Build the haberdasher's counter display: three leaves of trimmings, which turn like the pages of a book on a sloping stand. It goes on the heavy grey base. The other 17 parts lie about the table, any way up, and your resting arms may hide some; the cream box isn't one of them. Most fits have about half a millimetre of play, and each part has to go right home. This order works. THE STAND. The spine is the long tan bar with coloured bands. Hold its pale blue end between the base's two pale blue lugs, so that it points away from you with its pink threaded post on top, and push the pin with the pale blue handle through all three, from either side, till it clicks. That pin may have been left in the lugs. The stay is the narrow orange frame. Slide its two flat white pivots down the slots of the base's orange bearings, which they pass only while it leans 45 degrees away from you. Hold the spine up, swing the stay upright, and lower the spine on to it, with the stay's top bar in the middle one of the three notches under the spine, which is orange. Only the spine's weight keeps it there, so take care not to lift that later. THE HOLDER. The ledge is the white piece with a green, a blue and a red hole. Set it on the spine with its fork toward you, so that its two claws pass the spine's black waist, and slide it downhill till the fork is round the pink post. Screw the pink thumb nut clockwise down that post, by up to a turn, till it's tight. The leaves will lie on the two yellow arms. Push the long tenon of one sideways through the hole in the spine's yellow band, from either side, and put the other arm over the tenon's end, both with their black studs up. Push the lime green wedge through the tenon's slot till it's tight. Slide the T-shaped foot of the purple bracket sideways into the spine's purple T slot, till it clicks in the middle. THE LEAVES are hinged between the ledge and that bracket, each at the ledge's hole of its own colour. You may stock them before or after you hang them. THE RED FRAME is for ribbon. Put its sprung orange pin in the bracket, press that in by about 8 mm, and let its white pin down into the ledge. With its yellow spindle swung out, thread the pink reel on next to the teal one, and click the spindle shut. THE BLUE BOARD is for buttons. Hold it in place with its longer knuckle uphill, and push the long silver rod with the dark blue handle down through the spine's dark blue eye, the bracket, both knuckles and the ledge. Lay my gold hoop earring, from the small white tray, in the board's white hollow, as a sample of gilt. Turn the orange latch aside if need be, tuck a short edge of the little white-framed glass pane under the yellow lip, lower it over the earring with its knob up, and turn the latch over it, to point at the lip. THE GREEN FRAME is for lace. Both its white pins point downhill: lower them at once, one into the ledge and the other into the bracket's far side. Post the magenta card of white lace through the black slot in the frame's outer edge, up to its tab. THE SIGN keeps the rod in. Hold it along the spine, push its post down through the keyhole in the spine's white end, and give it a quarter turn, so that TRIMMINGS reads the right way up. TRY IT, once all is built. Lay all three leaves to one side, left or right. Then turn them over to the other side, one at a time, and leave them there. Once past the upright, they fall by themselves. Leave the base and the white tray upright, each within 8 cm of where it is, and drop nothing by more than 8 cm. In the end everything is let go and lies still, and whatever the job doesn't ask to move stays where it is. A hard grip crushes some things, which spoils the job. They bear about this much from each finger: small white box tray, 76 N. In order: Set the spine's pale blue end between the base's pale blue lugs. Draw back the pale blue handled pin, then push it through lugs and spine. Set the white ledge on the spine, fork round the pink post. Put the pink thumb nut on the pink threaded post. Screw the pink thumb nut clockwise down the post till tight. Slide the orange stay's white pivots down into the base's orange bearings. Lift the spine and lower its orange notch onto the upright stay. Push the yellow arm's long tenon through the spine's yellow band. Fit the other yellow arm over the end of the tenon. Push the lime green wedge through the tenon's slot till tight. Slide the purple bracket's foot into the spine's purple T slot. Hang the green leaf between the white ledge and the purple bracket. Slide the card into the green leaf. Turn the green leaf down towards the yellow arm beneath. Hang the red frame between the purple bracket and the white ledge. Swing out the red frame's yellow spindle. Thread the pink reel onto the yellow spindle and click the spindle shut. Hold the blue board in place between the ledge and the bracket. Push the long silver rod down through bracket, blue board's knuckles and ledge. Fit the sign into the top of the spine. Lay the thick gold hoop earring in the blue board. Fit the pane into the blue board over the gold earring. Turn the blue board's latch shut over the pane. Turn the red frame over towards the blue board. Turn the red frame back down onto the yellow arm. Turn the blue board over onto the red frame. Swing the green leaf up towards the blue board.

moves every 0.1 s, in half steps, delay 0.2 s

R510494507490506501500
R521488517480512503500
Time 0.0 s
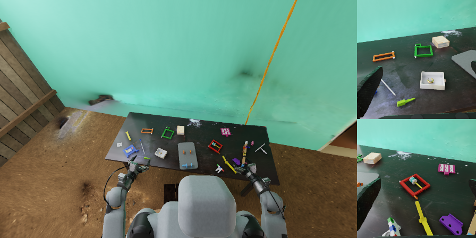C547 R603736380477525594597501524101e612746224 L441736382529527592595500470101e427748227

R540482536472518502468e645406543
R557494549464522502468e704318554
R569534556452526499476e692304587
R580556561450530499493e641338620
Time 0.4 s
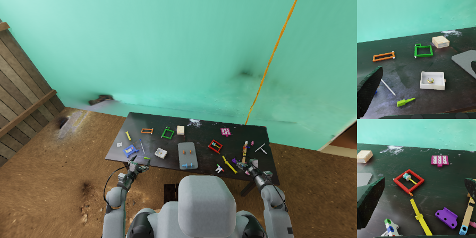C547 R609734384484538591599508513085e626738231 L441736382529527592595500470101e427748227

R578566561456528497500e598366626
R572572558464526496500
R565582550468526498500
R561584548472524498500
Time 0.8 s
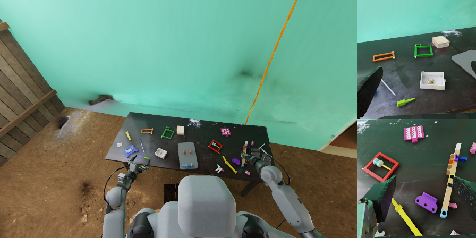C547 R623744396501565576599510491069e653706252 L441736382529527592595500470101e427748227

R557588547476522497500
R557594545478520497500
R552598539480518495500
R548596539482516495500
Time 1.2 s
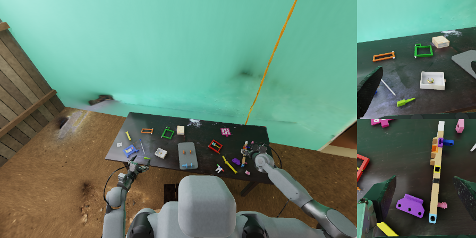C547 R633760406511577562596507474069e658684275 L441736382529527592595500470101e427748227

R536582532486512497500
R532568526490510497500
R519538513494506498500
R508512506
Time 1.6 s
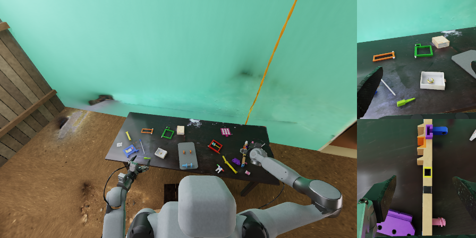C547 R640777414518584552593502464069e654671296 L441736382529527592595500470101e427748227

hold
hold
hold
hold
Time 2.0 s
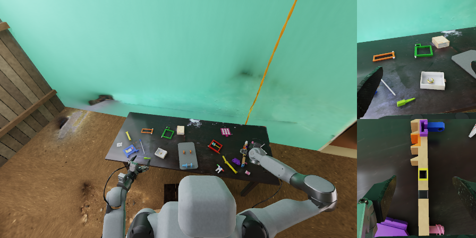C547 R641780415520584550593501462069e652671301 L441736382529527592595500470101e427748227

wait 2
R503514510500500500460
R507524518500500500460
R509520511500500500469
R509518510500500500487
R507518512
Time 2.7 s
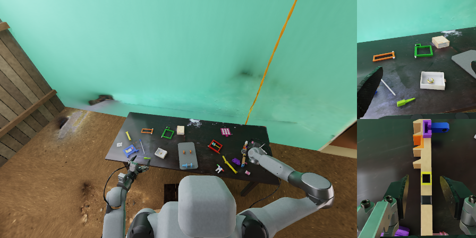C547 R642783417519584550593501463036e651671304 L441736382529527592595500470101e427748227

R507518510
R506514508
R504512508
R504512508
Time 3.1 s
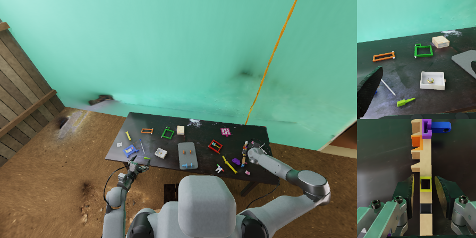C547 R643786419519584550593501463028e650671307 L441736382529527592595500470101e427748227

R504512508
R504508504
R502504502500500500490
R502504502500500500490
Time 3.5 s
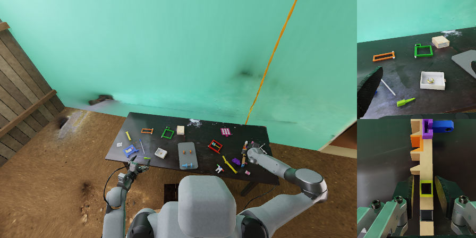C547 R643788420519584550593501463028e649672309 L441736382529527592595500470101e427748227

R502502502500500498474
R500500502502500500479
R500500500500500500487
R500500498500500500487
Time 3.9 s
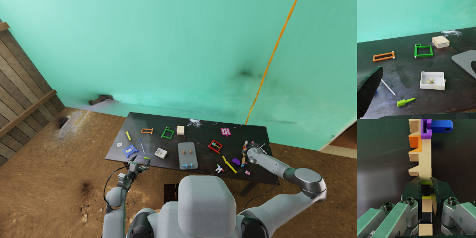C547 R644789421519584550593501463014e649672310 L441736382529527592595500470101e427748227

R500500498500500500487
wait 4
R500478500
R500456500
R501444514505490486490
R499444524508480469490
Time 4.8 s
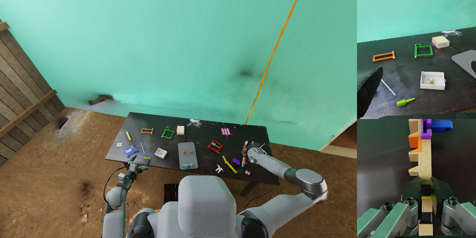C547 R644787420519585550593501463014e649672309 L441736382529527592595500470101e427748227

R496462530506476460490
R496474536505474456490
R498486540503474454490
R502498534501478452490
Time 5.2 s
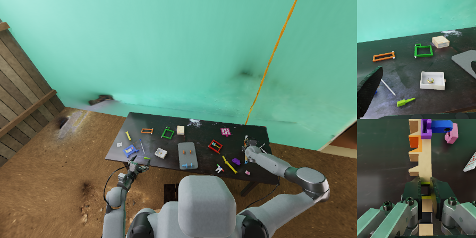C547 R644777426530576557595481475014e648668311 L441736382529527592595500470101e427748227

R502502538499480450490
R502506538497482450490
R504510540497484450490
R506516540497484450490
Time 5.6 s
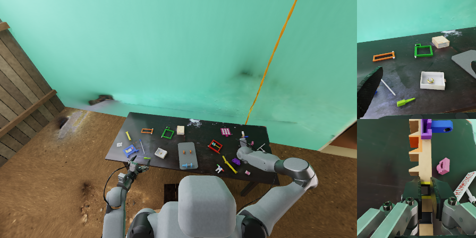C547 R644775434545562564585449490014e639667323 L441736382529527592595500470101e427748227

R508524538495486448490
R510530533493490448490
R505538524491492458490
R507540518492494466490
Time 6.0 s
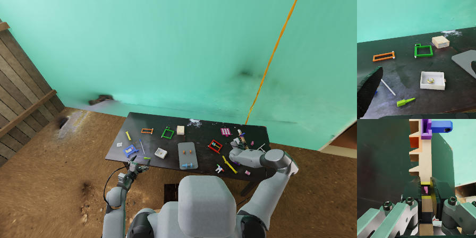C547 R645777442557545568562422499014e627671338 L441736382529527592595500470101e427748227

R508524508497498480490
R504508504500500492490
R506498502
R502496502
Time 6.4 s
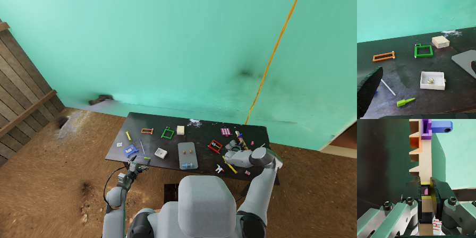C547 R645783445563536569546412505014e618679346 L441736382529527592595500470101e427748227

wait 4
R502506502
R500514500
R498518498
R496518500
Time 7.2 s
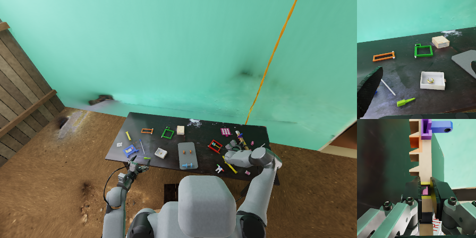C547 R646784445563536569545411504014e618680346 L441736382529527592595500470101e427748227

R496512502
R498512502
R498512502
R496508502
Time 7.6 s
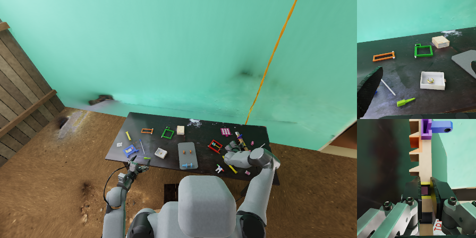C547 R646787445563536569545411505014e617682347 L441736382529527592595500470101e427748227

R496504500
R496502502
hold
hold
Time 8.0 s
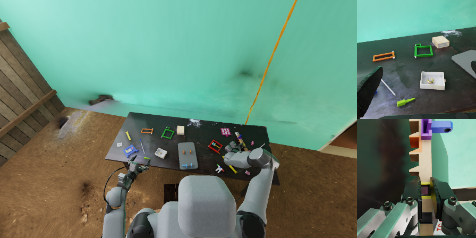C547 R646788445563535569545411505014e617683347 L441736382529527592595500470101e427748227

R496502500
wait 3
R500500500500498500514
R500500500500498500513
R502500498500500500511
hold
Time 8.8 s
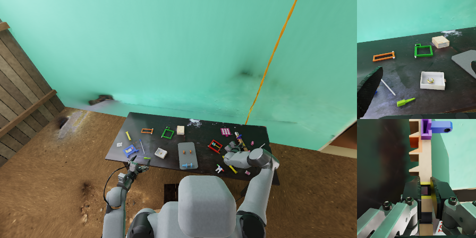C547 R645788445563536569546411505018e617683347 L441736382529527592595500470101e427748227

hold
hold
hold
R496498492
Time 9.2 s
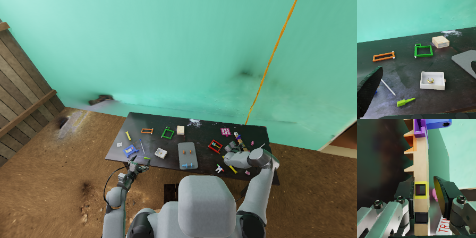C547 R645788445563536569546411505026e617683347 L441736382529527592595500470101e427748227

R489498485
R483500481500502500500
R479500479
R473490480
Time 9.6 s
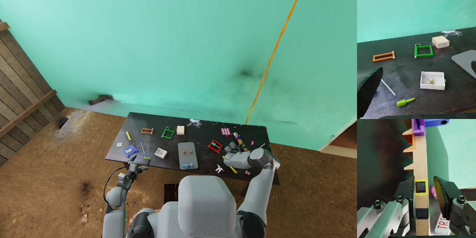C547 R644788443563535569545411504026e617682346 L441736382529527592595500470101e427748227

R471482478
R477462481498496506500
R483450485499492514500
R495456488502486530500
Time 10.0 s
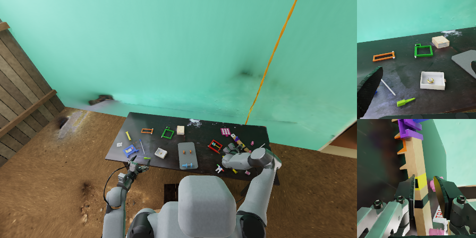C547 R640785439563536569546411504026e619679344 L441736382529527592595500470101e427748227

R501478486503482546500
R517490481503488552540
R519492483505492552540
R519496487505496552540
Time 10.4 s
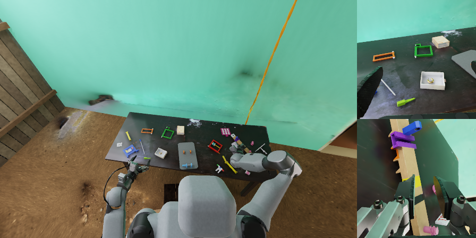C547 R639779436545549575566425509031e632669332 L441736382529527592595500470101e427748227

R523502487505500552530
R526504492503498552519
R524506497501496554509
R524504505497492550500
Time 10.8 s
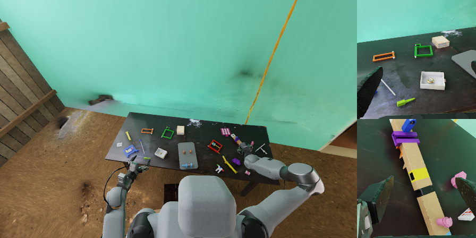C547 R641780433520560577589456511079e646669315 L441736382529527592595500470101e427748227

R523506509495488546500
R523506513494490536500
R521508513496490526500
R511506509497494512500
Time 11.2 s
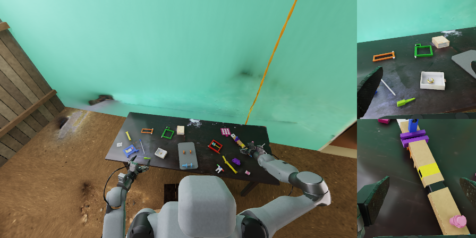C547 R643782432491565576598491519084e650673307 L441736382529527592595500470101e427748227

R510502507
hold
hold
hold
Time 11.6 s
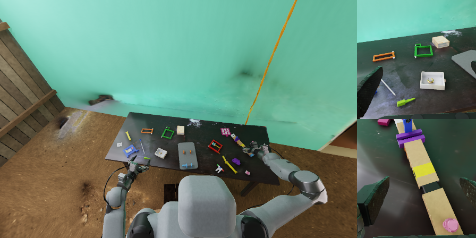C547 R645783434483565574597500523084e650676309 L441736382529527592595500470101e427748227

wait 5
R504498498492490496500
R508494496486480493500
R524484499479472489500
R532484494473466488500
R534490506477470487500
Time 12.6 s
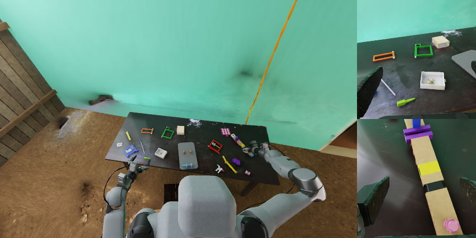C547 R644783432476571566594500533084e648675312 L441736382529527592595500470101e427748227

R531506510481474489500
R522512503490486493500
R520506503498498494500
R510502499
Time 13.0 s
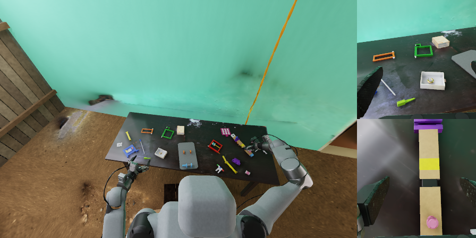C547 R647782433469582548585502553084e641675324 L441736382529527592595500470101e427748227

R504502498
R504502498
R502502498
hold
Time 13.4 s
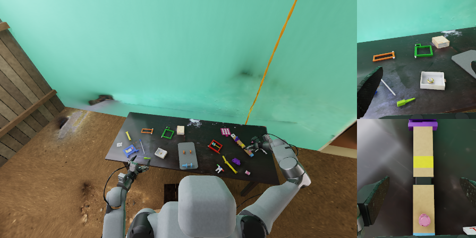C547 R648782433470582548585501553084e640676325 L441736382529527592595500470101e427748227

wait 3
R494514508500500500460
R491526515500500500460
R489526515500500500469
R493520512500500500488
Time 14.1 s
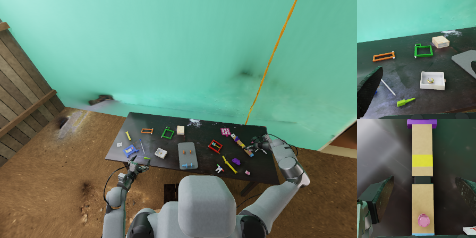C547 R648784434470583548585500553066e639677326 L441736382529527592595500470101e427748227

R495518512
R493516510
R494512508
R494510508502500500489
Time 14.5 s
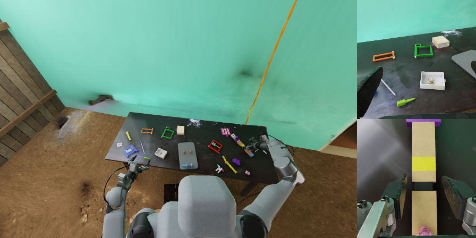C547 R647788436470583547585500553045e637681329 L441736382529527592595500470101e427748227

R492510508502500500489
R492512508500500500492
R492512508
R496506506500500500465
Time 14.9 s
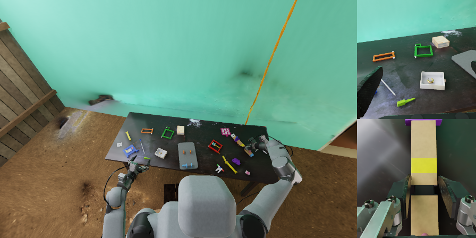C547 R646791437471583548585500553035e636682330 L441736382529527592595500470101e427748227

R498502502500500500466
R498500502500500502471
R498500502500500502471
R498498502500500500471
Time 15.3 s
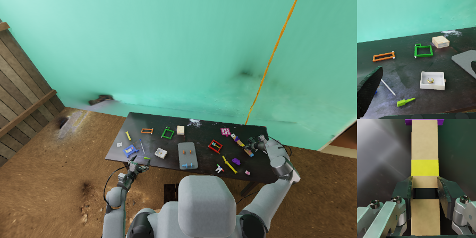C547 R645792438471583548585500553030e636684331 L441736382529527592595500470101e427748227

hold
hold
hold
hold
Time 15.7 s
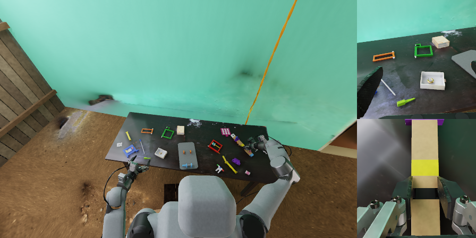C547 R645792438470583548585500553030e636683331 L441736382529527592595500470101e426748227

R500478500 L512512501498512502500
R500456500 L524524503496524504500
R490428497500504500490 L545550507494538504469e415452525
R477416491500510500490 L565570510494548502469e403448546
R443412485500514502490 L575588510492554502476
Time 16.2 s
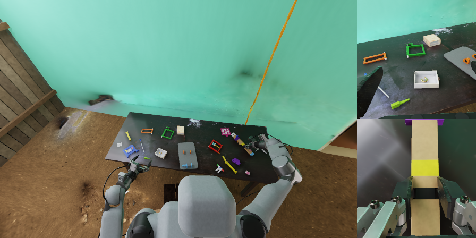C547 R645786438471583547585500552030e637679329 L445738382540528587591502458097e420745230

R418418477498514502490 L577588511494554500493
R398428468498514502490 L577586513496554500500
R392436468498514502490 L577584515496552500500
R388448463498514502490 L581580515496548498500
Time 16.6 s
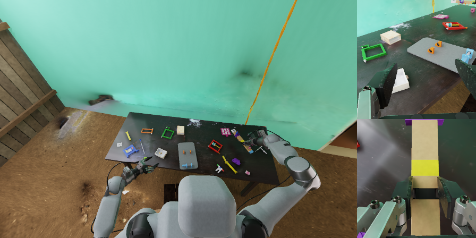C547 R636770435478584550591499542030e642664318 L462753384570530565568501426070e403738244

R386450465498516502490 L583576517498546498500
R384454463498516502490 L587574517500544496500
R382456463500514502490e489458487 L589568519500540496500
R384462463500516502490e478450499 L593562516500536496500
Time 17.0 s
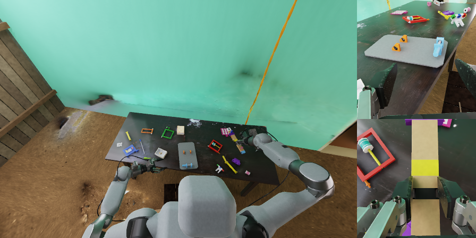C547 R617760428485585551596500528030e645657309 L479769385588530536538500407070e400741268

R392468462500518498490 L595554518502532496500
R410478467500516498490 L581542515502524496500
R420480473500514500490 L569530512502516496500e530510562
R457488487500508500490 L535514508500508498500e508496534
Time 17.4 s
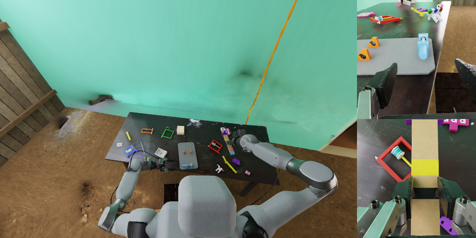C547 R596753422493585552599500514030e642649309 L497780387595527513513500401070e409750288

R482494495 L512508501
hold
hold
hold
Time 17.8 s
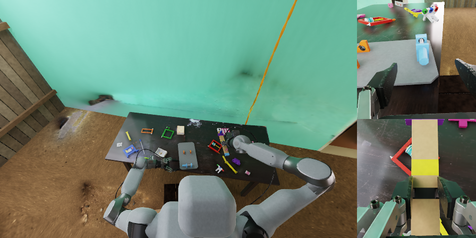C547 R589752419495585552600500509030e639647311 L503783389596526508508500400070e413751295

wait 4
L516504501502500500460
L530508502502500500460
L528506500500500500469
L522504501500500500487
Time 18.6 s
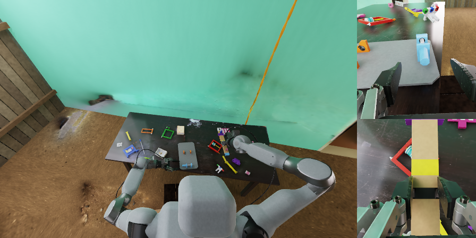C547 R589751419495585552600500509030e639647311 L505784389596526508508501400050e413751296

L520504503e494492508
L522504501e493490510
L514508499
L512504501
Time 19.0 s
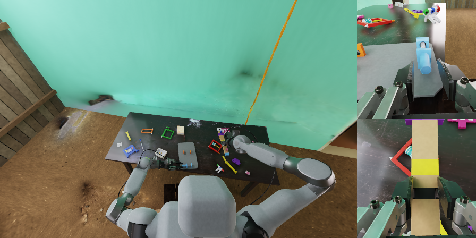C547 R589751419495585552600500509030e639647311 L510785389596526508509500400029e415752297

L512504501
L514504501
L510504501
L506502502500500500490
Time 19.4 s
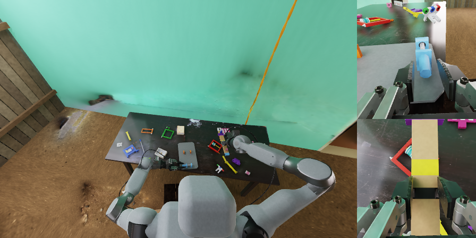C547 R589751419495585552600500509030e639647311 L513786389596526508508501400029e415752298

L502502502500500502490e492492504
L502502502500500502475e490492503
L498502500502500502479
L498500498502500500488
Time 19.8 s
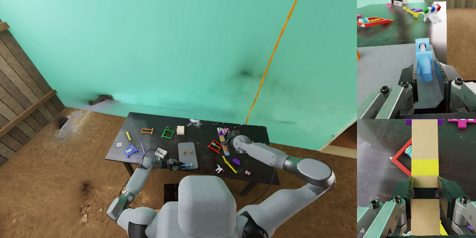C547 R589751419495585552600500509030e639647311 L514786390596526508508500400017e415752299

L498500498500500500487
L498500498500500500487
hold
hold
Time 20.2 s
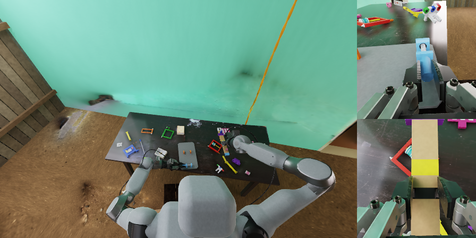C547 R589751419495585552600500509030e639647311 L514786390596526508508501400014e415751299

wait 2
L486500499
L472500498
L462500496
L462500496
L476500499
L480500499
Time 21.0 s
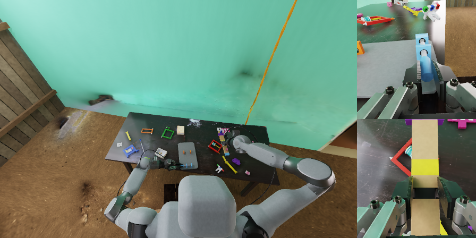C547 R589751419495585552600500509030e639647311 L509786389596526508508501400014e413750298

L478500499e482484501
L474500500e478480501
L486500499
L492500500
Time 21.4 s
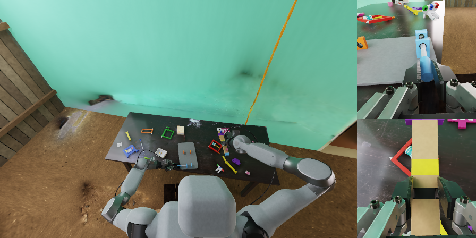C547 R589751419495585552600500509030e639647311 L504786389596526508508501400014e410748297

L488500501
L484500499
L484500501
L484498503e486484503
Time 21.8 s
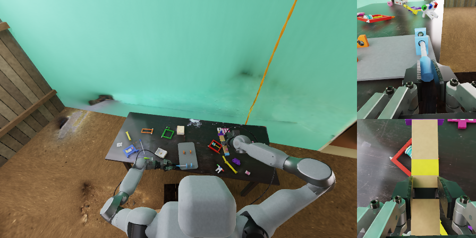C547 R589751419495585552600500509030e639647311 L502786388596526508508501400014e408746297

L488500503e484484505
L494504502
hold
L498500504
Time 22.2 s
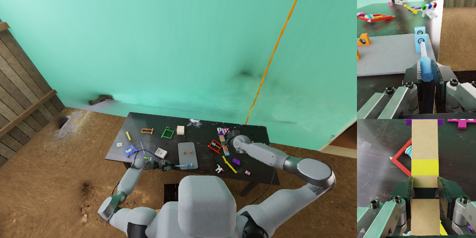C547 R589751419495585552600500509030e639647311 L499786388596526508508501400014e406744297

L498498506
L500498504
hold
hold
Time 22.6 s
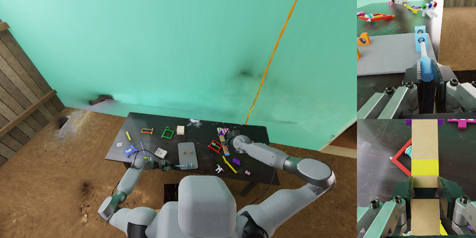C547 R589751419495585552600500509030e639647311 L499786388596526508508501400014e406744297

hold
R476504499
R452508497
R415514491
R397518490
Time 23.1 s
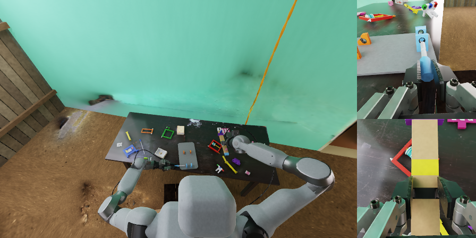C547 R587752420496585553600500508030e637646313 L499786388596526508508501400014e406744298

R385522489
R383524489
R385528489
R385530489e448530569
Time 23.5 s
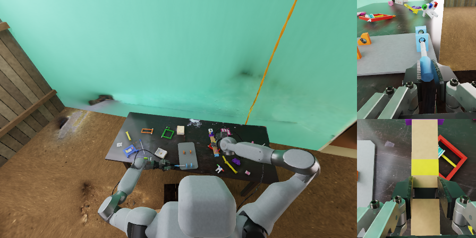C547 R567755418496585553600500508030e628644323 L499786388596526508508501400014e406744298

R387536489e450544569
R383540491
R387546491
R393548492e436560564
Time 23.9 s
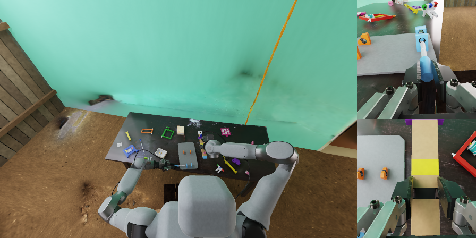C547 R546761417496585553600500508030e616649337 L499786388596526508508501400014e406744298

R405562492e445578559
R409572493
R438574494
R466566498e480574527
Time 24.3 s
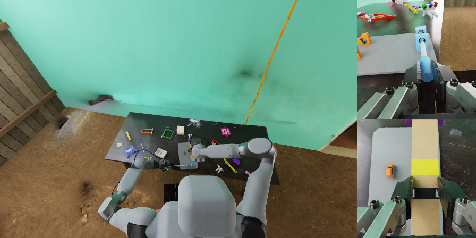C547 R526771415496585553600500509030e604659348 L499786388596526508508501400014e406744298

R488540499e501556512
R494518494
R496500500
hold
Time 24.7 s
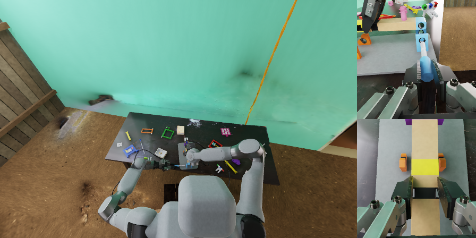C547 R520782415495585552600500509030e599670354 L499786388596526508508501400014e406744298

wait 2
R498506500498498498490
R500510500
R500514500
R500518498e510532501
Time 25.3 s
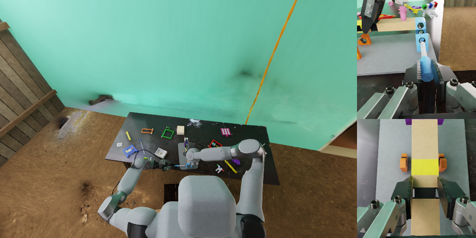C547 R520782415496585552600500509030e599671354 L499786388596526508508501400014e406744298

R500514498e512534501
R500514496
R498514498
R500512498
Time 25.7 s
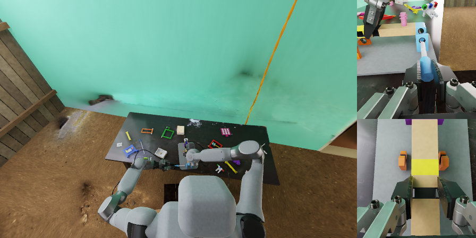C547 R520785415496585552600499510030e600674354 L499786388596526508508501400014e406744298

R500512500
R500516500e504522502
R500514498e504522502
R500508496
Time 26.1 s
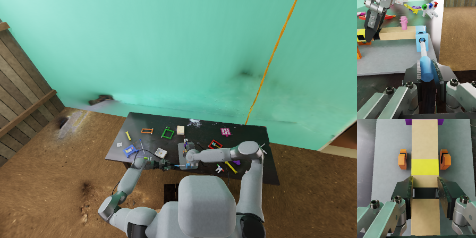C547 R519787415496585552600499510030e600676354 L499786388596526508508501400014e406744298

hold
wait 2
L500500500498500502490
L502500500
L508500502
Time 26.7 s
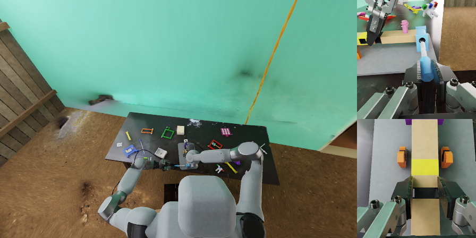C547 R519788415496585552600499510030e600679354 L499786388596527508508501400014e406744298

L510502501
L514500501
L516500499e496494508
L516500499e496492508
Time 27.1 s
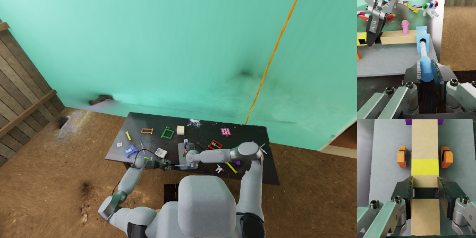C547 R519788415496585552600499510030e600679354 L501786389596527508508501400014e406744298

L512500497
L512498501
L514500501
L514500501
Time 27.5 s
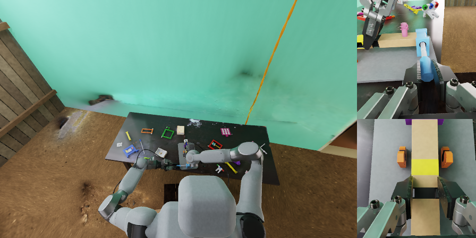C547 R519788415496585552600499510030e600679354 L503786389596527508508501400014e406744299

L514498501
L516498501
L516500501
L516500501
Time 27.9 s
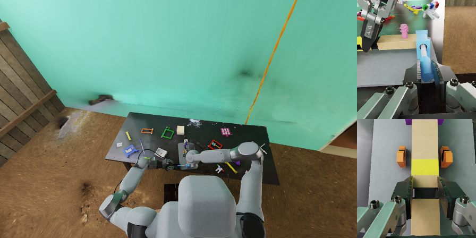C547 R520788415496586552600499510030e600679354 L506786389596527508508501400014e407744300

L516498501
L516498501
L518500501
L522500501
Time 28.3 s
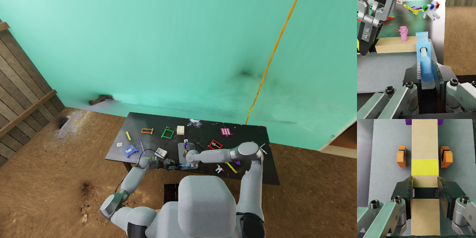C547 R520788415496586552600499509030e600679354 L508786389596527508508501400014e408745300

L520498501
L518498501
L520498501
L522498501
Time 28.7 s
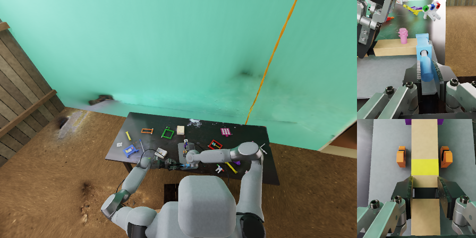C547 R520788415496586552600499509030e600679354 L510786389596527508508501400014e409745301

L524498501
R496500498 L526498500
R494500496 L500500500
R492500496 L500500500
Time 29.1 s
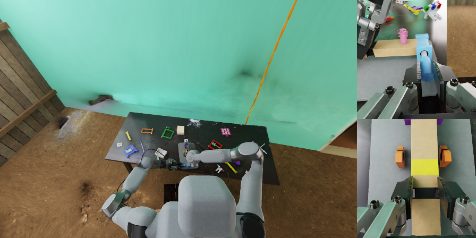C547 R521788415497585552600499509030e601679354 L512786390596528508509501400014e409746301

R492500496
R494500496
R496500498
R496500498 L502498498498498502490
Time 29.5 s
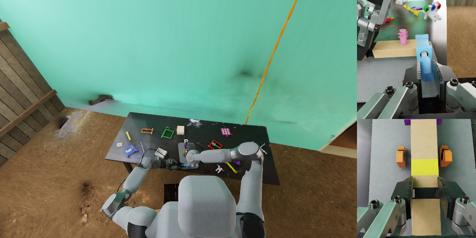C547 R520788415496585552600499509030e601679354 L512786390596527508508501400014e409746301

R496500496 L500498496498496504490
R496500496 L498498496
R496500496
R496500498 L506500500
R496500498 L512498499
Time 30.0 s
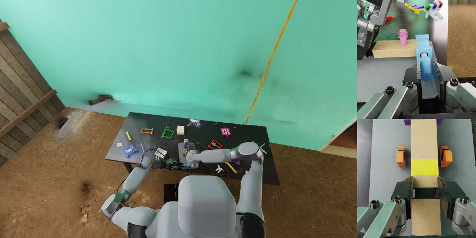C547 R520788415496585552600499509030e601679354 L512786390595529510510500400014e409745300

R496500498 L510498499
R496500498 L516498499
R496500498 L522498501
R496500496 L520498501
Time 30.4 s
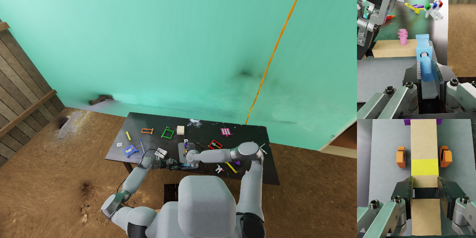C547 R520788415496585552600499509030e601679354 L513786390595529510510500401014e409745301

R494500496 L522498501
R492500496 L526498500
R492500494 L524498501
R492500494 L514496499
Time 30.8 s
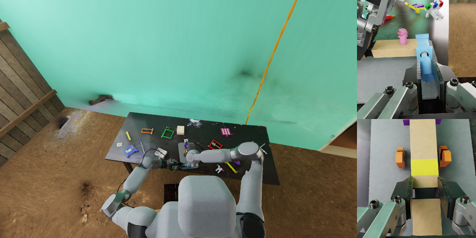C547 R521788415497585552600498509030e601679354 L514786390595530510510500401014e409746301

R492500494 L512496497
R494500494 L510496497
R494500494 L508496498
R494500496 L506498498
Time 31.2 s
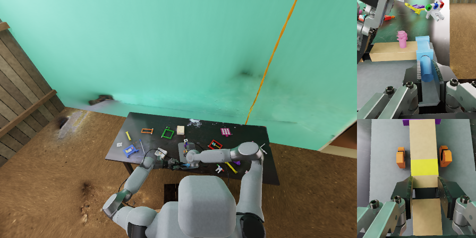C547 R521788415497585552600499509030e601679354 L516786390595530510510500401014e410746301

R494500496 L504498498
R494500496 L504498498
R494500496 L504498498
R494500496 L502498500500500500514
R494500496
R494500496
R496502496 L496504502500498502495
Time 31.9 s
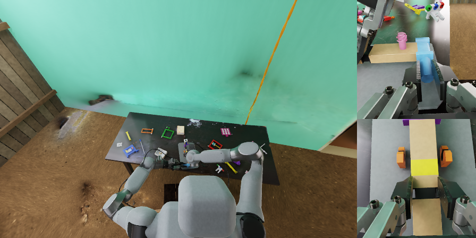C547 R520788415496585552600499509030e601679354 L517786390595529510510500401018e410746301

R496500496 L496504502500498502492
R496500496 L496504500500498500494
R496502496 L496504498
R496500496 L496504498
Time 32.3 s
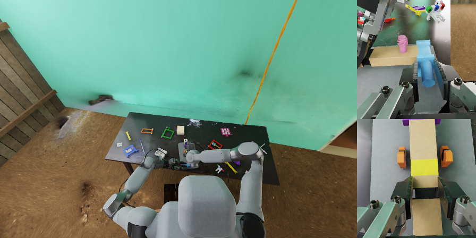C547 R520788415496585552600499509030e600679354 L517785390595529510511501401019e410746301

R496500496 L496506498
R496502496 L496504498
R496502496 L488502499498500502510
R496500496 L480498501500500502510
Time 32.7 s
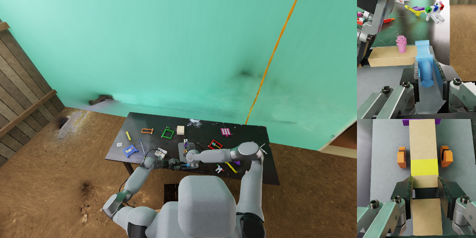C547 R520788415496585552600499509030e600679354 L517785390595529510510500401019e410746301

R498506498494500498514 L462492500500500502507
R502510500488500499500 L450484501
R502508502492500498500 L420476501500494498500
R510502507498502498494e508516498 L402470498502490496500
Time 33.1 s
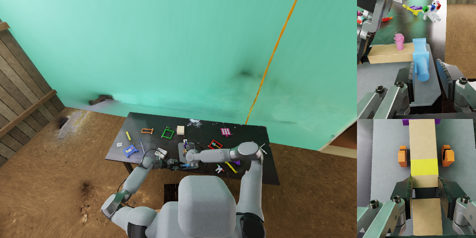C547 R519789415496587549600499510035e600679354 L513785389595529509509499400027e408744300

R512494499500502498504e514514495 L386470497500482494540
R512484493 L383464495499478488540
R511468485500502498505 L381466493499474486540e461470422
R513454481 L381466495499472484540e467472420
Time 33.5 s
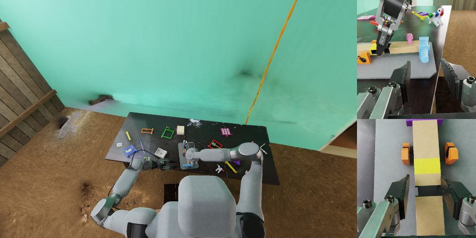C547 R519788414496588547599500510041e601680354 L494778388596524517518499402047e399738291

R522436469502498494500 L402470496499472482533
R531424456501492490500e541464478 L420480497497474484520
R553428447501486486519e556464469 L458492497498484492507
R569440442501484484519 L482500499
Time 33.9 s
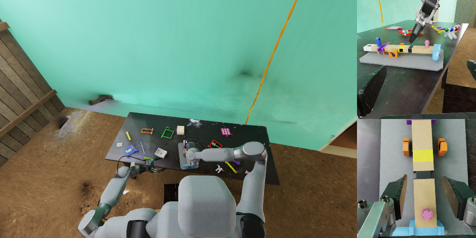C547 R521778407497588547599497512045e605674352 L473770387593512534535494407096e393733277

R587456441501484480514 L496496500
R595466440501482478500 L496498502
R603478444501482476500 L496498504
R603486446501482476500 L496500504
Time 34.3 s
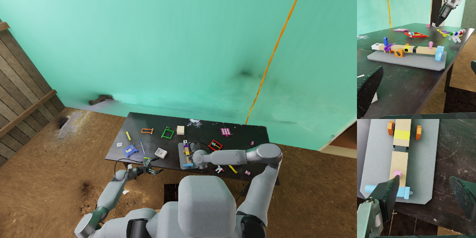C547 R534767396501588547596486524063e617667344 L470770386592510538539493408100e392731274

R605496448499482478500
R609502449497482478500
R612512455497482476500e560482428
R610518461497482476500e552480429
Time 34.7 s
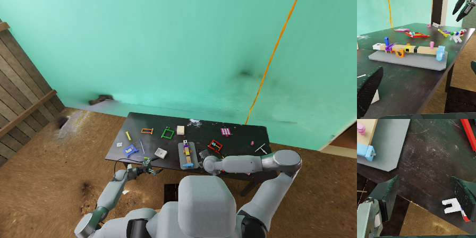C547 R553764385508588548588471538063e630662332 L470770386592510539540493408100e392731274

R608536471497484476500
R603550484497484478500
R576558495495490482500e505492486
R553560507495496488500e479476517
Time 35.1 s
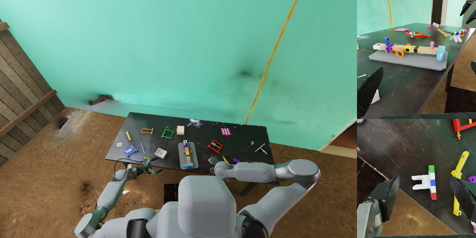C547 R573768379515586549576459550063e640660320 L470770387592510539540493408100e392731274

R535530516500498492500
R524512507
R512500505
R512500503
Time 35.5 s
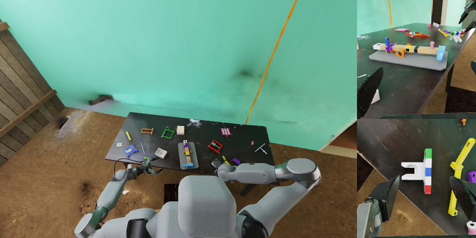C547 R580777379517586547571456555063e640659319 L470770387592510539540493408100e392731274

R512500503
R512502503
R508500504
R504500502
hold
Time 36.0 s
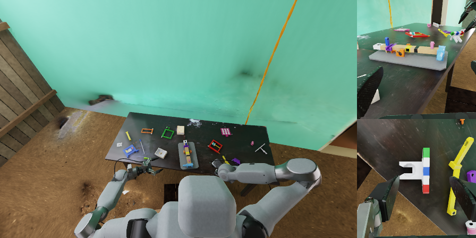C547 R581777380518586547571455555063e640659319 L470770387592510539540493408100e392731274

hold
hold
R507516510498500500460
R509528517498500500460
R511524513500502498470e470476528
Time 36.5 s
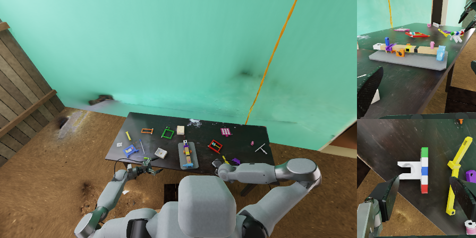C547 R581777380518586547571455555058e639659320 L470770387592510539540493408100e392731274

R504520508500500500488e462464530
R507516510
R509516511
R502510508e473482520
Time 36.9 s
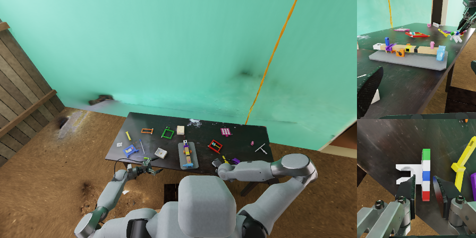C547 R583782382518586547571455555024e635656324 L470770387592510539540493408100e392731274

R500512504500500500489e467476522
R502508508500500498490
R502512508500500500492
R500512508
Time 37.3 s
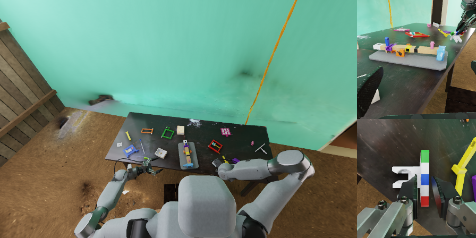C547 R584784384519586547571455555018e631653327 L470770387592510539540493408100e392731274

R500510504e479490515
R500508502e477484515
R502502502500500498487
R500500500500500500487
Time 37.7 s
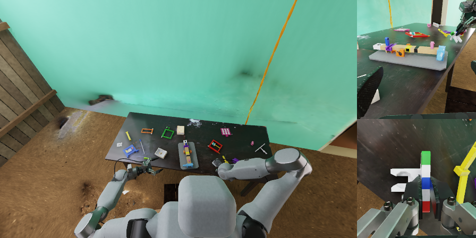C547 R584786385518586547571455555013e629653329 L470770387592510539540493408100e392731274

R498498502500500500492
R498498500500500500492
R498498500500500500492
hold
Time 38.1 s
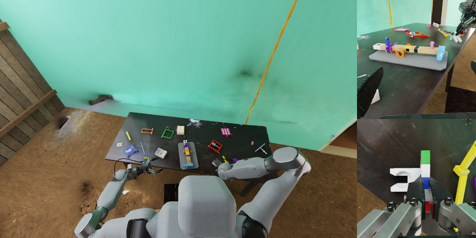C547 R584786385519586547571455555009e628651329 L470770387592510539540493408100e392731274

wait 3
R500478500
R500456500
R486434507494490500492
R471422514486482501492e472416462
R446420535484474501492e443410479
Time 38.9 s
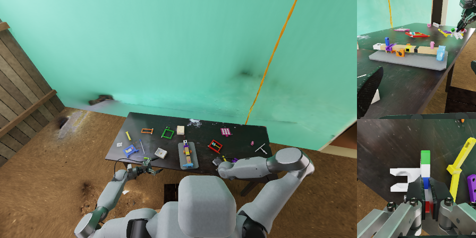C547 R584781384519587545570456557009e627647326 L470770387592510539540493408100e392731274

R433426548482468499492
R419442553482464503492
R409452558482464507492e423462525
R407470556480466507492e406468538
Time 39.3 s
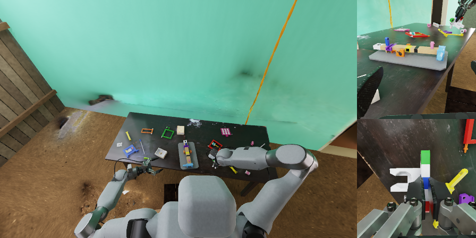C547 R571768388509594534556467576009e618633324 L470770387592510539540493408100e392731274

R408476562482464505492
R403488560483464509492
R399496558483462513492e417520557
R401510556485462513492e422538561
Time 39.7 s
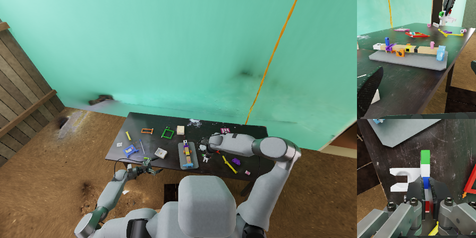C547 R551762397496598520534483593009e602630331 L470770387592510539540493408100e392731274

R409520558487462511492
R411540549487464515492
R417552547489464517492
R448562531491474513492e489604557
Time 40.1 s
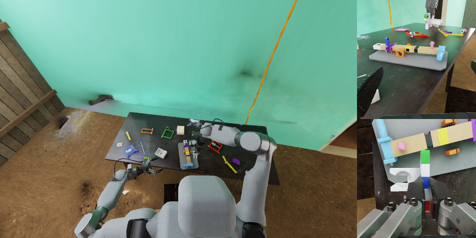C547 R531765406483599504506497600009e588638343 L470770387592510539540493408100e392731274

R471562522494482508492e511594541
R485536509496494508492
R492514504
R498500504
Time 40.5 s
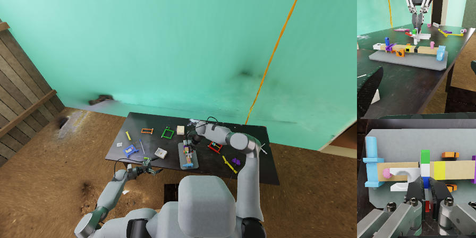C547 R521776411476597495488502599009e585654353 L470770387592510539540493408100e392731274

hold
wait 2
R498500498496498502492
R496500494494496502492
R498502498
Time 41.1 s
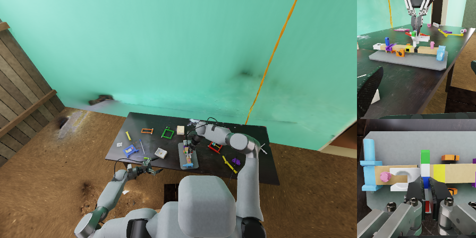C547 R520776411475597494488503599009e585656353 L470770387592510539540493408100e392731274

R498504498e516520503
R500510498e522526505
R496514496
R496510496
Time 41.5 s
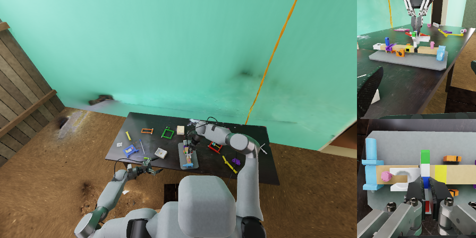C547 R520777411475596493486504599009e586659354 L470770387592510539540493408100e392731274

R500510500
R500512502e514522503
R500510500e516524503
R498510498
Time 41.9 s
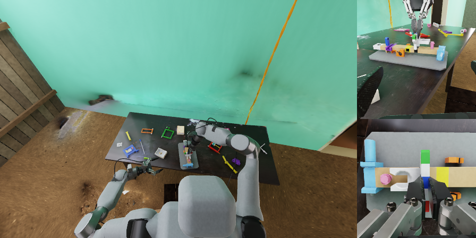C547 R520779411474596492486504599009e587662355 L470770387592510539540493408100e392731274

R500512498
R500510498
R500510500
R500514500e512522503
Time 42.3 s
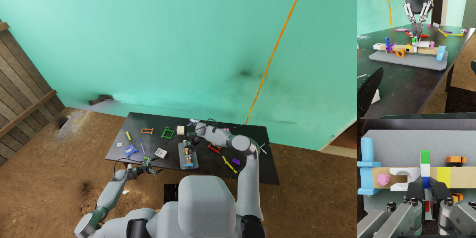C547 R520781411474596492486504599009e589665355 L470770387592510539540493408100e392731274

R500512498e514524501
R498504498
hold
hold
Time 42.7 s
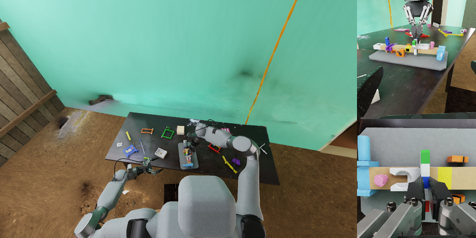C547 R520783411474596492486504599009e591668355 L470770387592510539540493408100e392731274

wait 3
R502502494
R501502488
R503502484
R503502480e522506495
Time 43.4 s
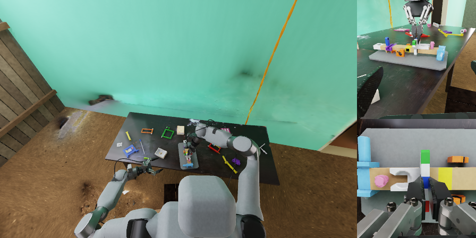C547 R520783410474596493487504599009e592668355 L470770387592510539540493408100e392731274

R503502476e522508495
R496502470
R500500500500500500492
R500500500
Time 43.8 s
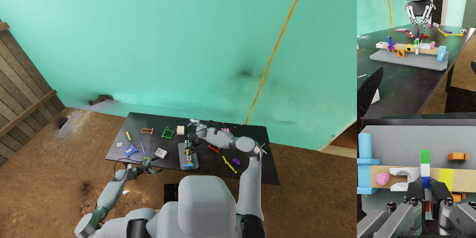C547 R521783409474596494487503599009e595669355 L470770387592510539540493408100e392731274

hold
hold
hold
hold
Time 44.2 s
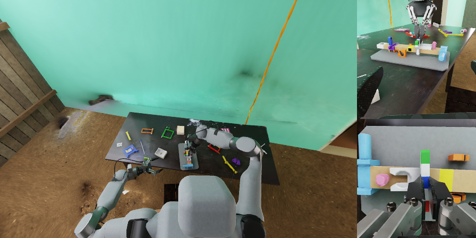C547 R521783409474596494487503599009e595669355 L470770387592510539540493408100e392731274

R504500502498506500492
R506500504496512498492
R504500504498510498492
R500502502
R500502496
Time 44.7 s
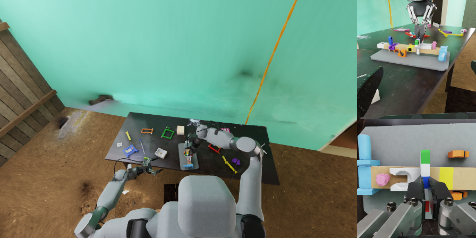C547 R521783409474596494492504600009e595669354 L470770387592510539540493408100e392731274

R499502490
R501500486
R501500482
R501500482
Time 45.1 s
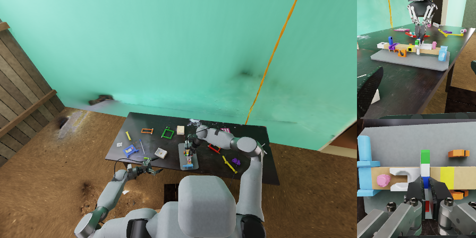C547 R521783408475597495493504600009e596668354 L470770387592510539540493408100e392731274

R501500484
R501502484
R501500484
R501500484
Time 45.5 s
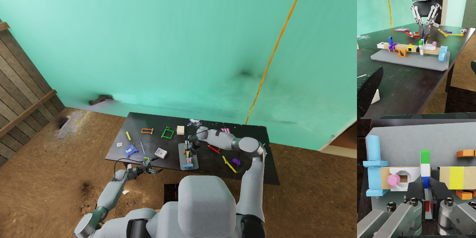C547 R522783405475597495493504600009e598667353 L470770387592510539540493408100e392731274

R501500484
R499502490
R500502494e494490500
R500500494e492490500
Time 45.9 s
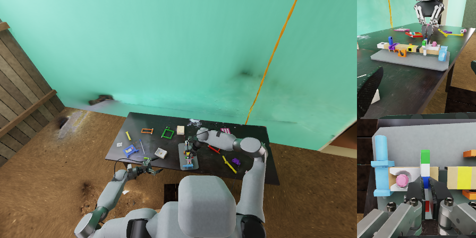C547 R522783403475597495493504600009e599667353 L470770387592510539540493408100e392731274

R502502496
R500502496
R500502496
R502502496
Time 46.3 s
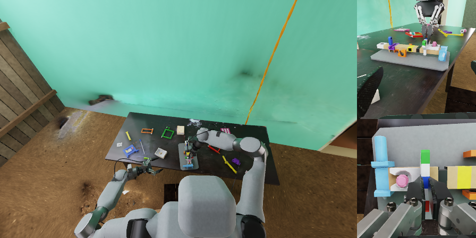C547 R522783403474597495493503600009e599665353 L470770387592510539540493408100e392731274

R502502496
R500502496
R502500498500500500514
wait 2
R500498506500500500494
R500498508502500500491
R500498506502500500493
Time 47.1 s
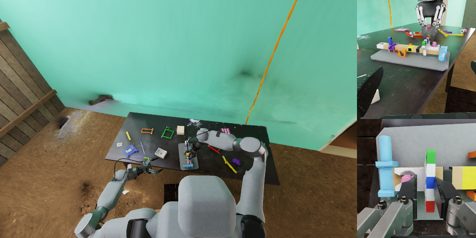C547 R522783401475597494493505600020e599665353 L470770387592510539540493408100e392731274

hold
hold
hold
hold
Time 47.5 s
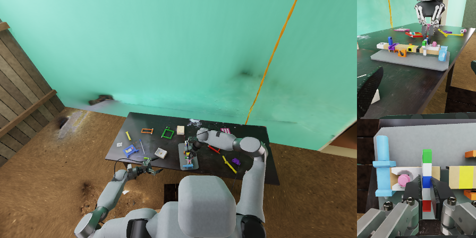C547 R522783402475597494493504600013e599665353 L470770387592510539540493408100e392731274

R502494500500500500510
R504488502500500500510
R504482504500500500507
R506478506
R510460507
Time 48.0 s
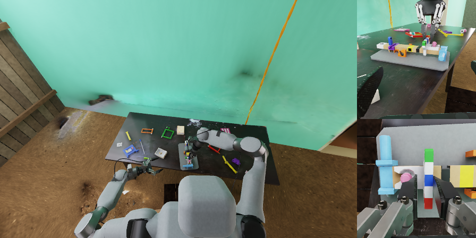C547 R522781402475597494492505600021e599664352 L470770387592510539540493408100e392731274

R516442507e507454484
R547432513512492497500e522436469
R577432517522480493500
R601450518525476488500
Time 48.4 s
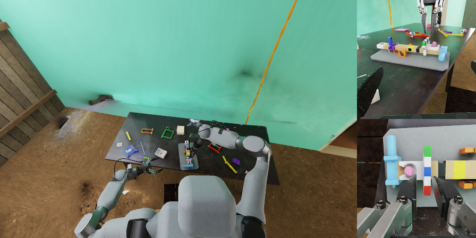C547 R525773402475597494491503600022e601658349 L470770387592510539540493408100e392731274

R609466517525476488500
R615480515523476489540
R615486515521478487540
R615492517521478485534
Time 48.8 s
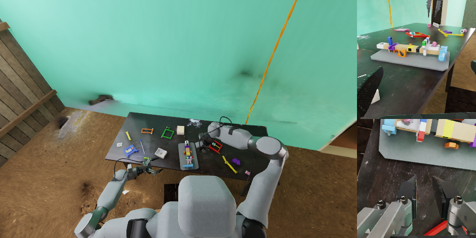C547 R546764406482598508474488596027e611648340 L470770387592510539540493408100e392731274

R615496517521478485516
R617500517519478485506e555500453
R615502517519480485500e555506453
R613504521519480485500
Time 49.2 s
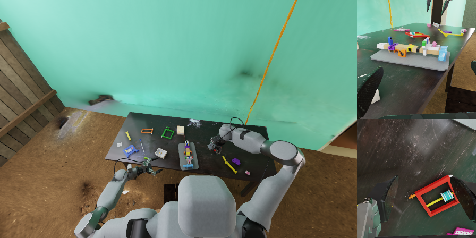C547 R570762410491597521456478587065e621644330 L470770387592510539540493408100e392731274

R613506519519480483500
R615508519519482483500
R615512519517480481500
R615514521517482481500
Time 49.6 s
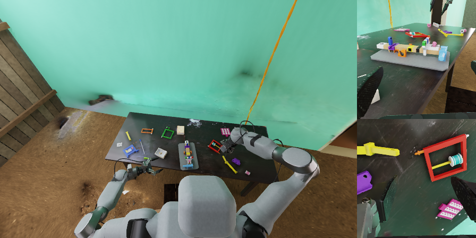C547 R594763415499594534440473575066e631645322 L470770387592510539540493408100e392731274

R616514523517482481500
R618516523515482479500
R616518525515484477500
R616520527515484477500
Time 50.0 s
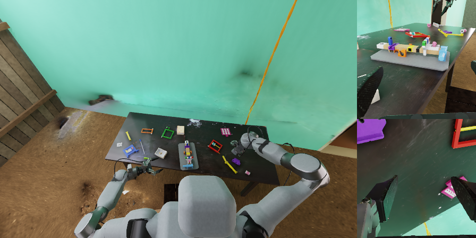C547 R618766419507589545425474561066e637648315 L470770387592510539540493408100e392731274

R616526527513484477500e521532491
R618532527513484477500e518536499
R614534531513484477500
R610538535510484473500
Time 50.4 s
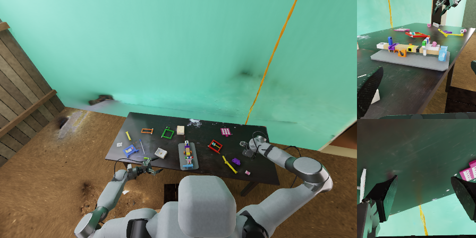C547 R641770425514582556414483548066e640652314 L470770387592510539540493408100e392731274

R609544540510486471500
R583546539509488477500
R560546538505490482500
R530526524503494490500
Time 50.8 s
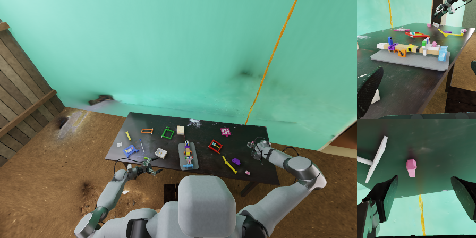C547 R661777433521573564407495536066e640659318 L470770387592510539540493408100e392731274

R507506512
R498496506
R498496506
R498498506
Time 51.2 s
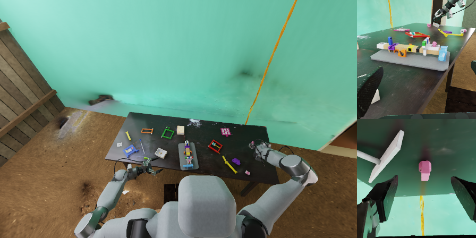C547 R667782436524571566406501533066e638664323 L470770387592510539540493408100e392731274

hold
hold
hold
hold
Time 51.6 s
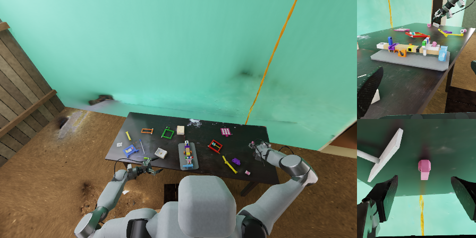C547 R667782437524571567406500533066e638664324 L470770387592510539540493408100e392731274

R501512512500498498460
R503522522500496498460
R503520518500498498469
R509516513500500500488
R507516514
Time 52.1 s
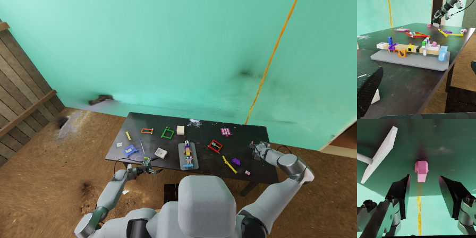C547 R667784440523570567405501531033e637666326 L470770387592510539540493408100e392731274

R507514514
R502510508
R502508506500500498489
R504510506500500500489
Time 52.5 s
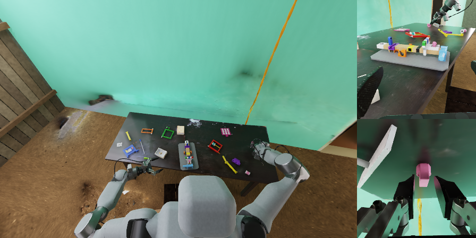C547 R668787442523570567405501531026e636669329 L470770387592510539540493408100e392731274

R503512510500500500492
R505510510
R500508506
R502504502
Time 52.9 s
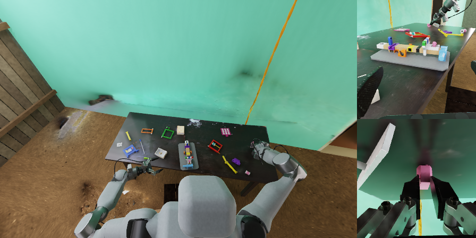C547 R668789444523570568405501531016e635671330 L470770387592510539540493408100e392731274

R500504502
R500502500498500500484
R500502498498500500484
R500502500500502500489
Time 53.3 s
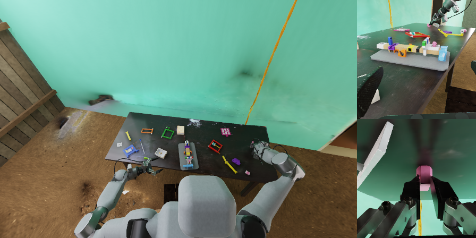C547 R669789445523570568405501531014e634672331 L470770387592510539540493408100e392731274

R500502498500502500489
R498502498500500500489
hold
hold
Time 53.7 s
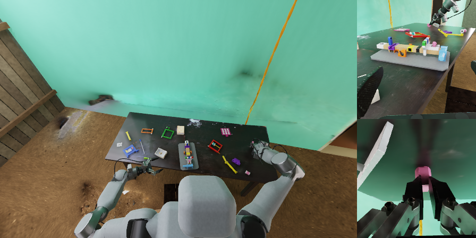C547 R669789445524570567405502532012e634672331 L470770387592510539540493408100e392731274

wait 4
R500476500
R500450500
R480426495500496498490
R453420487500490498490
R418434475498488500490
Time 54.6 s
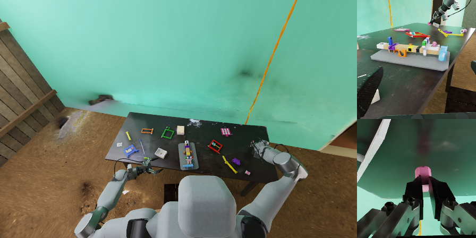C547 R667784444523571567405502531012e635668329 L470770387592510539540493408100e392731274

R402446468498488502490
R388458465498488502490
R390462465500488502490
R388470463500488502490
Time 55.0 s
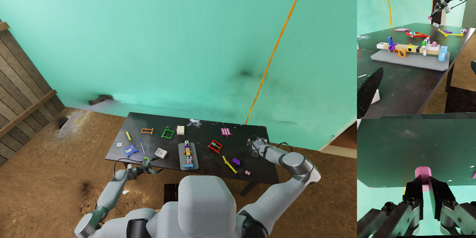C547 R651772439518572567403502523012e636656322 L470770387592510539540493408100e392731274

R390474463500488500490
R386478463498488500490
R386478463498488500490
R384478465500488502490
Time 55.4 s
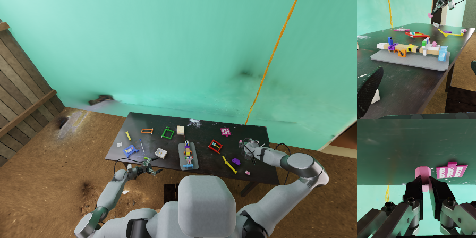C547 R629767431512572568401502515012e636648317 L470770387592510539540493408100e392731274

R382480465500488502490
R384484465500488500490
R382484465502486500490e485488509
R384488463500488502490e483492513
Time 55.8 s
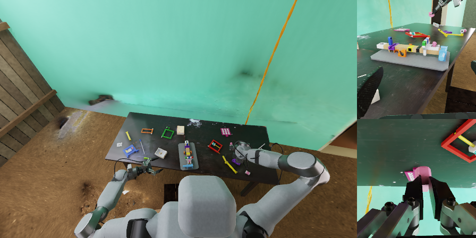C547 R606764423506573568400501508012e633643317 L470770387592510539540493408100e392731274

R384490463500488502490
R382494465500488500490
R384498463500488500490
R382500463500486500490
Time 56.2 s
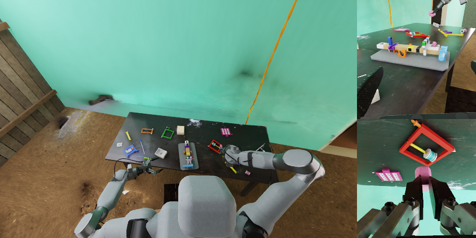C547 R583762415500573568400501500012e628641321 L470770387592510539540493408100e392731274

R383502461500488502490
R383504461500488502490
R383508461500486500490
R384512463500486500490
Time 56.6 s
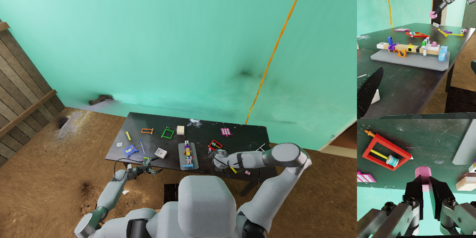C547 R560762408494573568400500491012e618639329 L470770387592510539540493408100e392731274

R384516463500488502490
R390526465502488502490
R392536464502486502490
R420548473500488500490e453554549
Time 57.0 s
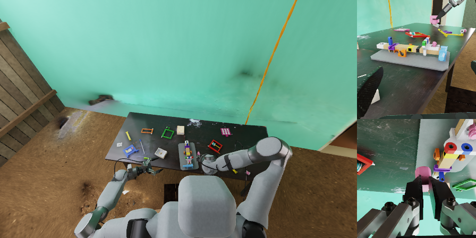C547 R537765400488573567402500483012e606642339 L470770387592510539540493408100e392731274

R447552485500490500490e474564542
R478534495
R492512500
R498496508
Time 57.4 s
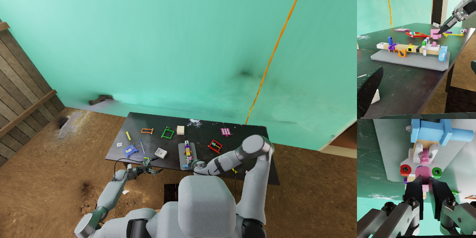C547 R523774394482573566403500474012e596650348 L470770387592510539540493408100e392731274

R498496508
R498498506
R498498506
R500498504
R500498504
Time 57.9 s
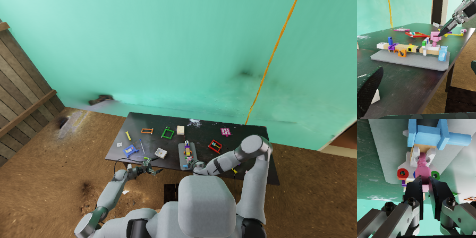C547 R523774394482573566403500474012e596651349 L470770387592510539540493408100e392731274

hold
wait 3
R500500502500502502490
R502500504500504506490
R502502504e524524503
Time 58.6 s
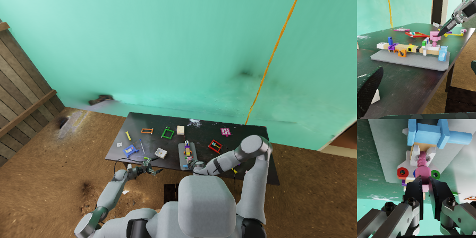C547 R523774395482573567403500475012e596652349 L470770387592510539540493408100e392731274

R502506500e522526503
R498510496
R498510498
R500510498
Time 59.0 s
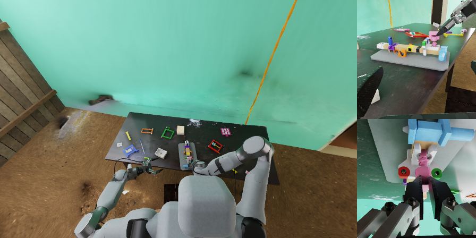C547 R523774395482572567403497476012e599655349 L470770387592510539540493408100e392731274

R500510498e512524505
R502512498e516528505
R500512498
R500514496
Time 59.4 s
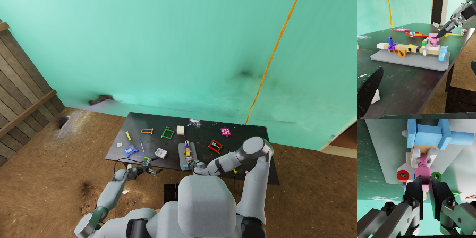C547 R523776396481572567403498476011e600657349 L470770387592510539540493408100e392731274

R500500500
R500500500500500500490
hold
hold
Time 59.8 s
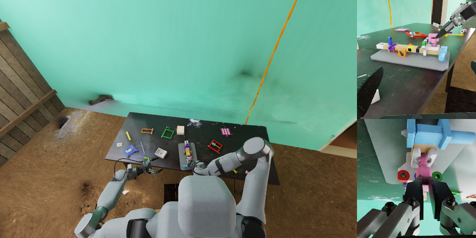C547 R523776396482571567403497476011e601659350 L470770387592510539540493408100e392731274

R502504498
R502504496
R502504498
R502502498
R504502492
R505500488500500498490
R505500490
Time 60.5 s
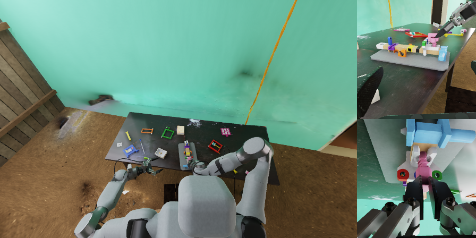C547 R522776396481571568403497476011e601659350 L470770387592510539540493408100e392731274

R502498496
Re512518501
R500502498e514522503
R498506498
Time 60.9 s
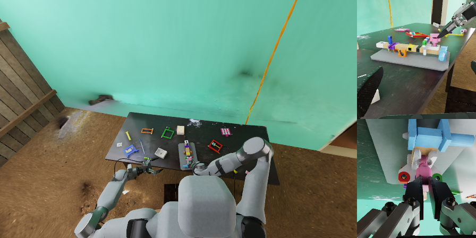C547 R523776395482571568403498476011e601659350 L470770387592510539540493408100e392731274

R498508498
R500510498
R500512496
R500514496e506522504
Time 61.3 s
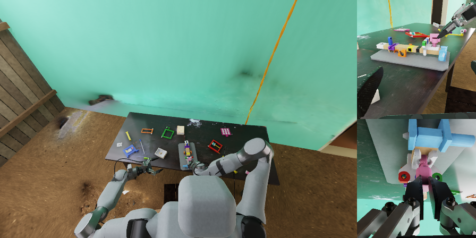C547 R523776395482571568403498476011e603661350 L470770387592510539540493408100e392731274

R502514496e508524504
R502512496
R502506496
R502504498
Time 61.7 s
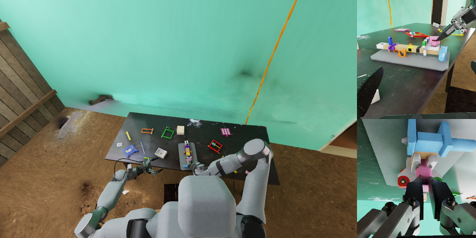C547 R523778395482571568403498476011e603664350 L470770387592510539540493408100e392731274

R502504498
R500502496
R500502496
R502502496
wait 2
R502502498500500498514
R502502496
hold
R498496506502500502494
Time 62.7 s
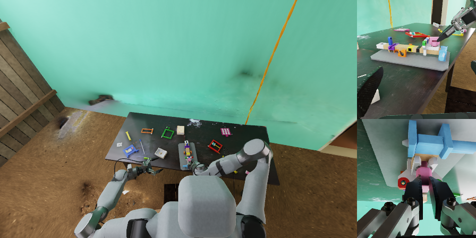C547 R523779394482571568403498476016e603665351 L470770387592510539540493408100e392731274

R498496506502500502491
R500498504500500500493
R500498504
R498496504
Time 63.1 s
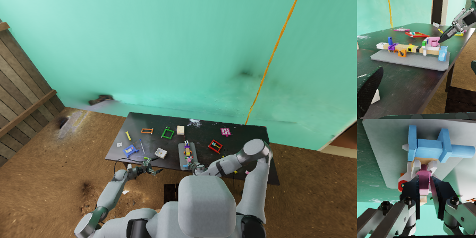C547 R523779394482572568403498476016e603665351 L470770387592510539540493408100e392731274

R498496502
hold
R500494496500500500511
R502490492500500500511
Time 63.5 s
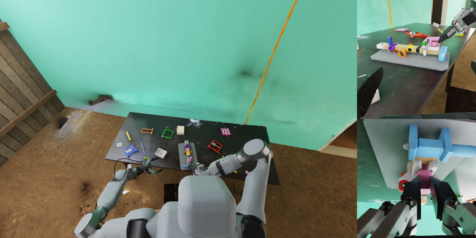C547 R523779394482572568403499476015e604664351 L470770387592510539540493408100e392731274

R503484484498500500508e518498493
R505478478e521494489
R501476482482500495500
R499478490467498490500
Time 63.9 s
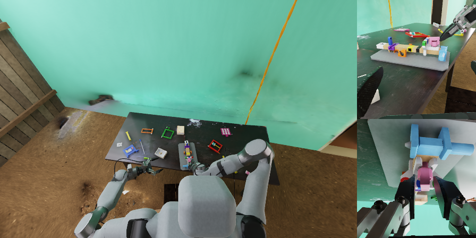C547 R524777392483572567403499477025e605663349 L470770387592510539540493408100e392731274

R491468519463498490500
R494474526457498489500
R490478537457500489500
R490482541457500489500
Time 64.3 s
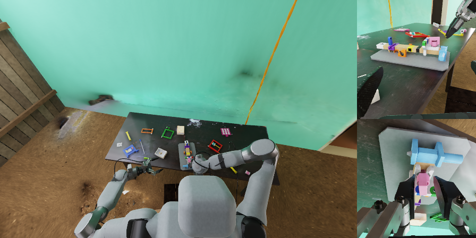C547 R525775388488588545403500475025e607658347 L470770387592510539540493408100e392731274

R492490539457500489500
R494496540457502489500
R496508532465502490500
R498516528473502492500
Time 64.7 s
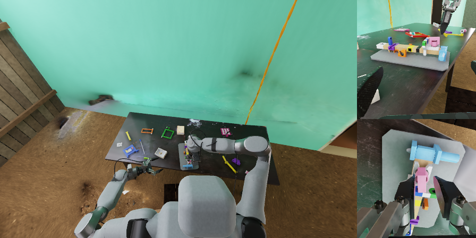C547 R523772392496599512404500473025e598657350 L470770387592510539540493408100e392731274

R505516514486502495500
R505508510e498520506
R504504502e508514504
R498502498
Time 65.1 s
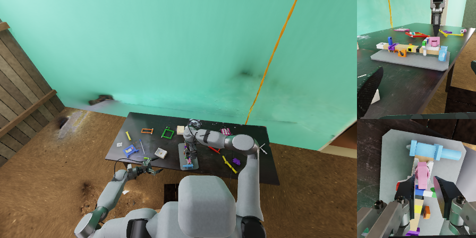C547 R523774396501600497404500473025e588660354 L470770387592510539540493408100e392731274

hold
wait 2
R496504500500494500500
R494508500500490500500
R494512498500494502491
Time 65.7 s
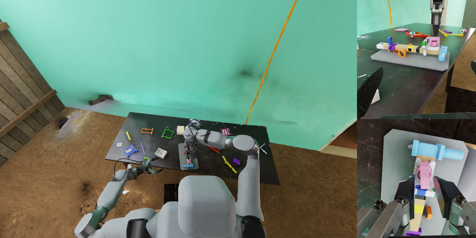C547 R523774396501600497404500473025e589662354 L470770387592510539540493408100e392731274

R498514496498498502491
R500516498498498500493
R500514498e506524504
R500508498e508524504
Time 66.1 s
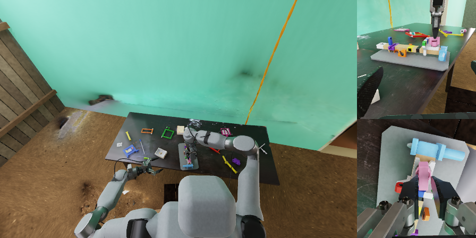C547 R522777397501600498405500470018e590665355 L470770387592510539540493408100e392731274

R498506498
R498502500500500500483
R500502500500500500483
R502502498500500500490
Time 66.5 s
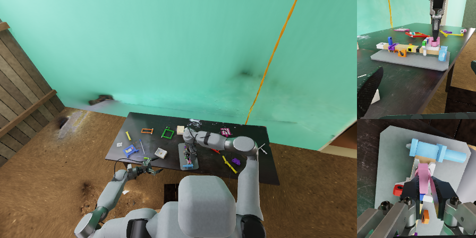C547 R522778396501600498405500470014e590668356 L470770387592510539540493408100e392731274

R502502498500500500490
R502502498500500500490
R500500500
R500500500
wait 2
R500500500500522500490
R500500500500544498490
R502500500500550498490
R502500500500548498490e504508500
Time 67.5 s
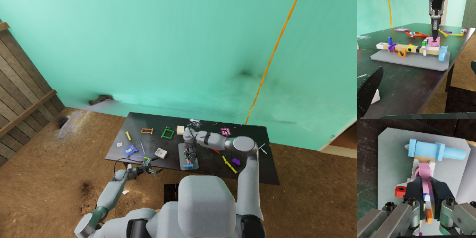C547 R522778396500600498402500481011e590667356 L470770387592510539540493408100e392731274

R502500500500548498490e506510500
R500504498500550500490
R500504500500552498490
R500502498498550498490
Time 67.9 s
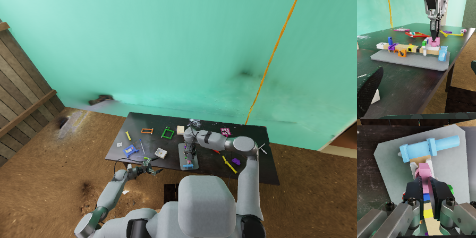C547 R522778396501600498402501517011e591668356 L470770387592510539540493408100e392731274

R500502498500550498490
R500500498500550500490
R500500498500550500490
R500500498500550498490
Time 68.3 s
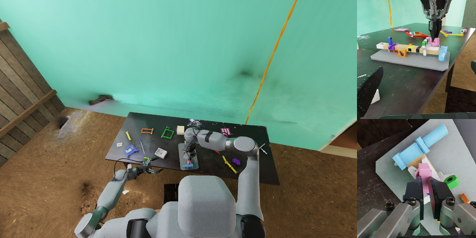C547 R522778396501600497415502553011e591668355 L470770387592510539540493408100e392731274

R498500498500528498490
R498500498498506500490
hold
R498502498
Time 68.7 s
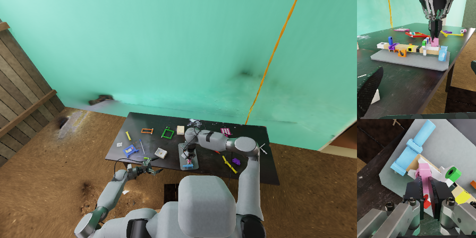C547 R523778396501600497432503573011e592669355 L470770387592510539540493408100e392731274

R500500500
hold
hold
hold
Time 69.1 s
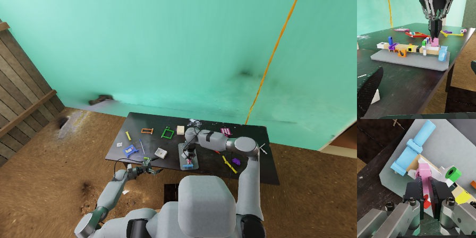C547 R523778396501600497432503573011e592669355 L470770387592510539540493408100e392731274

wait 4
R500500500500500500514
R500498500
hold
R500498502502500500495
R500498502502500500492
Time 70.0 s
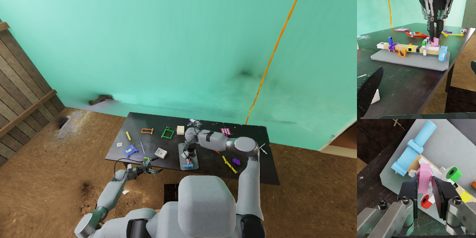C547 R523779396501600496432503573021e592669355 L470770387592510539540493408100e392731274

R500498502500500500493
hold
hold
hold
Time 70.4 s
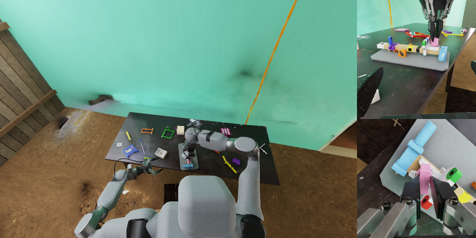C547 R523779396501600497432503573015e592669355 L470770387592510539540493408100e392731274

hold
R500492500500500500511
R500484500500500500511
R498478500504496502508
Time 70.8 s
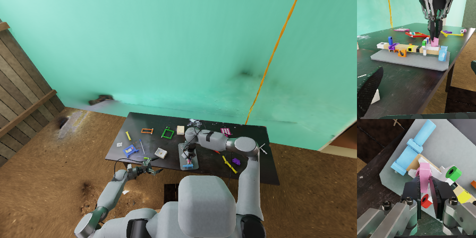C547 R523778397501600497432503573016e592669355 L470770387592510539540493408100e392731274

R498474500506492502500
R498482500512476505500
R498488502520462507500
R502494496520454505500
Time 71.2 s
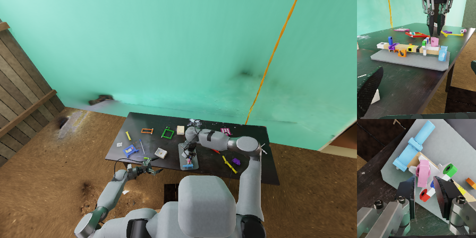C547 R523774397500600500428500569025e594666354 L470770387592510539540493408100e392731274

R502498492520448503500
R502500492520448499500
R503500490520448497500
R502500492518446495500
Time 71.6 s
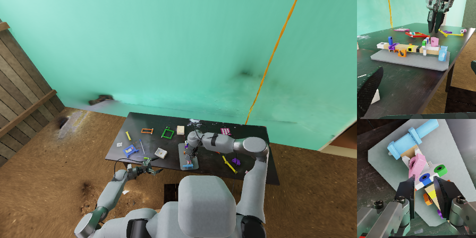C547 R522773398494599515409488540025e600662351 L470770387592510539540493408100e392731274

R504500494515446491500
R502500494513448489500
R502500494513448489500
R504502496513446487500
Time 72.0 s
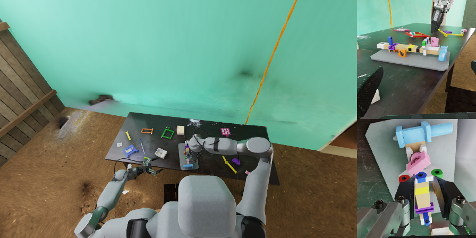C547 R522772398490596525401489501025e603658349 L470770387592510539540493408100e392731274

R506502496511448485500
R504502496509448483500
R502502496509448483500
R502502496509448483500
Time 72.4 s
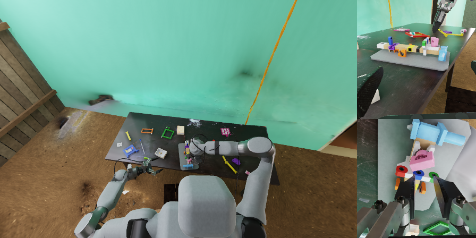C547 R522772398488595530408500462025e603655348 L470770387592510539540493408100e392731274

R502504496507446484500e482468493
R502504496507448482500e471458492
R508502500507448480500
R506504498505448480500
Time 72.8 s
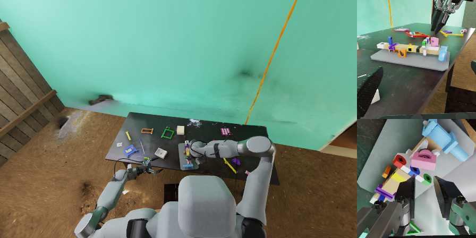C547 R521772398486594531430513430025e601652347 L470770387592510539540493408100e392731274

R506504498503448482500e461458490
R504504498501448482500e445442487
R512498505503448478500
R508500506501450480500
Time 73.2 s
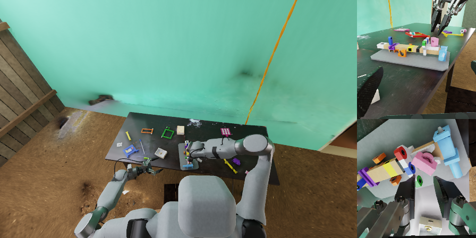C547 R521773396487595529466523409025e595646346 L470770387592510539540493408100e392731274

R504502504499450482500e447464489
R504502504497448482500e447468489
R508502506495448480500
R506502508491450483500
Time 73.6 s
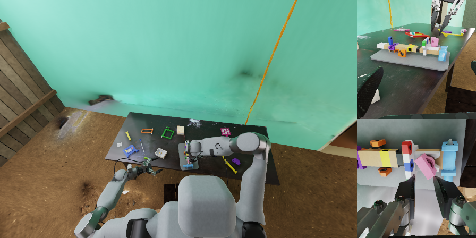C547 R521773396489597523506524403025e585638344 L470770387592510539540493408100e392731274

R506502508491450485500e482508507
R507502510489450485500e495520514
R498506502483452487500
R494506502483460491500
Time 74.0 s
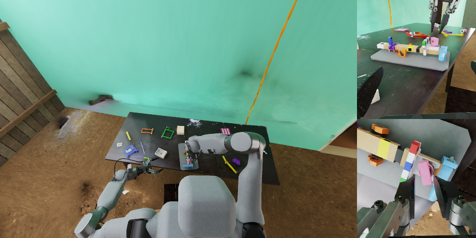C547 R523773396495599514545515412025e578636344 L470770387592510539540493408100e392731274

R500506506486470493500e501534522
R504506508494486494500e513530517
R492504504
R494502498
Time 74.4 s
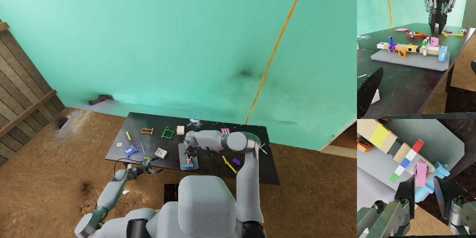C547 R523774396500600502568502426025e577641347 L470770387592510539540493408100e392731274

hold
hold
R500506498498504500500
R500510498498510500500
R500514498500508500491e529530514
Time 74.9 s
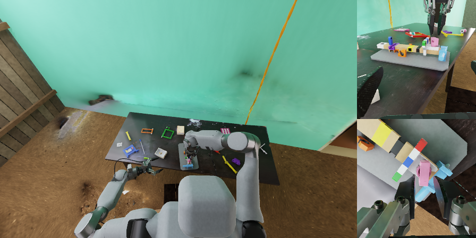C547 R522774396500600502568502426025e578643348 L470770387592510539540493408100e392731274

R500514500500502500491e535538516
R496516494498500502493
R496514498
R498508500e523526509
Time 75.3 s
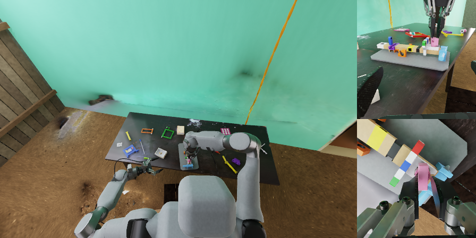C547 R523777396500600502565501424018e582647350 L470770387592510539540493408100e392731274

R500506500e529530510
R496504496498500502484
R496502498498500502484
R500500500500500502489
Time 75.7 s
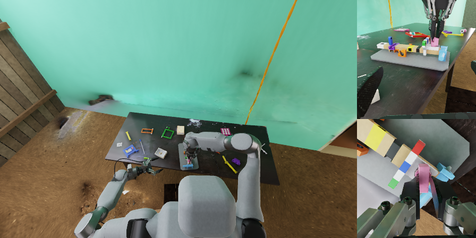C547 R523779396500600502565501424014e585651351 L470770387592510539540493408100e392731274

R500500500500500500489
R500500500500500500489
hold
hold
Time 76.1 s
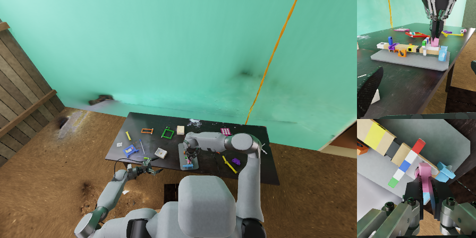C547 R522779396499600501565501424011e586652351 L470770387592510539540493408100e392731274

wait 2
R500498498508520502490
R500498494516540503490
R499496490518546507490
R499494488518546507490
R499496488512542507490
R499498490508536508490
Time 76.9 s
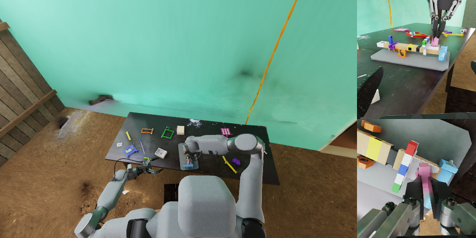C547 R523778396498599513541513410011e589652351 L470770387592510539540493408100e392731274

R500500492504532508490e477466491
R500500492500530506490e461454488
R502500494498530504490
R502502496498532506490
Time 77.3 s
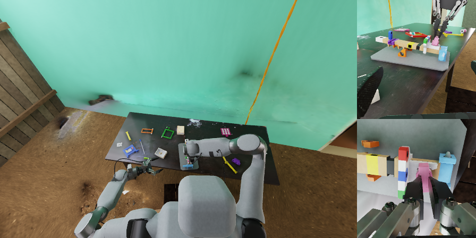C547 R522778395497598520514520403011e591651350 L470770387592510539540493408100e392731274

R502502498498534506490e469474492
R502502496498536506490e467474492
R502502498498538506490
R500502496498540508490
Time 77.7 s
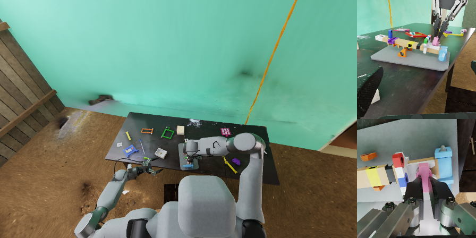C547 R522778395497598520488520403011e586646349 L470770387592510539540493408100e392731274

R500500500500500500490
R500500500500500500490
R502500500500510502490
hold
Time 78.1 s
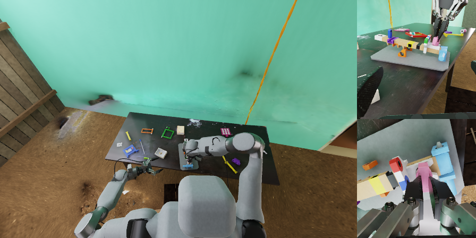C547 R522778395497598520473519405011e584645348 L470770387592510539540493408100e392731274

hold
hold
R500502498498504500490
R502502496498508500490
R502502498498522502490e469478492
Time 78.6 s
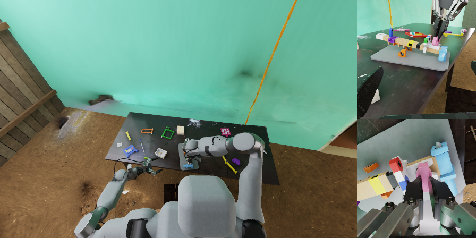C547 R522778395497598520470519406011e584645348 L470770387592510539540493408100e392731274

R502502496498536506490e467476492
R502502498498542508490
R504502498498544508490
R502502498498546508490
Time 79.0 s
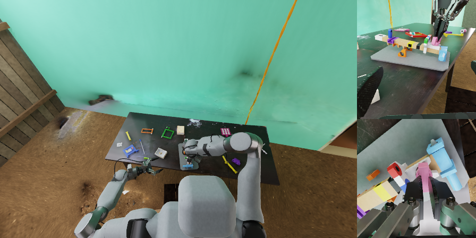C547 R522778395498598520452517414011e580643348 L470770387592510539540493408100e392731274

R502502498498548508490
R500502498497552510490
R500502498497554510490e525522509
R500504500492554508490e531536516
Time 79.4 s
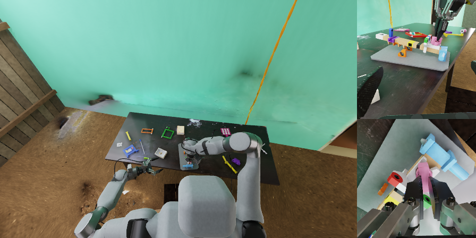C547 R522778395498598520424512436011e580643348 L470770387592510539540493408100e392731274

R498506502485554509490
R500508504482554507490
R500508506482556505490e511546519
R500508506482554503490e517556523
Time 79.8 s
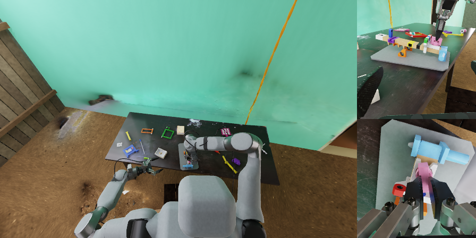C547 R522778395499599514405503470011e583648350 L470770387592510539540493408100e392731274

R498510504480554503490
R498506504484546501490
R500504502490536499490e507538512
R500502500494532498490e517536509
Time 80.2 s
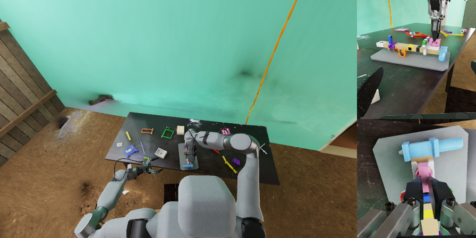C547 R522779396499600501400499509011e585655353 L470770387592510539540493408100e392731274

R498502498496534500490
R498502498498534500490
R500502498500532498490
R500502498500532498490e518524503
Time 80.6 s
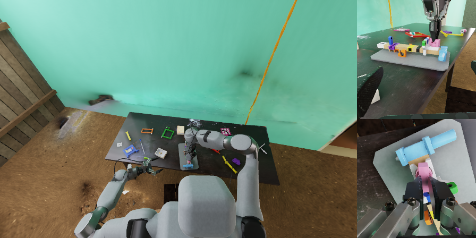C547 R523779396500600498406500533011e587660354 L470770387592510539540493408100e392731274

R500502498500532500490e522528505
R498502498498534502490
R500502498498534500490
R498502498500520500490
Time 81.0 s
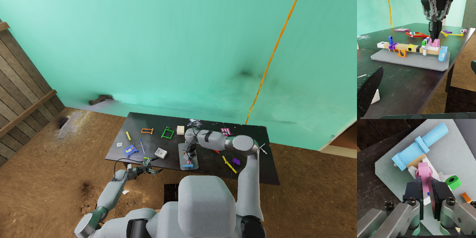C547 R523779396500600498416501554011e589663355 L470770387592510539540493408100e392731274

R500500500500500500490
R500500500500500500490
hold
hold
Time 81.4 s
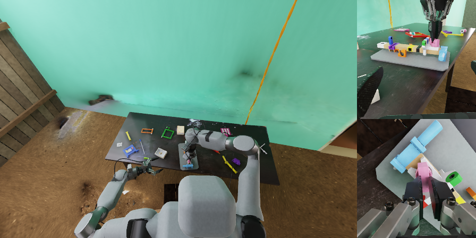C547 R523779397500600498422501563012e590663355 L470770387592510539540493408100e392731274

hold
R500500500500502500514 L491500521492492506500
L482500541485482511500
L468496570481476517464
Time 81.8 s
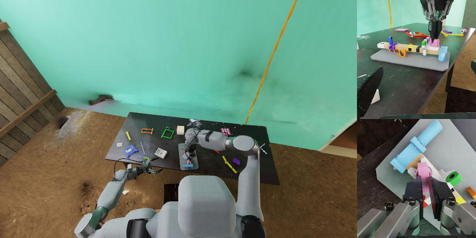C547 R523779397500600498423501563012e590663355 L469770388591512540541492409100e391730274

R500498500500500500494 L459494591479472519464
R500490500500500500504e510508499 L452490605481468521472
R502484500e512506499 L452494607481466521490
R496468498500500502505 L454496609481466521500e515522545
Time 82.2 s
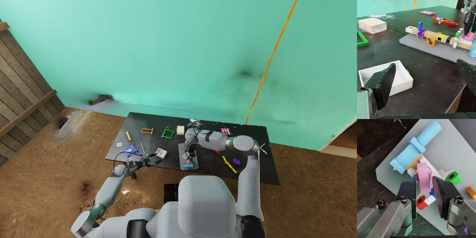C547 R523779397500600498423501564021e590663355 L462771403579529554559485421070e390727277

R498456498 L459494611483466519500e523532557
R502430508502512508500 L459492615485466517500
R509418513505524518500 L455496615485466519500
R525432523506536528540 L459502615487466517500
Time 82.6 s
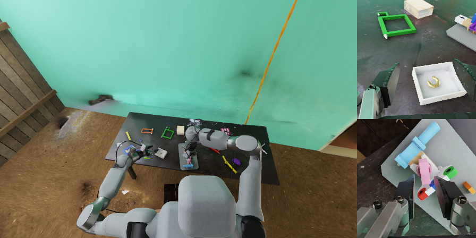C547 R523772396499600498424500565026e594662353 L451773425557549565580485441064e393730286

R532454526506542534540 L461502615489466515500
R540474528502544536540 L463510614489466515500e536488604
R538480526500542540540 L463514616489468513500e527454611
R542490526499540542534 L463526610489470515500
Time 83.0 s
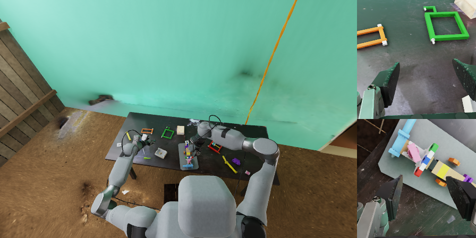C547 R528760402479598505446484583060e611661345 L442775448533562571593491465064e401734304

R544496525497540542521 L467534610491470515500
R542500528493538543508 L483540589492478508500
R540500528489536543500 L488540569494484504500
R542502532487536545500 L484526537496490504500e524478539
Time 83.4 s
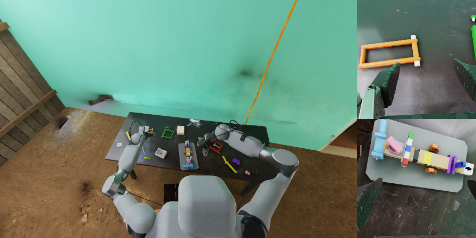C547 R537758408454587514479474594099e631670334 L436780470512569572599498485064e410729324

R546504533487536545500 L495510512e499476516
R546508531483534543500 L490500501
R542508532481532543500 L492500498
R534508526482524535500 L494498500
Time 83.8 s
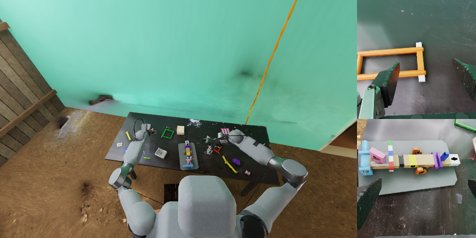C547 R544757414432570521511482598099e641680325 L435784477507570571600499491064e416726332

R525510517484520527500 L496498500e488480503
R511504509493510514500 Le488480503
R506504504 L494500498
hold
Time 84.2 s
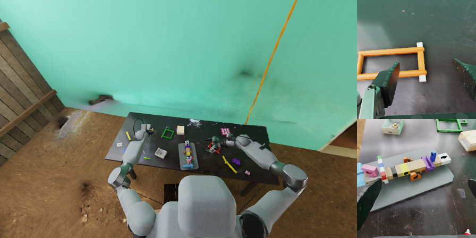C547 R550758418421556525530499596099e643687321 L435784477507570571600499491064e415724333

L504502500
hold
hold
hold
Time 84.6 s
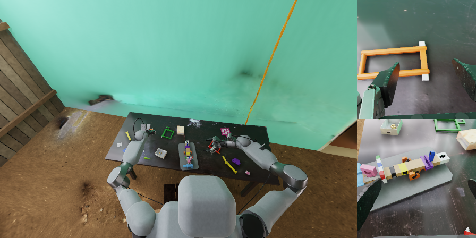C547 R550758419421555526530499595099e644688321 L434784477506570571600500491064e414723333

hold
hold
L499512512500498500460
L499520522498496500460
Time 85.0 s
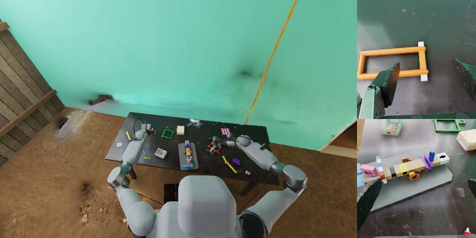C547 R550758419421555526530499595099e644688321 L434784477507570571600500491064e415723333

L505520516498498500469
L505514514500500500488
L501516514e511484517
L505516514e511480519
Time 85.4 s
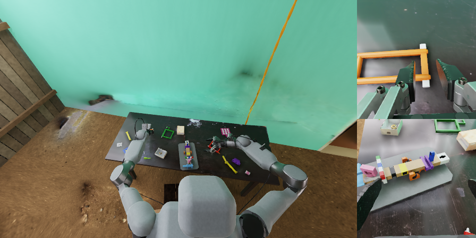C547 R550758419421555526530499595099e644688321 L434787480505571571600500493025e418723336

L502510508
L502510508500500500489
L507510510500500500489
L509512511498500500492
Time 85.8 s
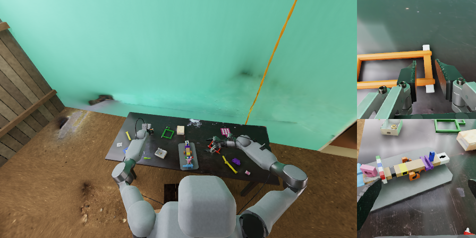C547 R550758419421555526530499595099e644688321 L433789482505570571600500493022e419720338

L507508510
L504504506e505486510
L502504504e498486506
L498504502500502502487
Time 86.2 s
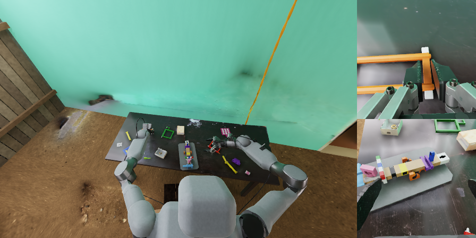C547 R550758419421555526530499595099e644688321 L434791484505571570600499493013e422720341

L500502500500500500487
L504502500500500500492
L506502500500502500492
L504502500500502500492
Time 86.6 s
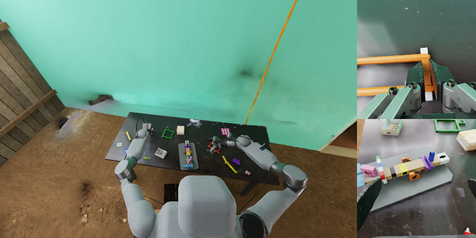C547 R550758419421555526530499595099e644688321 L434791484505571571600500493009e422718341

hold
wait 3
R498492494510494495500 L500478500
R497486490520488493500 L500454500
R491462481531482488500 L509426487500514504492
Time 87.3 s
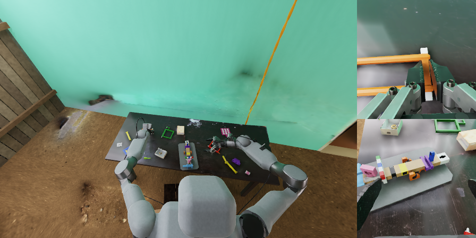C547 R550758418421555526529497596099e644688321 L434791484505571570600500493009e421718341

R488450473541478484500 L523410475499528510492
R480432463545472481463 L537410456497536514492
R475430457545472479463 L555416443497540516492
R474422460545472479472 L562424432497544514492e442428469
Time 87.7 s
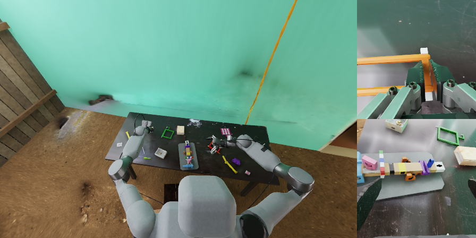C547 R549752415423557529514472595095e647684316 L437778480510573568598504480009e414712338

R471422456545470481490 L564430426499544512492e448422471
R469420458545470479500 L560436424501542514492
R471422458543470479500 L561442422501542514492
R467422458545468479500 L567442420501544510492
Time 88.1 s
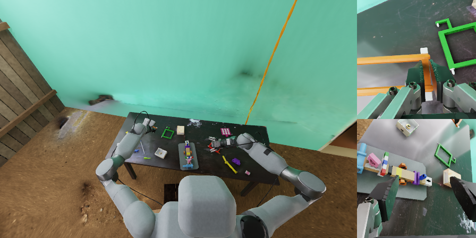C547 R545738407426560532489443581063e650679309 L448764466522576561587513452009e404699333

R470426462545470477500 L565442420500544508492
R466428460543470477500 L563444420502542508492e476444473
R464430462543468475500 L565446420504542508492e478446475
R462438466543468475500 L563448416504544508492
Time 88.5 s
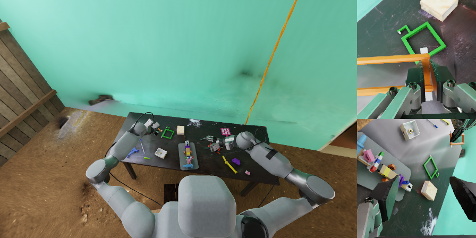C547 R540724400429561535462425555063e651676305 L462754450535578552567518428009e397690327

R458442468543468475500 L565450418506544506492
R452456475541468476500 L565450418508542504492
R449464481538468474500 L565452416506542502492
R447488493533474478500e476466534 L565452416508544502492
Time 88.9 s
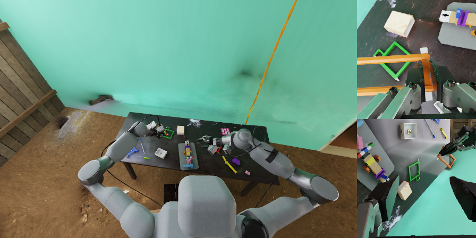C547 R533713394433563539440423520063e650671306 L475744433546578542541524412009e394682322

R448506505527478484500 L565452418510544501492
R472516502511488491500 L565454416512544499492
R490508497 L565456416514544499492
L565456416514544497492
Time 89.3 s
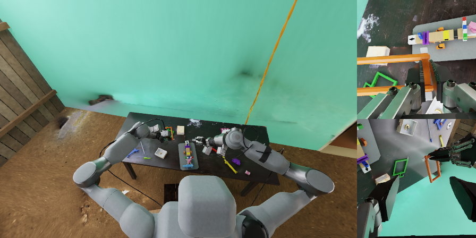C547 R523711394435563541428431492063e646666312 L488736416557577531511530405009e392679319

L567452416516546495492
L563456420520546495492
L561458422520546495492e500514502
L545470441518538495492e502518506
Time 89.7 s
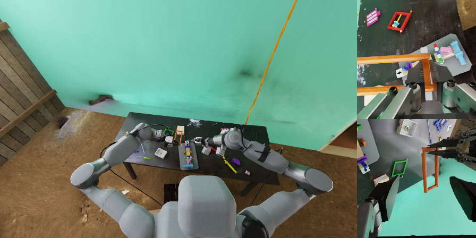C547 R522711394435564541428431492063e646666313 L502727399566573518481540410009e392678318

L532478462516530493492
L515492481508516498492
L506496494
L502496498
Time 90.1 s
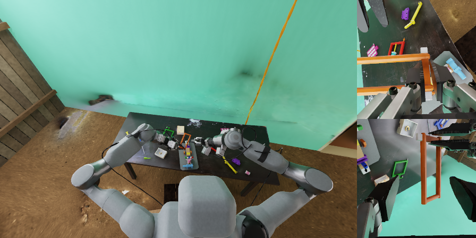C547 R522712393435564541428431492063e646666313 L509722389572569509462550422009e392680318

L502496500
hold
hold
hold
hold
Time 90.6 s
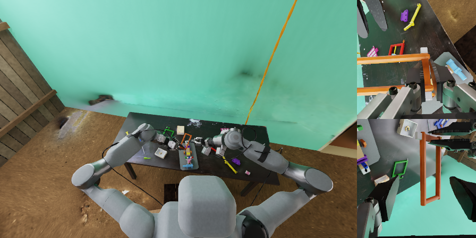C547 R522712393435564541428431492063e646666313 L510722388572569509461551423009e392680318

hold
R491510511500500498460
R481518519502500498460
R485516517502500500465
R489516511500500500483
R487514513500500500494
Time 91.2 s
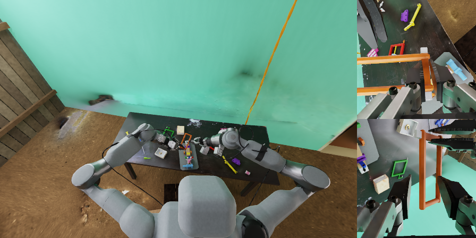C547 R520713395435564541427432491029e644665316 L510722388572569509461551423009e392680319

R487514511
R491512511
R492510508
R490512507
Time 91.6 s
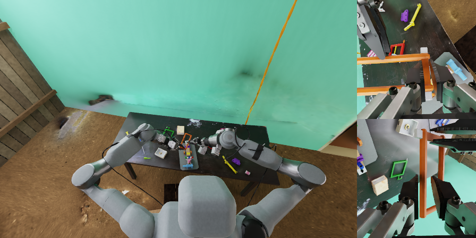C547 R517716397435564541427432491019e642665319 L510722388572569509461551423009e392680319

R490512509
R494508504
R498504504498500500494
R498504504500500500494
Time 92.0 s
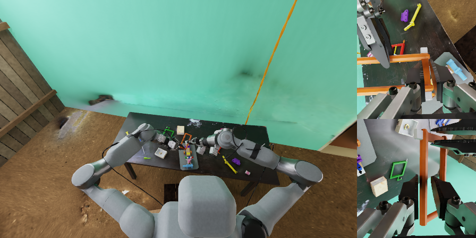C547 R516718398435564541427432491019e641665321 L510722388572569509461551423009e392680319

R498504504500500500483
R500504502500500500486
R498502500500500502492
R498502500500500502492
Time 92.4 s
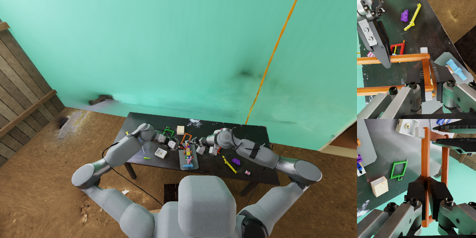C547 R515718399435564541427432491008e641665321 L510722388572569509461551423009e392680319

R500500500500500500492
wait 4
L500500500500500500514
L500500500500500500507
hold
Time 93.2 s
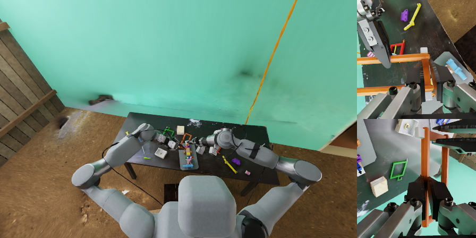C547 R515718399435564541427432491008e641666321 L510722389572569509461551423010e392680319

hold
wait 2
L484488499
L470474498
L452454499
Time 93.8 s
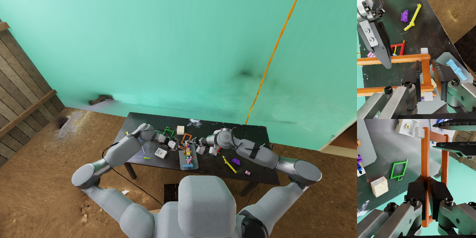C547 R515719399435564541427432491008e641665321 L510722388572569509461551423016e392680318

L442444499
R518510507502494498492 L444452509525502509500
R539520514506488496492 L451466519545508517500
R570538528508486494492 L471486518547518521500
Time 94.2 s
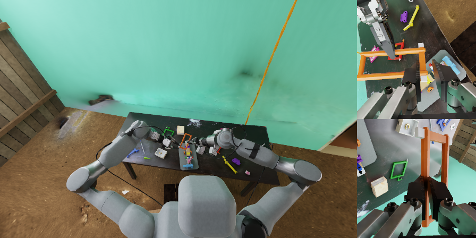C547 R515719399435564541427432489009e641666321 L501714388571570510459552425016e389678314

R586548531508484494492 L481504525545522521500
R596554536506484494492 L490520533543524523540
R598556538506484494492 L496526534541528524540e505514516
R601556540506486494492 L502534536537532524538e512518525
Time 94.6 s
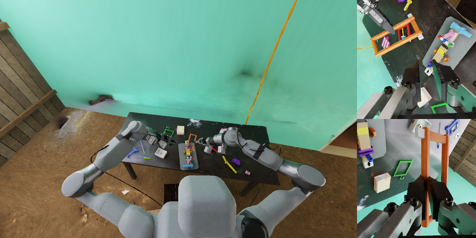C547 R529725403433565536426437475009e645670316 L494712394562574527442566452021e388677310

R600556538506486494492e505490486 L506540538536532524519
R600554538506484496492e494456494 L509544542534534524508
R606554538508484494492 L511548541530536524500
R609556540508486492492 L511556543528538524500
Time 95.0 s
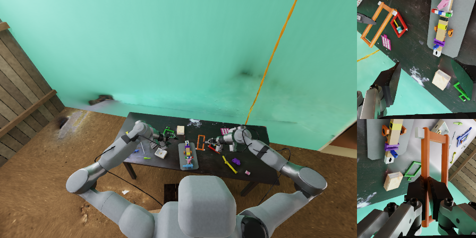C547 R547736410430565530429442461009e647673313 L494718402556575535423563488062e390680315

R600552538508484494492e485488521 L511558545528540524500
R582546533508486496492e480480527 L513560545524540525500
R572538528508488494492 L515560545523540523500
R541520516504492496492 L503566550524544529500
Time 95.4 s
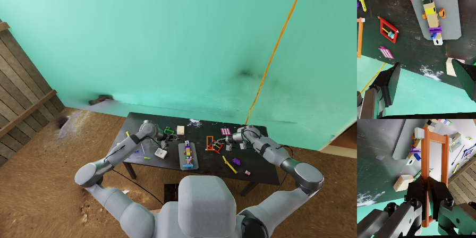C547 R565745416429566525433447448009e645669315 L498728411553577537415547524063e395679322

R517508509 L499572548520542529500e559422545
R502502502e488476507 L501568552520542527500
Re486470507 L511568549519544523500
R504502500 L517574545515548519500
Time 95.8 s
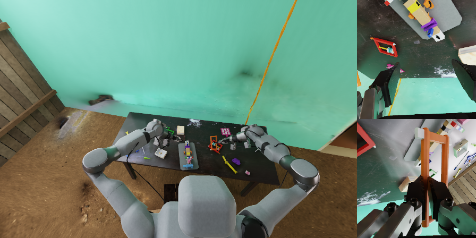C547 R572749419429567523434450444009e643667318 L502740421551579533423525558063e405662331

L521574545511548517500e582484561
L517576547509548515500e596482564
Re486470507 L513576547509550517500
Re483466509 L513578545507548514500
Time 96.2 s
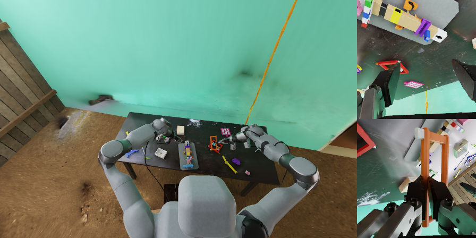C547 R572749419429567523434450444009e641664319 L508754429552582524448508585063e418663342

R504502500 L520580539503550510500
L518570531498542508500
L514558527498532506500
Re486476505 L503532520500514502500
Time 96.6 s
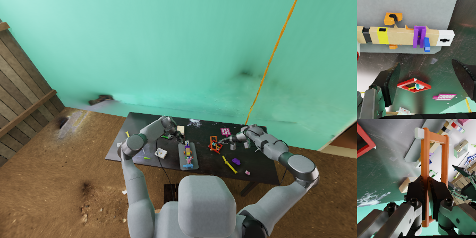C547 R572749419429567523434450444009e640661320 L514768435551586506484502599063e438668354

Re488478505 L495514512
L492504506
L494502502
L494502502
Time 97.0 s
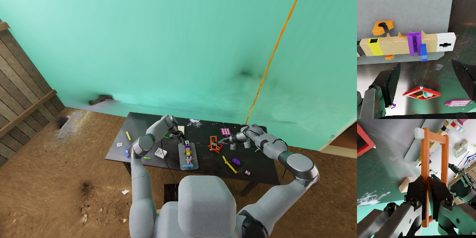C547 R572749419429567523434450444009e638659321 L515773437550587501494503600063e447675358

L496502502
L496502500
L496502500
hold
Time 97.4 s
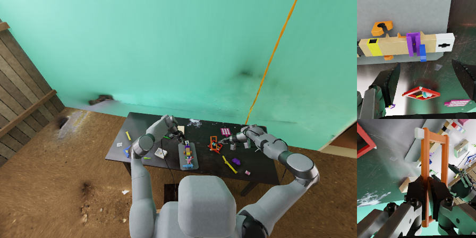C547 R572749419429567523434450444009e638659321 L515773437550587501494502600063e447675358

hold
hold
L508516500500500502460
L514530499500500502460
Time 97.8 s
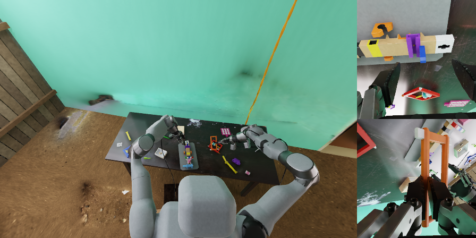C547 R572749419429567523434450444009e638658321 L515773438550587501493502600063e447675358

L516528497500500500470
L514522497500500500489
L512518499
L516516499
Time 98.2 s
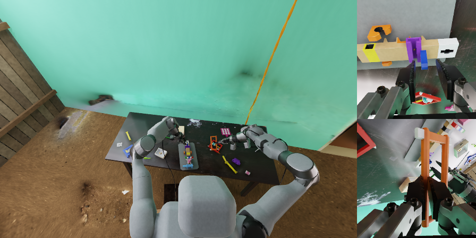C547 R572749419429567523434450444009e638658321 L516778437550587501493502600025e449677359

L512510499
L510508501500500500489e500520502
L510510501500500500489e498522502
L514510499500500498492
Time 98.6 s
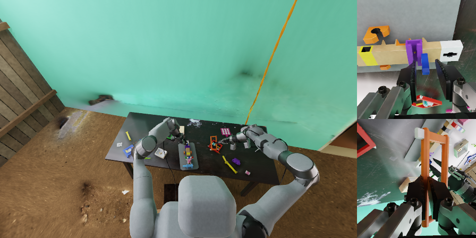C547 R572749419429567523434450444009e638658321 L518781437549587501493502600022e450679359

L508510502
L508506502
L510504499
L506500502500500498487
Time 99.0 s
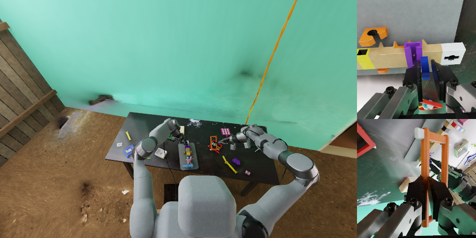C547 R572749419429567523434450444009e638658321 L519783437549587501493502600013e450682359

L506498500500500498487
L504498502500500500492
L504498502500500500492
L504498502500500500492
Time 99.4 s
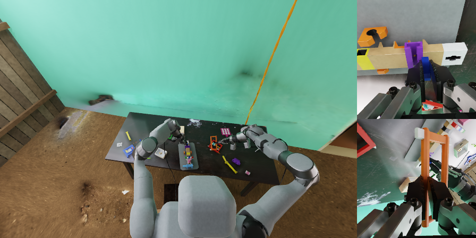C547 R572749419429567523434450444009e638658321 L519784437549587501493503600009e450683359

L504498502
L504498502
L504498502
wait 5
L496488500508498500492
L490478499514496501492
L490458493522496503492
L493446490528498502492
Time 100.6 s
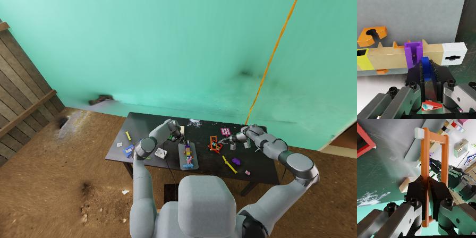C547 R572749419429567523434450444009e638658321 L519783437549587504492499600009e447680358

L499438484534500504492
L501436480536502504492
L505434476536502504492
L502438472534502504492
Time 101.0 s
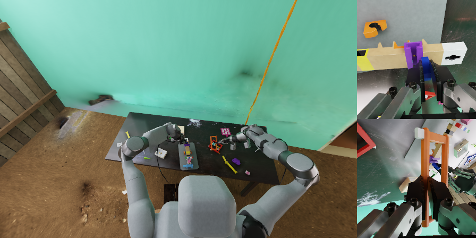C547 R572749419429567523434450444009e638658321 L518773436547585524490478597009e434670353

L504440466536502504492e442480461
L504440464536502502492e444486461
L506446460534502502492
L506450460534502504492
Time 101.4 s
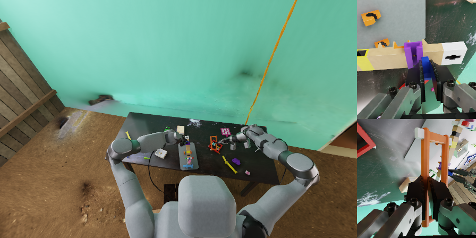C547 R572749419429567523434450444009e638658321 L519762431544577545491454588009e423663346

L506460464528502502492
L504468468522502503492
L501484482512502501492
L502494492
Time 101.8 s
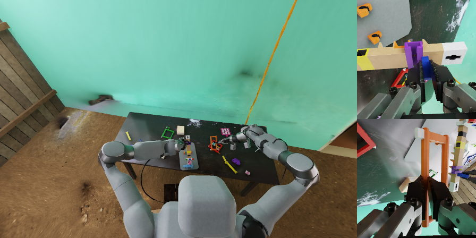C547 R572749419429567523434450444009e638658321 L519753424543567561492435576009e416662341

Le504490498
Le504490500
hold
hold
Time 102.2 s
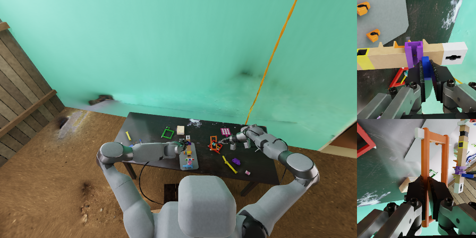C547 R572749419429567523434450444009e638658321 L520751423544564563493433574009e415661340

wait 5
R481506513
R459512524
R432522536
R419528545e442498564
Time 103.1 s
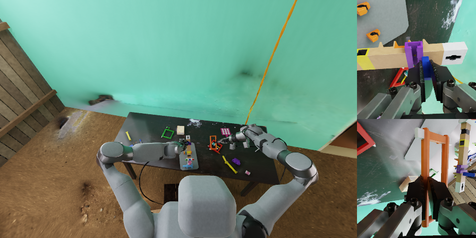C547 R570749421429567523434450444009e636658324 L520751422544564563493433574009e415660340

R409534548e430502570
R415542545
R414546543
R408544544
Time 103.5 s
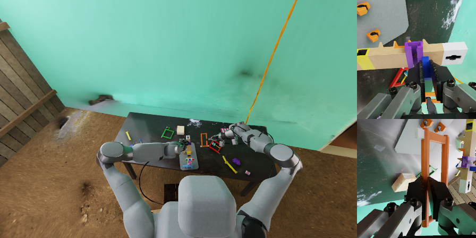C547 R553754430429567523434450444009e625659335 L520751422544564563493433574009e415660340

R406548538
R410554533e429532548
R417564517e438534540
R428576502
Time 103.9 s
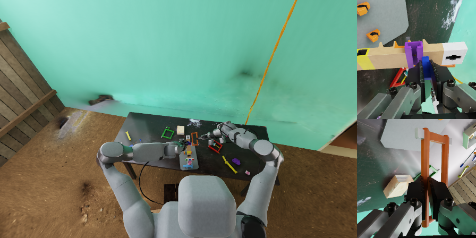C547 R534763438429567523434450444009e612666346 L520751422544564563493433574009e415660340

R457572483
R474558468
R493532476
R497514486
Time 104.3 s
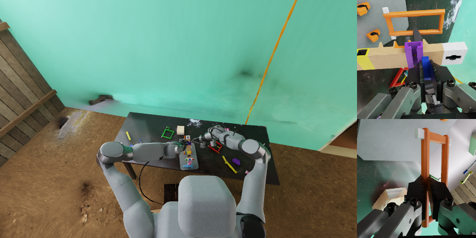C547 R522776438430567523434450443009e604672352 L520751422544564563493433574009e415660340

hold
hold
hold
hold
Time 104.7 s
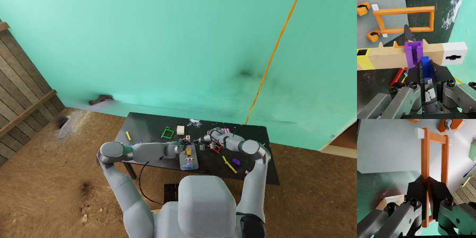C547 R522779436429567523434450444009e604673352 L520751422544564563493433574009e416660340

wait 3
R500500498502502500492
hold
R498502492
R500504494
R501508490
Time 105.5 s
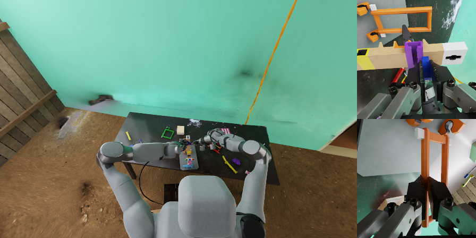C547 R522779435430567524434450444009e605673352 L520751422544564563493433574009e416660340

R503512490
R503512490
R503514490
R505516488
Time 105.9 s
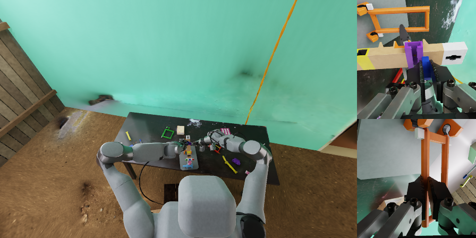C547 R521780434429566524434450444009e606673351 L520751422544564563493433574009e416660340

R505518486
R503518484
R503518484
R501512490
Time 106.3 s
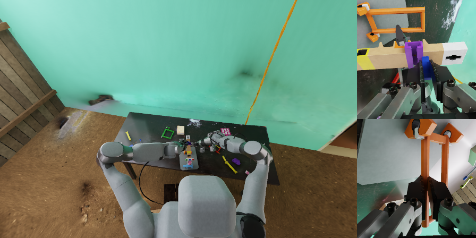C547 R522782432429566524434450444009e607673351 L520751422544564563493433574009e416660340

R502508494
R502506496
R502506496
R502508496
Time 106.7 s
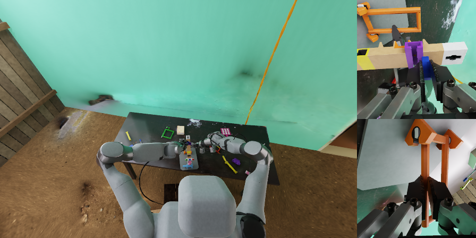C547 R522783431429566524434450444009e608674351 L520751422544564563493433574009e416660340

R502506496
R502506496
R502506496
R502502494510500501492
R501500490520500503492
R501498486524500501492
R503498486524500501492
R503498486524500501492
R501498486524498503492
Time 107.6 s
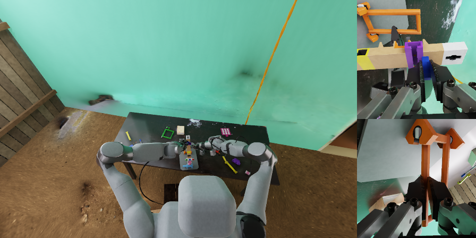C547 R522782431428561534434458437008e612673349 L520751422544564563493433574009e416660340

R501498484524498503492
R501500484522500503492
R501500484522500501492
R501500484524500501492
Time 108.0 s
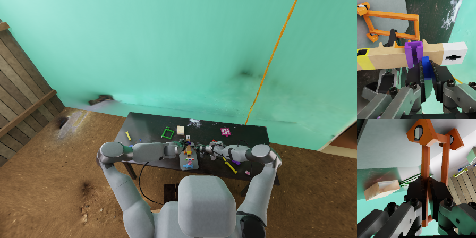C547 R522780429427552545435470430008e616674346 L520751422544564563493433574009e416660340

R501500484524500503492
R501502486522500503492
R501504490512500501492
R500506494
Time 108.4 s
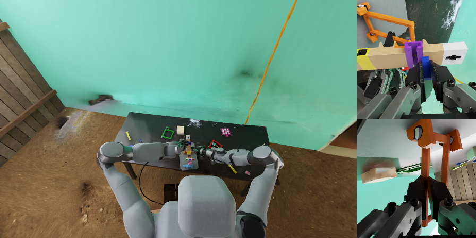C547 R522779427427541554436482426008e618675345 L520751422544564563493433574009e416660340

R500504496
R500504496
R500506496
R500506496
R500504496
R500504496
R500504494504500500492
R502502492510500501492
R501502490514500503492
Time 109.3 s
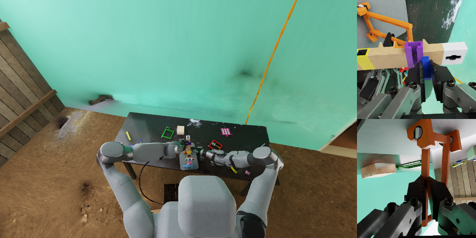C547 R522779427426539556435485425008e619677345 L520751422544564563493433574009e416660340

R501502490518500503492e523538487
R501502490516500501492e531544482
R502502492512502503492
R500504494506502502492
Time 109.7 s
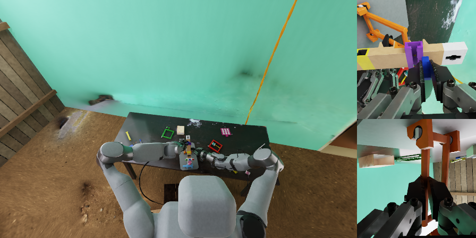C547 R522778425426531559436493423008e621681344 L520751422544564563493433574009e416660340

R500504498
R500504498e508506496
R500504498e508508496
hold
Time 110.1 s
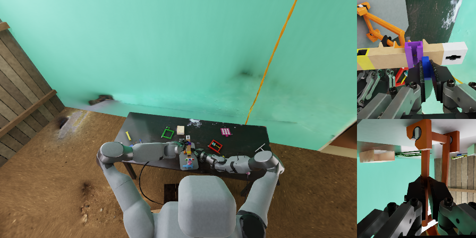C547 R523778424426527562435496424008e623684343 L520751422544564563493433574009e416660340

hold
hold
hold
R500502500 L498504504496500498492
L497508510492500498492
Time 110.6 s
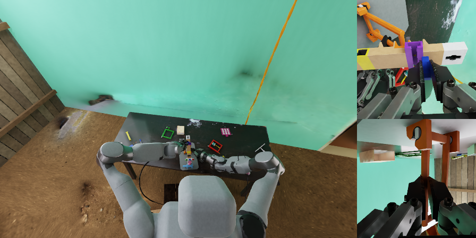C547 R523778424426527562435496424008e624685342 L520751422544564563493433574009e416660340

Re519522485 L497512514490500499492
Re525526480 L499512512492500498492
L497510510494498498492
L498508508494498498492e514488505
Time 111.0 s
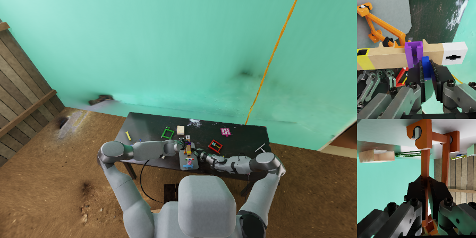C547 R522778424426528561435496424008e625686341 L519753424544567559493437577009e416660340

R500502500498500500492 L499508510492500500492e516486505
Re513512489 L498506508494502500492
R500502502496500500492e513514489 L498506508496500500492
R500502502494500500492 L498506504
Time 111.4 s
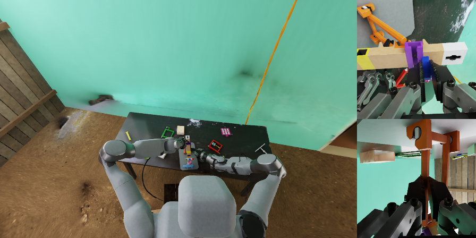C547 R523778424426528561435495424008e626688340 L519755426545570556492441580009e418659341

L498504504496500500492
L498502504
L498502502
hold
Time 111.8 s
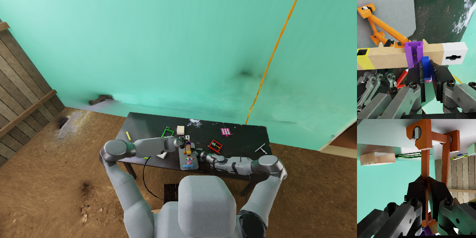C547 R522778425426529561435493424008e628689339 L519755426545571554493443582009e419659342

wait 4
L498500500500498500514
hold
hold
L502500498500502500494
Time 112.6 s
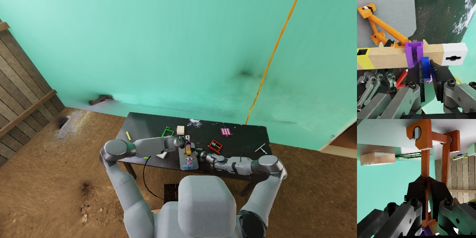C547 R522778425426529561435493424008e628689339 L519756427545571554492443582014e419659342

L502500498500502500491
L500500498500500500493
hold
hold
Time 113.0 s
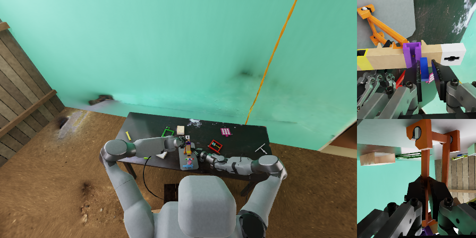C547 R522778425426529561435493424008e628689339 L519755427545571554492443582014e419659342

hold
hold
L496494496500500500510
L494490492500500500510
R500500498500500500514 L485478485500500500508
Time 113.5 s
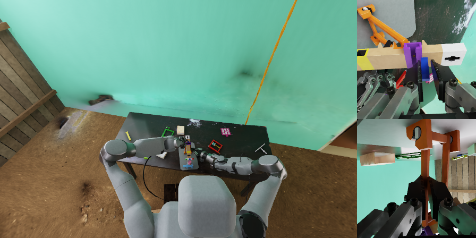C547 R522778425426529561435493424008e628689339 L519755426545571554492443582014e419658341

R502500498 L480470475
L468450462
R502496504500502500495 L459436450498502502500
R506494502500502500504 L451420445496504502500
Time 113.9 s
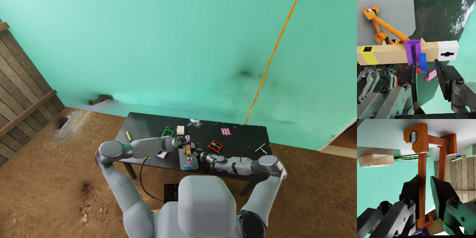C547 R522779424426530560435493424019e628690339 L515751423545571554492443582022e414656337

R510490495e515504487 L446414443496506504500
R521486487502500502505e527500476 L438412444498508506540
R529484480 L438412444496508506540
R546480463500500500500 L437412446496508504540
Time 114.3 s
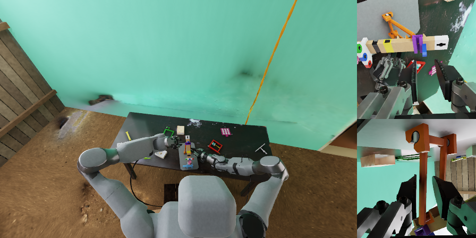C547 R524778423426530561435493424022e630689336 L505736411544574550496446584028e404649322

R561474452498502498500 L437412448496510504540
R579476447496504494500 L435416448494510506537
R587478443494504492500 L435414450494510506525
R595482444494506492540 L442424461496510506511
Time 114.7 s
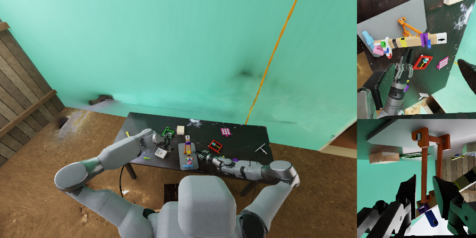C547 R535775415427531561434493425023e639686327 L492720399545579542505450587083e395646305

R595484448494506492540 L450436471496510506500
R597488450494506492536 L473464486498504504500
R599486454494508492517 L490484503
R602492456493510490507
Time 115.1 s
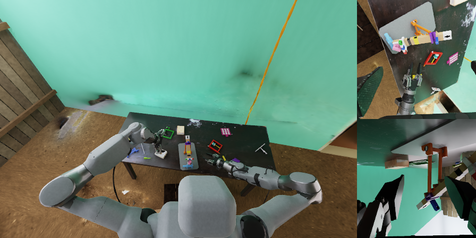C547 R554773404431539561431494428057e651681307 L482707390544582536514455588100e391646294

R602492460493508490500
R602496462493508490500
R604496468493510490500
R604502470491510489500
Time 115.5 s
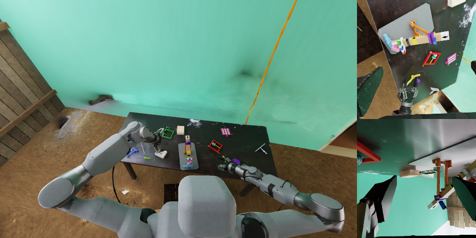C547 R575773394438548562428495431068e658683282 L481706390544582536514454588100e391646293

R607502476493510488500
R605514488493512486500
R604530494491514485500
R561540512493510488500
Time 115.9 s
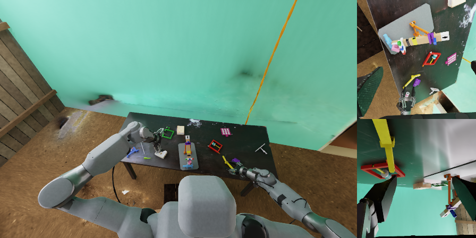C547 R596776387446558561423496436068e658691262 L481706390544582536514454588100e391646293

R524548529493508490500
R501532518496502494500
R502512504
R504504500
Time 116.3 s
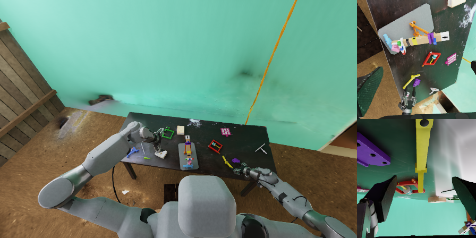C547 R606783389455565562419500441068e658690264 L481706390543582536514454588100e391646293

hold
hold
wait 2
R493512512500502500460
R487522521500500500460
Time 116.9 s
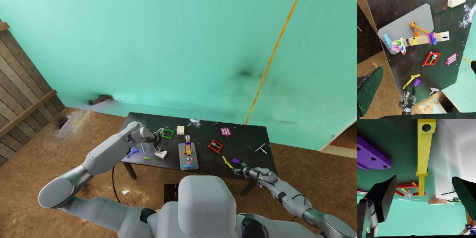C547 R607784389455565561419500441068e658689267 L481706390543582536514454588100e391646293

R489520511500498498469
R494518508500500498488
R491516511
R491514513
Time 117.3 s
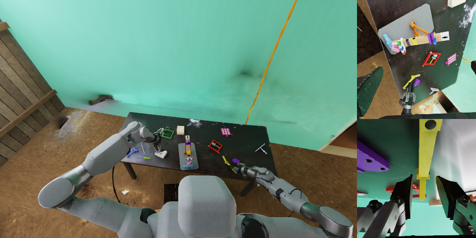C547 R605787393456565562419500442030e659686274 L481706390543582536514454588100e391646293

R494514508
R494512508
R494512506
R494512508
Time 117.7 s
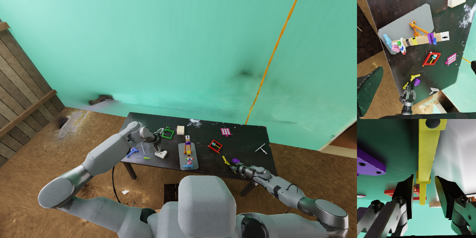C547 R603789395456565562419500441028e658684280 L481706390543582536514454588100e391646293

R498508504
R500506502500500500489
R500504502500500500489
R498502502500500500474
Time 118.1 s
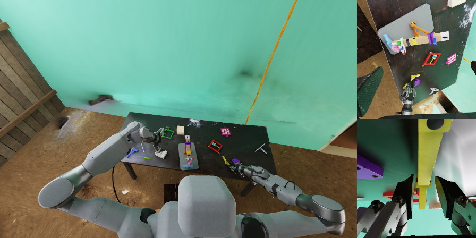C547 R602791396456565562419500441027e658683284 L481706390543582536514454588100e391646293

R500500502500500500480
R500500500500500500487
R500500500500500500487
R500500500500500500487
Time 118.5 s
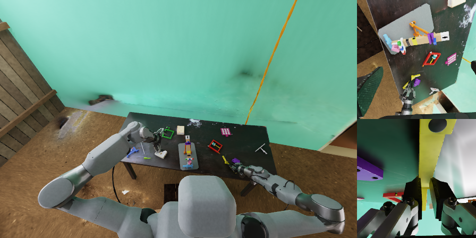C547 R602791397456565562419500441013e658683283 L481706390543582536514454588100e391646293

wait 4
R500478500
R500454500
R485422511507490490490
R471406520513480479490
R442410532516472471490
R426428539518466465490
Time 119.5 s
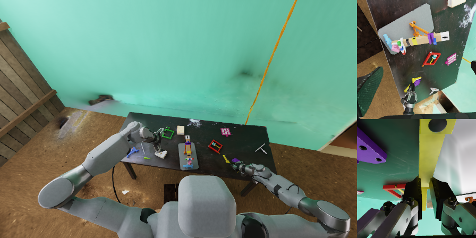C547 R602783396457567560422506438013e658683279 L481706390543582536514454588100e391646293

R410448537518462461490
R410464535518462461490
R400478532516460461490
R398486532514460461490
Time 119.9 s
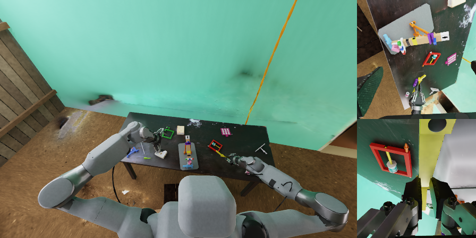C547 R588772403461571559444532424013e656678288 L481706390543582536514454588100e391646293

R392494529512460463490
R387498527512462465490
R387500523510464467490e415444615
R389502519508468471490e406448606
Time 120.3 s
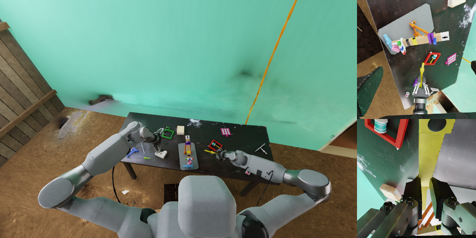C547 R567769410466576556478551417013e647667310 L481706390543582536514454588100e391646293

R410500509507476478490
R428500504505484486490
R460500502502492494490
R486498501
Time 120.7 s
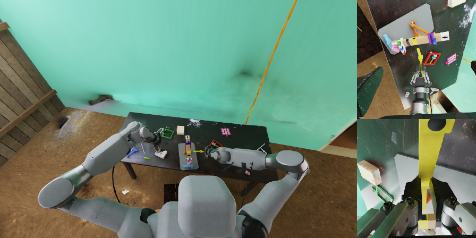C547 R547770412469579553505557418013e632658329 L481706390543582536514454588100e391646293

hold
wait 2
R498496502502498498490
R498494504
R496496502
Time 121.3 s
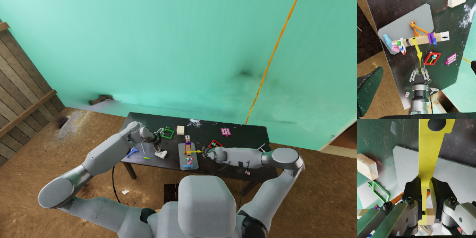C547 R544770412469579552508557418013e628658332 L481706390543582536514454588100e391646293

hold
R492498500e486486507
R486498501e481486509
R486500501
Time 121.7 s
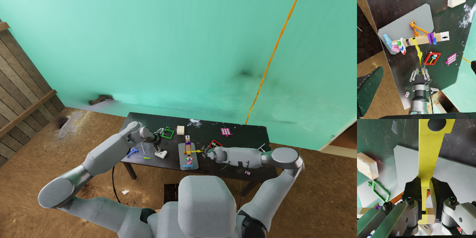C547 R543770413469579553509557419013e628657332 L481706390543582536514454588100e391646293

R488500499
R488500499
R484500499
R482500499e481488509
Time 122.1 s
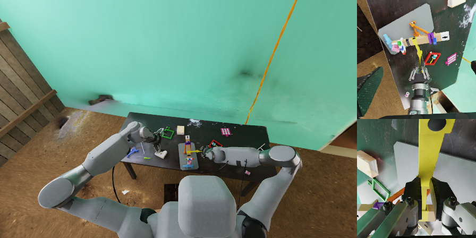C547 R541769412469579553509557419013e625655334 L481706390543582536514454588100e391646293

R484498499e479484509
R488498499
R488500499
R484500499
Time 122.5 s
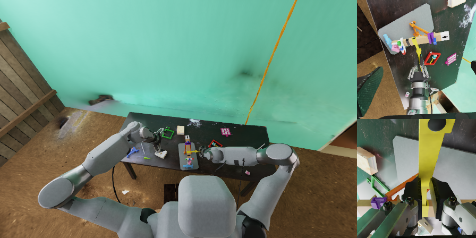C547 R538769412469579553509557419013e622654336 L481706390543582536514454588100e391646293

R482500499
R484500499e479486509
R486500499e477484509
R488498501
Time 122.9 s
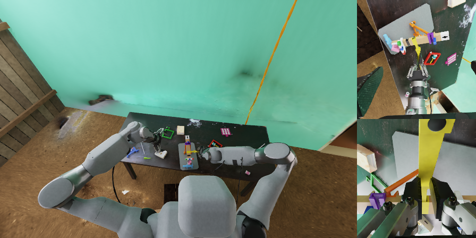C547 R535770412469579553509557419013e620654337 L481706390543582536514454588100e391646293

R488500501
R486500499
R484500499
R484500499e476486507
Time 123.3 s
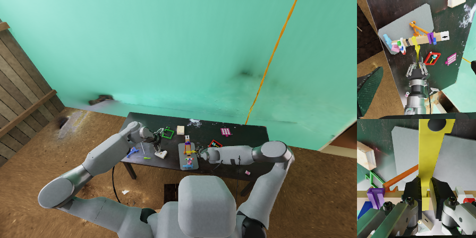C547 R532769411469579553509557419013e616652339 L481706390543582536514454588100e391646293

R484500499e474484508
R488498499
R488500499
R492500500
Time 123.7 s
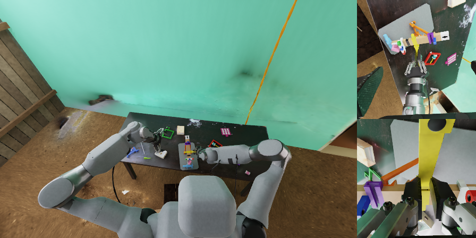C547 R529770411469579553509557419013e613650340 L481706390543582536514454588100e391646293

R494500500
hold
hold
hold
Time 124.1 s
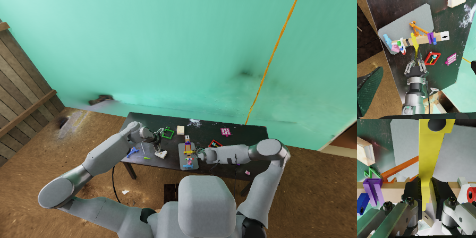C547 R528770411469579553509558419013e612650341 L481706390543582536514454588100e391646293

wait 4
L490506507496488498500
L481512511494476498500
L460528526492462498500
L444542535490454497500
L429554544490450495469
L419560551492446492469
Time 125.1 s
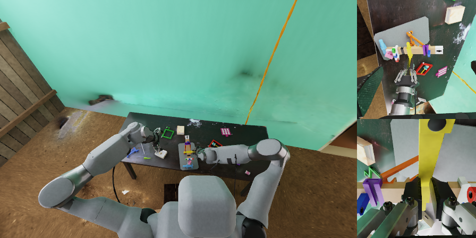C547 R528770411469579553509558419014e612650341 L475709395536583542494458590100e391647294

L415564555494446492477e500506508
L417564553496450492493e513480509
L411564553498450496500
L409560556498450496500
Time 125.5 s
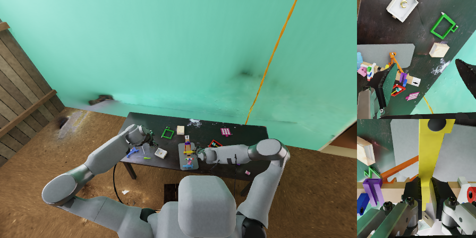C547 R528770411469579553509558419014e612650341 L460721405524584549458463583070e391649296

L413564553500452494500
L411564555502452494500
L413566551502454492500e508508534
L415564555505456490500e512504537
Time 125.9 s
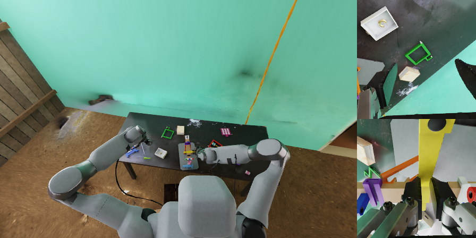C547 R528770411469579553509558419014e612650341 L442732417509582556430465563070e393647300

L411564555506456492500
L411568553506454492500
L415564557510456491500
L419562559511458489500e519520553
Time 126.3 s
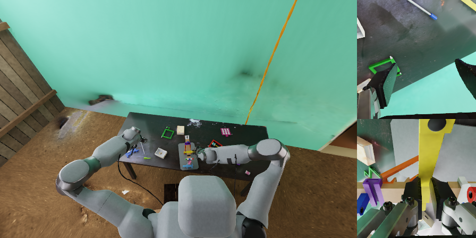C547 R528770411469579553509558419014e612650341 L425744428496580560411469535070e395649307

L417564557511458489500e521524555
L411564557511458491500
L415566557513458489500
L420564561515460489500
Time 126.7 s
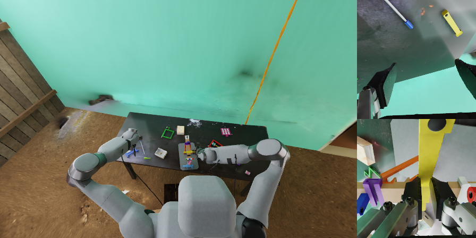C547 R528770411469579553509558419014e612650341 L409756440483575564403476504070e398655318

L420566561515462487500
L420566561517462487500
L422564563517464489500
L426566563517464489500
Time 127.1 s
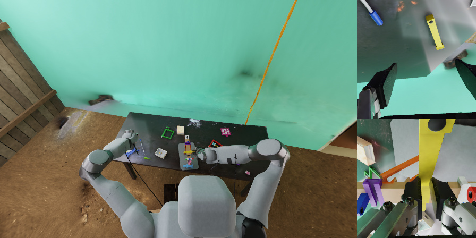C547 R528770411469579553509558419014e612650341 L393769452472570566404486474070e402666328

L439556556515470489500e531584542
L453548547513476491500e528578532
L473524526510486493500
L492508508
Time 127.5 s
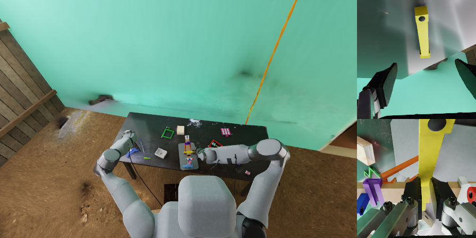C547 R528770411469579553509558419014e612650341 L381780463463565566412498452070e407680338

L498498504
hold
hold
hold
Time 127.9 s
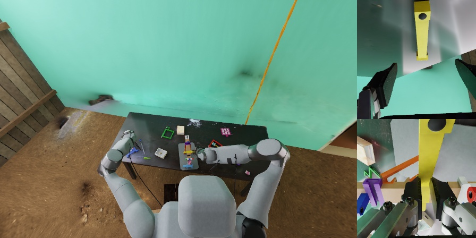C547 R528770411469579553509558419014e612650341 L378782466461564566414501449070e409685339

hold
L497512510498500500460
L493522520498500500460
L493518516498500502469
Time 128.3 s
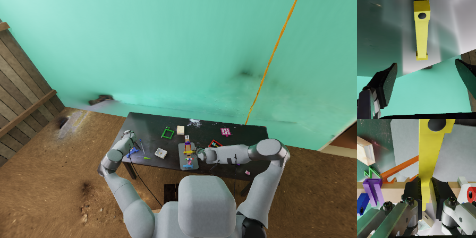C547 R528770411469579553509558419014e612650341 L378783466461564566414501449065e410686340

L489512513498500502488
L489512513
L489512513
L489510511
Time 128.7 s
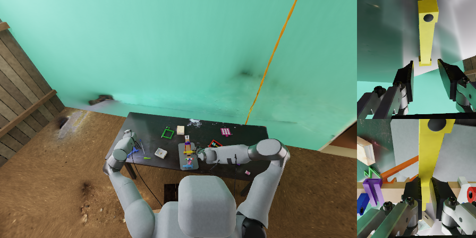C547 R528770411469579553509558419014e612650341 L378786469461565565414500449030e414690343

L491508511
L492508508
L492510508
L492506506500500500489
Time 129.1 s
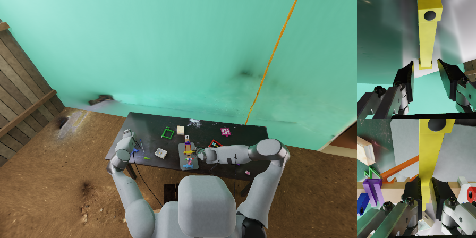C547 R528770411469579553509558419014e612650341 L376788472461565565414500449029e417693345

L494504504502500500489
L496500502502498500474
L500502500500498500479
L500500500500500500488
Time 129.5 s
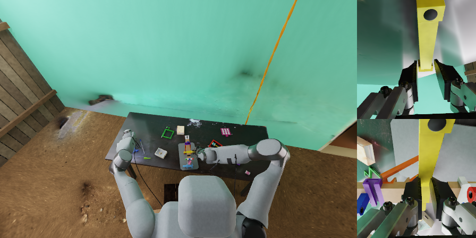C547 R528770411469579553509558419014e612650341 L375790473461565566414500449017e418696346

L500500500500500500488
L498500498500500500488
hold
hold
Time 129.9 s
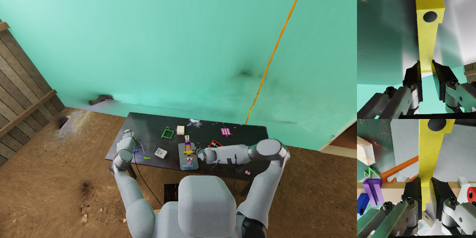C547 R528770411469579553509558419014e612650341 L375790473461565566414501449013e418695346

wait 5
L502476500
L502454500
L515436475496508504490
L529436446492516506490
L545442423490520507490
L561446414489522509490
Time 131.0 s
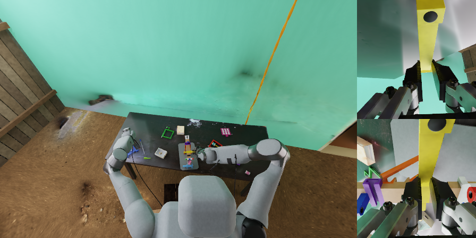C547 R528770411469579553509558419014e612650341 L376781469461565565413497451013e412686341

L571454410488524507490
L571456410490524507490e439458414
L570462406490524509490e443474411
L579464409490524507490
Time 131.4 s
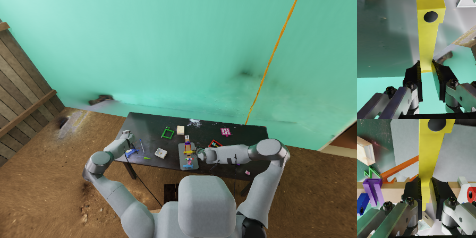C547 R528770411469579553509558419014e612650341 L385770452466567566407487465013e399671327

L583462413490524507490
L579466411490524509490
L581470411492526508490
L583472413492528508490e468518428
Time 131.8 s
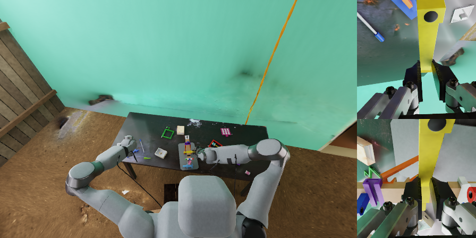C547 R528770411469579553509558419014e612650341 L398763433472570566404479481013e390667310

L585474413491528511490e472524434
L589472418493528510490
L596474424493530510490
L594480424493532510490
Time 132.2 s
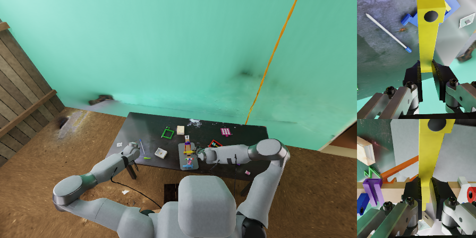C547 R528770411469579553509558419014e612650341 L412758415478572565405470501013e384670297

L598484428493534512490
L600488430493536512490
L606492437493538514490
L607496443493538514490
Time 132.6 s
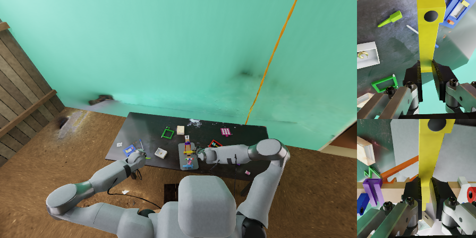C547 R528770411469579553509558419014e612650341 L431754400486574565411462524013e382671291

L612502455493542516490
L616506465495544516490e540424572
L617514479495546518490e560412595
L612520489495548520490
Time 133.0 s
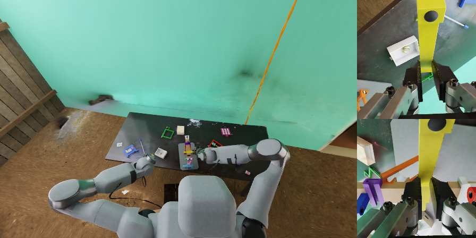C547 R528770411469579553509558419014e612650341 L452753391496576564425455549013e385665297

L609528509497546518490
L608532526499544518490e599442610
L603536542501540516490e611446608
L593538552501538516490
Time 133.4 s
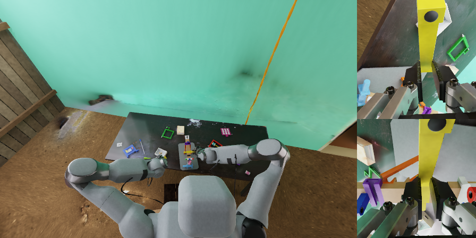C547 R528770411469579553509558419014e612650341 L476758390508578562452448571013e399652316

L582540563501536516490
L582536571503534514490e612478571
L568526562503526510490e606476556
L551520553503520510490
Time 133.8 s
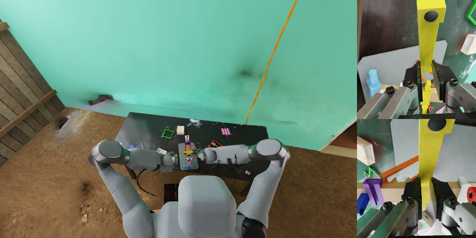C547 R528770411469579553509558419014e612650341 L495765400517579559479444580013e419645334

L524512531502510506490
L507504512
hold
hold
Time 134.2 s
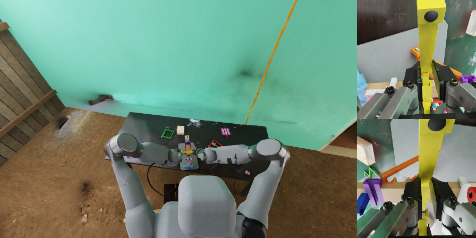C547 R528770411469579553509558419014e612650341 L504768408520579558491442581013e433642342

L500502502
L500502504498498500490
L502502502
L504500502e526482500
L510500501e532480502
L510498505
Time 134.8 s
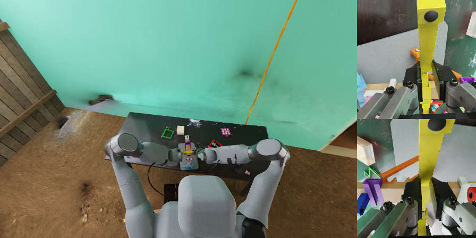C547 R528770411469579553509558419014e612650341 L504768408520579557490443582013e434642342

L512498503
L514498503
L516500503
L516500503
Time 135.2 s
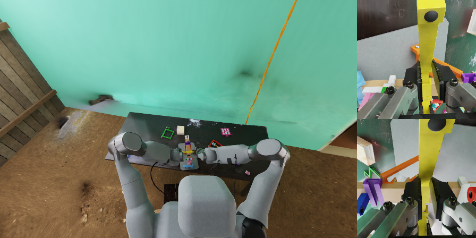C547 R528770411469579553509558419014e612650341 L506768409519579558491443582013e438640342

L518500501
L500500500
L500500500500500500490
L500498498
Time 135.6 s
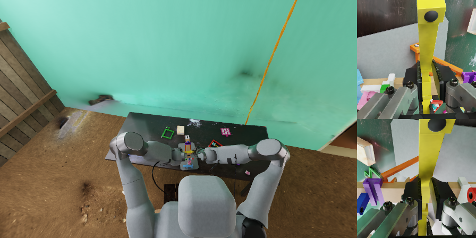C547 R528770411469579553509558419014e612650341 L507768409518580558491443582013e439640343

hold
hold
hold
hold
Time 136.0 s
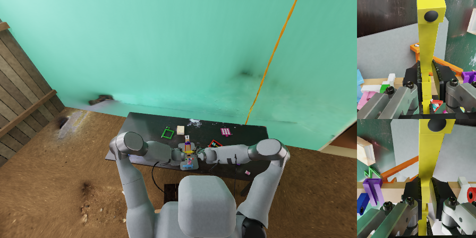C547 R528770411469579553509558419014e612650341 L507768409518580558490443582013e439640343

L500498500
L498498498502504498490
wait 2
L504498500
L510498501e516494501
L514498501e520494503
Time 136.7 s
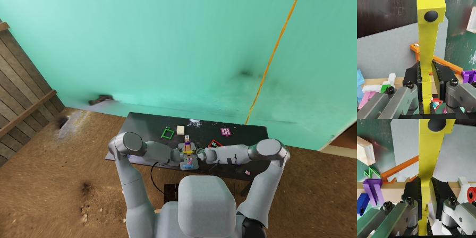C547 R528770411469579553509558419014e612650341 L507768409520579558491443581013e438640343

L518498503
L520498503
L520498503
L520498503
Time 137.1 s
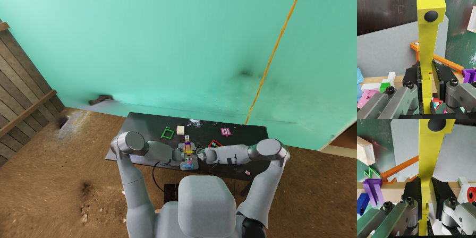C547 R528770411469579553509558419014e612650341 L508768409519579558491443581013e441639343

L520498501
L518498501
L520498501
L516498501
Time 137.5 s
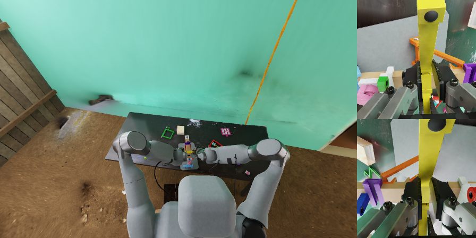C547 R528770411469579553509558419014e612650341 L511768409519579558491443581013e443640344

L510498501
L506498502
L506498502
L508498502
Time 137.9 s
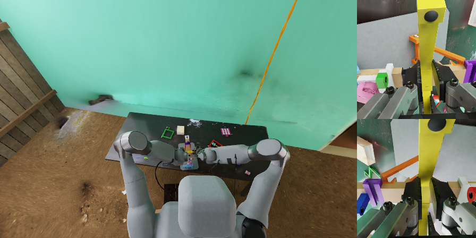C547 R528770411469579553509558419014e612650341 L512768409519579558491443581014e444640344

L508498502
L506498500
L506498500
L506498500
R500498500500500500514 L506498500
L504498500
L504498500
R500498504502500500495
R500496504502500500492
R502500500500500500493
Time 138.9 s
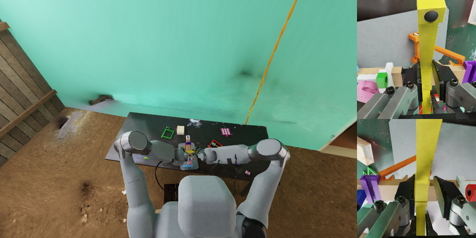C547 R528770411469579553509558419024e612650341 L513768409520579558491443581014e444640344

hold
Re494492500
Re494492500
R504494498500500498509
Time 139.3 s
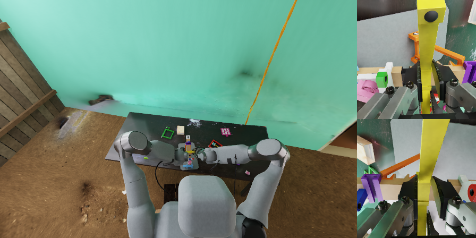C547 R528769411469579553509558419020e612650341 L513768409520579558491442581014e444640344

R506488494500500500509
R511478485500500500507 L498500500500498500514
R515474477 L496500498
R522458467500500502500e520456459 L496500500
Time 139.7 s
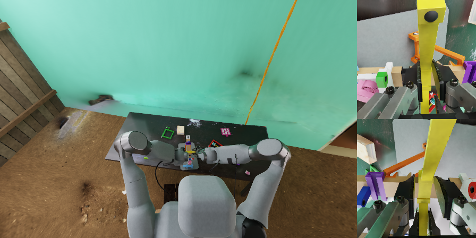C547 R528767410469579553509558419027e612648339 L513768409520579558491442581014e444640344

R530446458500498504500e533448442 L492504498498500502495
R551442453501490514540 L490496497498500502504
R569446450503484524540 L488488493500498502505
R595466454504484530540 L487474481500498502505
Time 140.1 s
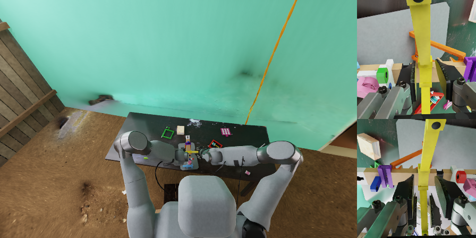C547 R533758404465577553510559420033e620642329 L514767409520579558491443581023e443639344

R598478456502482534540 L486466471
R606490468502482538532 L479446455493488490500
R605490478504482540520 L468434440487476481500
R589500489502486532507 L458434438484466475500e429456424
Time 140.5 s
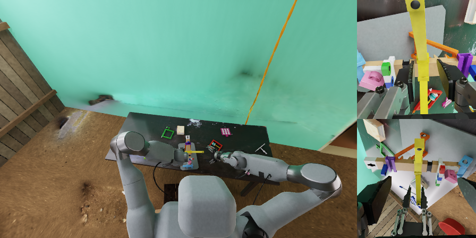C547 R548750394440565547508564423086e643649304 L511762405519579558489443582027e440635339

R568502498504488526500e526552464 L452442439480460471500e431462418
R538502502503494514500 L441454447480456471500
R520510503 L437460456478454471500
L435470460478454471536
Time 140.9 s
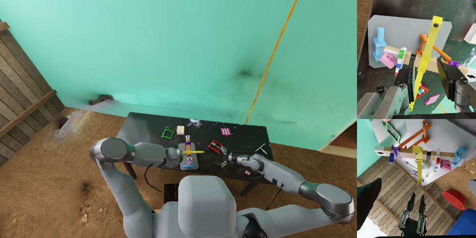C547 R563748391423548541503567426100e654663289 L503750392521583552459459581027e426628325

L436474468478454471536e439500424
L434484472476452473527e452498429
Re506514494 L433484480478452475509
Re506516492 L431490484479452477500
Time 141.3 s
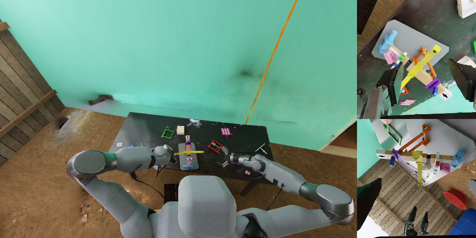C547 R564749392422548541503567426100e654664288 L491744384522587545427484567058e411629311

L431494488477450477500
L432498494477450477500
L432500500477450479500
L432506502477450479500e490498471
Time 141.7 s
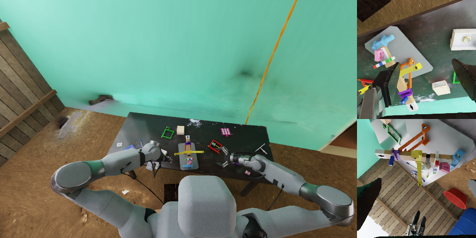C547 R564749391422548541502567426100e655665288 L479742380522590538408507538063e403631300

L430510506477448481500e495496478
L429516512477448483500
L431518516477448483500
Re504514492 L431524520475448483500
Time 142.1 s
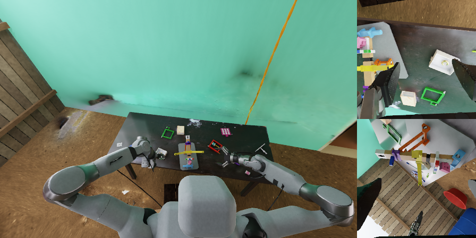C547 R564749391422548541502567426100e655666288 L466743380523592530403524501063e401632294

Re506514492 L431530522475448485500
L430536528475446489500
L432538530475446489500
L434542534475448491500e499524544
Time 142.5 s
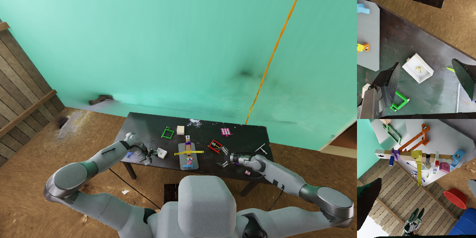C547 R564749391422548541502567426100e655667287 L454748384525594523414532461063e401633297

L432546536475448491500e495534550
L442550542475446489500
L441554546476446493500
L443562550476448495500
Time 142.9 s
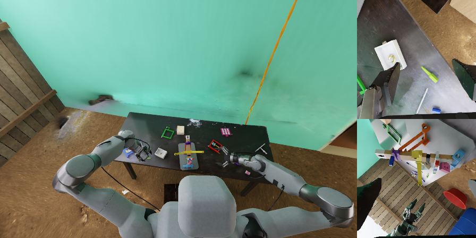C547 R564749391422548541502567426100e655667287 L443756390525596515438527427063e403636306

L445566551476448495500e510554574
L451574551476446497500e513566575
L459578555476448497500
Re504510494 L474574542480458499500
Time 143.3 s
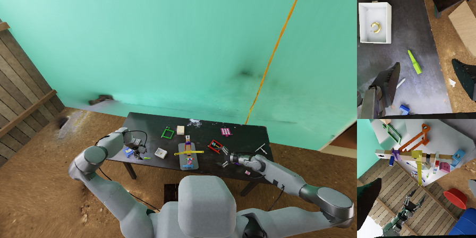C547 R564749391422548541502567426100e655668287 L433767399525597507472514405063e406644321

Re504512494 L482568533484466501500
L493540516492482500500
L494516506e496518506
L496502502e492506496
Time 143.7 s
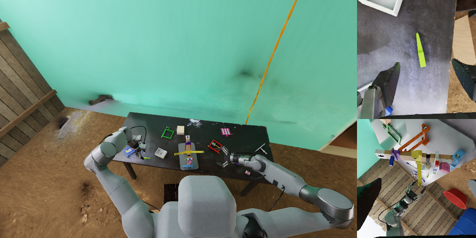C547 R564749391422548541502567426100e656669286 L429780407525597500499501400063e410655333

hold
L498502498
hold
L498502498
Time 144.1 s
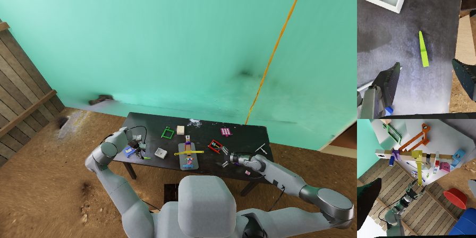C547 R564749391422548541502567426100e656669286 L429781408525597501500501400063e410656333

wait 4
L502514498500490500460
L504526498500482500460
L506534494498486500470
L508532496498492502489
L508524498500494502500
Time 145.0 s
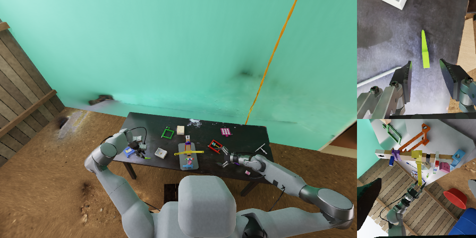C547 R564749391422548541502567426100e656669286 L429784408524597503508501400030e409657333

L510518499
L508514500
L506514502
L508512504
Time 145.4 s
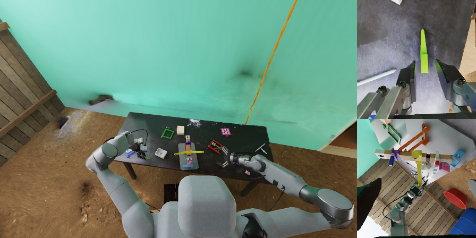C547 R564749391422548541502567426100e656669286 L430789407523597504512501401024e409659334

L508512506
L508508504500500500489
L506506504500500500489e496512502
L504502504500500500479e496510500
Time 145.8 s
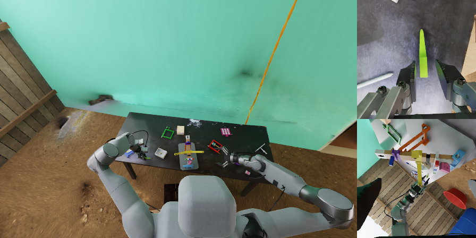C547 R564749391422548541502567426100e656669286 L430792407524597504512501401023e410661335

L502500504500500498484
L500498502500500500492
L500498502500500500492
L502498502500500500492
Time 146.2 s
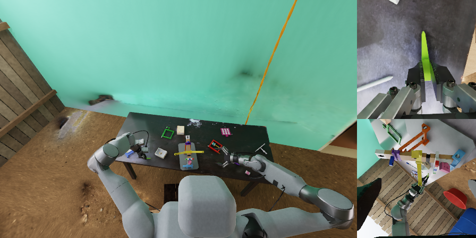C547 R564749391422548541502567426100e656669286 L431793407524597503512500401009e409661335

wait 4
L500476500
L500454498
L502422502504506502492
L504406500506512504492
L520390501510518503492e479450451
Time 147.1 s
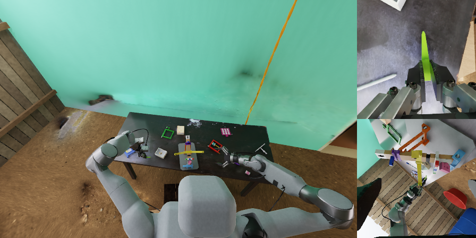C547 R564749391422548541502567426100e656669286 L431787407524597503511501401009e409658333

L530384500510520503492e479454447
L548382503512524501492
L555384507514526503492
L562392504514528507492
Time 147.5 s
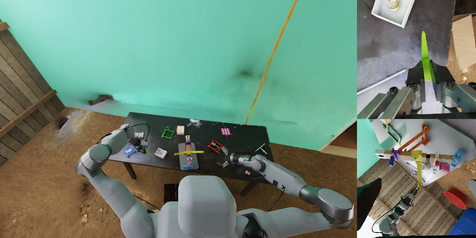C547 R564749391422548541502567426100e656669286 L435766407521598506499506400009e406648324

L568396504515532509492
L578404505515534509492e511468483
L585410507515536509492e513474489
L601422508517540509492
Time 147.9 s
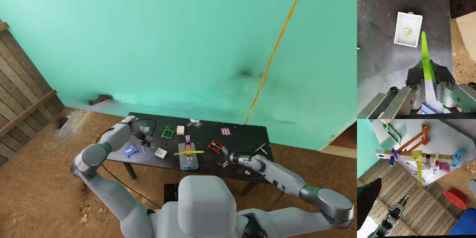C547 R564749391422548541502567426100e656669286 L446745408517598511478515404009e409638319

L605432508517542513492
L613454507517546517492
L617470511519548519492e548482529
L619500511515548519492e551496543
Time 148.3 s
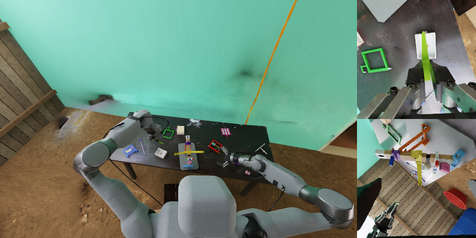C547 R564749391422548541502567426100e656669286 L465730410513597518451522416009e415632320

L621522511513546517492
L613550511511544519492
L601566512511542519492
L585586513509538517492e562534564
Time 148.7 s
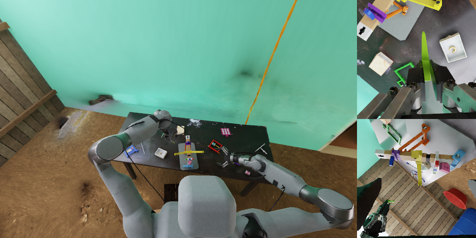C547 R564749391422548541502567426100e656669286 L488730414507596527423523440009e427630328

L573596514507534516492e554550567
L561606516505528514492
L551608521505524514492
L527596520503518510492e529568552
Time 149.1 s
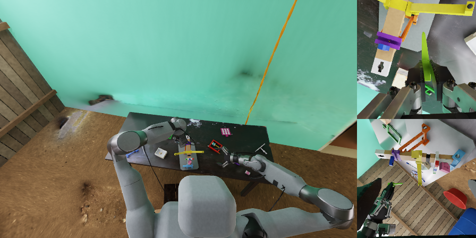C547 R564749391422548541502567426100e656669286 L504746418503594533408516463009e440636340

L511582517500512508492e507570542
L506544508
L506516500
hold
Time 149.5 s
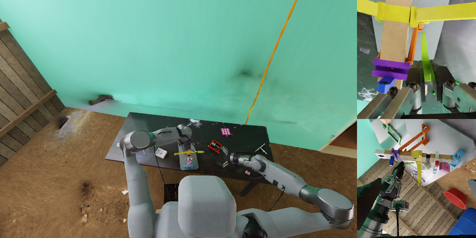C547 R564749391422548541502567426100e656669286 L509763422500594535404510475009e446646349

hold
hold
L502502498494502498492
L502502498488504499492
L502502500486504497492
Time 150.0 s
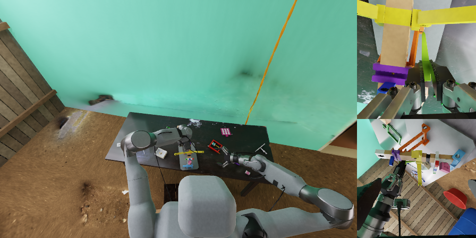C547 R564749391422548541502567426100e656669286 L510764421501594534404510475009e446648350

L504502502486504497492e491532513
L502502502492500498492e489526509
L502502504
hold
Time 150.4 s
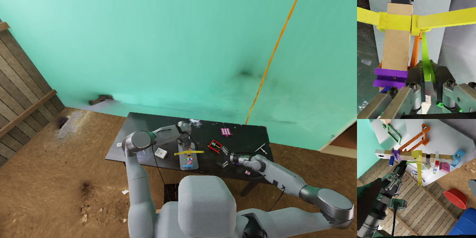C547 R564749391422548541502567426100e656669286 L510765421502597525403508477009e446651351

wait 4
L498500498
L500502496
L502504494e484516503
L502504492e482520503
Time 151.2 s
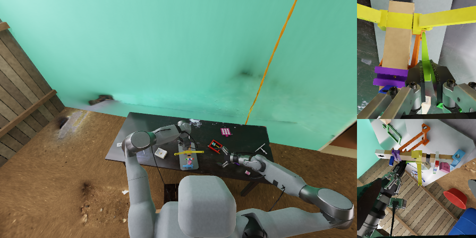C547 R564749391422548541502567426100e656669286 L510765421503597525403509477009e445653352

L505506490
L506506492
L504506492500504500492
L504506492500504502492
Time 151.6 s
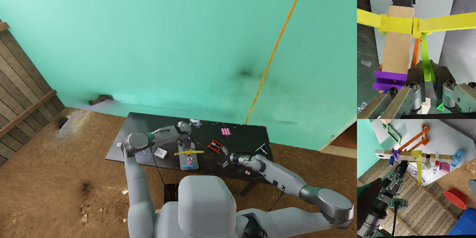C547 R564749391422548541502567426100e656669286 L511766420503597525403509476009e443655352

L503508490500506504492
L505510488498508506492e502516506
L507512486498510508492e502520508
L509510485498510506492
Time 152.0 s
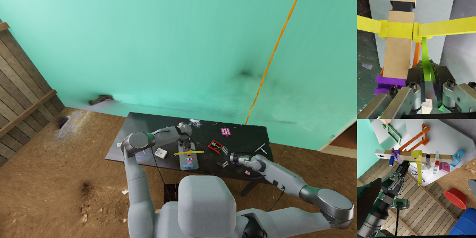C547 R564749391422548541502567426100e656669286 L511767419502597525402507479009e444655352

L508506492500506504492
L506504494
L502502496
hold
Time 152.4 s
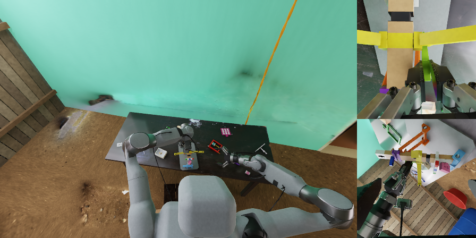C547 R564749391422548541502567426100e656669286 L512768417500597525401504484009e444658353

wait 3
L500502498498500502492
L502504494
L504506492
L501510488e488520503
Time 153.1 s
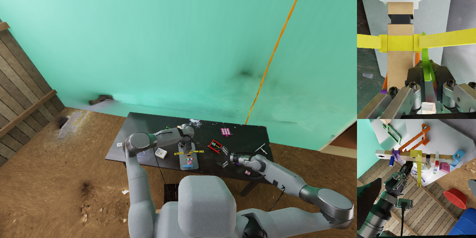C547 R564749391422548541502567426100e656669286 L512768416499597524401503484009e445658354

L503510488e486522503
L503508490
L502506492
L502506492
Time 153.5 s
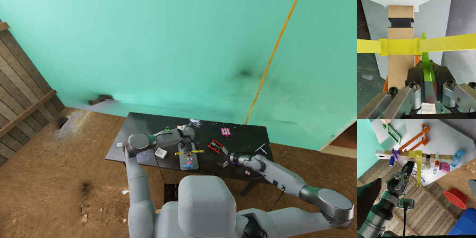C547 R564749391422548541502567426100e656669286 L512769416498597525401502484009e444660354

L502506492
L502504492
L502504492
L502504492
L502504494
L503508488
L505512484
L505512486
L503510486
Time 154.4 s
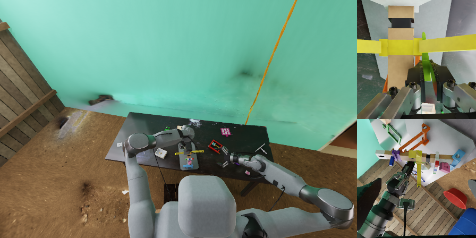C547 R564749391422548541502567426100e656669286 L512769416498597525401503483009e443660354

L503510486
L503510486
L503510486
L503510486
L503510486
L503510486
L501506490498502500514
L502502496
L500502496
L498498504502498500494
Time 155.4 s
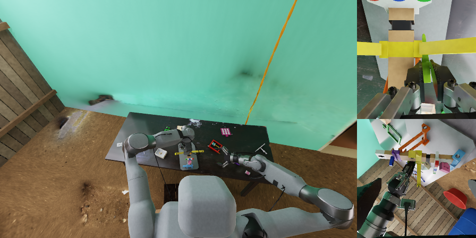C547 R564749391422548541502567426100e656669286 L513770414499597525401503484014e443660354

L498498504502498500491
L498498504500498500493
L496498504
L496498504
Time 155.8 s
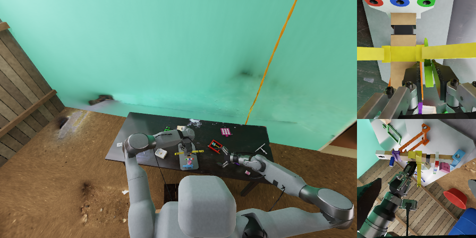C547 R564749391422548541502567426100e656669286 L513770414499597525401503484014e443660354

L498498504
L498498504
L496498502502500500511
L496496500502500500511
L494496498500500500508
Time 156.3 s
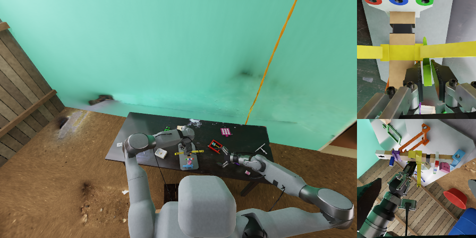C547 R564749391422548541502567426100e656669286 L513770414499597525401503483014e443660354

L494496500e488512499
L496496500e488514501
hold
hold
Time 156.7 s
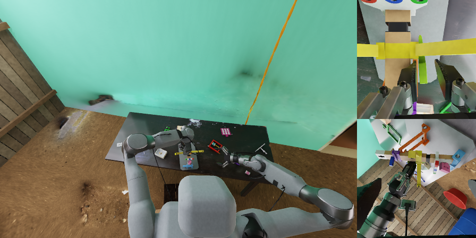C547 R564749391422548541502567426100e656669286 L511769414498597525401503483023e442661354

hold
hold
R512502501490506497500 L500492496
R522504505479510491500 L500486494
R547506511469516484495 L502474494
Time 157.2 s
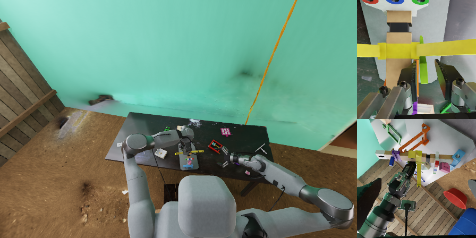C547 R564749391423549541502566425100e656668286 L512769414499597525401503483023e441661354

R571512516461522478495 L502466494
R587516519460528474500 L502446492506506498500
R591518521460530472500 L499428488512512495500e456478475
R591522519462532472500 L491420490524526493500e425478460
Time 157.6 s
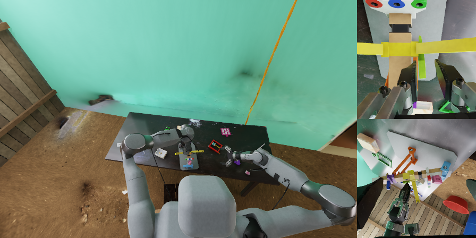C547 R575752392435567535497545411096e653661289 L511764412499597525401503484023e438659352

R594524522464532470500 L486424493530538492500
R591532519464532468500 L475432491528546496540
R592534523468534466500 L470434496524548501540
R591542521470538466500 L462440502520550505540
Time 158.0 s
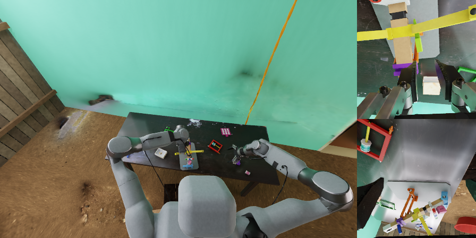C547 R593758395458587526482520404095e645648298 L509749412510591540400508506028e425655344

R591548521472538468500 L458444509517550509540e435508448
R587562519476538467500 L457450511513550509537
R583574521480540467500 L459448515511550509525
R555576513484530475500 L459454516504550508511e514390441
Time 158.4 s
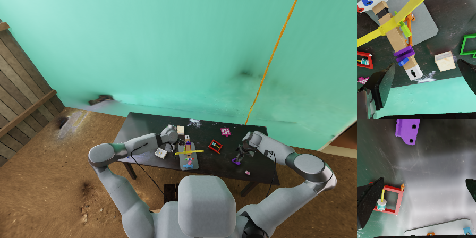C547 R611766399485598513459506409095e634642314 L501738413522586546410500544082e411653333

R535572510491520483500e448522571 L447458519501550510500e533388448
R514542505496510492500e459504545 L445466519494552506500e524434470
R512514501 L447468519490554503500e522464493
R508500502 L459478516488546499500
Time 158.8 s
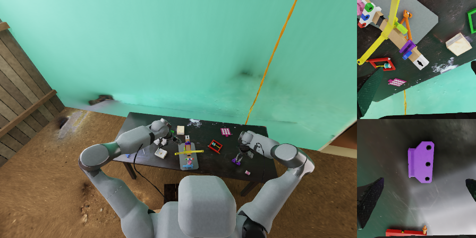C547 R621780401502600505443505418095e625646328 L496730415535585538431496573100e411642324

L469486514488536497500
Re484490507 L481494515494514498500e531482512
Re484490507 L492500508e522480505
R504498502 L496500502
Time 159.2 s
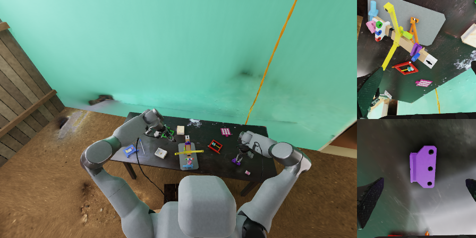C547 R621781401503600505443505418095e623646330 L491726417545587521455502589100e414638325

hold
hold
hold
hold
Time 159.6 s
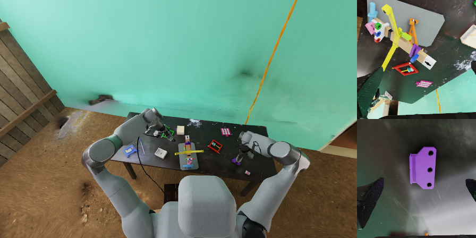C547 R622781401503600504443505418095e622645331 L490726417545587520455502589100e416636325

hold
hold
hold
R500518502500500500460
R500532504500500500460
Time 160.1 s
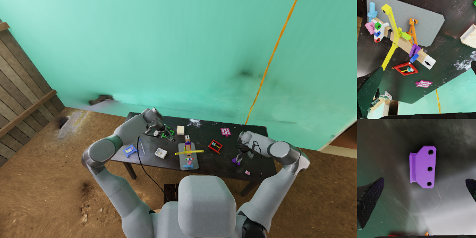C547 R622781401503600505443505418095e621645331 L490726417545587520455502589100e417636325

R498534500498500500468
R496526500498500500486e483510519
R498522502e483506517
R504522498
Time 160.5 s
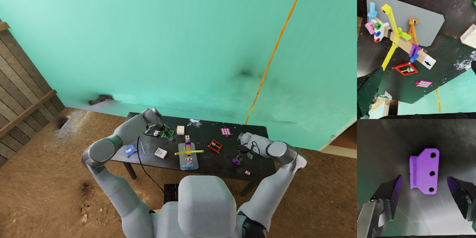C547 R622786402503600504442505418056e621648333 L490726417545587520455502589100e417636325

R504520496
R500518498500500500490
R500518500500500500490
R498518498500500502493
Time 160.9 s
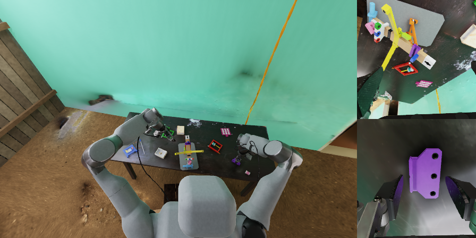C547 R622789402504600504443506418052e619649335 L490726417545587520455502589100e417636325

R498514500e489504511
R498508498500500500460e487500509
R502504498498500498460
R502504496498500500462
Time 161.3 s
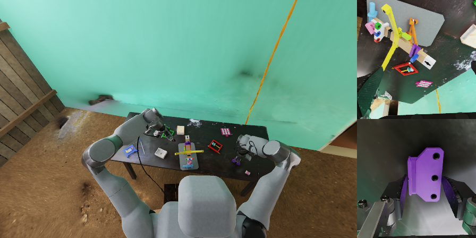C547 R622792403503600505443506418042e618650336 L490726417545587520455502589100e417636325

R502502496498500500462
R500502496498500500462
R500504496
R500504498
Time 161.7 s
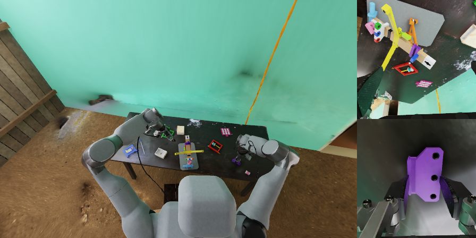C547 R622792403503600505443505418039e617650337 L490726417545587520455502589100e417636325

R500502498
R500502496
R500502496
R500502496
R500502496
hold
R500478498 L515488485498494492500
R498454500 L532478470495488484500
R484422507508498506490 L555462453493484478464e488480465
R470404508517494511490 L572452440490482475464e494470460
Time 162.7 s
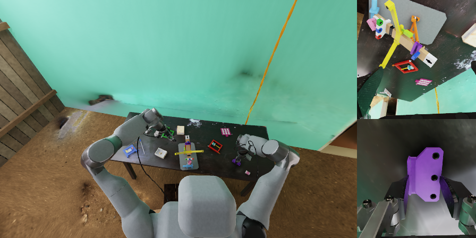C547 R622790401503600503443504418039e618648336 L492725416547586521452505588100e416636324

R448400499521492517490 L580450435491482477473
R432402496521490521490 L584454433491482477491
R415408493523488523490 L594458434490484475500
R413412493525490521490e529458414 L598462436488486475500e517468479
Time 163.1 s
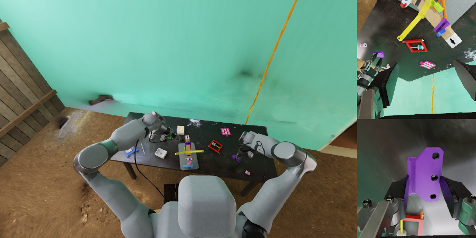C547 R615773402494599513445508417039e622638324 L507715405559577523442521579066e414632318

R407416490527490522490e529468416 L603480448489488477500e534466496
R405418490530490524490 L604498458489488481500
R403424488530490524490 L587520475489492487500
R401424488530490524490 L571534488493498490500
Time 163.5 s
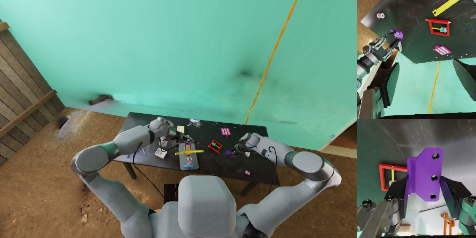C547 R598756401478593530450516415039e629631307 L528708395570567525439538569065e416628315

R399426486530488524490 L538526498496498496500
R399426486532490524490 L512512495
R397428486531490522490
R395430484531490522490
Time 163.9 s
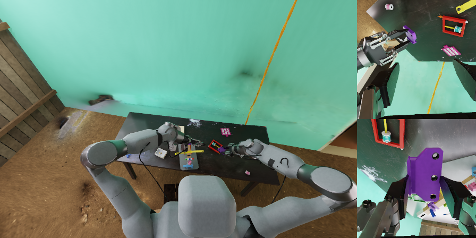C547 R578742399461579547452526416039e637632293 L539712393573564525439545566065e422627321

R395432486533490522490
R395432484533490522490
R413444485529490520490
R431456488527490516490
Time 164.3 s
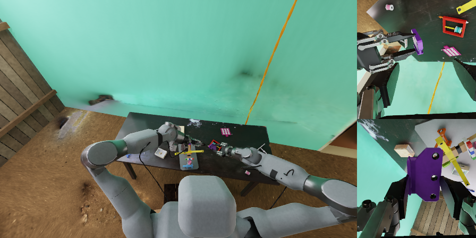C547 R559729397448560561452538421039e643638286 L539712393573564525439545566065e422627321

R465480492515496509490
R486494495
R496494500
R498494502
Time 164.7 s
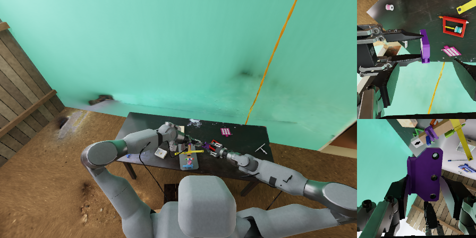C547 R548722395440546565452544425039e646643286 L539712393573564525439545566065e422627321

R498492502
R498492502
R498494502
R500496502
hold
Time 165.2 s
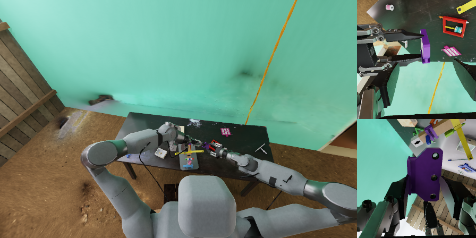C547 R548722395440546566452545425039e646643286 L539712393573564525439545566065e422627321

hold
hold
hold
L510512507500502498460
L519522511500504496460
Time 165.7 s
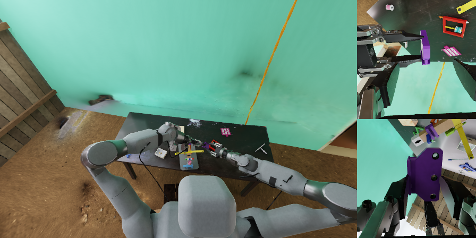C547 R548722395440545566452545425039e646643286 L539712393573564525439545566065e422628321

L521528511500502498465
L518522507500502500483
L518516503500502500493
L514514503
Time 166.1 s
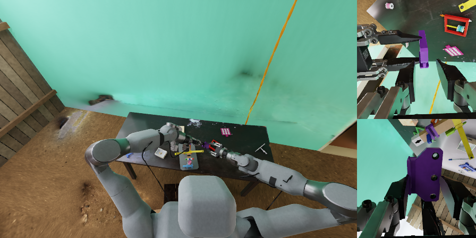C547 R548722395440545566452545425039e646643286 L542715395574562524441545567024e424629325

L514514503
L510510501
L510510501498500500495
L512512503498500500495
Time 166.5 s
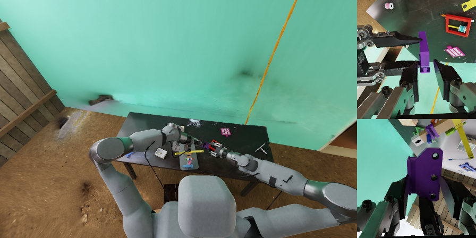C547 R548722395440545566452545425039e646643286 L545718396575562523441545567020e426630327

L510510501
L506506500500500500484
L502502500500500500485
L502504498500500500491
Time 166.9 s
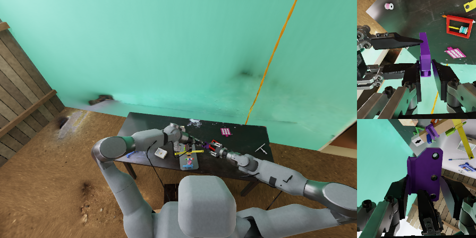C547 R548722395440545566452545425039e646643286 L547719397575562523441546567013e428630329

L502504498500500500491
L500504498500500500491
L500502498
hold
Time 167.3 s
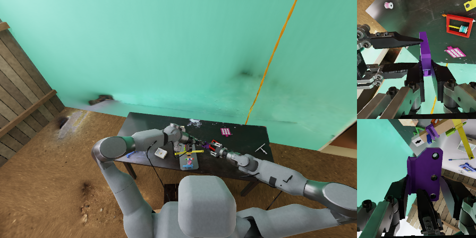C547 R548722395440545566452545425039e646643286 L547719397575562523441546567010e428630329

hold
hold
R500500500500500500514
R500500500500500500508
R500500500500500500506
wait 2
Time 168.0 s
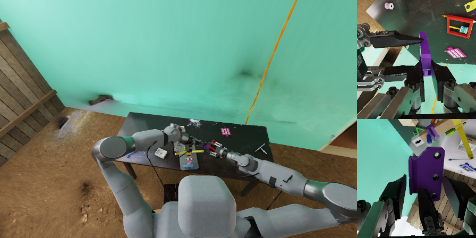C547 R548722395440545566452545425046e646643285 L547719396575562523441546567010e428630329

hold
R511490487
R523482477
R538472462
R547464449500500498500
R538450466499494476540 L499494518492494494491
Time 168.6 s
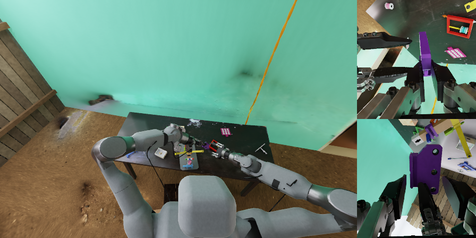C547 R551719392439545565452544424046e647643279 L547719396575562523441546567010e428630329

R527442484495486456540 L496488536483486489491
R509434511495480448540 L484486567473476482491
R500438528495480448525 L473486586464472476491
R490446535491476450514 L458494597460470474491e478556531
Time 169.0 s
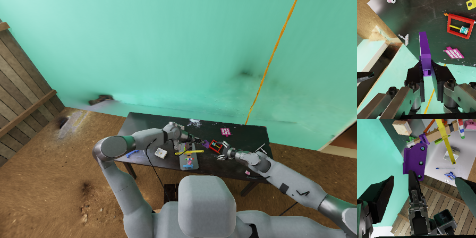C547 R557711385445560558467549419080e641634267 L546718401577560522440555558010e427633331

R486450535489476453506 L448504595460468474491e476560530
R490460535492480462500 L443512586458468474491
R490472527494482472500 L438520574458472474491
R497488516497490486500 L432532564456474475491
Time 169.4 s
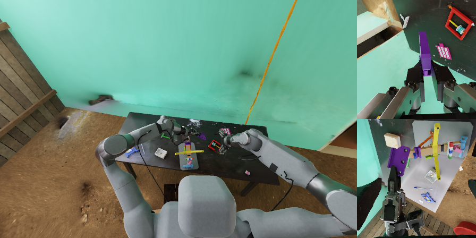C547 R555701389460580545499548412100e624616275 L539717417582552522443578526010e424642336

R499494510 L425544557456472475491
L424554543457474477491e467570512
L422562529454476475491e418650495
L425564517452478473491
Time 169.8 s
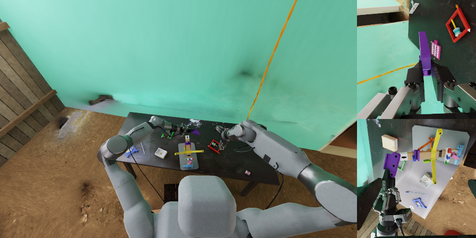C547 R554698392465584541508547412100e617612280 L526723428587544523458590489010e420655340

L428558510452478467491
L434564498452480467491
L433572488452480469491
L442584475452482473491
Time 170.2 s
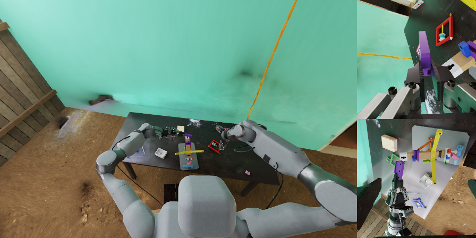C547 R554699392465584541508546412100e617612280 L512737430591536522477585453010e406686336

L452590465452484475491
L482578463459488480491
L506562468465492486491e499560478
L515530481481498491491e501546484
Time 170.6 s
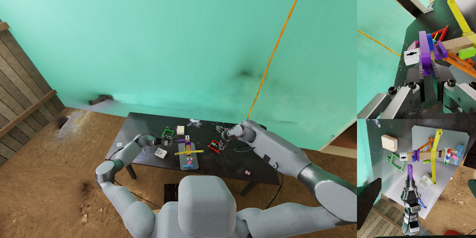C547 R554699392465584541509546412100e617612280 L502752425594525523500567426010e402702330

L510502493496498494491
L502492502
L500494500
L498496502
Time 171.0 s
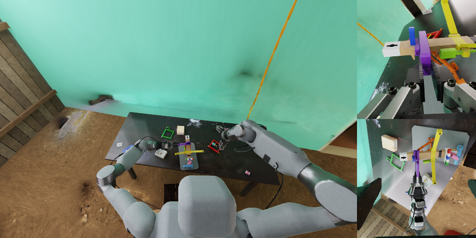C547 R554699392465584541509546412100e617612280 L503759422595523523505558418010e402708328

L498496502
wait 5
L500498502
L500498504
L502498504
L504500502e504522494
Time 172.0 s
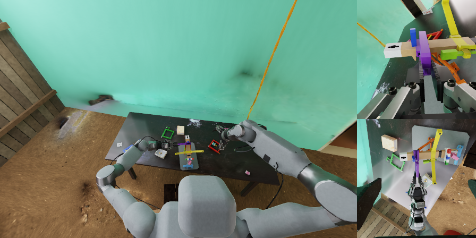C547 R554699392465584541509546412100e617612280 L503758422595523523505558418010e402708327

L510500499e504528494
L514498499
L518500497
L520500497
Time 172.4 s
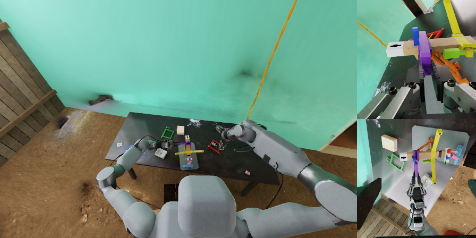C547 R554699392465584541509546412100e617612280 L503758423594523523506558419010e402711327

L518502497e508522498
L518502497e508526496
L516500497
L512498497
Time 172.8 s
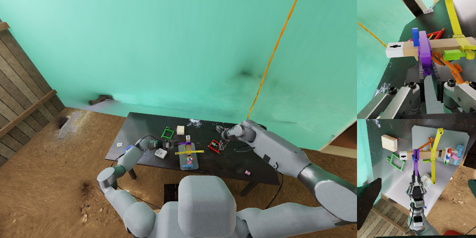C547 R554699392465584541509546412100e617612280 L505758423594524523505558419010e402713326

L510498497
L510498497
L508498498
L508498498
L508498498
L508498498
L502498498
L496500498502502500491
L496500498
hold
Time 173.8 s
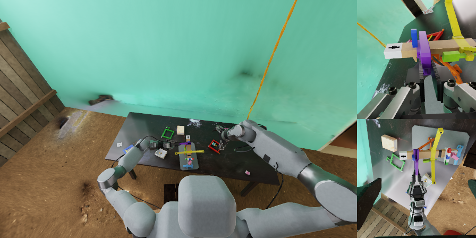C547 R554699392465584541509546412100e617612280 L506758422594524523505558419010e403715326

Le506522494
L506500500e508526494
L514498499
L516500499
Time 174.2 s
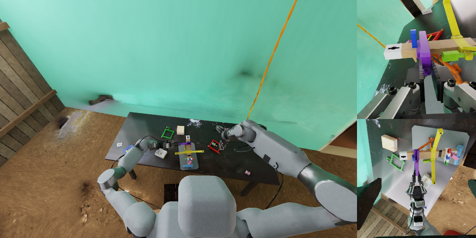C547 R554699392465584541509546412100e617612280 L506758422594524523505559419010e403716325

L516498499
L510500499
L506500500e506516498
Le506516498
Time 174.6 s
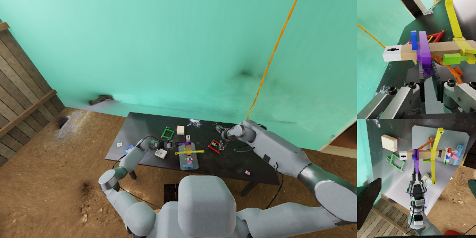C547 R554699392465584541509546412100e617612280 L508758423595523523505558419010e404718325

hold
hold
hold
hold
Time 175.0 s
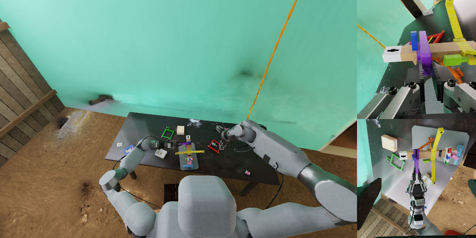C547 R554699392465584541509546412100e617612280 L509758423595523523505558419010e404719325

hold
hold
hold
hold
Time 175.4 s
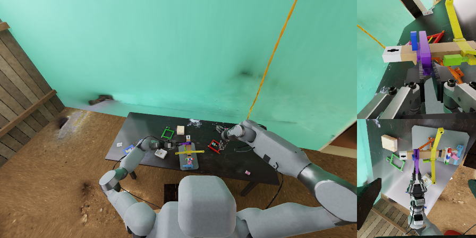C547 R554699392465584541509546412100e617612280 L509758423595523523505558419010e405720325

L502500498
L506500500
L510500499
L514500499e510518499
L514500499e512522497
L514498501
L514498499
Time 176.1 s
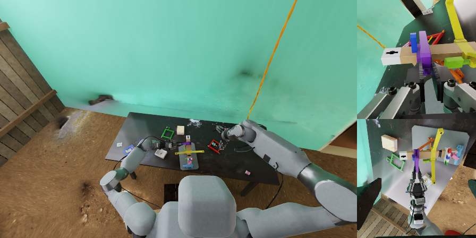C547 R554699392465584541509546412100e617612280 L510758423594524523505559419010e405721325

L514500499
L518500499
L518500499
L516500499e512518499
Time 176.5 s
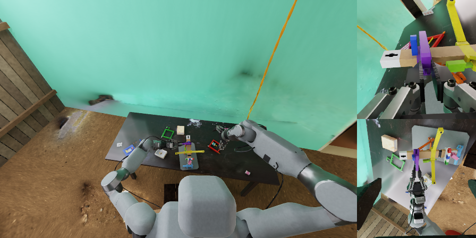C547 R554699392465584541509546412100e617612280 L513758423594524523505559419010e407723325

L516500499e514520499
L516498501
L510500499
L506500500
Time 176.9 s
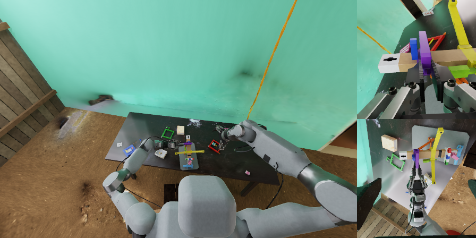C547 R554699392465584541509546412100e617612280 L515758423594524523505558419010e408725325

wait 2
L506500500
L510500499
L508500500
L504500498
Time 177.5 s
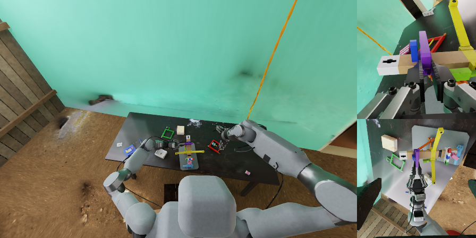C547 R554699392465584541509546412100e617612280 L517758423595523523505558419010e409726326

hold
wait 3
L498500500500500500514
hold
hold
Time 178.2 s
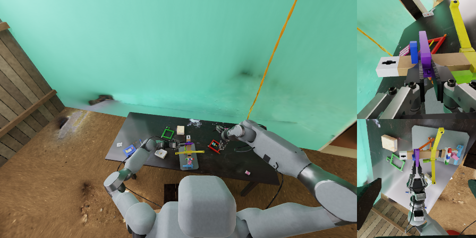C547 R554699392465584541509546412100e617612280 L518757423595523522505559419010e409726326

L498500500500500500494
L498500500500500500491
L498500500500500500493
hold
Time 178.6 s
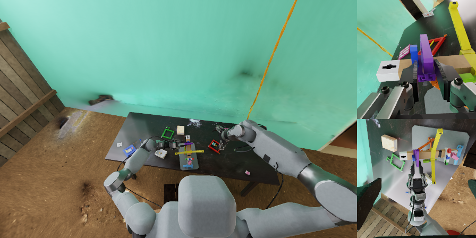C547 R554699392465584541509546412100e617612280 L518757423595523522505559419018e409726326

hold
hold
hold
L494500498500500500511
L488498497500500500511
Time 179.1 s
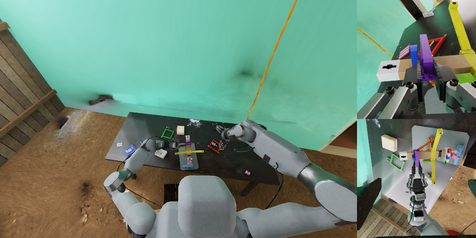C547 R554699392465584541509546412100e617612280 L517757423595523522505559419014e409726326

L482496495500500500508
L480494495
L465490492e489508479
L451486489e482508471
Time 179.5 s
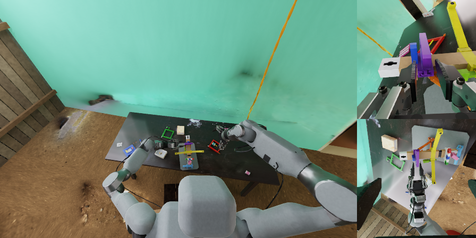C547 R554699392465584541509546412100e617612280 L515757422595523522505558419023e407725324

L422488495490486501500
L400492502480474503500
L397508516472464504540
L408518530468460504540
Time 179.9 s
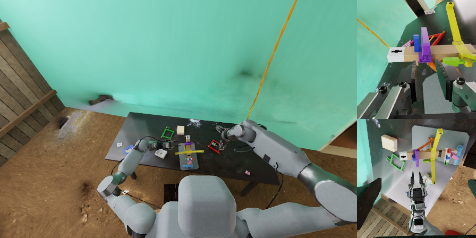C547 R554699392465584541509546412100e617612280 L502755421593525527510554416024e402724318

L420530537468456502532
L425532547472454502513e484504465
L437538550474454500500e494514474
L441536556476450495500
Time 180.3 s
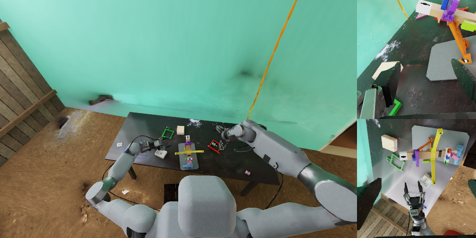C547 R554699392465584541509546412100e617612280 L482760429580536548536535413063e394720309

L445542559478450495500
L450546561480450495500
L460550571481450491500
L466554574483450487500
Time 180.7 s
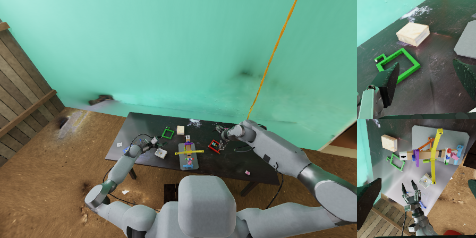C547 R554699392465584541509546412100e617612280 L468768442560544567566520428065e395723306

L475560584485452487500
L481562587487454487500e579568547
L497550578491464489500e579558547
L504540566495474490500
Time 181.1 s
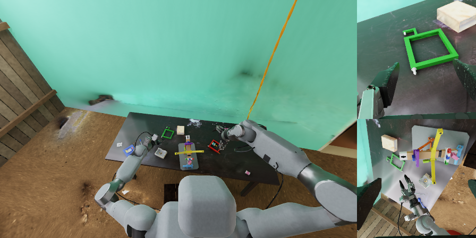C547 R554699392465584541509546412100e617612280 L461779458537549579589507455065e403732312

L500522536498488494500
L501506514
L494498504
hold
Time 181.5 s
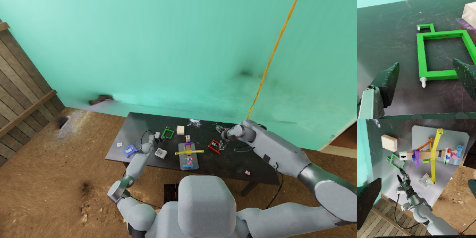C547 R554699392465584541509546412100e617612280 L462786468528550582595500468065e414739319

hold
hold
hold
hold
hold
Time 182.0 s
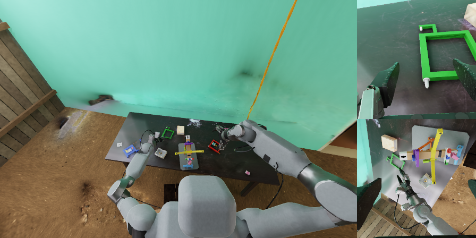C547 R554699392465584541509546412100e617612280 L461786468528550582595500468065e414739319

L507508514500500500460
L512516525500500500460
L511516521498500500470
L507516516498500500489
L503512518
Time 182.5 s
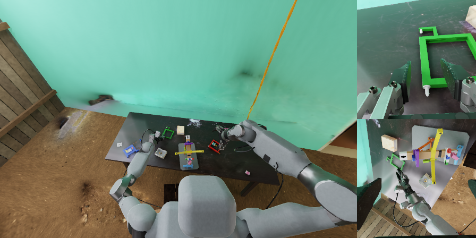C547 R554699392465584541509546412100e617612280 L462787471528549582595500468032e417739321

L507514516
L504510508
L504510508500500502489
L505510510500500502489
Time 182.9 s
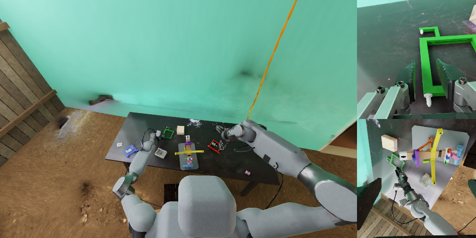C547 R554699392465584541509546412100e617612280 L463789475528550582595500468026e420739325

L507510512500500500492
L505510512
L504508508
L504506504
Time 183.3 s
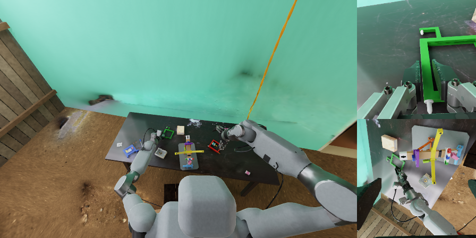C547 R554699392465584541509546412100e617612280 L464790477527549582595500468016e422739326

L502504500498502500485
L502504500498502500485
L500502500500500502490
L500504498500500502490
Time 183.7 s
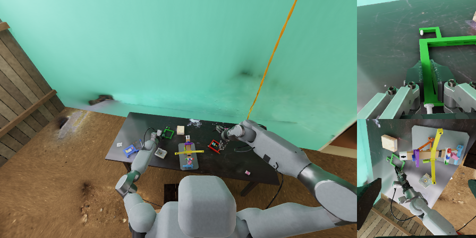C547 R554699392465584541509546412100e617612280 L464791478528550582595500468011e423739328

L504504498500500500490
L502504498
hold
hold
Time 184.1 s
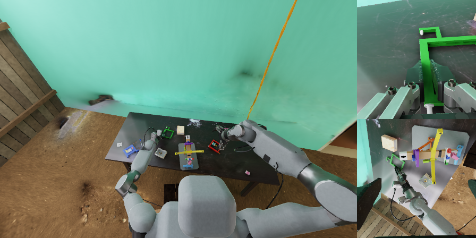C547 R554699392465584541509546412100e618613280 L464791478527550582595500468011e423739327

hold
R490502501499502512500 L500476498
R480502499497506522500 L500450498
R460510496492508539463 L481418487504498492490
R444516495489508547463 L466400474505496484490
R430522496487508553471 L453398455503496482490
R420524497485506553489 L459398444503496482490
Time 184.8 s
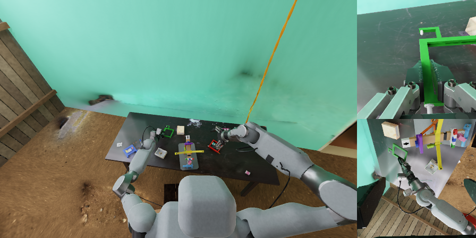C547 R548699392450577541495544411082e624617282 L463782475529549582595496469011e418738324

R408534500481504551500 L460396438505496480490
R402538504481502549500 L464398432505496480490
R414540507484500537500 L464402428503496480490
R432538510487500525500 L468400428505498480490
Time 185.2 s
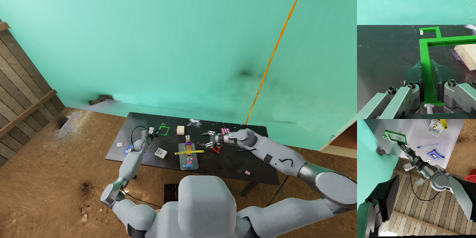C547 R531703393427557537476529407063e632627292 L455764463533544583594482472011e406735312

R462520508495500510500 L469402424505498478490e437454424
R488508503 L469406422503498476490e437442422
L471410420503498478490
L477410419503498476490
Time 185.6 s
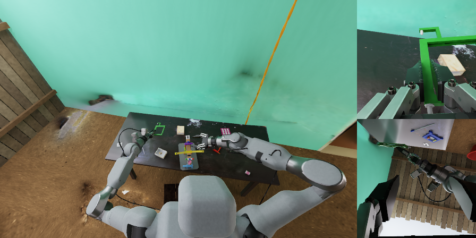C547 R520708395419548533473519406063e631631304 L449745448539537584590466474011e395730297

L485412415502500474490
L487414413502500472490
L497420410500502470490e459378412
L507428411498502470490e479424415
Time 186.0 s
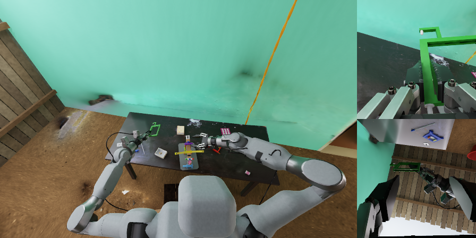C547 R520708395419548533473520406063e631631304 L445728432544528585581448474011e386717280

L509460443499502484490
L514460439499502476490
L523442420498504464490
L544432407499506454490
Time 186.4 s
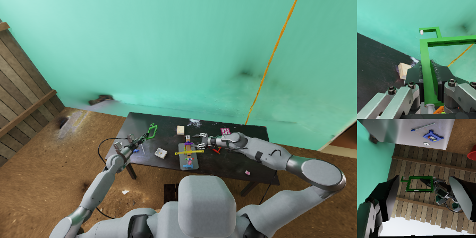C547 R520708395419548533473520406063e631631304 L446716417550520584570433474011e383708265

L557438410499508452490
L581462419497510452490e535538442
L594478430495512454490e527522454
L609502441493514458490
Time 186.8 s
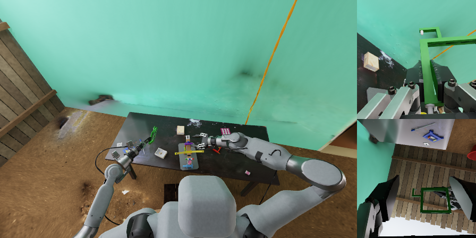C547 R520708395419548533473520406063e631631304 L455706400558504581543413474011e391724252

L611514453491514458490
L618526465492516460490
L617530475492516464490
L617540485492516468490
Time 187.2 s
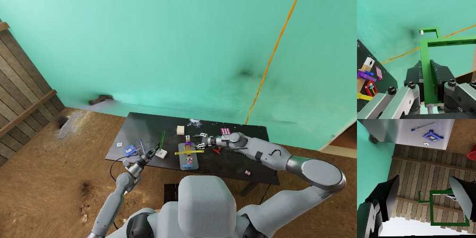C547 R520708395419548533473520406063e631631304 L475706389564489576512404476011e396730247

L616542493492514470490
L610548503490514471490
L607548508492514472490
L587544515493512476490
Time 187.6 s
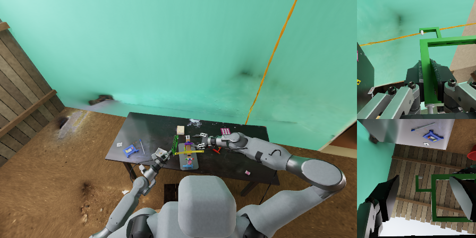C547 R520708395419548533473520406063e631631304 L498715387567479571489402482011e403741254

L569540516493512480490
L535522512497506490490
L510508507
L498498504
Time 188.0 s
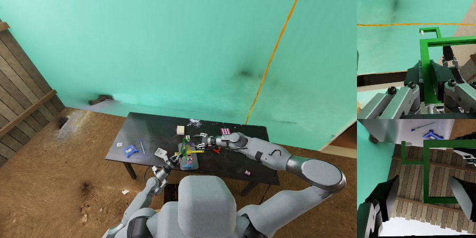C547 R520708395419548533473520406063e631631304 L514723388569472566472405488011e414754261

L498496502
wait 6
R486510505500500500460
R476516507498500500460
R472516506498498500465
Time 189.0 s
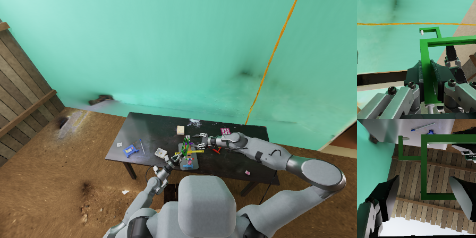C547 R520708395419548534472520406058e631631305 L514724389569471566472405488011e415755261

R478512507500498502484
R482510507500500502494
R486508505
R486506505
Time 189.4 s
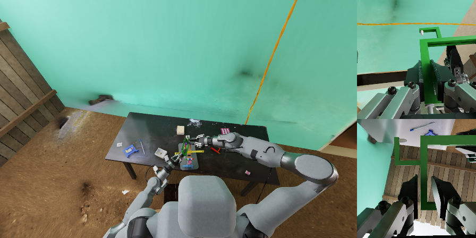C547 R515711397419548533473519406019e628631309 L514723389569471566472405488011e415755261

R488504505
R488506505500500500494
R488504505500500500494
R492504502
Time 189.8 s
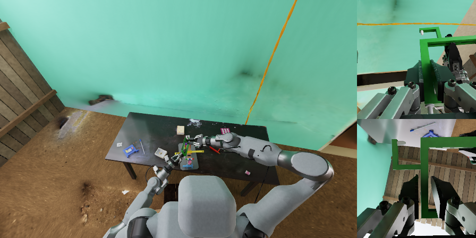C547 R513713398419548533472518406018e626631312 L514723389569471566472405488011e415755261

R496500500502498500486
R498498500502498500487
R500498500500500500493
R500498500500500500493
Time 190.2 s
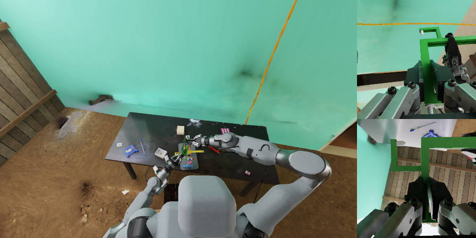C547 R511714398419548533473519406008e625631313 L514723389569471566472405488011e415755261

R500500498500500500493
R500500498
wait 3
L500502500500500500514
L500502500500500500507
L500502500498500500505
hold
hold
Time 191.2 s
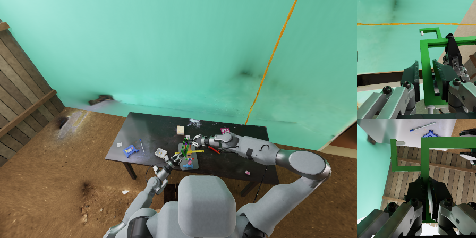C547 R511714398419548533473519406008e625631313 L514723389569471566472405488018e414755261

hold
L487504489
L475508477
L460516462
L451522453
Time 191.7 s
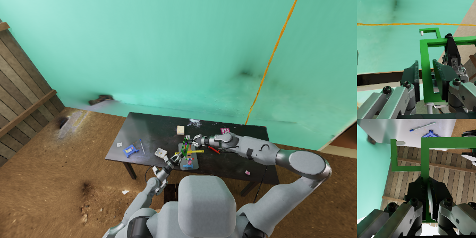C547 R511714398419548533473519406008e625631313 L513724388569472566472405489018e413753259

R492516506510492495493 L437532446505500512500
R487534509521486491493 L426540442507500524500
R477574517531480486493 L417548453512500535540
R471602522535474484493 L413552459515500543540
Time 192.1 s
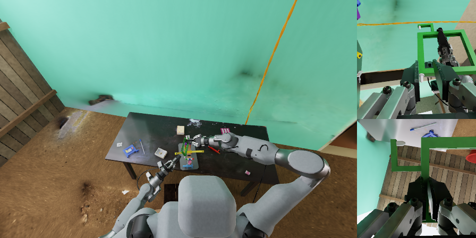C547 R510715399419548533477525406008e623631316 L502728378571473565476404486018e405742249

R478618531533476482493 L410558469517502549540
R486618541531478484493 L412558475519504551540
R500596540519484489493 L415554485519506549540
R512580539512492493493 L419552489519506547530
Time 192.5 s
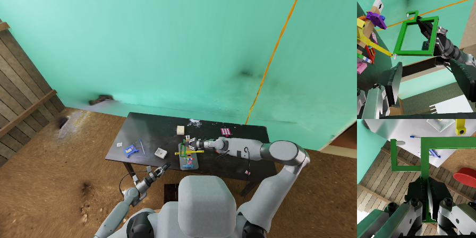C547 R505733404418549531497551414008e615636329 L485738369578488561506404473064e394723242

R512540527508498498493e509542523 L426546494521508547515
R504518506e520528507 L432542496523510545505
R496498500 L450530499520510537500
R494498498 L464522502514508529500
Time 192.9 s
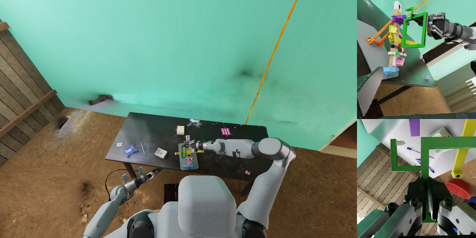C547 R507746410419550531505558419008e611643337 L471747366583506555535417457100e390713240

L482510503507506516500
L492502502
hold
hold
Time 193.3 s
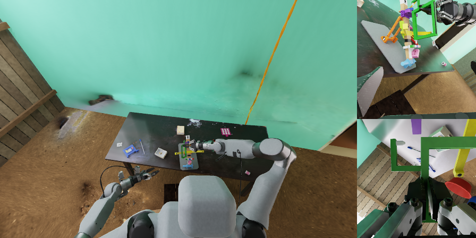C547 R507746410419550531504558419008e612644337 L465751366584516551545428448100e388709242

hold
R496502500498498498493
R492504500498496496493
R492504502
R498504502
R502508504e512516501
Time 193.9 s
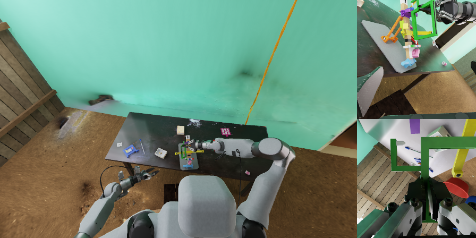C547 R506746410419551529507557418008e612645338 L465751366584516551545428448100e388709242

R504510508e514520503
R505510510
R505510510
R504510508
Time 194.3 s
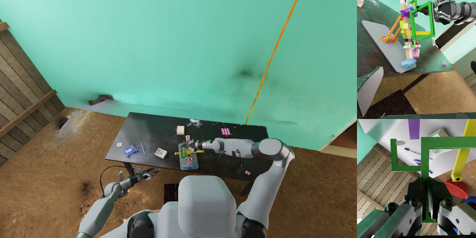C547 R506748411419551529507557418008e613647339 L465751366584516551545428448100e388709242

R504510508
R502506504
Re510510499
Re510508497
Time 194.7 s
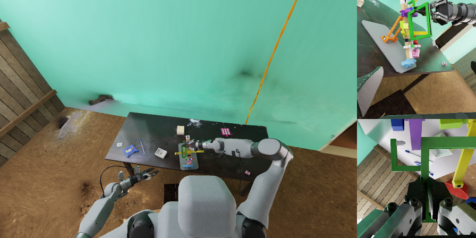C547 R507750413419551529507557418008e613649339 L465751366584516551545428448100e388709242

hold
hold
hold
hold
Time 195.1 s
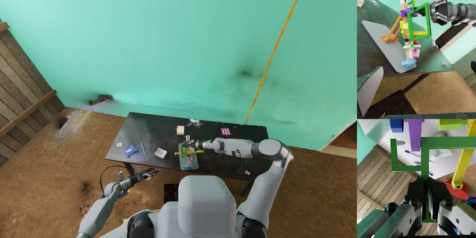C547 R507750413419551529507557418008e614650339 L465751366584516551545428448100e388709242

R502500500
R502502498
R502504494
R501508490
R501510486
R503512486
R501510488e512508497
R502506492e510508497
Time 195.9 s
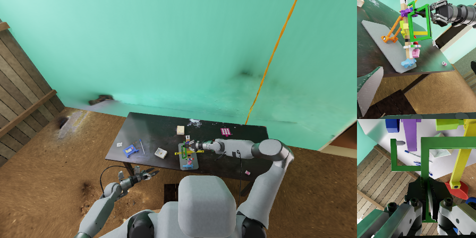C547 R507751412419551529507558419008e614650339 L465751366584516551546428448100e388709242

hold
hold
hold
hold
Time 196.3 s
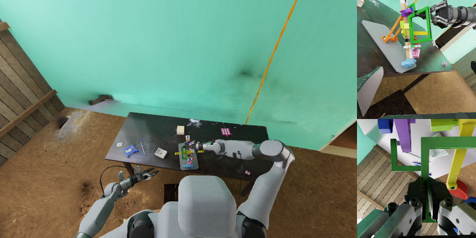C547 R507751411419551529507557418008e616651339 L465751366584516551546428448100e388709242

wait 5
R500500498500498502493
R502500496
hold
hold
Re508508500
Re508508500
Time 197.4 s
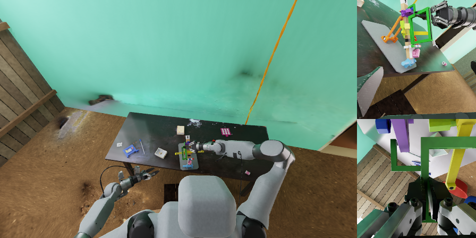C547 R508751410419551529507557418008e616652339 L465751366584516551546428448100e388709242

hold
hold
hold
L525500511508502504460
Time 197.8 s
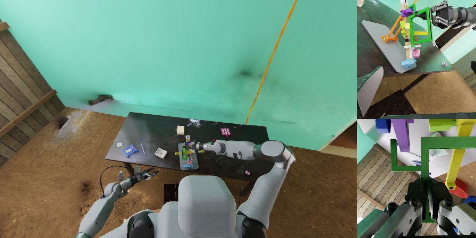C547 R508751410418550529507557418008e617652339 L465751366584516551546428448100e388709243

L547502519517504509460
L584504529521506511460
L602504538523506511460
L615506539521508511460
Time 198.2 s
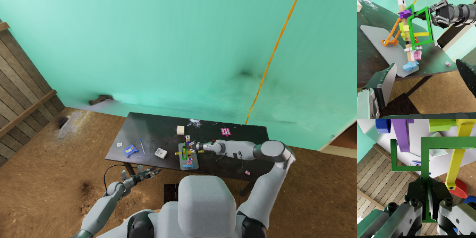C547 R508751410418550529507558418008e617652339 L471752370584516553549434442066e387711247

L613506543519508509460
L601502544516506505468e537608550
L589500543512504503481e547606543
L564498536506502500495
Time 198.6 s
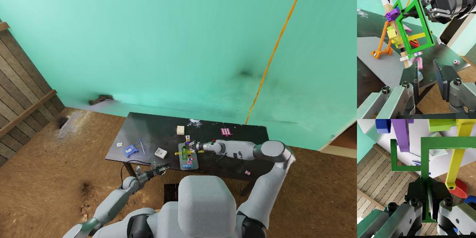C547 R508751410418550529507557418008e617652339 L491755378584516552551448432012e388720260

L546498527
L536504524
L533504520
L525500513
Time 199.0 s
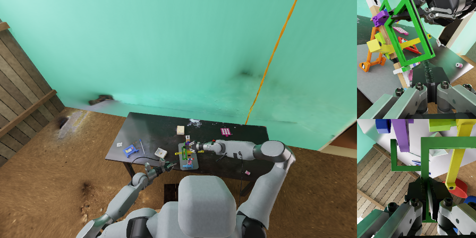C547 R508751410418550529507557418008e617652339 L504755385585514551551450430000e395735267

L518498507
L508500504
L504500500
hold
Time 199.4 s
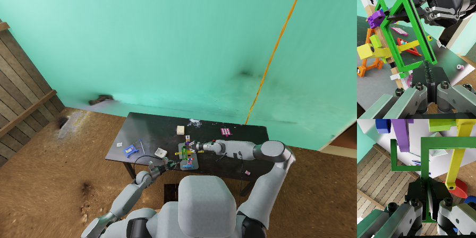C547 R508751410418550529507557418008e617652339 L508756387585514551551450430000e398739270

hold
R500500500500500500514
R502500500
hold
R502496504500500500494
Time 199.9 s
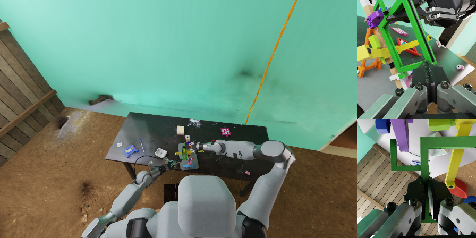C547 R508752410418551528507557418013e617652339 L508756387585514551551450430000e398740270

R500498504500500500492
R500496504502502500493
hold
hold
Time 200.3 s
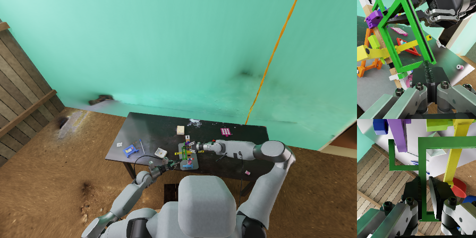C547 R508752410419551528507557418013e617652339 L508756387585514551551450429000e398740270

hold
hold
R506498500500500500511
R512494497500500500511
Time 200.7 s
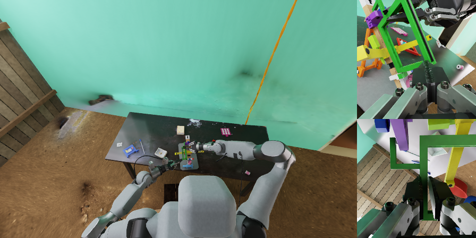C547 R508751410419550529507557418012e617652338 L508756387585514551551450429000e398740270

R524486493500500500508
R531480488
R551470485496506500500e549492455
R567464480492510500500e560488438
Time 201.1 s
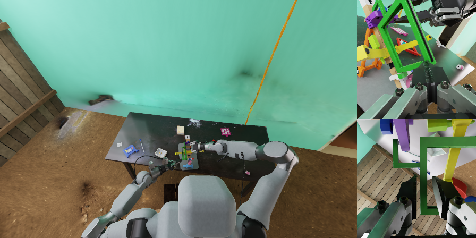C547 R511750409419551529507557418021e620651335 L508756387585514551551450429000e398740270

R588472495486522501500
R603488510480534499500
R609506521478540499540
R604512528478540501540
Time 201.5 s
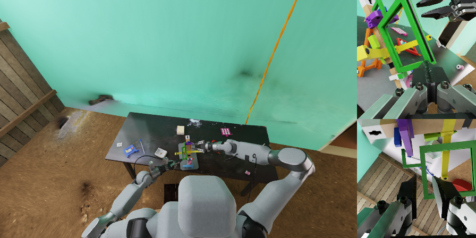C547 R527745408423554534497550414022e630649325 L508756387585514551551450429000e398740270

R602522534480540501540
R603526540482542501527
R603530544484544503515
R601530546484544503506
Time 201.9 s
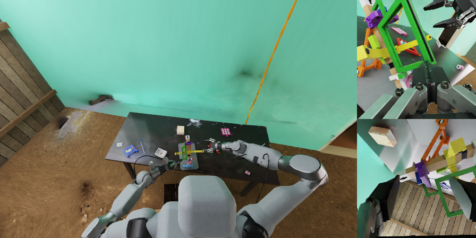C547 R548748414434560546471536411066e637649316 L508756387585514551551450429000e398740270

R599536546486544503500
R597538548488544505500
R597546548488544505500
R595546550490544505500
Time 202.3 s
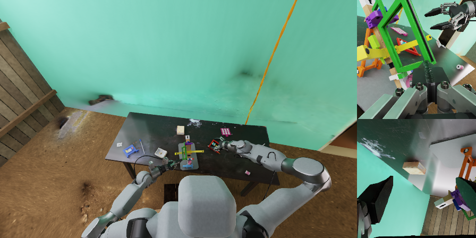C547 R568754423449563558443526422076e640652314 L508756387585514551551450429000e398740270

R591544555492544508500
R589546555492544508500
R590550559494544508500
R584550559497544510500
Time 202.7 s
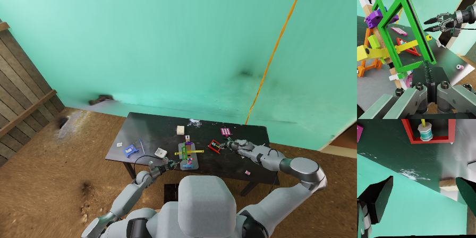C547 R587763434466566567420517443076e640657317 L508756387585514551551450429000e398740270

R580552563499544510500
R578554565501542510500
R568556568501540512500
R564560570501538512500
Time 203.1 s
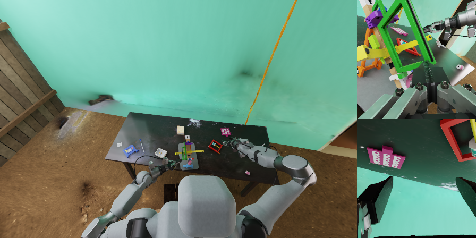C547 R604773446484566574405509471076e638665324 L508756387585514551551450429000e398740270

R544552565503530510500
R529546556504524508500
R514526531502514504500
R505510510
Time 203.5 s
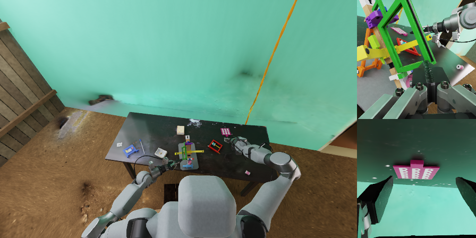C547 R615784459497564577400501495076e633675333 L508756387585514551551450429000e398740270

hold
hold
hold
hold
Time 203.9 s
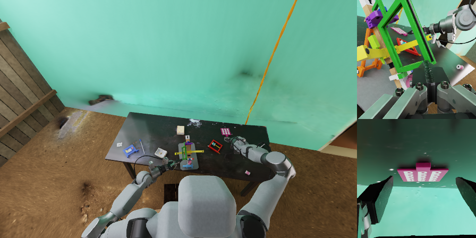C547 R616786462499563577400501499076e630678336 L508756387585514551551450429000e398740270

hold
R499512512500500500460
R499522524500498500460
R499522524500498500469
R505516520500500500488
R503512518
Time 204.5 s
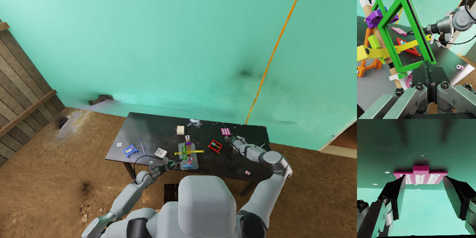C547 R616788464498564577400500498043e628681338 L508756387585514551551450429000e398740270

R503512516
R503510512
R500506508
R498506508500500500490
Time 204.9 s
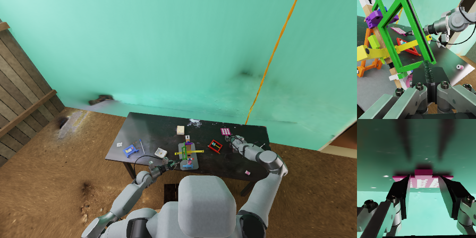C547 R616791468498564577400500498037e626684341 L508756387585514551551450429000e398740270

R499508510500500500490
R501510510500500500492
R502506508500500500471
R502502504500500500473
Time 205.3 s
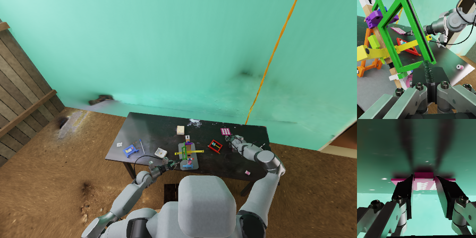C547 R616793469499564577400500498028e624685342 L508756387585514551551450429000e398740270

R500498500500500500480
R498500500500500500480
R498500500500500500480
hold
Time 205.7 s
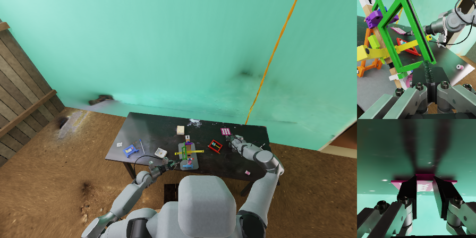C547 R616793470499564577400500498021e624686342 L508756387585514551551450429000e398740270

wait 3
R500476500
R500454498
R485428487501506512490
R468420474499510522490
R439422458498512526490
R423424447498512526490
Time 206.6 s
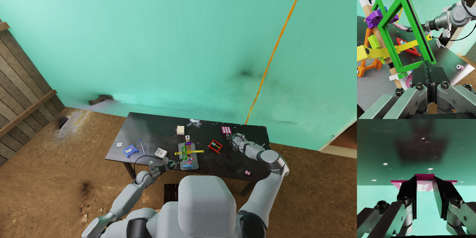C547 R615784468498564577400495501021e627680339 L508756387585514551551450429000e398740270

R410432437498510526490
R412436437497512524490
R410440435497512524490
R408440435497512524490
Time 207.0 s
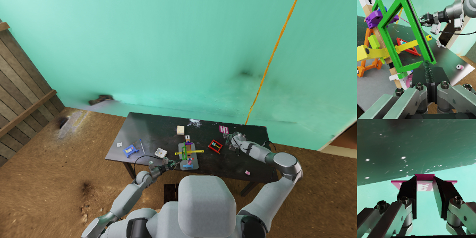C547 R602770457495565576403478512021e635672330 L508756387585514551551450429000e398740270

R410444433497512522490
R408446433497512522490
R408448433497512522490
R410450433497512522490
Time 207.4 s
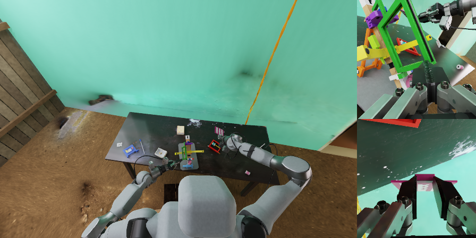C547 R585760444492566575410463523021e639668324 L508756387585514551551450429000e398740270

R408450431497512522490
R410452431495512522490e494480498
R410454431495512520490e490478505
R410452433497512520490
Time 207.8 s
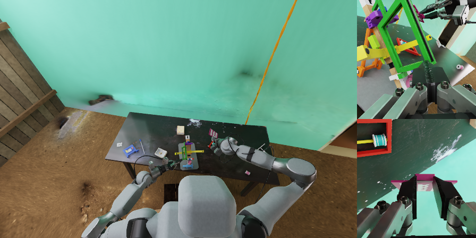C547 R568750430490567573420450534021e640666322 L508756387585514551551450429000e398740270

R408456431495512520490
R410458431495512520490
R406456434495512522490
R408460431493514522490
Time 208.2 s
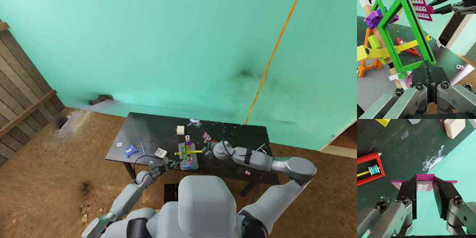C547 R551742417488568572433441545021e638663324 L508756387585514551551450429000e398740270

R414464437489506521490
R443478459497508512490
R446472461499516514490e331226452
R457462456499528512490e322246437
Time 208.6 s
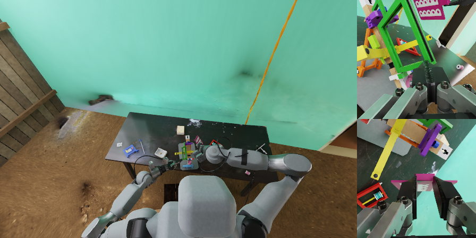C547 R532736403480571567446435553021e631657328 L508756387585514551551450429000e398740270

R451448451497534518490e340306432
R430446442493534522490e364362440
R414452433490530527490e393408454
R404466434484524529490e431454480
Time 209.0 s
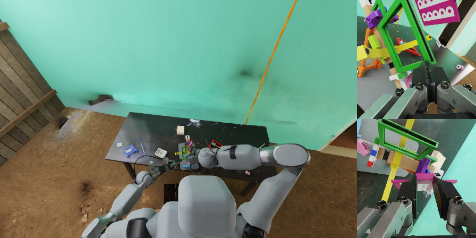C547 R519732393479573565460433562021e609627324 L508756387585514551551450429000e398740270

R404476442480518531490
R436498474478514527490
R466518496479510523490e490502509
R488516507487508513490e488492497
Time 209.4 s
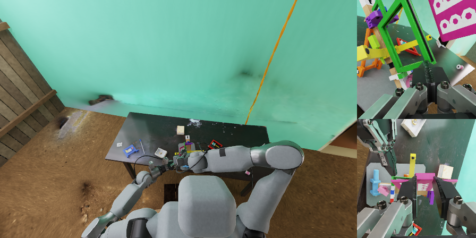C547 R501727380474577558485437576021e596617320 L508756387585514551551450429000e398740270

R507504510
R502498506
R502498504
R502498504
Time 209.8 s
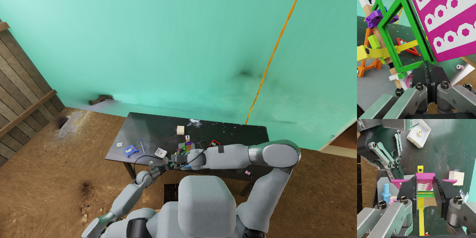C547 R498729379470579553493443582021e595618321 L508756387585514551551450429000e398740270

R502498504
R502500504
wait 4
R506498500500496504490
R512496499500492506490
R514500495500494504490e502480468
R506502498e478470467
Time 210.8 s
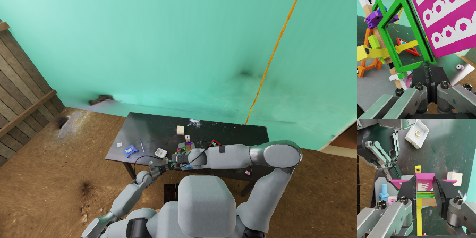C547 R499729380468578553492442581021e596618321 L508756387585514551551450429000e398740270

R506504502
R506508504
R504510506e488492495
R502512504e484492495
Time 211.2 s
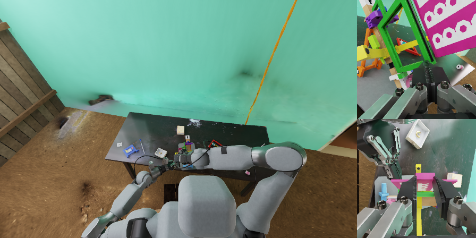C547 R500729380466578553491442581021e596615317 L508756387585514551551450429000e398740270

R504510508
R504510508
R504510508
R504512506
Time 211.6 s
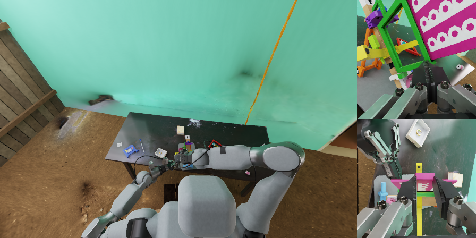C547 R501731382466578553491442581021e594614317 L508756387585514551551450429000e398740270

R502512508
R502510506
R502510506
R502512508
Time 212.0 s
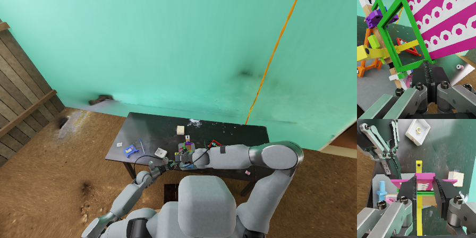C547 R502733383466578553491442581021e594615318 L508756387585514551551450429000e398740270

R502512506
R502512506
R502512508
R504512508
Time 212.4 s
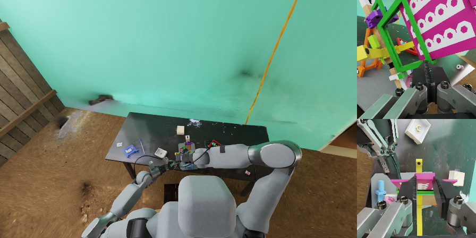C547 R503735384466578553491442581021e594616320 L508756387585514551551450429000e398740270

R504510506
R502512506
R502512506
R504512506
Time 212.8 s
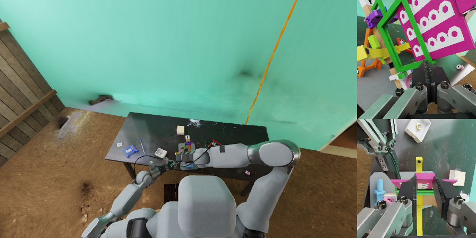C547 R504737386466578553491442581021e594617321 L508756387585514551551450429000e398740270

R504514508
R506514508e511514515
R500500500
R500500500
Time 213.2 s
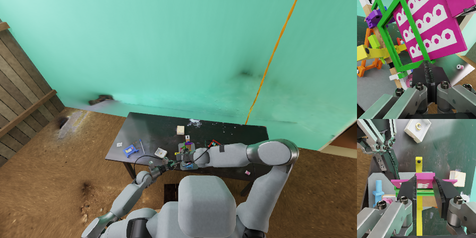C547 R504738387465578553491441580021e594618322 L508756387585514551551450429000e398740270

hold
hold
hold
hold
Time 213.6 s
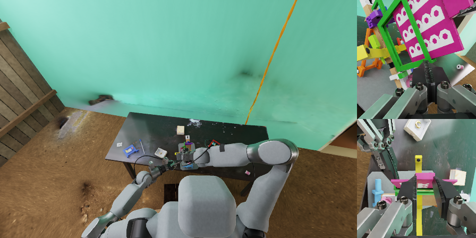C547 R504739388466578553491442581021e595619323 L508756387585514551551450429000e398740270

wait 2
R500500496500498502490
R502500492498496504490
R504502494
R502502496
R502506500
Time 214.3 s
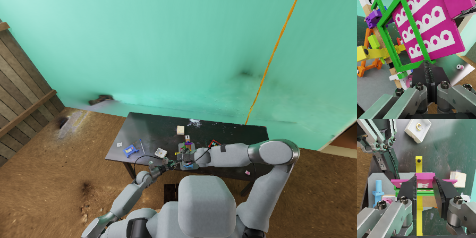C547 R504739387464578552491442581021e596619323 L508756387585514551551450429000e398740270

R504512504
R506512506
R506510506
R504512508
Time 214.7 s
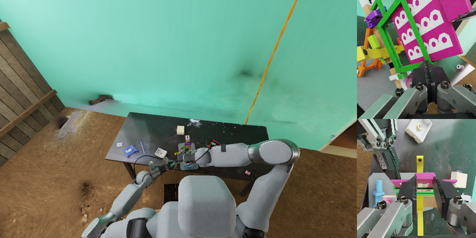C547 R504740387464578552491442581021e596620324 L508756387585514551551450429000e398740270

R504512506
R506512506
R506512506
R506512506e511514511
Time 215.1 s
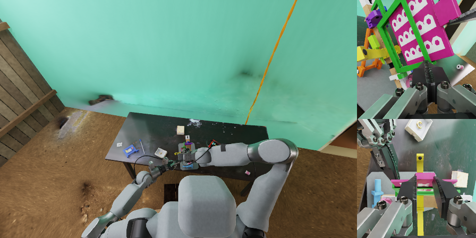C547 R505741389464578552491442581021e596621325 L508756387585514551551450429000e398740270

R504512506e511514513
R504512508
R504508506
R504510506
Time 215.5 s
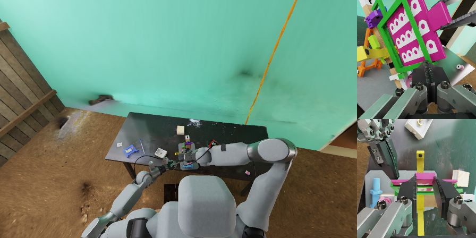C547 R506744390464578552491442581021e597623327 L508756387585514551551450429000e398740270

R504512506
R506512506
R506510506
R506512508
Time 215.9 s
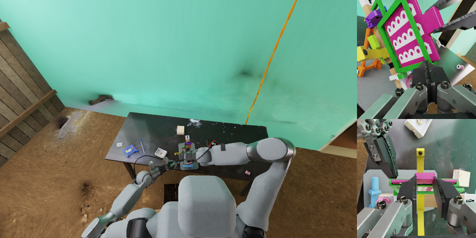C547 R506745392464578552491442581021e597624328 L508756387585514551551450429000e398740270

R504512506
R504508504e508510508
R502504500e508508506
R500500500
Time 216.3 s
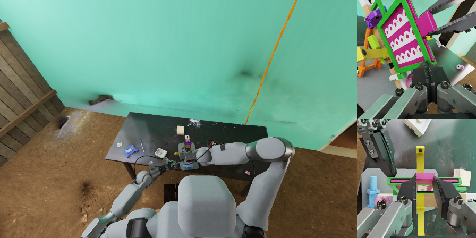C547 R507747393464578552491442581021e598625330 L508756387585514551551450429000e398740270

hold
hold
hold
hold
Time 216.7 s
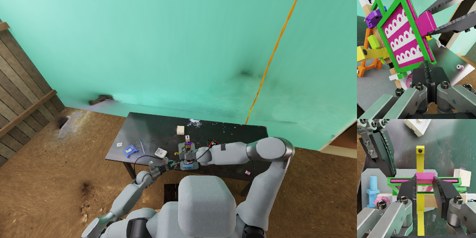C547 R507747393464578552491442581021e598626330 L508756387585514551551450429000e398740270

R500500500500500500514
R500500498
hold
R500500500500500500495
R500500500500500500492
R500500500500500500494
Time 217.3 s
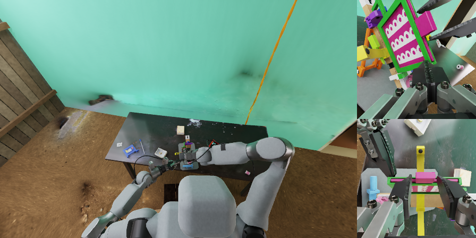C547 R507747393464578552491442581032e598626330 L508756387585514551551450429000e398740270

hold
hold
hold
hold
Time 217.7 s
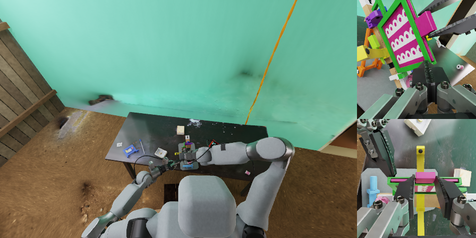C547 R507747393464578552491442581026e598626330 L508756387585514551551450429000e398740270

R504492494500500500510
R507482490500500500510
R515466479502500500508
R520454473
R546448471492506504500
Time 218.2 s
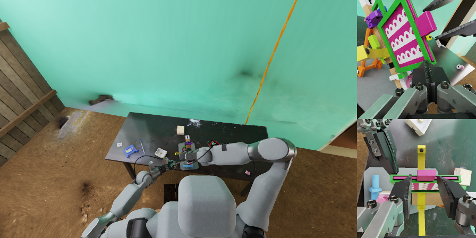C547 R508745391464578551491442581034e601625327 L508756387585514551551450429000e398740270

R573446480485514509500
R599472514481524511530 L488506503
R606504538479526511530 L478510503
R608528556479526511521 L471518510
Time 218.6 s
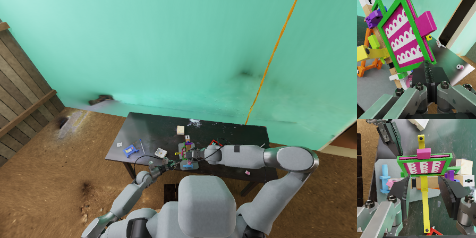C547 R519736386464580547498449586040e612623316 L508756387585514551550450429000e398739270

R604536564479526511506 L471520514
R602548566479526509500 L471522516
R600550568480524507500 L473522518
R594556568480524505500 L475524518
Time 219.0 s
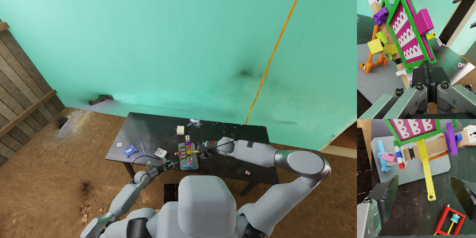C547 R539742396465585540517464592065e622629314 L504759388585514551550450429000e397738270

R592558571480524505500 L477524517
R588564571482524505500 L479522511
R587568573482526505500 L476518507
R580574569482524505500e497562554 L465508492500500502500
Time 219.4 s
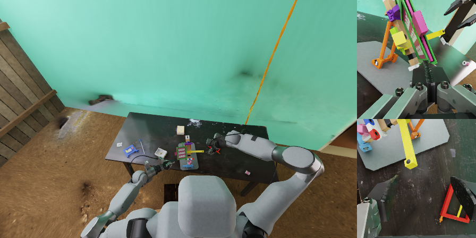C547 R557753408467589533533478592065e624636320 L499763391585514551550450429000e397738270

R578578571482524503500e494568558 L453500481
R566584568482524503500 L440474474503502510500
R556588569484524501500 L434456470505504516500
R533582552488518501500 L439424482507506524540e451402485
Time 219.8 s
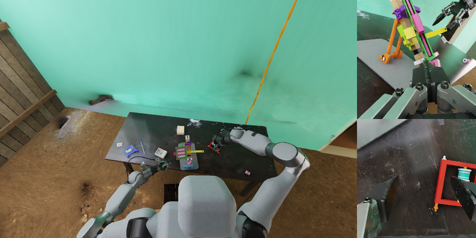C547 R571768421469592525548492587065e623648331 L492763389585515550551451429000e393733268

R516572539492514500500 L449410491508508526540e456396495
R505540520496508500500 L462390502510510527540
R502514508 L468392508508512528540
R502498506 L477388513508512528540
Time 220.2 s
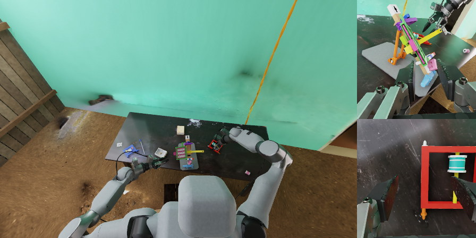C547 R577783430471593521558500581065e618659341 L480748386584526547554462425033e384713266

L479388517508512528540
L485386521510514527534
L486384527510514527521
L486392529508514530510e523318545
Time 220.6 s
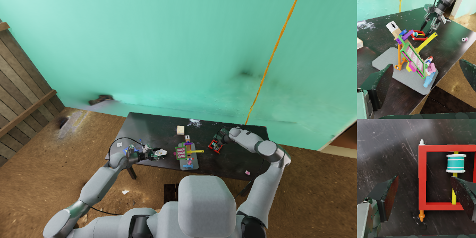C547 R577783430471593522559500581065e617661342 L476727387582540541552475418085e380690272

L488396529508516528500e536346540
L490418527508514526500
L491436525507512522500
L495468512503506512500
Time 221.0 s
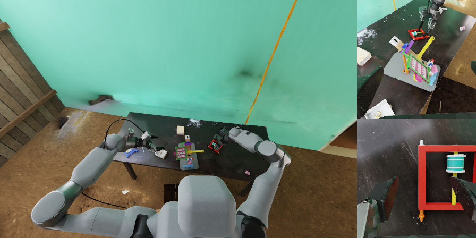C547 R577783431471593522559500581065e617661342 L474705391577554533546489412100e384659281

L494488508
L496502502
hold
hold
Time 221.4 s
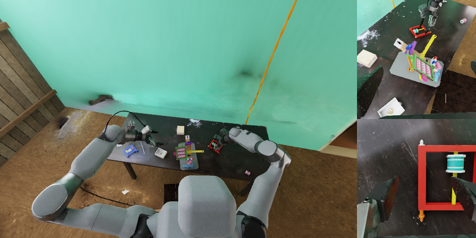C547 R577783431471593522559500581065e617661342 L474699393575559532543494410100e388650284

R492516502498500500460
R486530507498500500460
R490526505498500500470
R496520504500500500489
R496518506
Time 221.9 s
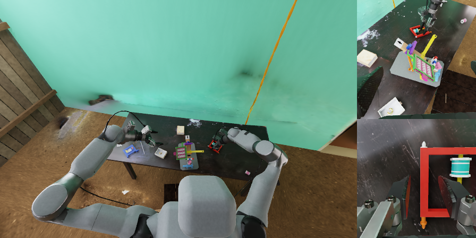C547 R575787431471593520559501581032e616663344 L473699394575559532543494410100e388650284

R492520504
R496510504
R498508504500500500489
R498510504500500500489
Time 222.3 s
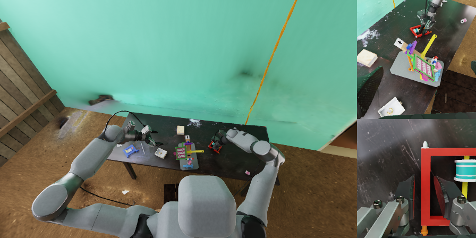C547 R574790432471593520559501581026e614666346 L473699394574559532543494410100e388650284

R494514502500500500492
R494514504
R496510504
R500506504
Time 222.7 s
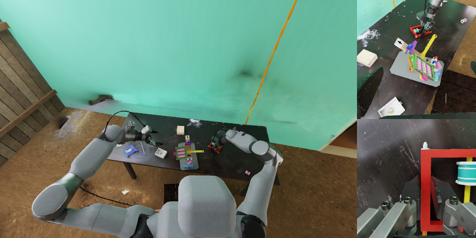C547 R574793432471594520559501581016e613667346 L473699394574559532543494410100e388650284

R500502502502500500484
R500500502502500500484
R498500498500500500490
R500500498500500500490
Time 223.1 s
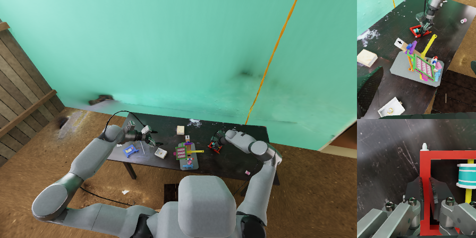C547 R574794433471593521559500581011e613668347 L473699394574559532543494410100e388650284

R500500498500500500490
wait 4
R500476500 L505514490501500488500
R500452498502498500490 L511528479503498476500
R495426482516480501490 L522558459502498464465
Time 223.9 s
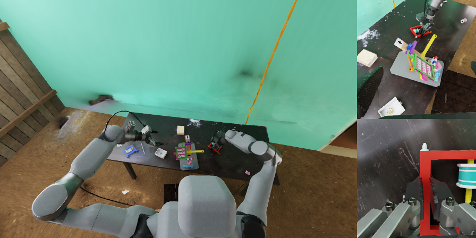C547 R573793432471593521559500581011e614667346 L474700394575557532543494410100e387653283

R492418460526464500490 L535570444503498458465
R482420433530456500490 L542580435503500454474
R471422422532452498490 L550572435505502452491
R465430414532452496490 L553564441505502448500
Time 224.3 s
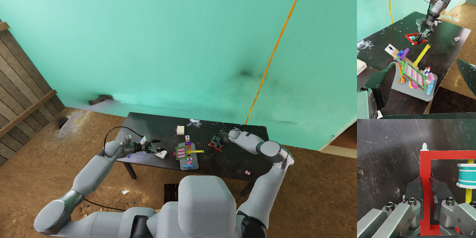C547 R573779428467590528544489589011e620657338 L477712386586537535543486411070e381680274

R463434414532452496490e553460419 L551570443503502450500
R459440412532452494490e549470421 L557580444501502452500
R457444416532452492490 L561578446501504454500
R453448419530450492490 L572564458499506456500
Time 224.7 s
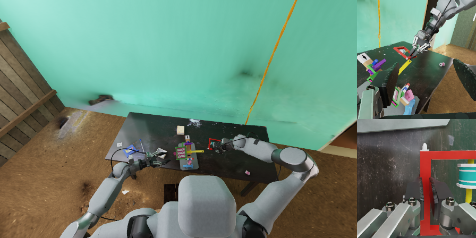C547 R567766413459584536510465593011e631647322 L487726374594503535535477409066e388720263

R457452422530452492490 L580554471499504458500
R458458428532454492490 L577526489500504470500
R454460429534454492490 L568506504499504480500
R454466433531452490490e527506450 L535490508501500490500e535536512
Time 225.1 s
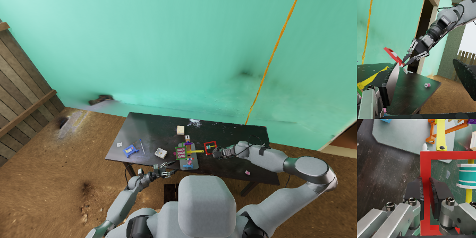C547 R559756397451578539476445580011e637642309 L501738366592476532523468408066e401741259

R454468435531452490490e527510454 L510496503e518516501
R452468443534454494490 L498498502
R451472445534454494490 L498496502
R453480449534454494490
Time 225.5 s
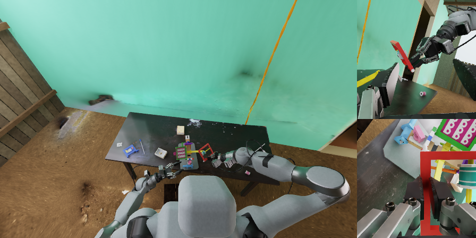C547 R550749385443572539448431551011e642643300 L508739367590470531521467408066e407748260

R451480451534452496490
R453486457532454498490
R454488463534454500490
R454492467534454504490e516538507
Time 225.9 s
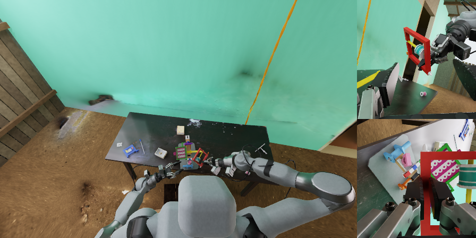C547 R540745375433565535434426511011e645646296 L508738367590470531521467408066e407748260

R454496469534456506490e513538517
R455498477535458508490
R457500483535456510490
R459504488535458512490
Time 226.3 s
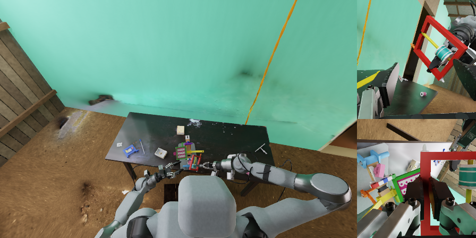C547 R530743367421555526439427470011e647651298 L508738367590470531521467408066e407748260

R461508492535458514490
R462510494533458518490
R466512500533460522490
R468516504534462524490
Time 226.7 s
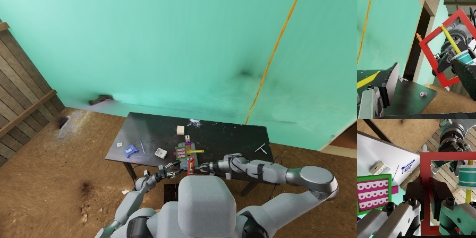C547 R521742363409541511462435434011e644656309 L508738367590470531521467408066e407748260

R468518508532464526490
R473520512532466528490
R477522515530466530490
R483520517524474527490
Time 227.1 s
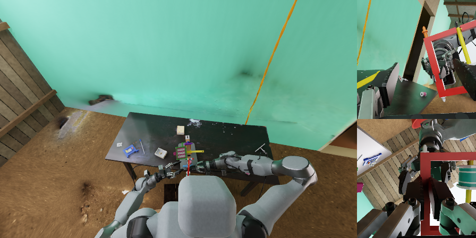C547 R513744362403522492496450414010e638664324 L508738367590470531521467408066e407748260

R489518521521482521490
R497512514513490511490
R499506510e498520504
R500500506e504510498
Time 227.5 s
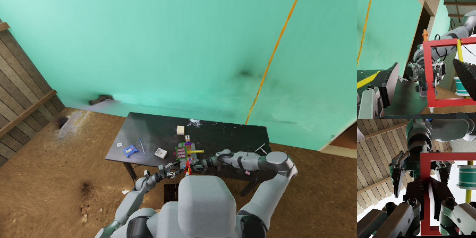C547 R510746364403507477520466408010e630674335 L508738367590470531521467408066e407748260

R498500504
hold
hold
hold
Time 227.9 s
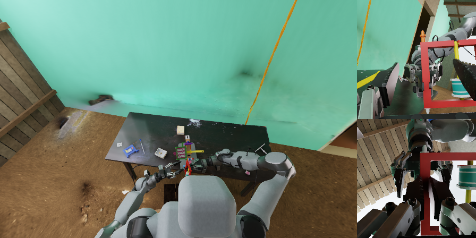C547 R510747365403507476521467408011e630677336 L508738367590470531521467408066e407749261

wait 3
L514494505502500500460
L527490510502500500460
L531488508502502498465
L526490504500502498484
L522494505500500500494
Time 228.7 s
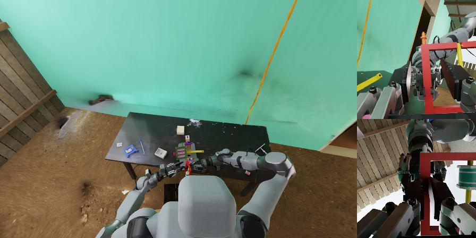C547 R510747365403507476520467408011e630677336 L511737369590469531521468408032e409750262

L518494503
L516494503
L514496501
L514496501500500500494
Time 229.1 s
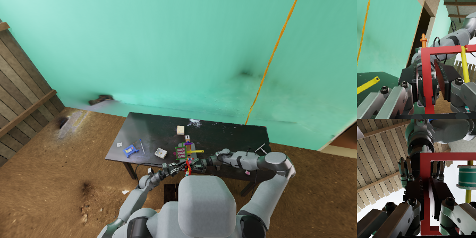C547 R510747365403507476520467408011e630677336 L514736370590469531521468408021e410752264

L516496503500500500494
L512496501
L506498500500502500484
L504502498500502500484
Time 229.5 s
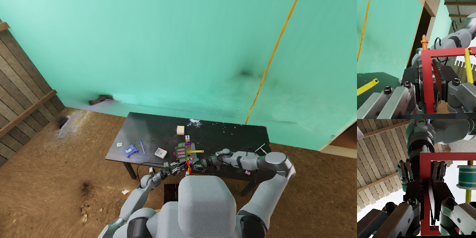C547 R510747365403507476520467408011e630677336 L517735371590469532521468408016e411753265

L502502498500500500490
L502502498500500500490
L502502498500500500490
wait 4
R500500500498500500514
R500500500498500500508
R500500500500500500506
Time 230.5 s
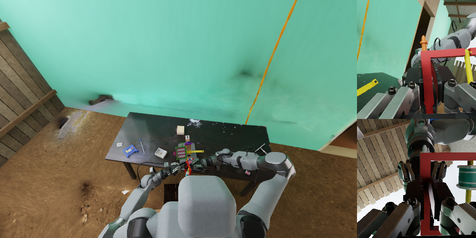C547 R510747365403507476520467408011e630677336 L517735371590469531521468408011e411753265

hold
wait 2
R518500505
R535500508
R541484508502502500488
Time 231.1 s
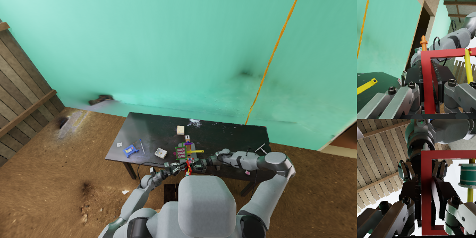C547 R510747365403507476521467408018e631676336 L517735370590469531521468408011e411753265

R538468504502502498488
R525452482500500500492
R516448465e537478452
R503452458e533482456
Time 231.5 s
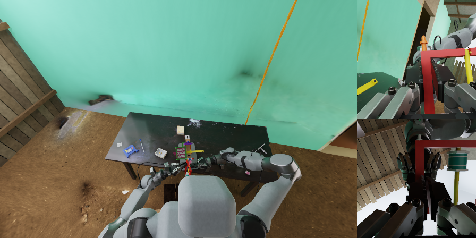C547 R517742365403507477520467408004e635674331 L517735370590469531521468408011e411753265

R492452462
R491470477
R497488488
hold
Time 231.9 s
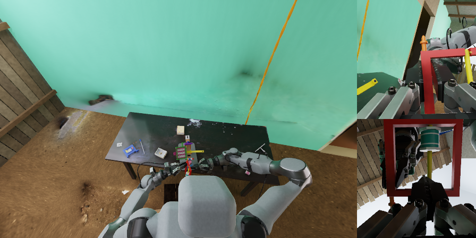C547 R518734359403507476520467408002e640671324 L517735370590469531521468408011e411753265

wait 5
R496502498
R490504497
R488502495
R486502493
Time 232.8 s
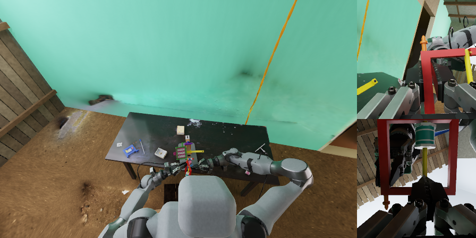C547 R517733358403507476520467408002e640670323 L517735371590469531521468408011e411753265

R482502493
R482500493
R482500493
R480502493
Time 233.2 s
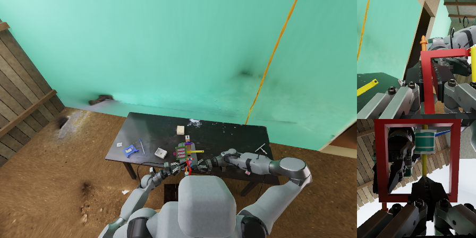C547 R515734357403507476520467408002e639670324 L517735371590469531521468408011e411753265

R486502493
R486502493
R484506493
R486506493
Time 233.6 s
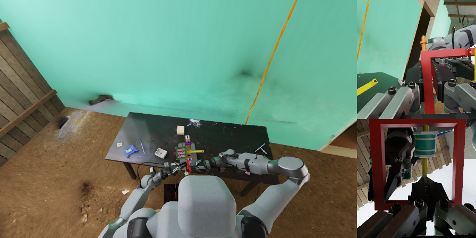C547 R512735356403507476520467408002e638670326 L517735371590469531521468408011e411753265

R486506493
R486506493
R485506491
R490504495
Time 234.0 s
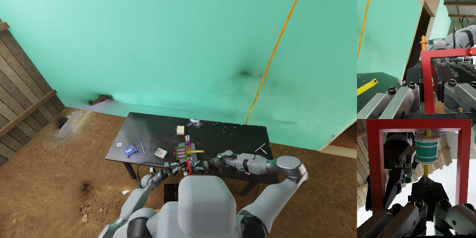C547 R510736355403507477520467408002e637671327 L517735371590469531521468408011e411753265

R490504495
R490506495
R487508491
R490506493
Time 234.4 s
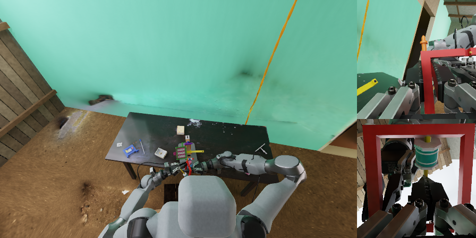C547 R508737354403507477520467408002e636672329 L517735371590469531521468408011e411753265

R494502494
hold
hold
hold
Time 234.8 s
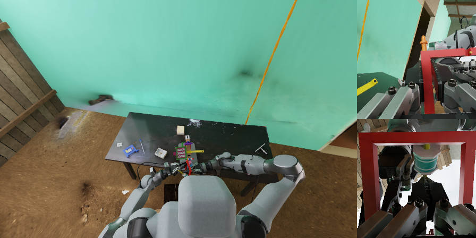C547 R506738353403507476520467408002e636672329 L517735371590469531521468408011e411753265

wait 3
R526498506
R551498513
R580498527
R592498531502504498500
R603494546517510491500
R607490554529514486500
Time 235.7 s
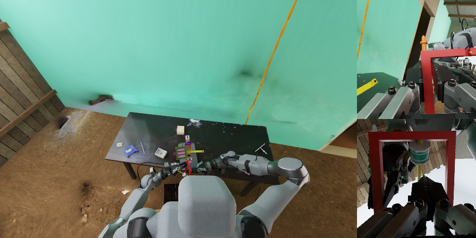C547 R517737355403506475521467408002e640672324 L517735371590469531521468408011e411753265

R604476566539516482540 L504496508492494504490
R600474570545518477540 L509492515485486511490
R591468579549518475540 L516496527477478517490
R583468575548516473540 L520502537471472520490
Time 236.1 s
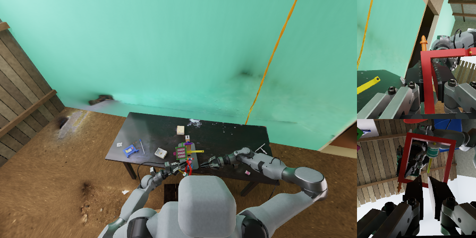C547 R538736366403522487511487401021e649669308 L518735372589473536525464410011e411752264

R575468574548514469540 L524514541469468520490
R570468572546512467540 L527522544469468520490
R564466568546508465531 L531534548469466520490
R560466569544508463518 L529540556471466520490
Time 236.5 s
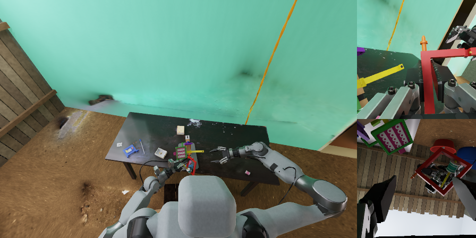C547 R555731381410544508501520402076e654668294 L521740382581498559550452428011e412753262

R552466565542504463507 L532548560473466516490
R548466561542502461500 L528556568475466516490
R535476544534500466500 L527560575475468514490
R520480529526498472500 L523556583477470511490e580530589
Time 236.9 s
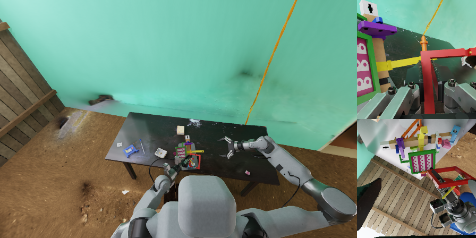C547 R568727394426561528508549413100e655667288 L525751395561524576574448457011e426763268

R509490511513498485500 L515534575484478507490e544510594
R500492502 L508514568490486507490
L502502540496494504490
L505498516e503498520
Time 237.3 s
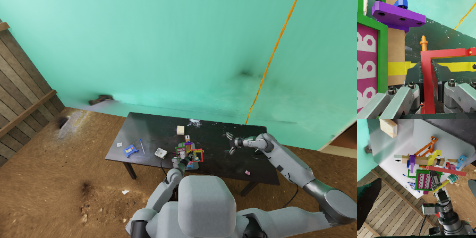C547 R571724400436567537517559421100e655665287 L528761410544539581584450479011e441769282

hold
hold
hold
hold
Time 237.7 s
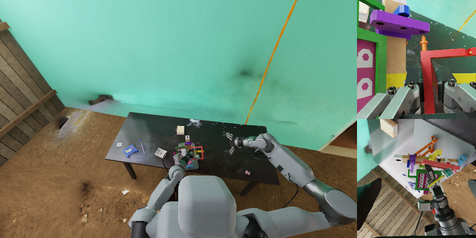C547 R571724400436567537517559421100e655665287 L529761413542540581585450481011e443769288

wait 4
L500498502
L500496508e472486530
L499494512e462480540
L497492514
L501492512
L500496508e487490521
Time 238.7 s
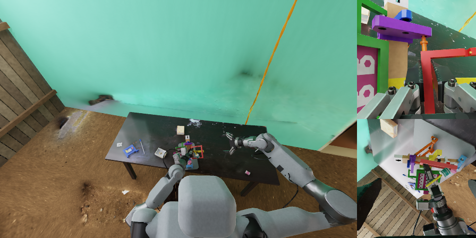C547 R571724400436567537517559421100e655665286 L528760415542541581585450481011e439766292

L500498504e487490517
hold
hold
hold
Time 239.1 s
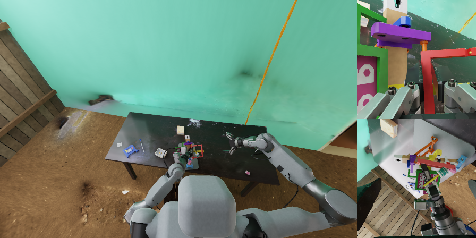C547 R571724400436567537517559421100e655665286 L528760416542540581585450481011e437765295

hold
L498498504502498502490
L499496510
L499494512504498500490
L499494512e485488519
L498496506e485488517
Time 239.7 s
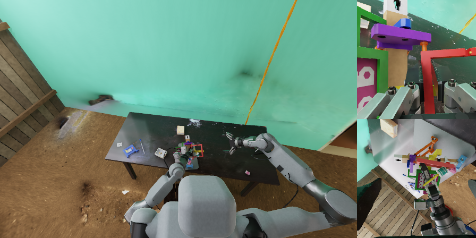C547 R571724400436567537517559421100e655665286 L528759417541540582585451481011e437765296

L498498504
hold
hold
L498500502506498502490
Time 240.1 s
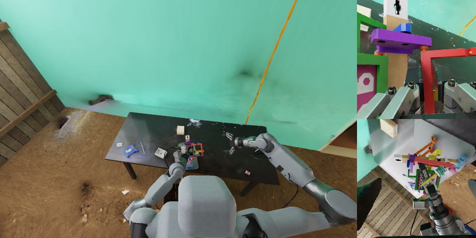C547 R571724400436567537517559421100e655665286 L528759418541539583585451481011e435764297

L498500504512498503490
L500504502514500503490
L500504500514500501490
L500504498506500502490
L500504498
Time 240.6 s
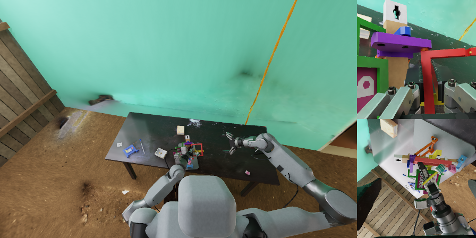C547 R571724400436567537517559421100e655665286 L528758419540532586586454478011e434763296

hold
hold
hold
L500502498
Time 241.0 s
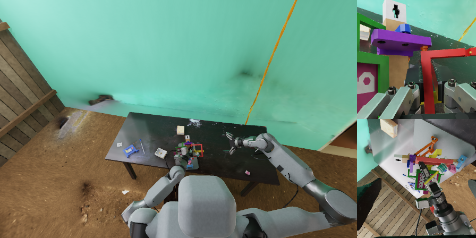C547 R571724400436567537517559421100e655665286 L528759419540531586586455477011e433763295

L500506494500500498490
L501508490
L501510488
L502506492
L500504496
L500504496
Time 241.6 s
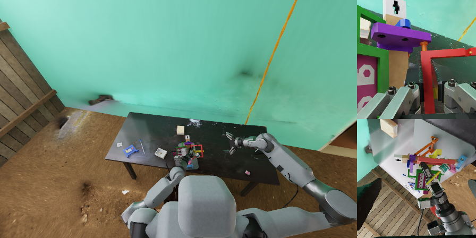C547 R571724400436567537517559421100e655665286 L528760417540531586586454477011e433764294

L500504496
L502504496
L502504496
L502502498
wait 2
R510508497490506497500 L500500500500498506490
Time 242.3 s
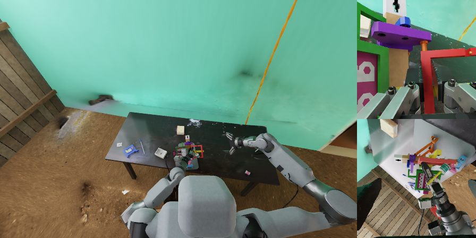C547 R571724400436567537517559421100e655665287 L528760417540531586586454477011e433764294

R522514493482512493500 L500500500499494510490
R547528489471520486478 L500500500498494508514
R567542484465526480478
R581550481463530476483
R585554477463532476495 L502496502500500500494
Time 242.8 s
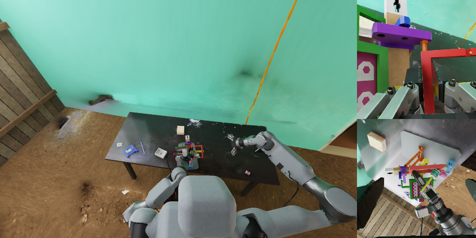C547 R578729397445577531512544411089e653661288 L528761417535534587589459480016e434764295

R589558477464532474500 L500494494500500500504
R591562477466532470500 L497490488
R593568474468534468500 L490486471502500500505
R593572472468534468500 L482486459
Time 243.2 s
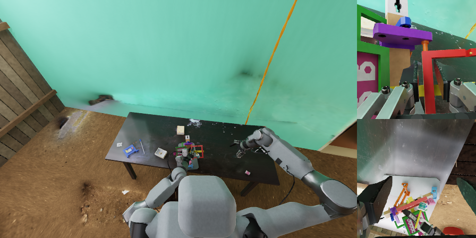C547 R595740392466592519495518402078e650654293 L528760416535534587589459480022e434764294

R590574471472534468500e461460552 L493466442494502502500
R588576471474534468500e455462559 L504446430490506505500
R588580469478534467500 L528408438490510505500
R588584471480532467500 L545394451488510505500
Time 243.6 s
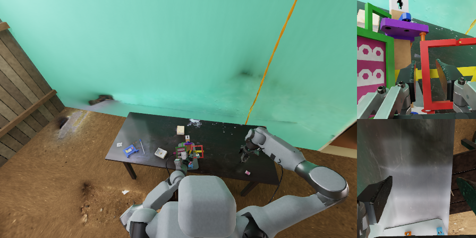C547 R613754387491600504473501404078e643647302 L526757407535538586590461481025e433764292

R576588469484530471500e458498571 L552372467490512505540
R569590474486528473500e454504575 L547372475492514504540e582474625
R557578475489522477500 L527364482494514504540e493404681
R539570482493516482500 L511366485494516506540
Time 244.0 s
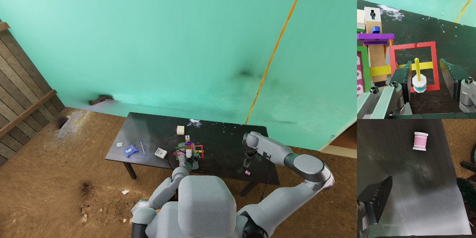C547 R629770381512599492451498413078e636645314 L534739396540549577590463478045e443762305

R517540491498508492500e470502538 L472368494496518508535
R504514498e464482528 L436374500497518512522e369304582
R508496504 L410390505498518504509e374366502
R506498502 L396414506496522500500
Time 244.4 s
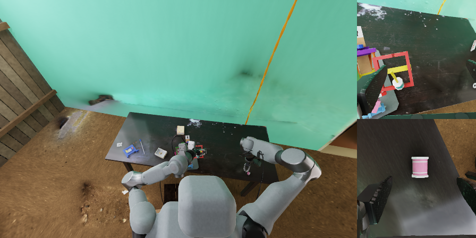C547 R635781378519597486443499418078e631647323 L535717390549558565587463468095e428733335

Re471482516 L378444507490522499500
Re461476520 L376456507488522495500e318314339
R508496502 L364472512485518489500e317174255
L396492506488514497500e385188295
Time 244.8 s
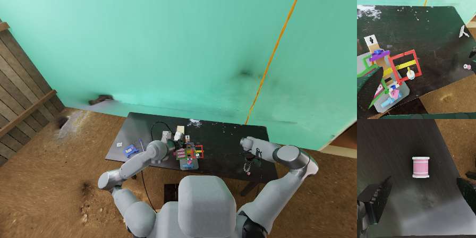C547 R635781378520597486443500418078e626644326 L517703388560562551580461453100e404711328

Re461480520 L348490507481518489500e455132248
Re450474527 L358486511481514485500e483186279
R506496502 L332482512477516479500e523184284
L301476518472518476500e548204303
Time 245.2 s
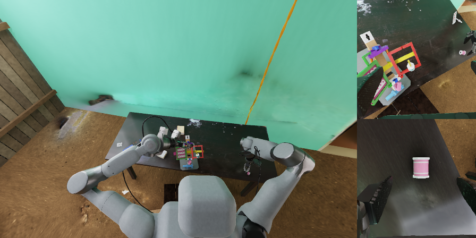C547 R635781378520597486443500418078e622642328 L516704387563566540574463444100e390678314

Re467488516 L301470522475510477500e547256323
Re467488516 L303464524481502481500e543306341
R504498502 L313458525487494485500e534356362
L343458521493488488500e523406390
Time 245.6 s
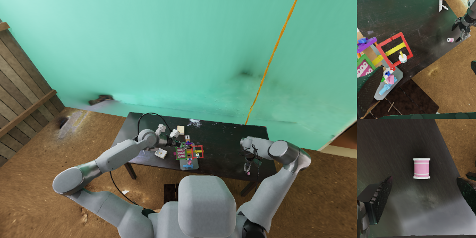C547 R635781378520597486443500418078e618640329 L513707385571566525564455438100e392653304

L395470516498488494500e514450429
L457490511500494500500
hold
hold
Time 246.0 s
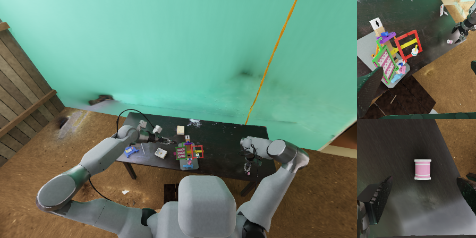C547 R636781378520597486443500418078e617639330 L492701388574563525564449443100e395638288

hold
hold
R502518498498500500460
R506530496498500500460
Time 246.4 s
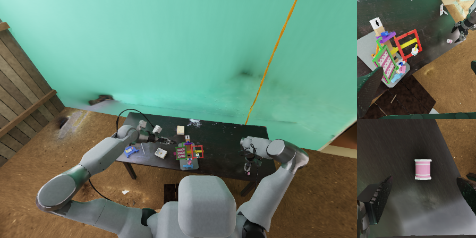C547 R636781378520597486443500418078e616639331 L491701388574563525564449442100e395637288

R504532494498500500469e479512525
R502528496500502500487e471506524
R510522493
R508520492
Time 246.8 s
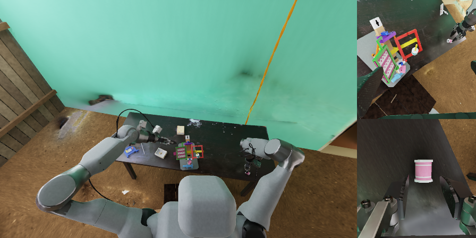C547 R636785378520597486442500418039e615641333 L491701388574563525564449442100e395637288

R504518494
R502512496e481502513
R500512496500500500490e475502516
R506512496498498498490
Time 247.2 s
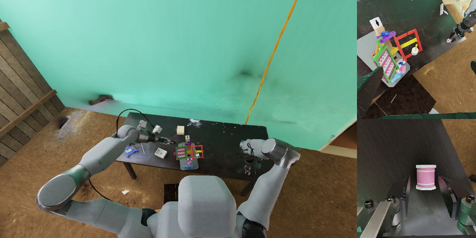C547 R637789377520597485442500419037e613643336 L491701388574563525564449442100e395637288

R504516492498500500493
R502512494498500500470
R500506496500500500472
R500504498500500500479
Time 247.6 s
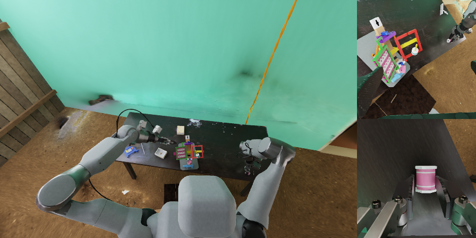C547 R638791377521597485442500418025e610643338 L491701388574563525564449442100e395637288

R498504496498500502479
R498504496498500502479
R500504496
R500504496
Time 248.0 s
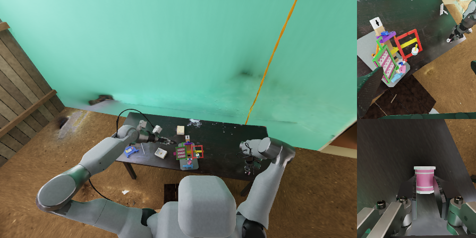C547 R638791377521597485442500418022e610643338 L491701388574563525564449442100e395637288

R500502496
R500502496
R498504496
R498504496
R498502496
R500502496
R500480498
R500456500
R487434509520500501490
R471426516540500502490e517410411
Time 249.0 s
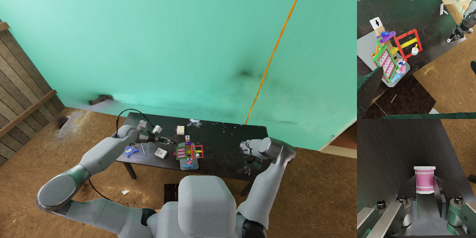C547 R638789377520597485442499418022e610641336 L491701388574563525564449442100e395637288

R438424504547502507490e523410390
R422424505549502509490
R406432506545504511490
R398438508541504512490
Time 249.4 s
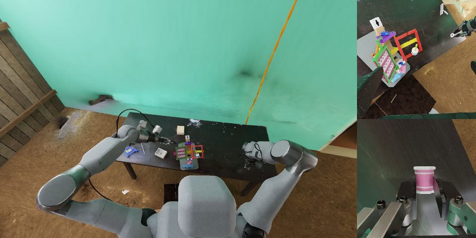C547 R631774382519597513441522422022e614627321 L491701388574563525564449442100e395637288

R393442514537502512490
R391444517533502512490
R391446517527502512490e500486470
R389448519525502513490
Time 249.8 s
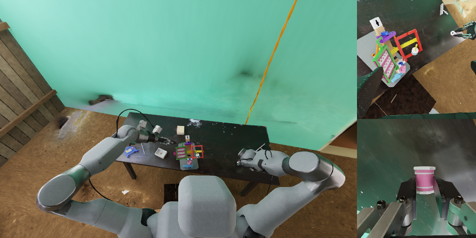C547 R613762385514590540436539434022e619620305 L491701388574563525564449442100e395637288

R391450523525504513490
R389454521523502513490
R387458521521502513490
R387460519519502513490
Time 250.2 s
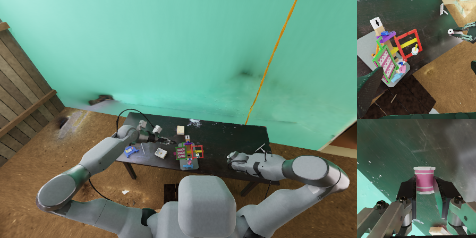C547 R592751389509582556430545445022e618619302 L491701388574563525564449442100e395637288

R387462519517502513490
R387464521517502513490
R385468521517502515490e467506548
R383470521515500517490e465510550
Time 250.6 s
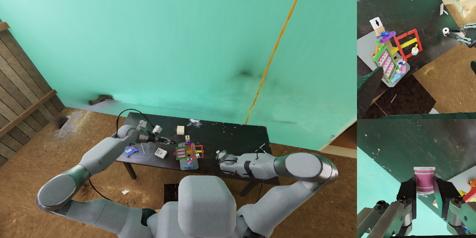C547 R572743394505574567423546455022e613618308 L491701388574563525564449442100e395637288

R381474521515500519490
R381474525517500519490
R383488521519498523490
R383496519522498527490
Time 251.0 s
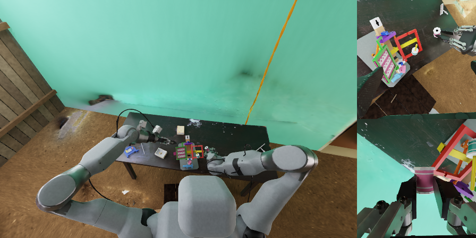C547 R550737398498566575417541462022e605620318 L491701388574563525564449442100e395637288

R418526507520496525490e471558580
R450544501519492523490e491574579
R485544491507496512490
R499526490
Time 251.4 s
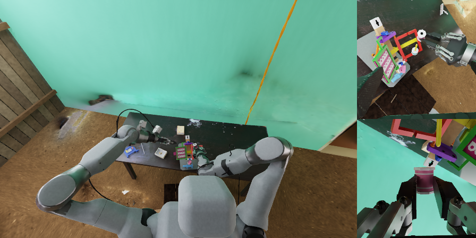C547 R530736403486550585411532467022e596626331 L491701388574563525564449442100e395637288

hold
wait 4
R496500500
R498502500500502502490
R500504500e517524513
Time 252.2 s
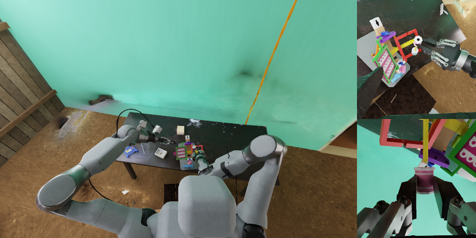C547 R530740401484549586411530466022e596632336 L491701388574563525564449442100e395637288

R500504500e523528515
R504510498
R504512498
R508512498
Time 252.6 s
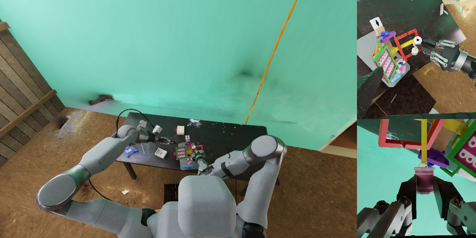C547 R529741401484549586410529467022e598635337 L491701388574563525564449442100e395637288

R510514497e515524511
R508516498e517530513
R506516496
R504514496
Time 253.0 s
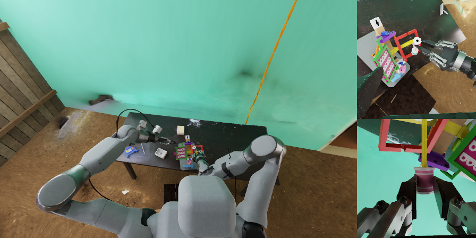C547 R530743401484548586410529467022e600637339 L491701388574563525564449442100e395637288

R508514498
R510514497
R508514496e513522509
R508514496e513526511
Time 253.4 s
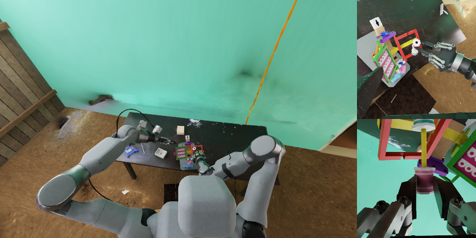C547 R531745401484548586410529467022e601640340 L491701388574563525564449442100e395637288

R506516494
R506514496
R508518494
R500500500500500500490
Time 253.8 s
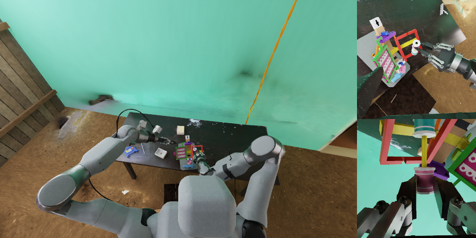C547 R532747401484548586410529468022e602643342 L491701388574563525564449442100e395637288

R500500500
hold
hold
hold
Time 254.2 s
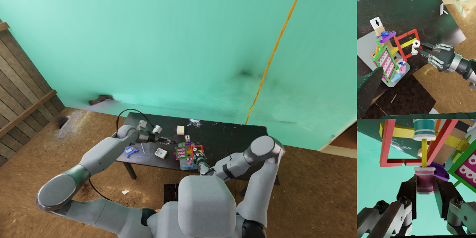C547 R532748401484548586410529468022e602643342 L491701388574563525564449442100e395637288

R500496498502500500490
R498494496504500498490
R498498494
hold
R502506498e510512503
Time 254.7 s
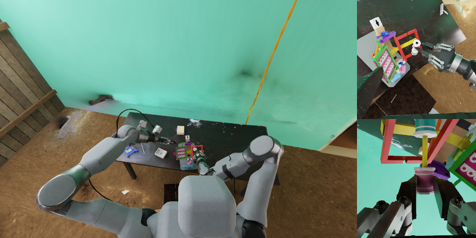C547 R532747400485547587410530468022e602643342 L491701388574563525564449442100e395637288

R506512496e512518505
R506514496
R506514496
R508516498
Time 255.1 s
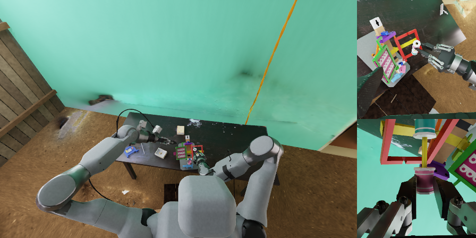C547 R532748400484546587410530468022e602645343 L491701388574563525564449442100e395637288

R508514498
R508514496
R508516496
R506514496
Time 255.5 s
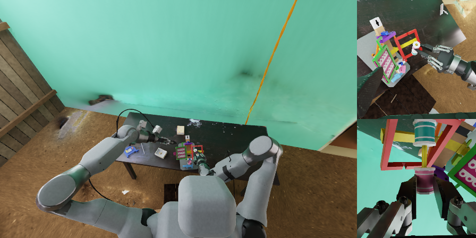C547 R533749400484546587410530468022e602646344 L491701388574563525564449442100e395637288

R506514496e510518505
R508516498e512520505
R508514498
R508512498
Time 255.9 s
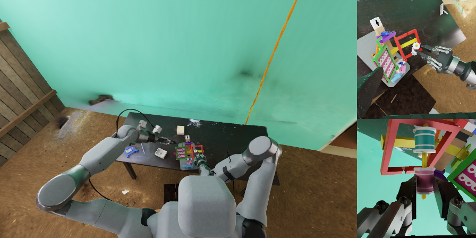C547 R534752399484546587410531468022e603648344 L491701388574563525564449442100e395637288

R508514498
R508514498
R506508498
R502504498
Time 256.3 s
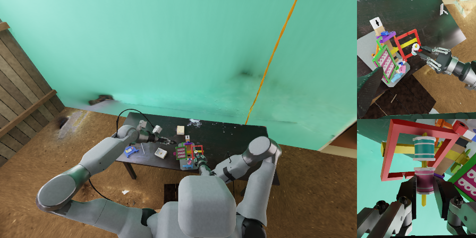C547 R534754399484546587410530468022e604650345 L491701388574563525564449442100e395637288

R502504498
R502504498
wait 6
R500498500502498502490
R502500500
R504506498
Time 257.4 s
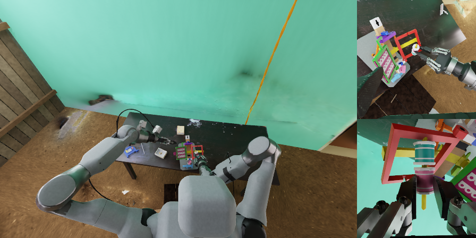C547 R535754399484546587410530468022e603651345 L491701388574563525564449442100e395637288

Re512514501
Re512512499
hold
R500496502
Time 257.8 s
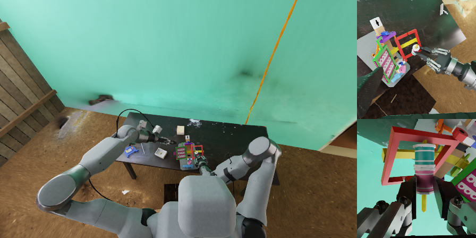C547 R535755399484546587410530468022e604652345 L491701388574563525564449442100e395637288

R500496502
hold
hold
hold
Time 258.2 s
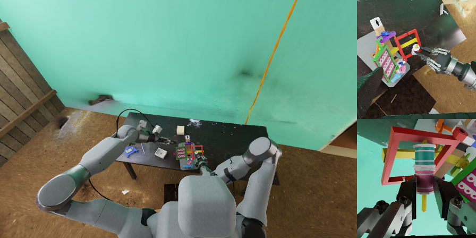C547 R535755399484546587410530468022e605652345 L491701388574563525564449442100e395637288

R500500504494504502490
R502500508488506503490
R501496514480508505490
R501498516474510506490
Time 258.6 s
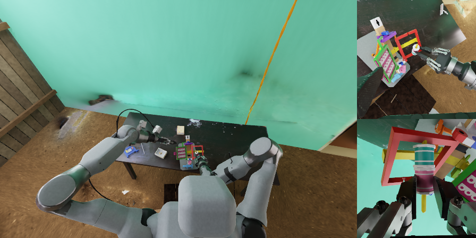C547 R536755399485549586410528468022e607652344 L491701388574563525564449442100e395637288

R501498518470512506490
R501500518468514508490
R503500518468514508490
R503502518468514508490
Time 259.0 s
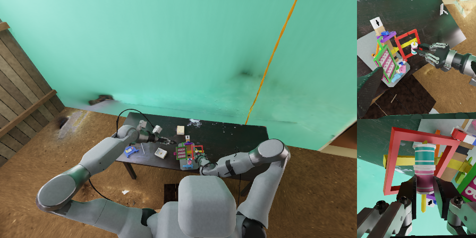C547 R537756401489564576406519471022e612649340 L491701388574563525564449442100e395637288

R503504518468514508490
R503504520468516508490
R503506518470514506490
R503506516472512506490
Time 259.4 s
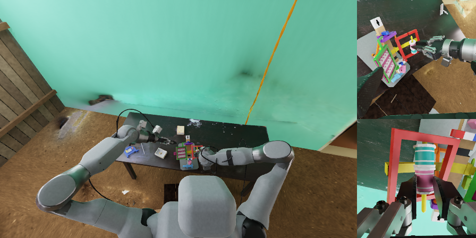C547 R538757404493580559403508478022e615648338 L491701388574563525564449442100e395637288

R503504514480510505490
R503504512486508503490
R500504508488504503490
R500502508490504503490
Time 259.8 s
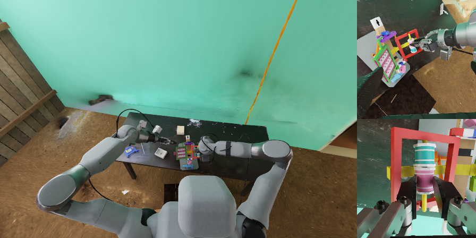C547 R539759406494589544401501485022e614649339 L491701388574563525564449442100e395637288

R500502506490506503490
R500504506490504503490
R500504506490504503490
R500504506490506503490
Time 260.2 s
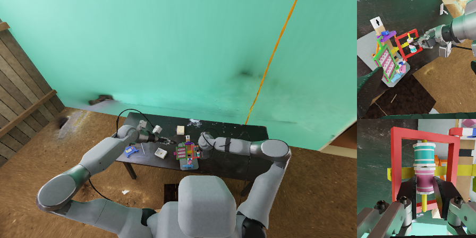C547 R539759406494592538401498488022e613650340 L491701388574563525564449442100e395637288

R500502504494502500490
hold
hold
hold
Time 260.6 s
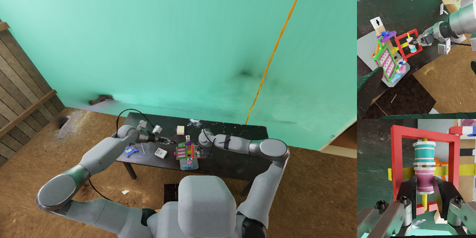C547 R539760407493594533401496490022e613650340 L491701388574563525564449442100e395637288

hold
R498500500500500500514 L484512501496490506500
R500498500 L470526502493482510500
L446546499491474517500e528454468
R500498500502500500495 L426562502489468521500e538442466
R502490498502500500495 L410574501491464523466
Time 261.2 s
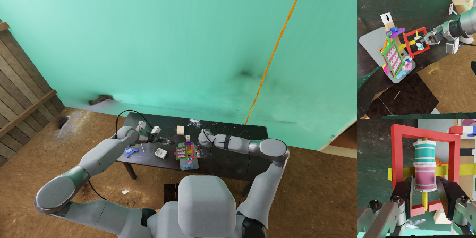C547 R539760407493594533401497490032e613650340 L487705389568567530571450450100e397635286

R502484494 L408576502493464522466
R502476494 L412578499493464520474e533462486
R502472492 L414576501495464520491e534464496
R503454486500498504500 L410580499495464522500
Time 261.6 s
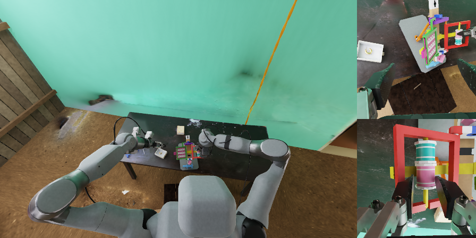C547 R540758407494594533401497490029e614649339 L469719391547578541588461473071e402627281

R505436480502496508500 L414578499497464522500
R515436483508490526540 L414580501499464522500e485518521
R523448483509480542540 L416582499499464520500e466538528
R535468482509480550540 L424580503501464516500
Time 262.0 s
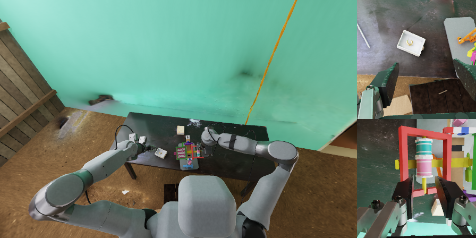C547 R540748404487593534401491487033e620648333 L450733393521584550597476499066e407622282

R529478484509480550540 L424578505503466518500
R529488482509480550531e586580405 L422582503503466518500e461560550
R531490488509480550519e565570414 L422584503503468516500e449580551
R535496490509482548507 L428584508505468512500
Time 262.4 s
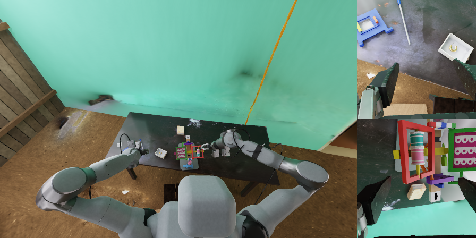C547 R546741402451580536413461470087e644661314 L432748396495583555596490524066e403628291

R540500496509484548500 L421582511507468514500
R530500498508488540500 L421584513507470514500e478574561
R526502502508492532500 L419584513507472512500e478584559
R512502501503494518500e500496502 L423586519508472508500
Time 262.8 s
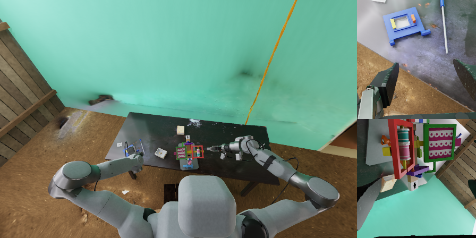C547 R551738399423555532437437454100e653673301 L415763398473578556589498546066e398641303

R510508503e496484506 L423584523509474510500
L439570524506480508500
L453558523506484506500e496568536
L477530515504492504500e491548513
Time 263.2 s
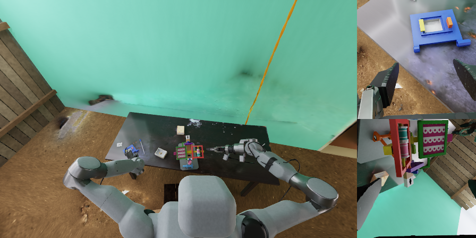C547 R553739399416546530446432451100e653675300 L400779403458572554579500562066e396655315

L492514502
hold
hold
hold
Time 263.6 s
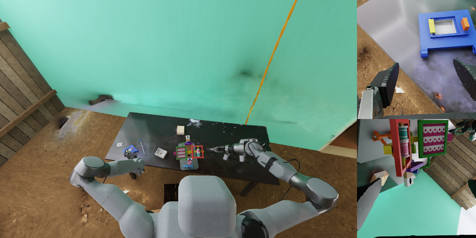C547 R553739399416545530446432451100e653674300 L396784405453570554576500565066e396662319

hold
L492514508500498500460
L487524517500498500460
L489518515500498500469
L491514513500500500488e492524496
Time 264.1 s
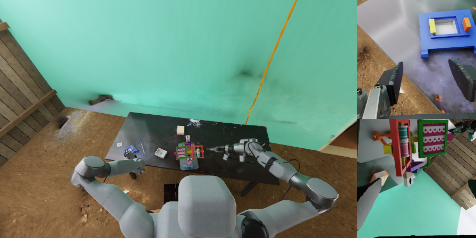C547 R553739400416545530446432451100e653674300 L395786406453570553575500566046e396663320

L493514514e490526495
L489516509
L494508506
L494506506500500500489
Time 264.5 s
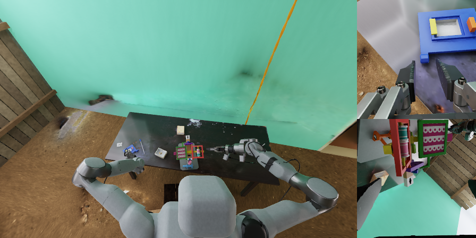C547 R553739400416545530446432451100e653674300 L393789409453570553575500566025e395667321

L494508508500500500489
L494510508500500500492
L496510508e494516498
L496506506e494516494
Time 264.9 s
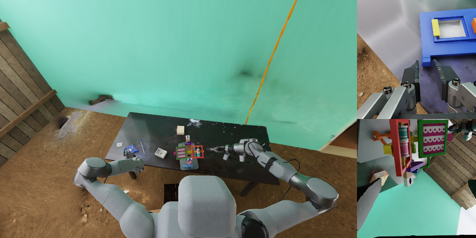C547 R553739400416545530446432451100e653674300 L391791410453570553575500566016e395669321

L496504502
L498502500500498500485
L500502500500500500485
L500500500500500500489
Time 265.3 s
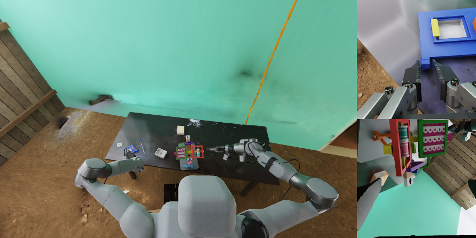C547 R553739400416545530446432451100e653674300 L391792411453570553575500566013e395671321

L500500500500500500489
L500500500500500500489
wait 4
R500496500494510498500 L500478500
R498494502488522497500 L500454498
R494484496478530495500 L518426499502514506490
R490476493470536496500 L538412498505526510490
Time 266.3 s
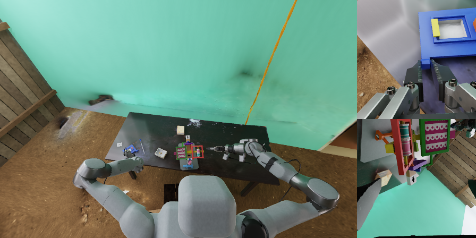C547 R554739401419547534442431457100e654674299 L390790411452571553575501566012e394669320

R483466491468538502460 L565414488509532513490e472480436
R481462491466538506460 L581418485513536515490e472490440
R484462493464538508468e492464500 L599432478513538513490
R482460495465536510487e490460507 L599432480515538515490
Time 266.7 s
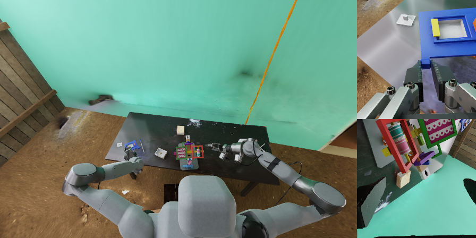C547 R553734400429556543435425492082e654672295 L399772411457563565586506551012e391663310

R484462493461534512500 L601436478521538517490
R484460495461532516500 L601440476523538519490e491504481
R482458499461532516500 L603448474525540521490e491516490
R482460501461532518500 L603448474529540520490
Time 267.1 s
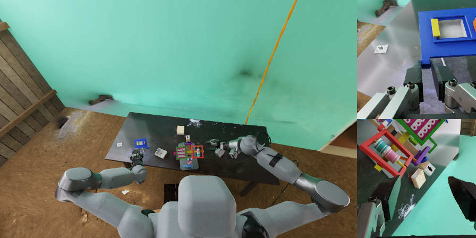C547 R549727399436563544445422532060e652665297 L418757408470547583595513527012e389661305

R480460501459528518500 L598458472529536522490
R482464501457524519500 L599460474531536522490e497540518
R482464503455522517500 L599464476533534522490e489564509
R482470503453520517500 L587462477535528522490
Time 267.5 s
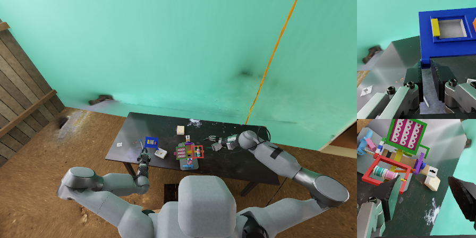C547 R544720397435567537466432565060e649660301 L440744404491522597596526503012e389663308

R478476503451516515500 L595460480537528522490
R478482503449512515500 L597460482539528524490e504564526
R476488503449506513500 L601460482542526526490e501574516
R478496505449502511500 L589458485541520524490
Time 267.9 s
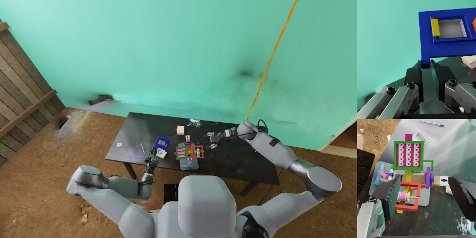C547 R539714396431569520483458589060e644655309 L460734400512494599590544492012e390674314

R478506507456500509500 L601456484542518526490
R480512507466498506500 L605454484542516528490e522556535
R490510505482498503500 L601456484542510526490e520560527
R498504506 L595456484541506524490
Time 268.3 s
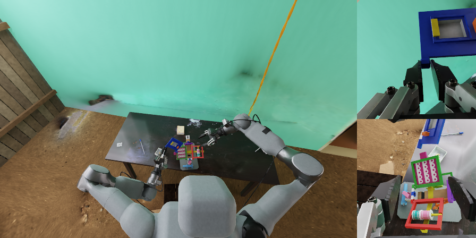C547 R534714395426567496486489598060e636653321 L481725395531468590578563495012e394685322

L575466487535504520490
L552476493529502518490e508536506
L520490499517500509490e495526490
L498496504
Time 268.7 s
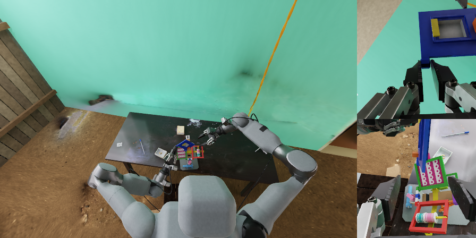C547 R533715396425566493485494599060e633653324 L499717392542452577566575511012e398694328

L496498502
hold
hold
hold
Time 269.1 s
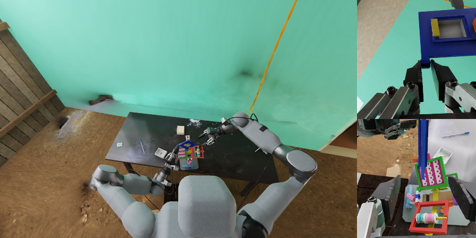C547 R533715396425566493485494599060e633653324 L500716392543449575564575514012e398697327

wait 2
R488512499500500500460
R478522499498500500460
R482520495498498500464
R484516495500498500483
R484512499500500500493
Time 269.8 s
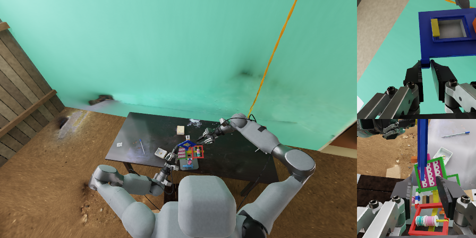C547 R531717396425566492485495599026e633654325 L500716392543449575564575515012e398697327

R484514495
R486512497
R486512497
R486512497
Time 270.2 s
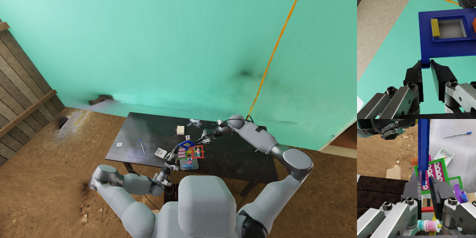C547 R528719396425566492485495599014e632655327 L500716392543449575564575515012e398697327

R488512497
R490508497500500500495
R492504496500500500495
R496502496500500500488
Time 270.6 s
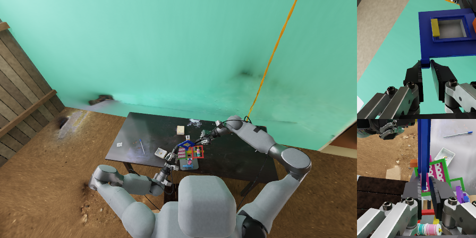C547 R526721395425566492485495599013e631655328 L500716392543449575564575515012e398697327

R498502498500500500490
hold
hold
hold
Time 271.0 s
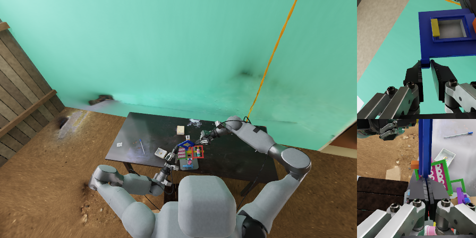C547 R526722395425566493485494599005e631655328 L500716392543449575564575515012e398697327

hold
hold
hold
hold
L500500500500500500514
L500500500500500500506
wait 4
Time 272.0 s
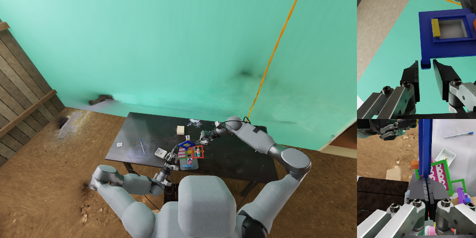C547 R525722395425566492485495599005e631655328 L500716392543449575564575515018e398697326

L491510485
L482520471
L471540454e469534446
L464548440496500502500e459540426
R505492490510494499496 L451532453474510508500
R511484479522488497496 L450508463459522515500
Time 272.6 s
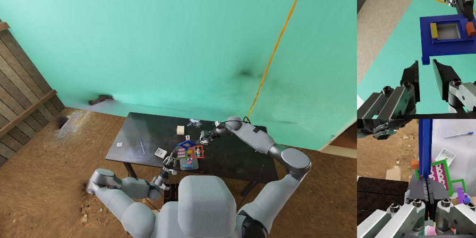C547 R525722395425566492485495599005e632655327 L496720385544448574564575515018e394698318

R514474463536480496496 L447470479457524519540
R517468451544476495496 L457458493455522521540e460440238
R517470451546472493496 L460440502457520521540e495482254
R513476457546470491496 L464432504455524523540e518504303
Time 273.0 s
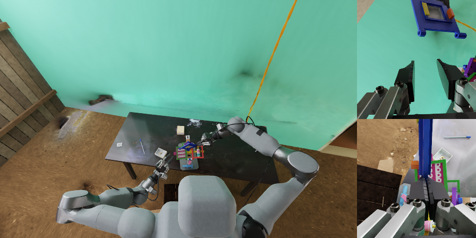C547 R529719391428569498475477594005e635654322 L488724379560478577554582482037e381688286

R510486467546470491496 L464426504453526525540e522514360
R509492477545470489496 L464422504450526529530e515518423
R505502488545468487496 L464418504446526531515e503516486
R504506496545468487496 L462412504444526531505e491508547
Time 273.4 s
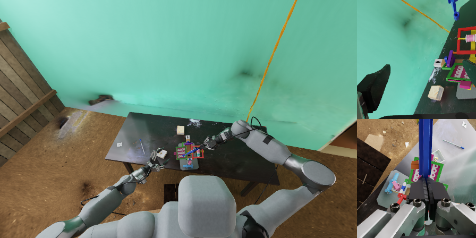C547 R533716385432573508455451574005e641653312 L482719381570509571539578451090e381686257

R500516506543468485496 L462408508444522531500
R497524514541468484496 L465406516448518529500e486484635
R494534526541468482496 L473420522461510522500
R492544533539468482496 L481446525471504516500
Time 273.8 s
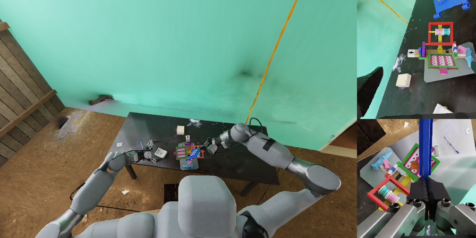C547 R534719386438576518435437542005e643653310 L476709381573549548515557419100e380687264

R486554541537466480496 L489476515484502507500
R485564549537466478496 L497486510
R481574557535468478496
R482580559533468476496
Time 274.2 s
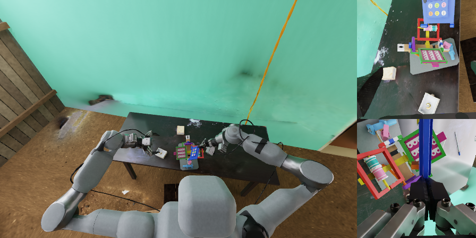C547 R533728396444578528420441506005e640653315 L473700384569563535507543410100e380683282

R483576543525474480496
R486568529519480485496
R493538514510490491496
R498516500
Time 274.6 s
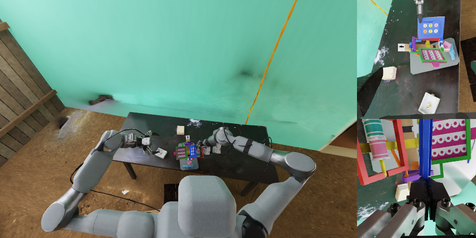C547 R530742407450579535413456476005e634656325 L473700384569563535507543410100e380683282

hold
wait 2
R500502502504500500496
R498500504508502498496
R498504496512502499496
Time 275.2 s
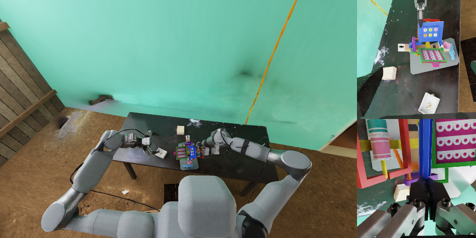C547 R529745408451579537413459472005e632657327 L473700384569563535507543410100e380683282

R498508492514500499496
R499508490512500501496
R499508490512500501496
R500506492508500502496
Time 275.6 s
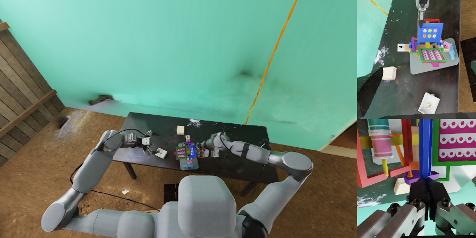C547 R529746408452576544412463469005e634658326 L473700384569563535507543410100e380683282

R500504494
hold
hold
hold
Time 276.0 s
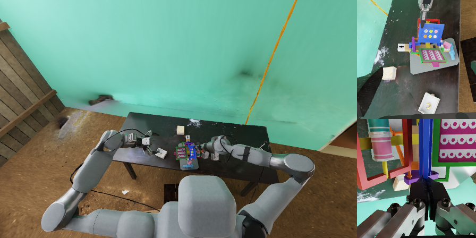C547 R529746407452574547413464468005e635659325 L473700384569563535507543410100e380683282

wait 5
L492508506507502510500
L485518515513506517500
L470538532518512527500
L457556545520514535500
L447568555520512537465
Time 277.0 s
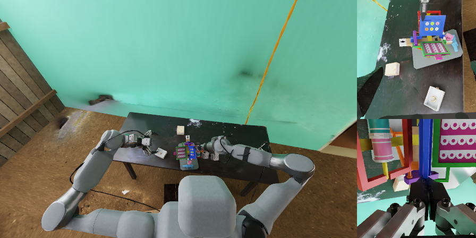C547 R529747407452574547413464468005e636659325 L470703386564567538500549413100e380683283

L443572560518514537465
L443574560514514537473
L443574560514512537491
L445576559512514537500
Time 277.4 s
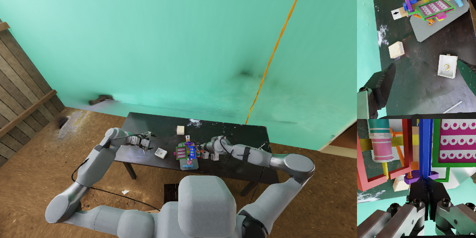C547 R529747407452574547413464468005e636659325 L458716398548576543476559422070e381682289

L445576559510514537500
L445576559508514536500
L445578557506514536500e513516545
L443578560504512536500e515520549
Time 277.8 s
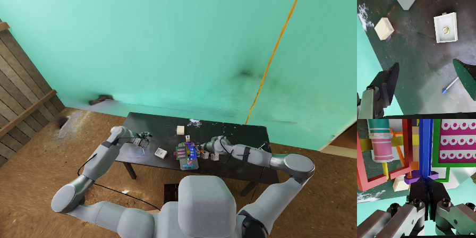C547 R529747407452574547413464468005e636659325 L446731411531583547453556432066e382681296

L449576559504514534500
L448576561504514534500
L445582557502514534500
L447582557498514534500
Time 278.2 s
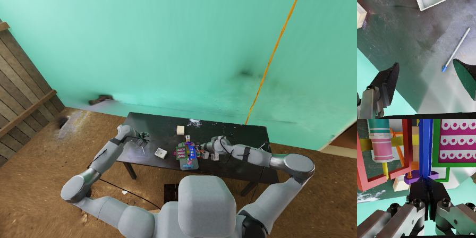C547 R529747407452574547413464468005e636659325 L434745423513586549433544440066e386684306

L447582557498514534500
L449582559498514532500
L447586555496514530500e535532556
L449588555496514530500e540534558
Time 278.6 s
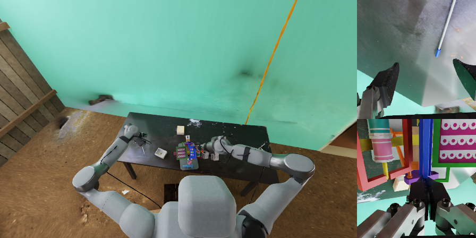C547 R529747407452574547413464468005e636659325 L423761436496587549418525449066e391686317

L455586555496512528500
L464576542493510522500
L472564534495508518500
L481536517499504510500
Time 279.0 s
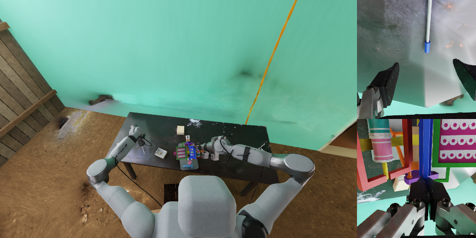C547 R529747407452574547413464468005e636659325 L414777447483586548409506458066e398691328

L494516502
hold
hold
hold
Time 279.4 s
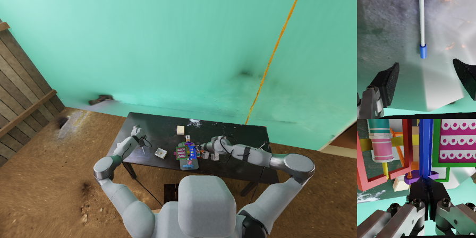C547 R529747407452574547413464468005e636659325 L411783450479585548408500460066e402693332

L496516508498500500460
L493528516498498498460
L495524512498498498469
L492522508500500500488
L495520510
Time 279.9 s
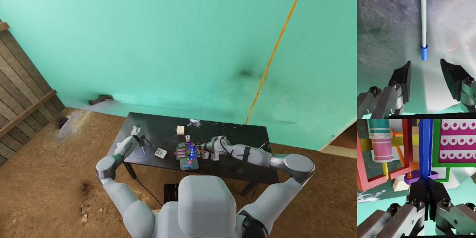C547 R529747407452574547413464468005e636659325 L411786452480586547408500460032e404695334

L498522508
L500512506e511494511
L498510506500500500489e511490511
L494508508500500502489
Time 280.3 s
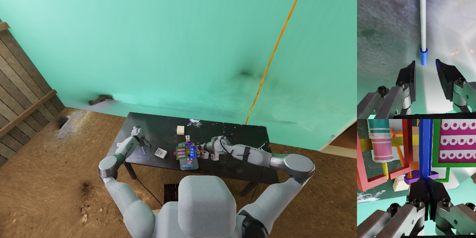C547 R529747407452574547413464468005e636659325 L410789454480586547408500460025e406696336

L496510508500500502492
L498512508
L500512504
L500508502
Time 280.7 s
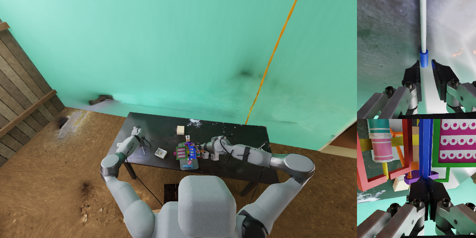C547 R529747407452574547413464468005e636659325 L409791455479586547408500460015e408695337

L502502502500500500486
L502502502500500500486
L502502500500500500491
L502502500500500500492
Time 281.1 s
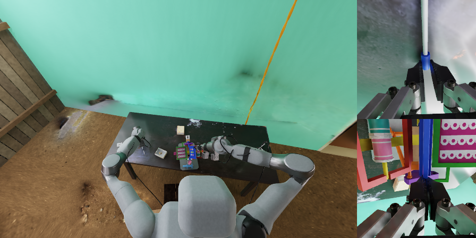C547 R529747407452574547413464468005e636659325 L409792456479586547408500460010e408696338

L502500500500500500492
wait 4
L500478500
L500456500
L512426507506504498492
L527410512512506493492
L555408515515510491492
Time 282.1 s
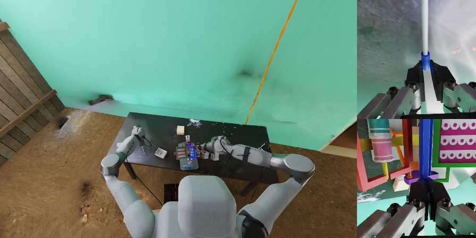C547 R529747407452574547413464468005e636659325 L410788455479586547408499461010e407694337

L573410518515510491492
L587418519515512491492
L591420521517512491492
L591426517518512493492
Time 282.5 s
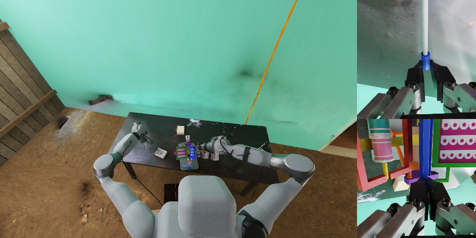C547 R529747407452574547413464468005e636659325 L421771458487582556406508467010e403688334

L593428516516512493492
L595432518515512491492
L599432520517512491492
L603436518517512491492
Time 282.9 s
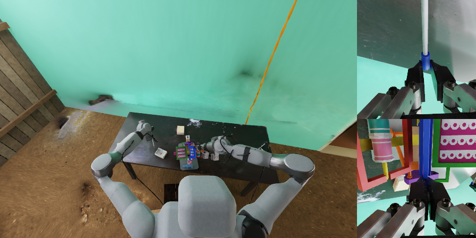C547 R529747407452574547413464468005e636659325 L439758461496576565404516475010e403686333

L605438516517512491492
L605440514519512491492
L605442514519512491492e513516513
L607444512517514491492e517520515
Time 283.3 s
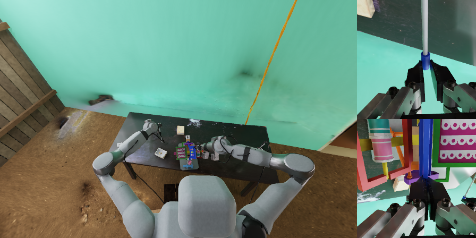C547 R529747407452574547413464468005e636659325 L459746465506567574404524485010e405685336

L609448509517514489492
L607450508517512489492
L607454506517512491492
L608458501519512491492
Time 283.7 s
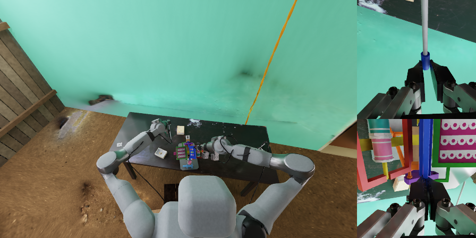C547 R529747407452574547413464468005e636659325 L480736467517556581405532497010e409688339

L610462497519512491492
L609472485517514491492
L609476477519514491492e525538515
L578496467516510493492e510542503
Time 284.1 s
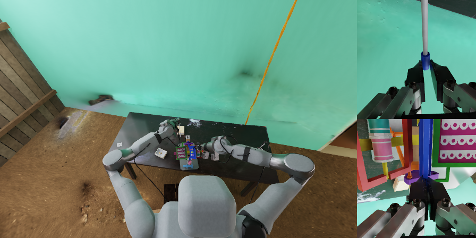C547 R529747407452574547413464468005e636659325 L502728468527544586408537510010e414690343

L555516457511508491492
L522512473506504496492
L503508490
L494496502
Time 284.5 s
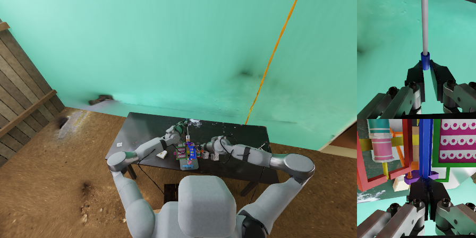C547 R529747407452574547413464468005e636659325 L517727461535533588411540520010e416696344

L494496502
L494496502
L494496502
L496496502
L498496502
hold
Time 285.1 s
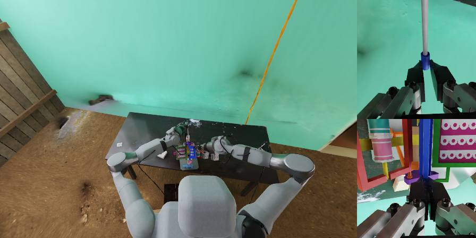C547 R529747407452574547413464468005e636659325 L517728461535533588411541520010e416697344

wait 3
L498500500
L496500498500502502492
L498502498
L500502496
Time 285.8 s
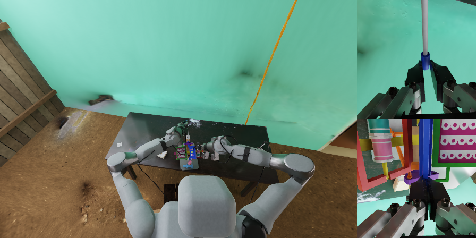C547 R529747407452574547413464468005e636659325 L517728461535533588411540520010e416697344

L504506492
L503510488
L501514488
L503516486
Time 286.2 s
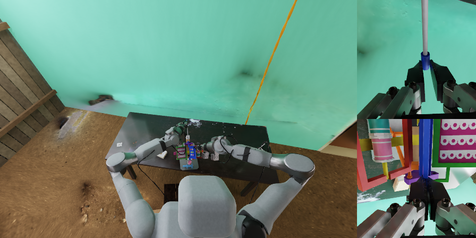C547 R529747407452574547413464468005e636659325 L517727460535533588411540521010e415696343

L503516486
L503514488
L503514488
L501516486
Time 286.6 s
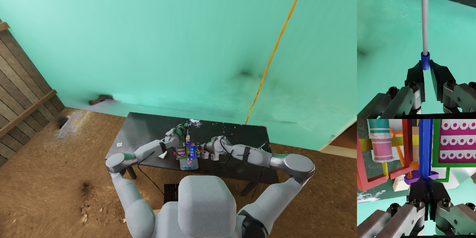C547 R529747407452574547413464468005e636659325 L517729458535533588411540521010e414697343

L503516486
L501516486
L501516486
L501514488
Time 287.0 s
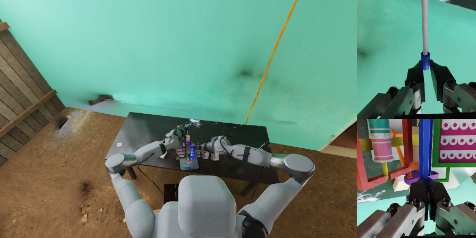C547 R529747407452574547413464468005e636659325 L517731456535533588411540521010e414698342

L503514488
L501514486
L501516486
L503514486
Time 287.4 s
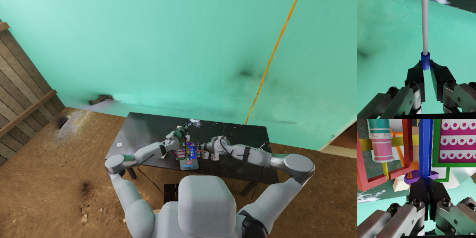C547 R529747407452574547413464468005e636659325 L517732454535533588411540521010e413698342

L503516486
L501516486
L501514486
L501516486
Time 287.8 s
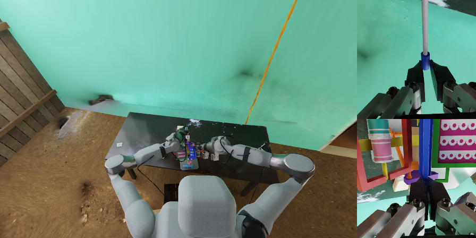C547 R529747407452574547413463468005e636659325 L518733452535533588411540521010e413699341

L501516486
L501516486
L501514486
L501514488
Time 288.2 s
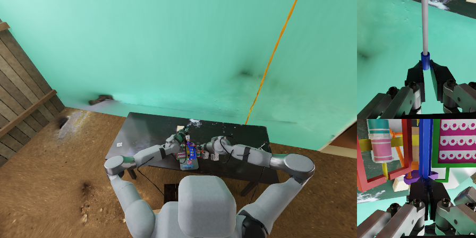C547 R529747407452574547413463468005e636659325 L518735450535532588411540521010e412700340

L501514488
L501516486
L501516486
L501516486
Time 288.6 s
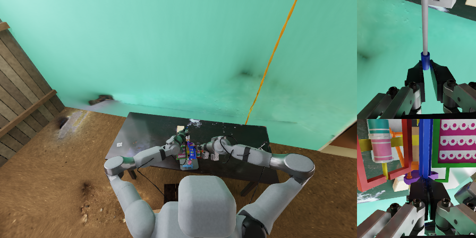C547 R529747407452574547413463468005e636659325 L518736448535532588411540521010e411700340

L501516484
L501516486
L501514486
L501514486
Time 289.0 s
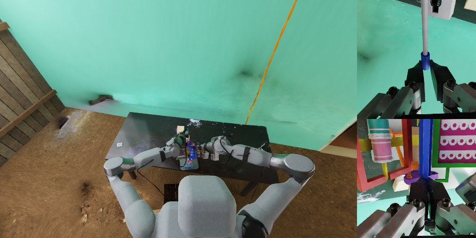C547 R529747407452574547413463468005e636659325 L518738446535532588411540521010e411701339

L501516486
L501516486
L501516486
L501516486e500516496
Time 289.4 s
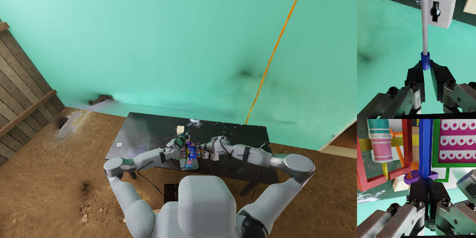C547 R529747407452574547413463468005e636659325 L518739444535532588411540521010e410702339

L501516486e500516494
L501518484
L503520482
L505524480
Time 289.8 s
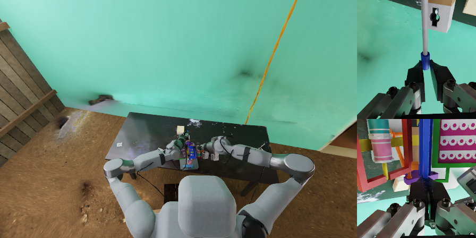C547 R529747407452574547413463468005e636659325 L518740442535531588411540521010e410703338

L500500500500500500492
L500500500
hold
L502504498
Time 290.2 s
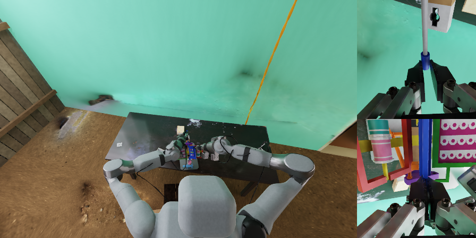C547 R529747407451574547413463468005e636659325 L517739442534531589411540521010e410704337

L502504498
L502506502496500502492
L504508506494500502492
L502504504
hold
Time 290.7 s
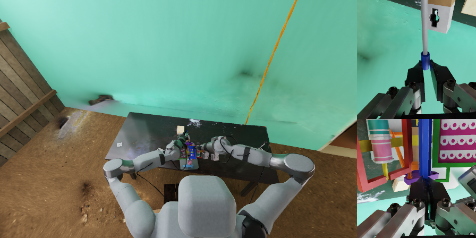C547 R529747407452574547413463468005e636659325 L518740442534533588410540520010e410703338

L500504496
L500508492
L501510490
L501512488
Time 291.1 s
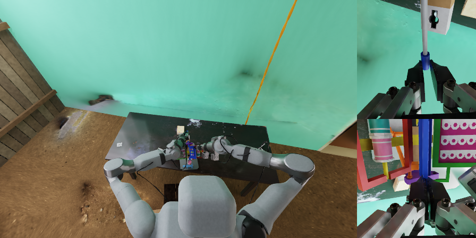C547 R529747407452574547413464468005e636659325 L518740442534533588410540520010e410703338

L501514486
L501512488
L501514486
L503518482
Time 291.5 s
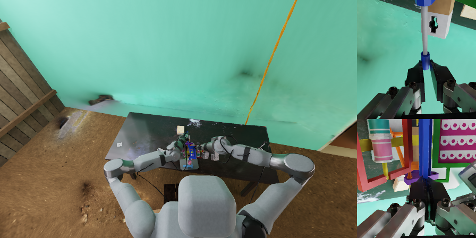C547 R529747407452574547413463468005e636659325 L518741441534533588410540520010e410704338

L505520482
L507526478
L508528473
L510532473494504502492
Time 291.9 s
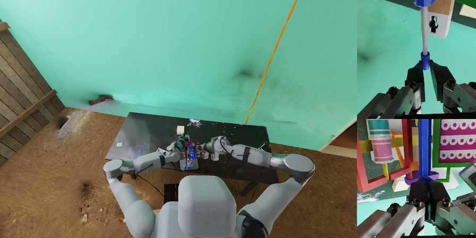C547 R529747407451574547413463468005e636659325 L517741440533531589410540519010e410704337

L512536471494504502492
L500500500500500500492
L500500500
R502502504 L502504498
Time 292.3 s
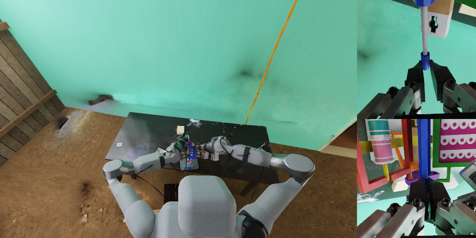C547 R529746407451574547413463467005e636659325 L517740440532530590410540519010e409704337

R502502504 L502504496
L502504496
L502504496
L502504496
L504508502494502500492
L504512506490502503492
L504508506492502502492
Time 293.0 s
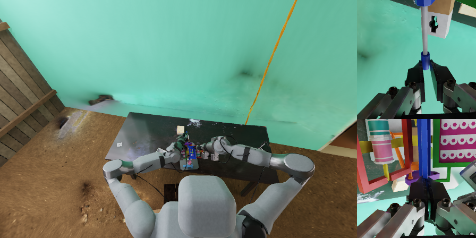C547 R529747407451574547413463467005e635659325 L517740440533531589410540519009e409704337

L500502504
hold
L500504498
L500508494
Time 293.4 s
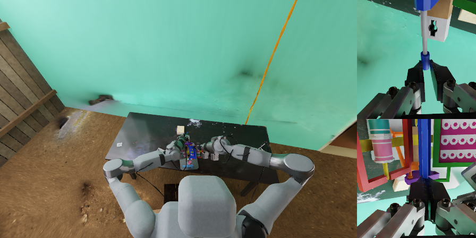C547 R529747407452574547413463468005e635659325 L517742440534535587410540519009e410703338

L500508492
L501512488
L501514486
L501514486
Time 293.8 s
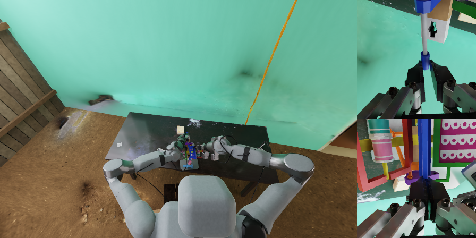C547 R529747407452574547413463468005e635659325 L518742439534535587410540519009e410703337

L501514486
L501516484
L503518484
L505522480
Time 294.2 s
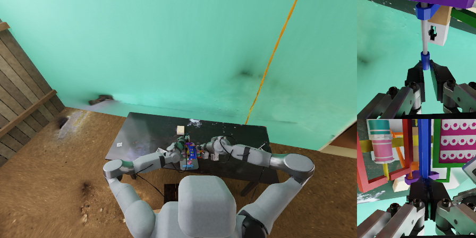C547 R529747407452574547413463468005e635659325 L517743438533534588410540518009e409704337

L507526476
L509528475
L510532471
L512536469494504502492
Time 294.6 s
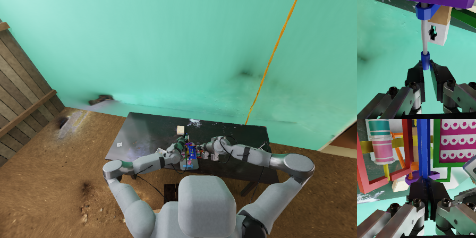C547 R529747407451574547413463467005e635659325 L517742438532533589410540518009e409704336

L512538467494504502492
R504500502 L500500500500500500492
R504500502 L500500500
R504500502 L502504496
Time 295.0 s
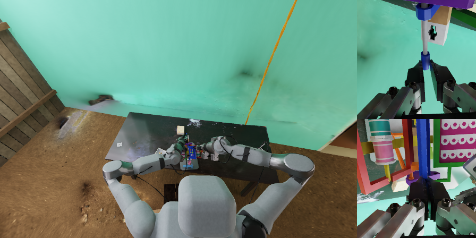C547 R528747407451574547413463467005e635659325 L516742437532531590410540518009e409705336

R504500502 L502506496
R504500502 L502506496
R504500502 L504510500494502500492
L504512506490504501492
L504512508488506501492
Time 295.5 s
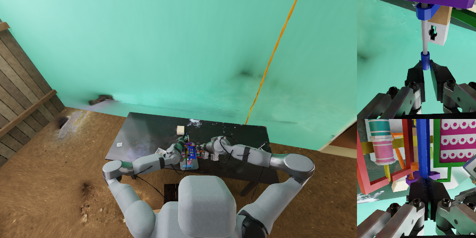C547 R528747407451574547413463467005e635659325 L516742437532532589410540518009e409704336

L498504508494502500492
L494500506
L496506500
L498508494
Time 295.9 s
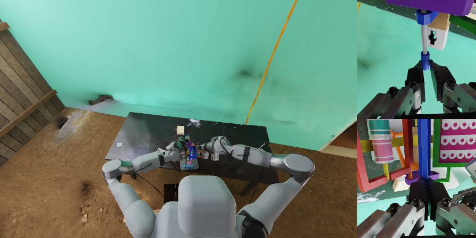C547 R529747407452574547413463468005e636659325 L518744437535538586411541518009e409703337

L498510494
L497514490
L499516486
L499516488
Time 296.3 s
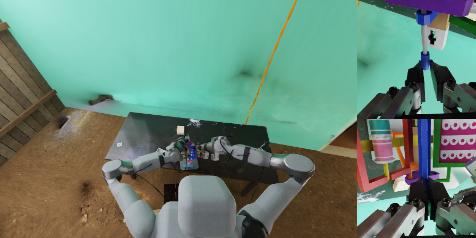C547 R529747407452574547413463468005e636659325 L518744437535537586411541518009e409704336

L499518486
L499520484
L499522482
L501526480
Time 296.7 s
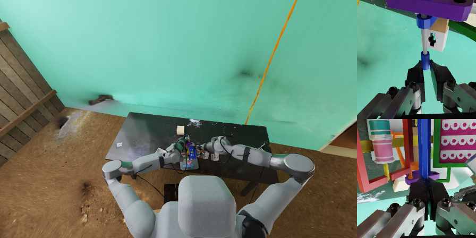C547 R529747407452574547413463468005e636659325 L517744436534536587411541518009e408704336

L503530476
L505532476
L506536474494502502492
L508540469494504502492
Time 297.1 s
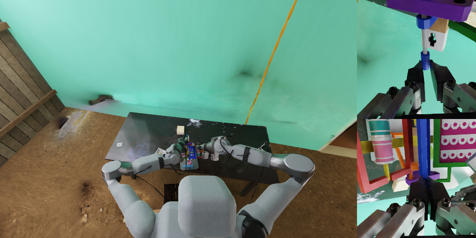C547 R529747407451574547413463467005e636659325 L517743435534534588411541518009e408705336

L510540469492504502492
R502502504 L510544465492504502492
R502502504 L500500500500500500492
R502502504 L500500500
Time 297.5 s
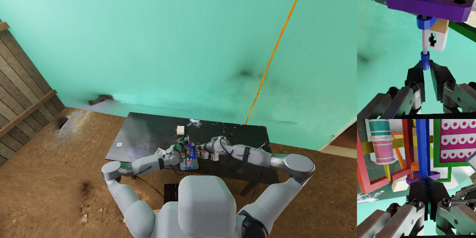C547 R528746406451574547413463467005e636659325 L516743435533533588411542518009e408705335

R502502504 L502506496
R502502504 L502506496
R502502504 L502506496
R502502504 L502510500494502502492
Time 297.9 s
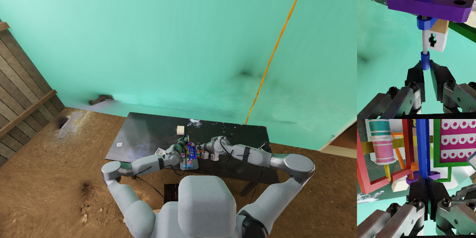C547 R528746406451574547413463467005e636659325 L516743435533533588411542518009e407705335

R502502504 L504514506490504503492
R502502502 L505514510488504503492
L501510510490502503492
L498508508494500502492
L498508504
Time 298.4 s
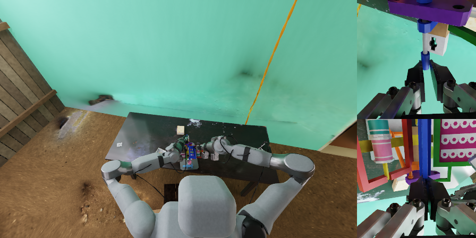C547 R529746407451573547413463468005e635659325 L517744435535539585411541518010e408703336

R502504498 L498510498
R502504498 L498514494
R502504498 L500516492
R502504498 L499520488
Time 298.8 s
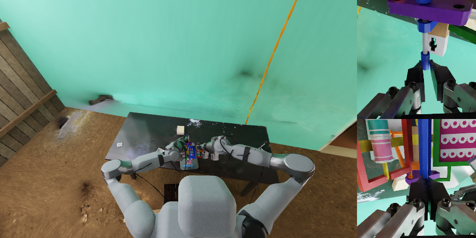C547 R529746407451573548413463468005e636659325 L517745436535540584411541518010e408703336

L501522482
L501524482
L501526480
L501526480
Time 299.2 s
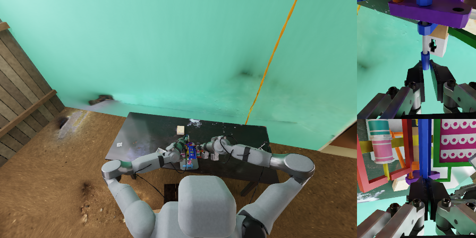C547 R529746407452574547413463468005e636659325 L517745435535539585411541517010e408704336

L501526482
L501526482
L501528478
L501528478
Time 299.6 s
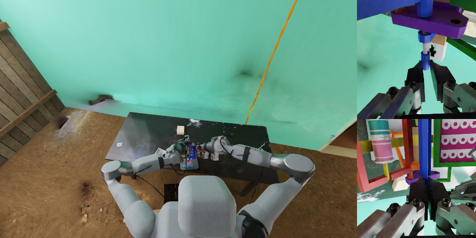C547 R529746407452574547413463468005e636659325 L518746433535539585411541518010e408704335

L501528480
L499524482
L499524480
L499524484
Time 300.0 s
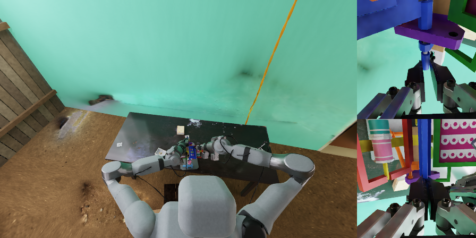C547 R529746407452574547413463467005e636659325 L518748431535539585411541518009e408705335

L501524486
L501524486
L501524486
L501524486
L501524486
L501524486
L501524486
L504520492494502502492
L506518498492502504492
L506516502490502507492
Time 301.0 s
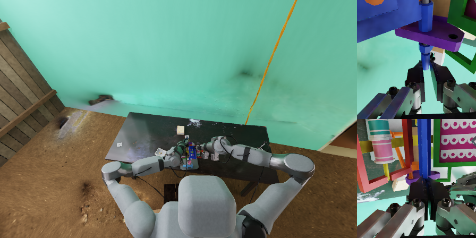C547 R529746407451573547413463467005e636659325 L518748430535539585411541518009e407705335

L502512500494500504492
R498498498 L500514492
R496498498 L497516488
L499516490
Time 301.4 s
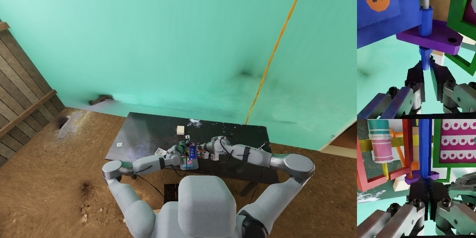C547 R529747407452574548413464468005e636659325 L519749430535543583410540517009e408704336

L500516492
L500516492
L500516492
L500516492
L500516492
L500516492
L500516492
L500512492498500500514
L500508494
L500508494
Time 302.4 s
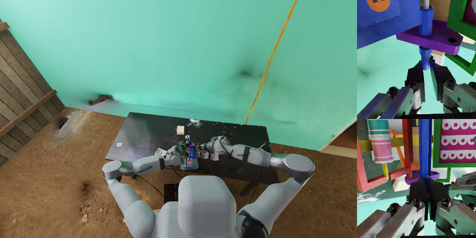C547 R529747407452574547413464468005e635659325 L519749430535542584410540517010e408704336

L500502498500500500495
L500502498500500500492
L500502498500500500493
hold
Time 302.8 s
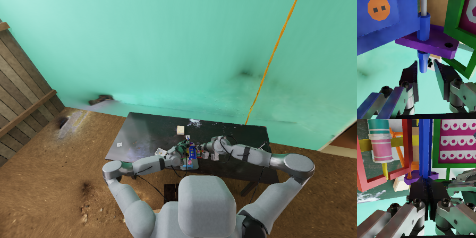C547 R529747407452574547413464468005e635659325 L519750429535543583410540517018e408705336

hold
hold
hold
L500500496500500500511
L500496492500500500511
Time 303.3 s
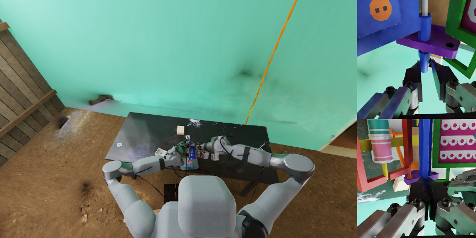C547 R529747407452574547413464468005e635659325 L519750429535543583410540517014e408705336

L497490482500500500508
L492484472
L485472457498500500500
L481464445494498498500
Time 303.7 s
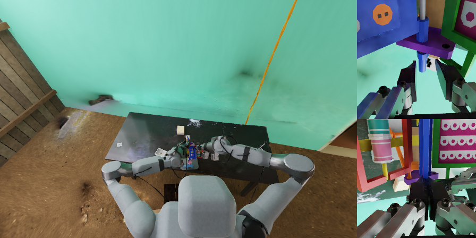C547 R529747407452574547413464468005e635659325 L518750426534544583410539516023e407704335

L475450447479488487500
L469442454469478478500
L466426476474472470540
L465428490478472463540e478502475
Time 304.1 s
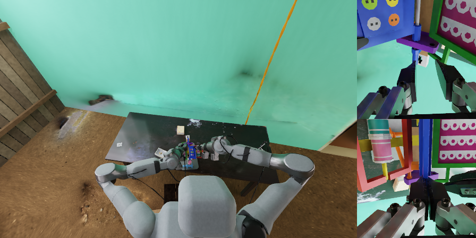C547 R529747407452574547413464468005e635659325 L512746416530553579411545504023e402701330

L462434498478474461540e476508469
L462438504480474459540
L463442510478474459536
L463446512476476459524
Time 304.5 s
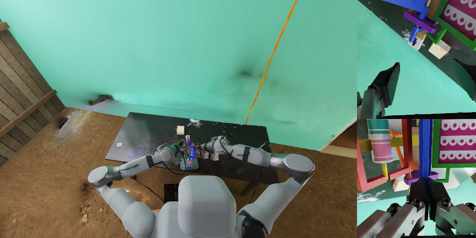C547 R529747407452574547413464468005e635659325 L505734412530560574427564477070e398700325

L467450516470484462510
L471458516466490462500
L475464520464498468500
L481474515460508474500
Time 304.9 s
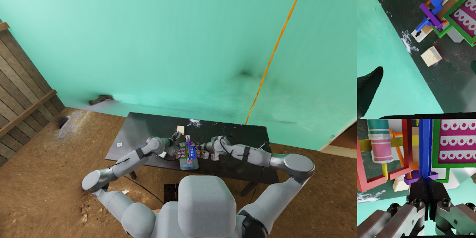C547 R529747407452574547413464468005e635659325 L499726412539567564451573453100e395700321

L489480517469512480500
L493484518477510483500
L497492510487506491500
L498492508
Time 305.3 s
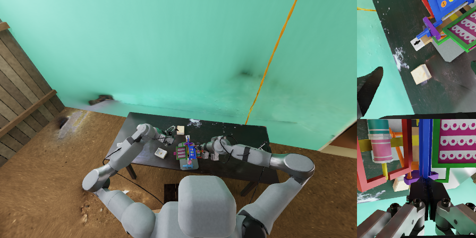C547 R529747407452574547413464468005e635659325 L496722413554573542459566437100e395700322

L504492502
L504492502
L504492502
L506494502
R496498498502506492496 L504496500
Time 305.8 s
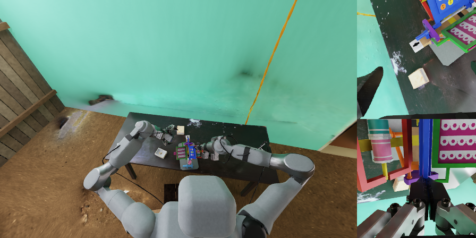C547 R529747407452574547413464468005e635659325 L495722414556573539460565435100e396700323

R492498496501512484496
R482496493502518474496
R478494493504522466496
R471494492504524460496
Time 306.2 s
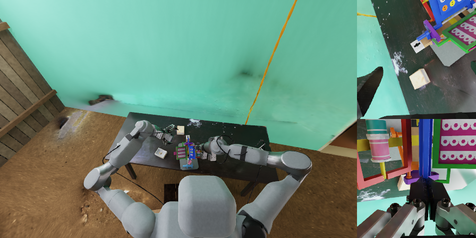C547 R528746407461577551408471474005e629655329 L496721414556573539460565436100e396700324

R470496494504526460496 Le496482498
R468498496506526460496 Le494480498
R468500498506528460496 L494504500
R470502500504524464496
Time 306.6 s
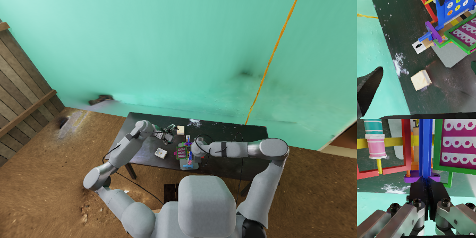C547 R523745405494582557400498492005e605645341 L497721414557572539460566436100e396699324

R474504504502522470496
R486502505501512484496
R494500506
R504500504
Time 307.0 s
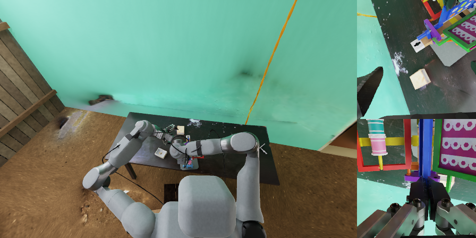C547 R517745405522579558403522507005e578642347 L496721414556573539460565436100e396698323

R504502502
R504502502
R504502502
hold
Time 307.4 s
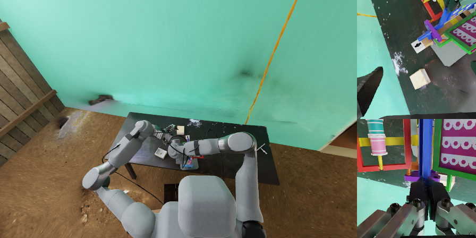C547 R517745405523578558403523508005e575642348 L496721414556573539460565436100e396698323

hold
R498500500502504496514
R494500500502506492500
R492500500500504496500
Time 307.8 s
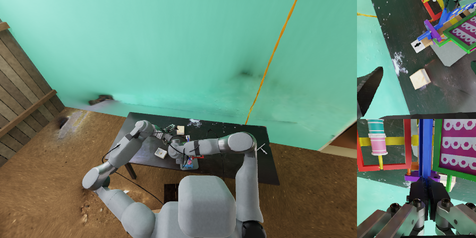C547 R517745405524578558403523509005e575642348 L496721414556573539460565436100e396698323

R498502500500502500495
R500502500500500500492
R500502498500500500494
hold
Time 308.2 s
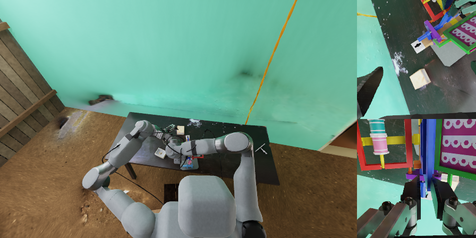C547 R516745405527577558404525511013e572642348 L496721414556573539460565436100e396698323

hold
hold
hold
R498496496500500500510
R496490492500500500510
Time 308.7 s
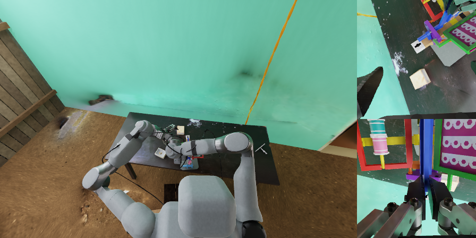C547 R517745405527577558404525511008e572642348 L496721414556573539460565436100e396698323

R491476485500500500508
R485464477
R494446466506502504500e498450468 Le496484498
R505436456510504505500e507434455 Le496484498
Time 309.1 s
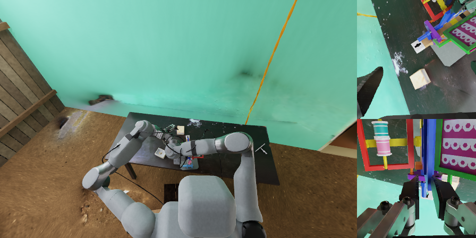C547 R516743403528577557404526512018e572640347 L496721414556573539460565436100e396697323

R554454471516508507500
R597482486517512511500
R624508495513514511540
R620518499511512509540e584480465
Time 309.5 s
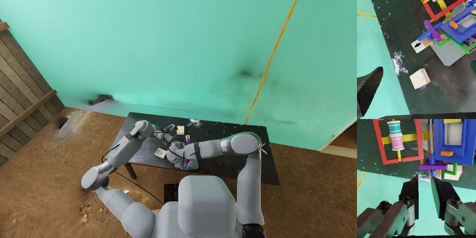C547 R522734397527574562404519519018e577632340 L496721414556573539460565436100e395696323

R620524503508512508531e578486463
R623524509506514508513
R621528511506514508500
R619530511506514508500 Le498486498
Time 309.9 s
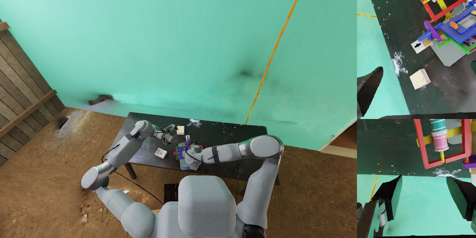C547 R546738398527571565405510529057e595629334 L496721414556573539460565436100e395696323

R617532509504514508500 Le498486498
R619532511504514508500
R617532513504514508500
R617534513502514508500
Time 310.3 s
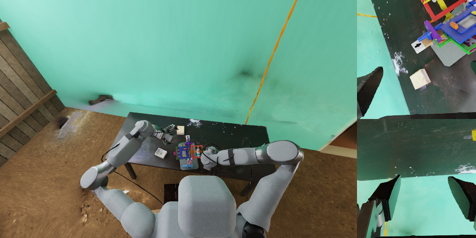C547 R569744401529570566407503538059e613633328 L496721414556573539460565436100e395694322

R615534517502514508500
R617534519504514508500
R617534521504516508500
R617538519502516506500
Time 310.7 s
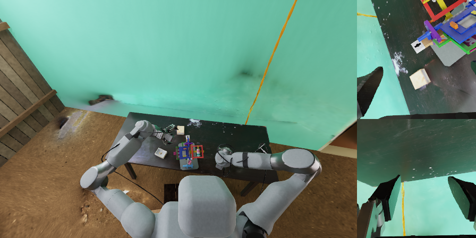C547 R592751404530570565411496545059e628640320 L496721414556573539460565436100e395694322

R616536523502516506500
R618538523502518506500e548548467
R618540525504518504500e540548474
R616542523502518506500
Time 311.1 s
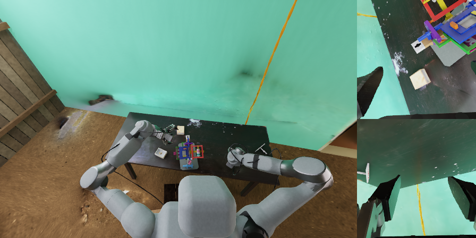C547 R614758409534570563416491554059e638647313 L496721414556573539460565436100e395694322

R616544523500518504500
R618542527502520504500 Le498488500
R616546527502520502500 Le498488500
R616548527500522500500
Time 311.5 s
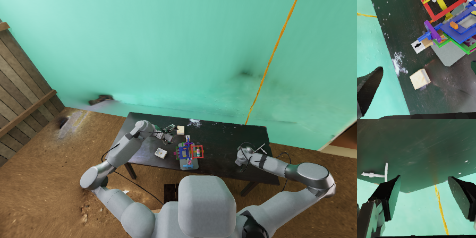C547 R636767413538570560424487563059e644655310 L496721414557573539460565436100e395694322

R610548533500522500500
R604548538500524498500
R586544535498522496500
R566540534498518496500
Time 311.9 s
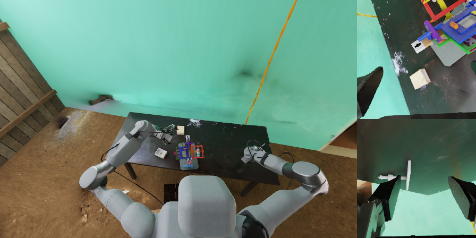C547 R658777419546571554434487574059e644662315 L496721414556573539460565436100e394693322

R535520522500510498500
R515504509
R500498504
R498498504
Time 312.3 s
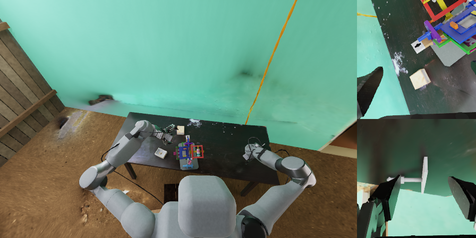C547 R669784423553570548442489581059e640667323 L496721414556573539460565436100e394693322

hold
R498498504
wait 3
R507512510502500500460
R515522517502500500460
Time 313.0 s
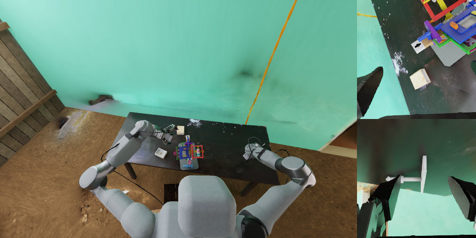C547 R669783424553570548442489581059e640668323 L496721414556573539460565436100e394693322

R517522513500502500469
R515516511500502500488
R513514513
R513514509
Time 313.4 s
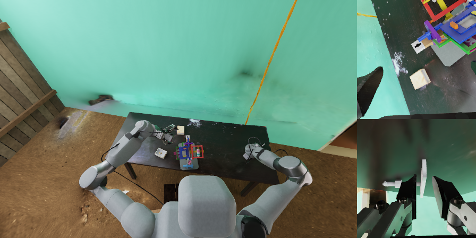C547 R671787426553570548443488581021e639670325 L496721414556573539460565436100e394693322

R510510505
R508508506500500500490
R508508508500500500490
R508510508500500500493
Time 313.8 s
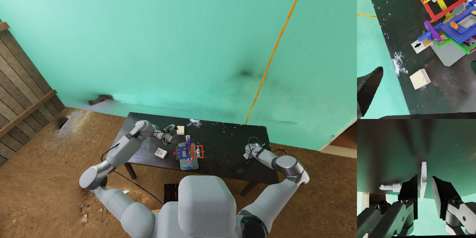C547 R673789428553570548443488581018e638673327 L496721414556573539460565436100e394693322

R506508506
R506504502
R504502502
R502502502500500500490
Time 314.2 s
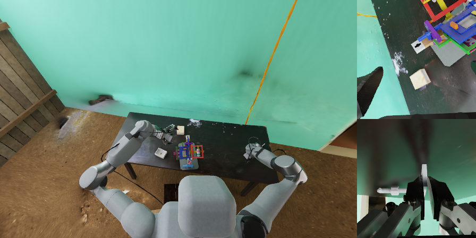C547 R674791429553570548443488581010e637674328 L496721414556573539460565436100e394693322

R500502500500500500490
hold
hold
hold
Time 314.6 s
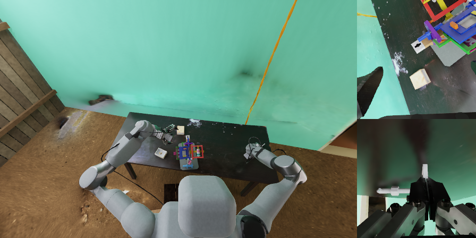C547 R675791429553570548443488581005e637674328 L496721414556573539460565436100e394693322

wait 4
R500476500 L513498487508504500500
R498452500 L528496472516510497500
R480426495500490504496 L551490455522516499480
R461416486498482506496 L565480446526516498480
R436418476496480508496 L581474441528516498485
R414422473497478510496 L585476441530516500500
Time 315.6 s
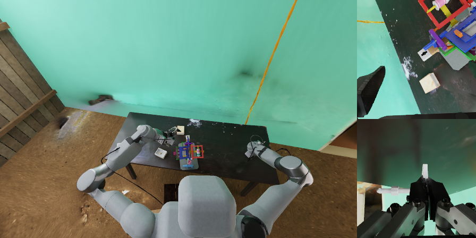C547 R672781429549571550439487578005e640668323 L503719409560567544457573447090e392694319

R402430470499476512496 L595480442530516500500
R402434468499476510496 L601484446528516500500e524528531
R398440466499474510496 L602498458526514500500e537536546
R396442466501474512496 L603502474526512498500
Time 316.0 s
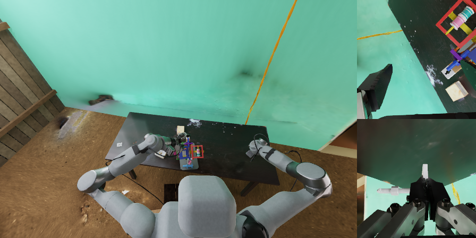C547 R655767423536575555429484568005e646659309 L519714400565556552453583469081e393695320

R398446464501476512496 L584514491518510501500
R396446464501476510496 L564526504510506501500
R396446466501474510496 L533518510
R396448466503474512496 L512510501
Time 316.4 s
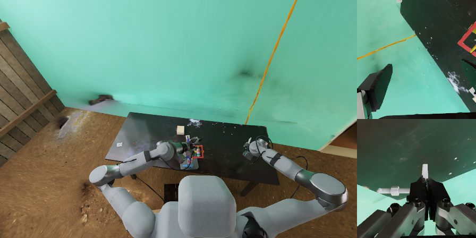C547 R634756416520578560419478555005e650657297 L537714397568547556451586486081e400700329

R398450466503474512496
R396452464503474510496
R396452464505474510496
R392450464505474512496
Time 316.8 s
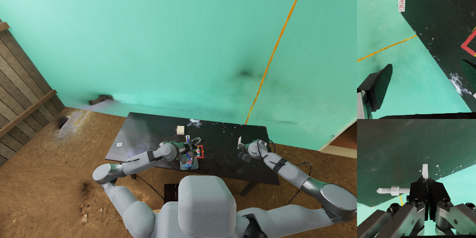C547 R613746409502578563412471539005e653659288 L539716398568547556451586487081e403701331

R392450464505474512496
R394450466507474512496e507518484
R394454464509474511496e505516490
R392454464509474510496
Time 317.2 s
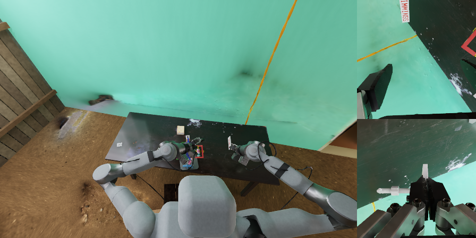C547 R592737402485576563409463522005e654661283 L539716398568547556451586487081e403702331

R392456462507474510496
R394456464509474510496
R396458464509474510496
R396458462508474508496
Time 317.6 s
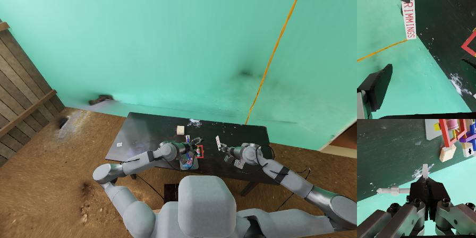C547 R570728395467570563411455503005e654661282 L539716398568547556451586487081e403702331

R416468469510476507496
R434476476510476507496e502510506
R467490488504486504496
R490498497
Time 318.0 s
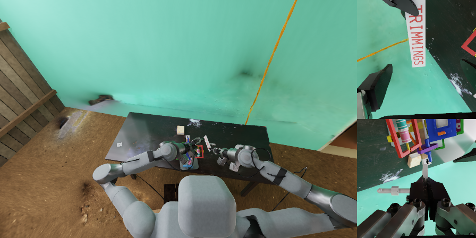C547 R551721388452564560415451484005e653658284 L539716398568547556451586487081e403702331

hold
hold
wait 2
L511506511500500500460
L519510521498500502460
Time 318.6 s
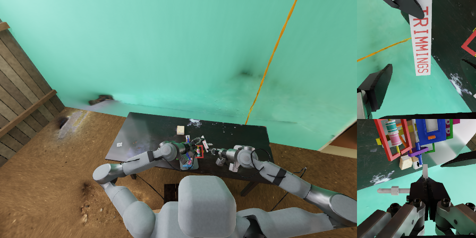C547 R548720387449562559416450480005e654660284 L539716398568547556451586487081e403702331

L517512517498500502465
L513508513500500500483
L513510511500500500493
L513512509
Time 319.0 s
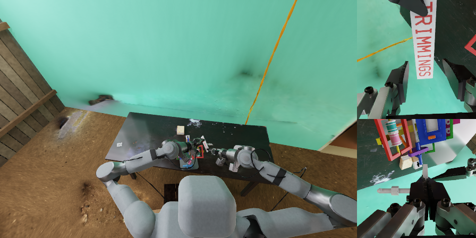C547 R548720387449562559416450480005e654659284 L542717401568548556451586487040e406702334

L510510507
L508508508500500500495
L510510507500500500495
L510512507
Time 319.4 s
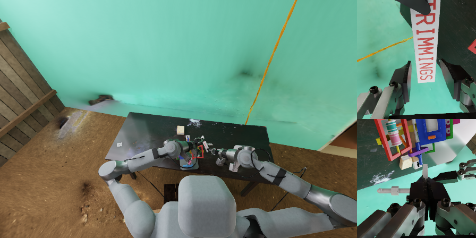C547 R548720387449562559416450480005e654659284 L545719403568547556451586487035e408703336

L508508506
L502504502498500500469
L500502500500500500469
L500500498500500500476
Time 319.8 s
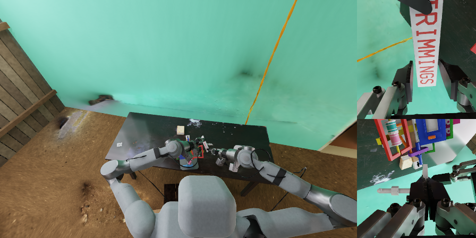C547 R548720387449562559416450480005e654659284 L546720404568548556451586487028e409703337

L500500500500500500476
L500500500500500500476
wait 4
R500500500500500500514
R500500500500500500507
R500500500500500500505
hold
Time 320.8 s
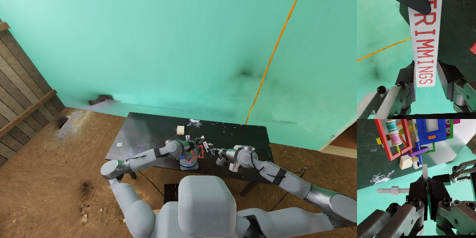C547 R548720387449562559416450480009e654660284 L546720404568548556451586486026e410703337

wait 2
R509488489
R519476477
R530458464
R537448456
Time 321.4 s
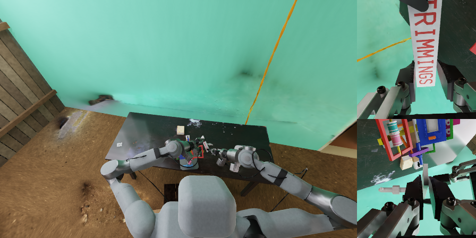C547 R550719386449563559416450480012e655662282 L546720404568548556451586486026e410703337

R545442475509480489540 L496500504505496510490
R550444497517462477540 L492500508509490519490
R560452532518460473540 L485496521518488531490
R559468549516460473540 L476496532522488539490
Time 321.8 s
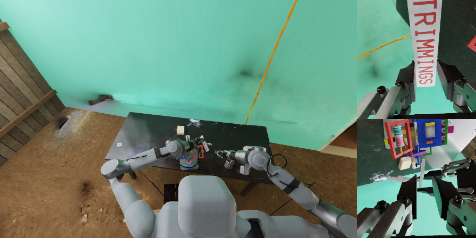C547 R557710378446564555416456469031e657673274 L545721405564550559447584486026e411701339

R567482556516454469540e438330500 L461498546523492545490
R572486564518450467536e450386535 L453500557523496549490
R564492568518446467521e455416559 L444504567523498551490
R554494569518446471509e454426573 L444508567521500551490
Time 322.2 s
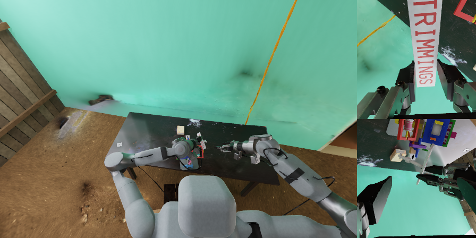C547 R564704386442567547423475441085e651650272 L538720413544555571426567494026e416691345

R539496554515460479500 L442516566517498553490
R528498538511472485500 L444520562515496553490
R511498519508484494500e479474523 L455530547513492551490
R505498512e482478507 L460540536511486551490
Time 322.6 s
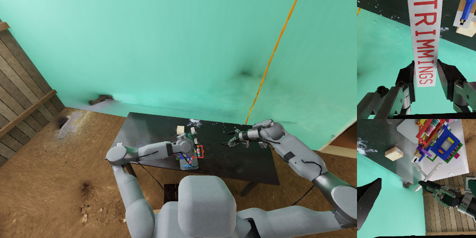C547 R573703396441572536445496416099e643637282 L527722426522557579406535501026e422681348

R504502502 L479548517507486542490
L486546505504486532490
L494528500501492516490e545470513
L502512500e520470503
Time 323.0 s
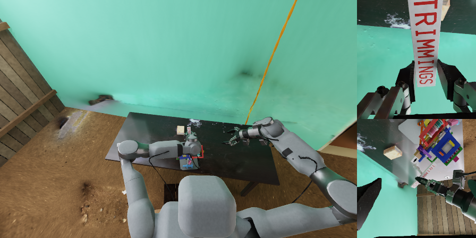C547 R573702398440573535449499414099e640634284 L519730431496555584400504493026e433676354

L494494506
hold
hold
hold
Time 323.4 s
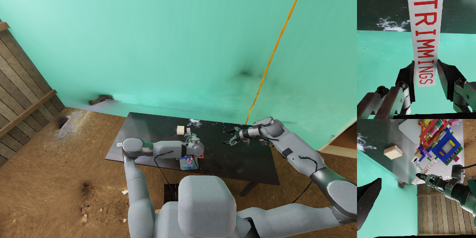C547 R574702398440572535449499414099e640634284 L519732431492554584400499491026e438672355

L500506498502498502490
L500512498
L500518496e514472499
L498512498e514460497
hold
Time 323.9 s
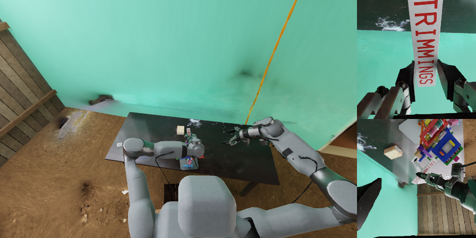C547 R574702398440572535449499414099e640634284 L519734431491554584400499490026e439672355

hold
hold
hold
hold
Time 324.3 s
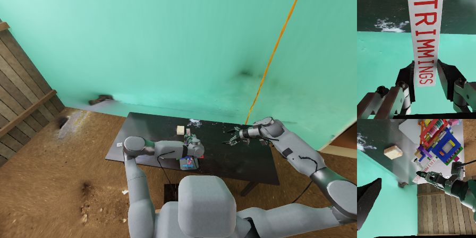C547 R574702398440572535449499414099e640634284 L519734431491553584400499490026e440667355

L502502498
L502502498
L502504500e514472497
L500504502e516464497
L496506504
L496512508
L497514510
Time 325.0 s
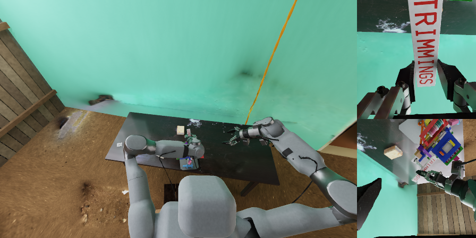C547 R574702398440572535449499414099e640634284 L519735431492554584400499491026e442664355

L496514508e514482499
L496514508e516478499
L496512508
L497514510
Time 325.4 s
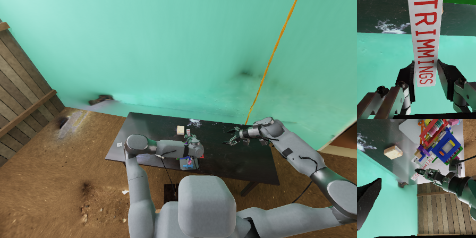C547 R574702398440572535449499414099e640634284 L519737433492553584400499490026e443663355

L499514510
L498508506
L498504502e506494500
Le506492500
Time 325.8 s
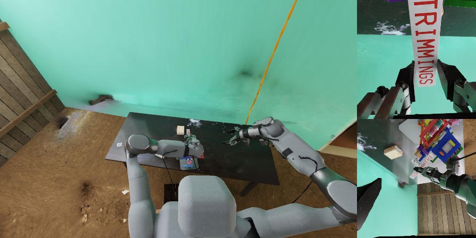C547 R574702398440572535449499414099e640634284 L519740434491553584400499491026e444662355

hold
hold
hold
L502500500498506504490
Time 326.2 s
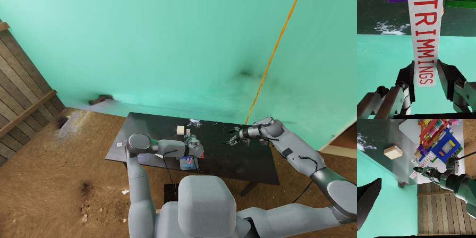C547 R574702398440572535449499414099e640634284 L519740435491553584400499491026e445661355

L504500500498512508490
L504500502499518514490
L504502502497524518490
L506502502497528518490
L506502500497528520490
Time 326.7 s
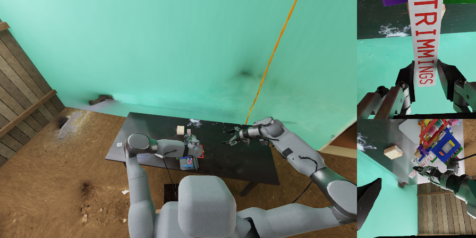C547 R574702398440572535449499414099e640634284 L520740435496554584400491501026e444659354

L506502498497530520490
L506502498499530520490e477490489
L504502498499530520490e475494489
L504502498497528520490
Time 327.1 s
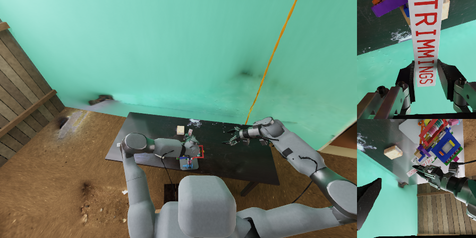C547 R574702398440572535449499414099e640634284 L522740435506555583405476522026e441655351

L504504498497528520490
L504502498497530520490
L502504498497530520490
L502504498497528520490
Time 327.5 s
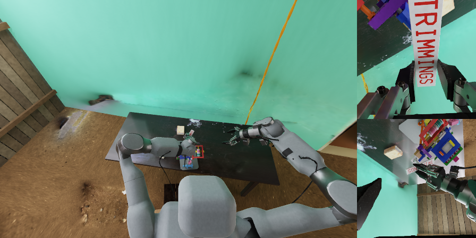C547 R574702398440572535449499414099e640634284 L524740434515558580417463542026e438652349

L502504496499528520490e487490489
L500504496499528520490e487490489
L500504496497528518490
L500504498497528520490
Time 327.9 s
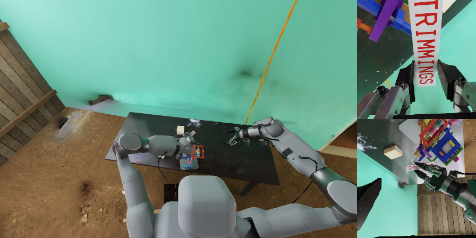C547 R574702398440572535449499414099e640634284 L525741433523562575435452559026e437648347

L500504496497528520490
L500504496497528520490
L500504496499528520490
L500504496499528522490e525462486
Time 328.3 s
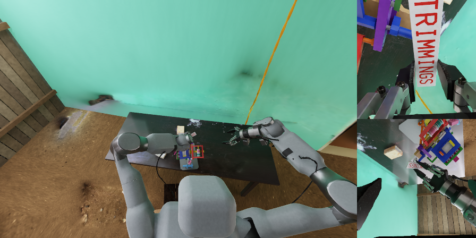C547 R574702398440572535449499414099e640634284 L526742432529567568456446572026e437644344

L500504496497528520490e527464488
L500502496497528520490
L498502498499522516490
L500502498501518512490
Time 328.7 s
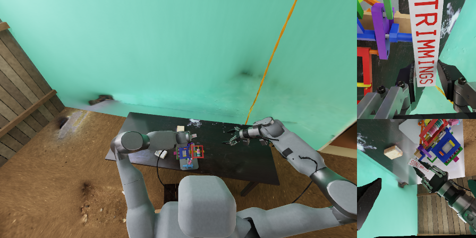C547 R574702398440572535449499414099e640634284 L526743431532573560481442580026e440638342

L498500500500508506490
hold
hold
hold
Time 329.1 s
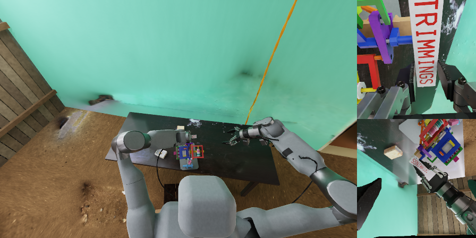C547 R574702398440572535449499414099e640634284 L526743430533575557493442581026e443636341

hold
L500500500500500500514
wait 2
L502498500500500500495
L502498500500500500492
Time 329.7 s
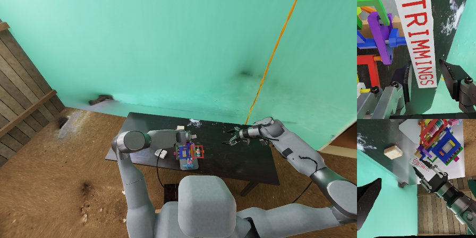C547 R574702398440572535449499414099e640634284 L526744430533575557493442581036e443636341

L502500500500500500493
L502500498
hold
hold
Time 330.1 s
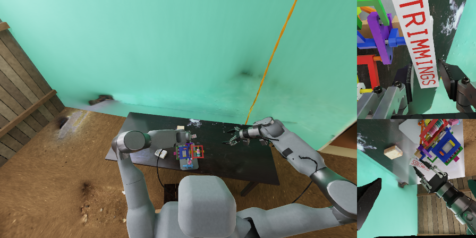C547 R574702398440572535449499414099e640634284 L526744430533575557493442581030e443636341

hold
L498490492500500500511
L493482486500500500511
L485466477500500500508
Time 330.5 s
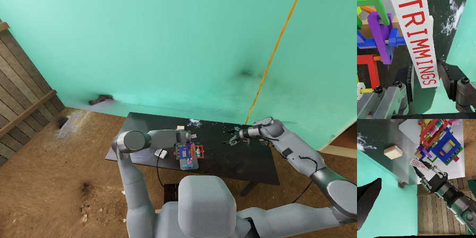C547 R574702398440572535449499414099e640634284 L526743430533575557493442581031e442635341

L478456467e464476464
L451450459494506504500e453466447
L429452450487512509500
L398480470483512511523
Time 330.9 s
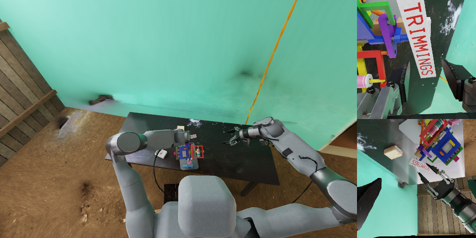C547 R574702398440572535449499414099e640634284 L522737424533577555495443582039e438631336

L385510485479514513523
L376540499477514513516
L380546507479514513500
L384560511477512511500
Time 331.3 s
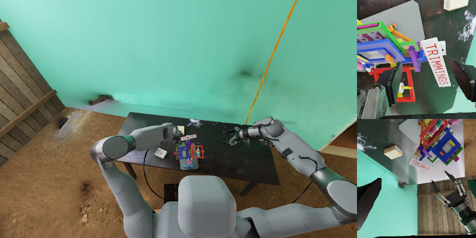C547 R574702398440572535449499414099e640634284 L504736417531586540510455589060e430627327

L388566511477512511500
L391574515477512511500
L397578514477512509500e493558545
L403586516479514509500e495568550
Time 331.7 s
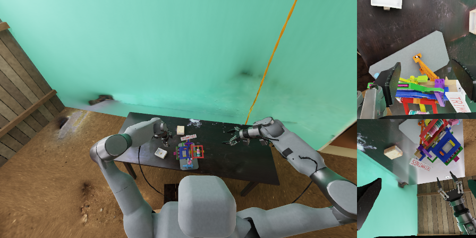C547 R574702398440572535449499414099e640634284 L483747418527594521524472593062e427632330

L409592516478514507500
L421600513480512507500
L430606510481512509500
L456594505484510507500
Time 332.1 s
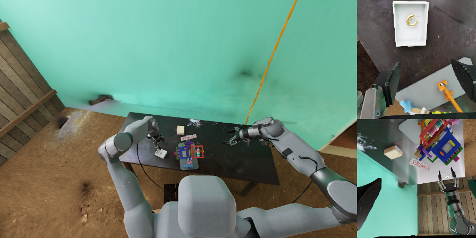C547 R574702398440572535449499414099e640634284 L465764419523597503536488593062e428645340

L476584503490506505500
L488546501494502502500
L494518498
L496500504
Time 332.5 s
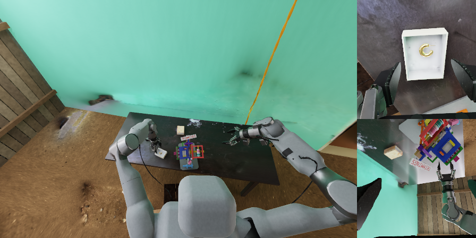C547 R574702398440572535449499414099e640634284 L458781420520598493542498591062e432658349

hold
hold
hold
hold
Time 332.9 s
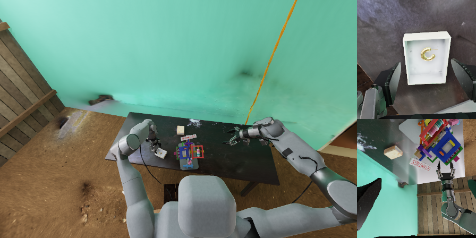C547 R574702398440572535449499414099e640634284 L458782420519598492542499591062e432660350

hold
L504518498500506500460
L508530496500508502460
L506528496500506502466
L504522496500502500485
L500522496500500500495
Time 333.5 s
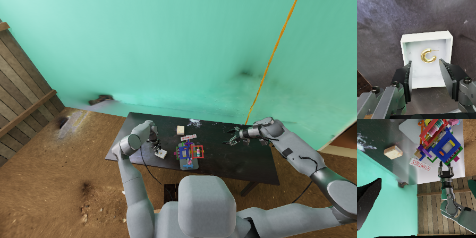C547 R574702398440572535449499414099e640634284 L459785420519598491545499589028e433661351

L500522496
L498512498
L498510500500500502492
L498512500500500502492
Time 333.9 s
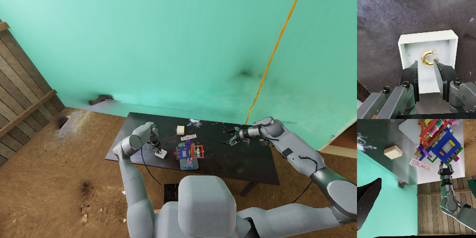C547 R574702398440572535449499414099e640634284 L460789419519598491546499589019e434663351

L500518498500500500495
L498518498
L496512498
L496506500
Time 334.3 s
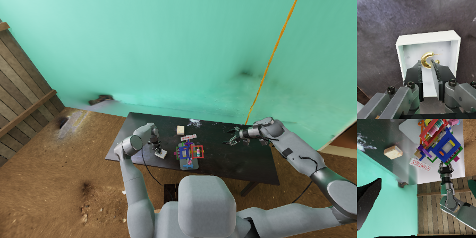C547 R574702398440572535449499414099e640634284 L460791419519598491546499589012e434664352

L496504500500500502488
L496502500500500502488
L498502500500500500494
L498500500500500500494
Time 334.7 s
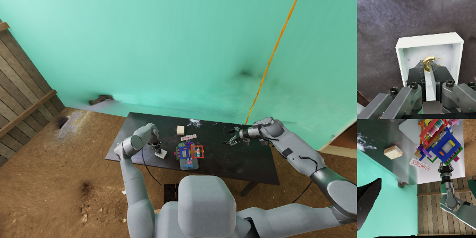C547 R574702398440572535449499414099e640634284 L460792419519598491546499589008e434665352

L498500500500500500494
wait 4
L500478500
L500456500
L508426500504498500494
L516410495506496502494
L529398488506494502494
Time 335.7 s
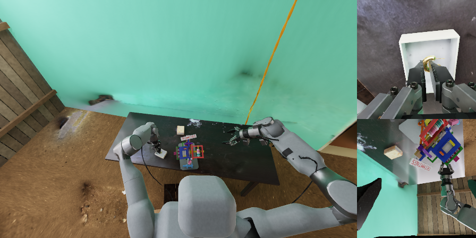C547 R574702398440572535449499414099e640634284 L460787419518598492546499589008e434661351

L537392482508492502494
L545392477508492502494
L553394475510492501494
L562400472510492501494
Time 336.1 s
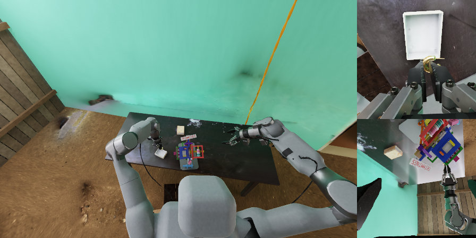C547 R574702398440572535449499414099e640634284 L465768417517599497540496592007e432646343

L568404468510492501494e499438450
L576412465512492503494e503442452
L584416463514490501494
L590430459514490503494
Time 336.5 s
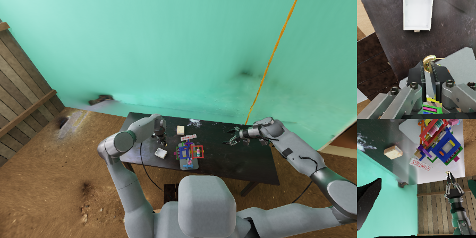C547 R574702398440572535449499414099e640634284 L475749412514599506532490594007e432633334

L594440456516488503494
L603466452518486503494
L605488450518486503494
L599528450518486503494
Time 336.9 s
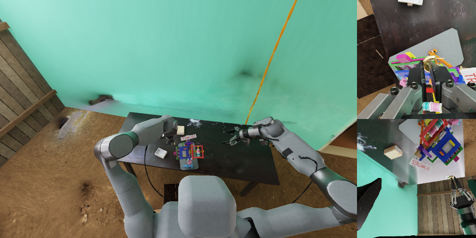C547 R574702398440572535449499414099e640634284 L493736405511598519521479595007e436623327

L592556458518486503494
L566588466512490501494
L547602479510492501494e565524548
L516592493506492500494e562516534
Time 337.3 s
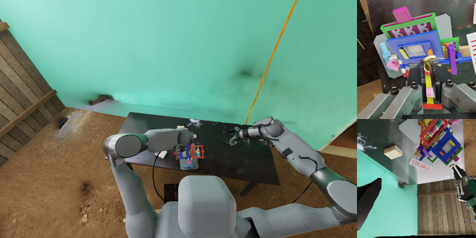C547 R574702398440572535449499414099e640634284 L510742399507594534509465593007e444622329

L494574504506496504494
L486540507
L498518494
L502500496
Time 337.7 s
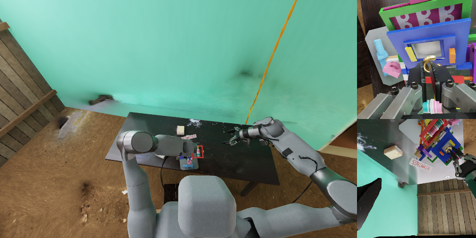C547 R574702398440572535449499414099e640634284 L513757400505591540504460591007e453627337

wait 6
L496502502498498496494
L492506502498494492494
L486510507498494494494
L486514507e510492495
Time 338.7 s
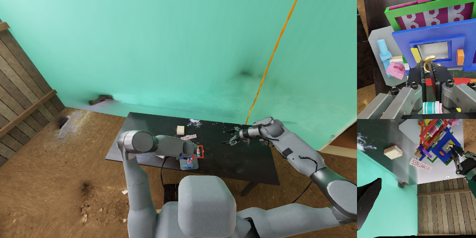C547 R574702398440572535449499414099e640634284 L513758399506592539503460592007e453627337

L490510505e520488493
L489506509
L489508509
L492510506
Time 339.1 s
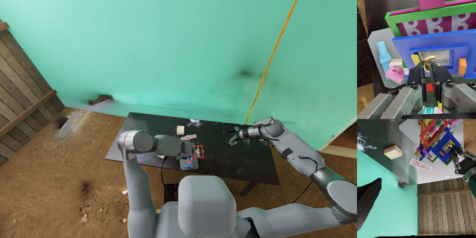C547 R574702398440572535449499414099e640634284 L512760400507592539501461592007e453627337

L494508502
L498502502
L498500504
hold
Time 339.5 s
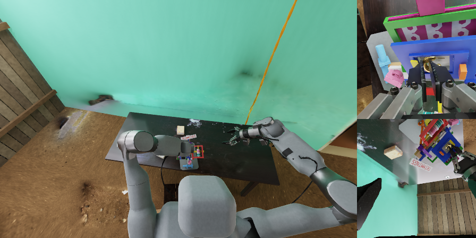C547 R574702398440572535449499414099e640634284 L511761400506592539501461592007e453628338

hold
hold
hold
hold
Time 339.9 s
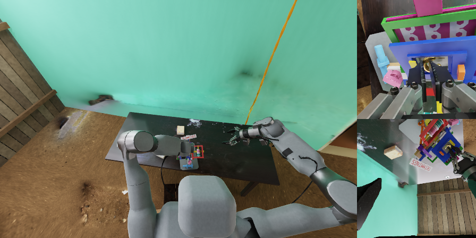C547 R574702398440572535449499414099e640634284 L511761401506592539501461592007e453628338

hold
hold
L498502500500500500514
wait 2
L500500500500500500494
L500500498500500500491
L500500498500500500493
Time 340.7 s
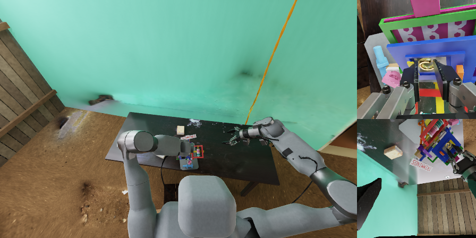C547 R574702398440572535449499414099e640634284 L510761401506592539501461592018e453628338

hold
hold
hold
hold
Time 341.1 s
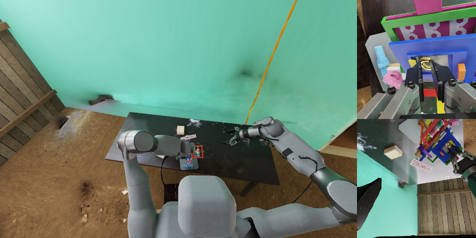C547 R574702398440572535449499414099e640634284 L510762401506592539501461592011e453628338

L500494498
L500486496
L500478492
L502474492
L499462486
L499452482e500462460
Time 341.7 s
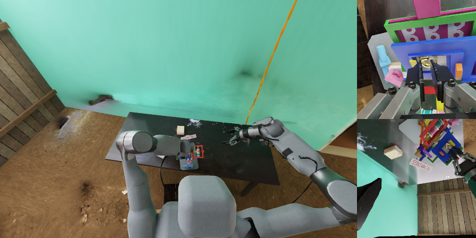C547 R574702398440572535449499414099e640634284 L510759400506592539501461592010e452626336

L501466490e504470470
L500486498
hold
hold
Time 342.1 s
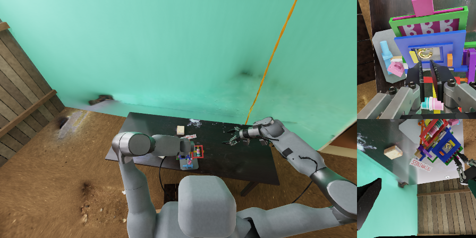C547 R574702398440572535449499414099e640634284 L510752397507592539501461592010e452621330

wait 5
L485492489502488496500
L468486476504476492500
L436480466505466490500
L412478461507462488500e448468437
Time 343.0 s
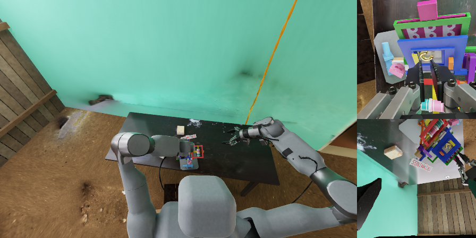C547 R574702398440572535449499414099e640634284 L508751396506591540494460592010e450620328

L390484467507460488540e447466425
L378488473507460488540
L377494481507462486540
L377498485507464486528e432498434
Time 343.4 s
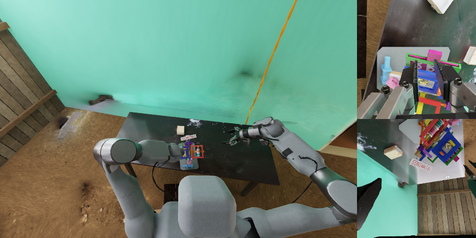C547 R574702398440572535449499414099e640634284 L490748390502589546466457584029e439616318

L377504493507464486516e440502439
L374506500509464487507
L376512507509464485500
L380514511507466484500
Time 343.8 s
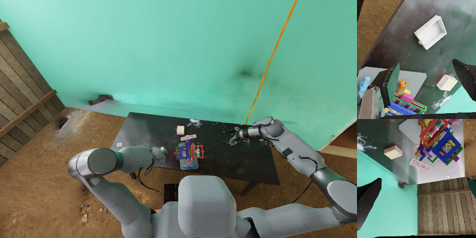C547 R574702398440572535449499414099e640634284 L466747388499586551442458569065e424616306

L381518517507466484500
L379518523509466485500
L382522529509468485500
L382524533509470485500e428566464
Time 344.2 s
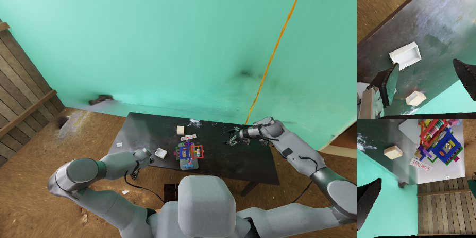C547 R574702398440572535449499414099e640634284 L442750391496583556423462551066e410623297

L382528537509470485500e426576468
L384530539509470483500
L386532545509472483500
L387536547509472485500
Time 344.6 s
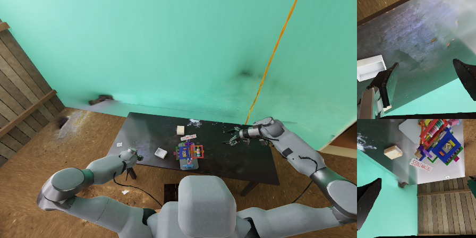C547 R574702398440572535449499414099e640634284 L420755398493580560411468532066e398635291

L391540549509472485500e454582495
L395542550509474485500e454590497
L399542558511476483500
L398542562511476485500
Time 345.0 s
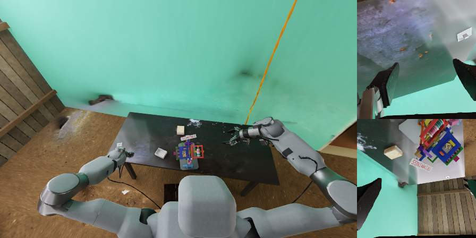C547 R574702398440572535449499414099e640634284 L398762407490577563403477512066e390648291

L400548564509474485500
L404552564507476486500
L410556568507478488500
L412558571509478489500
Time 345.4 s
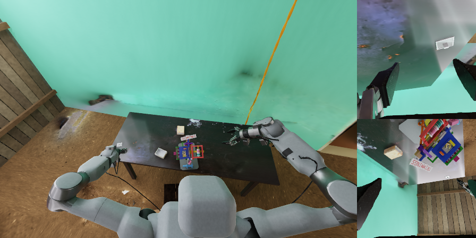C547 R574702398440572535449499414099e640634284 L380771420488573567401489495066e387660298

L436556562507482490500e518554571
L453552551506484492500
L476528530504492496500
L490510509
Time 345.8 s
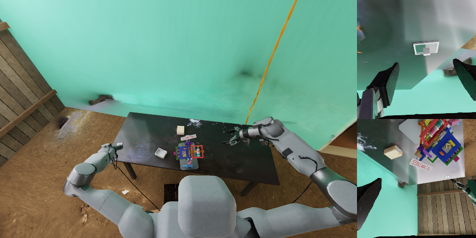C547 R574702398440572535449499414099e640634284 L367781433486571569402499480066e390668312

L494500500
hold
hold
hold
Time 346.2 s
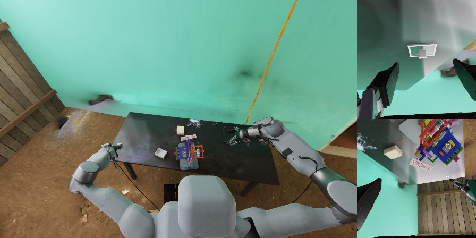C547 R574702398440572535449499414099e640634284 L365784435485570570402500479066e392671316

hold
L499514512498498502460
L497522522498498502460
L501518522498500502470
L497514516500500500489
L497516516
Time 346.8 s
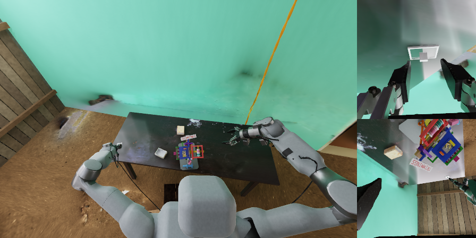C547 R574702398440572535449499414099e640634284 L365786438484570569402499478033e393673319

L497516514
L499508510
L498506508500500500489
L499508512500500500489
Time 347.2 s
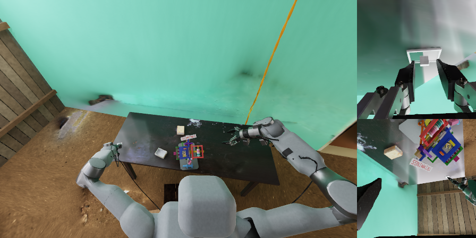C547 R574702398440572535449499414099e640634284 L364789441484571569402500478027e395676323

L499510512500500500492
L499510512
L498508506
L500504504
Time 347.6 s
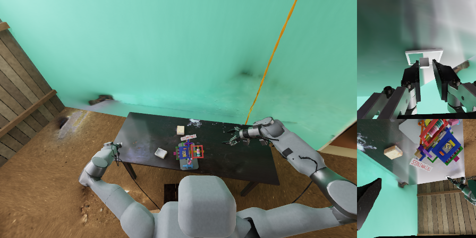C547 R574702398440572535449499414099e640634284 L363791442484570569402500478016e396677325

L502502504
L502502504500500500484
L504500504500500500484
L502500502500500500490
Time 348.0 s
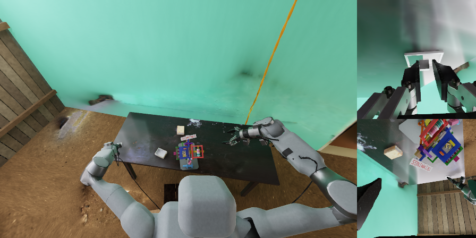C547 R574702398440572535449499414099e640634284 L363791443484570569403500478014e397678326

L502500502500500500490
L502500502500500500490
hold
hold
hold
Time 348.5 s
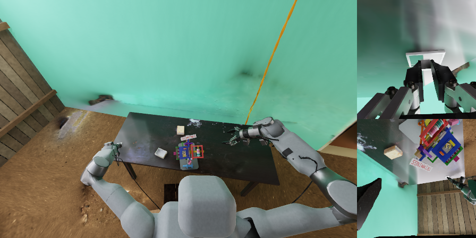C547 R574702398440572535449499414099e640634284 L363791443484570569402500478012e397678326

hold
L500478500
L500454498
L509424489500508504490
L519412475498514508490
L540404468499516510490
L556402467499520510490
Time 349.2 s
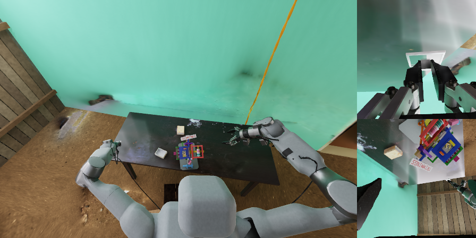C547 R574702398440572535449499414099e640634284 L365781442485571569402496482012e395672321

L572406466499522510490e469460416
L574410463499522510490e471474414
L588416465498524508490
L590414467499524512490
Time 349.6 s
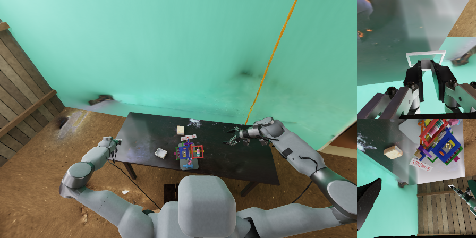C547 R574702398440572535449499414099e640634284 L374763435487571569401487496012e390661307

L592424462499524512490
L596430460501526512490
L598438460501528512490e493488448
L602442460501526512490
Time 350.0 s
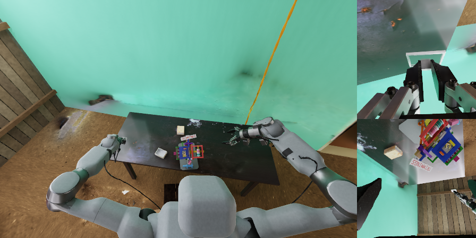C547 R574702398440572535449499414099e640634284 L391747428492571570403477512012e387656294

L604446460501526514490
L608452459501528514490
L608458459499530514490e529432488
L610462459499530516490e540418494
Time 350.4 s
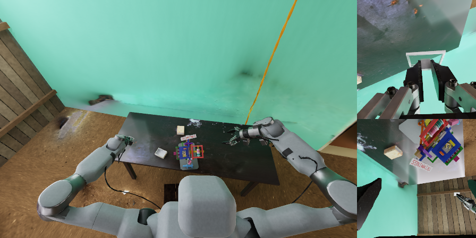C547 R574702398440572535449499414099e640634284 L410736420498571571410468530012e387652286

L606468458501528518490
L610478457501528516490
L614482459501530518490e545434507
L616482463503532518490e555426515
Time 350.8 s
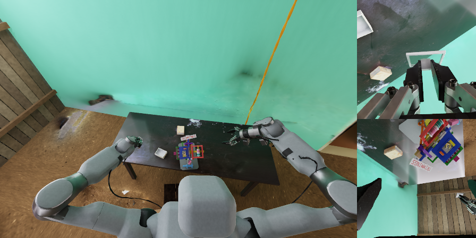C547 R574702398440572535449499414099e640634284 L431729412504571570422458546012e393640285

L616494461503530518490
L616502463503530518490
L620514463501532518490
L618518467503532518490e559456549
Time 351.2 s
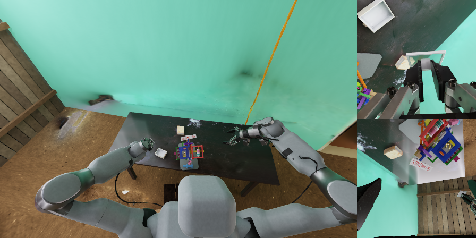C547 R574702398440572535449499414099e640634284 L454726406509570571439448559012e402629288

L616526469503532516490e566460560
L614534469503530518490
L611542473505530518490
L613548475505530516490
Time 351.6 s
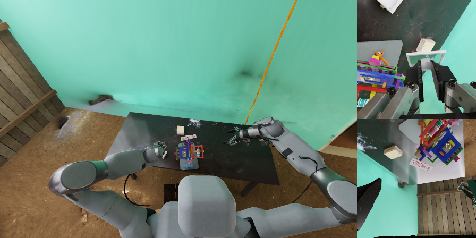C547 R574702398440572535449499414099e640634284 L477729400516569570459440569012e414621299

L607560484503530516490
L604566490503530516490
L592574502505528516490
L585580511505526516490
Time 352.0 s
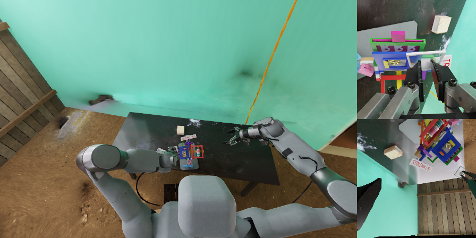C547 R574702398440572535449499414099e640634284 L498739397522569569482433572012e429620316

L559574522505518512490e545560587
L540562530502514508490e516564569
L517536519500506502490
L504512506
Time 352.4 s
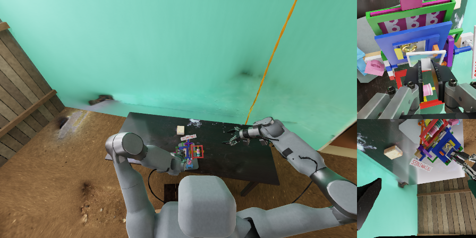C547 R574702398440572535449499414099e640634284 L513753400526568568501429570012e443627334

hold
hold
hold
L498502500
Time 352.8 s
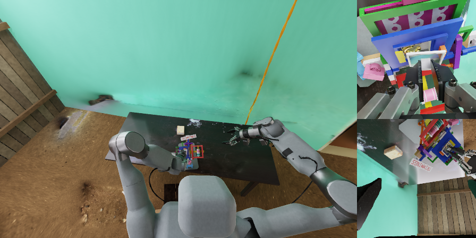C547 R574702398440572535449499414099e640634284 L514756402527568568502429570012e443631338

L498506500
L496508502
L492508504498498498490e480514505
L492508506e478516503
L492508506
L496504504
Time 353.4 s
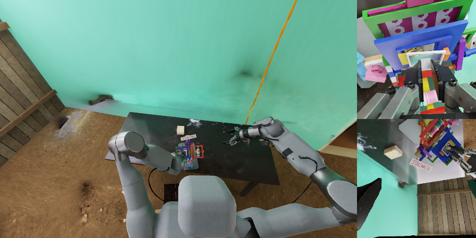C547 R574702398440572535449499414099e640634284 L513757402527568568502429571012e442633339

L496500502
L496500502
L496500502
L496500502
L496500502
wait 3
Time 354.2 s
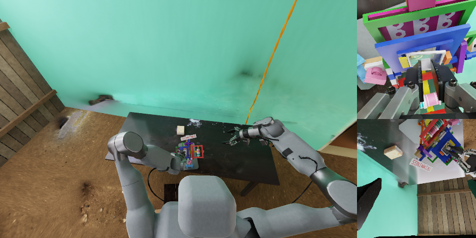C547 R574702398440572535449499414099e640634284 L513758403527569568501430571012e441634339

hold
L500500500496498500490
L500502500494496500490
L500500500494496498490
L502504496494498498490
L500504496494498496490
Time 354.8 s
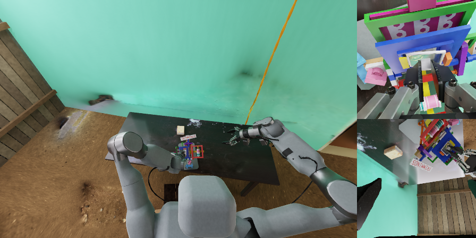C547 R574702398440572535449499414099e640634284 L513758403526570566500431573012e440634339

L500504496492496496490
L500502498492496496490
L500502500492496498490
L500502502492496498490
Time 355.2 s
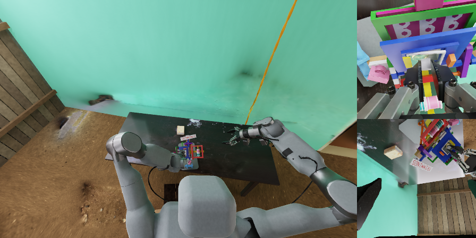C547 R574702398440572535449499414099e640634284 L513759402526573563497435576012e439634338

L500502502492498496490
L498502502492496496490
L498502502492496496490
hold
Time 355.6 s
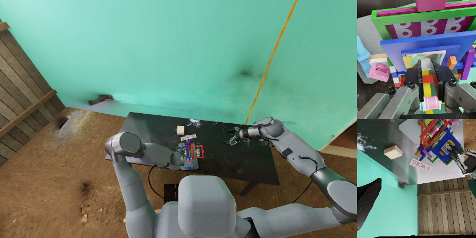C547 R574702398440572535449499414099e640634284 L513759402526576560494439579012e438633338

hold
hold
hold
L498500500500500500514
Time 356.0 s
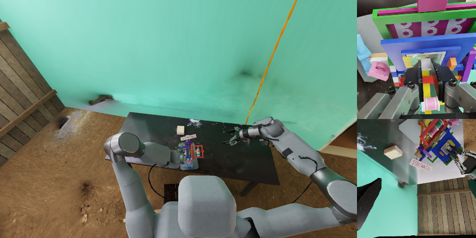C547 R574702398440572535449499414099e640634284 L513759403527577558493441581012e437633337

L500498500
R484510499508494494500 L500500498
R468522498515486489500 L500500498500500500494
R435540492521478487460 L498494494
R417554493523476483460 L496486492
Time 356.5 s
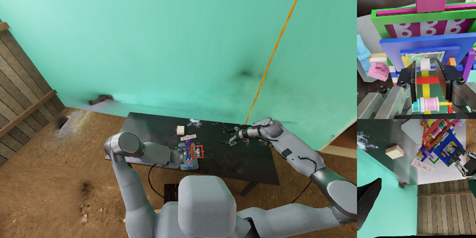C547 R572703398442573536451504413099e640634285 L512759403527577558493441581023e437633337

R405566486521476483460e476480536 L493474482500500500505
R403568488521476483460 L490466475500500500506
R405574490519476481460 L482446461498504500505
R405572490519476483472 L475428453498508500500
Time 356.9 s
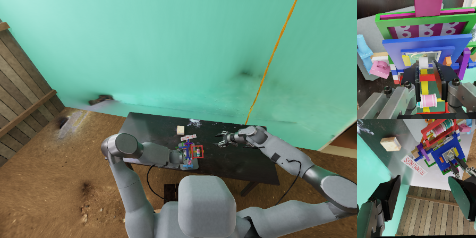C547 R557713399445573541466525409054e637631290 L511756401526577558492441581018e435630333

R407572494517478483487 L462410464498514500540
R408576496517478483500 L450404475494520500540
R410576499517480483500 L440398498494522498540
R412578501515480485500 L435396514494524498540
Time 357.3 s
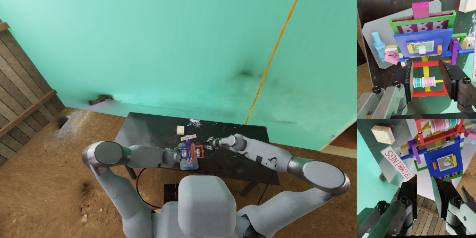C547 R539727400448573544484543411020e628627303 L505742392531579553500445583041e425623317

R416578507513482485500 L430398528494524498538
R423578515511484487500 L430400536494526498526
R441566520509488489500 L428404542494528496512
R455554521506492492500 L429408548496528494500
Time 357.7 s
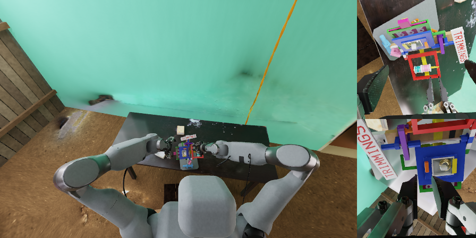C547 R523741402451573547501554416020e613627321 L493723392541583539517451585093e413621299

R477528515502496496500 L439426546496526494500
R492510506 L452444539496524496500
L475472526498512498500
L493488514e492510508
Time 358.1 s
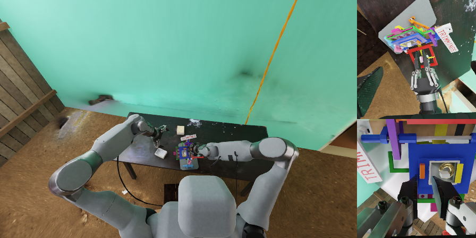C547 R515750405452574547508557418020e604630331 L481708398550583525534455582100e409624297

L502500500e494508502
hold
hold
hold
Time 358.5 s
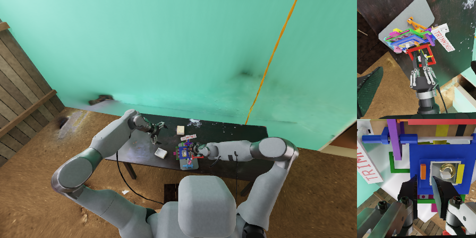C547 R515750405452574547508557418020e604631331 L479705401551583523536455582100e408626299

R492510506500500500494
R487518513502500500494
R487516509502500500495
R488514507
R490512509
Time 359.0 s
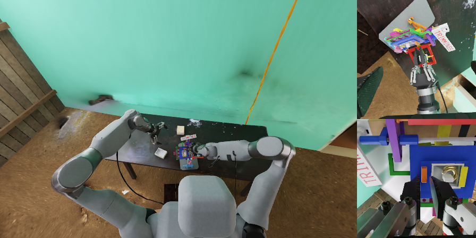C547 R514752407452574547507557418015e603632333 L479705401551583523536455582100e408626299

R490512509
R490512509
R492508504
R496502502500500500486
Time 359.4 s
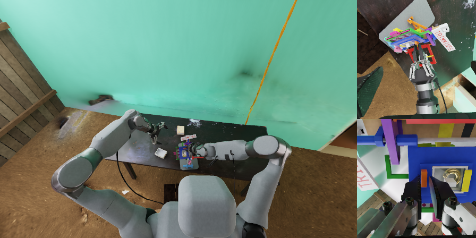C547 R512755408452574548507558419014e601634336 L479705401551583523536455582100e408626299

R498498500500500500486e508506502
R498498500500500500492e508506502
R498500500500500500494
R498500500500500500494
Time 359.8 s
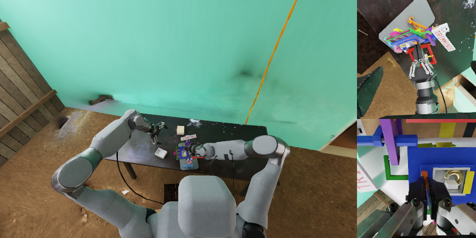C547 R512755409452574548508558419006e601635337 L479705401551583523536455582100e408626299

R500500500500500500494
R500500500498506502494
R500500500494510506494
R500500498489516513494
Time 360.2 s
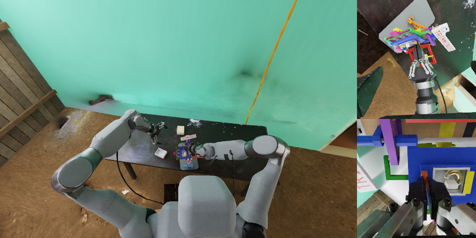C547 R512755409452574548507557418006e601635337 L479705401551583523536455582100e408626299

R500500498485522515494
R498500498483526517494
R498500498483526517494
R498500498483526517494
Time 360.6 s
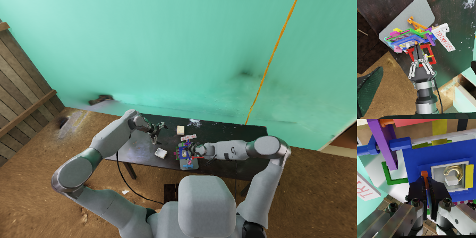C547 R512755409452574548490550414006e604638337 L479705401551583523536455582100e408626299

R498500498483526517494
R498500498483526519494
R498500498483526519494
R498500498483528517494
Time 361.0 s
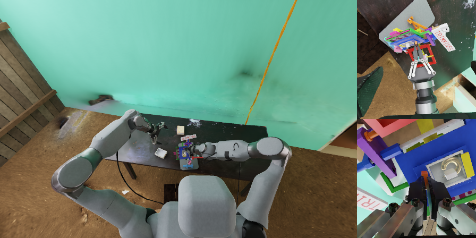C547 R512756408452574548468536412006e608642338 L479705401551583523536455582100e408626299

R498500498481528517494
R498500498481526517494
R500500500483526519494
R498500498483526519494
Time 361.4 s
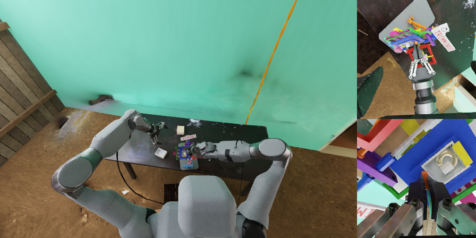C547 R512756408452574548447519418006e611646338 L479705401551583523536455582100e408626299

R498500498483526517494
R498500498483526517494
R498500498483528519494
R498500498483528519494
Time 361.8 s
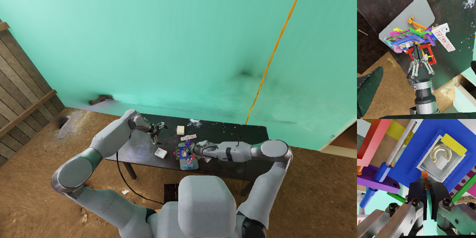C547 R511756408452574548430501428007e614649339 L479705401551583523536455582100e408626299

R498500498483526517494
R498500498483526517494
R498500498483526517494
R498500500483526517494
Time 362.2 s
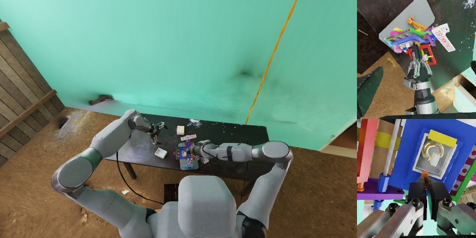C547 R511756407452574548418483445007e617653339 L479705401551583523536455582100e408626299

R498500500483526517494
R498500500487520515494
R498500498489514511494
R500500500494508506494
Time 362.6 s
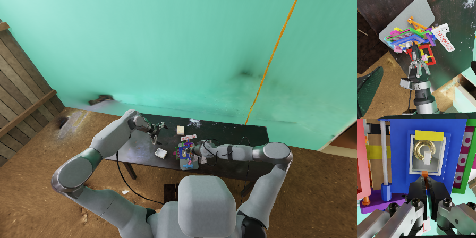C547 R511756407453574548413467464007e619656339 L479705401551583523536455582100e408626299

hold
hold
hold
hold
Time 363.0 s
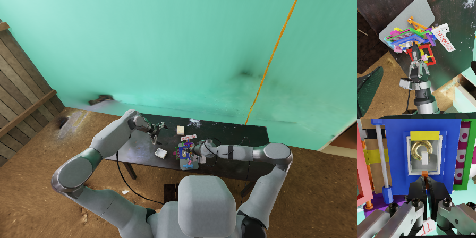C547 R511756407452574548412463470006e620657339 L479705401551583523536455582100e408626299

R500500498500500500514
hold
R500500500500500500508
hold
hold
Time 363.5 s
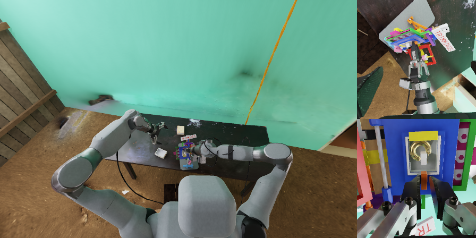C547 R511756407452574548412463469016e620657339 L479705401551583523536455582100e408626299

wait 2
R508486494
R517474485
R529452476502498498500
R536438472502498496500
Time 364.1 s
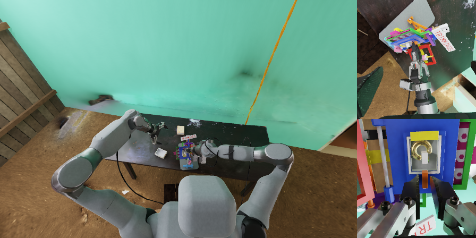C547 R512754406452574548412463470017e621657337 L479705401551583523536455582100e408626299

R550422499505500490483
R558414527509498483483
R558418561511498481491
R555426583511500479500
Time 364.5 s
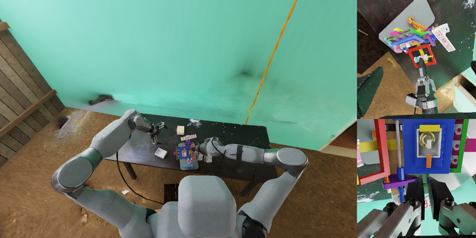C547 R521743404456576549411468469005e627651330 L479705401551583523536455582100e408626299

R546450599511502477500
R539470610511500479500
R522506591505500484500
R508528570503502490500
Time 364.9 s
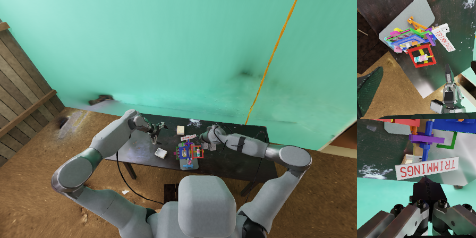C547 R530730420467578554408484465000e624644328 L479705401551583523536455582100e408626299

R500528532502500494500
R503512510
hold
hold
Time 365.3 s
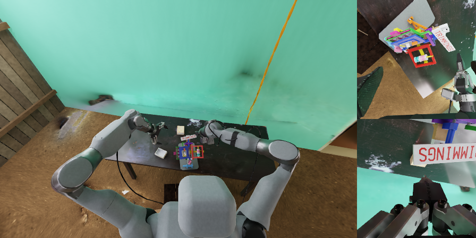C547 R532733431472578556407491465000e617645334 L479705401551583523536455582100e408626299

hold
R500506504
R498510508
R496514508
R496516508
R498512506
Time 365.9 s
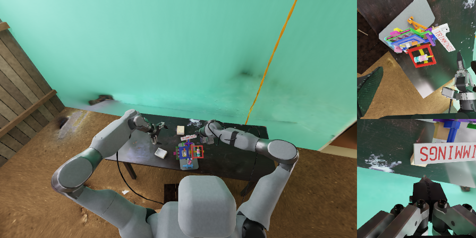C547 R531734432472578556407491465000e616645335 L479705401551583523536455582100e408626299

R498512506
R496512508
R496516508
R498516508e486496507
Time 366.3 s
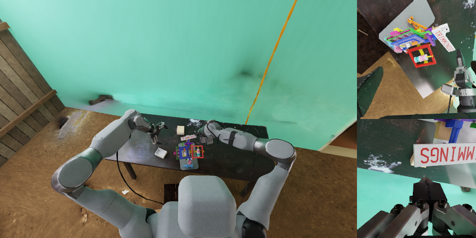C547 R531736434472578556407491465000e615646336 L479705401551583523536455582100e408626299

R498514506e486494505
R500508506
R500504506
R500506500
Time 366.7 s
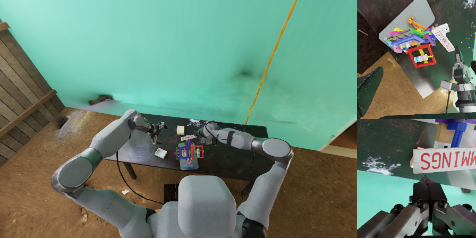C547 R530739435472578556407491465000e613646338 L479705401551583523536455582100e408626299

R502510494
R503510490
R507512490
R509512489
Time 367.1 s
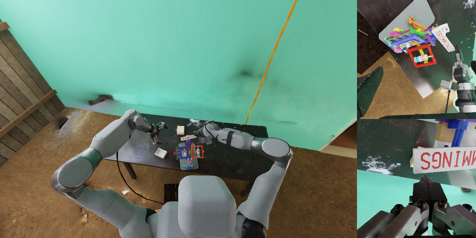C547 R530740435472578556407491465000e613646338 L479705401551583523536455582100e408626299

R507510490
R506508492
R502504496
hold
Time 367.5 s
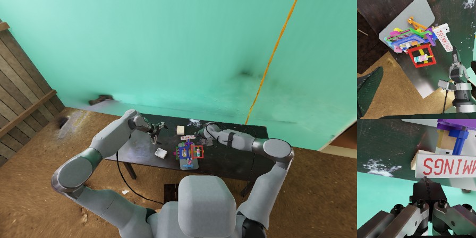C547 R531741433472578556407491465000e614646337 L479705401551583523536455582100e408626299

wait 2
R502494498
R502486496
R509466483
R516450471500498504500
R533454448497494516540
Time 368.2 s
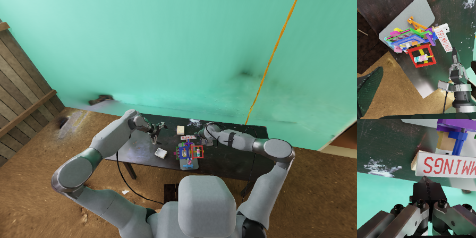C547 R532740432472578555406491466000e616646335 L479705401551583523536455582100e408626299

R548466427494490526540
R561496418492488535540
R561518414490486539523
R559548416484486541511e589572411
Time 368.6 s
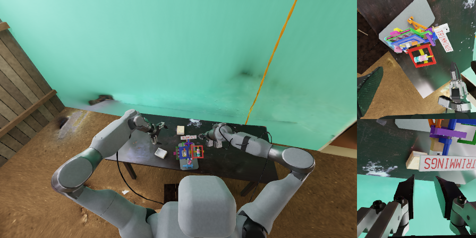C547 R539732422459575552411478461032e630648323 L479705401551583523536455582100e408626299

R549564423482486541500e564570428
R523570455486488531500
R497566484489492523500
R488536499495496510500
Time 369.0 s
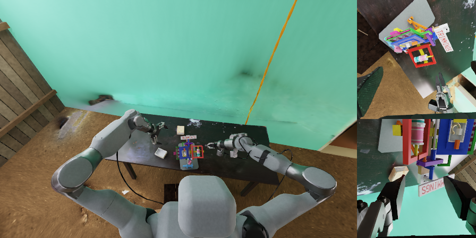C547 R549741406434563540426450455049e647661308 L479705401551583523536455582100e408626299

R500516502
hold
hold
hold
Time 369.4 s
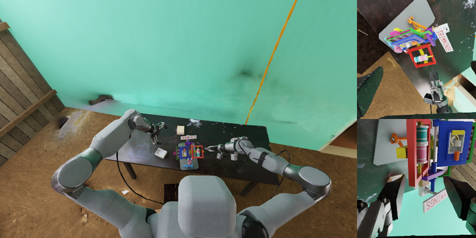C547 R548747405428560536431444455049e647665310 L479705401551583523536455582100e408626299

hold
R488506505
R481514509
R477520511
R477520513
R483514509
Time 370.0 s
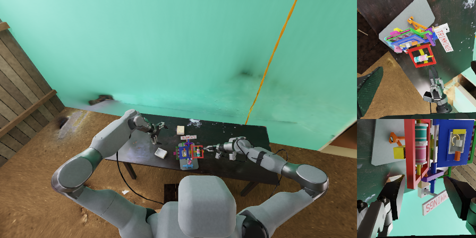C547 R545749407428560536431444455049e646665312 L479705401551583523536455582100e408626299

R490508505
R487488491
R479470477
R464458470
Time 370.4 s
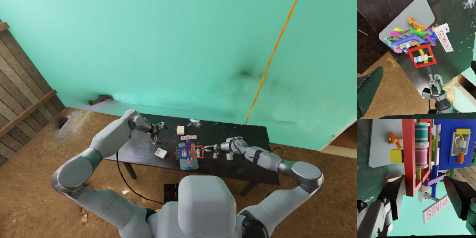C547 R542751408428560536430444455049e644665315 L479705401551583523536455582100e408626299

R456458469
R448462469
R444466471
R463478482
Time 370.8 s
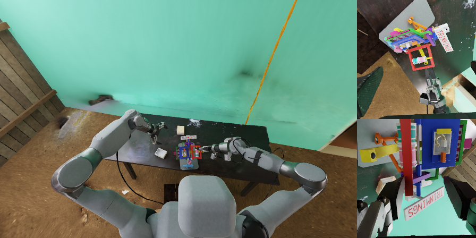C547 R536744403429560536430443456049e644662314 L479705401551583523536455582100e408626299

R467488490
R466494496
R459494490
R473498492
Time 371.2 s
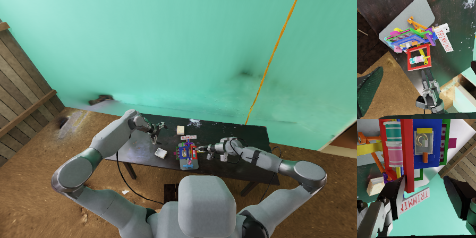C547 R528741400428560536430444456049e643660315 L479705401551583523536455582100e408626299

R480500495
R482502499
R480502499
R482502499
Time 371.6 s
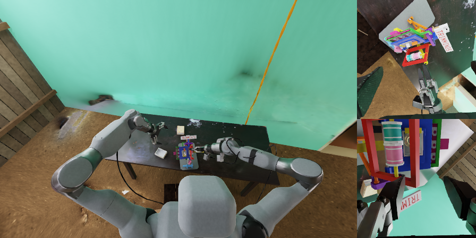C547 R523740399428560536431444455049e640659319 L479705401551583523536455582100e408626299

R484502499
R486502499
R484502499
R490502499
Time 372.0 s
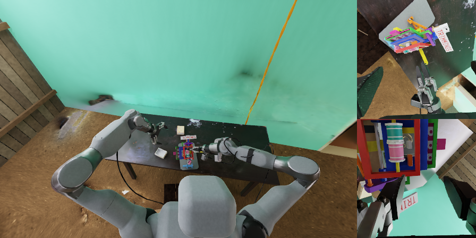C547 R519741399428560536431444455049e638658321 L479705401551583523536455582100e408626299

R496500498
hold
hold
hold
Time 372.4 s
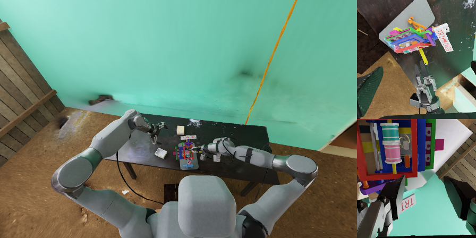C547 R518741399428560536431444455049e638658321 L479705401551583523536455582100e408626299

R515486491 L502504498496490496500
R531474484 L504508496489478491500
R553460477504496496500 L507520488483466485500
R562454470508490494500 L511530481481458481500
R574446465513484491500 L517542475479456479460
R582446461515482487500 L520546473477456477460
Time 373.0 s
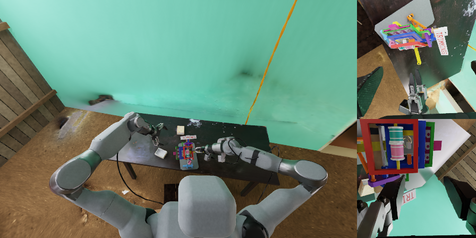C547 R525735395428561535431446452049e643658313 L481708400554580526516460590100e406627298

R586446461517478485540 L522548471474456475460
R584446459519474487540e531516414 L524550470474458475478
R586448461521474487540e525512416 L526552470474458475490e466542496
R590450463521474485522 L526556470472458474500e464548500
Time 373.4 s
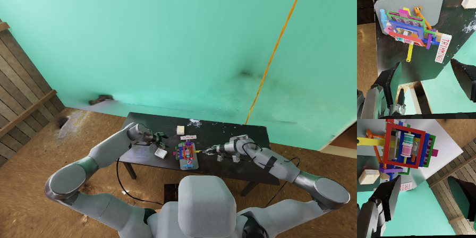C547 R542725386429564530435459436068e652662296 L485716396558575532479476595057e402631295

R590450463521470485510 L532556470472460472500
R594452462523468483500e510510433 L534556474472460472500
R592454464525468484500 L536558474472462472500
R586456467525464484500 L537560476470462472500
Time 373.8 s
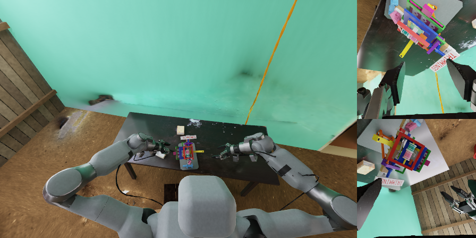C547 R559716377431568524449477417099e655663281 L490726392561569538447501585051e396640295

R563466476521470489500e500500470 L541564480470464470500
R543476487517476491500e495478478 L543564483472464470500e488546537
R526490492508488494500 L547570489470464470500e495548550
R510496501 L556570493468466468500
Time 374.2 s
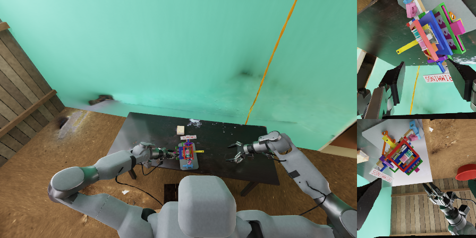C547 R574709370433572519470496405099e656667273 L498737389565563543429530563051e393647300

L552566503474476475500
Re491470490 L549558509481482481500
Re491470490 L527532510489490491500
R506502500 L510514499
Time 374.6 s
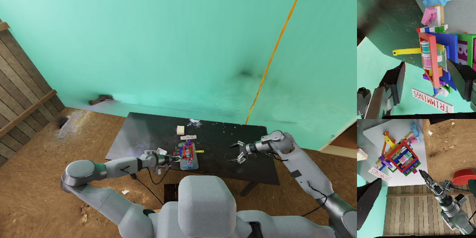C547 R575708370433572518473499404099e656665272 L508750389567558546426555539051e394654311

hold
hold
hold
hold
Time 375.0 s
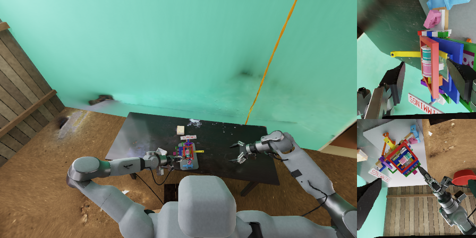C547 R576708370434573518473499404099e655662271 L510752390568558546427558535051e396655316

hold
hold
hold
hold
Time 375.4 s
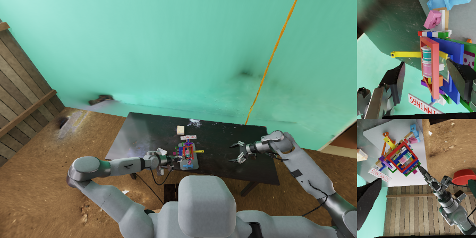C547 R576708370434573518473499404099e655661271 L510752390568558546427558535051e397655316

L508508508
L517516513
L521520515
L521520515
L515514511
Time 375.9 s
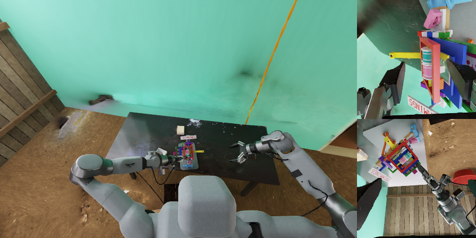C547 R576708370434573518473499404099e655661271 L512754391567558546426558535051e399655320

L510508507
L516490495
L527474484
L541466478
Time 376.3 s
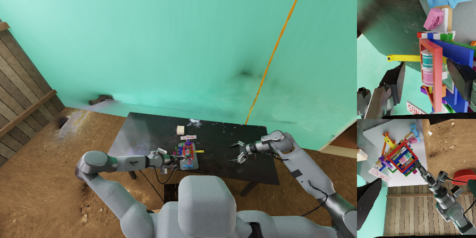C547 R576708370434573518473499404099e655661271 L515757393567558546426558535051e402656324

L549464479
L553468481e515496515
L553472483e517500519
L535484488
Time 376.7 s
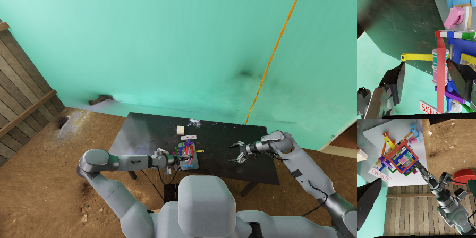C547 R576708370434573518473499404099e655661271 L522751390567558546426558534051e404654326

L532492494
L532498498
L536496498
L522498499
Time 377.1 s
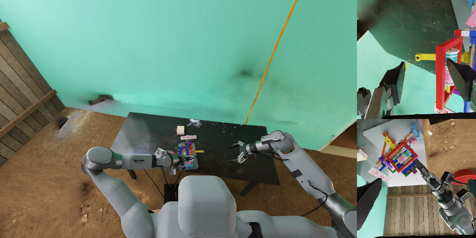C547 R576708370434573518473499404099e655661271 L530748389567558546426558535051e407653329

L518500503
L516502503
L516500503
L514500503
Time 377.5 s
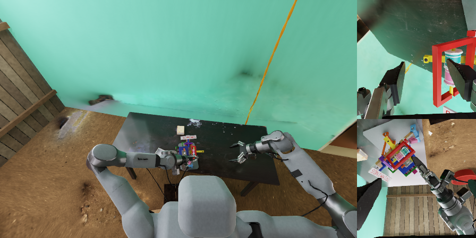C547 R576708370434573518473499404099e655661271 L535748389567558546426558535051e411653333

L516500503
L516502501e507512512
L512502501e503512510
L506500502
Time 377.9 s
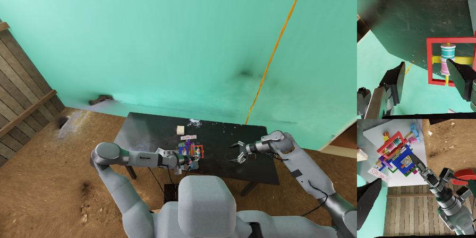C547 R576708370434573518473499404099e655661271 L538748389567558546426558535051e414653335

hold
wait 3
L483486487
L466472476
L436464472500498502500
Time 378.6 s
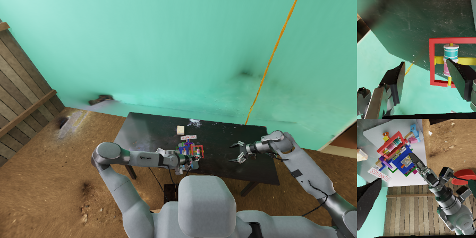C547 R576708370434573518473499404099e655661271 L539748389568558546427558535051e413654334

L416466469500496504500
L395484482500494506500e414522399
L385502493500494508500e416542395
L389528513499490510500
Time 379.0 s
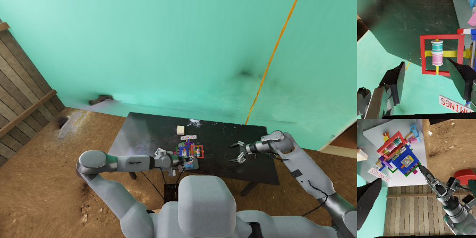C547 R576708370434573518473499404099e655661271 L525742384565560547425556534051e402653322

L399544524499490510500
L440554534498492508500e488528495
L478556541498492504500e510520535
L501536524
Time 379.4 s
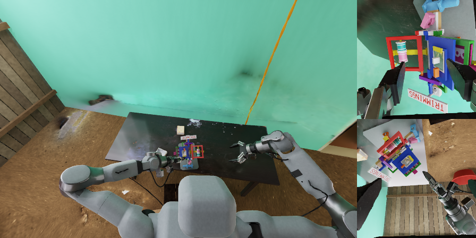C547 R576708370434573518473499404099e655661271 L505748386559564550419550530051e391659308

L500514506
hold
hold
hold
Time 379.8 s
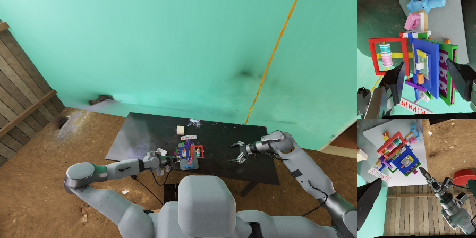C547 R576708370434573518473499404099e655661271 L504754390556565550418549528051e392662313

L508506508
L517516515
L521522517
L519522517
L513516513
L506510508
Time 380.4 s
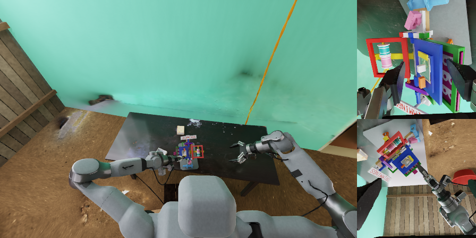C547 R576708370434573518473499404099e655661271 L507757393557565551418550528051e395661317

L518492495
L533476486
L547466479
L551464479e515494517
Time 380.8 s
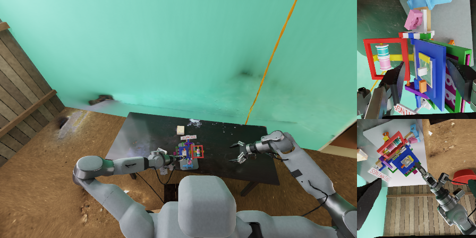C547 R576708370434573518473499404099e655661271 L509757394556565551418550527051e397661321

L555470481e520498525
L559476484
L539486490
L534492494
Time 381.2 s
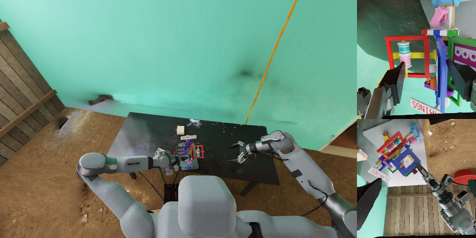C547 R576708370434573518473499404099e655661271 L519751391556565551418550527051e401659325

L532498498
L536498498
L522500501
L518500501
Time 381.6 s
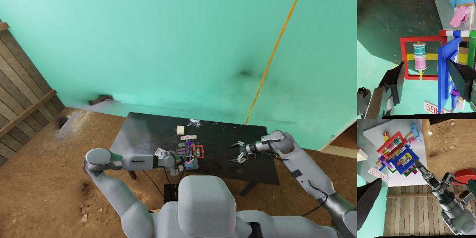C547 R576708370434573518473499404099e655661271 L526750390557565551418550528051e406658330

L516502503
L518502503
L516504503e509512513
L514504503e507512512
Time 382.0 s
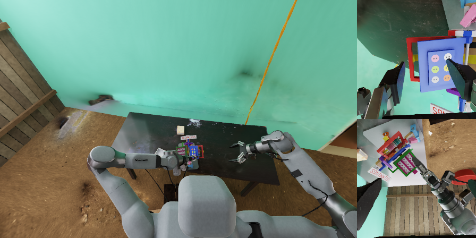C547 R576708370434573518473499404099e655661271 L530750390557565551418550528051e409658333

L516502503
L514502503
L508502502
hold
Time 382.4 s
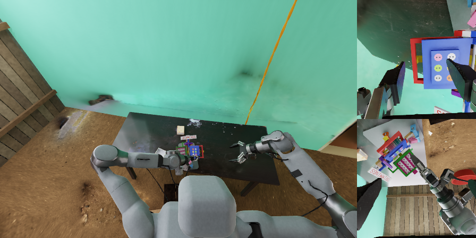C547 R576708370434573518473499404099e655661271 L533750390557565551418550528051e411659335

hold
hold
L487486489
L477472479
L458462472
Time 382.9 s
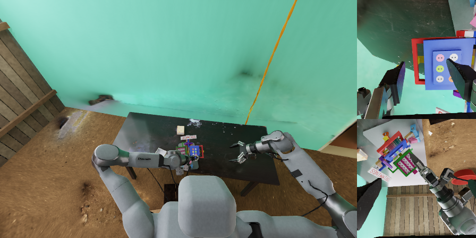C547 R576708370434573518473499404099e655661271 L533750390557565550418550528051e411659335

L444460467
L420472473
L405484482500498502500
L397506494e422554397
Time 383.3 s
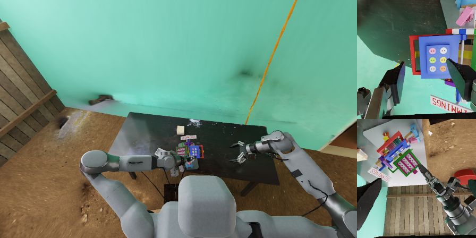C547 R576708370434573518473499404099e655661271 L524743385557565550418550528051e401659324

L400516502e432568400
L411536515500496500500
L420548529
L456556531498498502500
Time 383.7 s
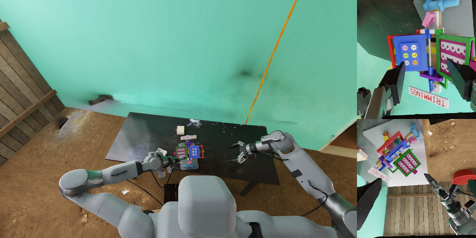C547 R576708370434573518473499404099e655661271 L505744384556566551417548529051e388667306

L484554533
L501532516
L498516504e500510508
hold
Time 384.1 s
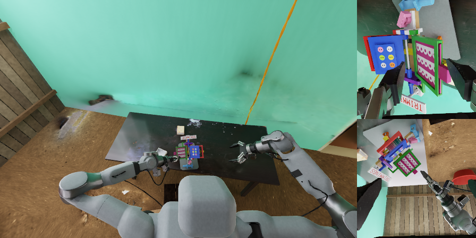C547 R576708370434573518473499404099e655661271 L498753390555566552416548528051e386670304

hold
hold
hold
L504508508
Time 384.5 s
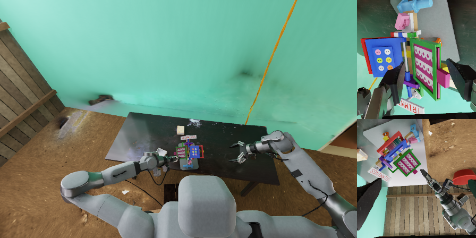C547 R576708370434573518473499404099e655661271 L498755390554566551416548527051e387671306

L513518513
L519524515
L517524515
L513516511
L508510508
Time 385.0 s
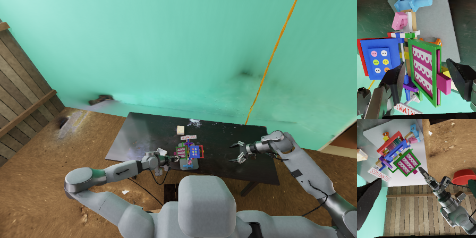C547 R576708370434573518473499404099e655661271 L500758393554566552416547527051e389671310

L518488493
L529468480
L544456473
L553456475
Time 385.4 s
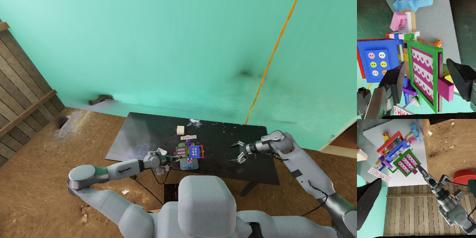C547 R576708370434573518473499404099e655661271 L502758393554567552416547526051e390670313

L559464478e518496531
L561470482e522498539
L543484487
L540492492
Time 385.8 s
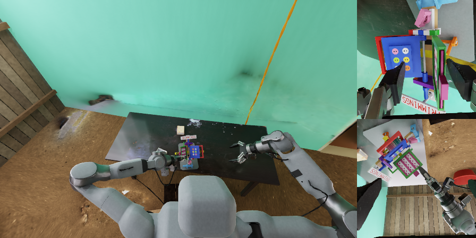C547 R576708370434573518473499404099e655661271 L511751390554567552416547526051e393668317

L538496496
L542494495
L526496498
L522500501
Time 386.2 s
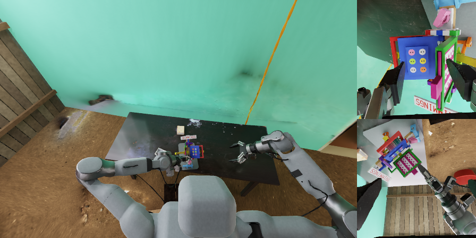C547 R576708370434573518473499404099e655661271 L519749388554566552416547527051e397667323

L520502503
L520502501
L518502501
L518502501
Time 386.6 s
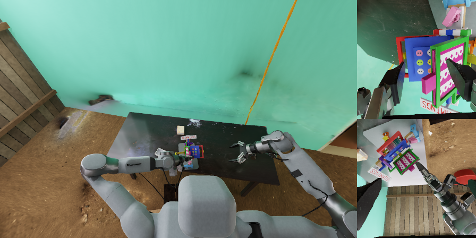C547 R576708370434573518473499404099e655661271 L523749389554566552416547527051e400666327

L518502501e511510515
L516502501e509512515
L512500499
L508500500
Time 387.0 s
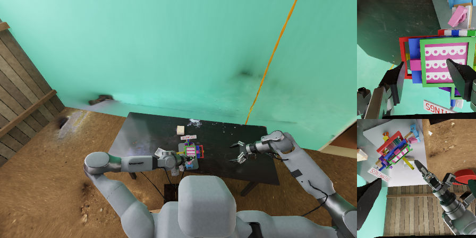C547 R576708370434573518473499404099e655661271 L526749389554566552416547527051e402667330

hold
hold
hold
hold
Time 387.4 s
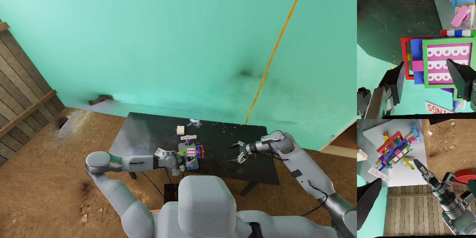C547 R576708370434573518473499404099e655661271 L527749389554566552416547527051e402667330

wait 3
L487486489
L475472479
L466450472500500500540
L466436468500500500540
L464420466502500500539
L462414462504500500521
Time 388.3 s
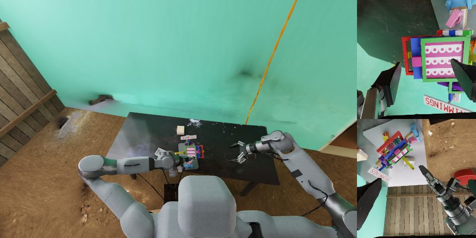C547 R576708370434573518473499404099e655661271 L522743385554567551416547526070e398666323

L468424470504500498509e460512434
L476438475e471518448
L487464487
L498484496
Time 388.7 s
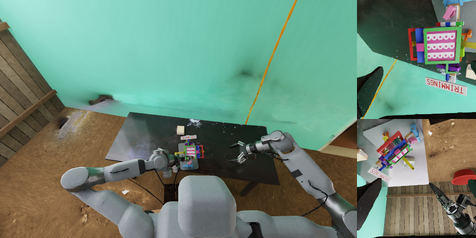C547 R576708370434573518473499404099e655661271 L515729378554567551416547526100e390665311

hold
hold
hold
hold
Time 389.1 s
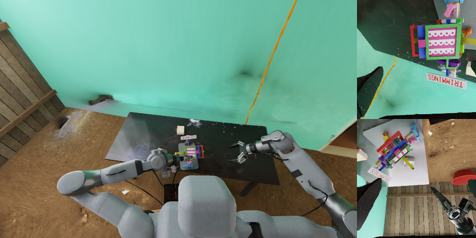C547 R576708370434573518473499404099e655661271 L514726377554566552416548527100e388666308

hold
hold
hold
hold
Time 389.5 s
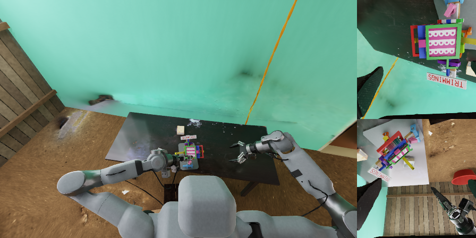C547 R576708370434573518473499404099e655661271 L514726377554566552416547527100e388666308

hold
hold
hold
hold
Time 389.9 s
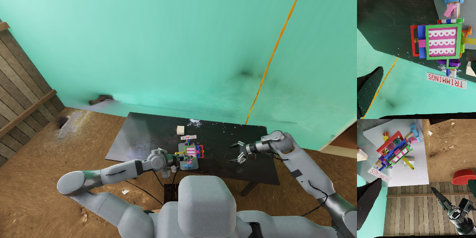C547 R576708370434573518473499404099e655661271 L514726377554566552416547527100e388666308

hold
hold
hold
hold
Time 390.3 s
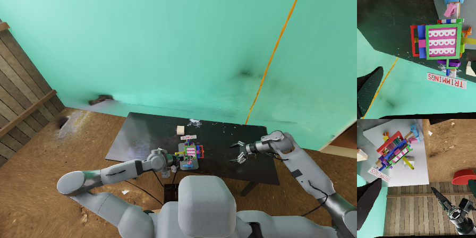C547 R576708370434573518473499404099e655661271 L514726377554566552416547527100e388666308

done
